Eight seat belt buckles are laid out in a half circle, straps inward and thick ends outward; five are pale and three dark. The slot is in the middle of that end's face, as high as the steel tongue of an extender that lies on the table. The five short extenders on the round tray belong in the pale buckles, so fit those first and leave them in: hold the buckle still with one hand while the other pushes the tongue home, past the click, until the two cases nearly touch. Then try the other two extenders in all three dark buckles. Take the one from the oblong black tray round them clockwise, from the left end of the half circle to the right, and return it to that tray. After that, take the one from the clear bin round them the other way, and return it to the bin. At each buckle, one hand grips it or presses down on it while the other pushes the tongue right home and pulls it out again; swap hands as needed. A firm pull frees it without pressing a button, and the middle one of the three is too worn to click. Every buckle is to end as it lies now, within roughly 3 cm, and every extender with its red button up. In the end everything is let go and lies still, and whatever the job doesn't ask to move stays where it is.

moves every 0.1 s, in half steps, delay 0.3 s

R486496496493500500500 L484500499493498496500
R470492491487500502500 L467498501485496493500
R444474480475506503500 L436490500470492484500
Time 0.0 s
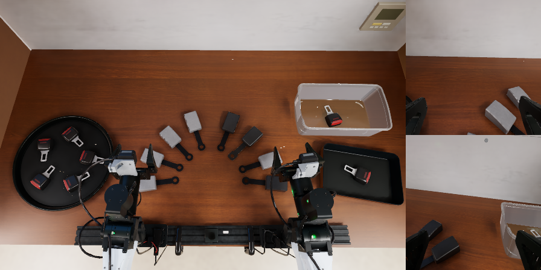C568 R565686318490507599599493511092 L448688319502511599600497499093

R432448472469516504500 L420468500463492477500
R430438468462528505500 L410456501460492473500
R443434474461544506500 L412454505460496473500
R437426480465552511500 L406454508461494476500
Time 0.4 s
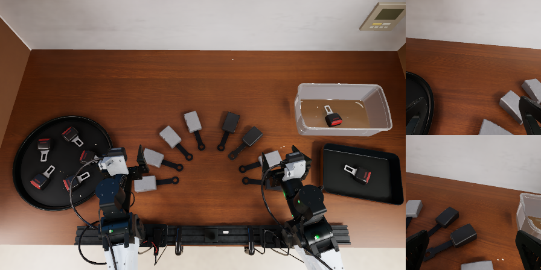C568 R553689315479523595597493524092 L437693318490528596599492512093

R419416483468552520500 L394452512461488483500
R399416480469548530500 L382452512463480491500
R383424477466542536500 L372456510461472495500
R381438471463536533500 L360460502458462500500
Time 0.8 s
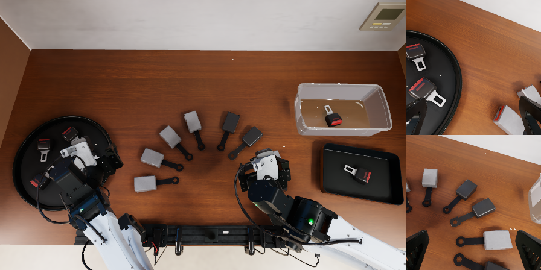C568 R538685306490557582596485522092 L418691316487559580592478531093

R377450466458530530500 L351464497455456505500
R401466469465524526500 L351466494456450510500
R423478473473518521500 L351470490458446511500
R458486481483512516500 L378476488467452512500
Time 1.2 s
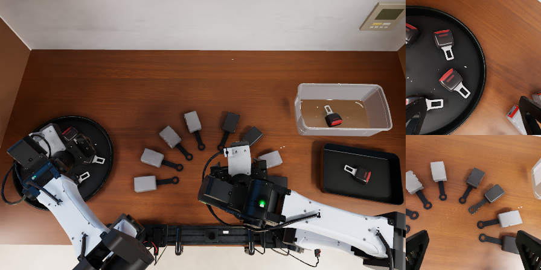C568 R521675302503573568599489508092 L400688317485580558584479550093

R473490490493506512500 L402478487475460513500
R486492496497504508500 L437480487485474512500
R491490499 L459480491494484510500
R491490499 L474482493497490508500
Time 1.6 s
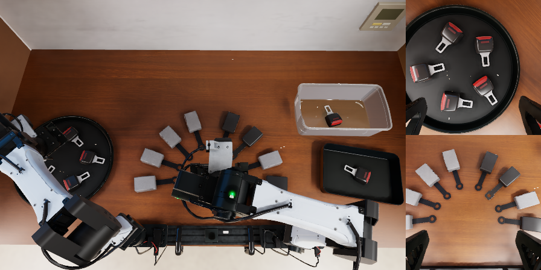C568 R510672298502582557600497500092 L383686318476590537573492568093

R492490502 L479484496499492506500
R492492502 L479484499500494504500
R496496502 L481484500500494504500
L486490500501494503500
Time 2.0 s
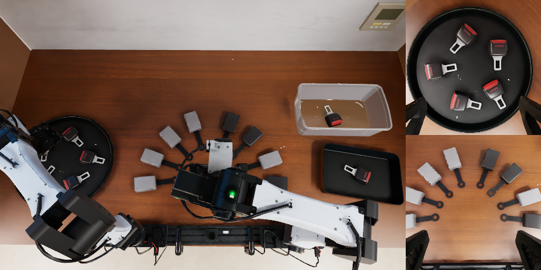C568 R509672298501583556600500499092 L378686316470591528567499574093

L493496500
L496498500
hold
hold
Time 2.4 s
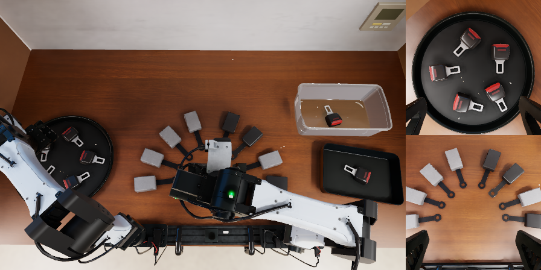C568 R508672298500583556600501499092 L376684316468591528565500576093

hold
hold
hold
R490506501497490501476 L505510496500490496485
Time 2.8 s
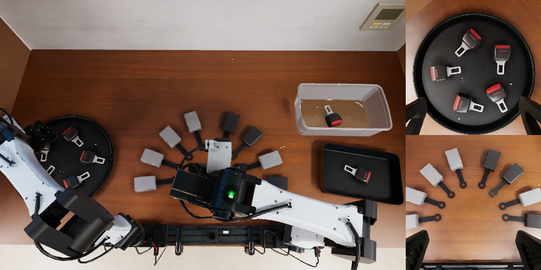C568 R508672298500583556600501499092 L375684316468591527564500577093

R481516500494482501476 L508518491501480491485
R462538497487462502488 L515540479502456482493
R449560494479444499500 L523564467501434472500
R445578490476426497500 L532588456499414464500
R442582487477414500500 L536598449497402463500
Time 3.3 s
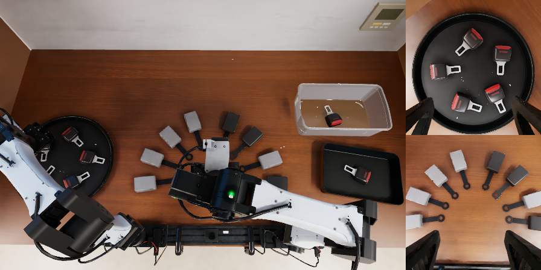C568 R505672298495582556600504503069 L375684316468591526560498580079

R439582481482406503500 L537600448495394466500
R438580475486402508500 L538598446493390470500
R435578472492400514500 L537594448491392476500
R434580471497400517500 L537590448489394479500
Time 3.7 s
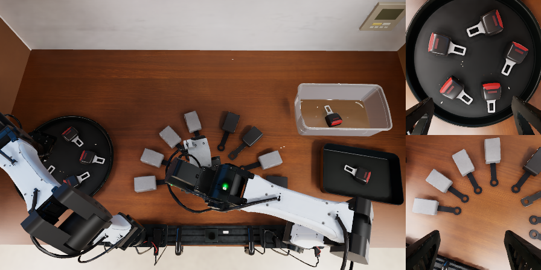C568 R493683300476585546594510532069 L378694310474595514522491597079

R433584468503402518500 L532572456490414486500
R431592467506404520500 L527556465491432492500
R435598464511406523500 L522536476493458496500
R438596464515410528500 L518524483494476499500
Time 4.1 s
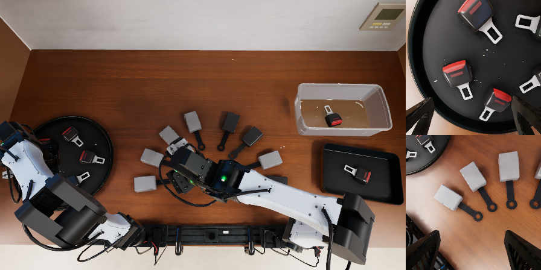C568 R479692301449580530571519568069 L382707303483599499469495595079

R441592463520414532500 L516520486495488497500
R443590462523416535500 L515520488495494497500
R449586461526424537500 L515520488493498496500
R456584461528430538500 L516520489493500496500
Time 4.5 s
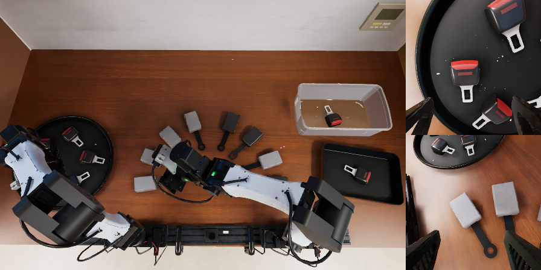C568 R465704302427566513534519592069 L383710301485599495448497586079

R473570460523444528500 L512514491495502497500
R490556463516456519500 L508508495
R501526472509470512500 L503504499
R507508481504480509500
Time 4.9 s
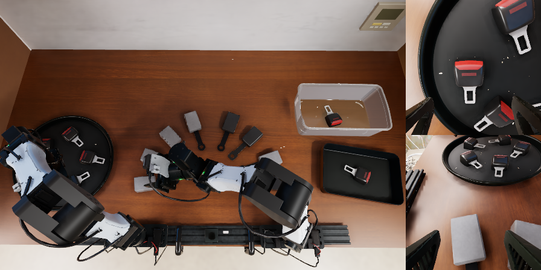C568 R452716301412547497500506600069 L384712300487599492446499584079

R508500486501486506500
R508500491500488504500
R510502492501490503500
R510502492499490502500
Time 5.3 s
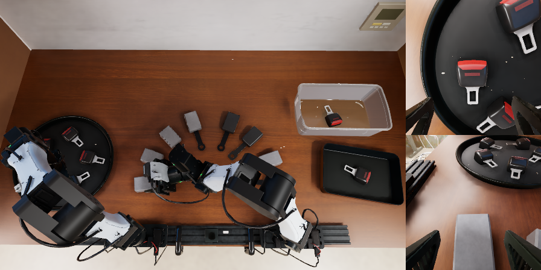C568 R450721298410542489488501599069 L385713299487599492446500584079

R509502494499492502500
R507504493
R506506494
R505506496
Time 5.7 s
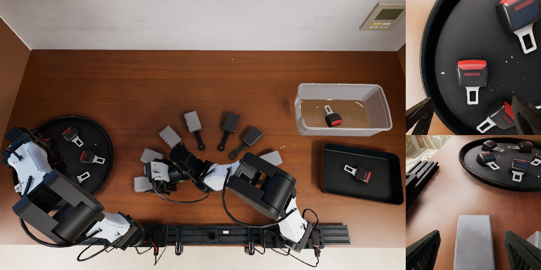C568 R451721298410541487485500599069 L385713299487599492447500585079

R504506498
R504504500
R503506499
R502504501
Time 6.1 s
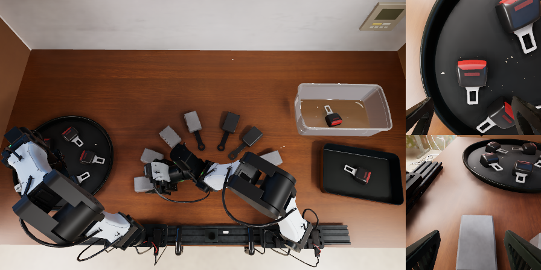C568 R451721297410540484483500599069 L385713299487599492447500585079

hold
hold
hold
L501516494
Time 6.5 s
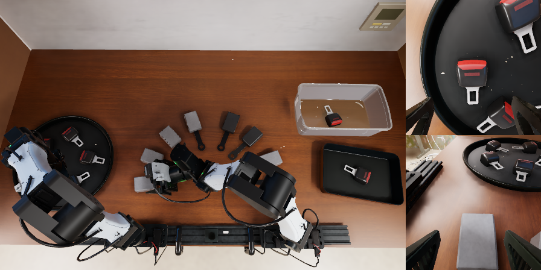C568 R451721297410541484483501599069 L385713299487599492447500585079

L503532488
L504564479
L500588474498498499500
L500586474
L500574474494496494500
L489538495
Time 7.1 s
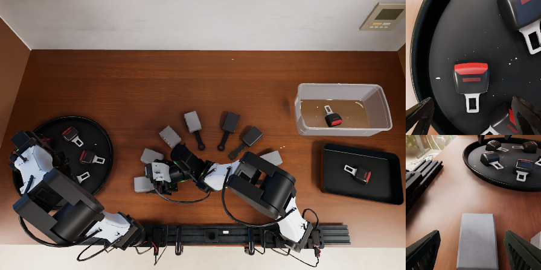C568 R451721297410541484483501599069 L385720299485599494448498585079

L482516510
L481502512
L477490514504498505500
L479488511504498505500
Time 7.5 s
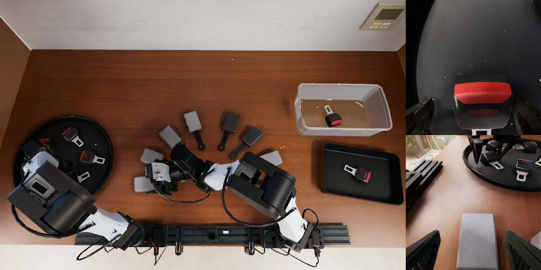C568 R451721297410541484483501599069 L386732297488599491448502585079

L479488511504498505500
L481488512504498505500
L481488512504498505500
L485492509
L490496505
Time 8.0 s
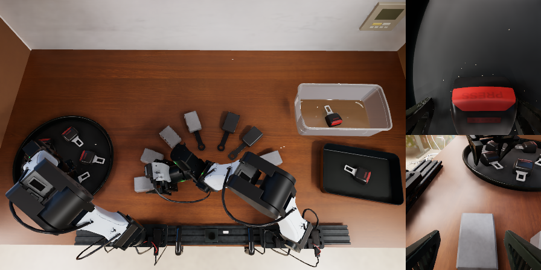C568 R451721297410541484483500599069 L385733297489599490448503585079

L494498501501498503460
L496500500500498500460
L497500498500498500460
L498500499500498500460
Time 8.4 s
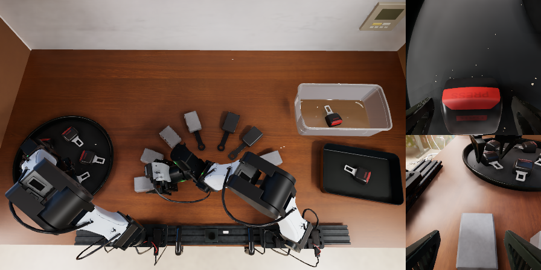C568 R451721297410541484483500599069 L384732298487599492448501585079

L499500497500500500460
L501500498500500500460
hold
hold
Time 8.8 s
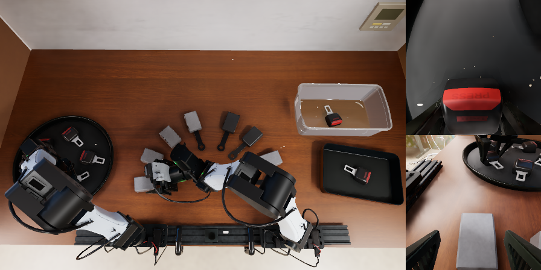C568 R451721297410541484483500599069 L383732299487599492447500585052

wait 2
L490458508504500505490
L481416516510498511490
L481398519511500512490
L488398519513502513490
L532430508509512508490
L572458502507522504490
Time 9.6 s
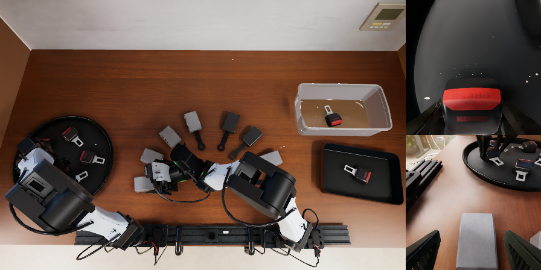C568 R451721297410541484483500599069 L383727299487599492447500585052

L619478494503536502490
L655496485498546496490
L666516476493550493490
L663530469491548492490
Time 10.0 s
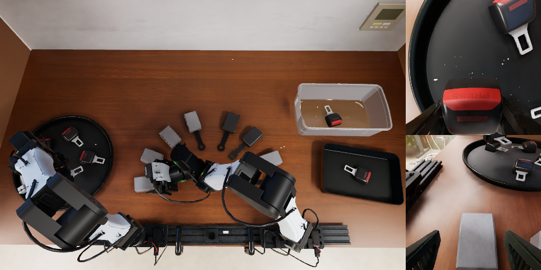C568 R451721297410541484483500599069 L387715300481598497452493587052

L626538472491536492490
L590538476493524496490
L547528485497510498490
L525520490
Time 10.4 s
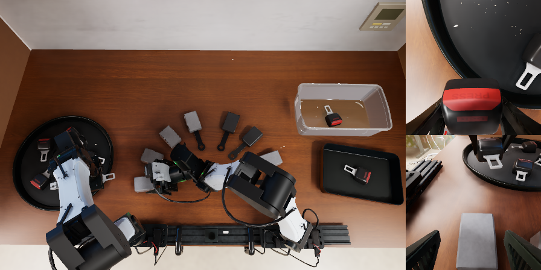C568 R451721297410541484483500599069 L413717297483599499479497598052

L511514493
L510514492
L509512489
L508512491
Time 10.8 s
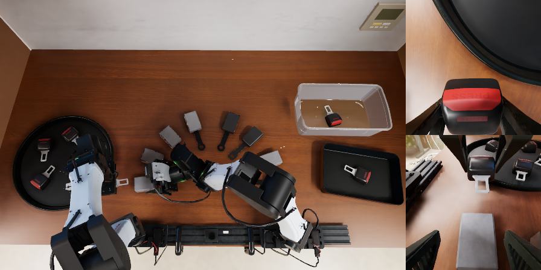C568 R451721297410541484483500599069 L420721295485599498486500599052

L508528491
L508546491
L512558484
L513562480492500497490
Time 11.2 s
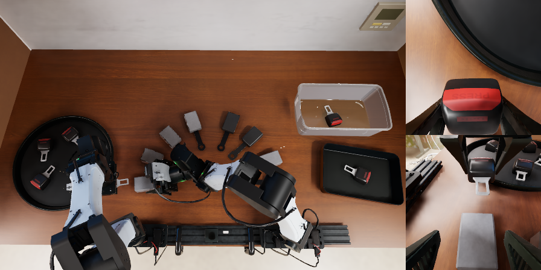C568 R451721297410541484483500599069 L420722296484599499486499599052

L512542481492500497490
L511524483494500499490
L510512487
L510510487
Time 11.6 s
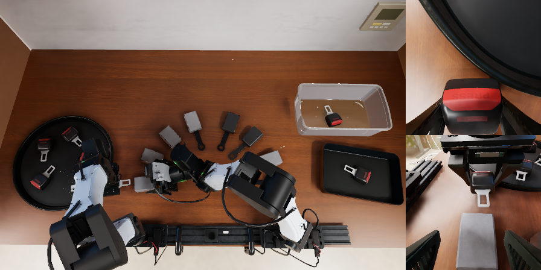C568 R451721297410541484483500599069 L420729296484599500486498599052

L510510487
L509510489
L505506492
L503502495
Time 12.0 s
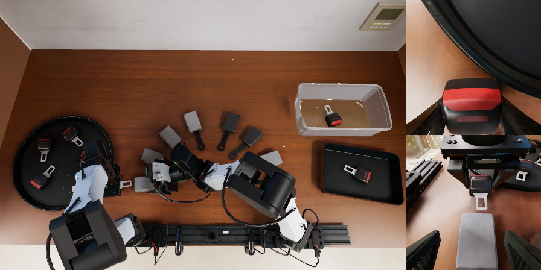C568 R451721297410541484483500599069 L421730296484599499485499599052

hold
hold
hold
hold
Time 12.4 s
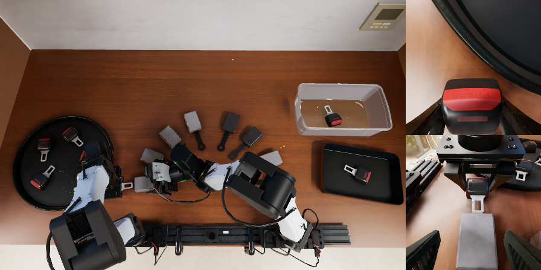C568 R451721297410541484483500599069 L422731294485599497486500599052

hold
hold
hold
R501518506500502500494 L503508499499502497490
R503538511501504498494 L503514499498504496490
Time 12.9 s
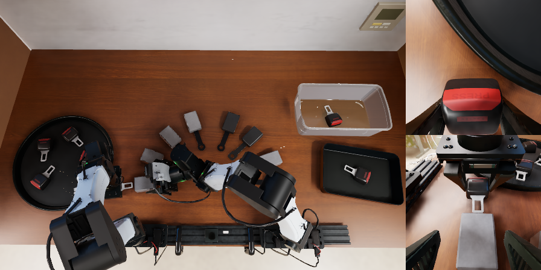C568 R451721297410541484483500599069 L422731294484599498486500599052

R505562510 L503514499
R505572510499504494500 L504512498498502496490
R503550507 L504508498
R501524506 L503506499
R496496507 L503506499
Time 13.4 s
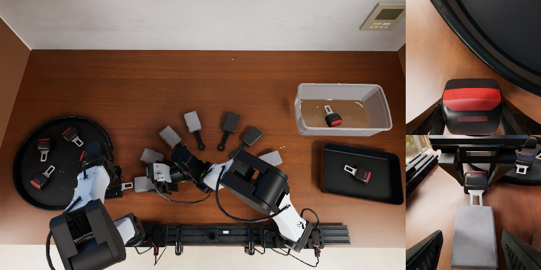C568 R451728298410541485484500599063 L422732294484599498485500599052

R496492507 L503506499
R496494507 L503506499
R496494507 L503504499
R497496505 L503504499
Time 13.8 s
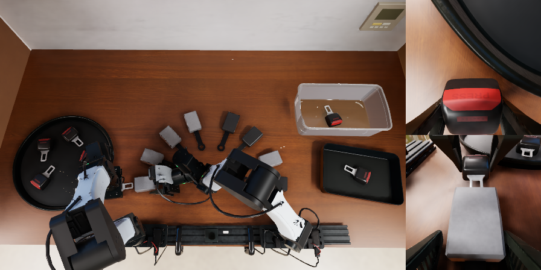C568 R452733298411543485485502599063 L422733294484599498486500599052

R497496505 L504502500
R498496503501500503460 L504502500
R496496502501500503460 L504502500
R497498501502500501460
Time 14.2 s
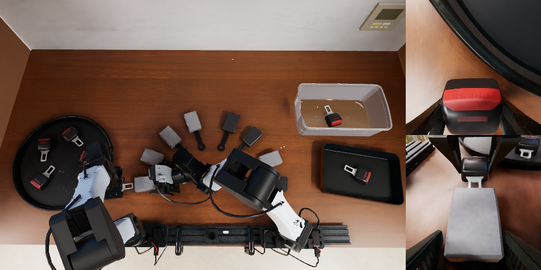C568 R452733298411543486485501599063 L422733294485599497487501599052

R497498501500500500460
R497498501500500500460
hold
hold
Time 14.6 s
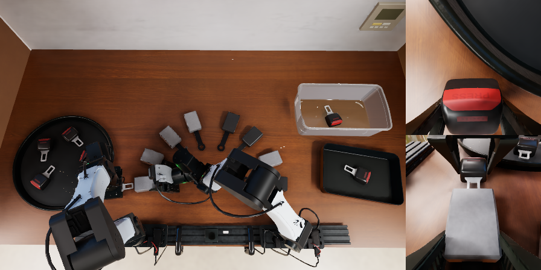C568 R452733299410542486485501599049 L422733294485599497487501599052

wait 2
R498500499 L506502501
L510500504
R498502499 L517500503
R498504499 L525500506
R499506497 L530500505
R502506497 L531500503
R502508497 L535500501499496497490
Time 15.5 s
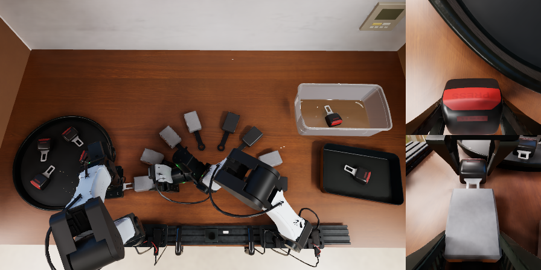C568 R452733299410542487486500599049 L423733295484599497488501599052

R502508497 L539502501500494496490
R500508496499498502490 L539502501500494496490
R499508494 L540504499500494493490
R497508493501498503490 L540504499502494489490
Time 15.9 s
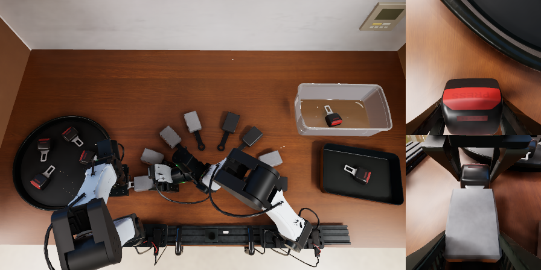C568 R451733299410542487486500599049 L427733296484599498490500600052

R495506492 L545504500502494485490
R495504492502496501490 L558504501501496475490
R493502493502496501490 L569504503502498466490
R491498492502496504490 L587502504505500454490
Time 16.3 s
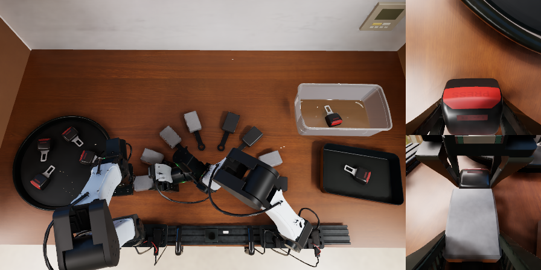C568 R451733300410541487486500599049 L430733297482598498489500599052

R490496489502494504490 L600502506506502445490
R491496488502494504490 L597502506506502445490
R490496486502494504490 L597502506505504447490
R496500491502498501490 L558502501502502466490
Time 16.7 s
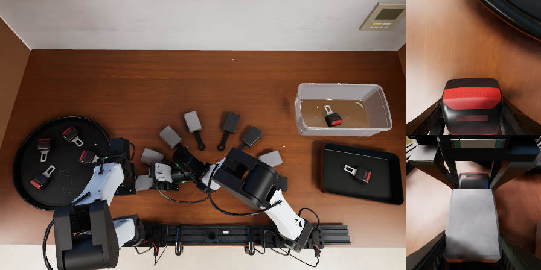C568 R451733300409540487486500599049 L432733297483599498488500599052

R503504495501500498490 L521502497500500488490
R505502496 L514500497500500493490
R505498496499500497490 L508500495499500494490
R505498496 L508500495
R505498496 L508500495
R505498496 L509500496
R506498494 L510500495
R505498496 L510500495
R505498496 L510500495
R505498496 L509500496
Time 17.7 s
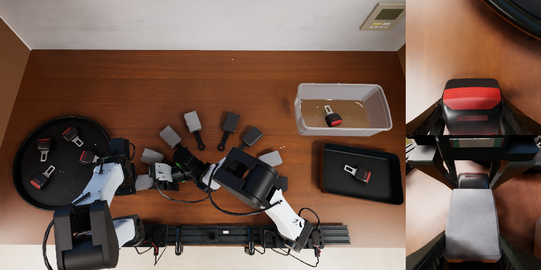C568 R451733300409540487486501599049 L432733297483599498487499599052

R505500496 L508500498
R505500496 L508500498
R504500498 L507500497
L506500499
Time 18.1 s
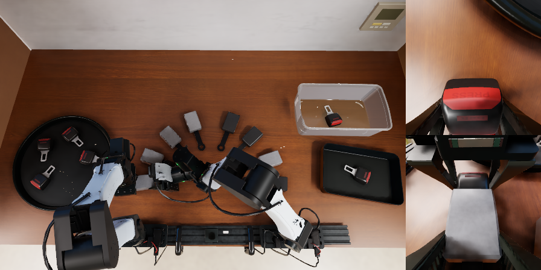C568 R451733300410541487486501599049 L432733297484599498488500599052

L504500500
hold
hold
R501498498500500500514 L503498499501500498527
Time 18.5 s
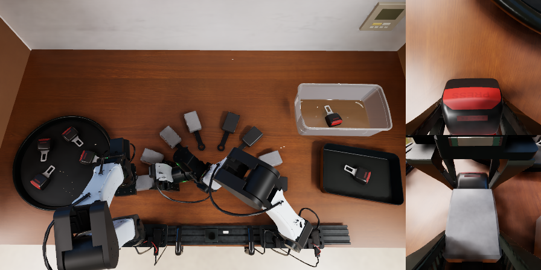C568 R452733300410541487486501599049 L433733297485599498488500599052

R499496497500500500514 L502496501500500500527
R486462508506500506512 L501476517509498501522
R470426519509500512500 L486456538518496509500
R468404518509500515500 L479438541518496513500
R472394515509500515500 L474426538517496515500
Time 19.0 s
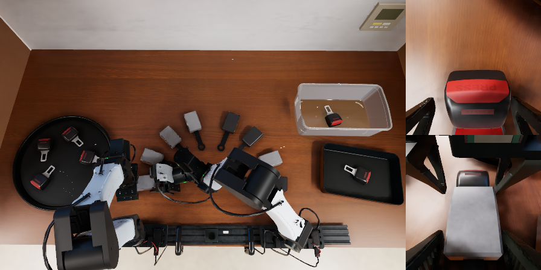C568 R453733299410542487486502599061 L436734295491600497488502599077

R480380509507500511500 L473410533513496517500
R485368505506498509500 L473396528513498517500
R485380521506508509500 L456410534514492518500
R483400539508518510500 L443434535516488519500
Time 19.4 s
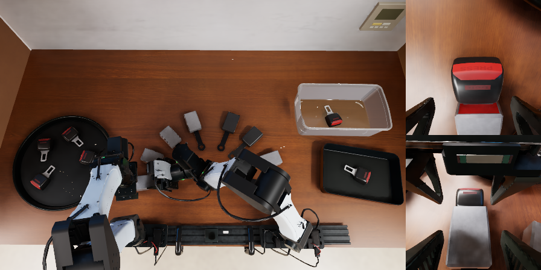C568 R452724300410541488487500599062 L437727296494600498488501599077

R493440571505538508507 L401454530512476519500
R501466597500556504507 L369460525507468519500
R516520604494562501500 L340468523502464520500
R529568601488564500500 L331476518497464520500
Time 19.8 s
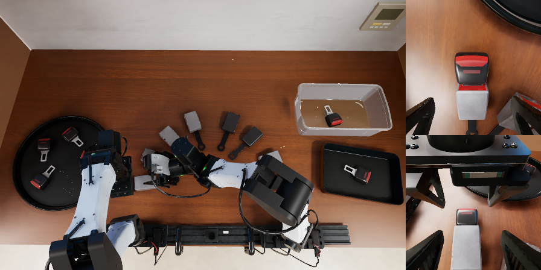C568 R452709302409541493491497600063 L434716297494600501482498598077

R530594577486550496500 L328488511492462516500
R526616554484538492500 L328498504489462514500
R516580531488522493500 L328494504489460517500
R509544520490514496500 L325486505491460518500
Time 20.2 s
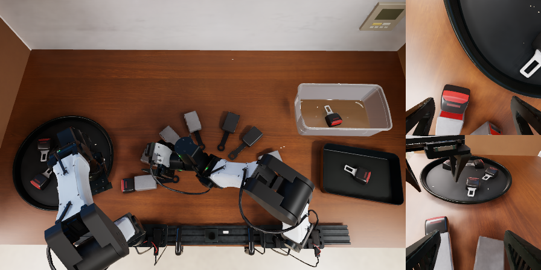C568 R453709315408536517517495598068 L414715299495600498458499591077

R505524515494508499500 L320476509492456521500
R503522514494506499500 L318474505491454523500
R503522511496506500500 L328476500489452521500
R503522511496506500500 L335476497486452522500
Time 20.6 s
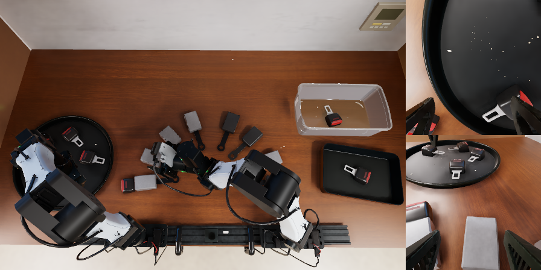C568 R455718318412540525527498596068 L391717301498600495438503579077

R504520509496504500500 L364478491486460522500
R503512507 L390480488486468522500
R500502504 L426482482486478519500
R497498501 L443484481486486519500
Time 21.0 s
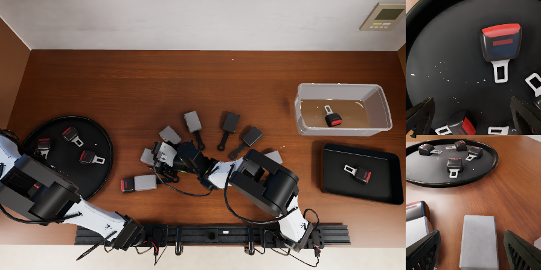C568 R455720319412540527529499596068 L368715304499600494422503563077

L457486478487490518500
L460486477487492518500
R497498501 L460486477487494518500
R497496501 L460486477487494518500
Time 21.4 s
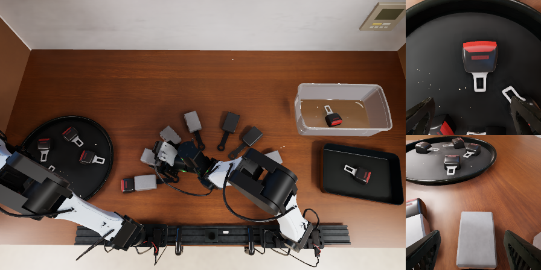C568 R456721320413541527530500595068 L361715305499600493417503555077

R497496501 L465490481486496515500
R497496501 L474494481487496513500
R497496501 L483498485489498510500
R497496501 L493498489492500505500
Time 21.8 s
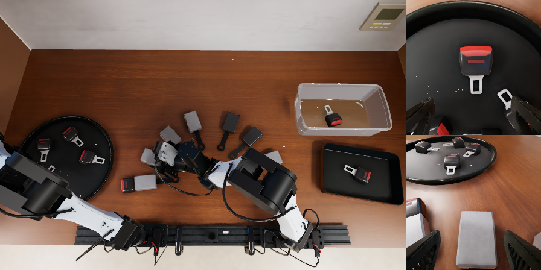C568 R456721320413541527530501595068 L359713304496600492416501554077

R497496501 L497500493
R497496501
R497496501
R497496501
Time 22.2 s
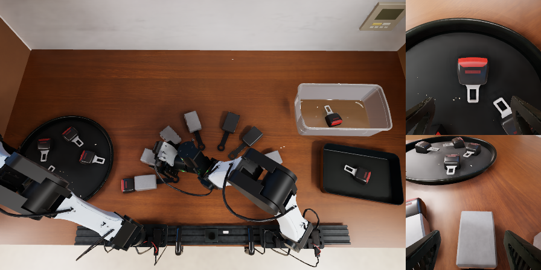C568 R456721320413541527530501595068 L357713302492599487415500553077

R497496501
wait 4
L504516498
L507532493
L512570481
L520598468497502493500
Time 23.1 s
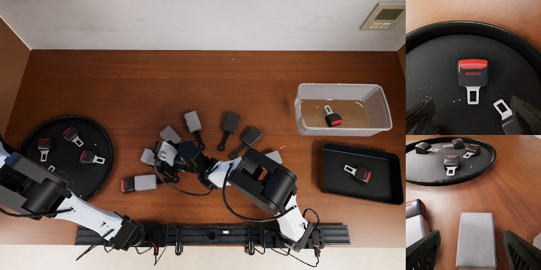C568 R456721320413540527530500595068 L356713302491599486415500553077

L519596469497502493500
L519584474495504492500
L506552490495504492500
L496528500497504493500
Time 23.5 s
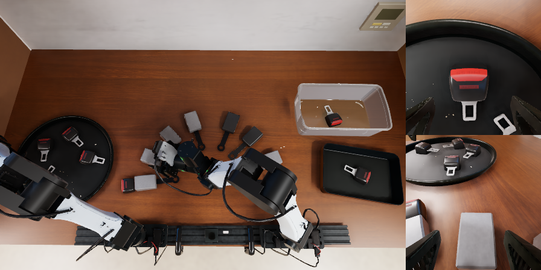C568 R456721320413540527530500595068 L355723301488599488415496552077

L493512503
L490500505
L493494503
L496496502
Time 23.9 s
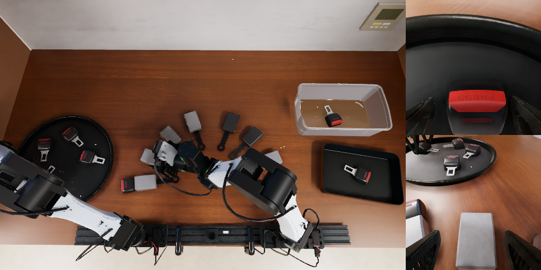C568 R456721320413540527530500595068 L356732299492599487415500553077

L497498501
hold
L498500499
hold
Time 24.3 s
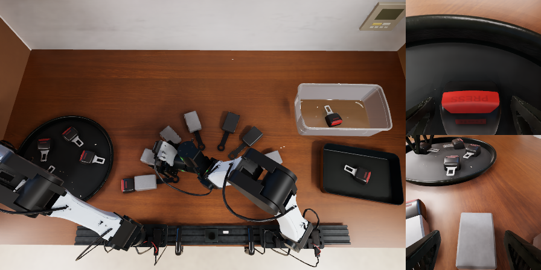C568 R456721320413540527530500595068 L355732300491599487415499553077

L502502501500500500460
L502502501500500500460
L502502501500500500460
L502502501500500500460
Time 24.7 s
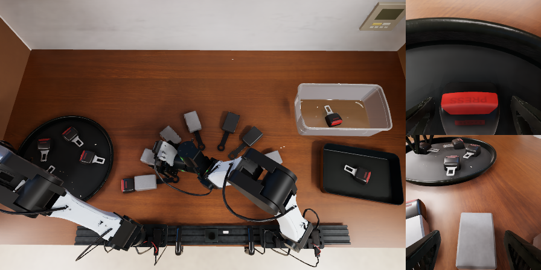C568 R456721320413540527530500595068 L354732300491599487415499553067

L503502499501500498460
L503502499501500498460
hold
hold
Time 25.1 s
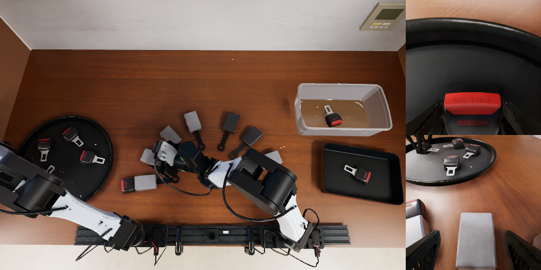C568 R456721320413540527530500595068 L354732300491599487415499553052

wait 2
L495456508504500505490
L485410517510498511490
L481384519510500514490
L477366519512500519490
L505384526511512516490
L534412535509524512490
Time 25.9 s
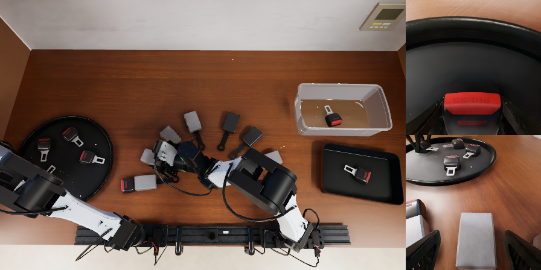C568 R456721320413540527530500595068 L356729299494599487416502553052

L575448546506544509490
L613474556503560502490
L633498554499568497490
L633510552498572496490
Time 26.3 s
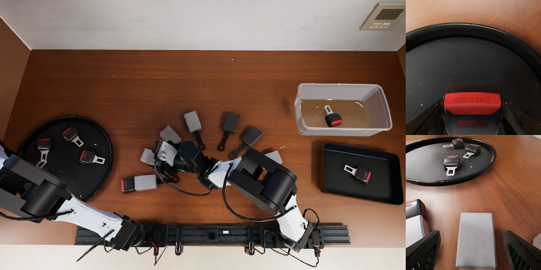C568 R456721320413540527530500595068 L357715302489599491419496558052

L631510546498572499490
L629506547500572500490
L627492550502570504490
L623486553504570505490
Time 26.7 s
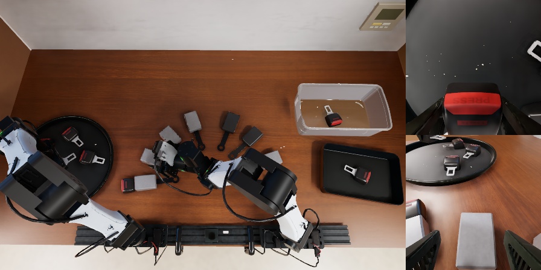C568 R456721320413540527530500595068 L379718311490599493444500583052

L622484554505568508490
L622486554505568508490
L618490552505566508490
L614494547504564509490
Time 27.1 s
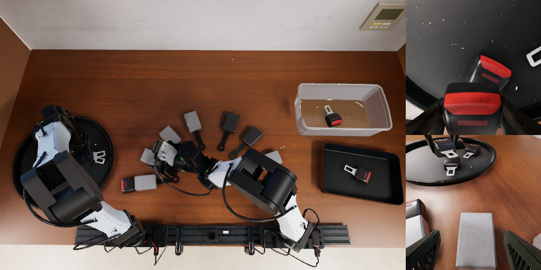C568 R456721320413540527530500595068 L400719319490599496480502598052

L585502534504550509490
L561508524504536509490
L525508509504520509490
L506508499502510508490
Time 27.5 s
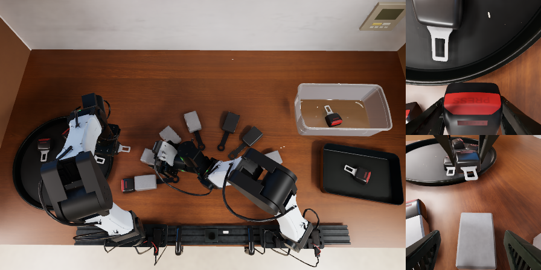C568 R456721320413540527530500595068 L421720329489599502517500599052

L500506493500504507490
L499504494500504507490
L499504494500502507490
L499502494500502507490
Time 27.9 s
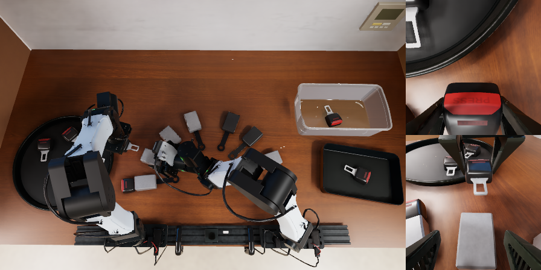C568 R456721320413540527530500595068 L426722331488599505527498596052

L499520494499502506490
L499536494499502506490
L498552492497502505490
L501556487496502507490
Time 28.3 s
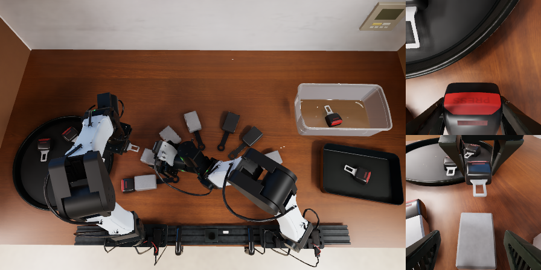C568 R456721320413540527530500595068 L426723332488599506528498596052

L500538488496502507490
L500518488496502507490
L497504493499502506490
L499500494499502506490
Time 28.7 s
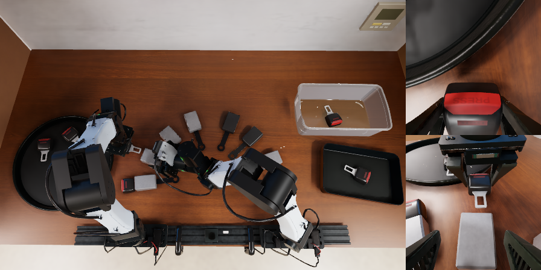C568 R456721320413540527530500595068 L426729332488599507528497596052

L499500494499502506490
L499500494
hold
hold
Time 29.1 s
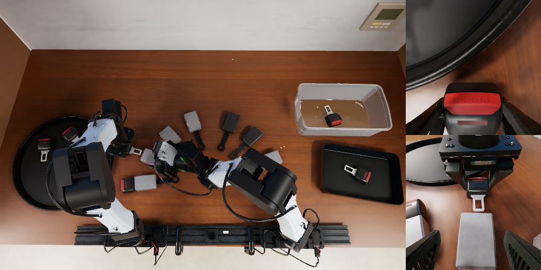C568 R456721320413540527530500595068 L426732331487599505528499596052

L499496502
L501496503
L501496503
L501496503
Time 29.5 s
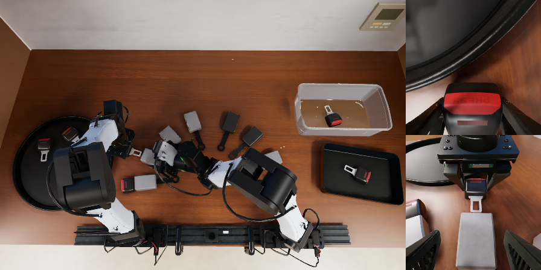C568 R456721320413540527530500595068 L426732330485599504528501596052

L501496503
R502520504500502500494 L503502502503502499490
R502538508500502500494 L505508503501504498490
R503562507 L507506500
R507588504496502495500 L506504499
R510570504496502495500 L504504498
R507542504 L503506499
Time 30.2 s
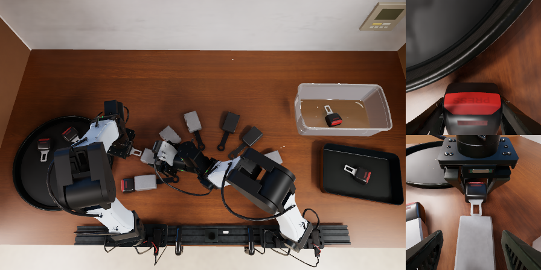C568 R455720320412538528530500595063 L426732331485599505529500596052

R503518507 L503506499
R503512507 L504506498
R504516505 L504506498
R507518504 L504506498
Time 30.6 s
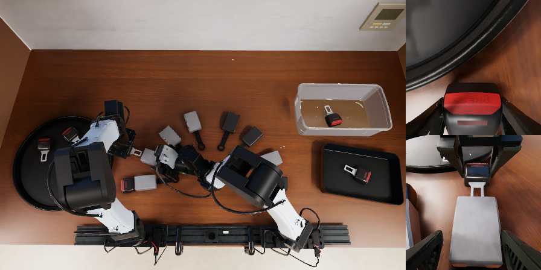C568 R455730320413540527530500595063 L426732331485599505530500595052

R507520504 L503506499
R506518501 L503506499
R504512500499500497460 L504504498
R503504499498500499460 L504504498
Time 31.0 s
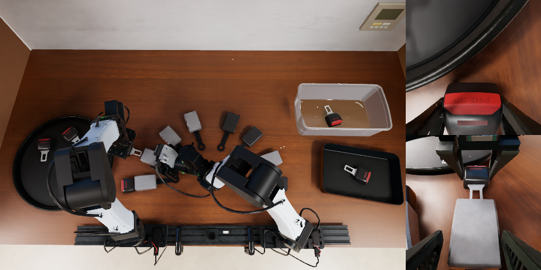C568 R455730321412539528530500595063 L426732331485599505530500595052

R500502500500500500460 L503504499
R500502500500500500460
R500502500500500500460
hold
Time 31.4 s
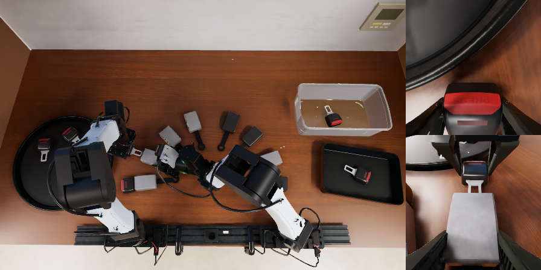C568 R456732321413540528531500595049 L427733331486599505530500595052

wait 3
L506500499
R502504501 L509500496
R502506501 L517500496
R502508501 L521500492
R502508501 L526500488
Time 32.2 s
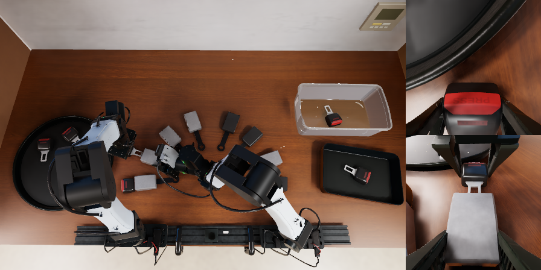C568 R456732321413540528531500595049 L427733331486599505531500595052

R503510499 L531500484
R503510499 L536502480
R503510499 L539502479
R501510498 L539504479499496494490
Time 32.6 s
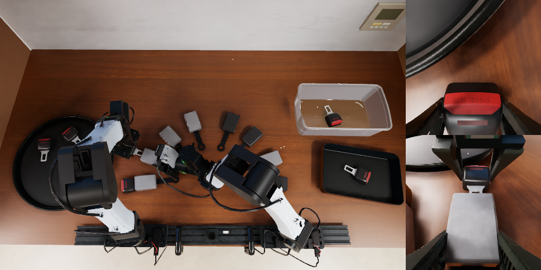C568 R455732321412539528531500595049 L430733331484599505532500595052

R499510497 L537504478498496492490
R497508498500500500490 L539506479497498489490
R497504498 L547506477497500486490
R492502497 L561508474495502478490
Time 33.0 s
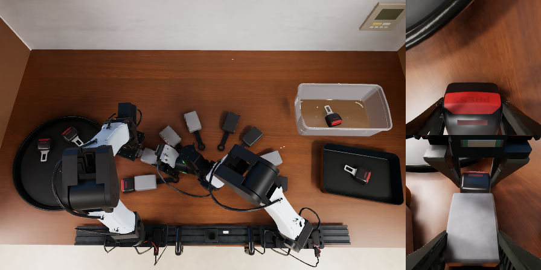C568 R455732322412539529531500595049 L434733329483598505533500595052

R490498496502498501490 L575510471493504470490
R488494497 L593514464490506456490
R488492497503498502490 L606516458486506447490
R488490497 L605516459485506448490
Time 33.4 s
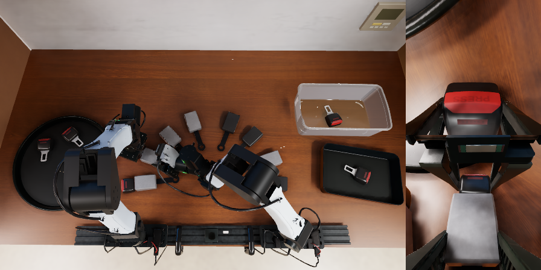C568 R455732322412538529531501595049 L436733329482598506533500594052

R488492500 L605516459485506448490
R497498498501500498490 L564510473492502467490
R504506498499500497490 L522504488497498486490
R505502496 L515502491499498490490
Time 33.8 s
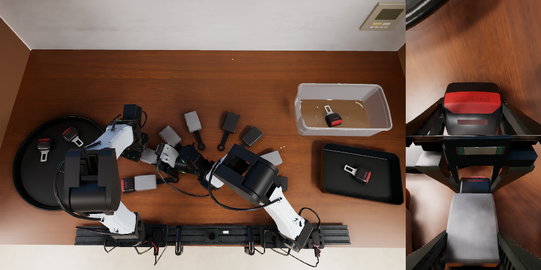C568 R455732322412538529531501595049 L437733328483598506533500594052

R506500494499500494490 L507500493499496494490
R504500493 L507500493499496494490
R504500493 L508500491499496494490
R504498493 L509500494499496494490
R504498493 L510500492499496494490
R504498493 L509500494499496494490
R501496494 L509500494499496494490
R503498495 L509500494499498494490
R504498498 L507500493499498494490
R504500498 L506500494
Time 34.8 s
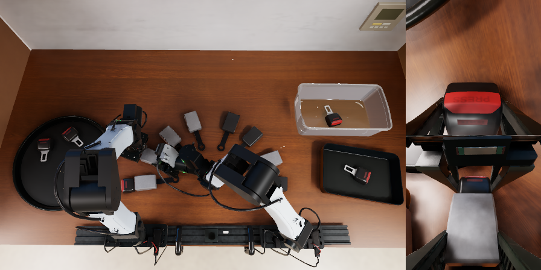C568 R455732322412539528531501595049 L437733328483598506532500595052

R504502498 L506500494
R504502498 L506500494
L505500496
L504500498
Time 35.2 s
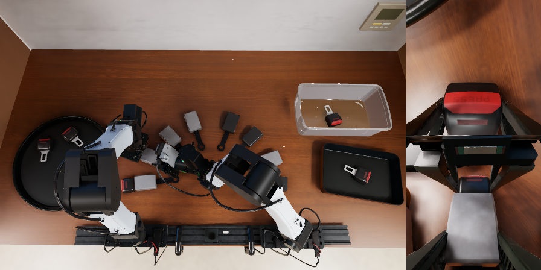C568 R456732322413540528531501595049 L437733328483598506531500595052

hold
hold
R502500501500500500516 L501498498499502497527
R502498501500500500516 L501496498499502497527
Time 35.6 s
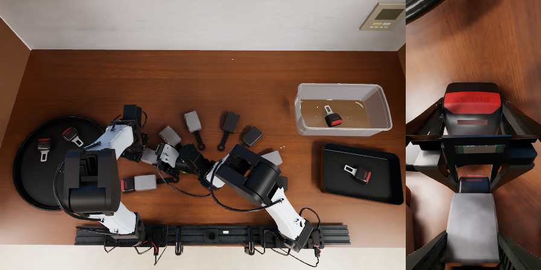C568 R456732322413540528531501595049 L437733328484599506531499595052

R495474504502500504513 L501472517508500498522
R483440508505498510500 L487442548521498508500
R481420507507498511500 L481424549521498511500
R481402507508498514500 L477418549520498513500
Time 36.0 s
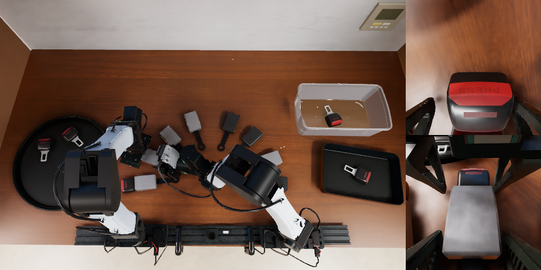C568 R457734321414543529532501595063 L440734325491600502531501595077

R482378506508498514500 L476404542519498514500
R486364503506498513500 L475392536517498515500
R490372508506500513500 L461404540518496516500
R492386514508504514500 L447426545520496517500
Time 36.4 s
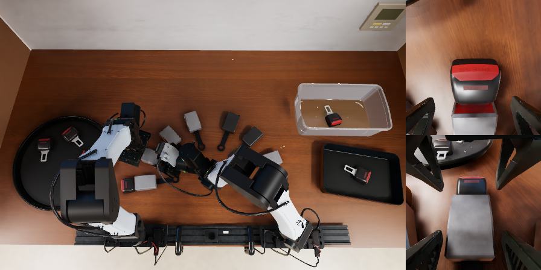C568 R458728322415544529533501594064 L441726325493600504531498595077

R507420535504518509500 L404448530514494518500
R521438553502534508500 L365456520512494519500
R536466572500548507505 L333458512511496521500
R549492584497558508505 L322462507508500521500
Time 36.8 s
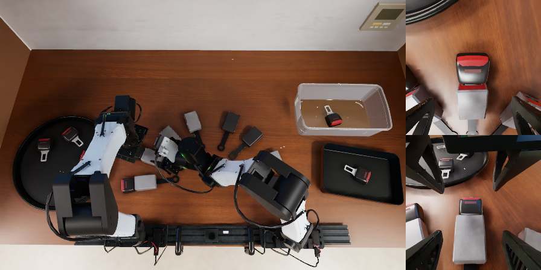C568 R459715322416544531535500594064 L440716326493600506530496595077

R552512584498558511500 L325480497501504522500
R548520579502554513500 L335500489493506519500
R532540555500538512500 L367504491491508515500
R521554534496526507500 L388494501495508516500
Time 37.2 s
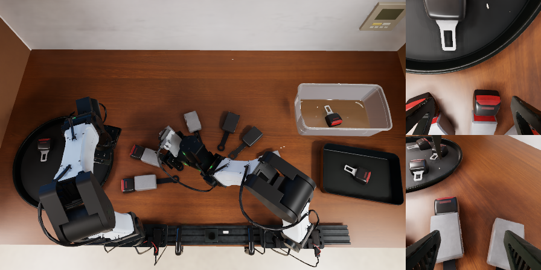C568 R464714329424546546551498586068 L421714324492599507522495597077

R509538520496514507500 L421480514500510519500
R502514513496508507500 L441480515500508519500
R496498510497504508500 L455484512498504518500
R495494508499502509500 L455486512498502518500
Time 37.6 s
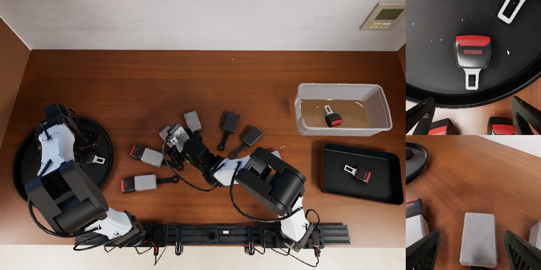C568 R470720338435542563569497572068 L402715320492600504521498598077

R493496507499502509500 L455486512498500518500
R493496507497502508500 L461488506498500515500
R494500506497500505500 L468492499496498514500
R494498506 L478496498498498511500
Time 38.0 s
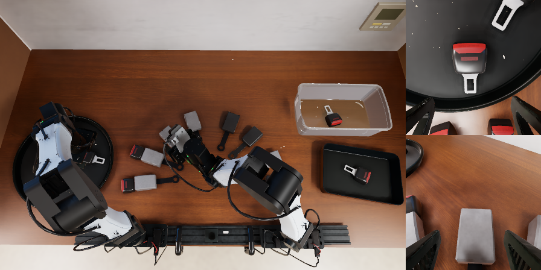C568 R471721339437542565570497571068 L401715321492600505524497597077

R492494505 L487498499499500506500
R492492502 L494500499
R491490504
R492490502
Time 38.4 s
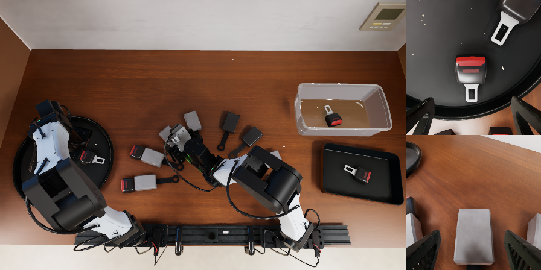C568 R471722339437542565572499570068 L396713322486599504524499597077

R492492502
R496496500
hold
hold
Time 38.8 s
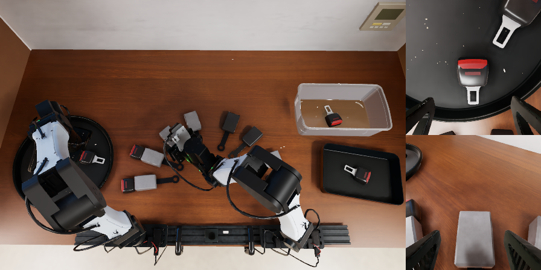C568 R470721340436541565571500570068 L396713322485599504524500597077

hold
L498516496
L494532491
L489568484
L495604471492502495500
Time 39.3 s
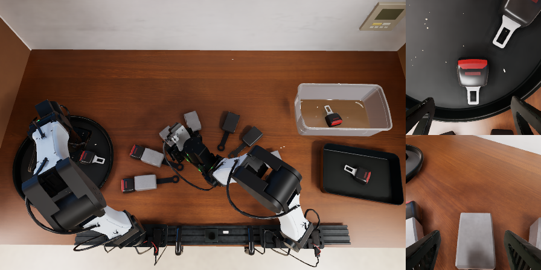C568 R470721340436541565571500570068 L395713322485599504524500597077

L506610468489502491500
L511594471489502491500
L518556490493502493500
L523532505494502494500
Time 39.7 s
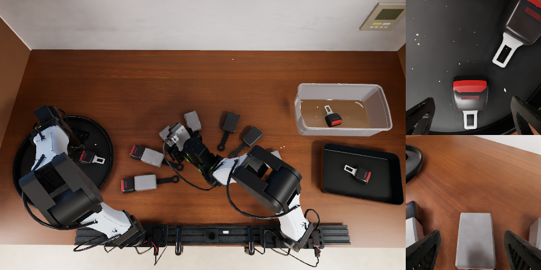C568 R470721340436541565571500570068 L390722323482598508523497597077

L522518502496502495500
L518512502
L513506501
L513506501
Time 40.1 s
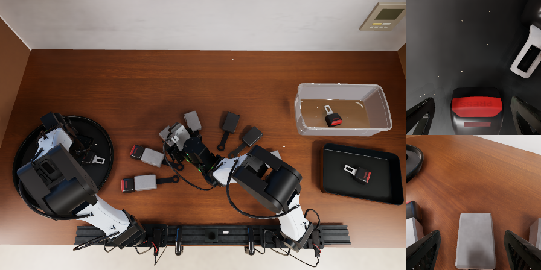C568 R470721340436541565571500570068 L390730322484599505524499597077

L513508501
L513508501
L513508498
L509508496
L509508494497498498460
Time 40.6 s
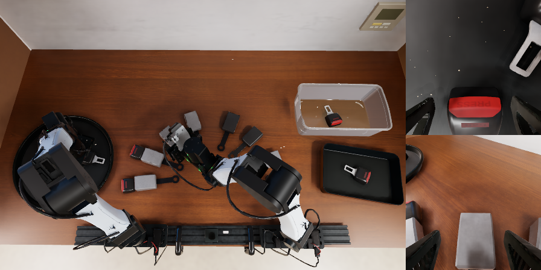C568 R470721340436541565571500570068 L391731323484599505524499597077

L507508493497500498460
L506506494498500499460
L506506494498500499460
L506506494498500499460
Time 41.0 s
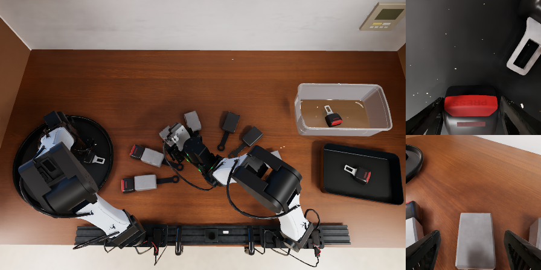C568 R470721340436541565571500570068 L391731323484599505524499597054

L506506494498500499460
L506506494
L506504494
L506504494
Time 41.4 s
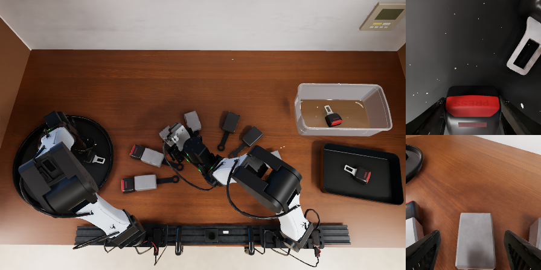C568 R470721340436541565571500570068 L391731323484599505524499597051

L506506494
L506506494
L504506493
L504504493
L506504494
L506506494
L506506494
L506504494
L506504494
L506504494
L499460506506500499490
L493416519513500501490
L491382523515500502490
L477352537521500511490
L492362563525506513490
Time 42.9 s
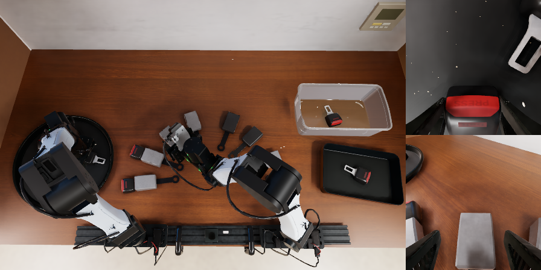C568 R470721340436541565571500570068 L393731321486599502524501597051

L519388573521512511490
L562428593515524507490
L589450607511530505490
L600472616508532505490
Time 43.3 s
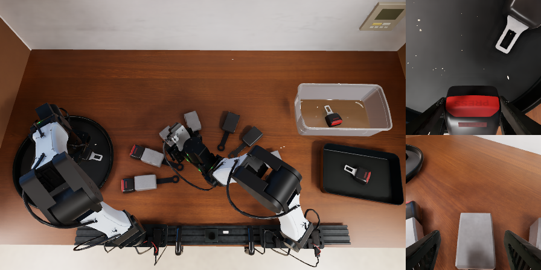C568 R470721340436541565571500570068 L395717323487599504526500597051

L602494613502530504490
L600496612501530506490
L598482619507530507490
L595472627514530508490
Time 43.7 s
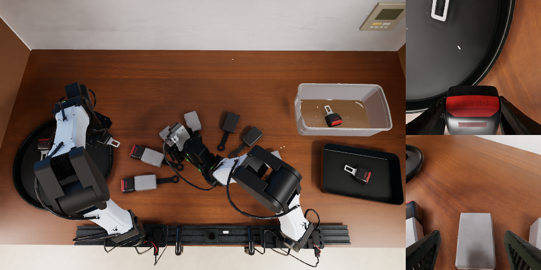C568 R470721340436541565571500570068 L413714338489599507545499590051

L597470628515530507490
L580488611512524507490
L562502593512520507490
L531528557510510506490
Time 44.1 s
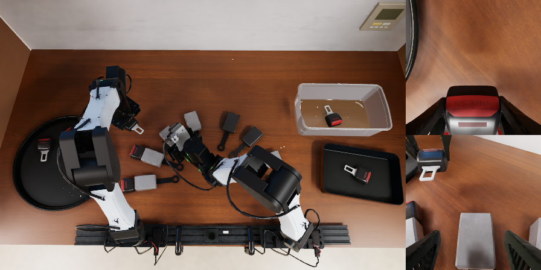C568 R470721340436541565571500570068 L433718354490599507562501579051

L511546532511504505490
L505546510508500505490
L508546486
L507524493
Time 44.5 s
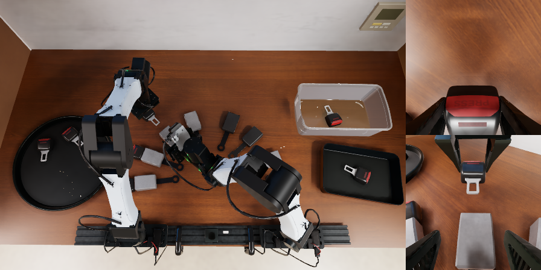C568 R470721340436541565571500570068 L445724366490599511571499571051

L500500504
L491488515507498504490
L488484519507498504490
L489484517507498504490
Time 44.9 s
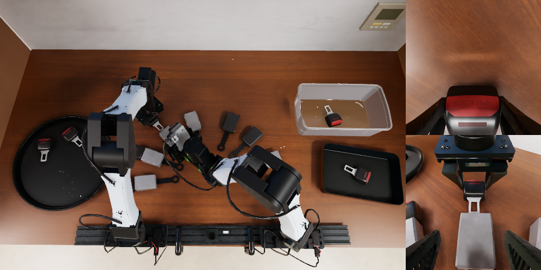C568 R470721340436541565571500570068 L448732363490599510571500570051

L488484516507498504490
L491484515505498503490
L493486515
L498486515
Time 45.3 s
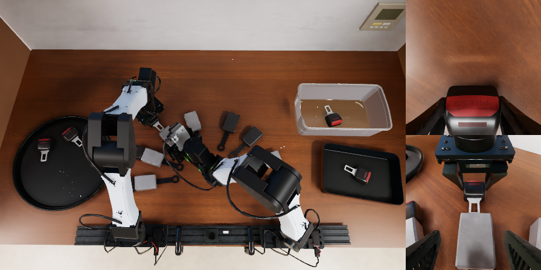C568 R470721340436541565571500570068 L448732363489599510571500571051

L499486513
L500488512
L500494504
hold
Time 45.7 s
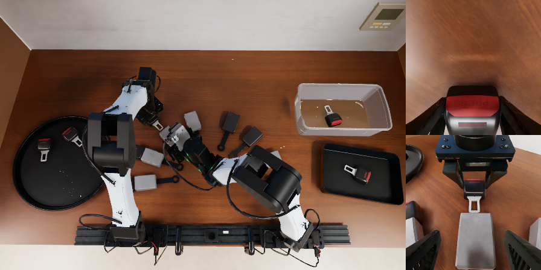C568 R470721340436541565571500570068 L447732364488599511571500571051

hold
hold
R502520504502502501494 L506506494498502499490
R504540505502502501494 L510512492498504496490
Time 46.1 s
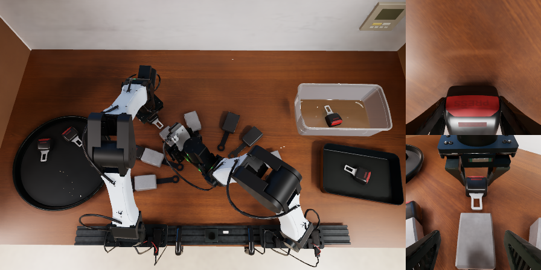C568 R470721340436541565571500570068 L447731365488598513570499571051

R505566503 L508512491
R509584501 L506512490
R509562501 L506512490
R508534503 L506512490
R504508505 L506512490
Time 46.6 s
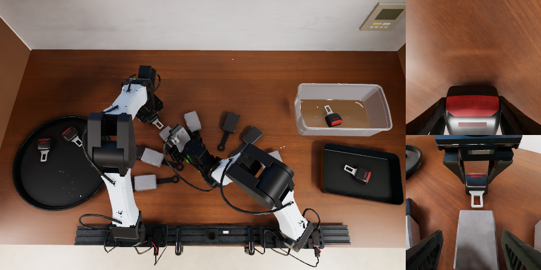C568 R469726340435539565571501570063 L447731365488598513570499571051

R503502507 L507512488
R504506505 L506512487495504497490
R505508503 L505510489
R503510502 L503504495
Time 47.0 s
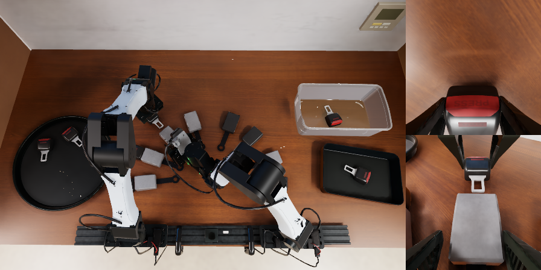C568 R470731340436540565571500570063 L447731365488598513571499571051

R503506499 L503504495
R500502500500500500460
R500500500500500500460
R500502500500500500460
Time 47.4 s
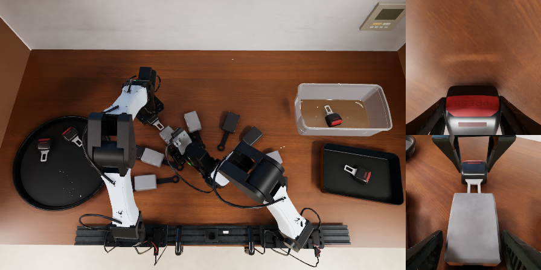C568 R471732340436540565572500570063 L448732364490599512571499570051

R500500500500500500460
R500500500500500500460
hold
hold
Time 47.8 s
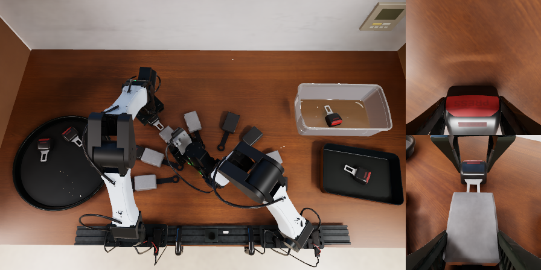C568 R471732340436540566572500570049 L448732364490599512571499570051

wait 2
R500502500 L503500495
L507500493
R500504500 L512500489
R500508500 L518498486
R500508500 L524498477
R501508498 L527498475
R501510498 L531498472
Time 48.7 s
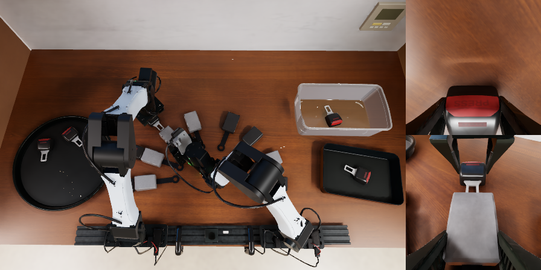C568 R471732341436540566572500570049 L448732363489599511572500570051

R501510498 L532500471
R500510500 L534502472
R500508500 L532504471499498494490
R499506502500500500490 L532506471497498493490
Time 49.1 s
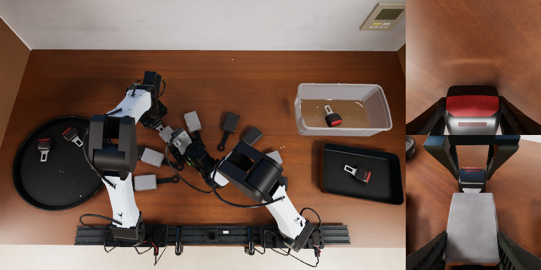C568 R470732341436539566572501570049 L452732359489599511573500569051

R498504503 L537506467494500491490
R497502505502500501490 L553510460488504485490
R496498507 L567514450484506481490
R494494510502502504490 L586520433477510469490
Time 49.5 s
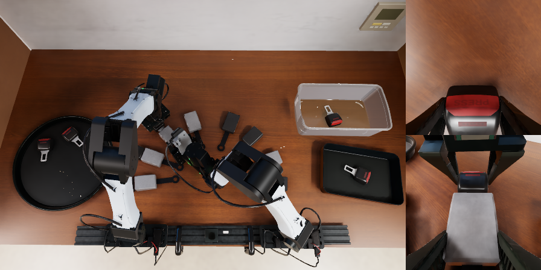C568 R470732341435539566572501570049 L453732358488598513572499569051

R493490512 L605528417470512460490
R494490510 L595528427472510462490
R494490510 L592526428471510463490
R498498503500500500490 L556514459484504476490
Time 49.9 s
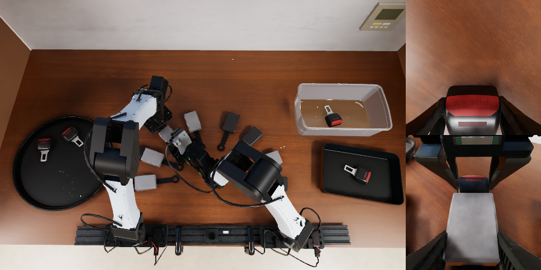C568 R470732341435538566572501570049 L455732356488599512573500569051

R502506497497500498490 L518502490496498491490
R504502498 L513500494499498494490
R505500496 L506496499501496498490
R505500496 L506496499
R505500496 L506496499
R505500496 L508496498
R505500496 L508496498
R505500496 L508496498
R505500496 L508496498
R505500496 L508498498
R505500496 L506496499
R504500498 L506496499
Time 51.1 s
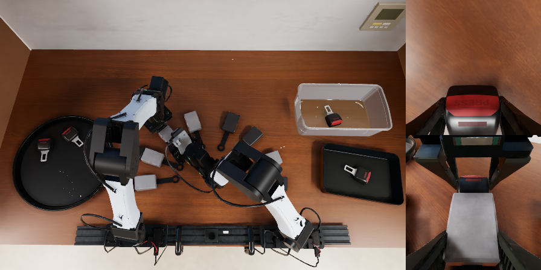C568 R470732341435539566572501570049 L455732356488599512572500569051

R504500498 L506498499
R504500498 L504498500
L503498499
hold
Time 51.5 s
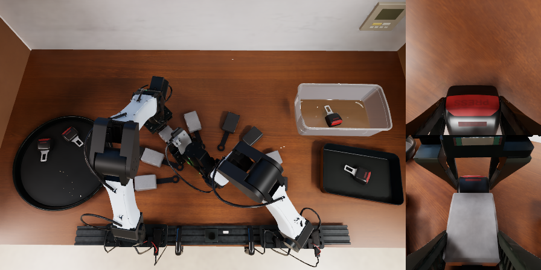C568 R470732341436539566572501570049 L455732356488599512571500570051

hold
hold
R500500500499500497519 L500496500501500498528
R500498500501500498519 L500494500501500498528
R492470505503500502516 L503464514507500497523
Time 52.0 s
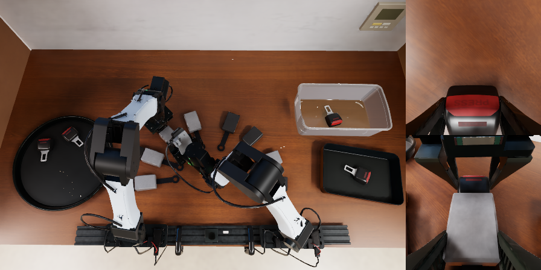C568 R471732340436540566572501570049 L456732355488599512571500570051

R482434514508500510500 L502432532515500498500
R482410514510500511500 L498414537519498500500
R483394513510500511500 L497406538518498502500
R486378510508500510500 L495394530515498502500
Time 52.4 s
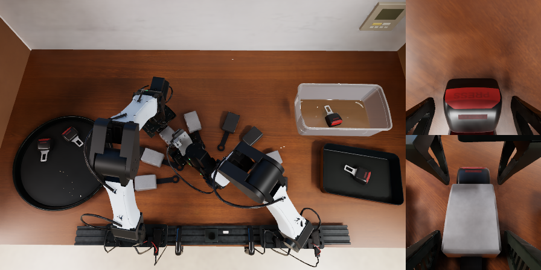C568 R472733340437543565572500570067 L457732354492599510572499570077

R490368508508500510500 L492384524512498503500
R503384518508508510500 L469400523514498504500
R516406531506518509500 L446422526517496503500
R546442555503538507500 L394454515511496505500
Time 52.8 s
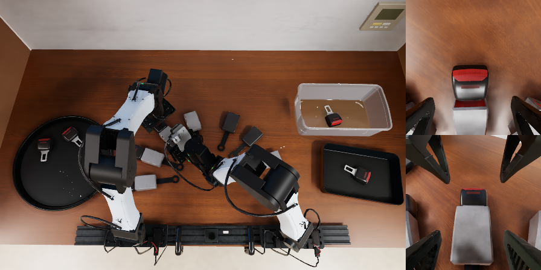C568 R471721340437543565572500570067 L458719354493599511572497569077

R570458576503554507500 L346470506507496507500
R580492583504560505500 L316496489501498510500
R581524581507562504500 L314520474495504511500
R559542560507546504500 L317532469492508509500
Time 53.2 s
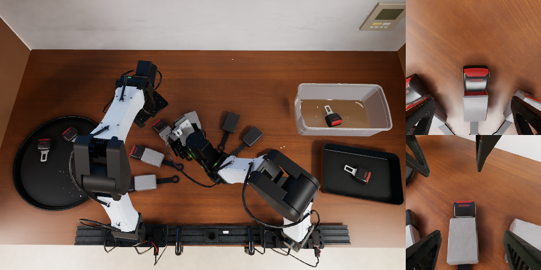C568 R477713343443544570578500563067 L450709354493599515570494572077

R539564540503532502500 L320534468489510507500
R520546522501520498500 L319526473491510506500
R509526512501512498500 L320524480494510506500
R504508509502508501500 L321508488499510506500
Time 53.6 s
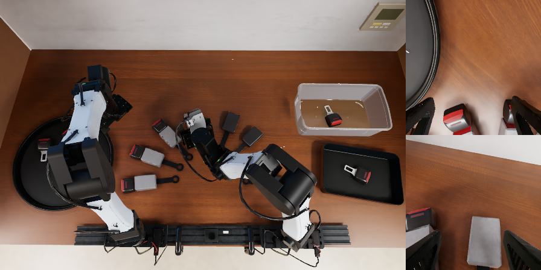C568 R488716353462541583591501541067 L420710349490599514565496576077

R501506510502506501500 L324500492500510507500
R499506509 L360502494499512506500
R499506509 L393506497497512505500
R497504508 L438508502497510505500
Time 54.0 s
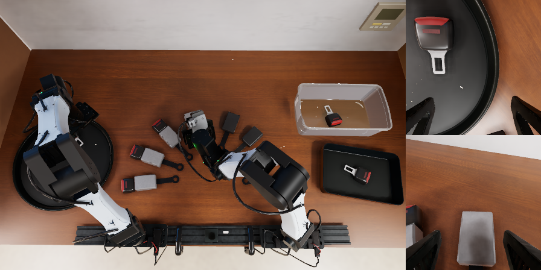C568 R490720354467541585593501536067 L392712344490599511564498577077

R496498507 L460506508500508504500
R493492507 L471506505500506504500
R492490505 L471506505
R494494501 L472508504
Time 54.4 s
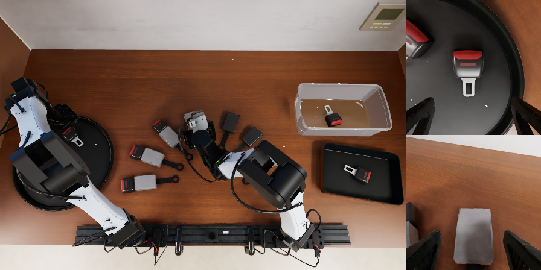C568 R491722354468542585594500535067 L379712343490599511566499575077

L470508503
L476508501
L483504501
L489500503
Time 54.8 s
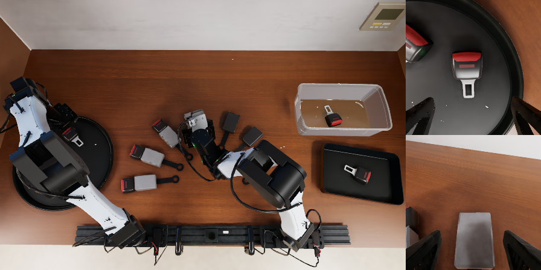C568 R490721355469541586594500534067 L378712343490599511567499574077

L494498501
L496500500
L497502498
hold
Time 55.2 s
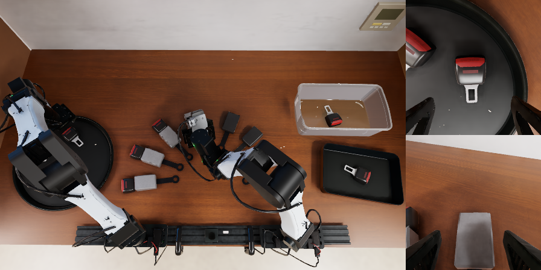C568 R490721355469541586594500534067 L376713344489599511568499573077

hold
hold
hold
hold
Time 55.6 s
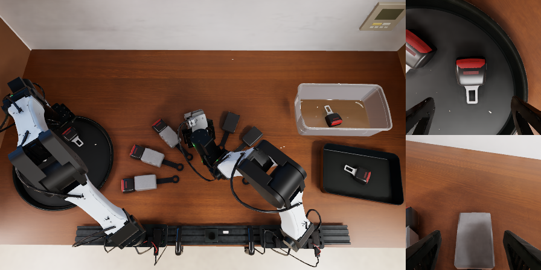C568 R490721355469541586594500534067 L376713344489599511568499573077

hold
L499516502
L495532504
L495568504497498498500
L496600500495496497500
L504608490491498492500
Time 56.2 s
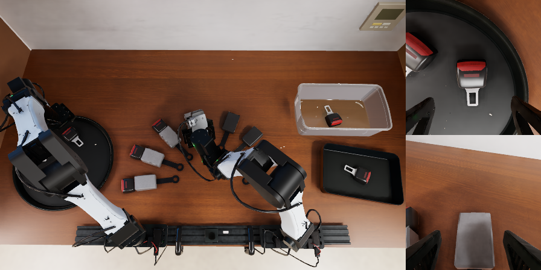C568 R490721355469541586594500534067 L375713345487598513568499574077

L511598483489498491500
L511560486493498493500
L513530487496498495500
L513516487
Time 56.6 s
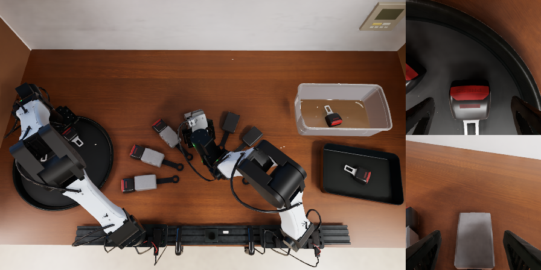C568 R490721355469541586594500534067 L372726348486598513567499574077

L514514485496498495500
L514514485496498495500
L514514485496500495500
L511510490
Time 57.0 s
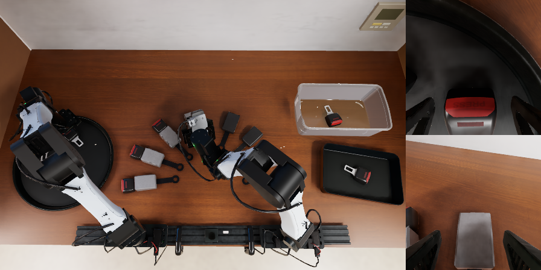C568 R490721355469541586594500534067 L371730348487598513567499574077

L506504494
L504500498500500500460
L503500499500498500460
L500496500500498500460
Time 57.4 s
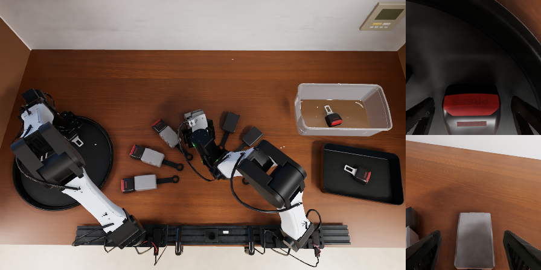C568 R490721355469541586594500534067 L373732346488599511567500574077

L501496503500500500460
L501496503500500500460
L501496503500500500460
L499496502
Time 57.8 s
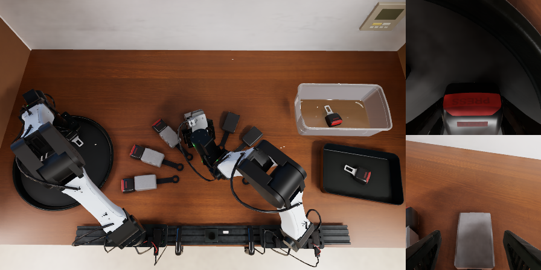C568 R490721355469541586594500534067 L373732346488599510567500574052

L499496502
L499496502
L499496502
L498496503
L498496503
L498496503
L498496503
L498496503
L498496503
L498496503
L497496505
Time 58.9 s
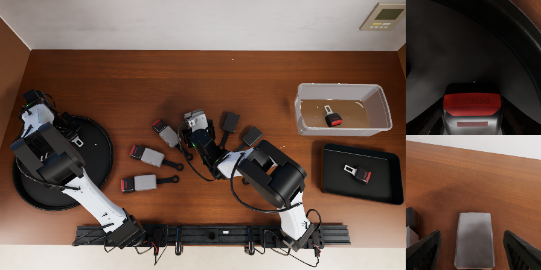C568 R490721355469541586594500534067 L373732345489599510567500574052

L498498503
L498498503
hold
hold
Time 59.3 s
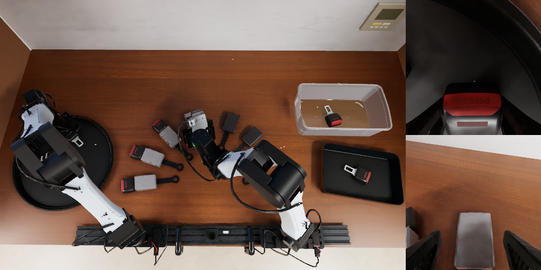C568 R490721355469541586594501534067 L373732345489599510567500574052

L494448510507500504490
L487398520514500508490
L490376520514500508490
L496366518515500509490
L538394530514506508490
L578430541511510505490
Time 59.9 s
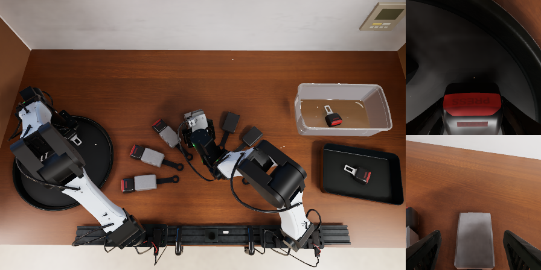C568 R490721355469541586594501534067 L373727346489599510567500574052

L627470553506518499490
L659498554501520494490
L672528545495520492490
L669544539493518493490
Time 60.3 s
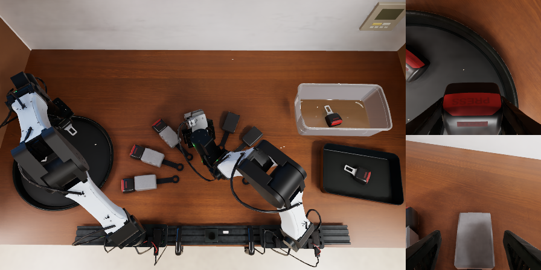C568 R490721355469541586594501534067 L378712351485598516569498572052

L661532541496516495490
L656518545499516497490
L652514547500514500490
L650512551500514500490
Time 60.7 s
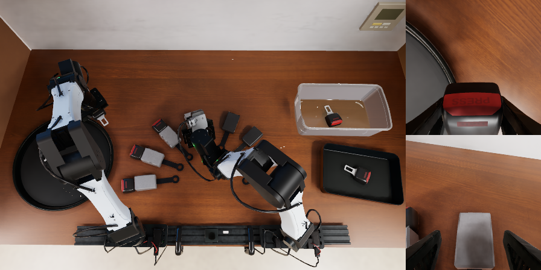C568 R490721355469541586594501534067 L406715362491598517579497561052

L649512559502514501490
L646512560502514501490
L646512560502514501490
L646512560501516503490
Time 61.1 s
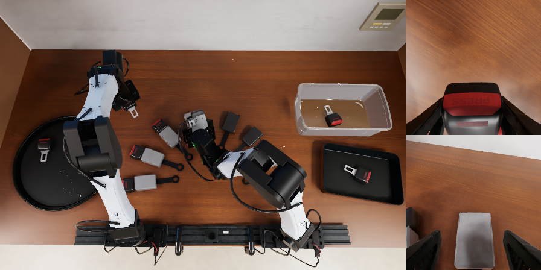C568 R490721355469541586594501534067 L433715372494598520586495550052

L640518559501516503490
L636522558502514504490
L600540543502510504490
L566552529501506503490
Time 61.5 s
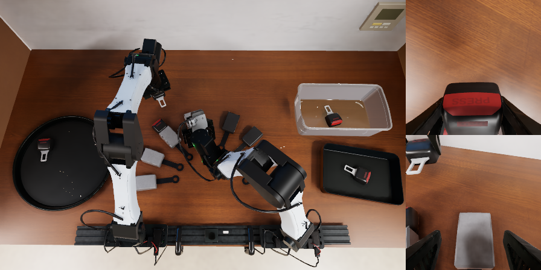C568 R490721355469541586594501534067 L460715383497597522592493539052

L529566502492500505490
L509574485486498508490
L501562479484496507490
L498552480486498508490
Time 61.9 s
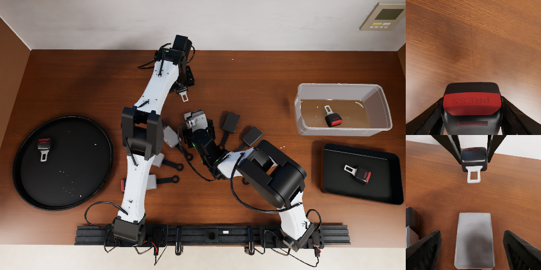C568 R490721355469541586594501534067 L478719390499597524595493531052

L499538483489498507490
L503528488492500505490
L504520490495500504490
L504518493
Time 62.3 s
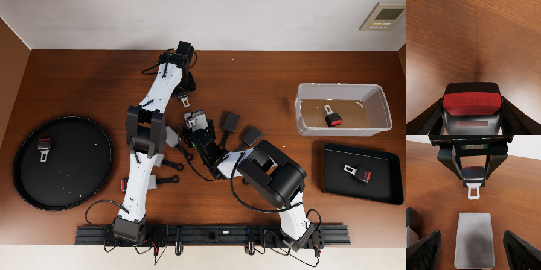C568 R490721355469541586594501534067 L478728388497598517594497533052

L503518492
L501518494
L501518494
L501518494
L501516494
L500510496
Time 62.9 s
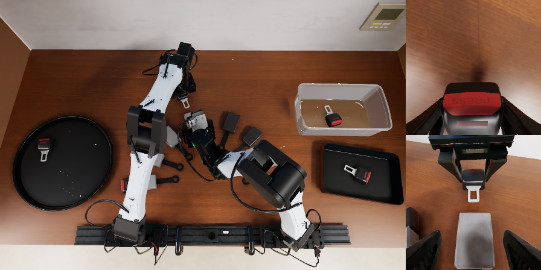C568 R490721355469541586594501534067 L478728387496599516594498534052

L499504497
hold
hold
R502520501 L507510488497502501490
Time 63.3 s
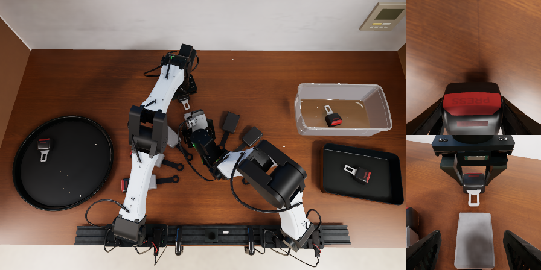C568 R490721355469541586594501534067 L479730387495599515594500534052

R502540504 L515518479497506501490
R506568501498500496500 L514518478496506500490
R506582499494500494500 L511500483
R507558500496502495500 L506490490
R504528500 L506490490
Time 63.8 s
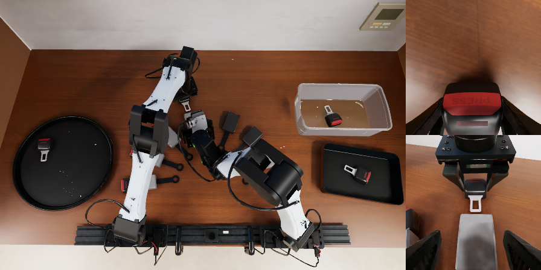C568 R489723356468539586594502534067 L480733385494599514594501533052

R501502506 L506490490
R501498506 L506490490
R501500506 L505490492
R501500506 L506490494
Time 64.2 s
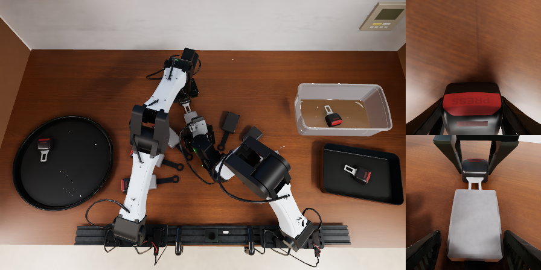C568 R490732355469542585594500534067 L480734385494599514595501532052

R502502504 L506492499
R503504502 L506492501
R503504502500500500460 L503492502
R503502502500502500460 L502492504
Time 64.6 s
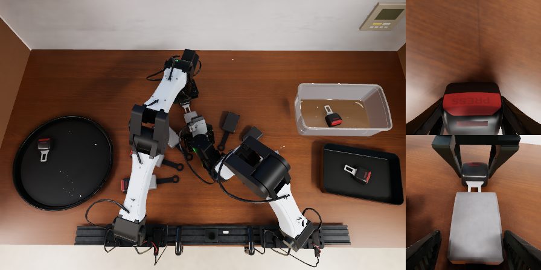C568 R490732355468541586594500534067 L480734383494599512595502532052

R502502501498500499460 L502492504
R502500501500500500460 L502492504
R502500501500500500460 L500492504
L500492504
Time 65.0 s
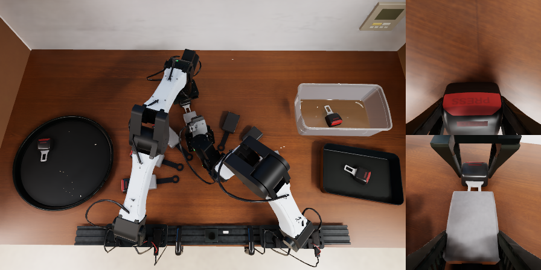C568 R490732355469541586594501534049 L481734383495599512595501532052

L497492505
L497492505
L498494503
L498496503
L498498503
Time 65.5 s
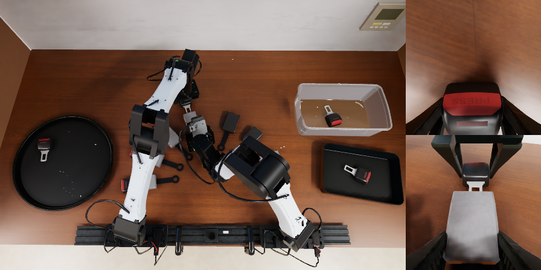C568 R490732355469541586594501534049 L481734383495599512595501531052

hold
hold
hold
hold
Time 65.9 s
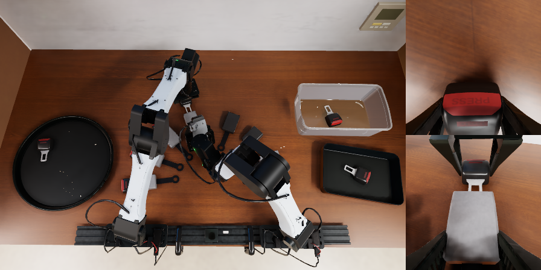C568 R490732356469541586594501534049 L481733383496599513595500531052

R500502500 L499500497
L503500492
R500504500 L503500483
R500506500 L506500475
R498508499 L509500470
R498508499 L513504463
R500510500 L519508451
R501510498 L526514443491500499490
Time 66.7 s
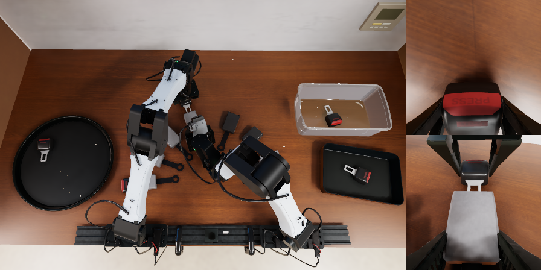C568 R490732356469541586594501534049 L481732383496599515595499531052

R500510500 L528518435487502499490
R501510503 L536524426482504496490
R503508507500502500490 L545528420478506494490
R504506509 L552534412473508490490
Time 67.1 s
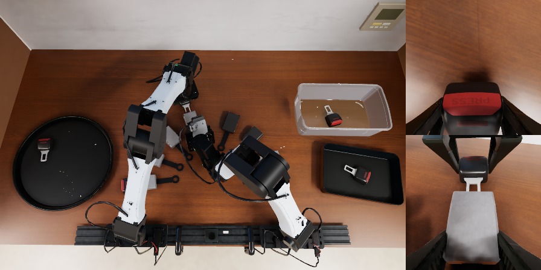C568 R490732356468541586594501534049 L480731383493597522594499533052

R506504513502506501490 L566540397465512485490
R507500516503506502490 L580546382457516483490
R509498520503508502490 L597556362448520477490
R511494523505508503490 L615566341438522471490
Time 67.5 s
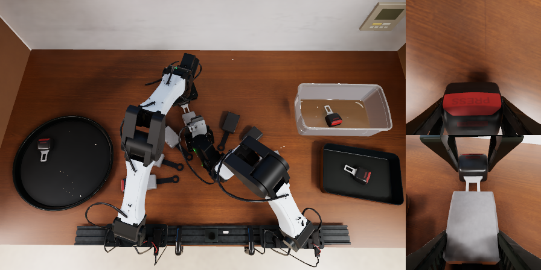C568 R489732355467540585593501536049 L479730382490596525594500535052

R511494523503508502490 L614564342439522469490
R511494523503508502490 L613564344441522470490
R511500516502506501490 L587548387455516477490
R511506509499504497490 L561530427472510485490
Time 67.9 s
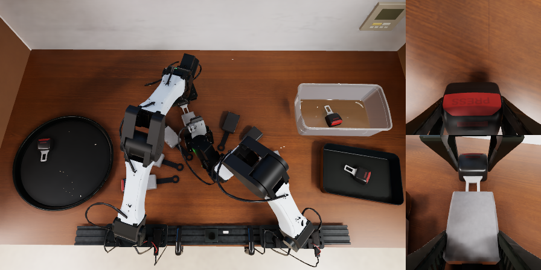C568 R489732355467540585593501536049 L478730382489596525594501535052

R512504507 L555530430472510488490
R513500506 L551528437474508489490
R513500506 L552528436474510489490
R513500506 L552528436474510489490
R513500506 L552528436474510489490
R513500506 L552528436474510489490
R513500506 L552528436474510489490
R513500506 L552528436474510489490
R513500506 L552528436474510489490
R513500506 L552528436474510489490
R513500506 L552528436474510489490
R513500506 L552528436474510489490
R513500506 L552528436474510489490
R513500506 L552528436474510489490
R513500506 L552528436474510489490
R500500500500500500490 L500500500500500500490
hold
L503502495
L505502492
R502502501498502499490 L507514500484504495490
R502504501498506496490 L510524511474508489490
R502502501498506496490 L510530525475508487490
R503500499 L508550533481508488490
R502500497 L495550523487504494490
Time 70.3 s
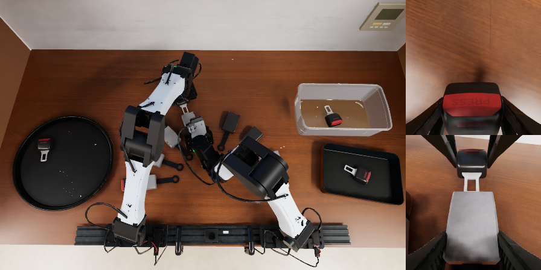C568 R488732355467540585593501536049 L478727381489597523594502535052

R502500497 L491540515493502496490
R503500495 L491534506
R503500495 L493536503
R501500494 L493534503
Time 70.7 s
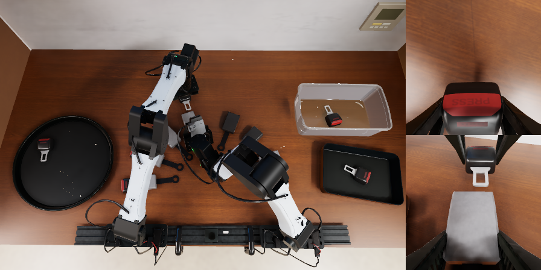C568 R488732355468541586594500535049 L480727385495599515595500531052

R501500494 L492534502
R505500496 L492532502
R505500496 L493526500
R504500498 L496512502
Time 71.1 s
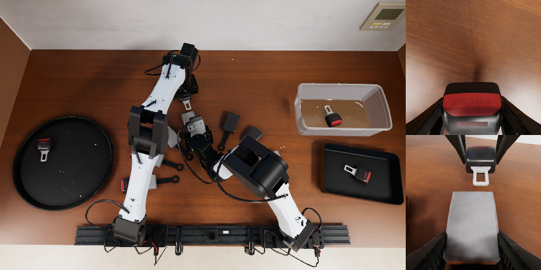C568 R488732355469541586594500534049 L481728385496599515595499530052

R504500498
L503498502
L503498502
hold
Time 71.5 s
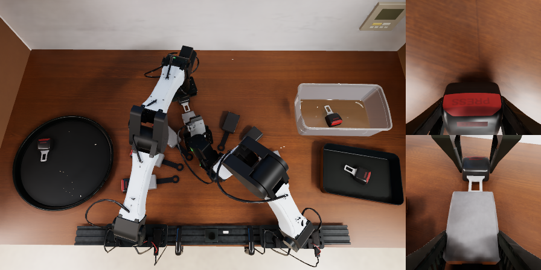C568 R489732355470541586594500533049 L479732385496599512595500530052

hold
hold
hold
hold
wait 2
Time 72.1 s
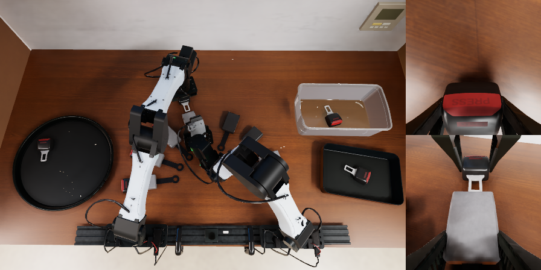C568 R489732355470541586594500533049 L479732385496599512595500530052

R498498499500498500516
R498498499500498500516
R493474503502498504514
R483442513508498510500
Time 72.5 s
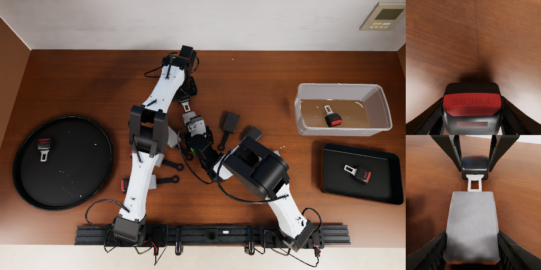C568 R489732355470541586594500533050 L479732385496599512595500530052

R483426513508498510500
R484418511508498510500
R489432507506498506500
R493448503502498501500
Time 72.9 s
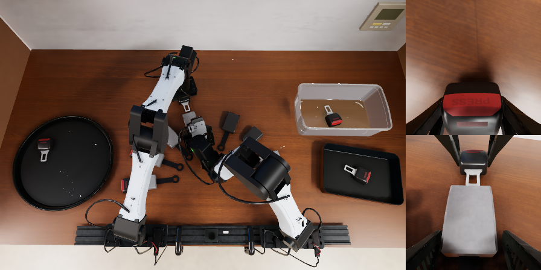C568 R490733354471544585594499533064 L479732385496599512595500530052

R493464503499498502500
R491466506498498503500
R488468509501498506500
R484466511505498508500
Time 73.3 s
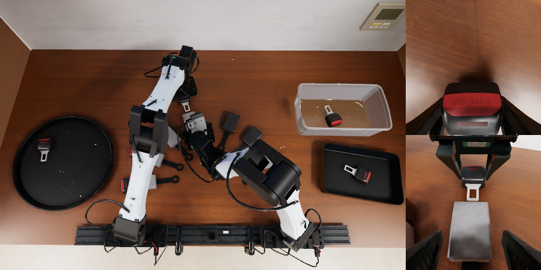C568 R490725354471544585594499533064 L479732385496599512595500530052

R482464514505498510500
R483466513505498510500
R482464514505498510500
R483468513505498510500
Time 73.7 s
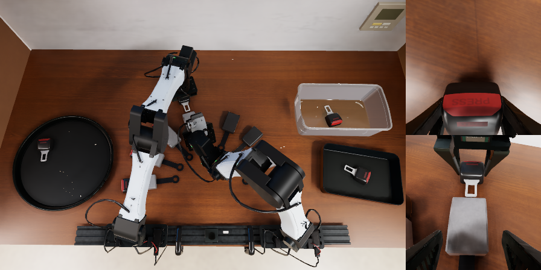C568 R491725353472547584594497533064 L479732385496599512595500530052

R485474512505498508500
R493486507
R497494505
R499496502
R499496502
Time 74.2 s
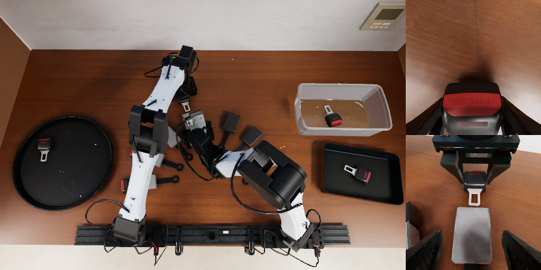C568 R489722355470545584594499534064 L479732385496599512595500530052

hold
hold
hold
hold
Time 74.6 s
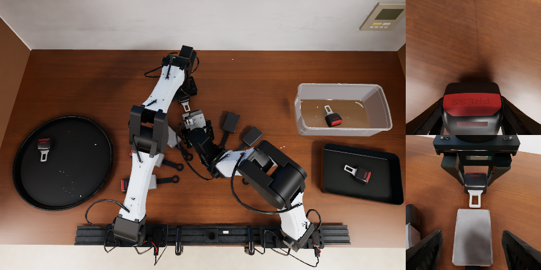C568 R489722355470545584594500534064 L479732385496599512595500530052

R499518502 L500504493497498501490
R500536504502502501500 L500510486494498501490
R501566503 L500510486
R507604497493502493500 L498510487
R515604491489502488500 L497510486494496501490
R515578491489502488500 L497510486494496501490
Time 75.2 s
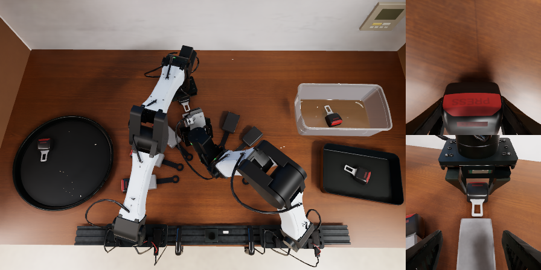C568 R488719356468540586594503534064 L479732385496599512595500530052

R511550493494502491500 L497510486494496501490
R510544492494502491500 L495512485494498501490
R510546492494500491500 L497512486
R511548493494500491500 L496506491
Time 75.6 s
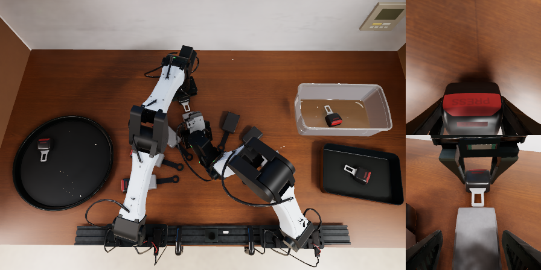C568 R488726356468540586594502534064 L479732385496599512595500531052

R510542492493502493500
R508526495496502495500
R505512496499500497460
R504508498499500497460
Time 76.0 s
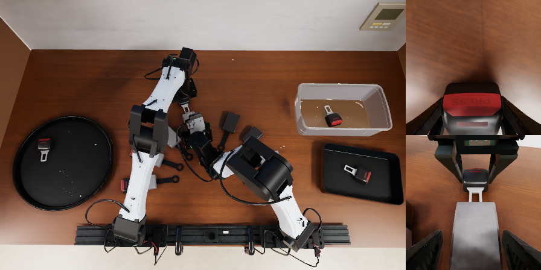C568 R488730356469542585594501534064 L479733384495599510595501532052

R504508498498500499460 L500496500
R504508498498500499460
R504506498498500499460
R504506498
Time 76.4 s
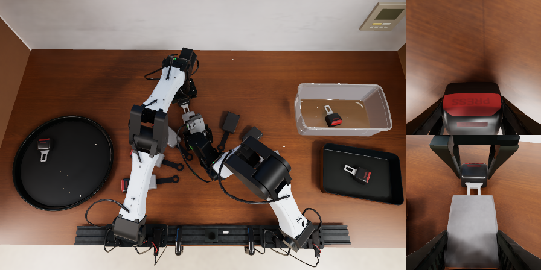C568 R488731356469543585594501533049 L479734384495599510595501532052

R504506498
R504506498
R504506498
R504506498
R502506497
R504506498
R504506498
R502506497
R502506497
R502506497
R502506497
R502504497
R501506498 L500498496
R501508498 L502498489
R501510498 L503498483
R501510498 L507498481
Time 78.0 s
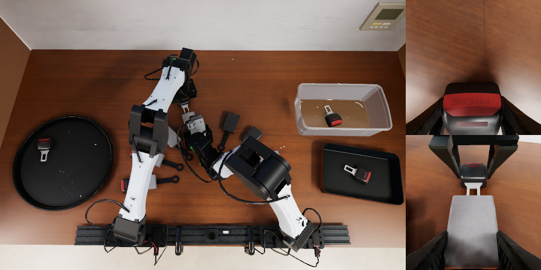C568 R488731356469543585594501533049 L479734383495599510595501532052

R501512498 L512500477
R501512498 L516500475
R501514498 L519502469
R501514498 L521504466
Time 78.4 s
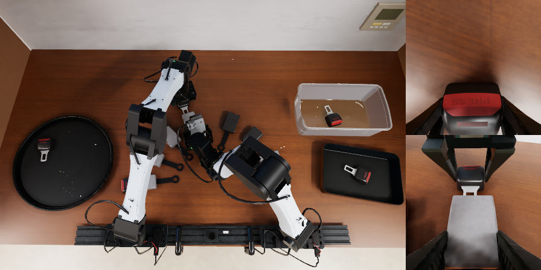C568 R488731356469542585594502533049 L478734381495599510595501532052

R502514501 L519506465
R502514501499500497490 L517508466496500500490
R502512504 L521512462491502499490
R501510506501502498490 L527516456488504497490
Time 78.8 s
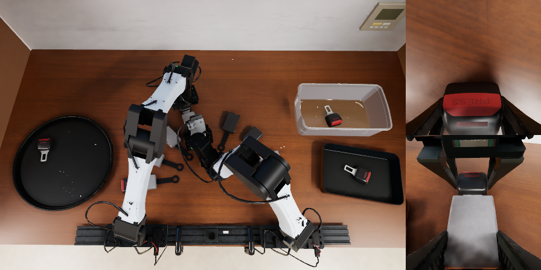C568 R488731356469542585594502533049 L481734377496599512595500531052

R502508508 L539522442480508495490
R502504513501502498490 L550528427473510490490
R500500514502504501490 L565534406465514485490
R501496517 L578540389458516481490
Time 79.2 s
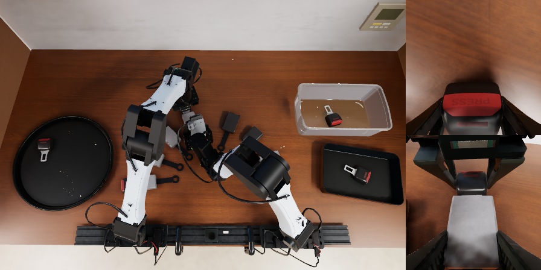C568 R488731356469541586594502533049 L481733376495599515594500533052

R503496518 L572538406463514480490
R503496518 L571538408463514480490
R502502508500502500490 L543524446477508488490
R502510501498500496490 L517508484493504496490
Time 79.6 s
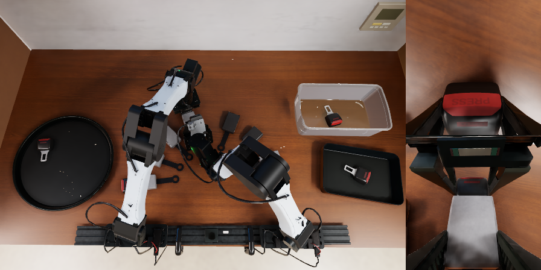C568 R488731356469541586594502533049 L482734373495599512595501532052

R503508499 L511504490495502497490
R504504498496500495490 L505502496498502499490
R503504499 L507502497
L508502495
L507502493
L508502495
L507502493
L508502495
L508502495
L508502495
L507502497
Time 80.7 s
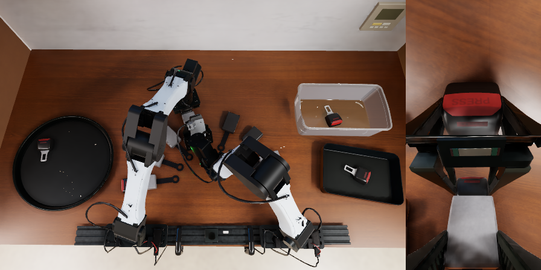C568 R488731356469542586594502533049 L482734373495599512595501532052

L507502497
L505502496
L505502496
L505502496
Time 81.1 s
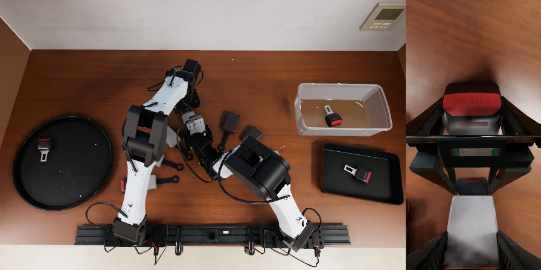C568 R488731356469542585594501533049 L482734373495599512595501532052

L505502496
L505502496
L505502496
L505502496
L504502498
L504502498
L504502498
R501498498500500500520 L504500498498500499527
R501496498500500500520 L504498498498500499527
R488460511506500506517 L510462511507500497522
R467410527517500518500 L501426543521496497500
R466390524517498518500 L486408550524492499500
R469372523517498518500 L478398550525492501500
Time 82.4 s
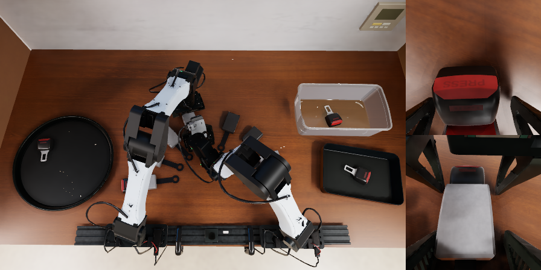C568 R490734355472547584595499532067 L485734369497600506595501530077

R469336523520498522500 L474382542522492502500
R469306523523498524500 L471374536518492504500
R482312517520502524500 L460390530521492504500
R499330513516504527500 L450410523526492504500
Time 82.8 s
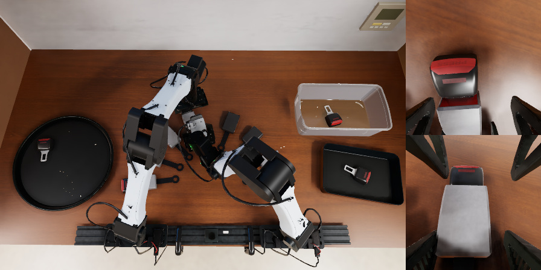C568 R491731355473550582595497532068 L487724369500600508596497529077

R541356502506512528510 L411442492526494507500
R579374490498518527510 L379472460524498510500
R607400475489524526505 L342502435521498515500
R616422468487526525500 L323520428519500519500
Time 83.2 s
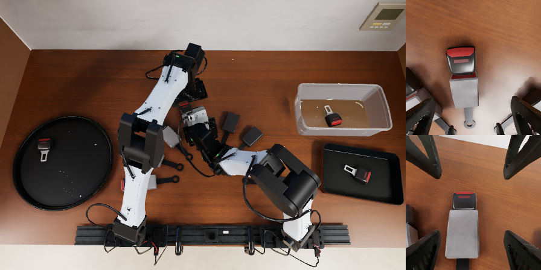C568 R494715354474551582595498531070 L487709368502599513596494528077

R615430466485526524500 L318532422518502520500
R613432466487528525500 L317538419517504522500
R607416475493530526500 L317526427517506522500
R604406480496530526500 L322510434521508520500
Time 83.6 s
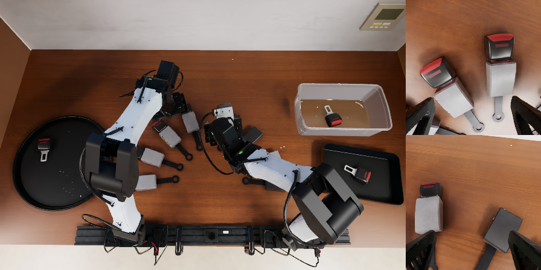C568 R517709348487563576599501516077 L469710354503598522596491526077

R606404481500530523500 L323500444523510519500
R604398487503530521500 L324500445523512519500
R602390495509530520500 L327502449522512518500
R600384501513530517500 L329506450520514517500
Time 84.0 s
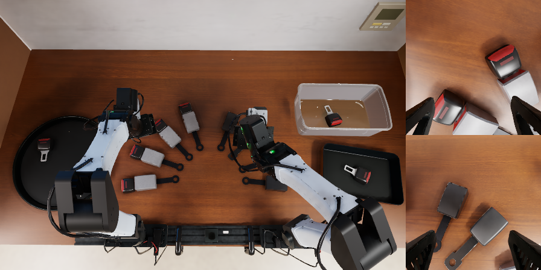C568 R542705338500576565600503495077 L442713341499595531597493525077

R605384502515530514500 L328506455520516517500
R608386501514528508500 L330504456520518517500
R612388501514526504500 L331506461518520516500
R615390501516524501500 L330510467518520516500
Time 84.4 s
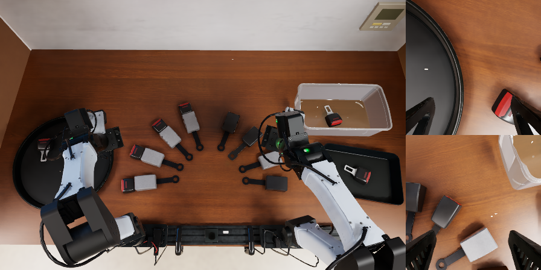C568 R565698330511584553596505472077 L415713332496590543597493524077

R620392499518524494500 L320498483523518519500
R621396498517524492500 L314490486525516520500
R620402499515522488500 L320492487523514519500
R619410501511520486500 L326494484522512518500
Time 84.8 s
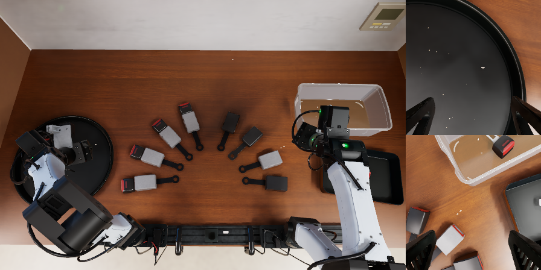C568 R587688324521588543586504449077 L390715325497586551598493518077

R594422509514512485500 L361498485516510517500
R570430513514506485500 L389500485512506515500
R538442519516498486500 L429502486507504511500
R519448526517496487500 L447504486504500509500
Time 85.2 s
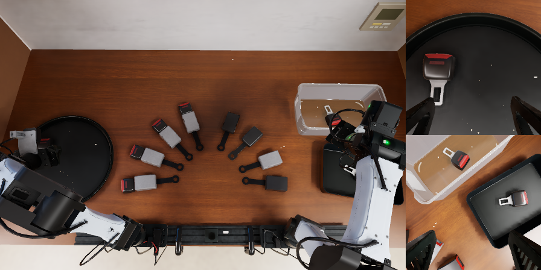C568 R607680318531589535575501433077 L365714324497579562599495512077

R510452530519494488500 L459508482499496509500
R508452529518494490500 L459510482499494509500
R508452529518494490500 L460512480497492508500
R508452529519494488500 L460512480497492508500
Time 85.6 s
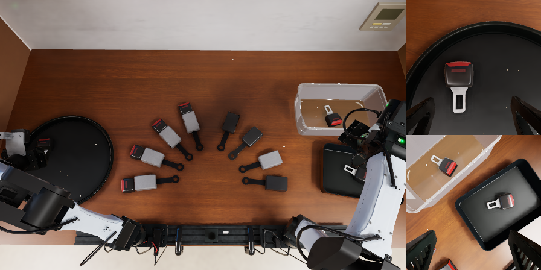C568 R613678317533588533572499431077 L358713324498575566600497506077

R508462526515494491500 L467510482497492505500
R500474514510496495500 L475506487497494505500
R499482509507498497500 L485504493497496505500
R500488504 L490502496
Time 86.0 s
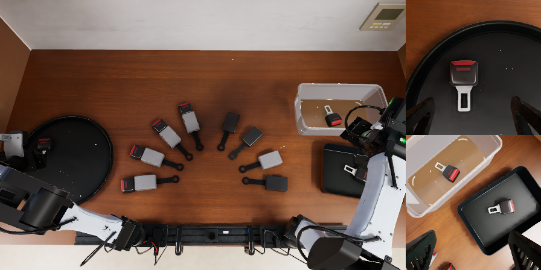C568 R614675319535586537573500431077 L356713323496575566600498507077

R500492500 L497502498
R500494500
R500496500
hold
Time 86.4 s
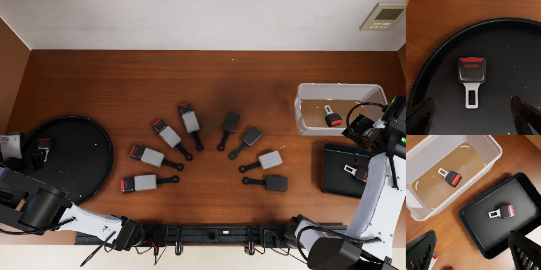C568 R615673320536585539573500432077 L354714322494575566600501509077

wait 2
L499514513
L499528525
L499562551500502496500
L504586573498502492500
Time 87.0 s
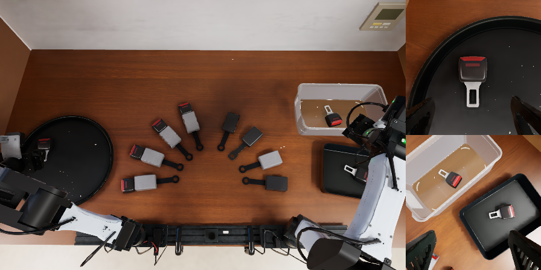C568 R614672320536584540573501432077 L353714322493575565600502509077

L510586575497502489500
L510570563498498492500
L504534535500496496500
L501510517499496497500
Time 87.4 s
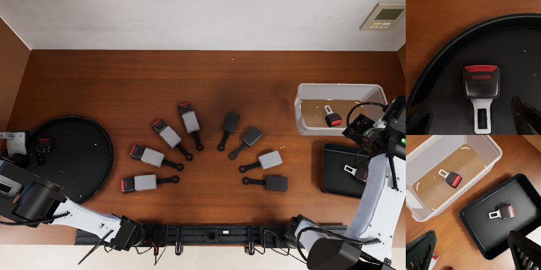C568 R614672320536584540573501432077 L350722328492574566600504508077

L504500509
L504500509
L506502509
L506502509
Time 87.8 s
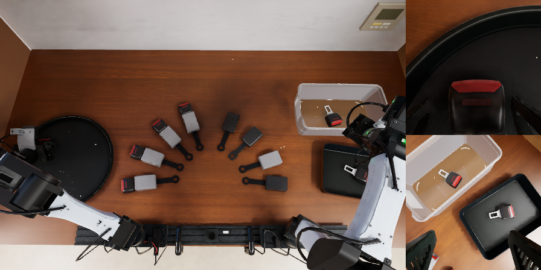C568 R614672320536584540573501432077 L351731335494575566600501508077

L505502508
L504502505
L502502501499498497460
L502502501501500498460
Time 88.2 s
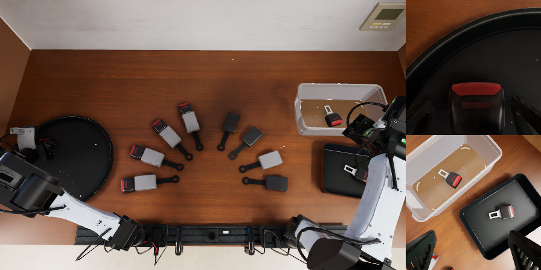C568 R614672320536584540573501432077 L351731336494575565600501508077

L500502500500500500460
L502500501500500500460
L502502501500500500460
L500502500500500500460
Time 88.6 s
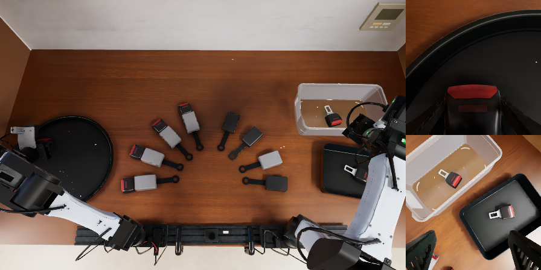C568 R614672320536584540573501432077 L351731336494575565600500509051

L503502499
hold
hold
hold
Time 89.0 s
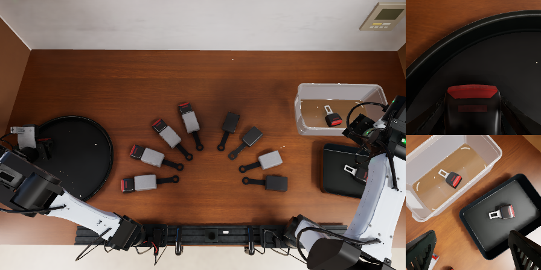C568 R614672320536584540573501432077 L351731336494575565600501509051

L491450504503500507490
L479398508504500512490
L480366506505500515490
L478336510509500520490
L514350508509506520490
L549382504504510517490
L606434500498520511490
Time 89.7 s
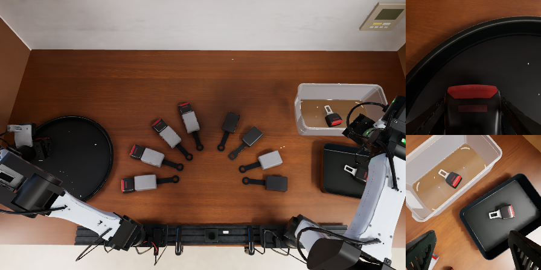C568 R615672320536584540573501432077 L351725336495577564600499509051

L651478492491524504490
L677510485487528499490
L680522482486530500490
L671508482488530504490
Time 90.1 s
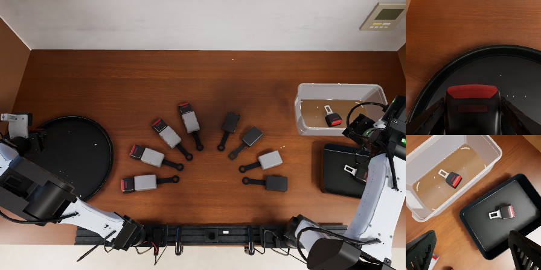C568 R614672320536584540573501432077 L361710337495576565600504504051

L661494482493530507490
L655482485495528508490
L655482485495526508490
L658488485494526506490
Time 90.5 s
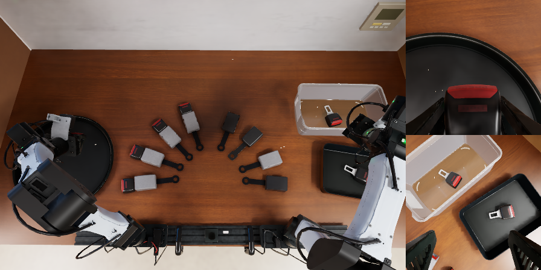C568 R615672320536584540573501432077 L392715336509582557599499486051

L658494480493522503490
L655496478494520501490
L653496477493520500490
L649496480496518500490
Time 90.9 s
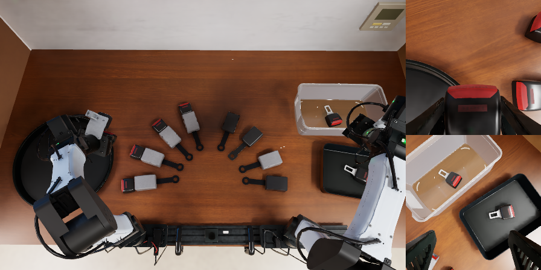C568 R615672320536584540573501432077 L420713336516584552594503466051

L648498481496516500490
L646498480496514500490
L644498484496514500490
L642496484497514498490
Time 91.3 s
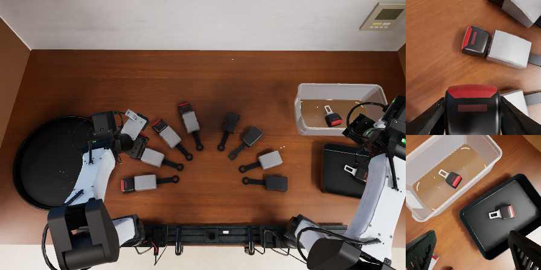C568 R615672320536584540573501432077 L449713334526585546586502448051

L642496491498514496490
L643490501500514496490
L647480509505514496490
L650478508506514494490
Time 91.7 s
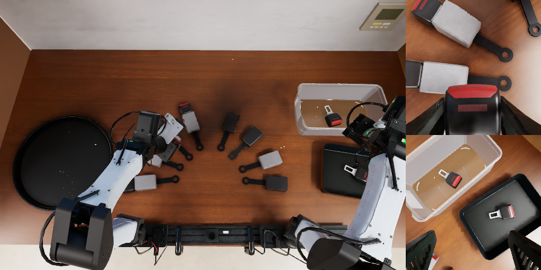C568 R615672320536584540573501432077 L477715330534586537575499434051

L650480508506516494490
L650480508506516494490
L652478509507518493490
L655476509508520491490
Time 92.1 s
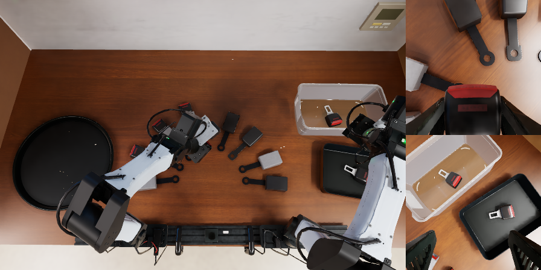C568 R615672320536584540573501432077 L504715329541586531564497423051

L656476507509520489490
L658476506509522489490
L658478506509522489490
L658476504509522489490
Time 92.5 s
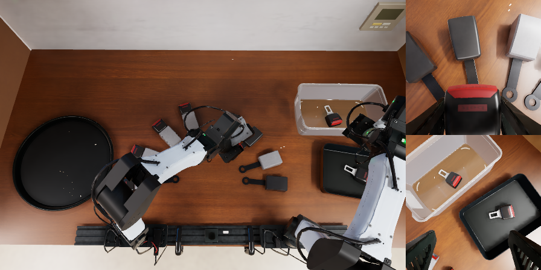C568 R615672320536584540573501432077 L531715328548584525552496415051

L654478502509524489490
L655480500509524489490
L658482499510526487490
L646492496510526487490
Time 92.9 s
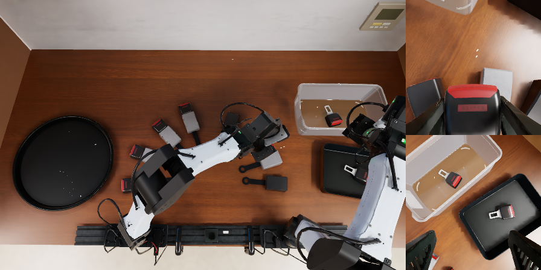C568 R615672320536584540573501432077 L559715328555581521539497408051

L631500494510526487490
L582526497508520491490
L542546500506512494490
L514560504504508498490
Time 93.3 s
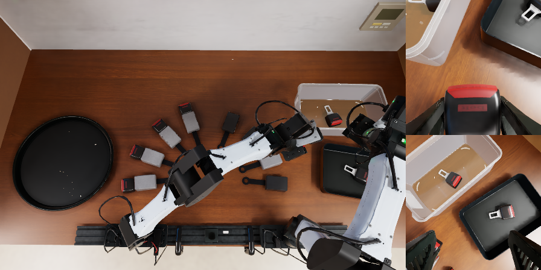C568 R615672320536584540573501432077 L585716327561577517528499404051

L506564506504504498490
L499550502
L489544498500504504490
L489528498500504504490
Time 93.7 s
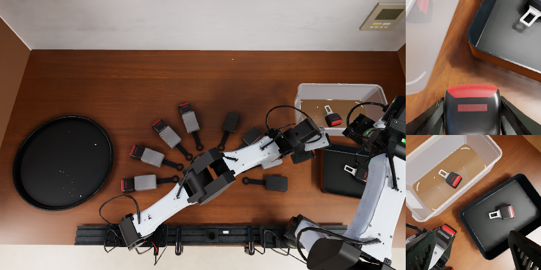C568 R615672320536584540573501432077 L594724327565574515523500403051

L491514499
L493508500
L491510499
L491508499
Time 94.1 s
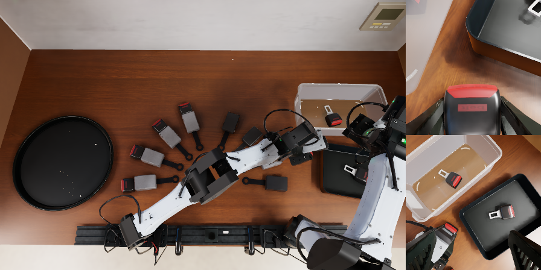C568 R615672320536584540573501432077 L594729327565574515522501403051

L491510499
L493504500499502502522
L497496501500502500522
L508450505504500493518
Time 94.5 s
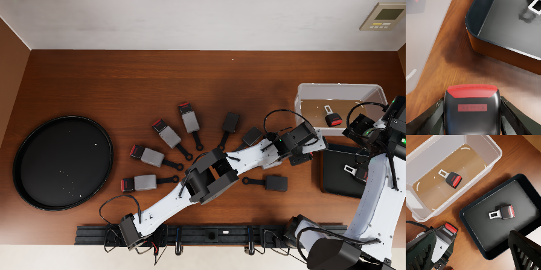C568 R615672320536584540573501432077 L594730327565575515522501402051

L518406509506500487500
L515388509506500487500
L516370512507500485500
L514340511508498484500
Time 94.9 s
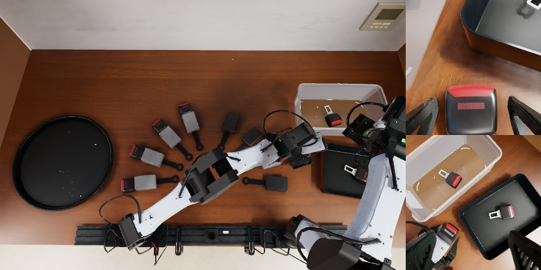C568 R615672320536584540573501432077 L593731326564575514521500402071

L511318509509498485500
L502326508511496479500
L490346508512496472500
R492512502501504503500 L447390498512492465500
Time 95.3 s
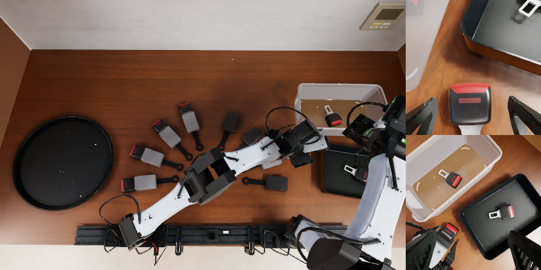C568 R615672320536584540573501432077 L593726326563577513520499402071

R483524504499508506500 L407436487510490464500
R465558507497520517500 L361510477503486469500
R452594505493532526500 L340560476498484473500
R443628500489544533500 L349572474494486475500
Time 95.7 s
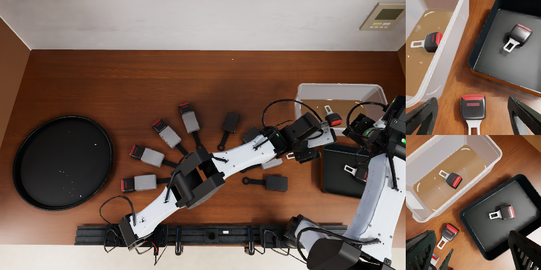C568 R615672320536584540573501432077 L593706326573566518520504402071

R441642501487554537500 L369560475494490475500
R440650498482560536500 L418534484497494479500
R438650497481564535500 L456518491495496485500
R443640493481562531500 L487500499496496491500
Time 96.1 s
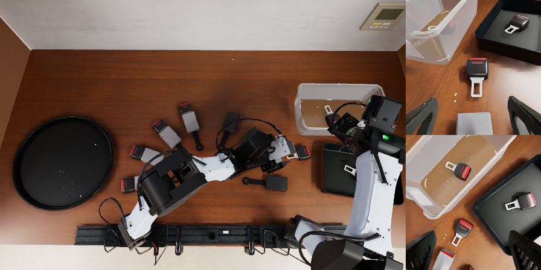C568 R605682324530587538565510425077 L567716321584547526528504404071

R447634491480560528500 L493504500495496497500
R459608486483552520500 L493508503493496500500
R468588483483542516500 L493508503493496500500
R482558480488528509500 L493508503493496500500
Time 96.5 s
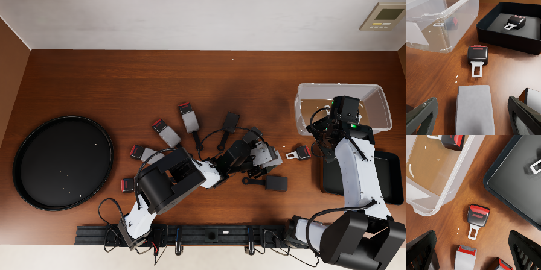C568 R595702327522594526542515410077 L559718319588539528529503404071

R490544478488516504500 L493508503494496501500
R494536475489508503500 L495506504
R494534475487504502500 L495504504
R494534475487502502500 L496504502
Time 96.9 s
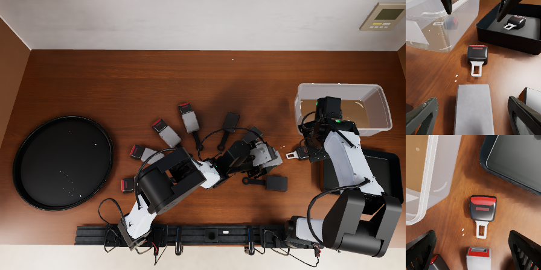C568 R591710328519596520523515404077 L559719319588540528529502404071

R496532476487502502500 L496504502
R497528482488502500500
R497516489493500500500
R500508493
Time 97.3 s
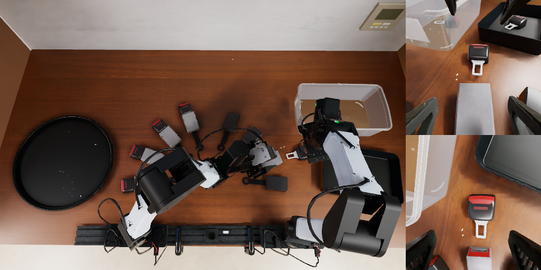C568 R590712327518597518521514403077 L559719319587540528530500405071

R502502497
hold
hold
hold
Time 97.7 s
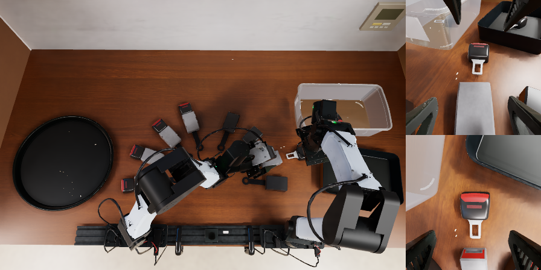C568 R590715325518597515520511403077 L559719319587540528530500405071

hold
R506516494497498489500
R508530491495496481500
R515564491491492469500
R523586493490490459500
R530586493489494465500
R535570493490496475500
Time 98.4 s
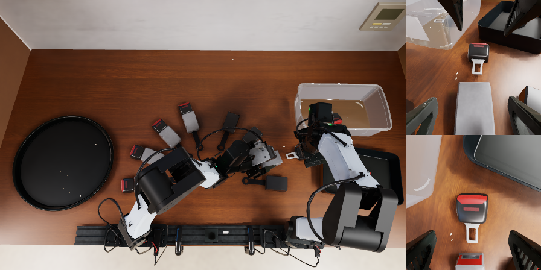C568 R590718325523596515523509403077 L558719319587540528530500405071

R526532511496498483500
R510510522496498491500
R505498522500498493500
R505490526505498496500
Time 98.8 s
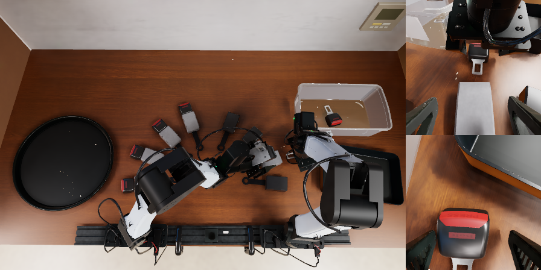C568 R592732325535593512527502404077 L558719319587540528530500405071

R503490521
R503490521
R503490521
R503490521
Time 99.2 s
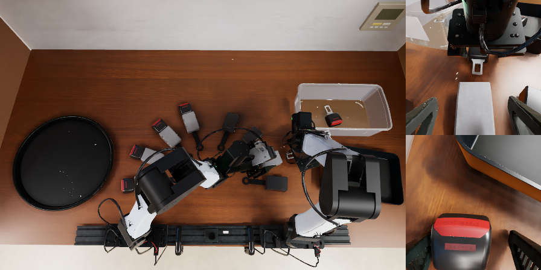C568 R593735325539592509527498404077 L558719319587540528530500405071

R503492518
R503494514
R503496507501498498460
R501498503500500500460
R502498501500500500460
R502498501500500500460
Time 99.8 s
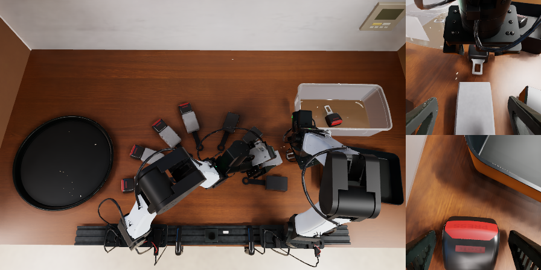C568 R594734327539591511527500404067 L558719319587540528530500405071

R500498500500500500460
R500498500500500500460
hold
hold
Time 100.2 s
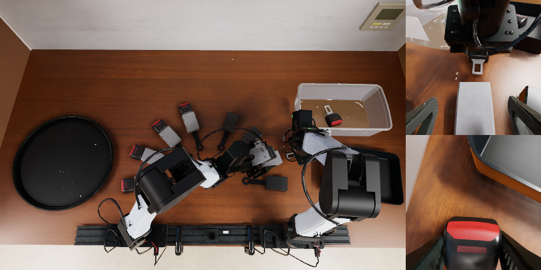C568 R594734327539591511528500404052 L558719319587540528530500405071

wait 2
R500500500 L499516497501502494491
R500502500 L498534496504502486491
L494562494502502489495
L493582489
L497554489496504500500
L501520491
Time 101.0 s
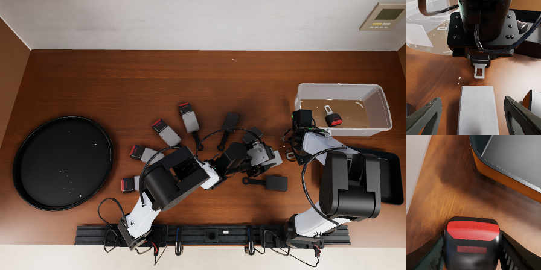C568 R594733328539591511528500404052 L559721320589534530531502405063

L504498493498504496500
R501504498 L506496494
R500504500 L505498496
R498504499 L503498495
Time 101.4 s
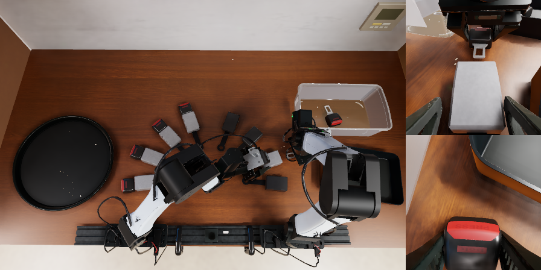C568 R594734328539591511528500404052 L557730320589535530531502405063

L505498496
L504500498
L504500498499502497460
L504500498499502497460
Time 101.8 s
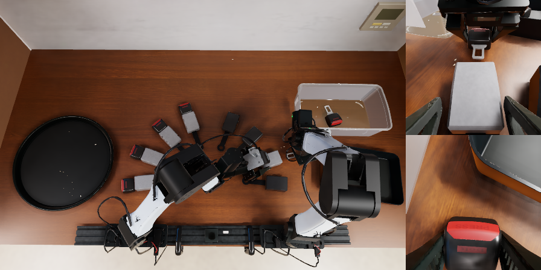C568 R594734328539591511528500404052 L557730319589535529531501405063

R499504497 L503500499498502499460
R499504497 L503500499500500500460
R499504497 L503500499500500500460
R499504497 L503500499500504500490
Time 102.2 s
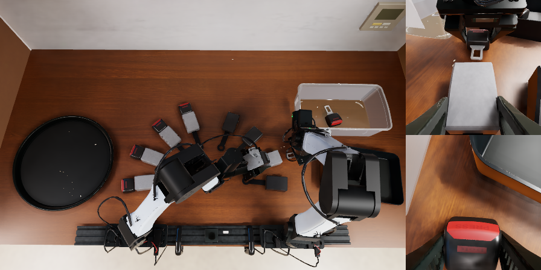C568 R594734328539591512528500404052 L558730319590534529530501405049

R499504497 L501498498500508500490
R498504496 L502498497500512500490
R498504496 L504500498502514501490
R499504497 L503500499503512499490
R498502496 L502502501504512500490
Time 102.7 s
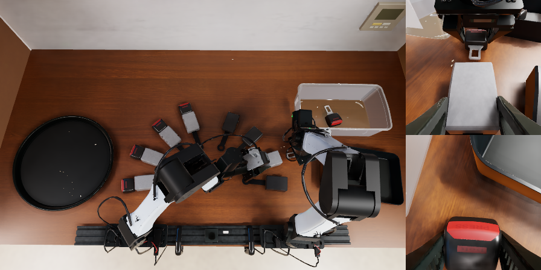C568 R594734328540591512528500404052 L558730318590534526528499404049

R498502496 L502502504506508501490
R498502496 L501502506506506501490
R499502497 L500502507506502501490
R499502497 L500502507506500501490
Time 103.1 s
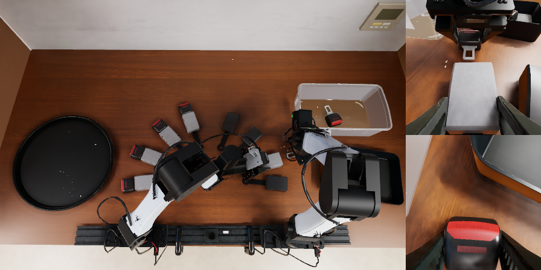C568 R594734328540591512528500404052 L558730317592533520522497403049

R499502497 L500502507
R499502497 L499502506
R499502497 L499502506
R499502497 L499502506
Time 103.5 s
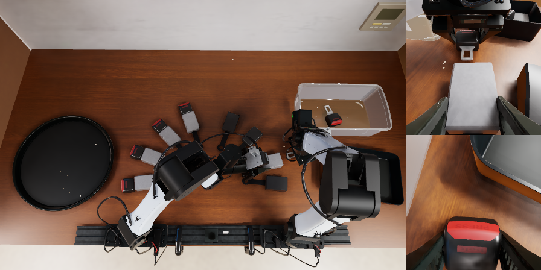C568 R594734328540591512528500404052 L558730317593533518520499402049

R499502497 L500502504
L499500502
R499502497
hold
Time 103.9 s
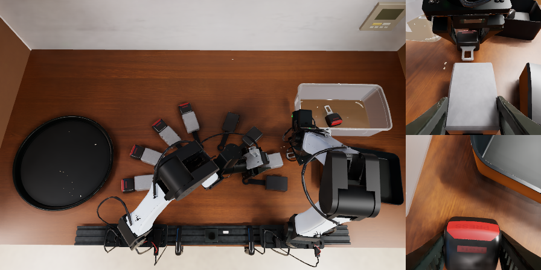C568 R594734328540591512528500404052 L558730318593533519520500402049

R499502497
R492502490500502500490
R485502486500504500490
R478502479499506502490
R472502473500510504490
R476500478501508506490
R479500480500506507490
R483500485499504506490
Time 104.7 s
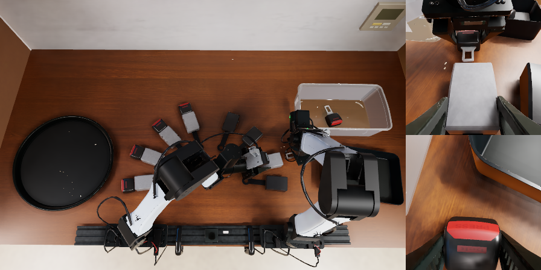C568 R593734327542590512527500404052 L558730318593533519520500402049

R485500486499502506490
R485500486499502506490
R487500487499502506490
R487500490500502507490
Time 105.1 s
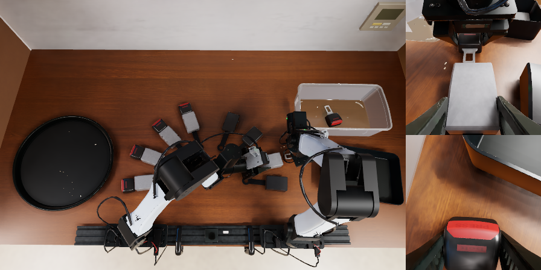C568 R592734326543590511524501403052 L558730318593533519520500402049

R490500494
R485500493 L500500500
R482500496 L502500501
R477500495 L502502501
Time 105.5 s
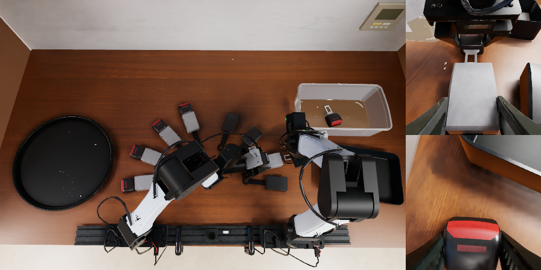C568 R591734325542590511524500403052 L558730318593533519520500402049

R472500497 L502504501
R467500496 L502506501
R467500496 L502506501
R463500496 L502508501
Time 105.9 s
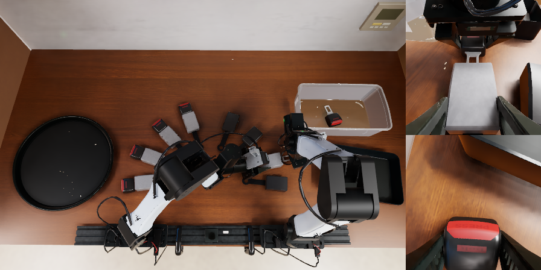C568 R589734324542590510523500403052 L558730318593533519520500402049

R460502496 L500508500
R462502497501500506490 L503510499
R466504498501500506490 L504510498
R468504499500500507490 L504510498
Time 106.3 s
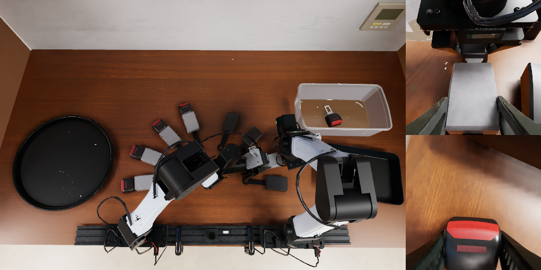C568 R585734323542590510524500403052 L558730318592533519520500402049

R464506497498498511490 L506510499
R457508497498496515490 L507510497500502500490
R447510498496492521490 L507508497
R432514496494490529490 L508508498501504498490
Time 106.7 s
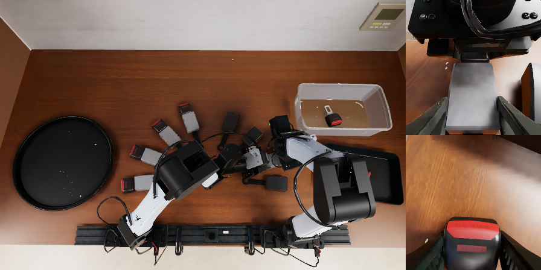C568 R581734322542590510522501403052 L558730318592533520520500402049

R424518493492490535490 L510506499
R432518496492490535490 L508506498
R432518496493490534490 L508506498
R461510499496494521490 L506506499
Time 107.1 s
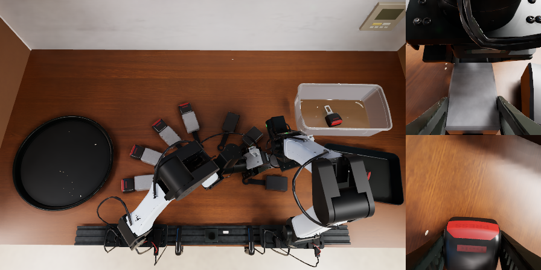C568 R579734322542590511523501403052 L558730318592533519520501402049

R488502504497496508490 L503506499499502502490
R492500505499496506490 L501502498
R497498505499498502490 L501498498
R497500505
R497500505
R495500504
R495500504
R497500505 L503496499
R497500505 L503496499
R497500505 L503496499
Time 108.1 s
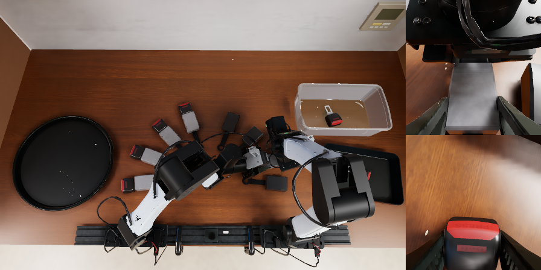C568 R579734322541590511522501403052 L558730318592533519520501402049

R497500505 L503496499
R497500505 L503496499
R497500505
R497500505
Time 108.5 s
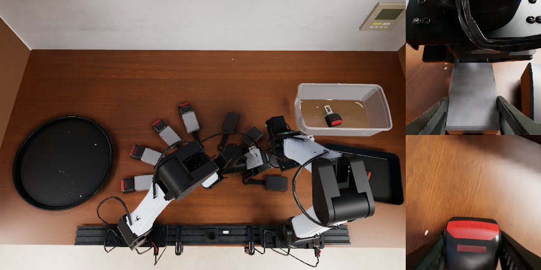C568 R579734322541590510522501403052 L558730318592533519520501402049

R497500505
R497500505
R497498505501498503521
R497496505501498503521
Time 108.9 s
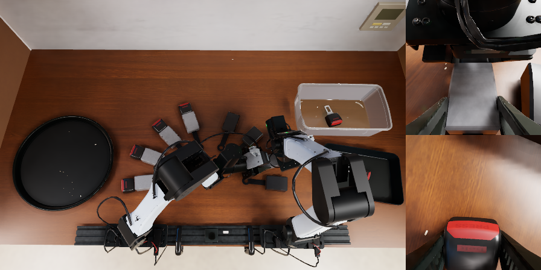C568 R579734322541591510522500403052 L558730318592534519520500402049

R494472522510498504518
R501442540521502497500
R506426539522504495500
R513412536524504491500
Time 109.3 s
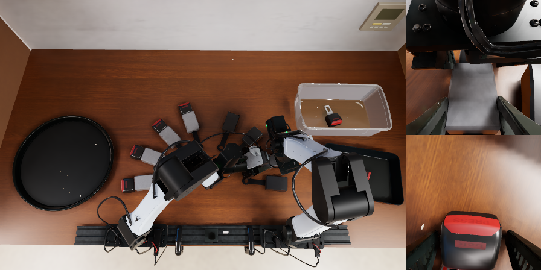C568 R578735321537592508524499403071 L558730318592534519520500402049

R516386527521504489500
R521366520519506488500
R521394515517506487500
R523434509511504486500
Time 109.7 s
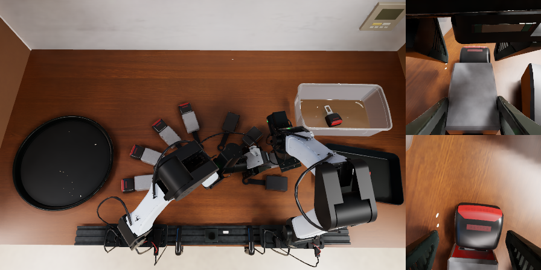C568 R575728322534594508525499403072 L558730318592534519520500402049

R524466503507504485500
R523472509511504486500
R522472518513506487500
R522472518513506487500
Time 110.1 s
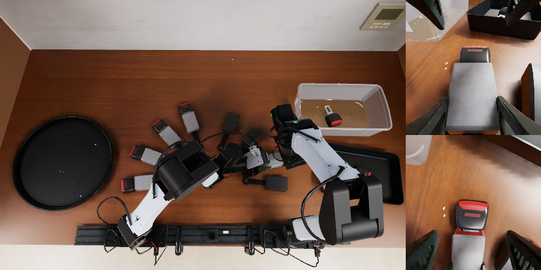C568 R576717321534594507526498403072 L558730318592534519520500402049

R522472518514506485500
R523474516514506485500
R522476514513506487500
R518478513512504489500
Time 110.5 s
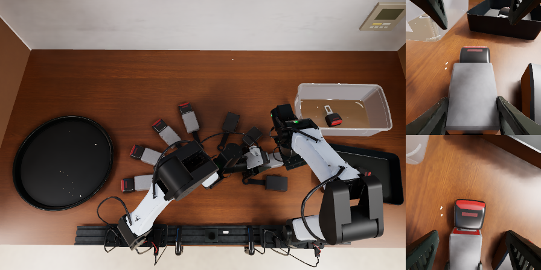C568 R576717320534594506526497403072 L558730318592534519520500402049

R514480511510504492500
R510486506506504494500
R505494503
hold
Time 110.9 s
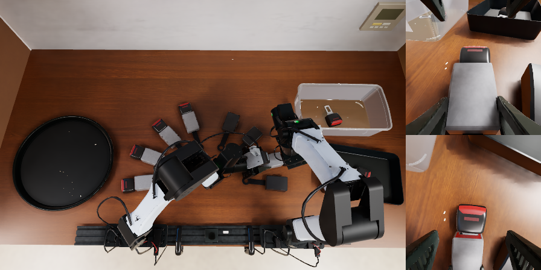C568 R577715321537592508525498403072 L558730318592534519520500402049

hold
hold
hold
R515502495501504503506 L498498499500500500516
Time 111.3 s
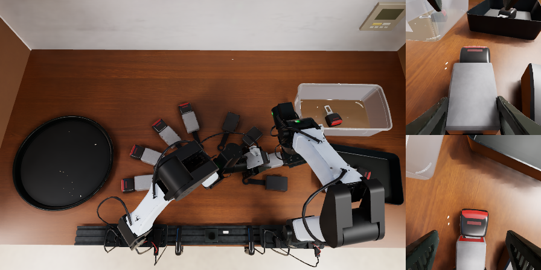C568 R578714322540591510524500403072 L558730318592534519520500402049

R531502491501510506506 L498496499500500500516
R564504481501520510500 L485494505496494502514
R591508471500526514500 L472488511494488506500
R609514461497532517500 L475466510495488504500
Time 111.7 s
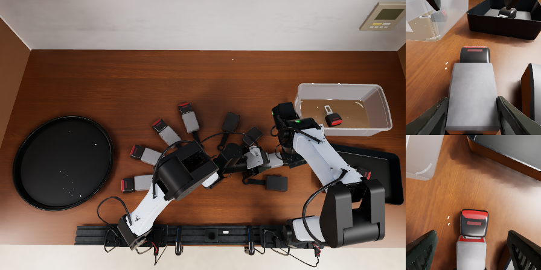C568 R579713322540591510522501402076 L558730318592534519520500402056

R613520455495532520500 L489428514499490497500
R615522456494532522500 L494400522503488495500
R615520463495532523500 L486398527501484498500
R616518473497530524500 L462418547497468505500
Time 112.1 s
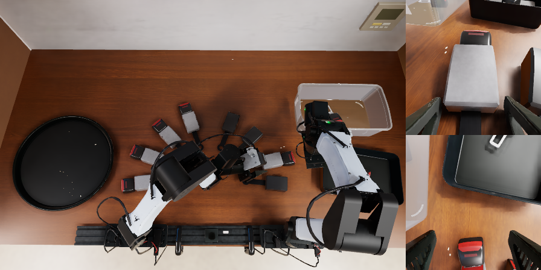C568 R597711319537593506499506400077 L555732318589540520523498403063

R615520477497532524500 L444438567496454510500
R606520476496530521500 L428460582495438511505
R601520478496530521500 L421472590498430511505
R574520483498520518500 L421476593501426506500
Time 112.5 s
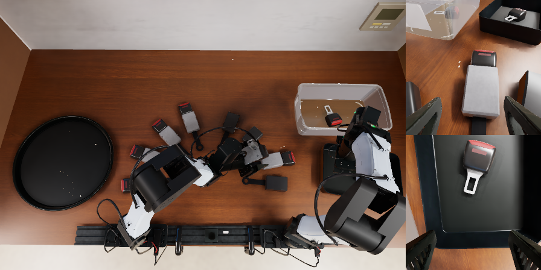C568 R620711312531595497473506404077 L552721321586544527531497405063

R553522490498514515500 L424474596504426500500
R518522497499504513500 L428472597510426495500
R503522502498500511500 L433470597514428490500
R494522501498496511500 L432476594518430486500
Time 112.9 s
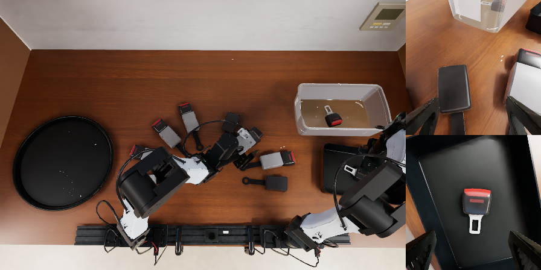C568 R638711309524597492454504411077 L541719333570550551559499420068

R494522501498496511500 L427494591517432484500
R493522500498496511500 L439512573512444489500
R493522500498496511500 L450518554510458492500
R494518499496496510500 L472506534507474493500
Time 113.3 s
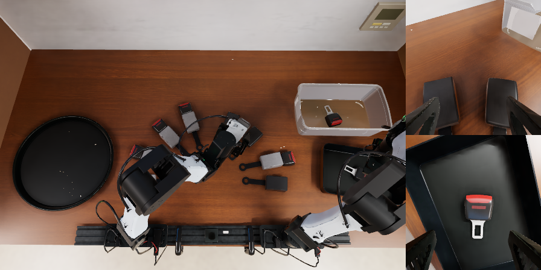C568 R640711308523597491452504412077 L532716346551542575583501444068

R496512500499498506500 L485494524504484493500
R500504500 L494486517503490495500
L499484516503494495500
L500484514503494495500
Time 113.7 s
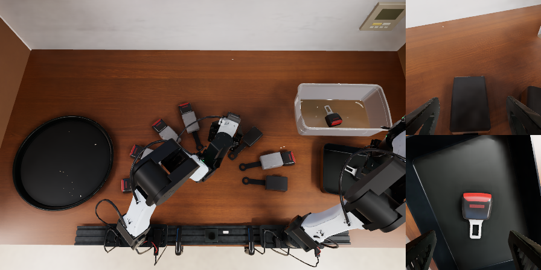C568 R639714308519598490453501412077 L525721352537538585592501460068

L500484514503496495500
L502488513503496495500
L500492507
L502496504
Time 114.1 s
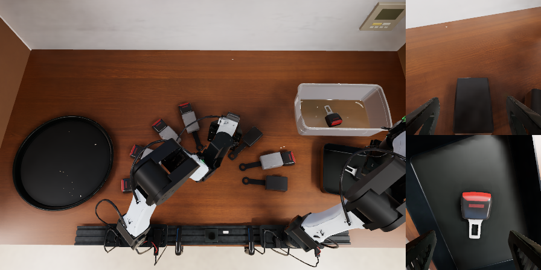C568 R639714308519598491453500412077 L525720353535537586593501462068

hold
hold
hold
hold
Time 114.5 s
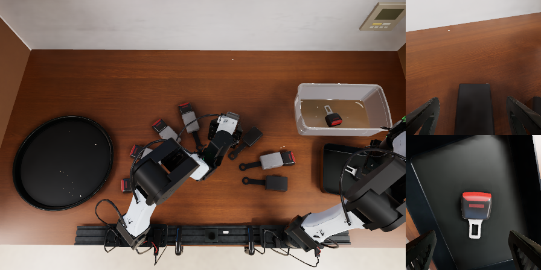C568 R639714308519598491453500412077 L525719355534535587593500463068

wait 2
R501516491
R501532484
R500568469499504502500
R493602454494504506500
R491604457493502507500
R489592465492500509500
R492556490494498506500
R496532507494498506500
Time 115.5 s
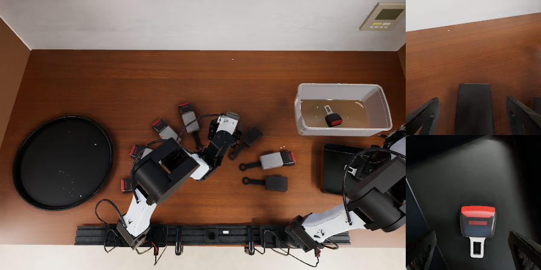C568 R643723306521597492450504413077 L525719355534535587593499464068

R494518506
R499508506
R498502503
R498502503
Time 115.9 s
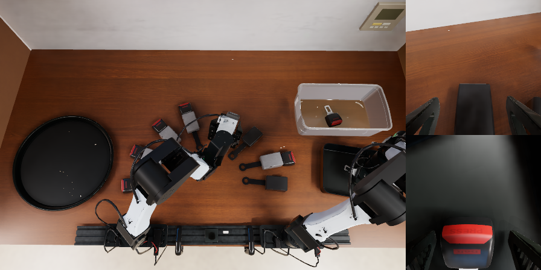C568 R643731304518598490450500414077 L525719355534535587593499464068

R496502502
R496504502
R496504502
R496504502
R497502501500498500460
R497502501500500500460
R498502499500500500460
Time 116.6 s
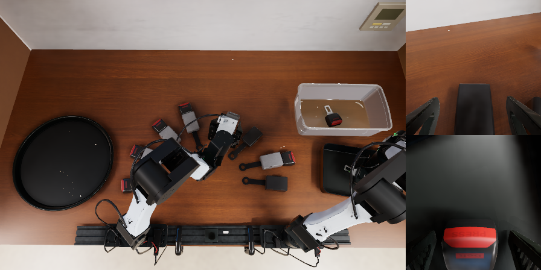C568 R643732304518598489450500413077 L525719355534535587593499464068

R498500499500500500460
R498500499500500500460
R498500499500500500460
hold
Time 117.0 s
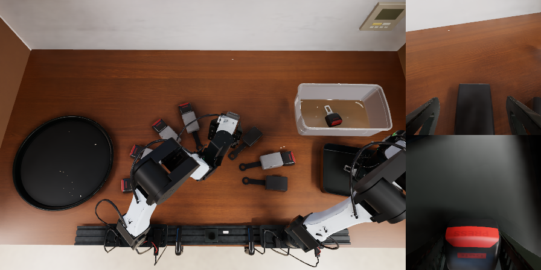C568 R643733304518598489450500413052 L525719355534535587593499464068

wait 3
R508456510506498494490
R516412519511498490490
R518364520518498483490
R523326524524498473490
R509328520524496473490
R496348514519492477490
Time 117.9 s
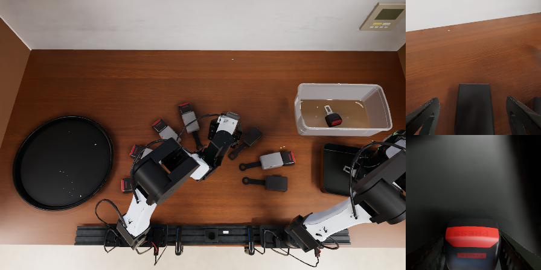C568 R642729304516598488450498413052 L525719355534535587593499464068

R466398517511484486490
R441432522505474492490
R409452537502462497490
R383464540500454500490
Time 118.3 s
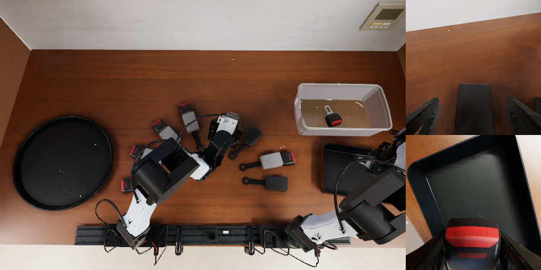C568 R641706306526596497453510413052 L525719355534535587593499464068

R368478545499448502490
R369486548499448502490
R370490554501448503490
R371490556501448503490
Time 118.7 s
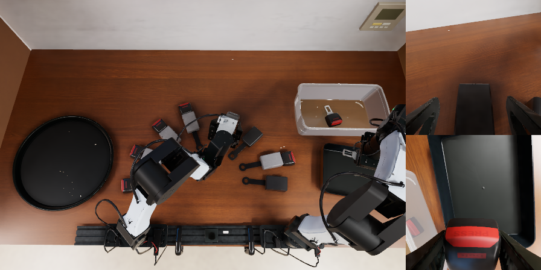C568 R625699313527596503473511404052 L525719355534535587593499464068

R375490561502448504490
R378490568503450502490
R383488578503450502490
R386488589503448502490
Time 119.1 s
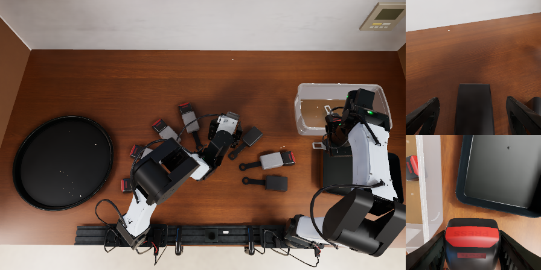C568 R602699324524597510504509401052 L525719355534535587593499464068

R392488598506448501490
R395486602506446501490
R398486611507444500490
R401484618508442498490
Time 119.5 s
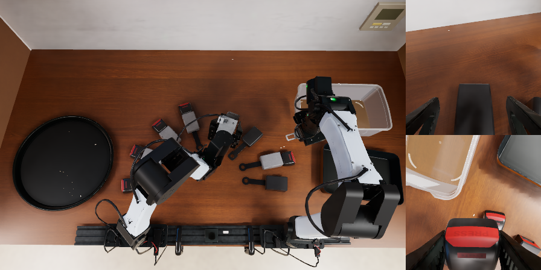C568 R582699336519597515533508406052 L525719355534535587593499464068

R406486621509442496490
R407484624509440496490
R413486625510440495490
R416486624509440494490
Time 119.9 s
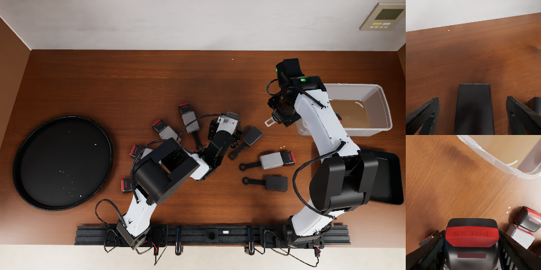C568 R567699351515597521556509418052 L525719355534535587593499464068

R423504617504442493490
R427518615503444492490
R445550586497456493490
R458570564493464493490
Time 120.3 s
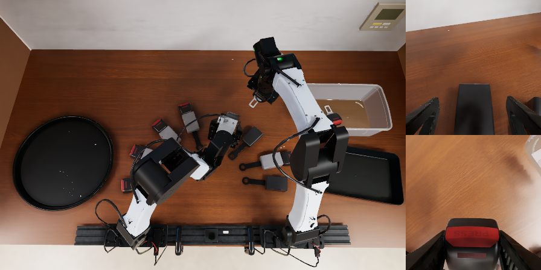C568 R550699374510595530580511441052 L525719355534535587593499464068

R477600530484478495490
R486618515483486497490
R489608498484492499490
R487590490488494500490
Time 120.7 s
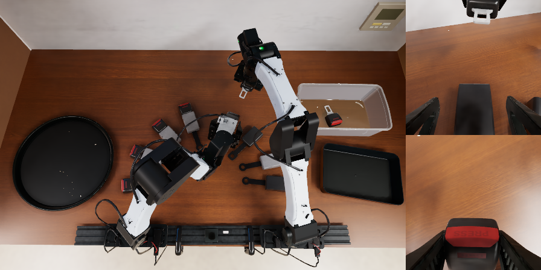C568 R542709388508596528591505458052 L525719355534535587593499464068

R487562483492496502490
R488542481494496501490
R492526483
R491510488
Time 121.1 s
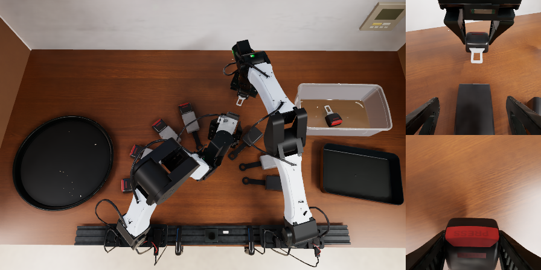C568 R540726388509597521592500461052 L525719355534535587593499464068

R493492496
R494480499504500505490
R496480500
R496480500
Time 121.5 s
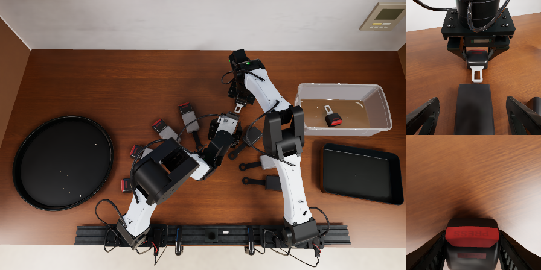C568 R540734385510598518592497462052 L525719355534535587593499464068

R494480499
R496480500
R496480500
R494480501
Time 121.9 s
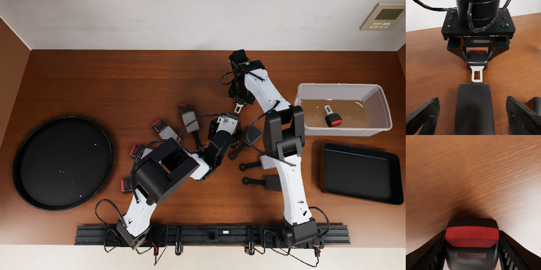C568 R540734385510598518592498462052 L525719355534535587593499464068

R495480504
R497482505
R500486504
R501490503
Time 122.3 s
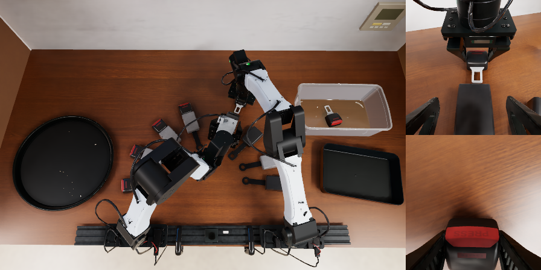C568 R539733384509598518592499462052 L525719355534535587593499464068

R501496503
hold
hold
hold
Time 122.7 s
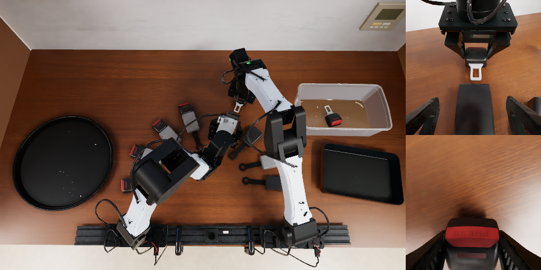C568 R539731385508598519592500462052 L525719355534535587593499464068

R496508495497498501490 L501520498497502501495
R489516488494496501490 L503542495496502502495
R489516488494496501490 L503566495495502504500
R490516489 L501576494496502502500
R496516491 L501550498
R501516491 L501524498
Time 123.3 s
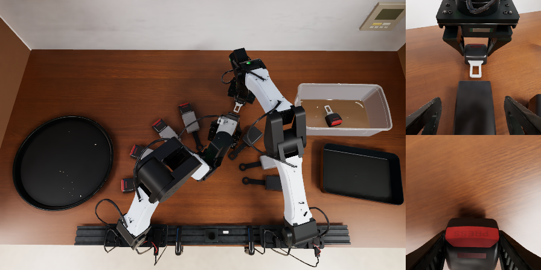C568 R538731385507598519593500462052 L525723355534536587593500464064

R501516491 L504500500
R501516491 L506494501
R501516491 L503498502
R500514493
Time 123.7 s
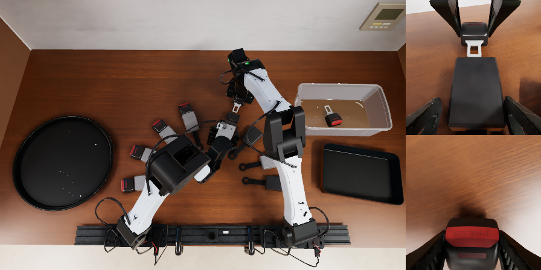C568 R537731384507598519593501463052 L524731354534538586593501464064

R500510496
R499508497
R499508497 L501502498500500500460
R500506500 L500502500500500500460
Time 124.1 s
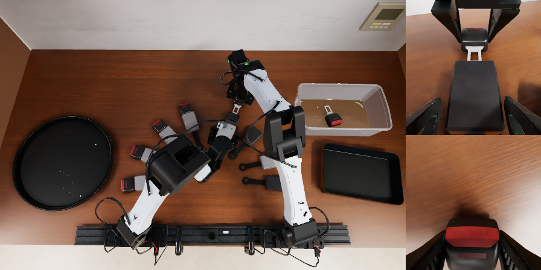C568 R537732383507598518593500463052 L525731354534537586593500463064

R499504502 L498504499499500502460
R499504502 L498502499499500502460
R499504502 L498502499499500502460
R499504502
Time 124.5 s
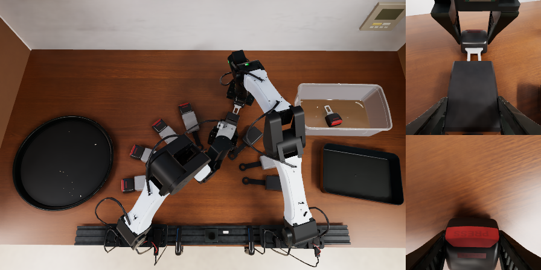C568 R537733383507598517593500463052 L525731354535537586593500463049

R499504502
R499504502
hold
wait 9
R501496503
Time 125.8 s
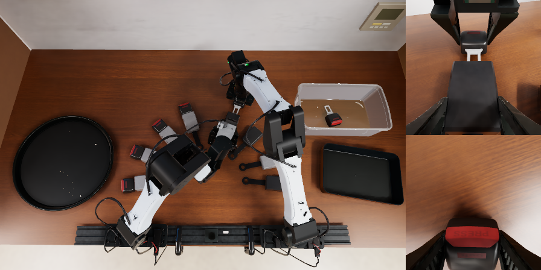C568 R537733383507598517593500463052 L525731354535537586593500463049

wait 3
R497500498 L500502500
R493500493 L500504500
R491500485 L500506500
R491502476 L500508500
R492500464 L500508500
R491498454 L500510500
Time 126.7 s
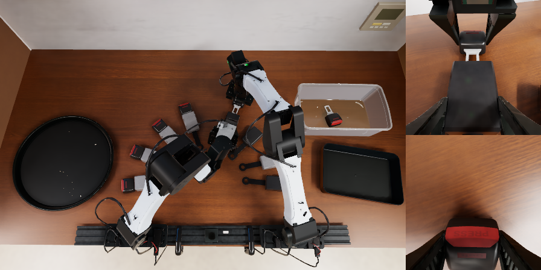C568 R536733384507598518593500464052 L525731354535537586593500463049

R486502447494502501490 L500510500
R484504443493502500490 L500512500
R485506444492502502490 L499510502
R485508444491502504490 L501510503501500498490
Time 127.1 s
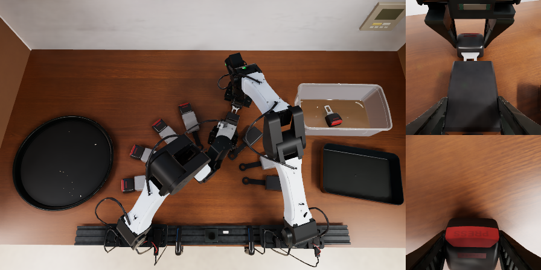C568 R535734382507598520594501465052 L525731354535537586593500463049

R482510442488502504490 L500508504
R476512440485500505490 L501508506
R465518431480498509490 L503506507502500497490
R453524419475496513490 L504502509
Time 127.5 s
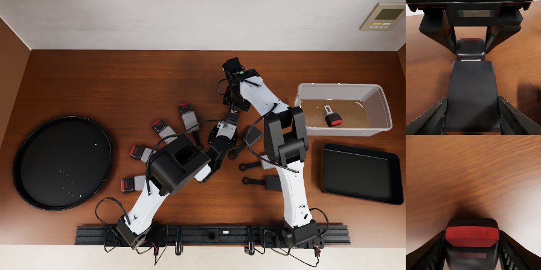C568 R533734378507598520594500465052 L525731354534537586593500463049

R436532399468492518490 L504500512503498495490
R420540378457488523490 L503496514505498496490
R420540382457488523490 L503496514505498496490
R429540397463490522490 L504496512503498495490
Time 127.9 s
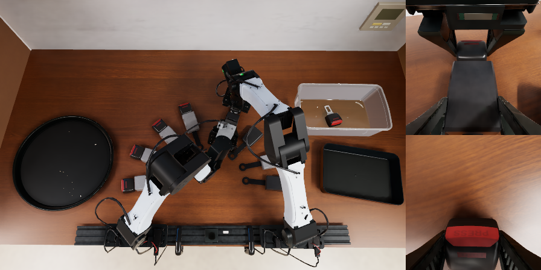C568 R533734376507598520594500465052 L525731354534537587593500463049

R462524439477498514490 L504502505501500498490
R492508479494504506490 L504508498498502499490
R498504485495504504490 L504504498
R502500489499506502490 L503502495497502501490
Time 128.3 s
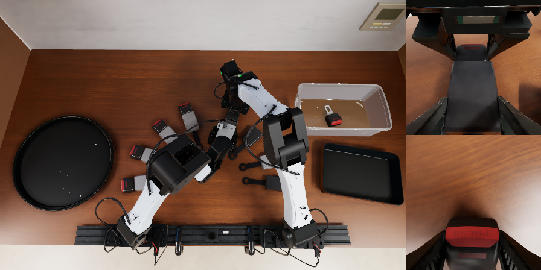C568 R532734374507598519594500466052 L525730355534536587593500464049

R504500486497506501490 L502502497
R502502485496506502490
R502502485496506502490
R502502485496504502490
R502502485496504502490
R502502485496504502490
R502502485496504502490
R502502485
R501502487
R502500489
R501500491
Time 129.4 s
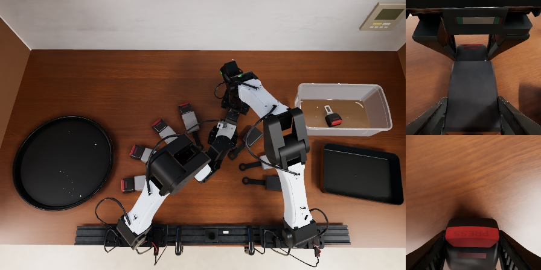C568 R532734374507598519594500465052 L525730355534537587593500464049

R498500492
R498500492
R498500492
R497500493
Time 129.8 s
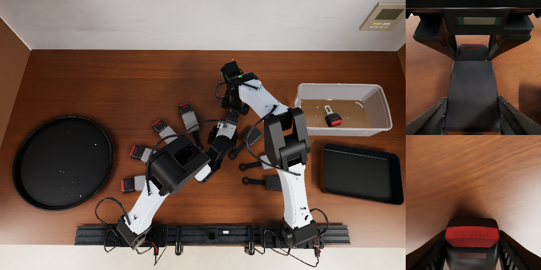C568 R532734374507598519593501463052 L525730355534537587593500464049

R497500493
R496500495
R496500495
R496500495
R496500495
R496500495
R496500495
R496500495
R498500496
R524484526511504493490 L500514493497502501490
R548468556526510485490 L500528486495504504490
R566454572537516478490 L498538480494504506490
R579440585545518474490 L496548476490506508490
R589430593548522471490 L493552477490506508490
R600422600552524466490 L492554474490506508490
R608414607555528464490 L492554474489504510490
R616406612556530462490 L491554473491504511490
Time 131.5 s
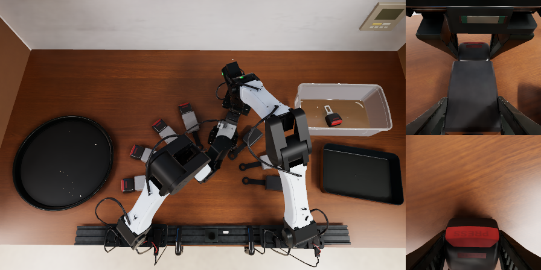C568 R533733374507597521593501463052 L525731354534537586593500463049

R592434614534518476490 L492534486494502506490
R544472588498500496490 L492518497498498503490
R491500572485488509490 L489508503
R456540544474482519490 L490500505501496503490
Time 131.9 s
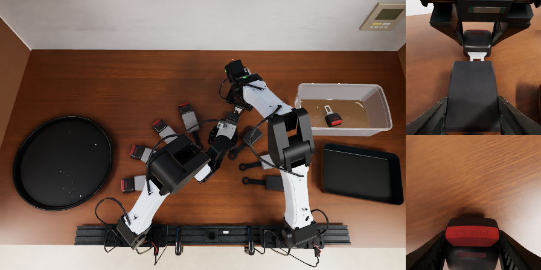C568 R540730380515594531591499458052 L526730354536537586592499462049

R469540528484486514490 L492498505
R484520544506492509490 L493498503
R501498548516498501490 L493498503
R509490550519500495490 L494498501
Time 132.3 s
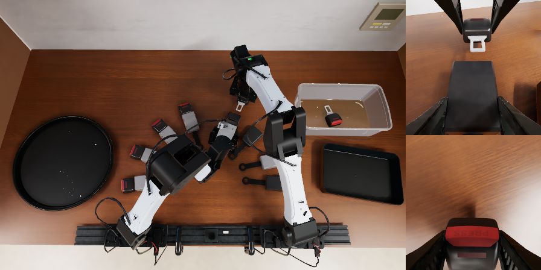C568 R539730383509599513592497461052 L526730354536537586592499461049

R514496546519500493490 L494498501
R517502541515502491490 L494498501
R518502535512502491490 L494500501
R517504525510502492490 L494500501
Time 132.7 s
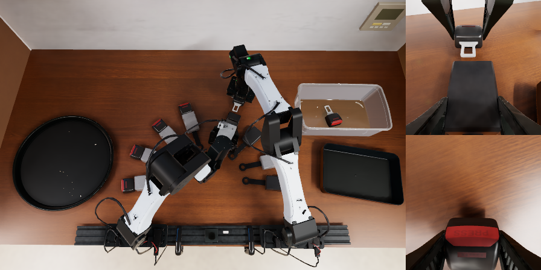C568 R536730384503599511593502464052 L526730354536537586592499461049

R512502515506500494490 L494500501
R508500505 L494500501
R506502499 L496500502
R503502499
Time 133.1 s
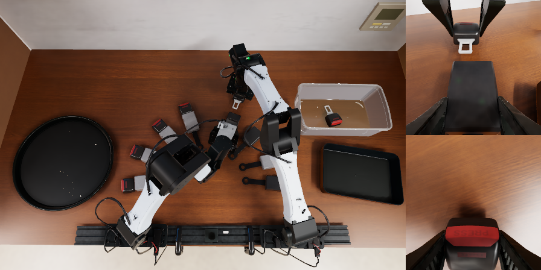C568 R537731388505599516593502464052 L526730354536537586592499461049

hold
hold
hold
hold
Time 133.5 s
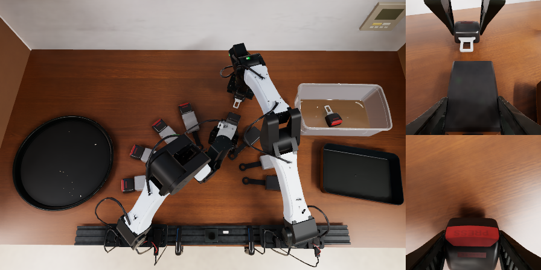C568 R537731389506598518593500465052 L526730354536537586592499461049

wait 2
R512476500508506503490 L497498501500498500521
R521450504516510505490 L497496501500498500521
R534428491516514505490 L504486490499504502517
R541412488517516506490 L517464484504512498500
R563420471516522505490 L518438486505510496500
R582432455511528505490 L520420494507510493500
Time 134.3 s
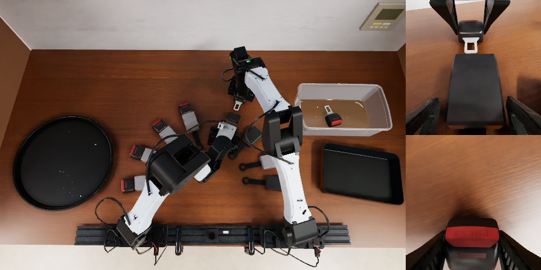C568 R539733388506598519593501464052 L525733353535540585592501462068

R592460439502530501490 L530402493508514491500
R590484438497530498490 L539398487506520490500
R569496446497526498490 L563412466506536490500
R548496452501522498490 L587426448506550490500
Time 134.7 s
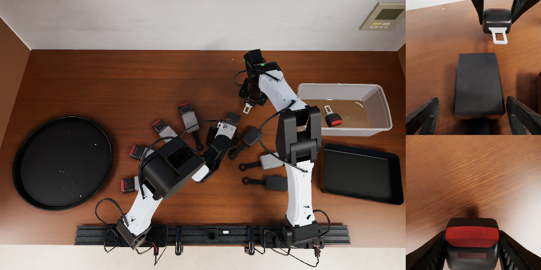C568 R551728381507598520589503455052 L523729352534543584592503461068

R519490469507516500490 L598458445506556490500
R501488479509510501490 L597480454507554488500
R497488489507508500490 L582492466508544486500
R496486491503506499490 L570510470509538489500
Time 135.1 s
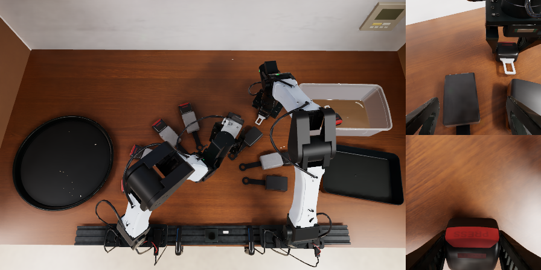C568 R562734370511599513583498445052 L530719348545543578586502449068

R498486492 L553506479507528493500
R497486493 L542492486505520492500
R497486493 L535480493505514492500
R499486494 L531478496505512492500
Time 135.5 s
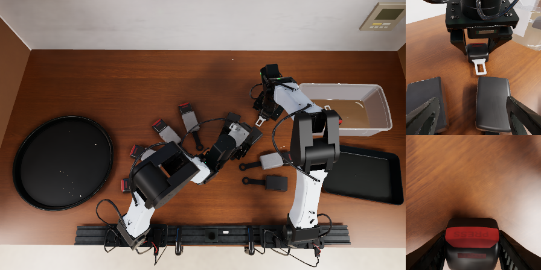C568 R562734369511598516582500443052 L538721343560540569576501434068

R500486496 L530478497505510492500
R501486498 L530478497505510492500
R500486500 L526482500505508492500
R498488503 L517490499503504495500
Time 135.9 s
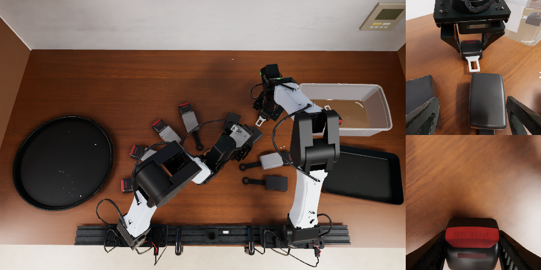C568 R563734369511598516581500441052 L539722342563540567573501432068

R497488505 L507498500
R497490505
R498494503
R496498502
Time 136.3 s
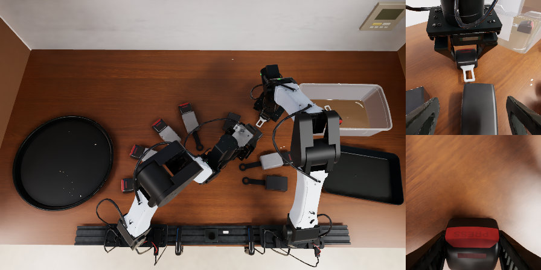C568 R563733368512598515580500440052 L543720342566536566571500429068

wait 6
R502506501498500503490 L500522496498502503494
R502514501494500506490 L504542490496504507494
R501514503494500506490 L505566489495506508500
R499512506496500507490 L506576490496506507500
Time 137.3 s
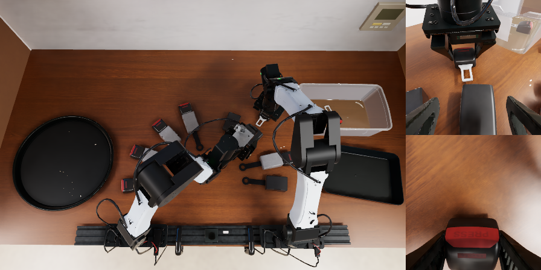C568 R563732369512598516580500441052 L543719342566536566570499429067

R499512509 L505552492498506503500
R499514509 L503528492
R499516509 L503500495
R501516510 L504496498
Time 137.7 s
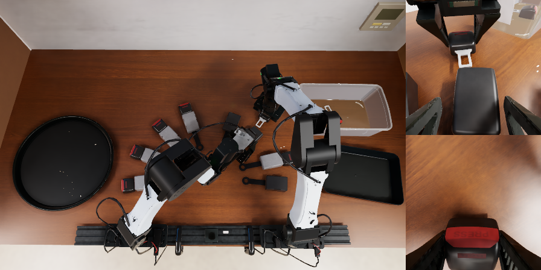C568 R562732367511598514581499441052 L543728341566539564570500428063

R501518506 L502498497
R504520500 L502498497
R505518496
R503510499
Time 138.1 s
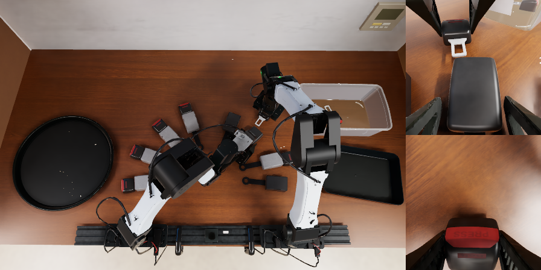C568 R562731368509598515581501441052 L543732341566541563569500428063

L501500498500500500460
L498500499500500500460
L498500499500500500460
L498500499500500500460
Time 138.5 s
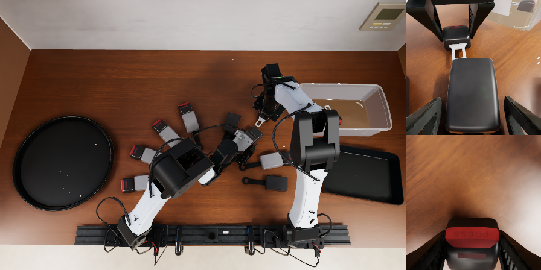C568 R562734368509599513580501441052 L544732340567540562568500427055

L498500499500500500460
L497500501499494502490
L497500501497490501490
L496498502498486499490
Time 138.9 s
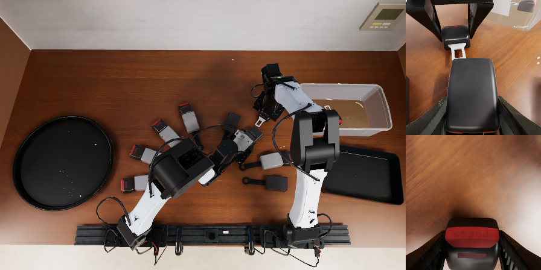C568 R562734368509599513581501441052 L544732340567540562568500427047

L497498501498484499490
L496498502498480499490
L494500506498478499490
L492500509497478498490
L491500511497476498490
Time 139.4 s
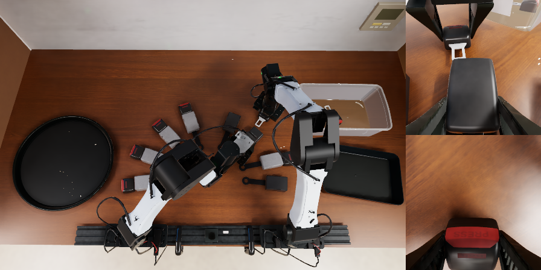C568 R562734368509599513581501441052 L544732340565540565571501429047

L490502513497476498490
L490502513498476499490
L489502514498480499490
L489502514498484499490
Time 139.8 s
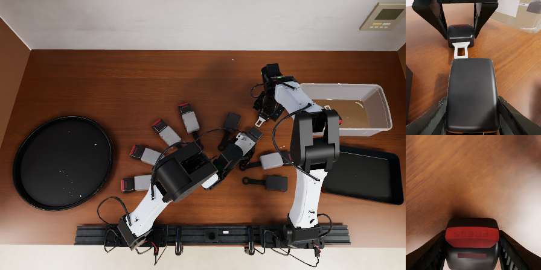C568 R562734368509599513581501441052 L544732339560540569575500434047

L489502514498488499490
L492502514500488500490
L492502514500490500490
L493502512500492500490
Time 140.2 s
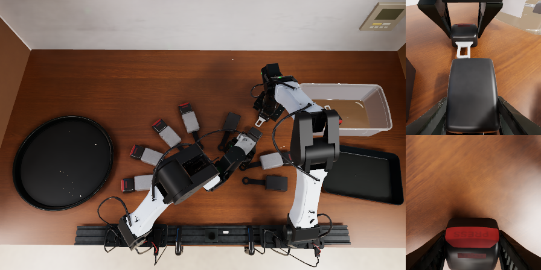C568 R562734368509599513581501441052 L544732339557540572578500438047

L494502506
L495502504
L496502502
hold
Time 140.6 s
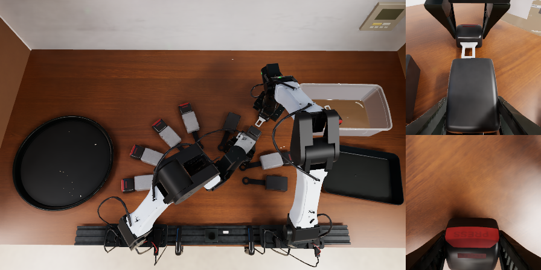C568 R562734368509599513581501441052 L543732340554540574580500440047

hold
R497502493497500501490
R494500487
R494500487
R494500487
R495500485
R495500485497498501490
R495500485
R495500485
R497500486
R498500485
R496502483
R494502482 L500502500
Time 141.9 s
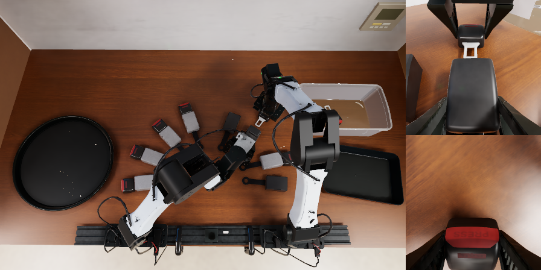C568 R562734368509599513581501441052 L543732341554540574581500441047

R491502480 L500504500
R485502479 L500506500
R479502473 L501506498
R474502470 L501508498
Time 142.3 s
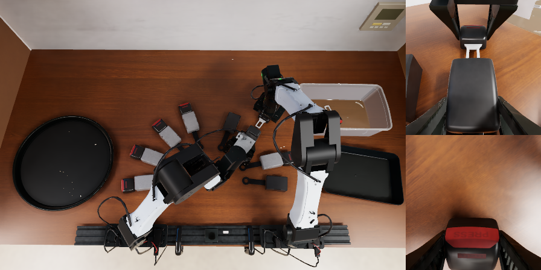C568 R562734367509599513581501441052 L543732341554540574581500441047

R468502464 L501508498
R463504461 L500510500
R462506462 L502508501
R464506466495500504490 L502508501500500500490
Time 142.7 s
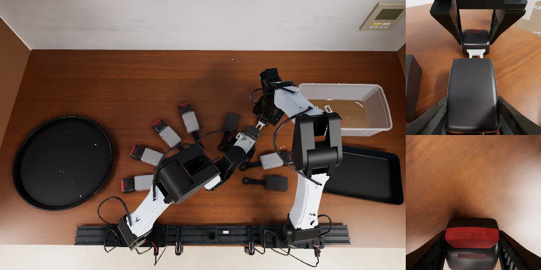C568 R561734363509599513581500441052 L543732341554540574581500442047

R468508468494500506490 L501508503
R467510470493498507490 L501506503
R457514464490496513490 L502504504500500500490
R449518457486494515490 L504502505
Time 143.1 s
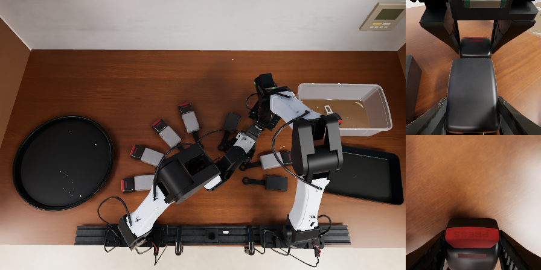C568 R558734359510599513581500441052 L543732341554539575581500442047

R435524441479492522490 L503498507501500498490
R419530426471490527490 L505494508
R420530427471490527490 L505494508
R420526432473490528490 L505494508
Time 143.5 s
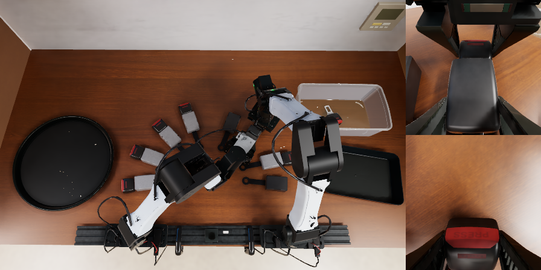C568 R557734358510599514581500441052 L544732341554539575581500442047

R449514461485494517490 L503500502
R477502491496500507490 L500506496497500501490
R483502494498500503490 L499502494
R489500495499500502490 L499500494496500502490
R487500494 L498500496
R487502494 L497498498
R487500494 L497498498
R487502494 L497498498
R487502494 L497498498
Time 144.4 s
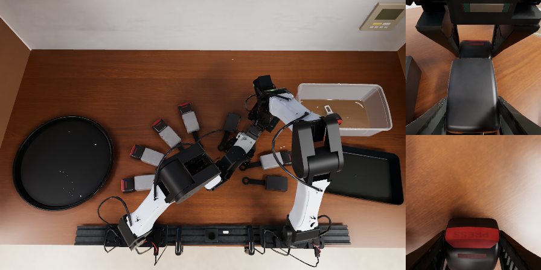C568 R557734358510599514581500441052 L544732341554539575581500442047

R487500494 L497498498
R487500494 L497500498
R489500495 L497500498
R489502495
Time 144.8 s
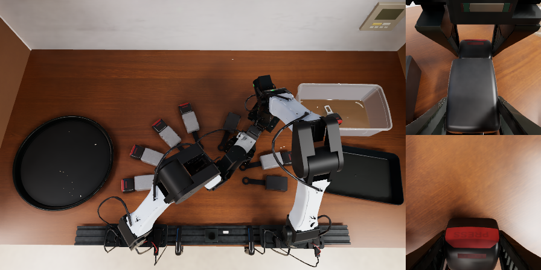C568 R557734358510599514581500441052 L544732341553540575581500442047

R489502495
R489502495
R490502496
R490502496
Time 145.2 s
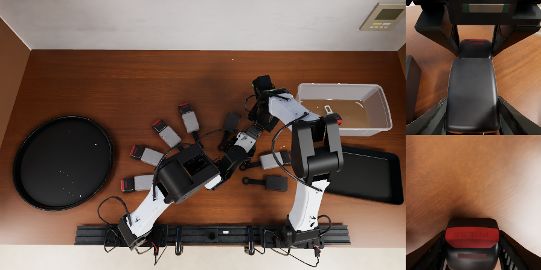C568 R556734358510598514581500441052 L543732341553540574581500442047

R492502497
hold
hold
hold
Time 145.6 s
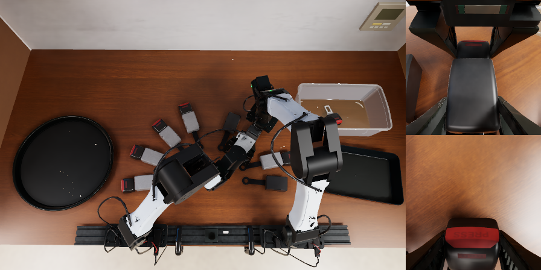C568 R555734357509599514581500441052 L543732341553540574581500442047

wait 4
R515496514503502499490 L500504500
R525494527505504496490 L500506500
R536492541506504494490 L498508499
R542492554509502494490 L499512497499502502490
R551492569509502494490 L500508500
R560494577507500493490 L502504501
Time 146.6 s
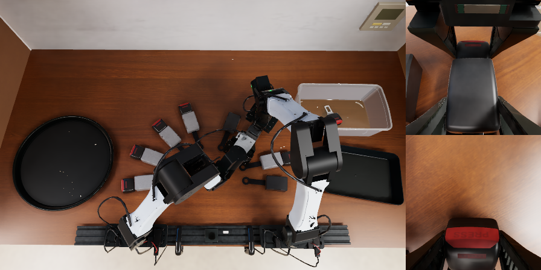C568 R555734357508599513581501441052 L543732341553540574581500442047

R558490574504500493490 L503502499
R553486566504498493490 L503498499
R544486551506498490490
R536486541509498489490 L503500499
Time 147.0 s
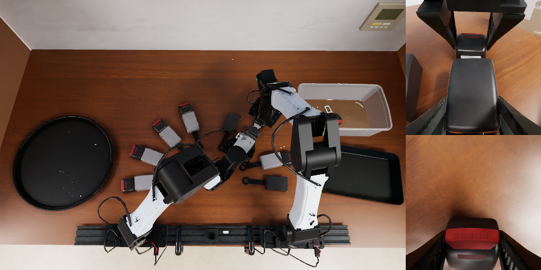C568 R557734362506599511580502440052 L543732341553540574581500442047

R533486534510498487490 L503500499
R531486533510500487490 L503500499
R531486533510500487490
R531486533510500487490
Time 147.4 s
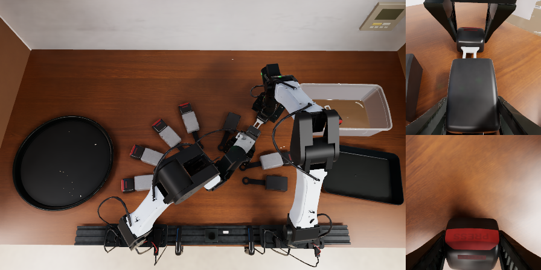C568 R560734366504600509581502441052 L543732341553540574581500442047

R531488526509502489490
R523488519508502491490
R515490514507500493490
R505492510505500496490
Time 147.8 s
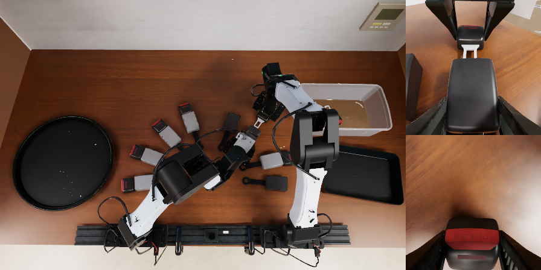C568 R561734367504599509581502442052 L543732341553541574581500442047

R501492506
R500494504
R498496503
R497496501
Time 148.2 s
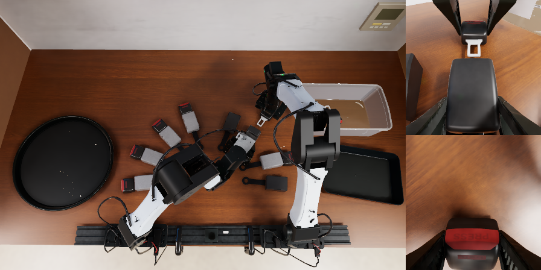C568 R564733369509599512581500441052 L543732341553541574581500442047

hold
hold
hold
R494448510508500503490 L502496501501500498521
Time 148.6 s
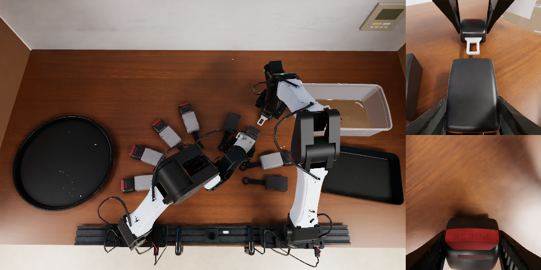C568 R564732370509599512581500441052 L543732341553541574581500442047

R487398520515500507490 L502494501501500498521
R488368519516500505490 L502490501501500498518
R490350513516500505490 L502482504505498496500
R490374486513508506490 L501480506505496496500
R488406462510514506490 L503478507506496494500
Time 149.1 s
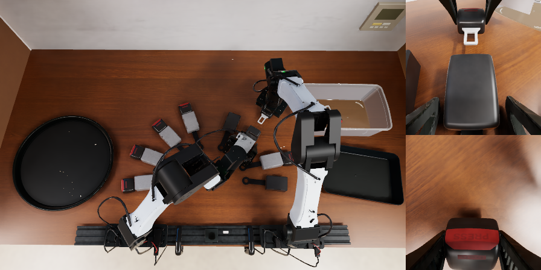C568 R564728371509599512581500441052 L543733340553543573581500441067

R485454411502530508490 L503478507506496494500
R482492366494542510490 L503478507506496494500
R485520338489554510490 L507456511508494491500
R493526336490560508490 L511436516510494487500
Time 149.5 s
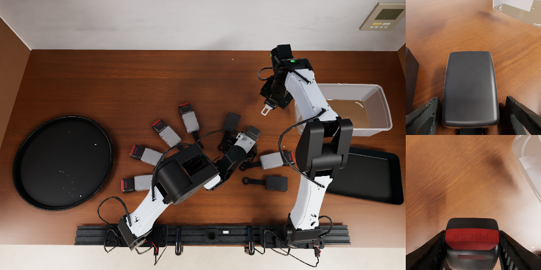C568 R564711369508598518579504439052 L543733340553544572580500440067

R511518338492566509490 L509418515509494489500
R524510343496568507490 L507406511508494491500
R541502354500568507490 L504386509508494491500
R556500361500568507490 L502372508508494491500
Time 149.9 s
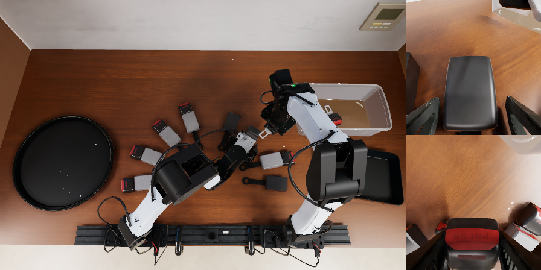C568 R563714343509599508562501422052 L543731340554542573580500440067

R577502369499570506490 L507388497506502494500
R585506371496566507490 L515408488504510498500
R592510378494560506490 L530440460499530506500
R595510385494554506490 L543456435493548512500
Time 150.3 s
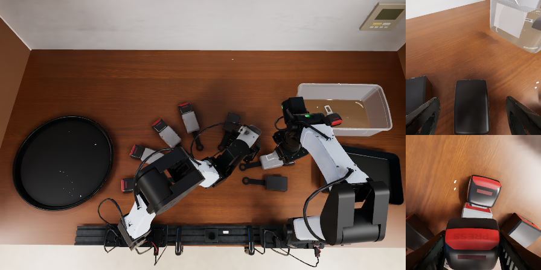C568 R569714322509599505538501408052 L543720340554542573580500441067

R575518410494540506490 L556464417494564510500
R553526427494526506490 L567466407497576505500
R518546452494510506490 L571484396497584501500
R500560469497500505490 L571502386498588499500
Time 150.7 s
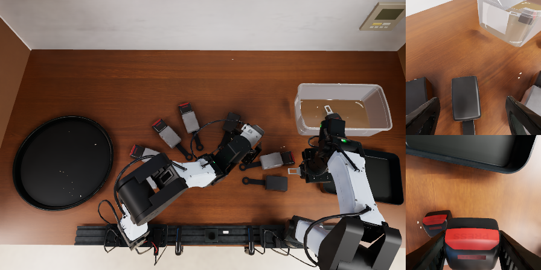C568 R589713303510599502497503400052 L543713334558552563572502431067

R488550481497496505490 L568498382501590491500
R485536479493498507490 L567498381502590485500
R486528482493498507490 L561514387505584480500
R487526483494498506490 L557526392506578475500
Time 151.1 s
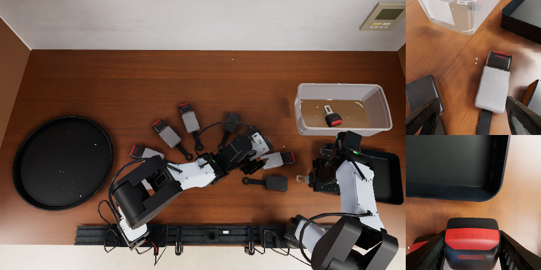C568 R595718298510599501488503401052 L551713321575556534542500409067

R487524480494498506490 L539542414504558482500
R487522480494498506490 L522552434502542489500
R487536483494500506490 L510538457500526496500
R487554483494500506490 L505526470498516499500
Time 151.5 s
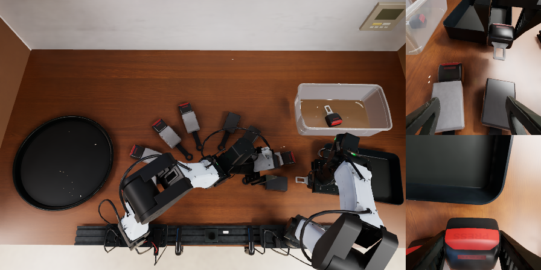C568 R595721297510600501489502401052 L559715307588547504505500400067

R485566479493500507490 L505514477501510498500
R484570473490500508490 L504510482501508498500
R483550475490500508490 L502514482500506500500
R484530473490500508490 L502516482499506502500
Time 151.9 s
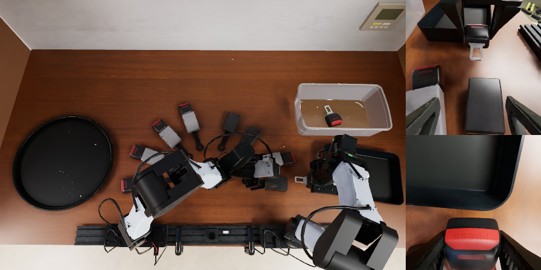C568 R595725298510599503489504401052 L561719302590544494493500400067

R485518479494500506490 L500516486
R487516480496500507490 L499512490
R487516480496500507490 L498506496
R487516480494500506490 L499502497
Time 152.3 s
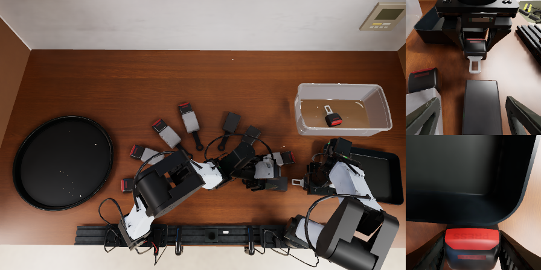C568 R595730298509600501489502401052 L562720301590543492491500400067

R488510485
R494506491
R494504494
R496502495
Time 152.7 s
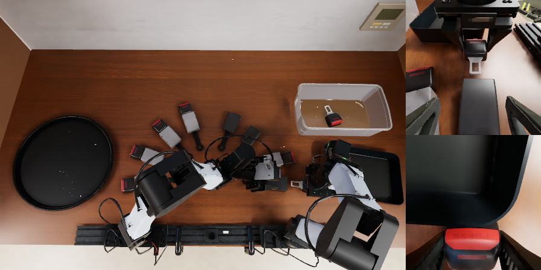C568 R594731296508600499489500401052 L562721300590543491490500400067

hold
hold
hold
R500508500 L498520496500502500496
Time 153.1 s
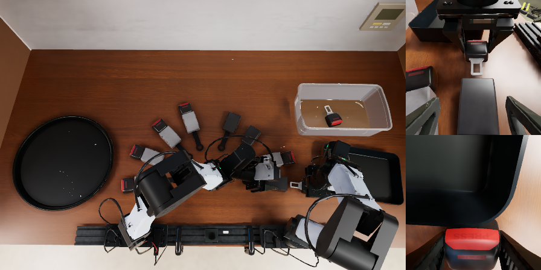C568 R594732295507600499489500401052 L562721300590544491490500400067

R500514500 L495538490500504500500
R500512500 L493562489
R501506503 L493574489
R502504504 L497550493
R503504502 L499526494
R503504502
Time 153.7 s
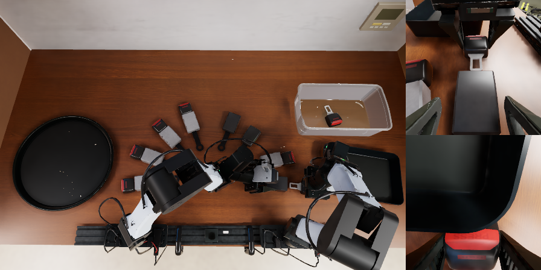C568 R593733295507600498489499401052 L561727299590543491489501401064

R502504504 L503496499
R501506503
R501506503 L502498501
R502506501
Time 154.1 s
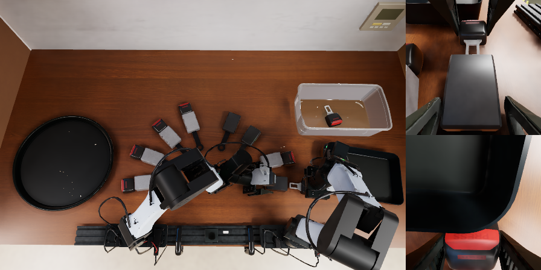C568 R593733295507600498489499401052 L561732298589544490489500401064

R502506501 L502500501
R500506500 L502500501500502500460
R500506500 L502502501500502500460
R500506500 L502500501500500500460
R500506500 L501500503500500500460
R500506500 L501500503500500500460
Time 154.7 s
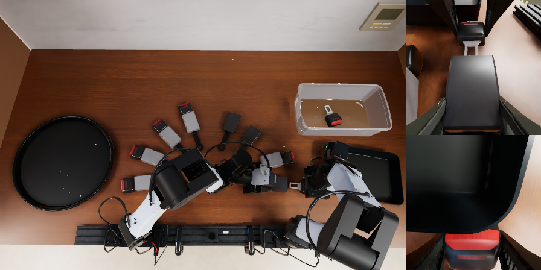C568 R593733295507600498489499401052 L561732298589544489488500401049

R501506498 L491500504
R501506498 L482500506
R500506500 L474502505
R500506500 L466504502
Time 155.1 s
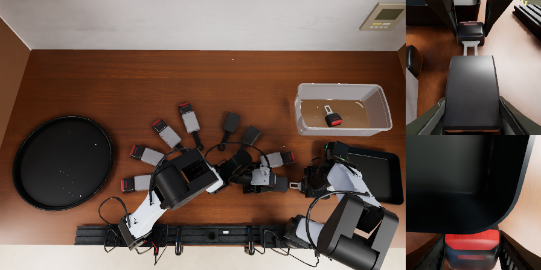C568 R593733295507600498489499401052 L561732298589544489488500401049

R500506500 L467504503
R501506498 L474504505
R501506498 L478504505
R501506498 L480504506500496504490
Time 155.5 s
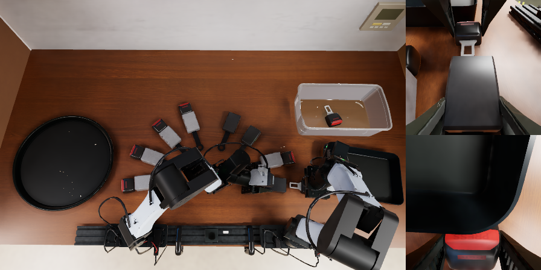C568 R594733295507600499489499401052 L560732297590542487486501401049

R500506500 L480504506500496504490
R500506500 L484504507500496504490
R500506500 L490504505
R500506500 L494504506
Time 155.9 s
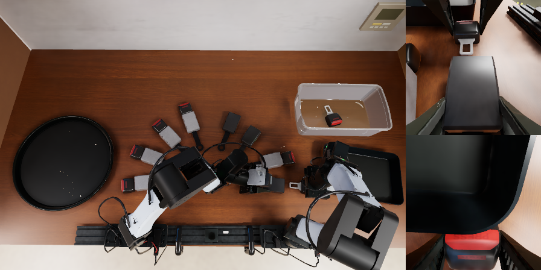C568 R594733295507600499489499401052 L558732297590542487485500401049

R501506498 L497504505
R501506498 L498502503
R500506500 L498502503
R500506500 L498502503
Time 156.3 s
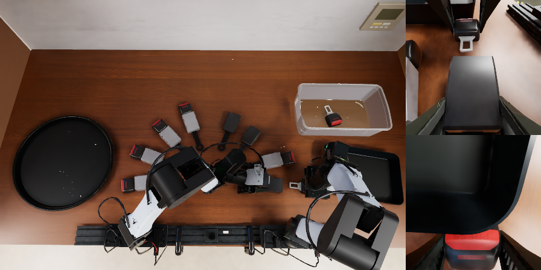C568 R594733295507600499489499401052 L557732297589543487485500401049

R500506500
R501506498
R501506498
R500506500
R500506500
R500506500
R501506498
R490504496
R479502492
R470500488
R462498486501504503490
R471498489502504504490
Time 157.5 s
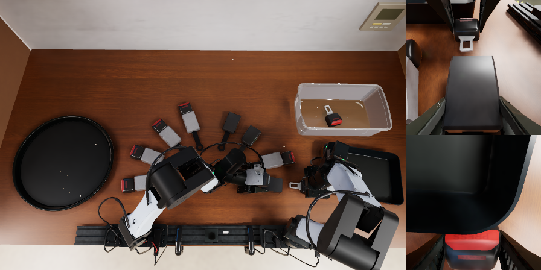C568 R593733295508600498489499401052 L556732297589543487485500401049

R480498490501506506490
R487498494500504504490
R487498494
R490498494
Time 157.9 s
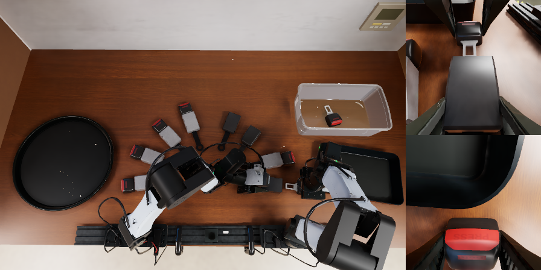C568 R590734295508600499490500400052 L556732297589543487485500401049

R490498494
R490498494
R490498494
R486498496
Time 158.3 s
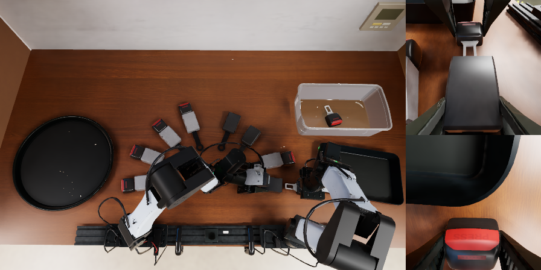C568 R590734294508600499490500401052 L556732297589543487485500401049

R483500501 L500502500
R481500505
R479500503 L500506500
R475500503 L500506500
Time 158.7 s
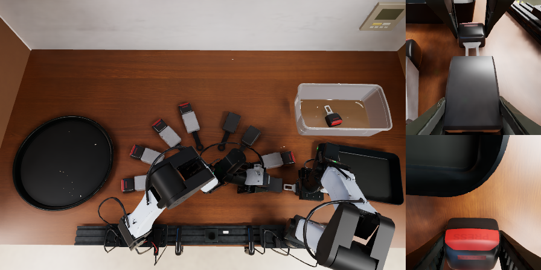C568 R588733294507600499490499401052 L556732297589543487485500401049

R472500504 L500508500
R467500503 L500510500
R465502504 L500510500
R465502504503506502490 L501510498500502500490
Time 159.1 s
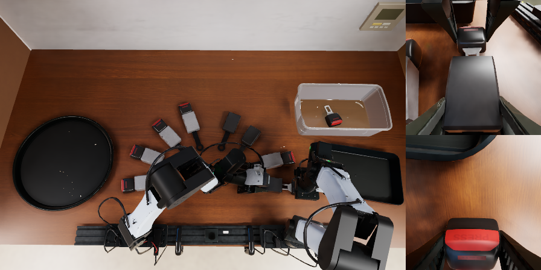C568 R584734294507600499490499400052 L556732297589543487485500401049

R467502503502506504490 L504510498
R466502502502504508490 L505508496501502498490
R460502504500502514490 L507508497
R446500507501500524490 L510506495502504497490
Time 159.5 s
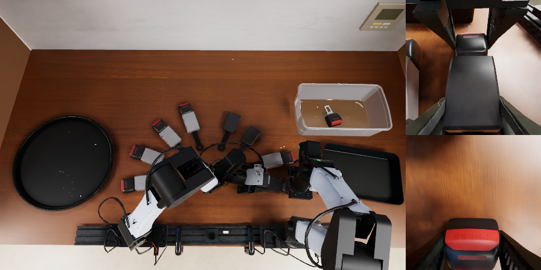C568 R580734295509600499490500400052 L556732298589543487486500401049

R434498508503498533490 L514504492503506495490
R417496509503496544490 L515500491503506495490
R408494509503494552490 L518496490503506495490
R409494510503492552490 L518496490503506495490
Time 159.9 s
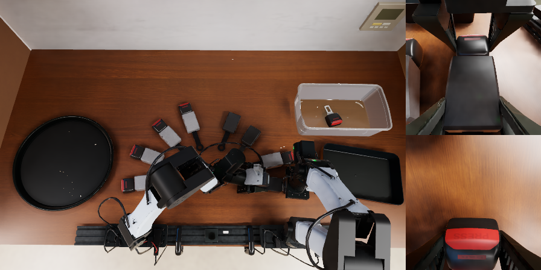C568 R577734295509600499489500401052 L556732298590543487486500401049

R410494508503492552490 L518496490503506495490
R449496506503494530490 L510502495501504498490
R487500502499496509490 L504506498500502500490
R494500501500496504490 L502502497499502502490
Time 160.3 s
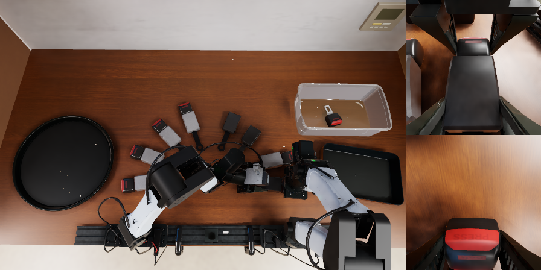C568 R576734295508600500487501401052 L556732298590542487486500401049

R500498500500496500490 L503498495
L503498495
L505496496
L505496496
L505496496
L505496496
L505496496
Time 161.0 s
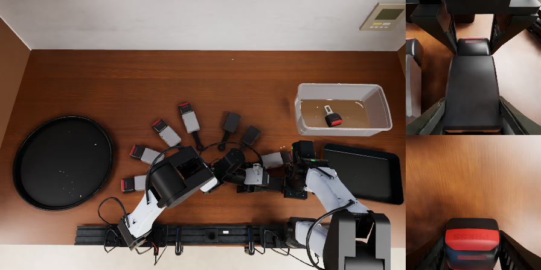C568 R576734295508600500487501401052 L556732298590543487486500401049

L505496496
L505496496
L505498496
L505498496
L504498498
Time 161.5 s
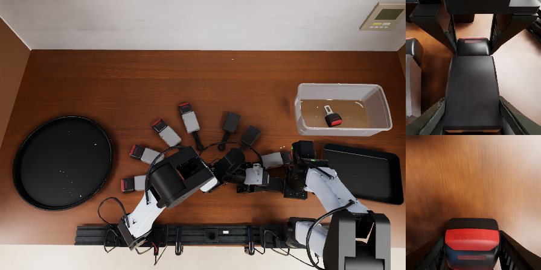C568 R576734295508600500488501401052 L556732298589543487486500401049

L504498498
L504496498
R530496497497502482490 L494510501499498502490
R558494494496504465490 L487524506500496504490
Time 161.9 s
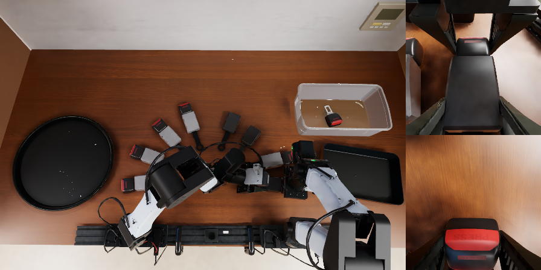C568 R576733295508600500488501401052 L556732298589543487486500401049

R576488491496506450490 L480534506497494508490
R592484489493508439490 L474544508495492511490
R603480486493508432490 L473546509495492511490
R612476482491512426490 L470548510495492511490
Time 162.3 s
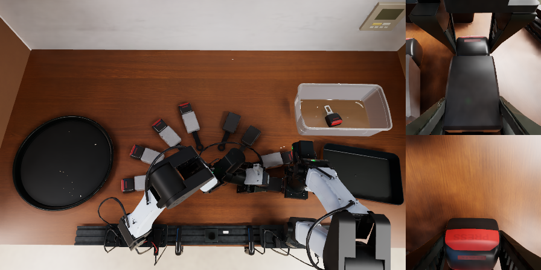C568 R577733295509600500489501401052 L556732298589543487486500401049

R615472482493512425490 L468548511494492513490
R591474490497512440490 L468548511494492513490
R570488497501510487490 L480530506497494508490
R560502502503510525490 L492514502500498504490
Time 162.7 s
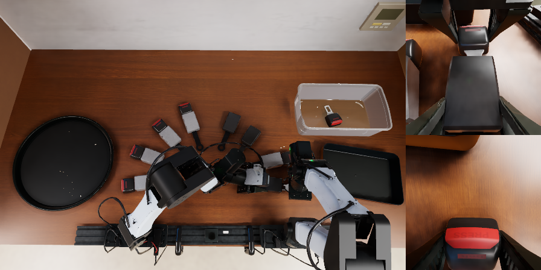C568 R585731293528596497491500400052 L556732298590543487485500401049

R538506507508500552490 L494506501499498502490
R511504523515488563490 L499496502
R502498539518484544490
R499496539516486524490 L497498501
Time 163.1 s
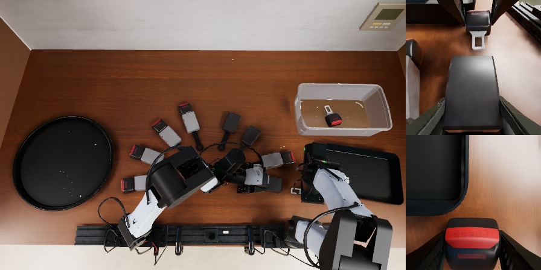C568 R595731289530595490483496402052 L556732298590542487485500401049

R503496530511492509490 L497498501
R511494523508500503490 L497498501
R517494522507504497490 L497498501
R518494520505506496490
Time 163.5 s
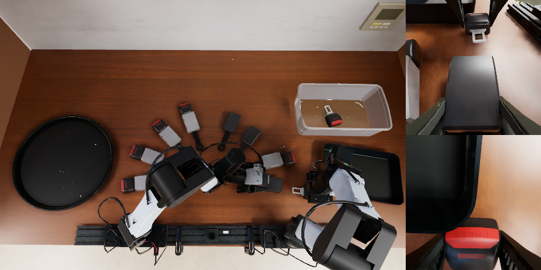C568 R594732290507600497490497401052 L556732298589543487485500401049

R517494515503506495490 L496498502
R513496510502506497490
R508498505502506497490
R507500504
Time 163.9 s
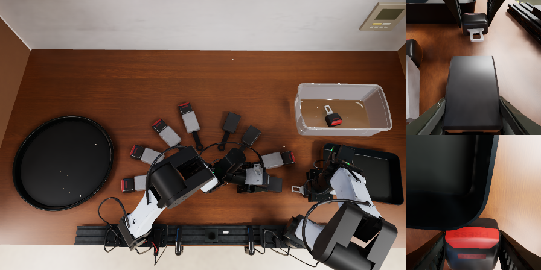C568 R594731292506600498492498400052 L556732298589543487485500401049

R503500502
hold
hold
hold
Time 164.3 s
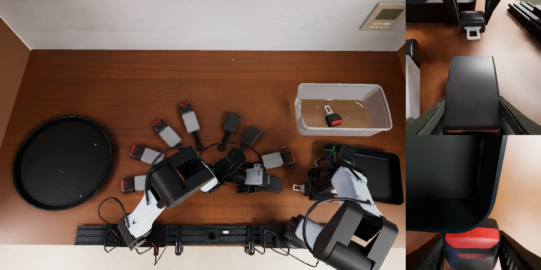C568 R595731293506600499490499400052 L556732298589543487486500401049

hold
hold
hold
hold
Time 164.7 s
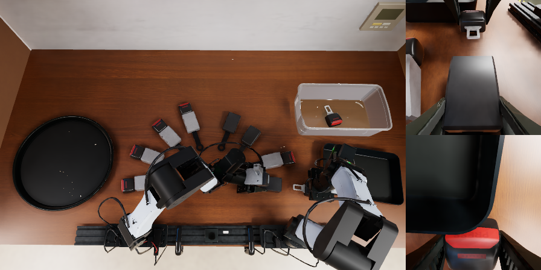C568 R595731293507600499489499401052 L556732298589543488486500401049

R510464511506500494490 L498498499500502500519
R521426520511500490490 L499496497500502500519
R517396518512500489490 L508470505501502494516
R511386509510500492490 L527432510502504485500
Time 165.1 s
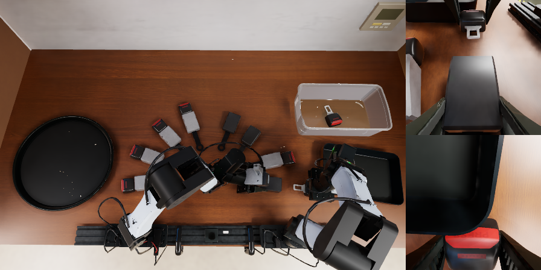C568 R596731293507600499489500401052 L556732298589544488487500401050

R520408503505500496490 L526416507502506485500
R535430508 L527404505504506482500
R575458516499500497490 L529378502505508480500
R603480519493496500490 L526364500505508480500
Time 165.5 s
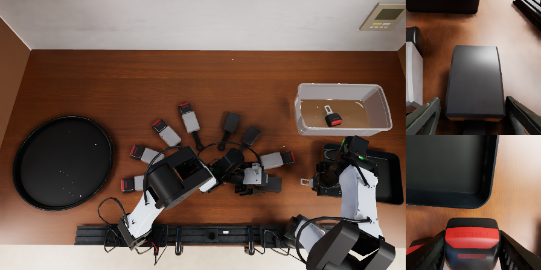C568 R597717295511599502489503401052 L554734299588547490489498401066

R623506522490494505490 L521390497504508482512
R631518527492490505490 L519426495504508482511
R635520532493488503490 L517458492501508487505
R636520535497488501490 L515468491500508488500
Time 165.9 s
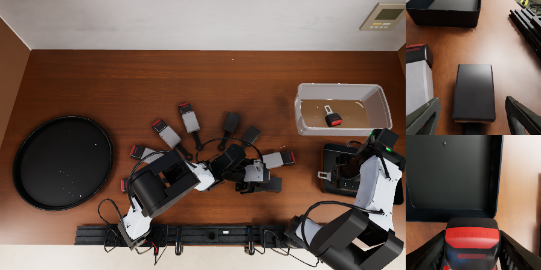C568 R612708298512599501482503402052 L554722299588547490490498401069

R615528531498490499490 L515468491500508488500
R590536523500490500490 L515468491500508488500
R545562511499490502490 L515468491500508488500
R520582503499492502490 L515468491500508488500
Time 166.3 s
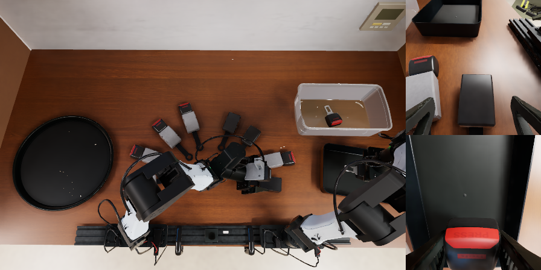C568 R635712304511599498481500402052 L554719299589545491490500401077

R496588495497494505490 L514472490499508490500
R477596481493494512490 L514474490498508492500
R475574480493494512490 L511478493500506493500
R477550481494494510490 L511478497501504494500
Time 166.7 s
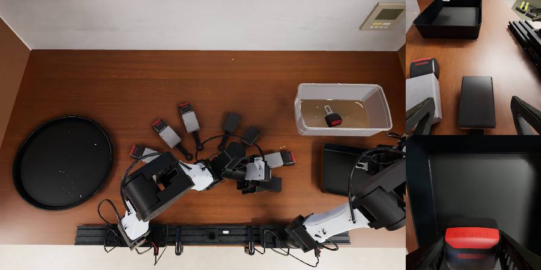C568 R647720309516599501483504402052 L554718299589544490489500401077

R482530484496496507490 L511482502503502495500
R482522487496496507490 L507486504
R482522484495496508490 L504494505
R482522484495496508490
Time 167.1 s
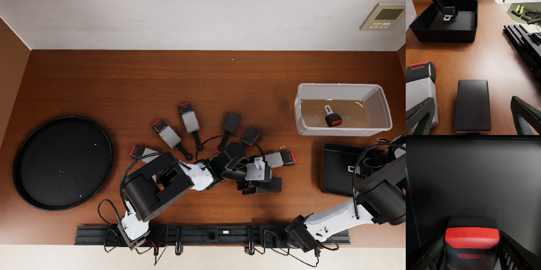C568 R646729308514599500484502401052 L555717298590542488487499401077

R482522484496496507490
R482520484496496507490
R484514488496496507521
R493506493498498503521
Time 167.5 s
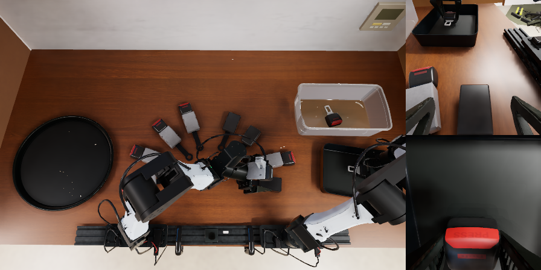C568 R646730308514599500484502401052 L556715299591541488487500401077

R506474506504498498518
R517446515508500491500
R518428516509500489500
R522408518510500487500
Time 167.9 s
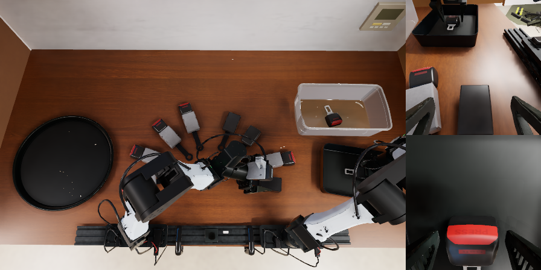C568 R645731307512599499485500401071 L556715299591541488487500401077

R518368516513500487500
R515340514513500487500
R516326517514498485506
R515326521514496485506
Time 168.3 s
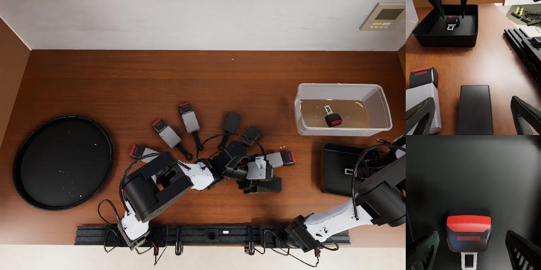C568 R644728306510599497485499401072 L556715299591541488487500401077

R503376533510482492500
R493422545507468497500
R479464567503444502500
R468488593501422506500
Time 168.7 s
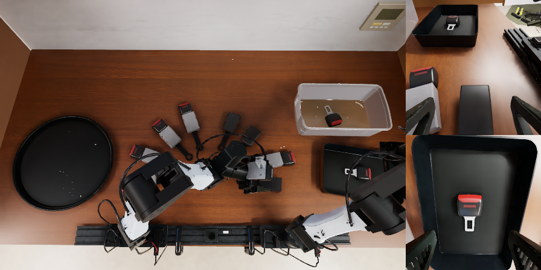C568 R644704306511599498487499401077 L556715299591541488487500401077

R462498606501406506500
R460496610504400505500
R462486611508398503500
R464482612509396501500
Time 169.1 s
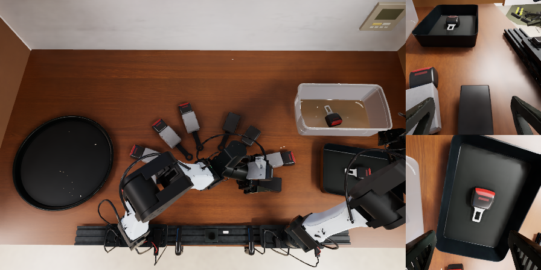C568 R641699315510600500514499401077 L556715299591541488487500401077

R460484610509394501500
R459486611510394499500
R458486610511394497500
R455486611512394496500
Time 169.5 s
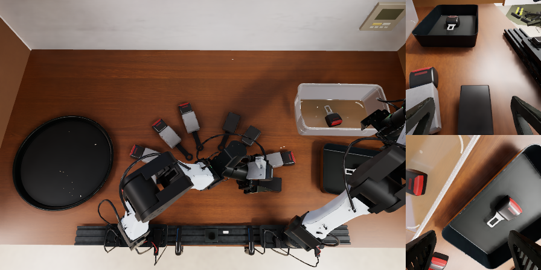C568 R636699331507600505561500421077 L556715299591541488487500401077

R458498601512402496500
R461510589512412496500
R469540565508434498500
R476564554508450498500
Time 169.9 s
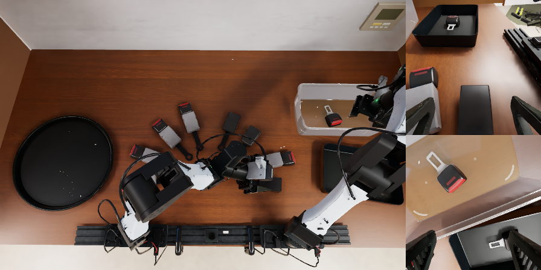C568 R632699345504599510590500456077 L556715299591541488487500401077

R480568532504470500500
R477572511499482506500
R480546506499490506500
R481522507501494506500
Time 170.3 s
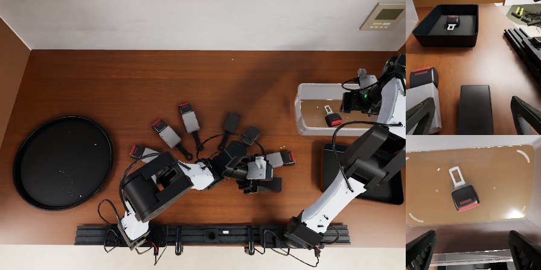C568 R629706357504599516600497493077 L556715299591541488487500401077

R482506510502494504500
R482502510504496505500
R482500510504496505500
R482500510504496505500
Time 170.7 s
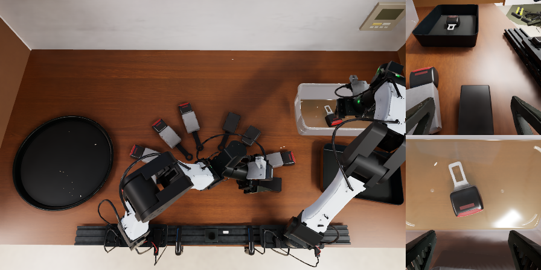C568 R628713357502599514600498498077 L556715299591541488487500401077

R485498509
R489498507
R495496504
R499496502
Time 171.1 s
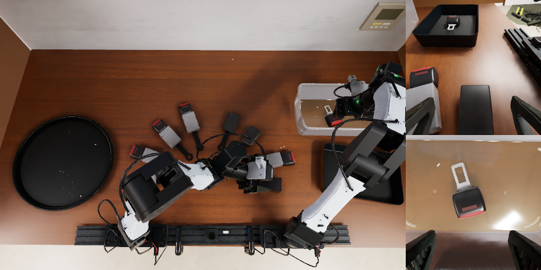C568 R627714357501599515600499499077 L556715299591541488487500401077

R502496501
R502496501
R502496501
R502496501
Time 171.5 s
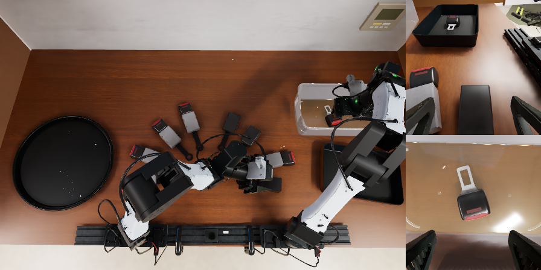C568 R626714358500599515600501500077 L556715299591541488487500401077

R502496501
R502496501
R502496501
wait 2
R498512503
R495528504
R488566504
R483594504
R485598502493502503500
R488598497490504505500
R500574488490504505500
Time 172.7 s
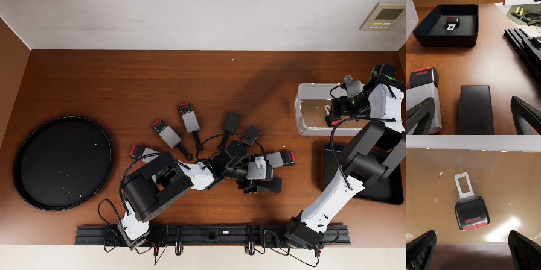C568 R626719361502598519600498501077 L556715299591541488487500401077

R510546487491506504500
R510528487493506503500
R508522491493504503500
R507520493494504501500
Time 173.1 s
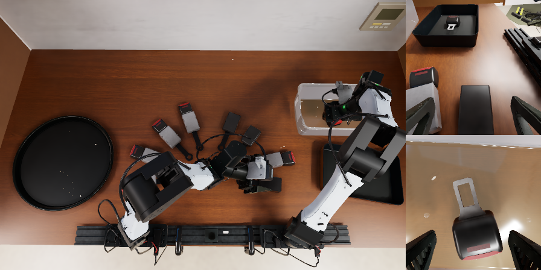C568 R625729362501598518600499502077 L556715299591541488487500401077

R506520494494504501500
R506518494494504501500
R506518494494504501500
R508514495
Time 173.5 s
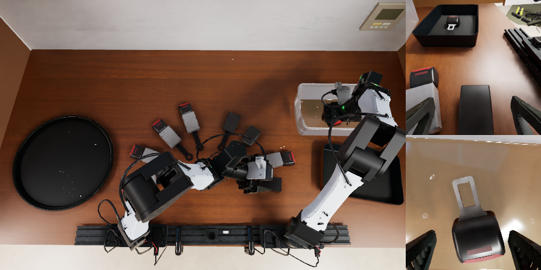C568 R625730362500598518600499502077 L556715299591541488487500401077

R508506498
R509498501501504498460
R507498500501504498460
R504500498500502500460
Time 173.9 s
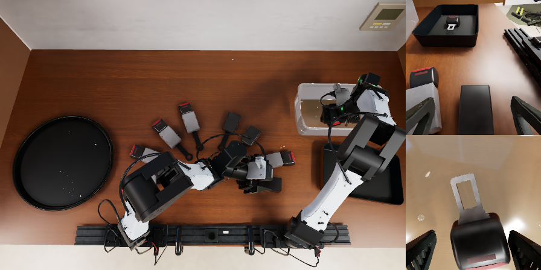C568 R625733361499599516600500502077 L556715299591541488487500401077

R500500500500502500460
R500500500500500500460
R500500500500500500460
hold
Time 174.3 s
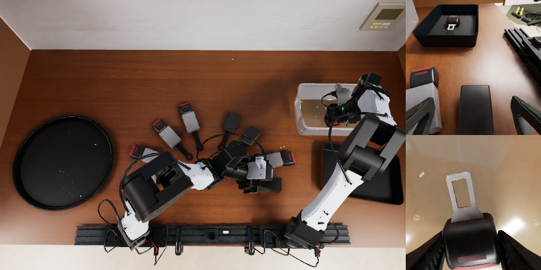C568 R626733361500599516600500500053 L556715299591541488487500401077

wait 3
R504452509507500497490 L499508497499500497491
R510404518510498495490 L501516494498502492491
R510358518513498494490 L498530492496502491500
R508326517517498492490 L492544483492502495500
R505312510517500492490 L486540477487504502500
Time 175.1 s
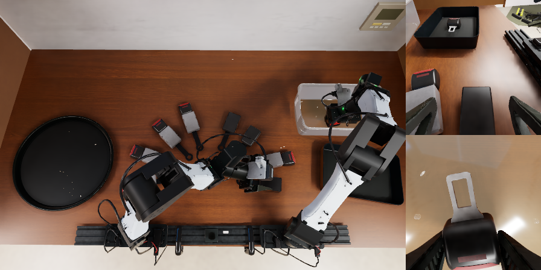C568 R625731361499599514600501500053 L557714300592538489487503401071

R501306506517498492490 L483532478485504505500
R495346492511492493490 L486518482488504504500
R488390478508484495490 L486516482488502504500
R470428446503468495490 L486518482490502505500
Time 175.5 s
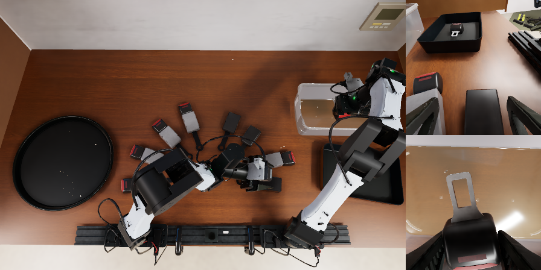C568 R625712360498599512600502500053 L558717300594533490487506401069

R458440424505452496490 L486518482491502504500
R442446396506438494490 L490512486493502503500
R437454388509428494490 L494508491
R430468381507422497490 L498504496
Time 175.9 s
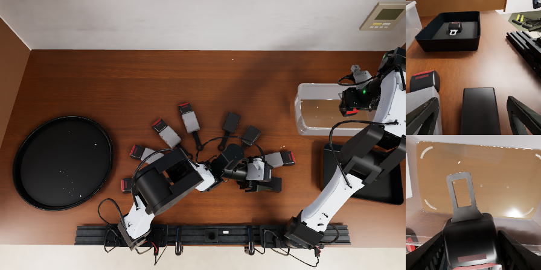C568 R622700354497599510600503507053 L557718299594533489487503401069

R426480381507420500490 L497504498
R427486382509418501490
R427486382509418501490
R426486384511416502490
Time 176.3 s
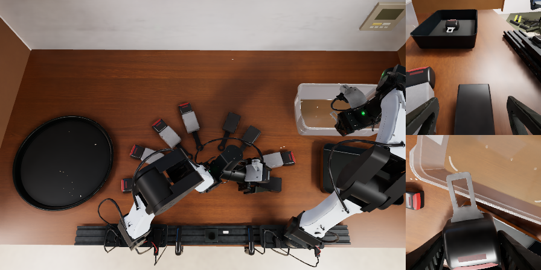C568 R613695335495600507593502537053 L556719298593534487486501401069

R425490383510416504490
R425498383508418505490
R425504385510420506490
R436528409510430506490
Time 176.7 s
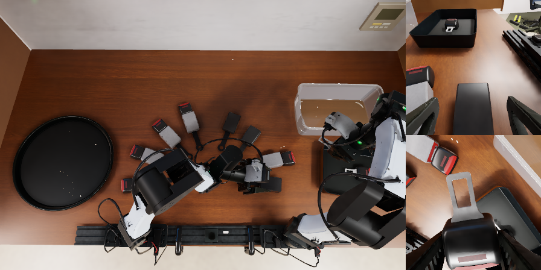C568 R603694315492599506573502568053 L556719298593534487486501401069

R447550430508442505490
R464592456506458506490
R475622475507472504490
R480642483504482505490
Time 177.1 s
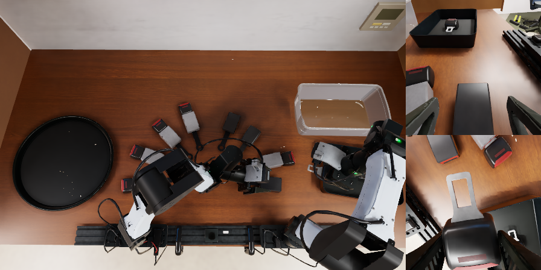C568 R593695297488599503546503589053 L556719298593534487486501401069

R479648485500488507490
R479626485499492509490
R477604481496494510490
R477562484499494509490
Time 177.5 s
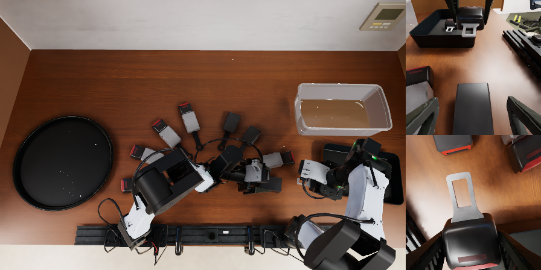C568 R592716294489599506534498594053 L556719298593534487486501401069

R480538487499494509490
R480518490500496507490
R484512492501496506490
R484510492501496506490
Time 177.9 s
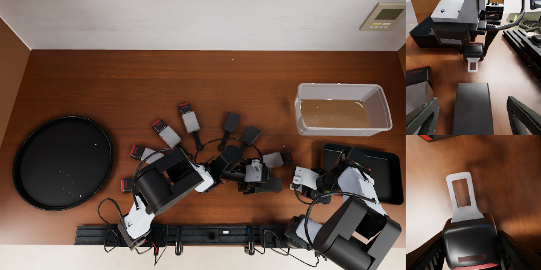C568 R591731293487599504533501594053 L556719298593534487486501401069

R484510492501496506490
R482510491501496506490
R482510491501496506490
R487504494502496504520
R493498500503496502520
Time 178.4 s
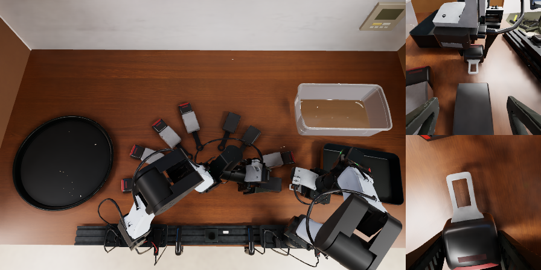C568 R591732293487599503533501594053 L556719298593534487486501401069

R505478515509498496516
R516458527514498492500
R516442527512500491500
R513430520510500492500
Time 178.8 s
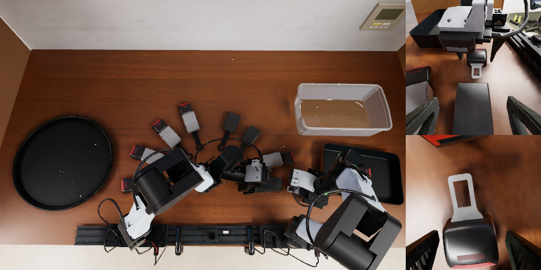C568 R589733292485599504532502595071 L556719298593534487486501401069

R510410514509500494500
R510394511508500495500
R511408516507514493500
R510432518505526492500
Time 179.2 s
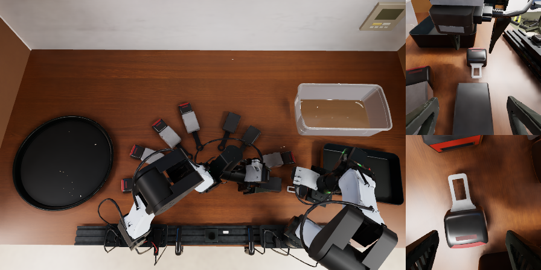C568 R589727293486599506532498595071 L556719298593534487486501401069

R505458510498562492500
R505470508493594493500
R506478506491620492500
R508482505492636490500
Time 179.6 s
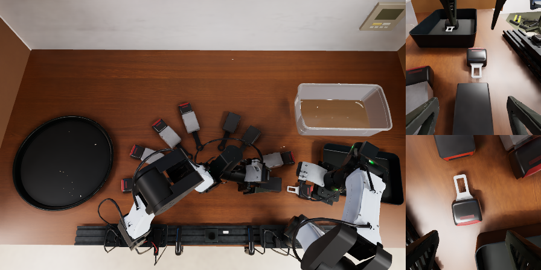C568 R589714294487599508537497593071 L556719298593534487486501401069

R505500496486644489500
R501522487480648490500
R502524482483652489500
R503516483490654486500
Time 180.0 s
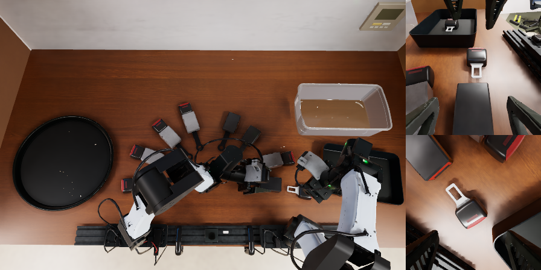C568 R588712294493599508578500563071 L556719298593534487486501401069

R508506491497654482500
R510502495501654479500
R511500497508654476500
R511498497510654476500
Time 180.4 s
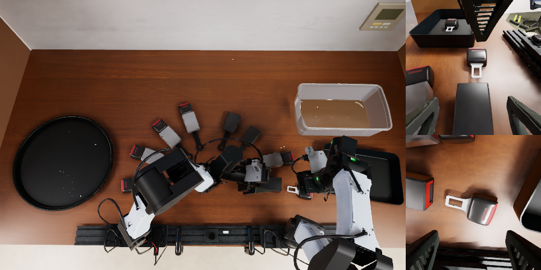C568 R586715293500600502600500499071 L556719298593534487486501401069

R511498497514652473500
R512496496518652471500
R512498496520648472500
R515498495522644472500
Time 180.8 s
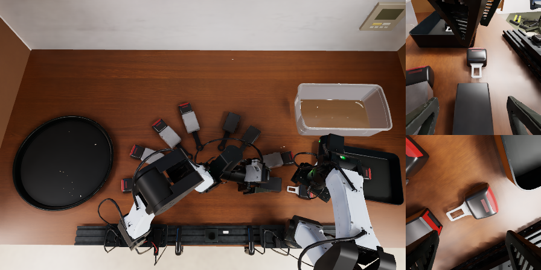C568 R584715293508600499576493435071 L556719298593534487486501401069

R516498493519618474506
R516498493515594476506
R518498494509562482500
R518498494505538484500
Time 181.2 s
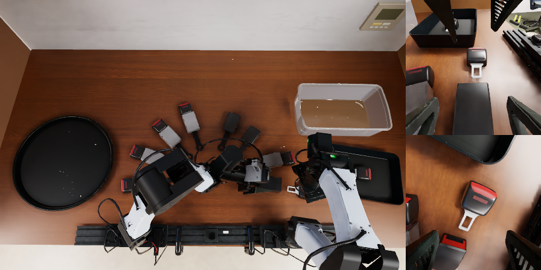C568 R584715293517598498519495402073 L556719298593534487486501401069

R518498494501520487500
R515498495500512488500
R515498495499508490500
R515498495497506489500
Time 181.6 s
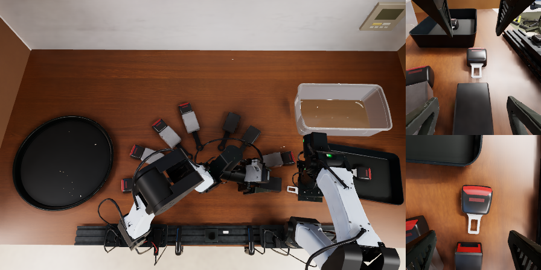C568 R584715293521598497489500401077 L556719298593534487486501401069

R512500496498504492500
R508500495499502494500
R504500498
hold
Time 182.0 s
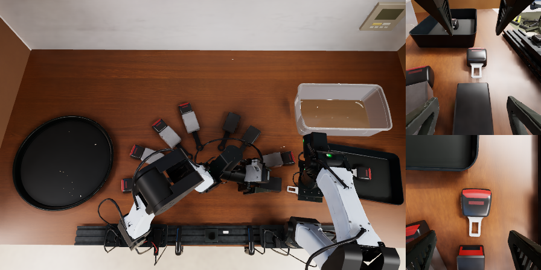C568 R585715293524597497485500401077 L556719298593534487486501401069

hold
hold
hold
R503516492
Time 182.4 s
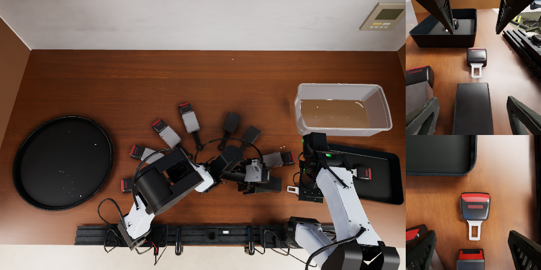C568 R586715293526597496484500401077 L556719298593534487486501401069

R505532484
R514564478
R521584478503500499500
R523580479
R520568482494496501500
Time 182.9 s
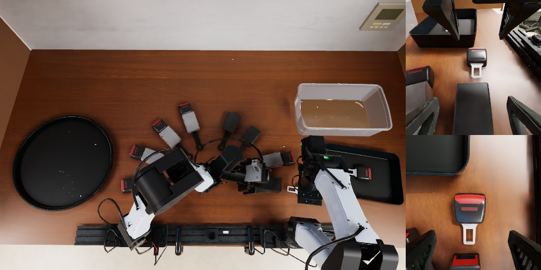C568 R586719291526597495484499401077 L556719298593534487486501401069

R517538503494494501500
R510516518496494500500
R506502520
R506496520
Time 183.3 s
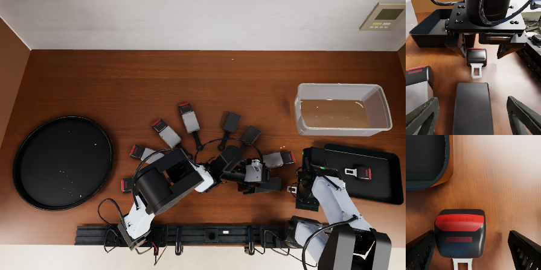C568 R589732288526597496482500402077 L556719298593534487486501401069

R508492521506498499500
R508492521
R508492521
R507494523506498499500
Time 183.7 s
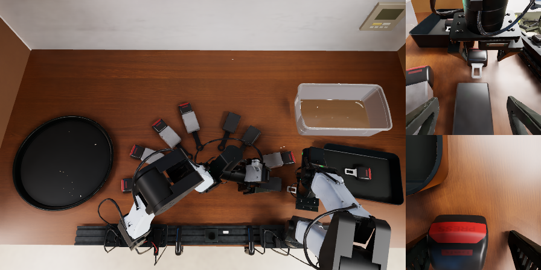C568 R590735288525596493483497402077 L556719298593534487486501401069

R505494519
R504496512
R503496507502498501460
R502498504502498501460
R501498503502500501460
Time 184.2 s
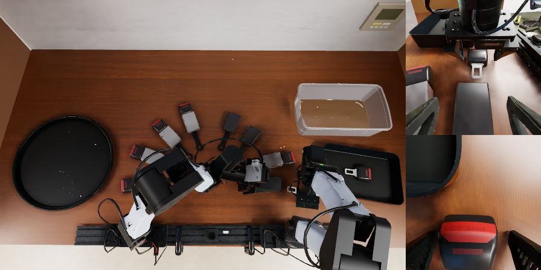C568 R590734290526596494484499401077 L556719298593534487486501401069

R499500502502500501460
R499500502502502501460
R499500502502502501460
hold
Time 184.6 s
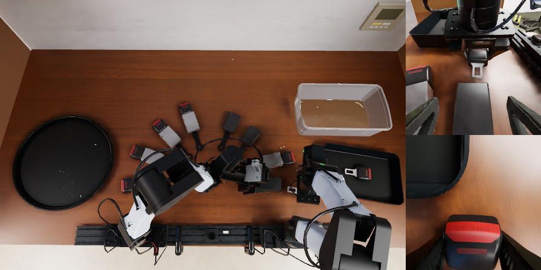C568 R590734291526596495485499401052 L556719298593534487486501401069

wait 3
R493500507500498500490 L500518500500500500494
R485500512500494500490 L500538500500500500494
R480500518500492500490 L500560500
R475500517499490502490 L498568499
R483502513 L498544499
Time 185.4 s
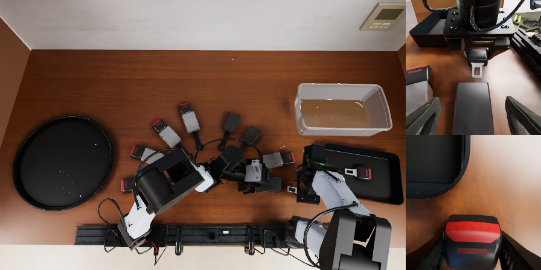C568 R590734291526597495485499401052 L556721298593534487486501401065

R490502505 L500516500
R493502500 L505494503
R494502501 L506490501
R494502501 L506492501
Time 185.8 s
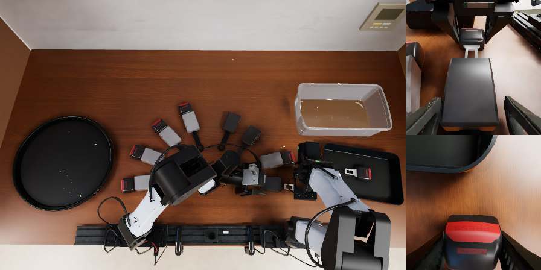C568 R588734294526597497490500401052 L555731297593536487487499401064

R494502501 L505494503
R496502500 L503496502
L503498502
L504498500501500498460
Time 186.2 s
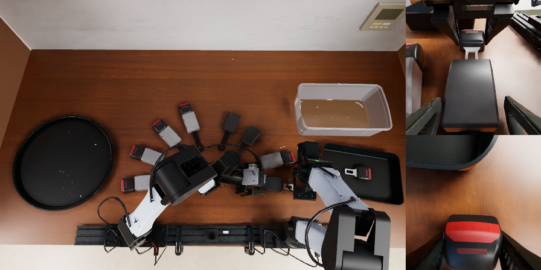C568 R587734294525597497490499401052 L555731298593535487487500401064

L504498500500500500460
L502498501500500500460
L502498504500500500460
L503498502500500500460
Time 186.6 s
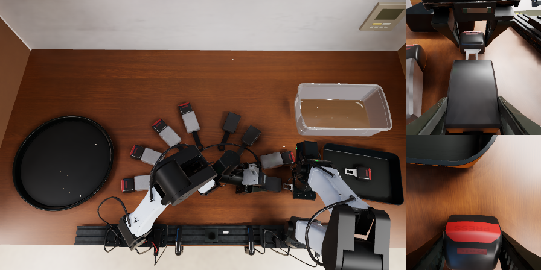C568 R587734294525597497490499401052 L555731298593534488487500401049

hold
hold
hold
hold
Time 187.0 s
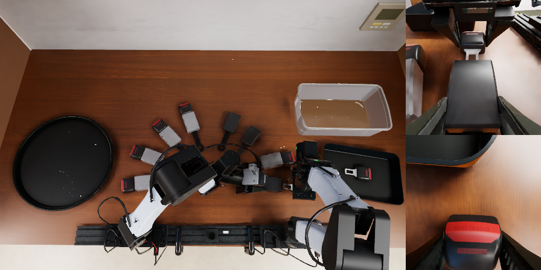C568 R587734294525597497490499401052 L555731298593535488487500401049

R494500501 L500500500
R490502505
R484502507 L500502500
R481500505 L500504500
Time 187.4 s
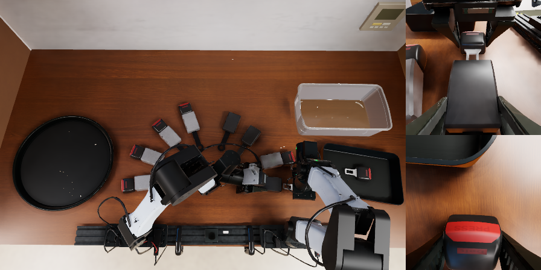C568 R587734294525597497490499401052 L556731298593535487487500401049

R476500501 L500506500
R473500502 L500506500
R468502502 L500508500
R467502501 L498510499
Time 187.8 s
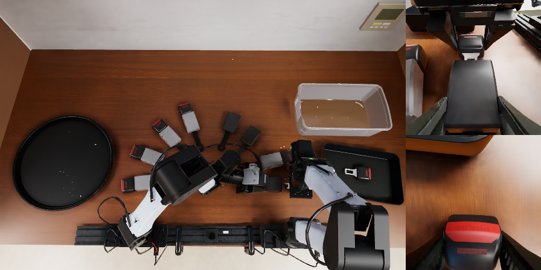C568 R585734295526597497491499400052 L556731298593535487487500401049

R467504501501506503490 L498510499
R468504502501506506490 L499510497498502499490
R463506503500506512490 L500508496
R457504504499504516490 L501508494
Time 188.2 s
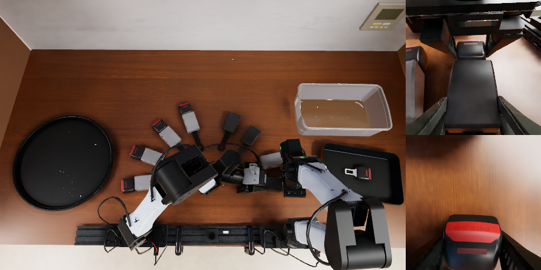C568 R579734296527596498493500400052 L556731298593534488487501401049

R445504506501502524490 L504506493500502500490
R434502508503500533490 L507504493501504498490
R419502509501500543490 L508502491
R404502511501498552490 L509500489
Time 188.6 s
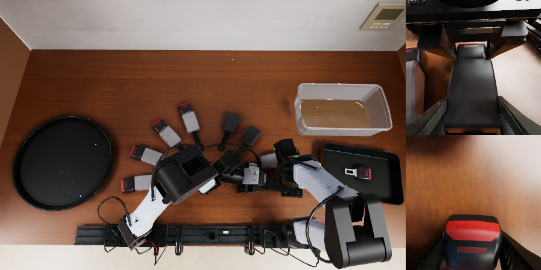C568 R577734296529596497491500400052 L556731298594533488486501401049

R407502510501496552490 L509500489
R408502509501496552490 L509500489
R446500504499496532490 L505502492
R482500498498498511490 L499506494499500502490
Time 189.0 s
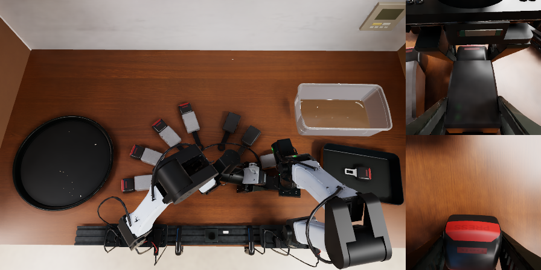C568 R576734296528596497490500401052 L556731299594533487486501401049

R489500498497500508490 L498502496
R496500500500500504490 L496500495498498503490
R496500500 L496500495
R493500500 L498498496
R493500500 L496498495
R493500500 L498498496
R493500500 L498498496
R493500500 L498498496
R493500500 L498500496
R496500500 L498500496
R496500500 L498498496
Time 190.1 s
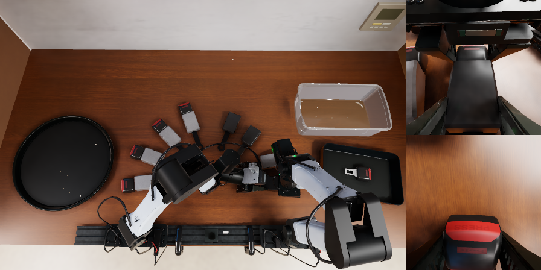C568 R576734296528596497490500401052 L556731299593533487486500401049

R494500501 L497498493
R493500500 L497500493
R494500501 L498500496
R496500500
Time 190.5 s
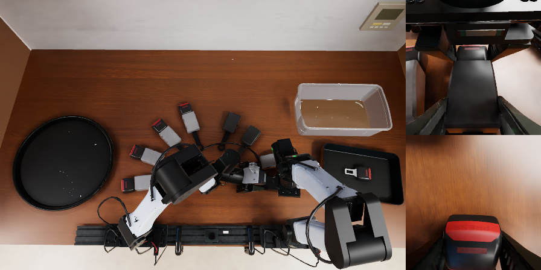C568 R576734296528596497490500401052 L556731299593534487487500401049

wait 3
R526494495500500486490 L494512501499500502490
R556490493498502466490 L489524507497498505490
R573484489496500453490 L484532507496496507490
R589478485496500441490 L480540509496496507490
R595474484495500436490 L478542510496496510490
R605468483495500429490 L477544507494496510490
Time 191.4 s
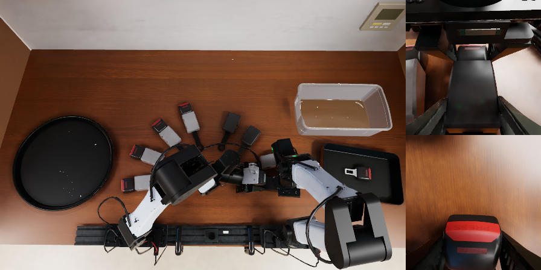C568 R576734296527596497490500400052 L556731298593534488487500401049

R609464480495500424490 L477544507494496510490
R612460478496500422490 L477544507494496510490
R596478486499502467490 L486530503496498507490
R588496487500506504490 L497514498498502503490
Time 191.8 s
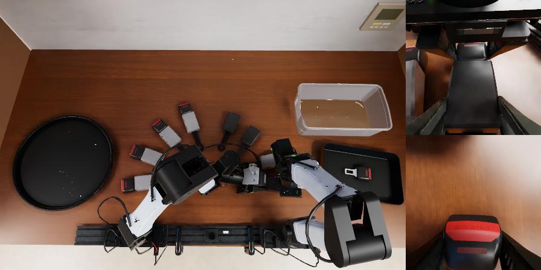C568 R580733296536593496491499400052 L556731298593533488487501401049

R568504486500498531490 L499506497
R536510480496482545490 L500498500499502502490
R513514480492476532490
R504512486493478515490
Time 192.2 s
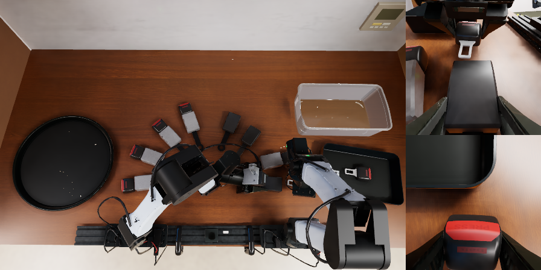C568 R591730296544590496483504401052 L556731298594533488487501401049

R504508490493484500490
R513504487494494491490
R518502486493498489490
R521502485494500487490
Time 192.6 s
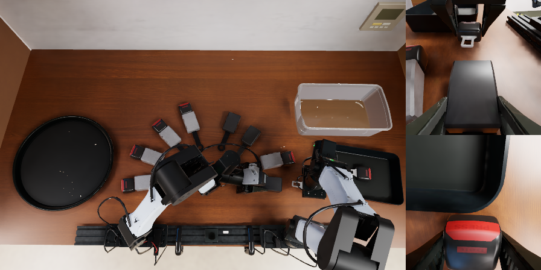C568 R593731295522598499488501401052 L556731298593534488487500401049

R521502485494502487490
R518502483494502487490
R513504482495502490490
R509502489495502492490
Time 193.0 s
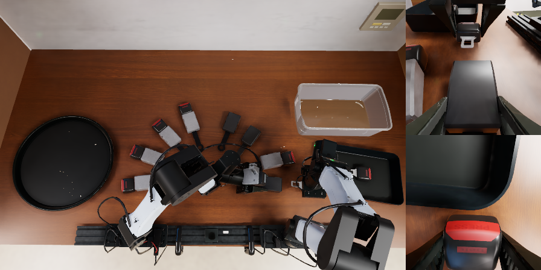C568 R593731296521598500491501400052 L556731298593534488487500401049

R505500496
hold
hold
hold
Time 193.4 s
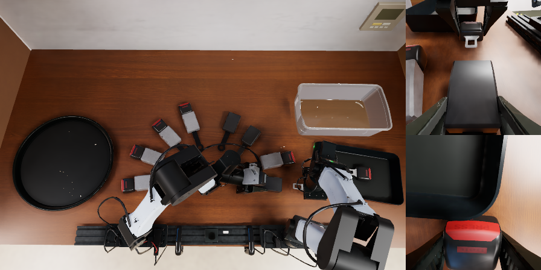C568 R595732294525597497491499400052 L556731298593534488487500401049

hold
R496464514510502504490
R495430530516502505490
R495408535518502504490
R497404538520500503490
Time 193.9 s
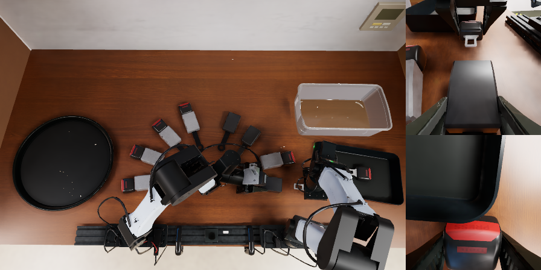C568 R595731293527596496491499400052 L556731298593534487486500401049

R470430540511490505490
R447450554510482506490
R415472579506468509490
R398486589502462508490
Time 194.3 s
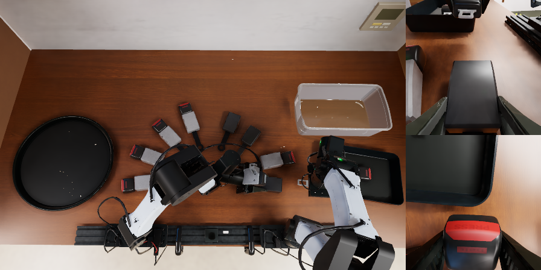C568 R595719295526596501491503400052 L556731298593534487486499401049

R395504597494456506490 L512500500
R401512599493454503490 L521500501
R415512614496452500490 L529498502
R426508623498448499490 L533498499501496498490
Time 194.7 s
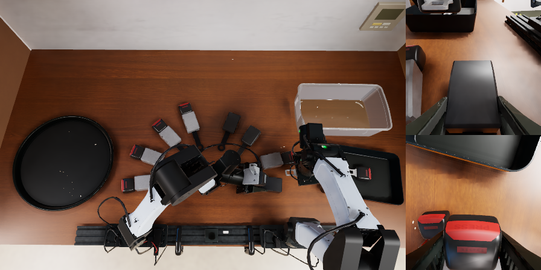C568 R582716306524597506512503401052 L556731298593534487486499401049

R441500637501442498490 L526498500
R451494644502438497490 L517500503500494500490
R464492649503434495490 L509498508500494500490
R473492653501432494490 L508498510500494500490
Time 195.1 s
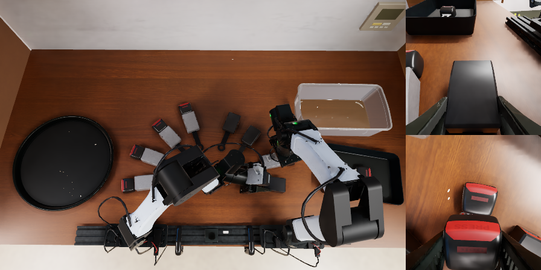C568 R569719324523597509535501407052 L559730297593534486485500401049

R490494654503434492490 L509498508500494500490
R500498653503436492490 L509498508500494500490
R509510626500446493490 L507496504500496500515
R508522601499452494490 L503496502500496500515
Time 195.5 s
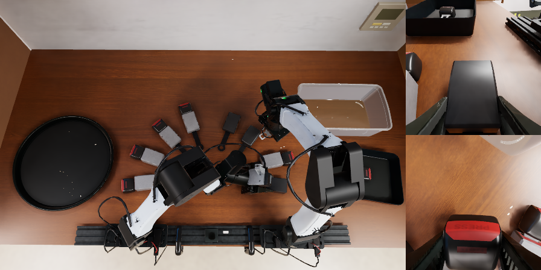C568 R563718348521596518561502421052 L560730297593534486485500401049

R497550554498466499490 L494488510499492502513
R487570525499476502490 L483484516497486505500
R479572492496486502490 L483464516497488505500
R475578468489490503490 L484444511498490503500
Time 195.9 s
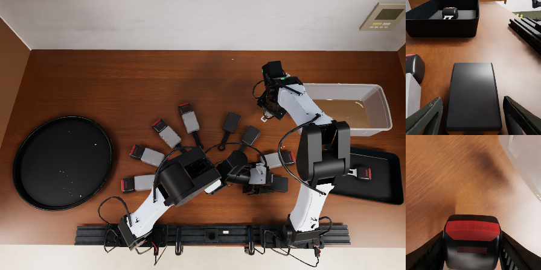C568 R565720367520595525578499437052 L561730298593534488487500401062

R482558472489494503490 L481432516500486504500
R482536484492494502490 L474434524499480509500
R485522493495494504490 L461450551498462518500
R486518496496496502490 L451462575498446522500
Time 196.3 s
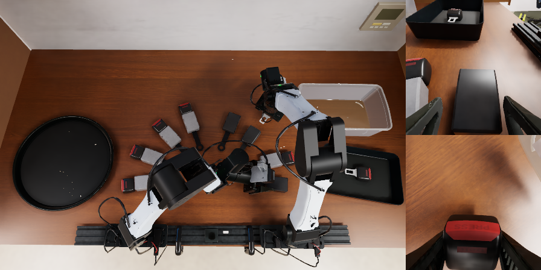C568 R565729368520594527581500441052 L561725299593536490491498400062

R487518494495496504490 L443480596501430522506
R487518494495496504490 L438490608502422520506
R489518495495496504490 L437504609502418515500
R492514495 L437508609504418509500
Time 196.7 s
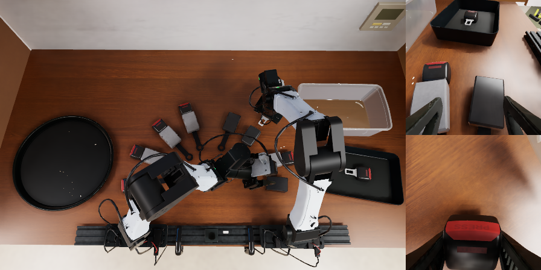C568 R564730367519594527581500442052 L558716305590544504507497400064

R495508497 L443508608507420500500
L448510607509422494500
L441530602508424491500
L434544598506424490500
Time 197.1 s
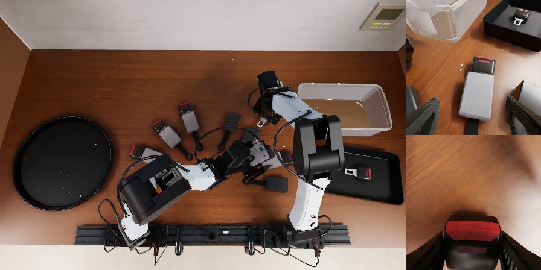C568 R563732367518595525582500442052 L553714320581547536541500409067

L439542580505438492500
L445542562503450495500
L458530542501468498500
L468520529499478502500
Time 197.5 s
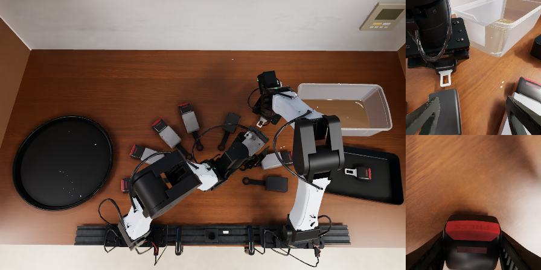C568 R563732367517595525582500443052 L549715334568536564569500428067

L476508520502486501500
L481506516502490501500
L482508514501492503500
L481512512500492504500
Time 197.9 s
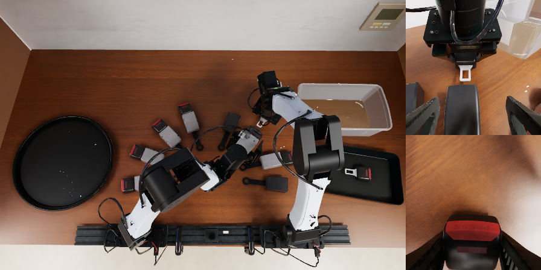C568 R563732366517595525582500443052 L545718339559534574578499438067

L485510509498494503500
L491510504
L493508500
L496506500
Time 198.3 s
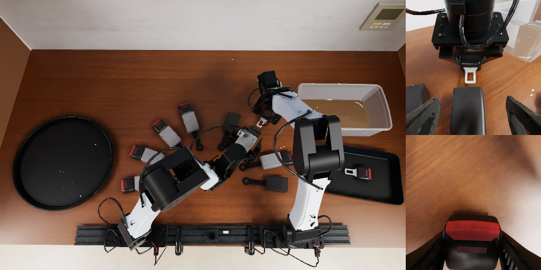C568 R563732366517595525582500443052 L544718340557533575580499440067

L497506498
L498504499
L499504497
hold
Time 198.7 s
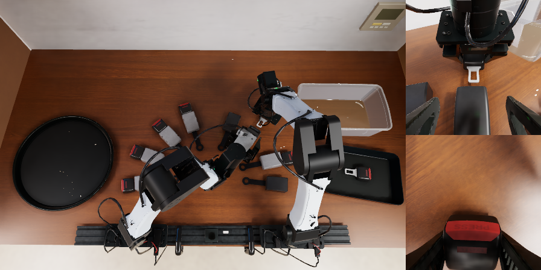C568 R563732366517595525582500443052 L543719341556533576581499441067

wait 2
R490506496498498499490 L498522499500498500495
R481512493497496501490 L498542499500498500495
R484510492 L497564498
R490506494 L499570497
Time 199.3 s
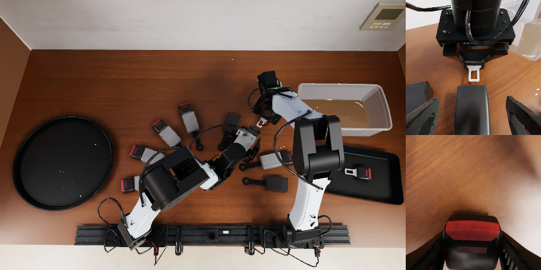C568 R563732366517595525582500443052 L543719341556534576581499441067

R497502498 L501544498
L503516499
R496500500 L508488503
R496500500 L510484504505498496500
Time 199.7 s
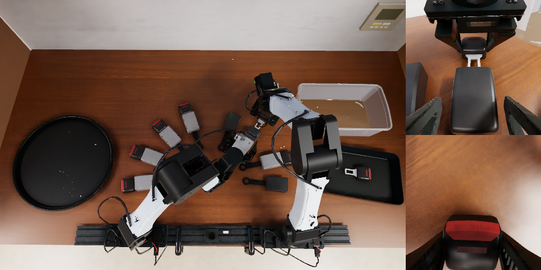C568 R561734365517596524583499445052 L542730340554535576581500442063

R496500500 L510486504
R496500500 L510486504
L510488504
L506492501
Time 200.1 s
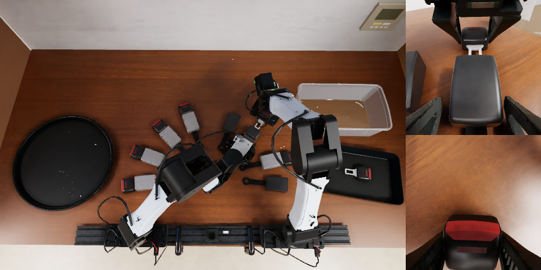C568 R561734365517596524583499445052 L542732340554536576582500442063

L504498500501500498460
L503500499500500500460
L500502500500500500460
L500502500500500500460
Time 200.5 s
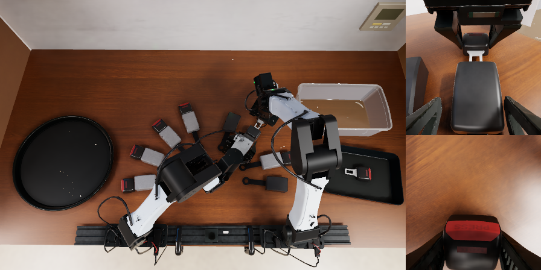C568 R560734365517596524584499445052 L542731341553534577582500443055

L501502498500500500460
hold
hold
hold
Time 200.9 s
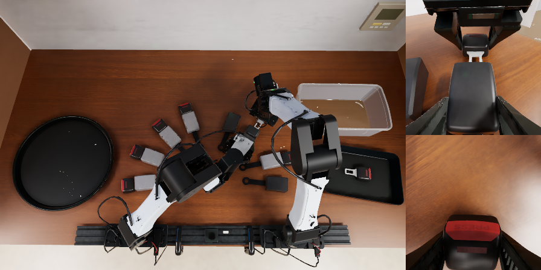C568 R560734365516596524584499445052 L542731341553534578582500443047

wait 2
R499500502
R499500502
R498500503
R498500503
R498500503
R498500503
R498500503
R497500505
R497500505
R493500500
R493500493 L500502500
R490500486 L501504498
R489500479 L500506500
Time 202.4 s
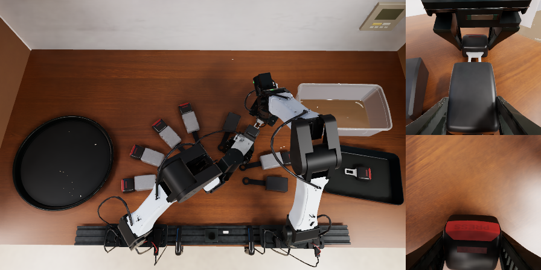C568 R560734366517596524583499445052 L542731341553534578583500444047

R489500472 L500508500
R487500464 L501508498
R477502453 L501510498
R474504446496496502490 L501510498
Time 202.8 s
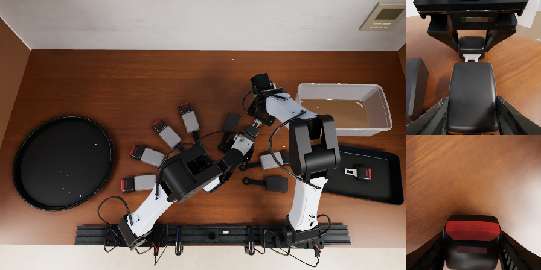C568 R558734365517595525583499445052 L542731341553533578583500444047

R476504448496496502490 L500512500
R479506450493498503490 L500512500
R482508453492498505490 L500512500
R484508454491498506490 L500512500
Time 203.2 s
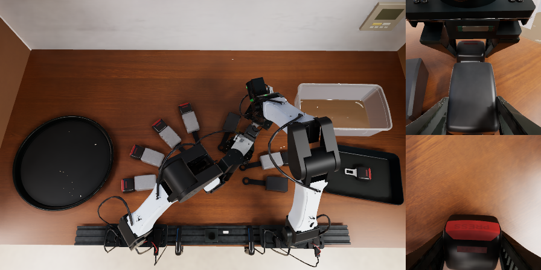C568 R555734362518595526584500445052 L542731342553532578583500444047

R478512451488496509490 L500512500
R473514448486494510490 L499510502499502502490
R461520441483492516490 L499510502
R452526430477488519490 L501508503
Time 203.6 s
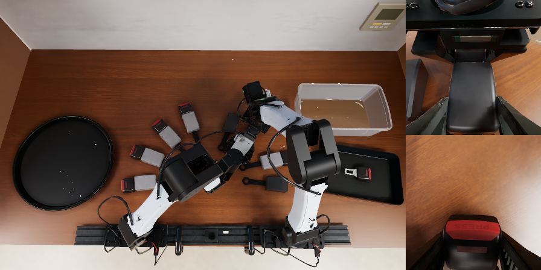C568 R553734359518595526584499445052 L542731342553532579583500444047

R452526430477488519490 L498508503
R452526433477488519490 L498506503
R471514452485492512490 L497508501
R492504471492496505490 L497508498
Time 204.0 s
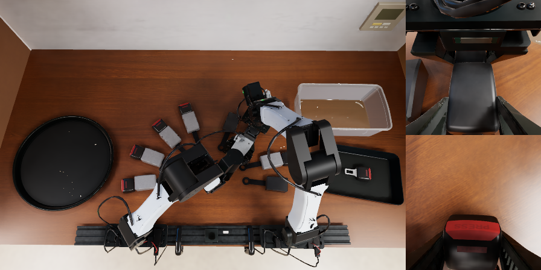C568 R553734359518595527583500445052 L542731342553532579583500444047

R494502475495498504490 L497504498
R498500477496498502490 L497500498498502503490
R498500477 L497500498
R497500475493498503490 L497498498
R497500475493498503490 L497498498
R497500479 L497500498
R498500477 L497498498
R498500477 L497500498
R497500479 L497496498
R495500481 L497498498
R495500490 L498500496
R496500491 L498500496
R495500492
R494500494
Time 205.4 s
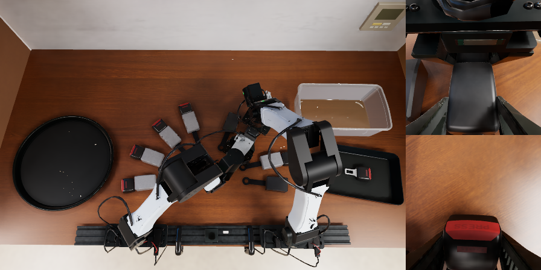C568 R553734357518595526583500445052 L543731342553533578583500444047

R496500495
R495500497
R495500497
R495500497
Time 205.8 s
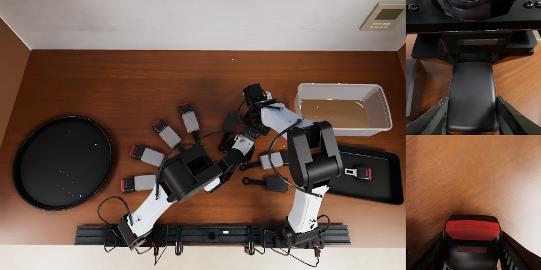C568 R553734357518595526583499445052 L543731341554533577582500443047

R495500497
R494500499
R496500500
R496500500
R496500500
R494500499
R502500508 L500504500
R510500518 L500510500
R504502509 L500510500
R496504502 L499512502
R493506496500498500490 L498512503
R487508490499498502490 L500512504
R480510483495496504490 L500512504
R472514473491496506490 L502512504
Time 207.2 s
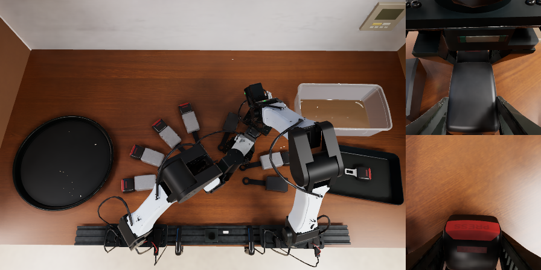C568 R553734356516596525584500445052 L543731341554533577582500443047

R460520461486492510490 L501510506499498497490
R448528451482490514490 L501510506
R449528454482490514490 L503510507
R450528455483490516490 L503510507
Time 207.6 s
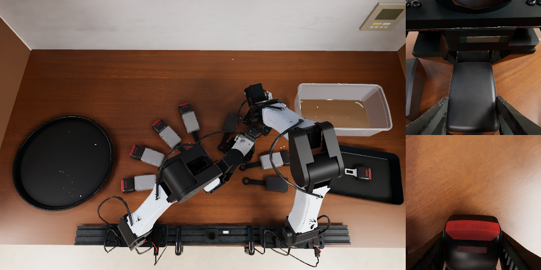C568 R553734356516595525584500445052 L543731341554533577582501443047

R470516477490494508490 L501508506
R488502500499498502490 L501508503
R492502502500500500490 L501504503
R495500504501500498490 L501500503498498499490
R493500503
R493500503
R493500503
R493500503
R493500503
R493500503
R493500503
R493500503
R493500503
R493500503
R493500503
R493500503
R493500503
R505496515505502496490 L500502500
R515492526508502495490 L500506500
R525492539509502494490 L498508499
R535490554509504494490 L497510498497498501490
R544490570507502493490 L497506501
R548490586509502494490 L496502502498498499490
R552488591509502494490 L498500503
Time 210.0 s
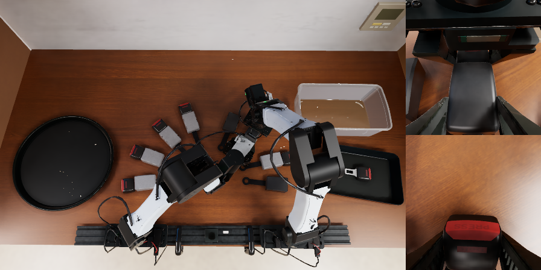C568 R554734356516596525584500445052 L543731340554533577582501442047

R556486589510502492490 L499500502
R545486572511502490490
R539486562515504488490
R535486554515504488490
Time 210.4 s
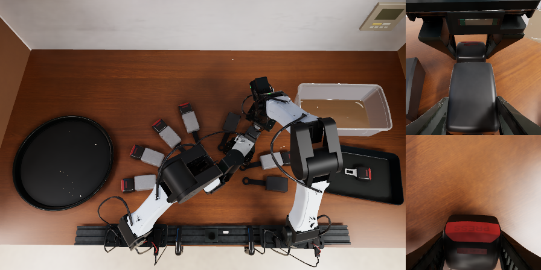C568 R556734360512597520585500447052 L543731340554533577582500443047

R536486553515506488490
R536486553515506488490
R536486553517506487490
R534488544515506488490
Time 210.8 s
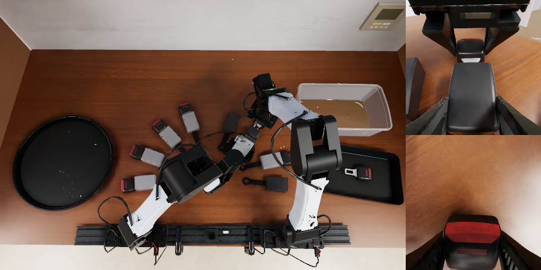C568 R557734362511598519585501448052 L543731340554534577582500443047

R527490529510504487490
R518496516506504490490
R512500507503502492490
R507502504
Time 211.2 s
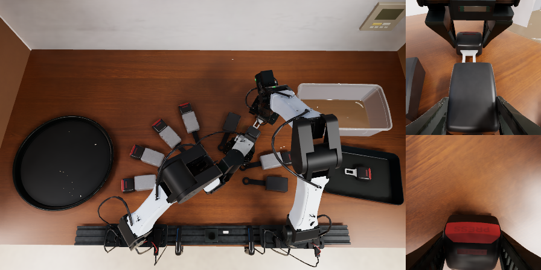C568 R559733366512597523585502447052 L543731340554534577582500443047

hold
hold
hold
hold
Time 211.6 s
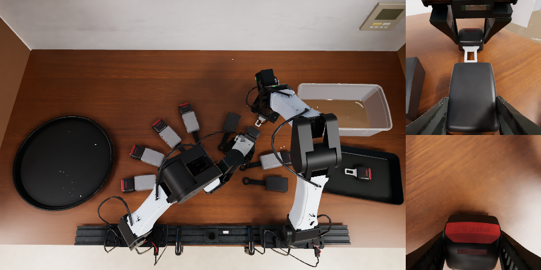C568 R561733368517596524584499446052 L543731340554534577582500443047

R487452513507498507490 L500498500502504501490
R475404525513498513490 L501498498502510501490
R449398544510490514490 L502498497502514501490
R425402560508484514490 L503500495501520503490
R407462574497476508490 L504500493501522503490
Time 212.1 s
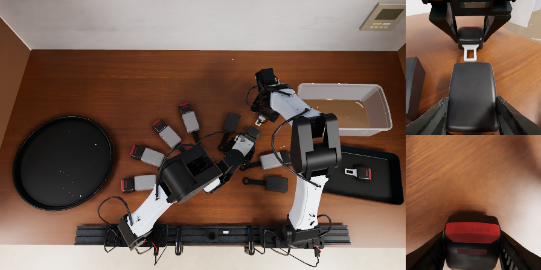C568 R561731369517595525584499446052 L543731340554534577582499443047

R389544572483468501490 L504498490502524501490
R398590540475468499490 L506498487503526502490
R412582516480474502490 L507500485503526502490
R443536500491484506490 L507498485503522502490
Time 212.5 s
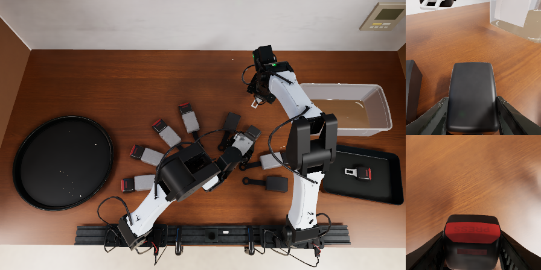C568 R553716382512595530587504451052 L543731341558534574579499438047

R462504500500492507490 L505498484503516502490
R476500492501496506490 L505498484502514501490
R480506487501496506490 L504498486502512501490
R481506481497496505490 L504498486502510501490
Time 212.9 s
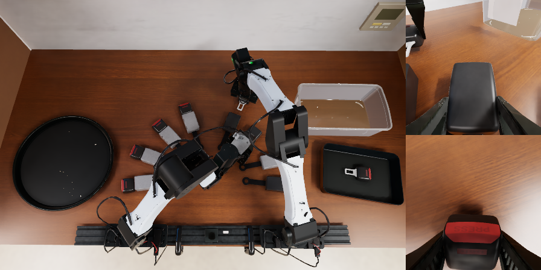C568 R542731385511597520592498462052 L543731341564534569574499433047

R483500475493496503490 L503500488502508501490
R483490482497496505490 L501496494502504501522
R483490482497496505490 L499494497502502501522
R483490482497496505490 L494484499500498500519
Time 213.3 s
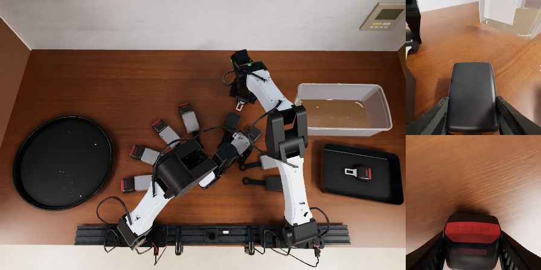C568 R541733386510597522593499462052 L543731341566534567572499430047

R483490482497496505490 L491464504504494498500
R485486486 L490440508505492496500
R490480494 L496418514508492495500
R494480499 L501390517510492492500
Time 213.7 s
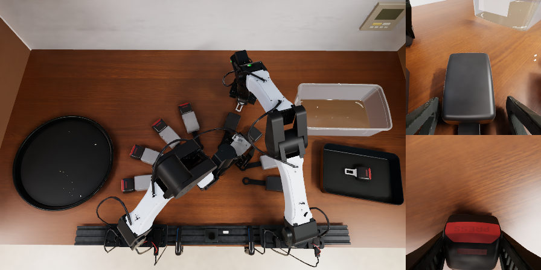C568 R540734385510597521593499463052 L542733338567538564569499428068

R499482502 L501374517510492492500
R502488501 L488394528509484494500
L474418538509476494500
L446450561505458496500
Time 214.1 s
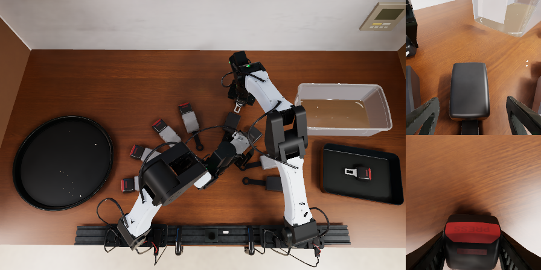C568 R538732384508598521593500464052 L541724337567540563569499427068

L423466579504440498500
L416482598509432494500
L420494606514430490500
L440514585511444490500
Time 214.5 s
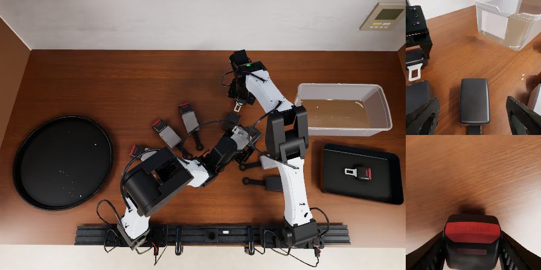C568 R538731384507597521593501464052 L539716339562540567573500432068

L454538563506456494500
L471516543508470495500
L482494536509478494500
L489480533509482494500
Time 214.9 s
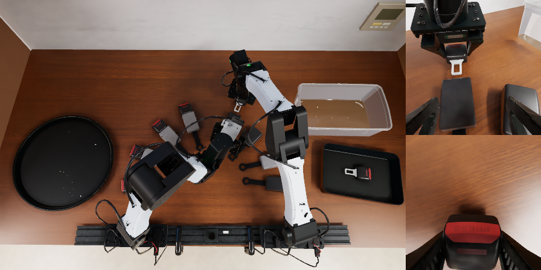C568 R538731384507597521593501464052 L529719349545538581587500451068

L490482531509482494500
L491482530506484494500
L491484530506484494500
L492486524505486496500
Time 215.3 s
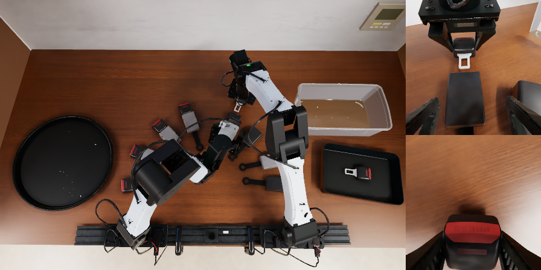C568 R538731384507598521593501464052 L527722350541537583589501455068

L493494515504490498500
L496498507503494499500
hold
hold
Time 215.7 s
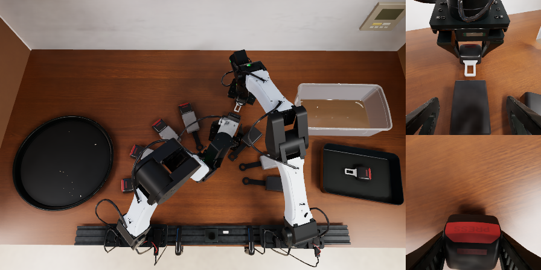C568 R538731384507598521593501464052 L526720353538535586592500460068

L503496499
L503498499
hold
R497510493 L503518499500504500495
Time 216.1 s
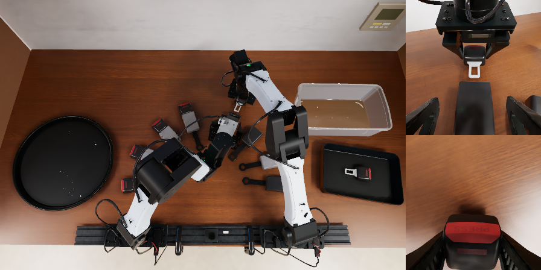C568 R538731384507598521593501464052 L526720354535534587593500463068

R493518484498498499490 L504538498498504499495
R495516485 L502564497496506502500
R493502493 L502576497495506504500
R491496499 L502552497496506502500
R492496502 L503526495499506502500
R492496502 L507504497
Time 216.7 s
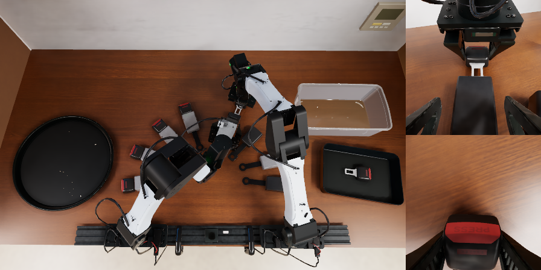C568 R539734382508598519593499464052 L525726354535533588593500463064

R493496500 L504502498
R496498500 L505508496496504502500
L505506496
L502506497
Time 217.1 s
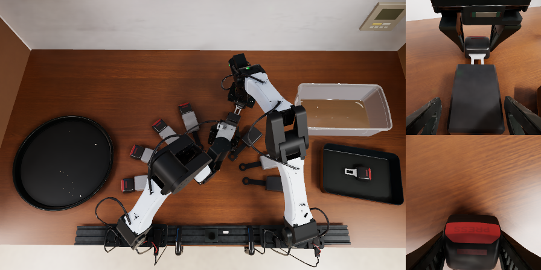C568 R538734382508598519594499465052 L525730354535533588593499463064

L502504497
L501502498499502502460
L498502499499502502460
L498502499500500500460
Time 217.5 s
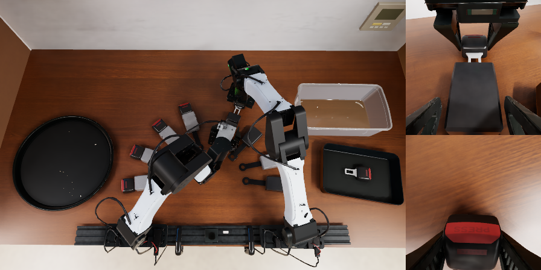C568 R538734382508598520594500465052 L526730354536534587592499462064

L498502499500500500460
L498502499499500502460
hold
hold
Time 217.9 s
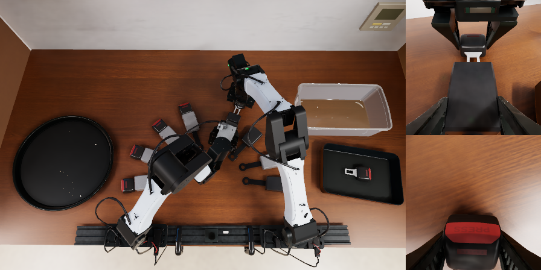C568 R538734382508598520594500465052 L526730354537534587592499461049

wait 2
R498500496 L498502499
R493498493 L498504499
R490498486 L498506499
R486498482 L500508500
R484498476 L498508499
R485500472 L500510500
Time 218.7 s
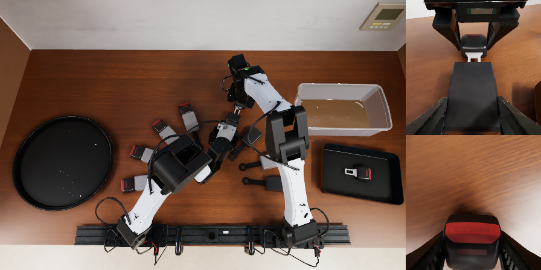C568 R538734381508598520594499465052 L526730354537534587592499461049

R484502469 L500510500
R482504465499500502490 L500510500
R481506467496500502490 L499510502
R481508467 L500510504502500501490
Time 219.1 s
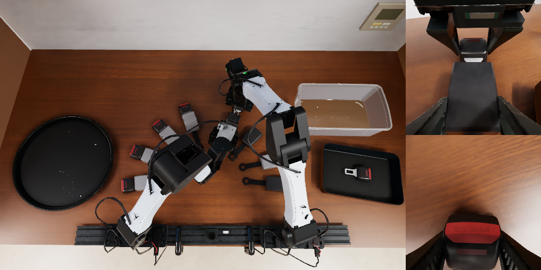C568 R536734377508598520594500466052 L526730354537534587592499461049

R475512461491498504490 L500508504503500499490
R467516454487496506490 L499508506
R454522441481492512490 L499506509501498498490
R442530426474488515490 L498502511502496497490
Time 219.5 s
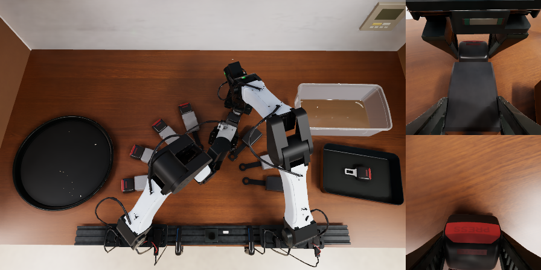C568 R535733375509597523594500465052 L526730354537534587592499461049

R424538406464484520490 L498500515502496497490
R410544390456482525490 L497496517502494497490
R417542402461484525490 L496496514502496497490
R420540406461484525490 L498496515502496497490
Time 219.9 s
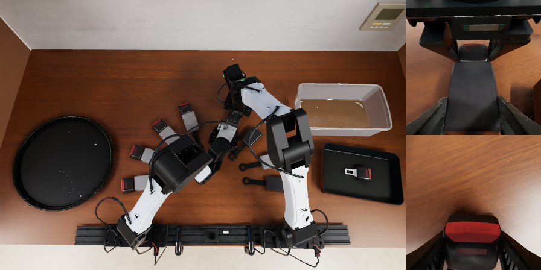C568 R535734373510597523593499464052 L526730354538533587592499460049

R449524442476490516490 L496502507501496498490
R478506482490496508490 L494508501497498501490
R483504489494498506490 L496504500
R487500494497498505490 L497500498
R487500494497498505490 L494502499
R486500492495498504490 L494502499
R487500490494498506490 L494502499
R486500492494498506490 L494502499
R485500493496498507490 L494502499
R485500493496498507490 L496500500
R488500493495498504490 L496498500
R487500494497498505490
R487500494497498505490
R489500495
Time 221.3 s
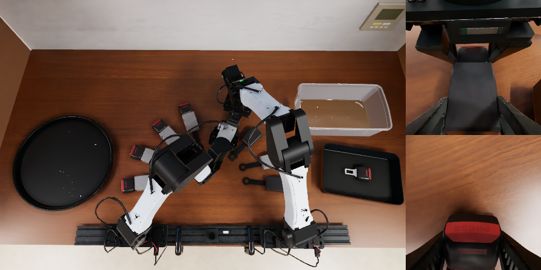C568 R534734372510597522593499464052 L527730354538533587592499460049

R489500495 L497502498
R489500495
R489500495
R490500496
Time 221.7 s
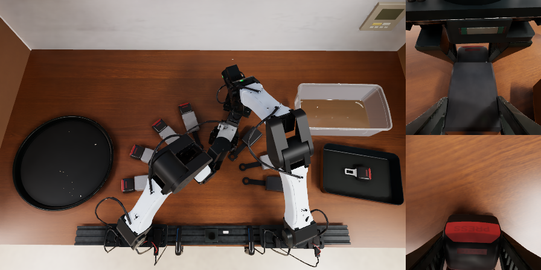C568 R534734372510597522593499465052 L526730354538533586592499460049

R490500496
R490500496
R490500496
R490500496
R490500496
R490500496
R492500497
R490500496
R516484527512504496490 L500516493498502503490
R543468555526510488490 L500528486494502506490
R562454571535514482490 L498538480493504507490
R580440583544520475490 L499546476492504509490
R588430585548522471490 L498550473492506509490
R605420593553526467490 L495552474491504511490
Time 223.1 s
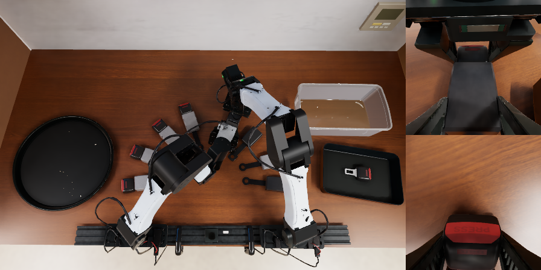C568 R534734372509597522594500465052 L526730354538534586592499460049

R618414594554530463490 L497552470489506510490
R629406596555534461490 L498552468489506510490
R610434603532522471490 L500534477493504507490
R590462610511512483490 L501516487498502503490
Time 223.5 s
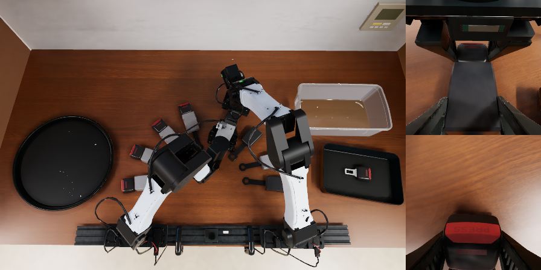C568 R533733374508596527594502465052 L525730355536533587592499462049

R569478613498504492490 L501508491
R545504606492498502490 L498510487495502504490
R540514572 L502506485
R527532540 L504500486
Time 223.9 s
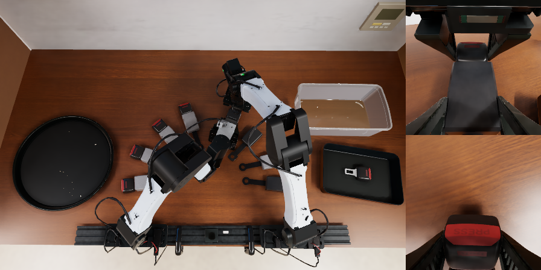C568 R534730379508597523594500465052 L526729357536531588593499462049

R527550517499498490490 L504500486
R533554511498500485490 L504500486
R537552513499500483490 L506500487
R538552512499502483490 L506500487
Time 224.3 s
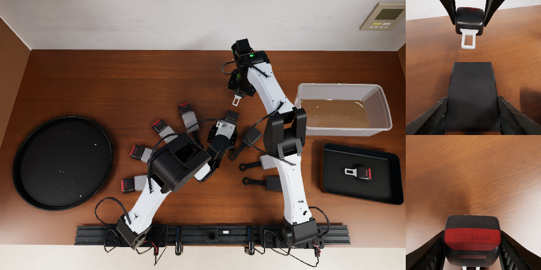C568 R537724389502598522593506465052 L525730356535534587593500463049

R537544513501502484490 L506500490
R532526508501504487490 L506500490
R525510506502502489490 L507500493
R520506503500502493490 L506500494
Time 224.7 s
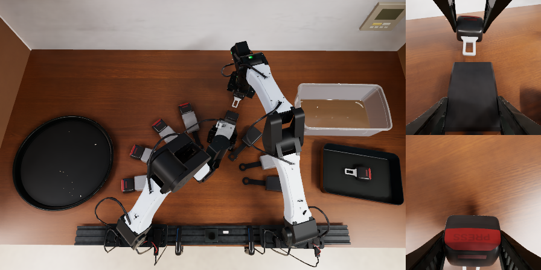C568 R537729389502598520594505466052 L524730356535534587593500463049

R514508500 L507500497
R508508498 L507500497
R502504497 L507500497
L505500496
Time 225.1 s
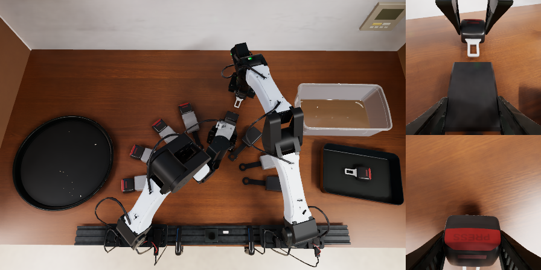C568 R539730390507597521594501466052 L524730355535534587593500462049

R498502496 L504500498
R498502496
hold
hold
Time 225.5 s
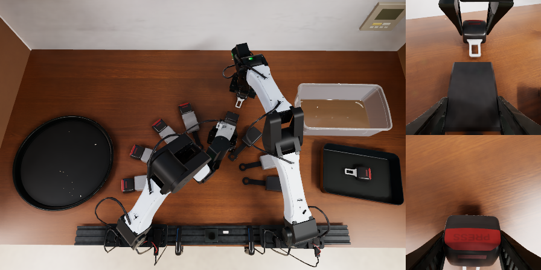C568 R540731390508597521594500466052 L525730355536534587593500462049

hold
hold
hold
hold
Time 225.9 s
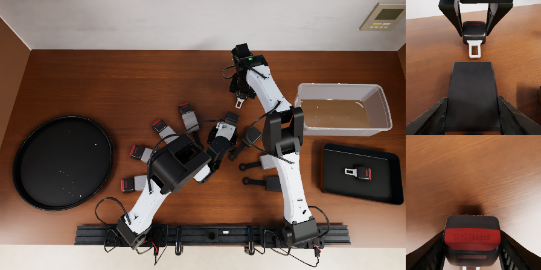C568 R540731390508598521594500466052 L525730355536534587593500462049

R494490499498502503490 L502498501500500500520
R490482496495502504490 L502496501500500500520
R491432504504502505490 L496490491500498500517
R489384514516500508490 L481476488500490500500
R494346513525502509490 L479450496503488499500
R499316509530502509490 L483422508507488497500
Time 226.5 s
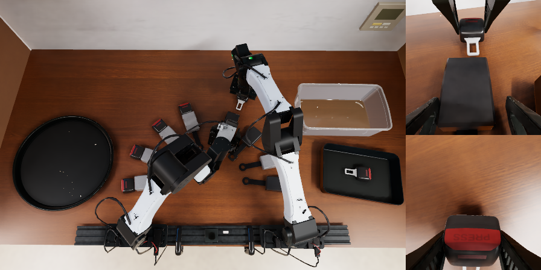C568 R540730388508598516594498466052 L526732353538536585591500459067

R517292499536506510490 L479386496503484495500
R533284492544510513490 L470360479498480496500
R567330459532518513490 L463340453492474495500
R593388430516526512490 L457332440488468493500
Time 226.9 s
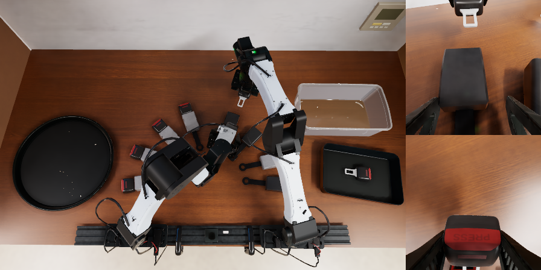C568 R541718386507598518594499466052 L525730348538543582591500458067

R614444415503532511490 L458338439484466492500
R620472412499534513490 L471336449484462488500
R626472423499536513490 L482326453487458483500
R631460433500536514490 L484322446488456481500
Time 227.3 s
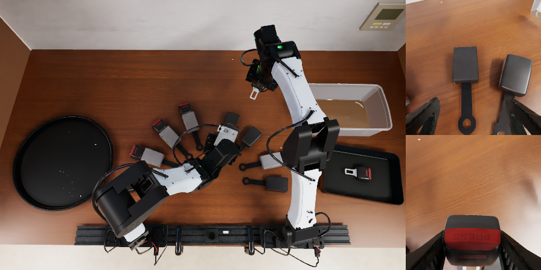C568 R552697379505595529591508458052 L520713333530560574592502460067

R636454452503536514490 L477326439489454484500
R639460462502534513490 L475330435491452485500
R640464476500532512490 L476338436493450484500
R639464492501530510490 L482346437493450484500
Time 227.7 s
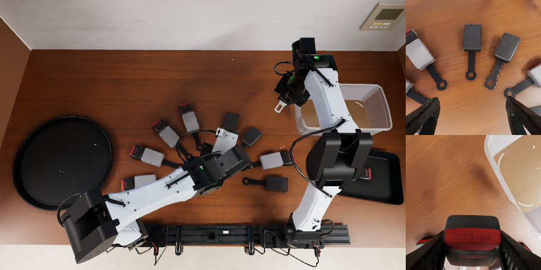C568 R576698366506598521580508440052 L514695316516577562596504471067

R642468522503528507490 L494380461499456483500
R640486533500526507490 L504414479503464483500
R615516534496520507490 L506448499507474485500
R595534533497516505490 L509464512510482487500
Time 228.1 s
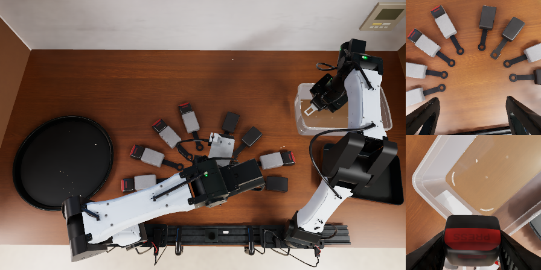C568 R601694360505599516563509423052 L507673299501586551599507486067

R557572526491508506490 L506474520511488490500
R532602520489504507490 L505476522511492493500
R510626514486500510490 L505476522513494494500
R505636510486500510490 L504476524512496496500
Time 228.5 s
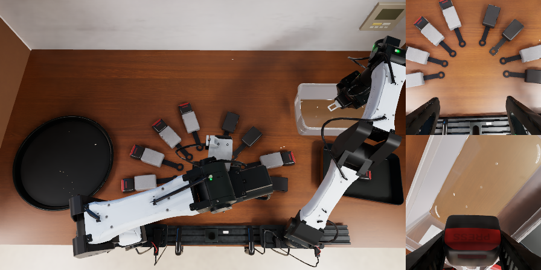C568 R621698363504599510552506415052 L507667295499587549600503497067

R500618500488498509490 L501478522513496498500
R499600497491498506490 L498484518510496499500
R499558497 L497492512507498500500
R500528500 L497496508
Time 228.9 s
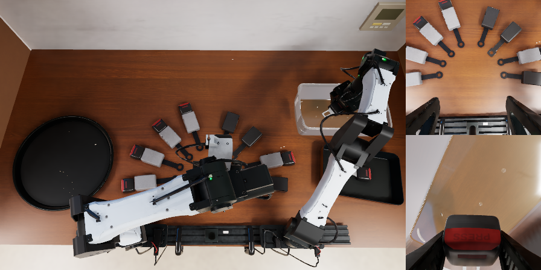C568 R624721366499600500550501414052 L508666296501587550600500499067

R502510501 L500498504
R501504503
R501504503
R501504503
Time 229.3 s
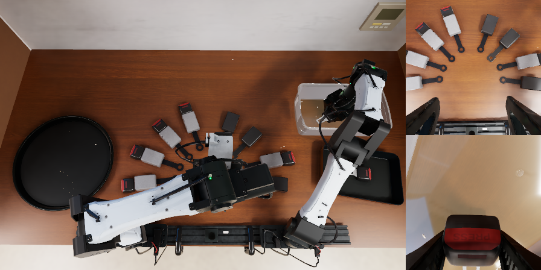C568 R624731365498600497551499414052 L508664297500585553600500499067

hold
hold
R502502501502500501521
R502500501502500501521
R501470503504500500517
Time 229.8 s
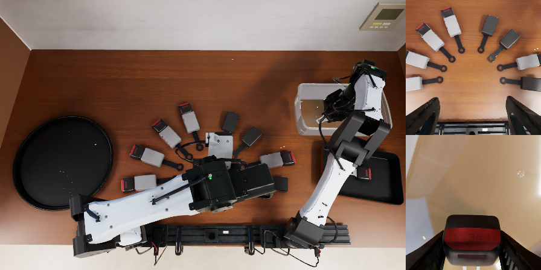C568 R624732365498600497551499414052 L508664297500585553600500500067

R503442507508500498500
R504422509513500494500
R506404513520502491500
R505356510525502487500
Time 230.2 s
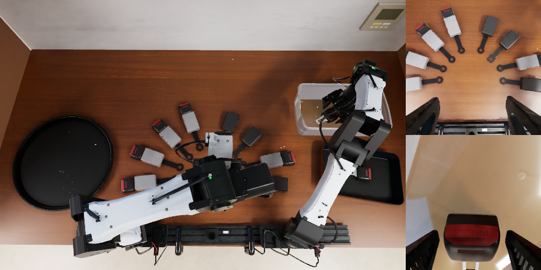C568 R624732365497600498551500414071 L508664297500585553600500500067

R502318504527502486500
R501310498525500487500
R502316497523500486500
R497346470523494481500
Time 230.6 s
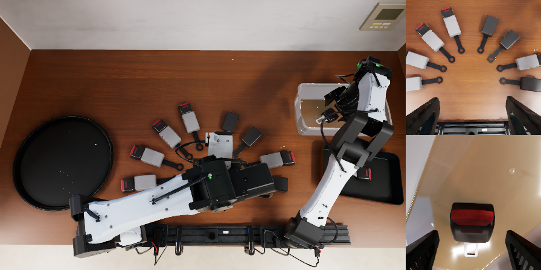C568 R624723365498600501551502414071 L508664297500585553600500500067

R490372440525488475500
R479382400524482468500
R479388379526478462500
R477392366525476456500
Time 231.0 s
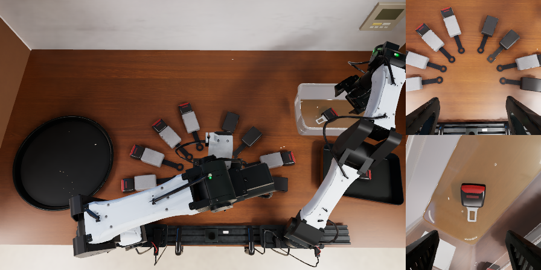C568 R623703362502600509552507415071 L508664297500585553600500500067

R479396360523476455500
R480402365521476454500
R483408372520478453500
R488428401515482460500
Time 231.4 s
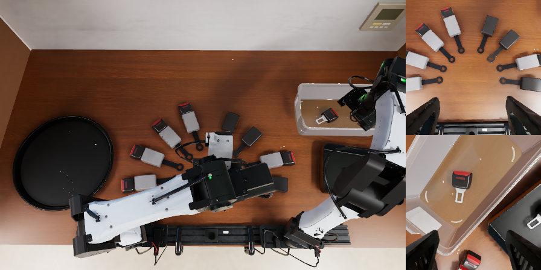C568 R618688343516596525562510422071 L508664297500585553600500500067

R493444425510486469500
R499468460504492479500
R502484478500496486500
R505490489499500490500
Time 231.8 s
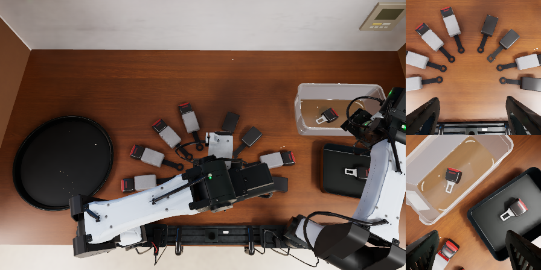C568 R614675324531587539572505431071 L508664297500585553600500500067

R504488490503500492500
R503486492503502492500
R503486492503502495500
R501486494503502495500
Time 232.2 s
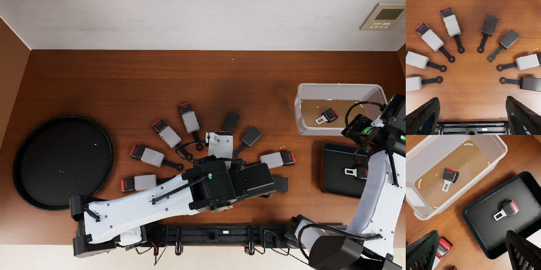C568 R614674321533586539574502433071 L508664297500585553600500500067

R500490496
R501494498
hold
hold
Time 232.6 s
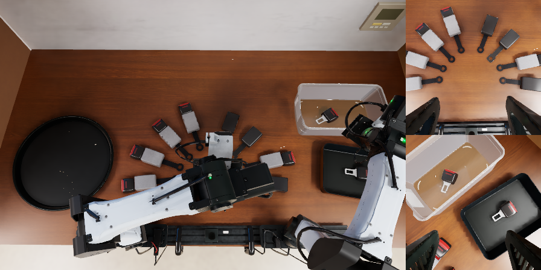C568 R614672320536584540574501433071 L508664297500585553600500500067

hold
hold
hold
hold
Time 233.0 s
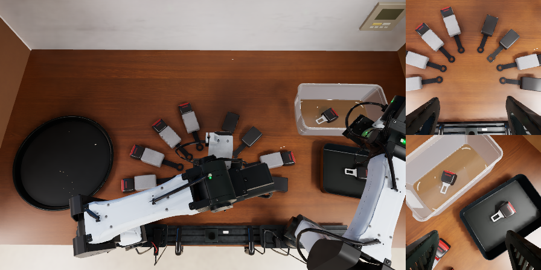C568 R614672320536584540574500433071 L508664297500585553600500500067

hold
hold
hold
hold
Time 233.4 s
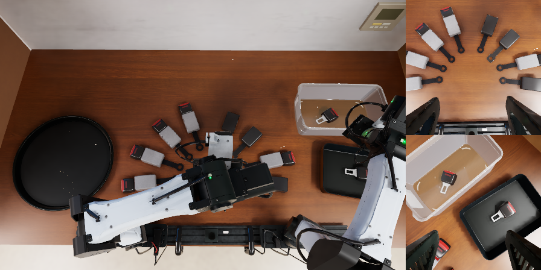C568 R614672320536584540574500433071 L508664297500585553600500500067

hold
hold
hold
hold
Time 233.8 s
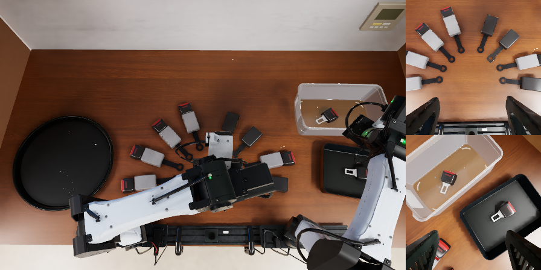C568 R614672320536584540574500433071 L508664297500585553600500500067

done
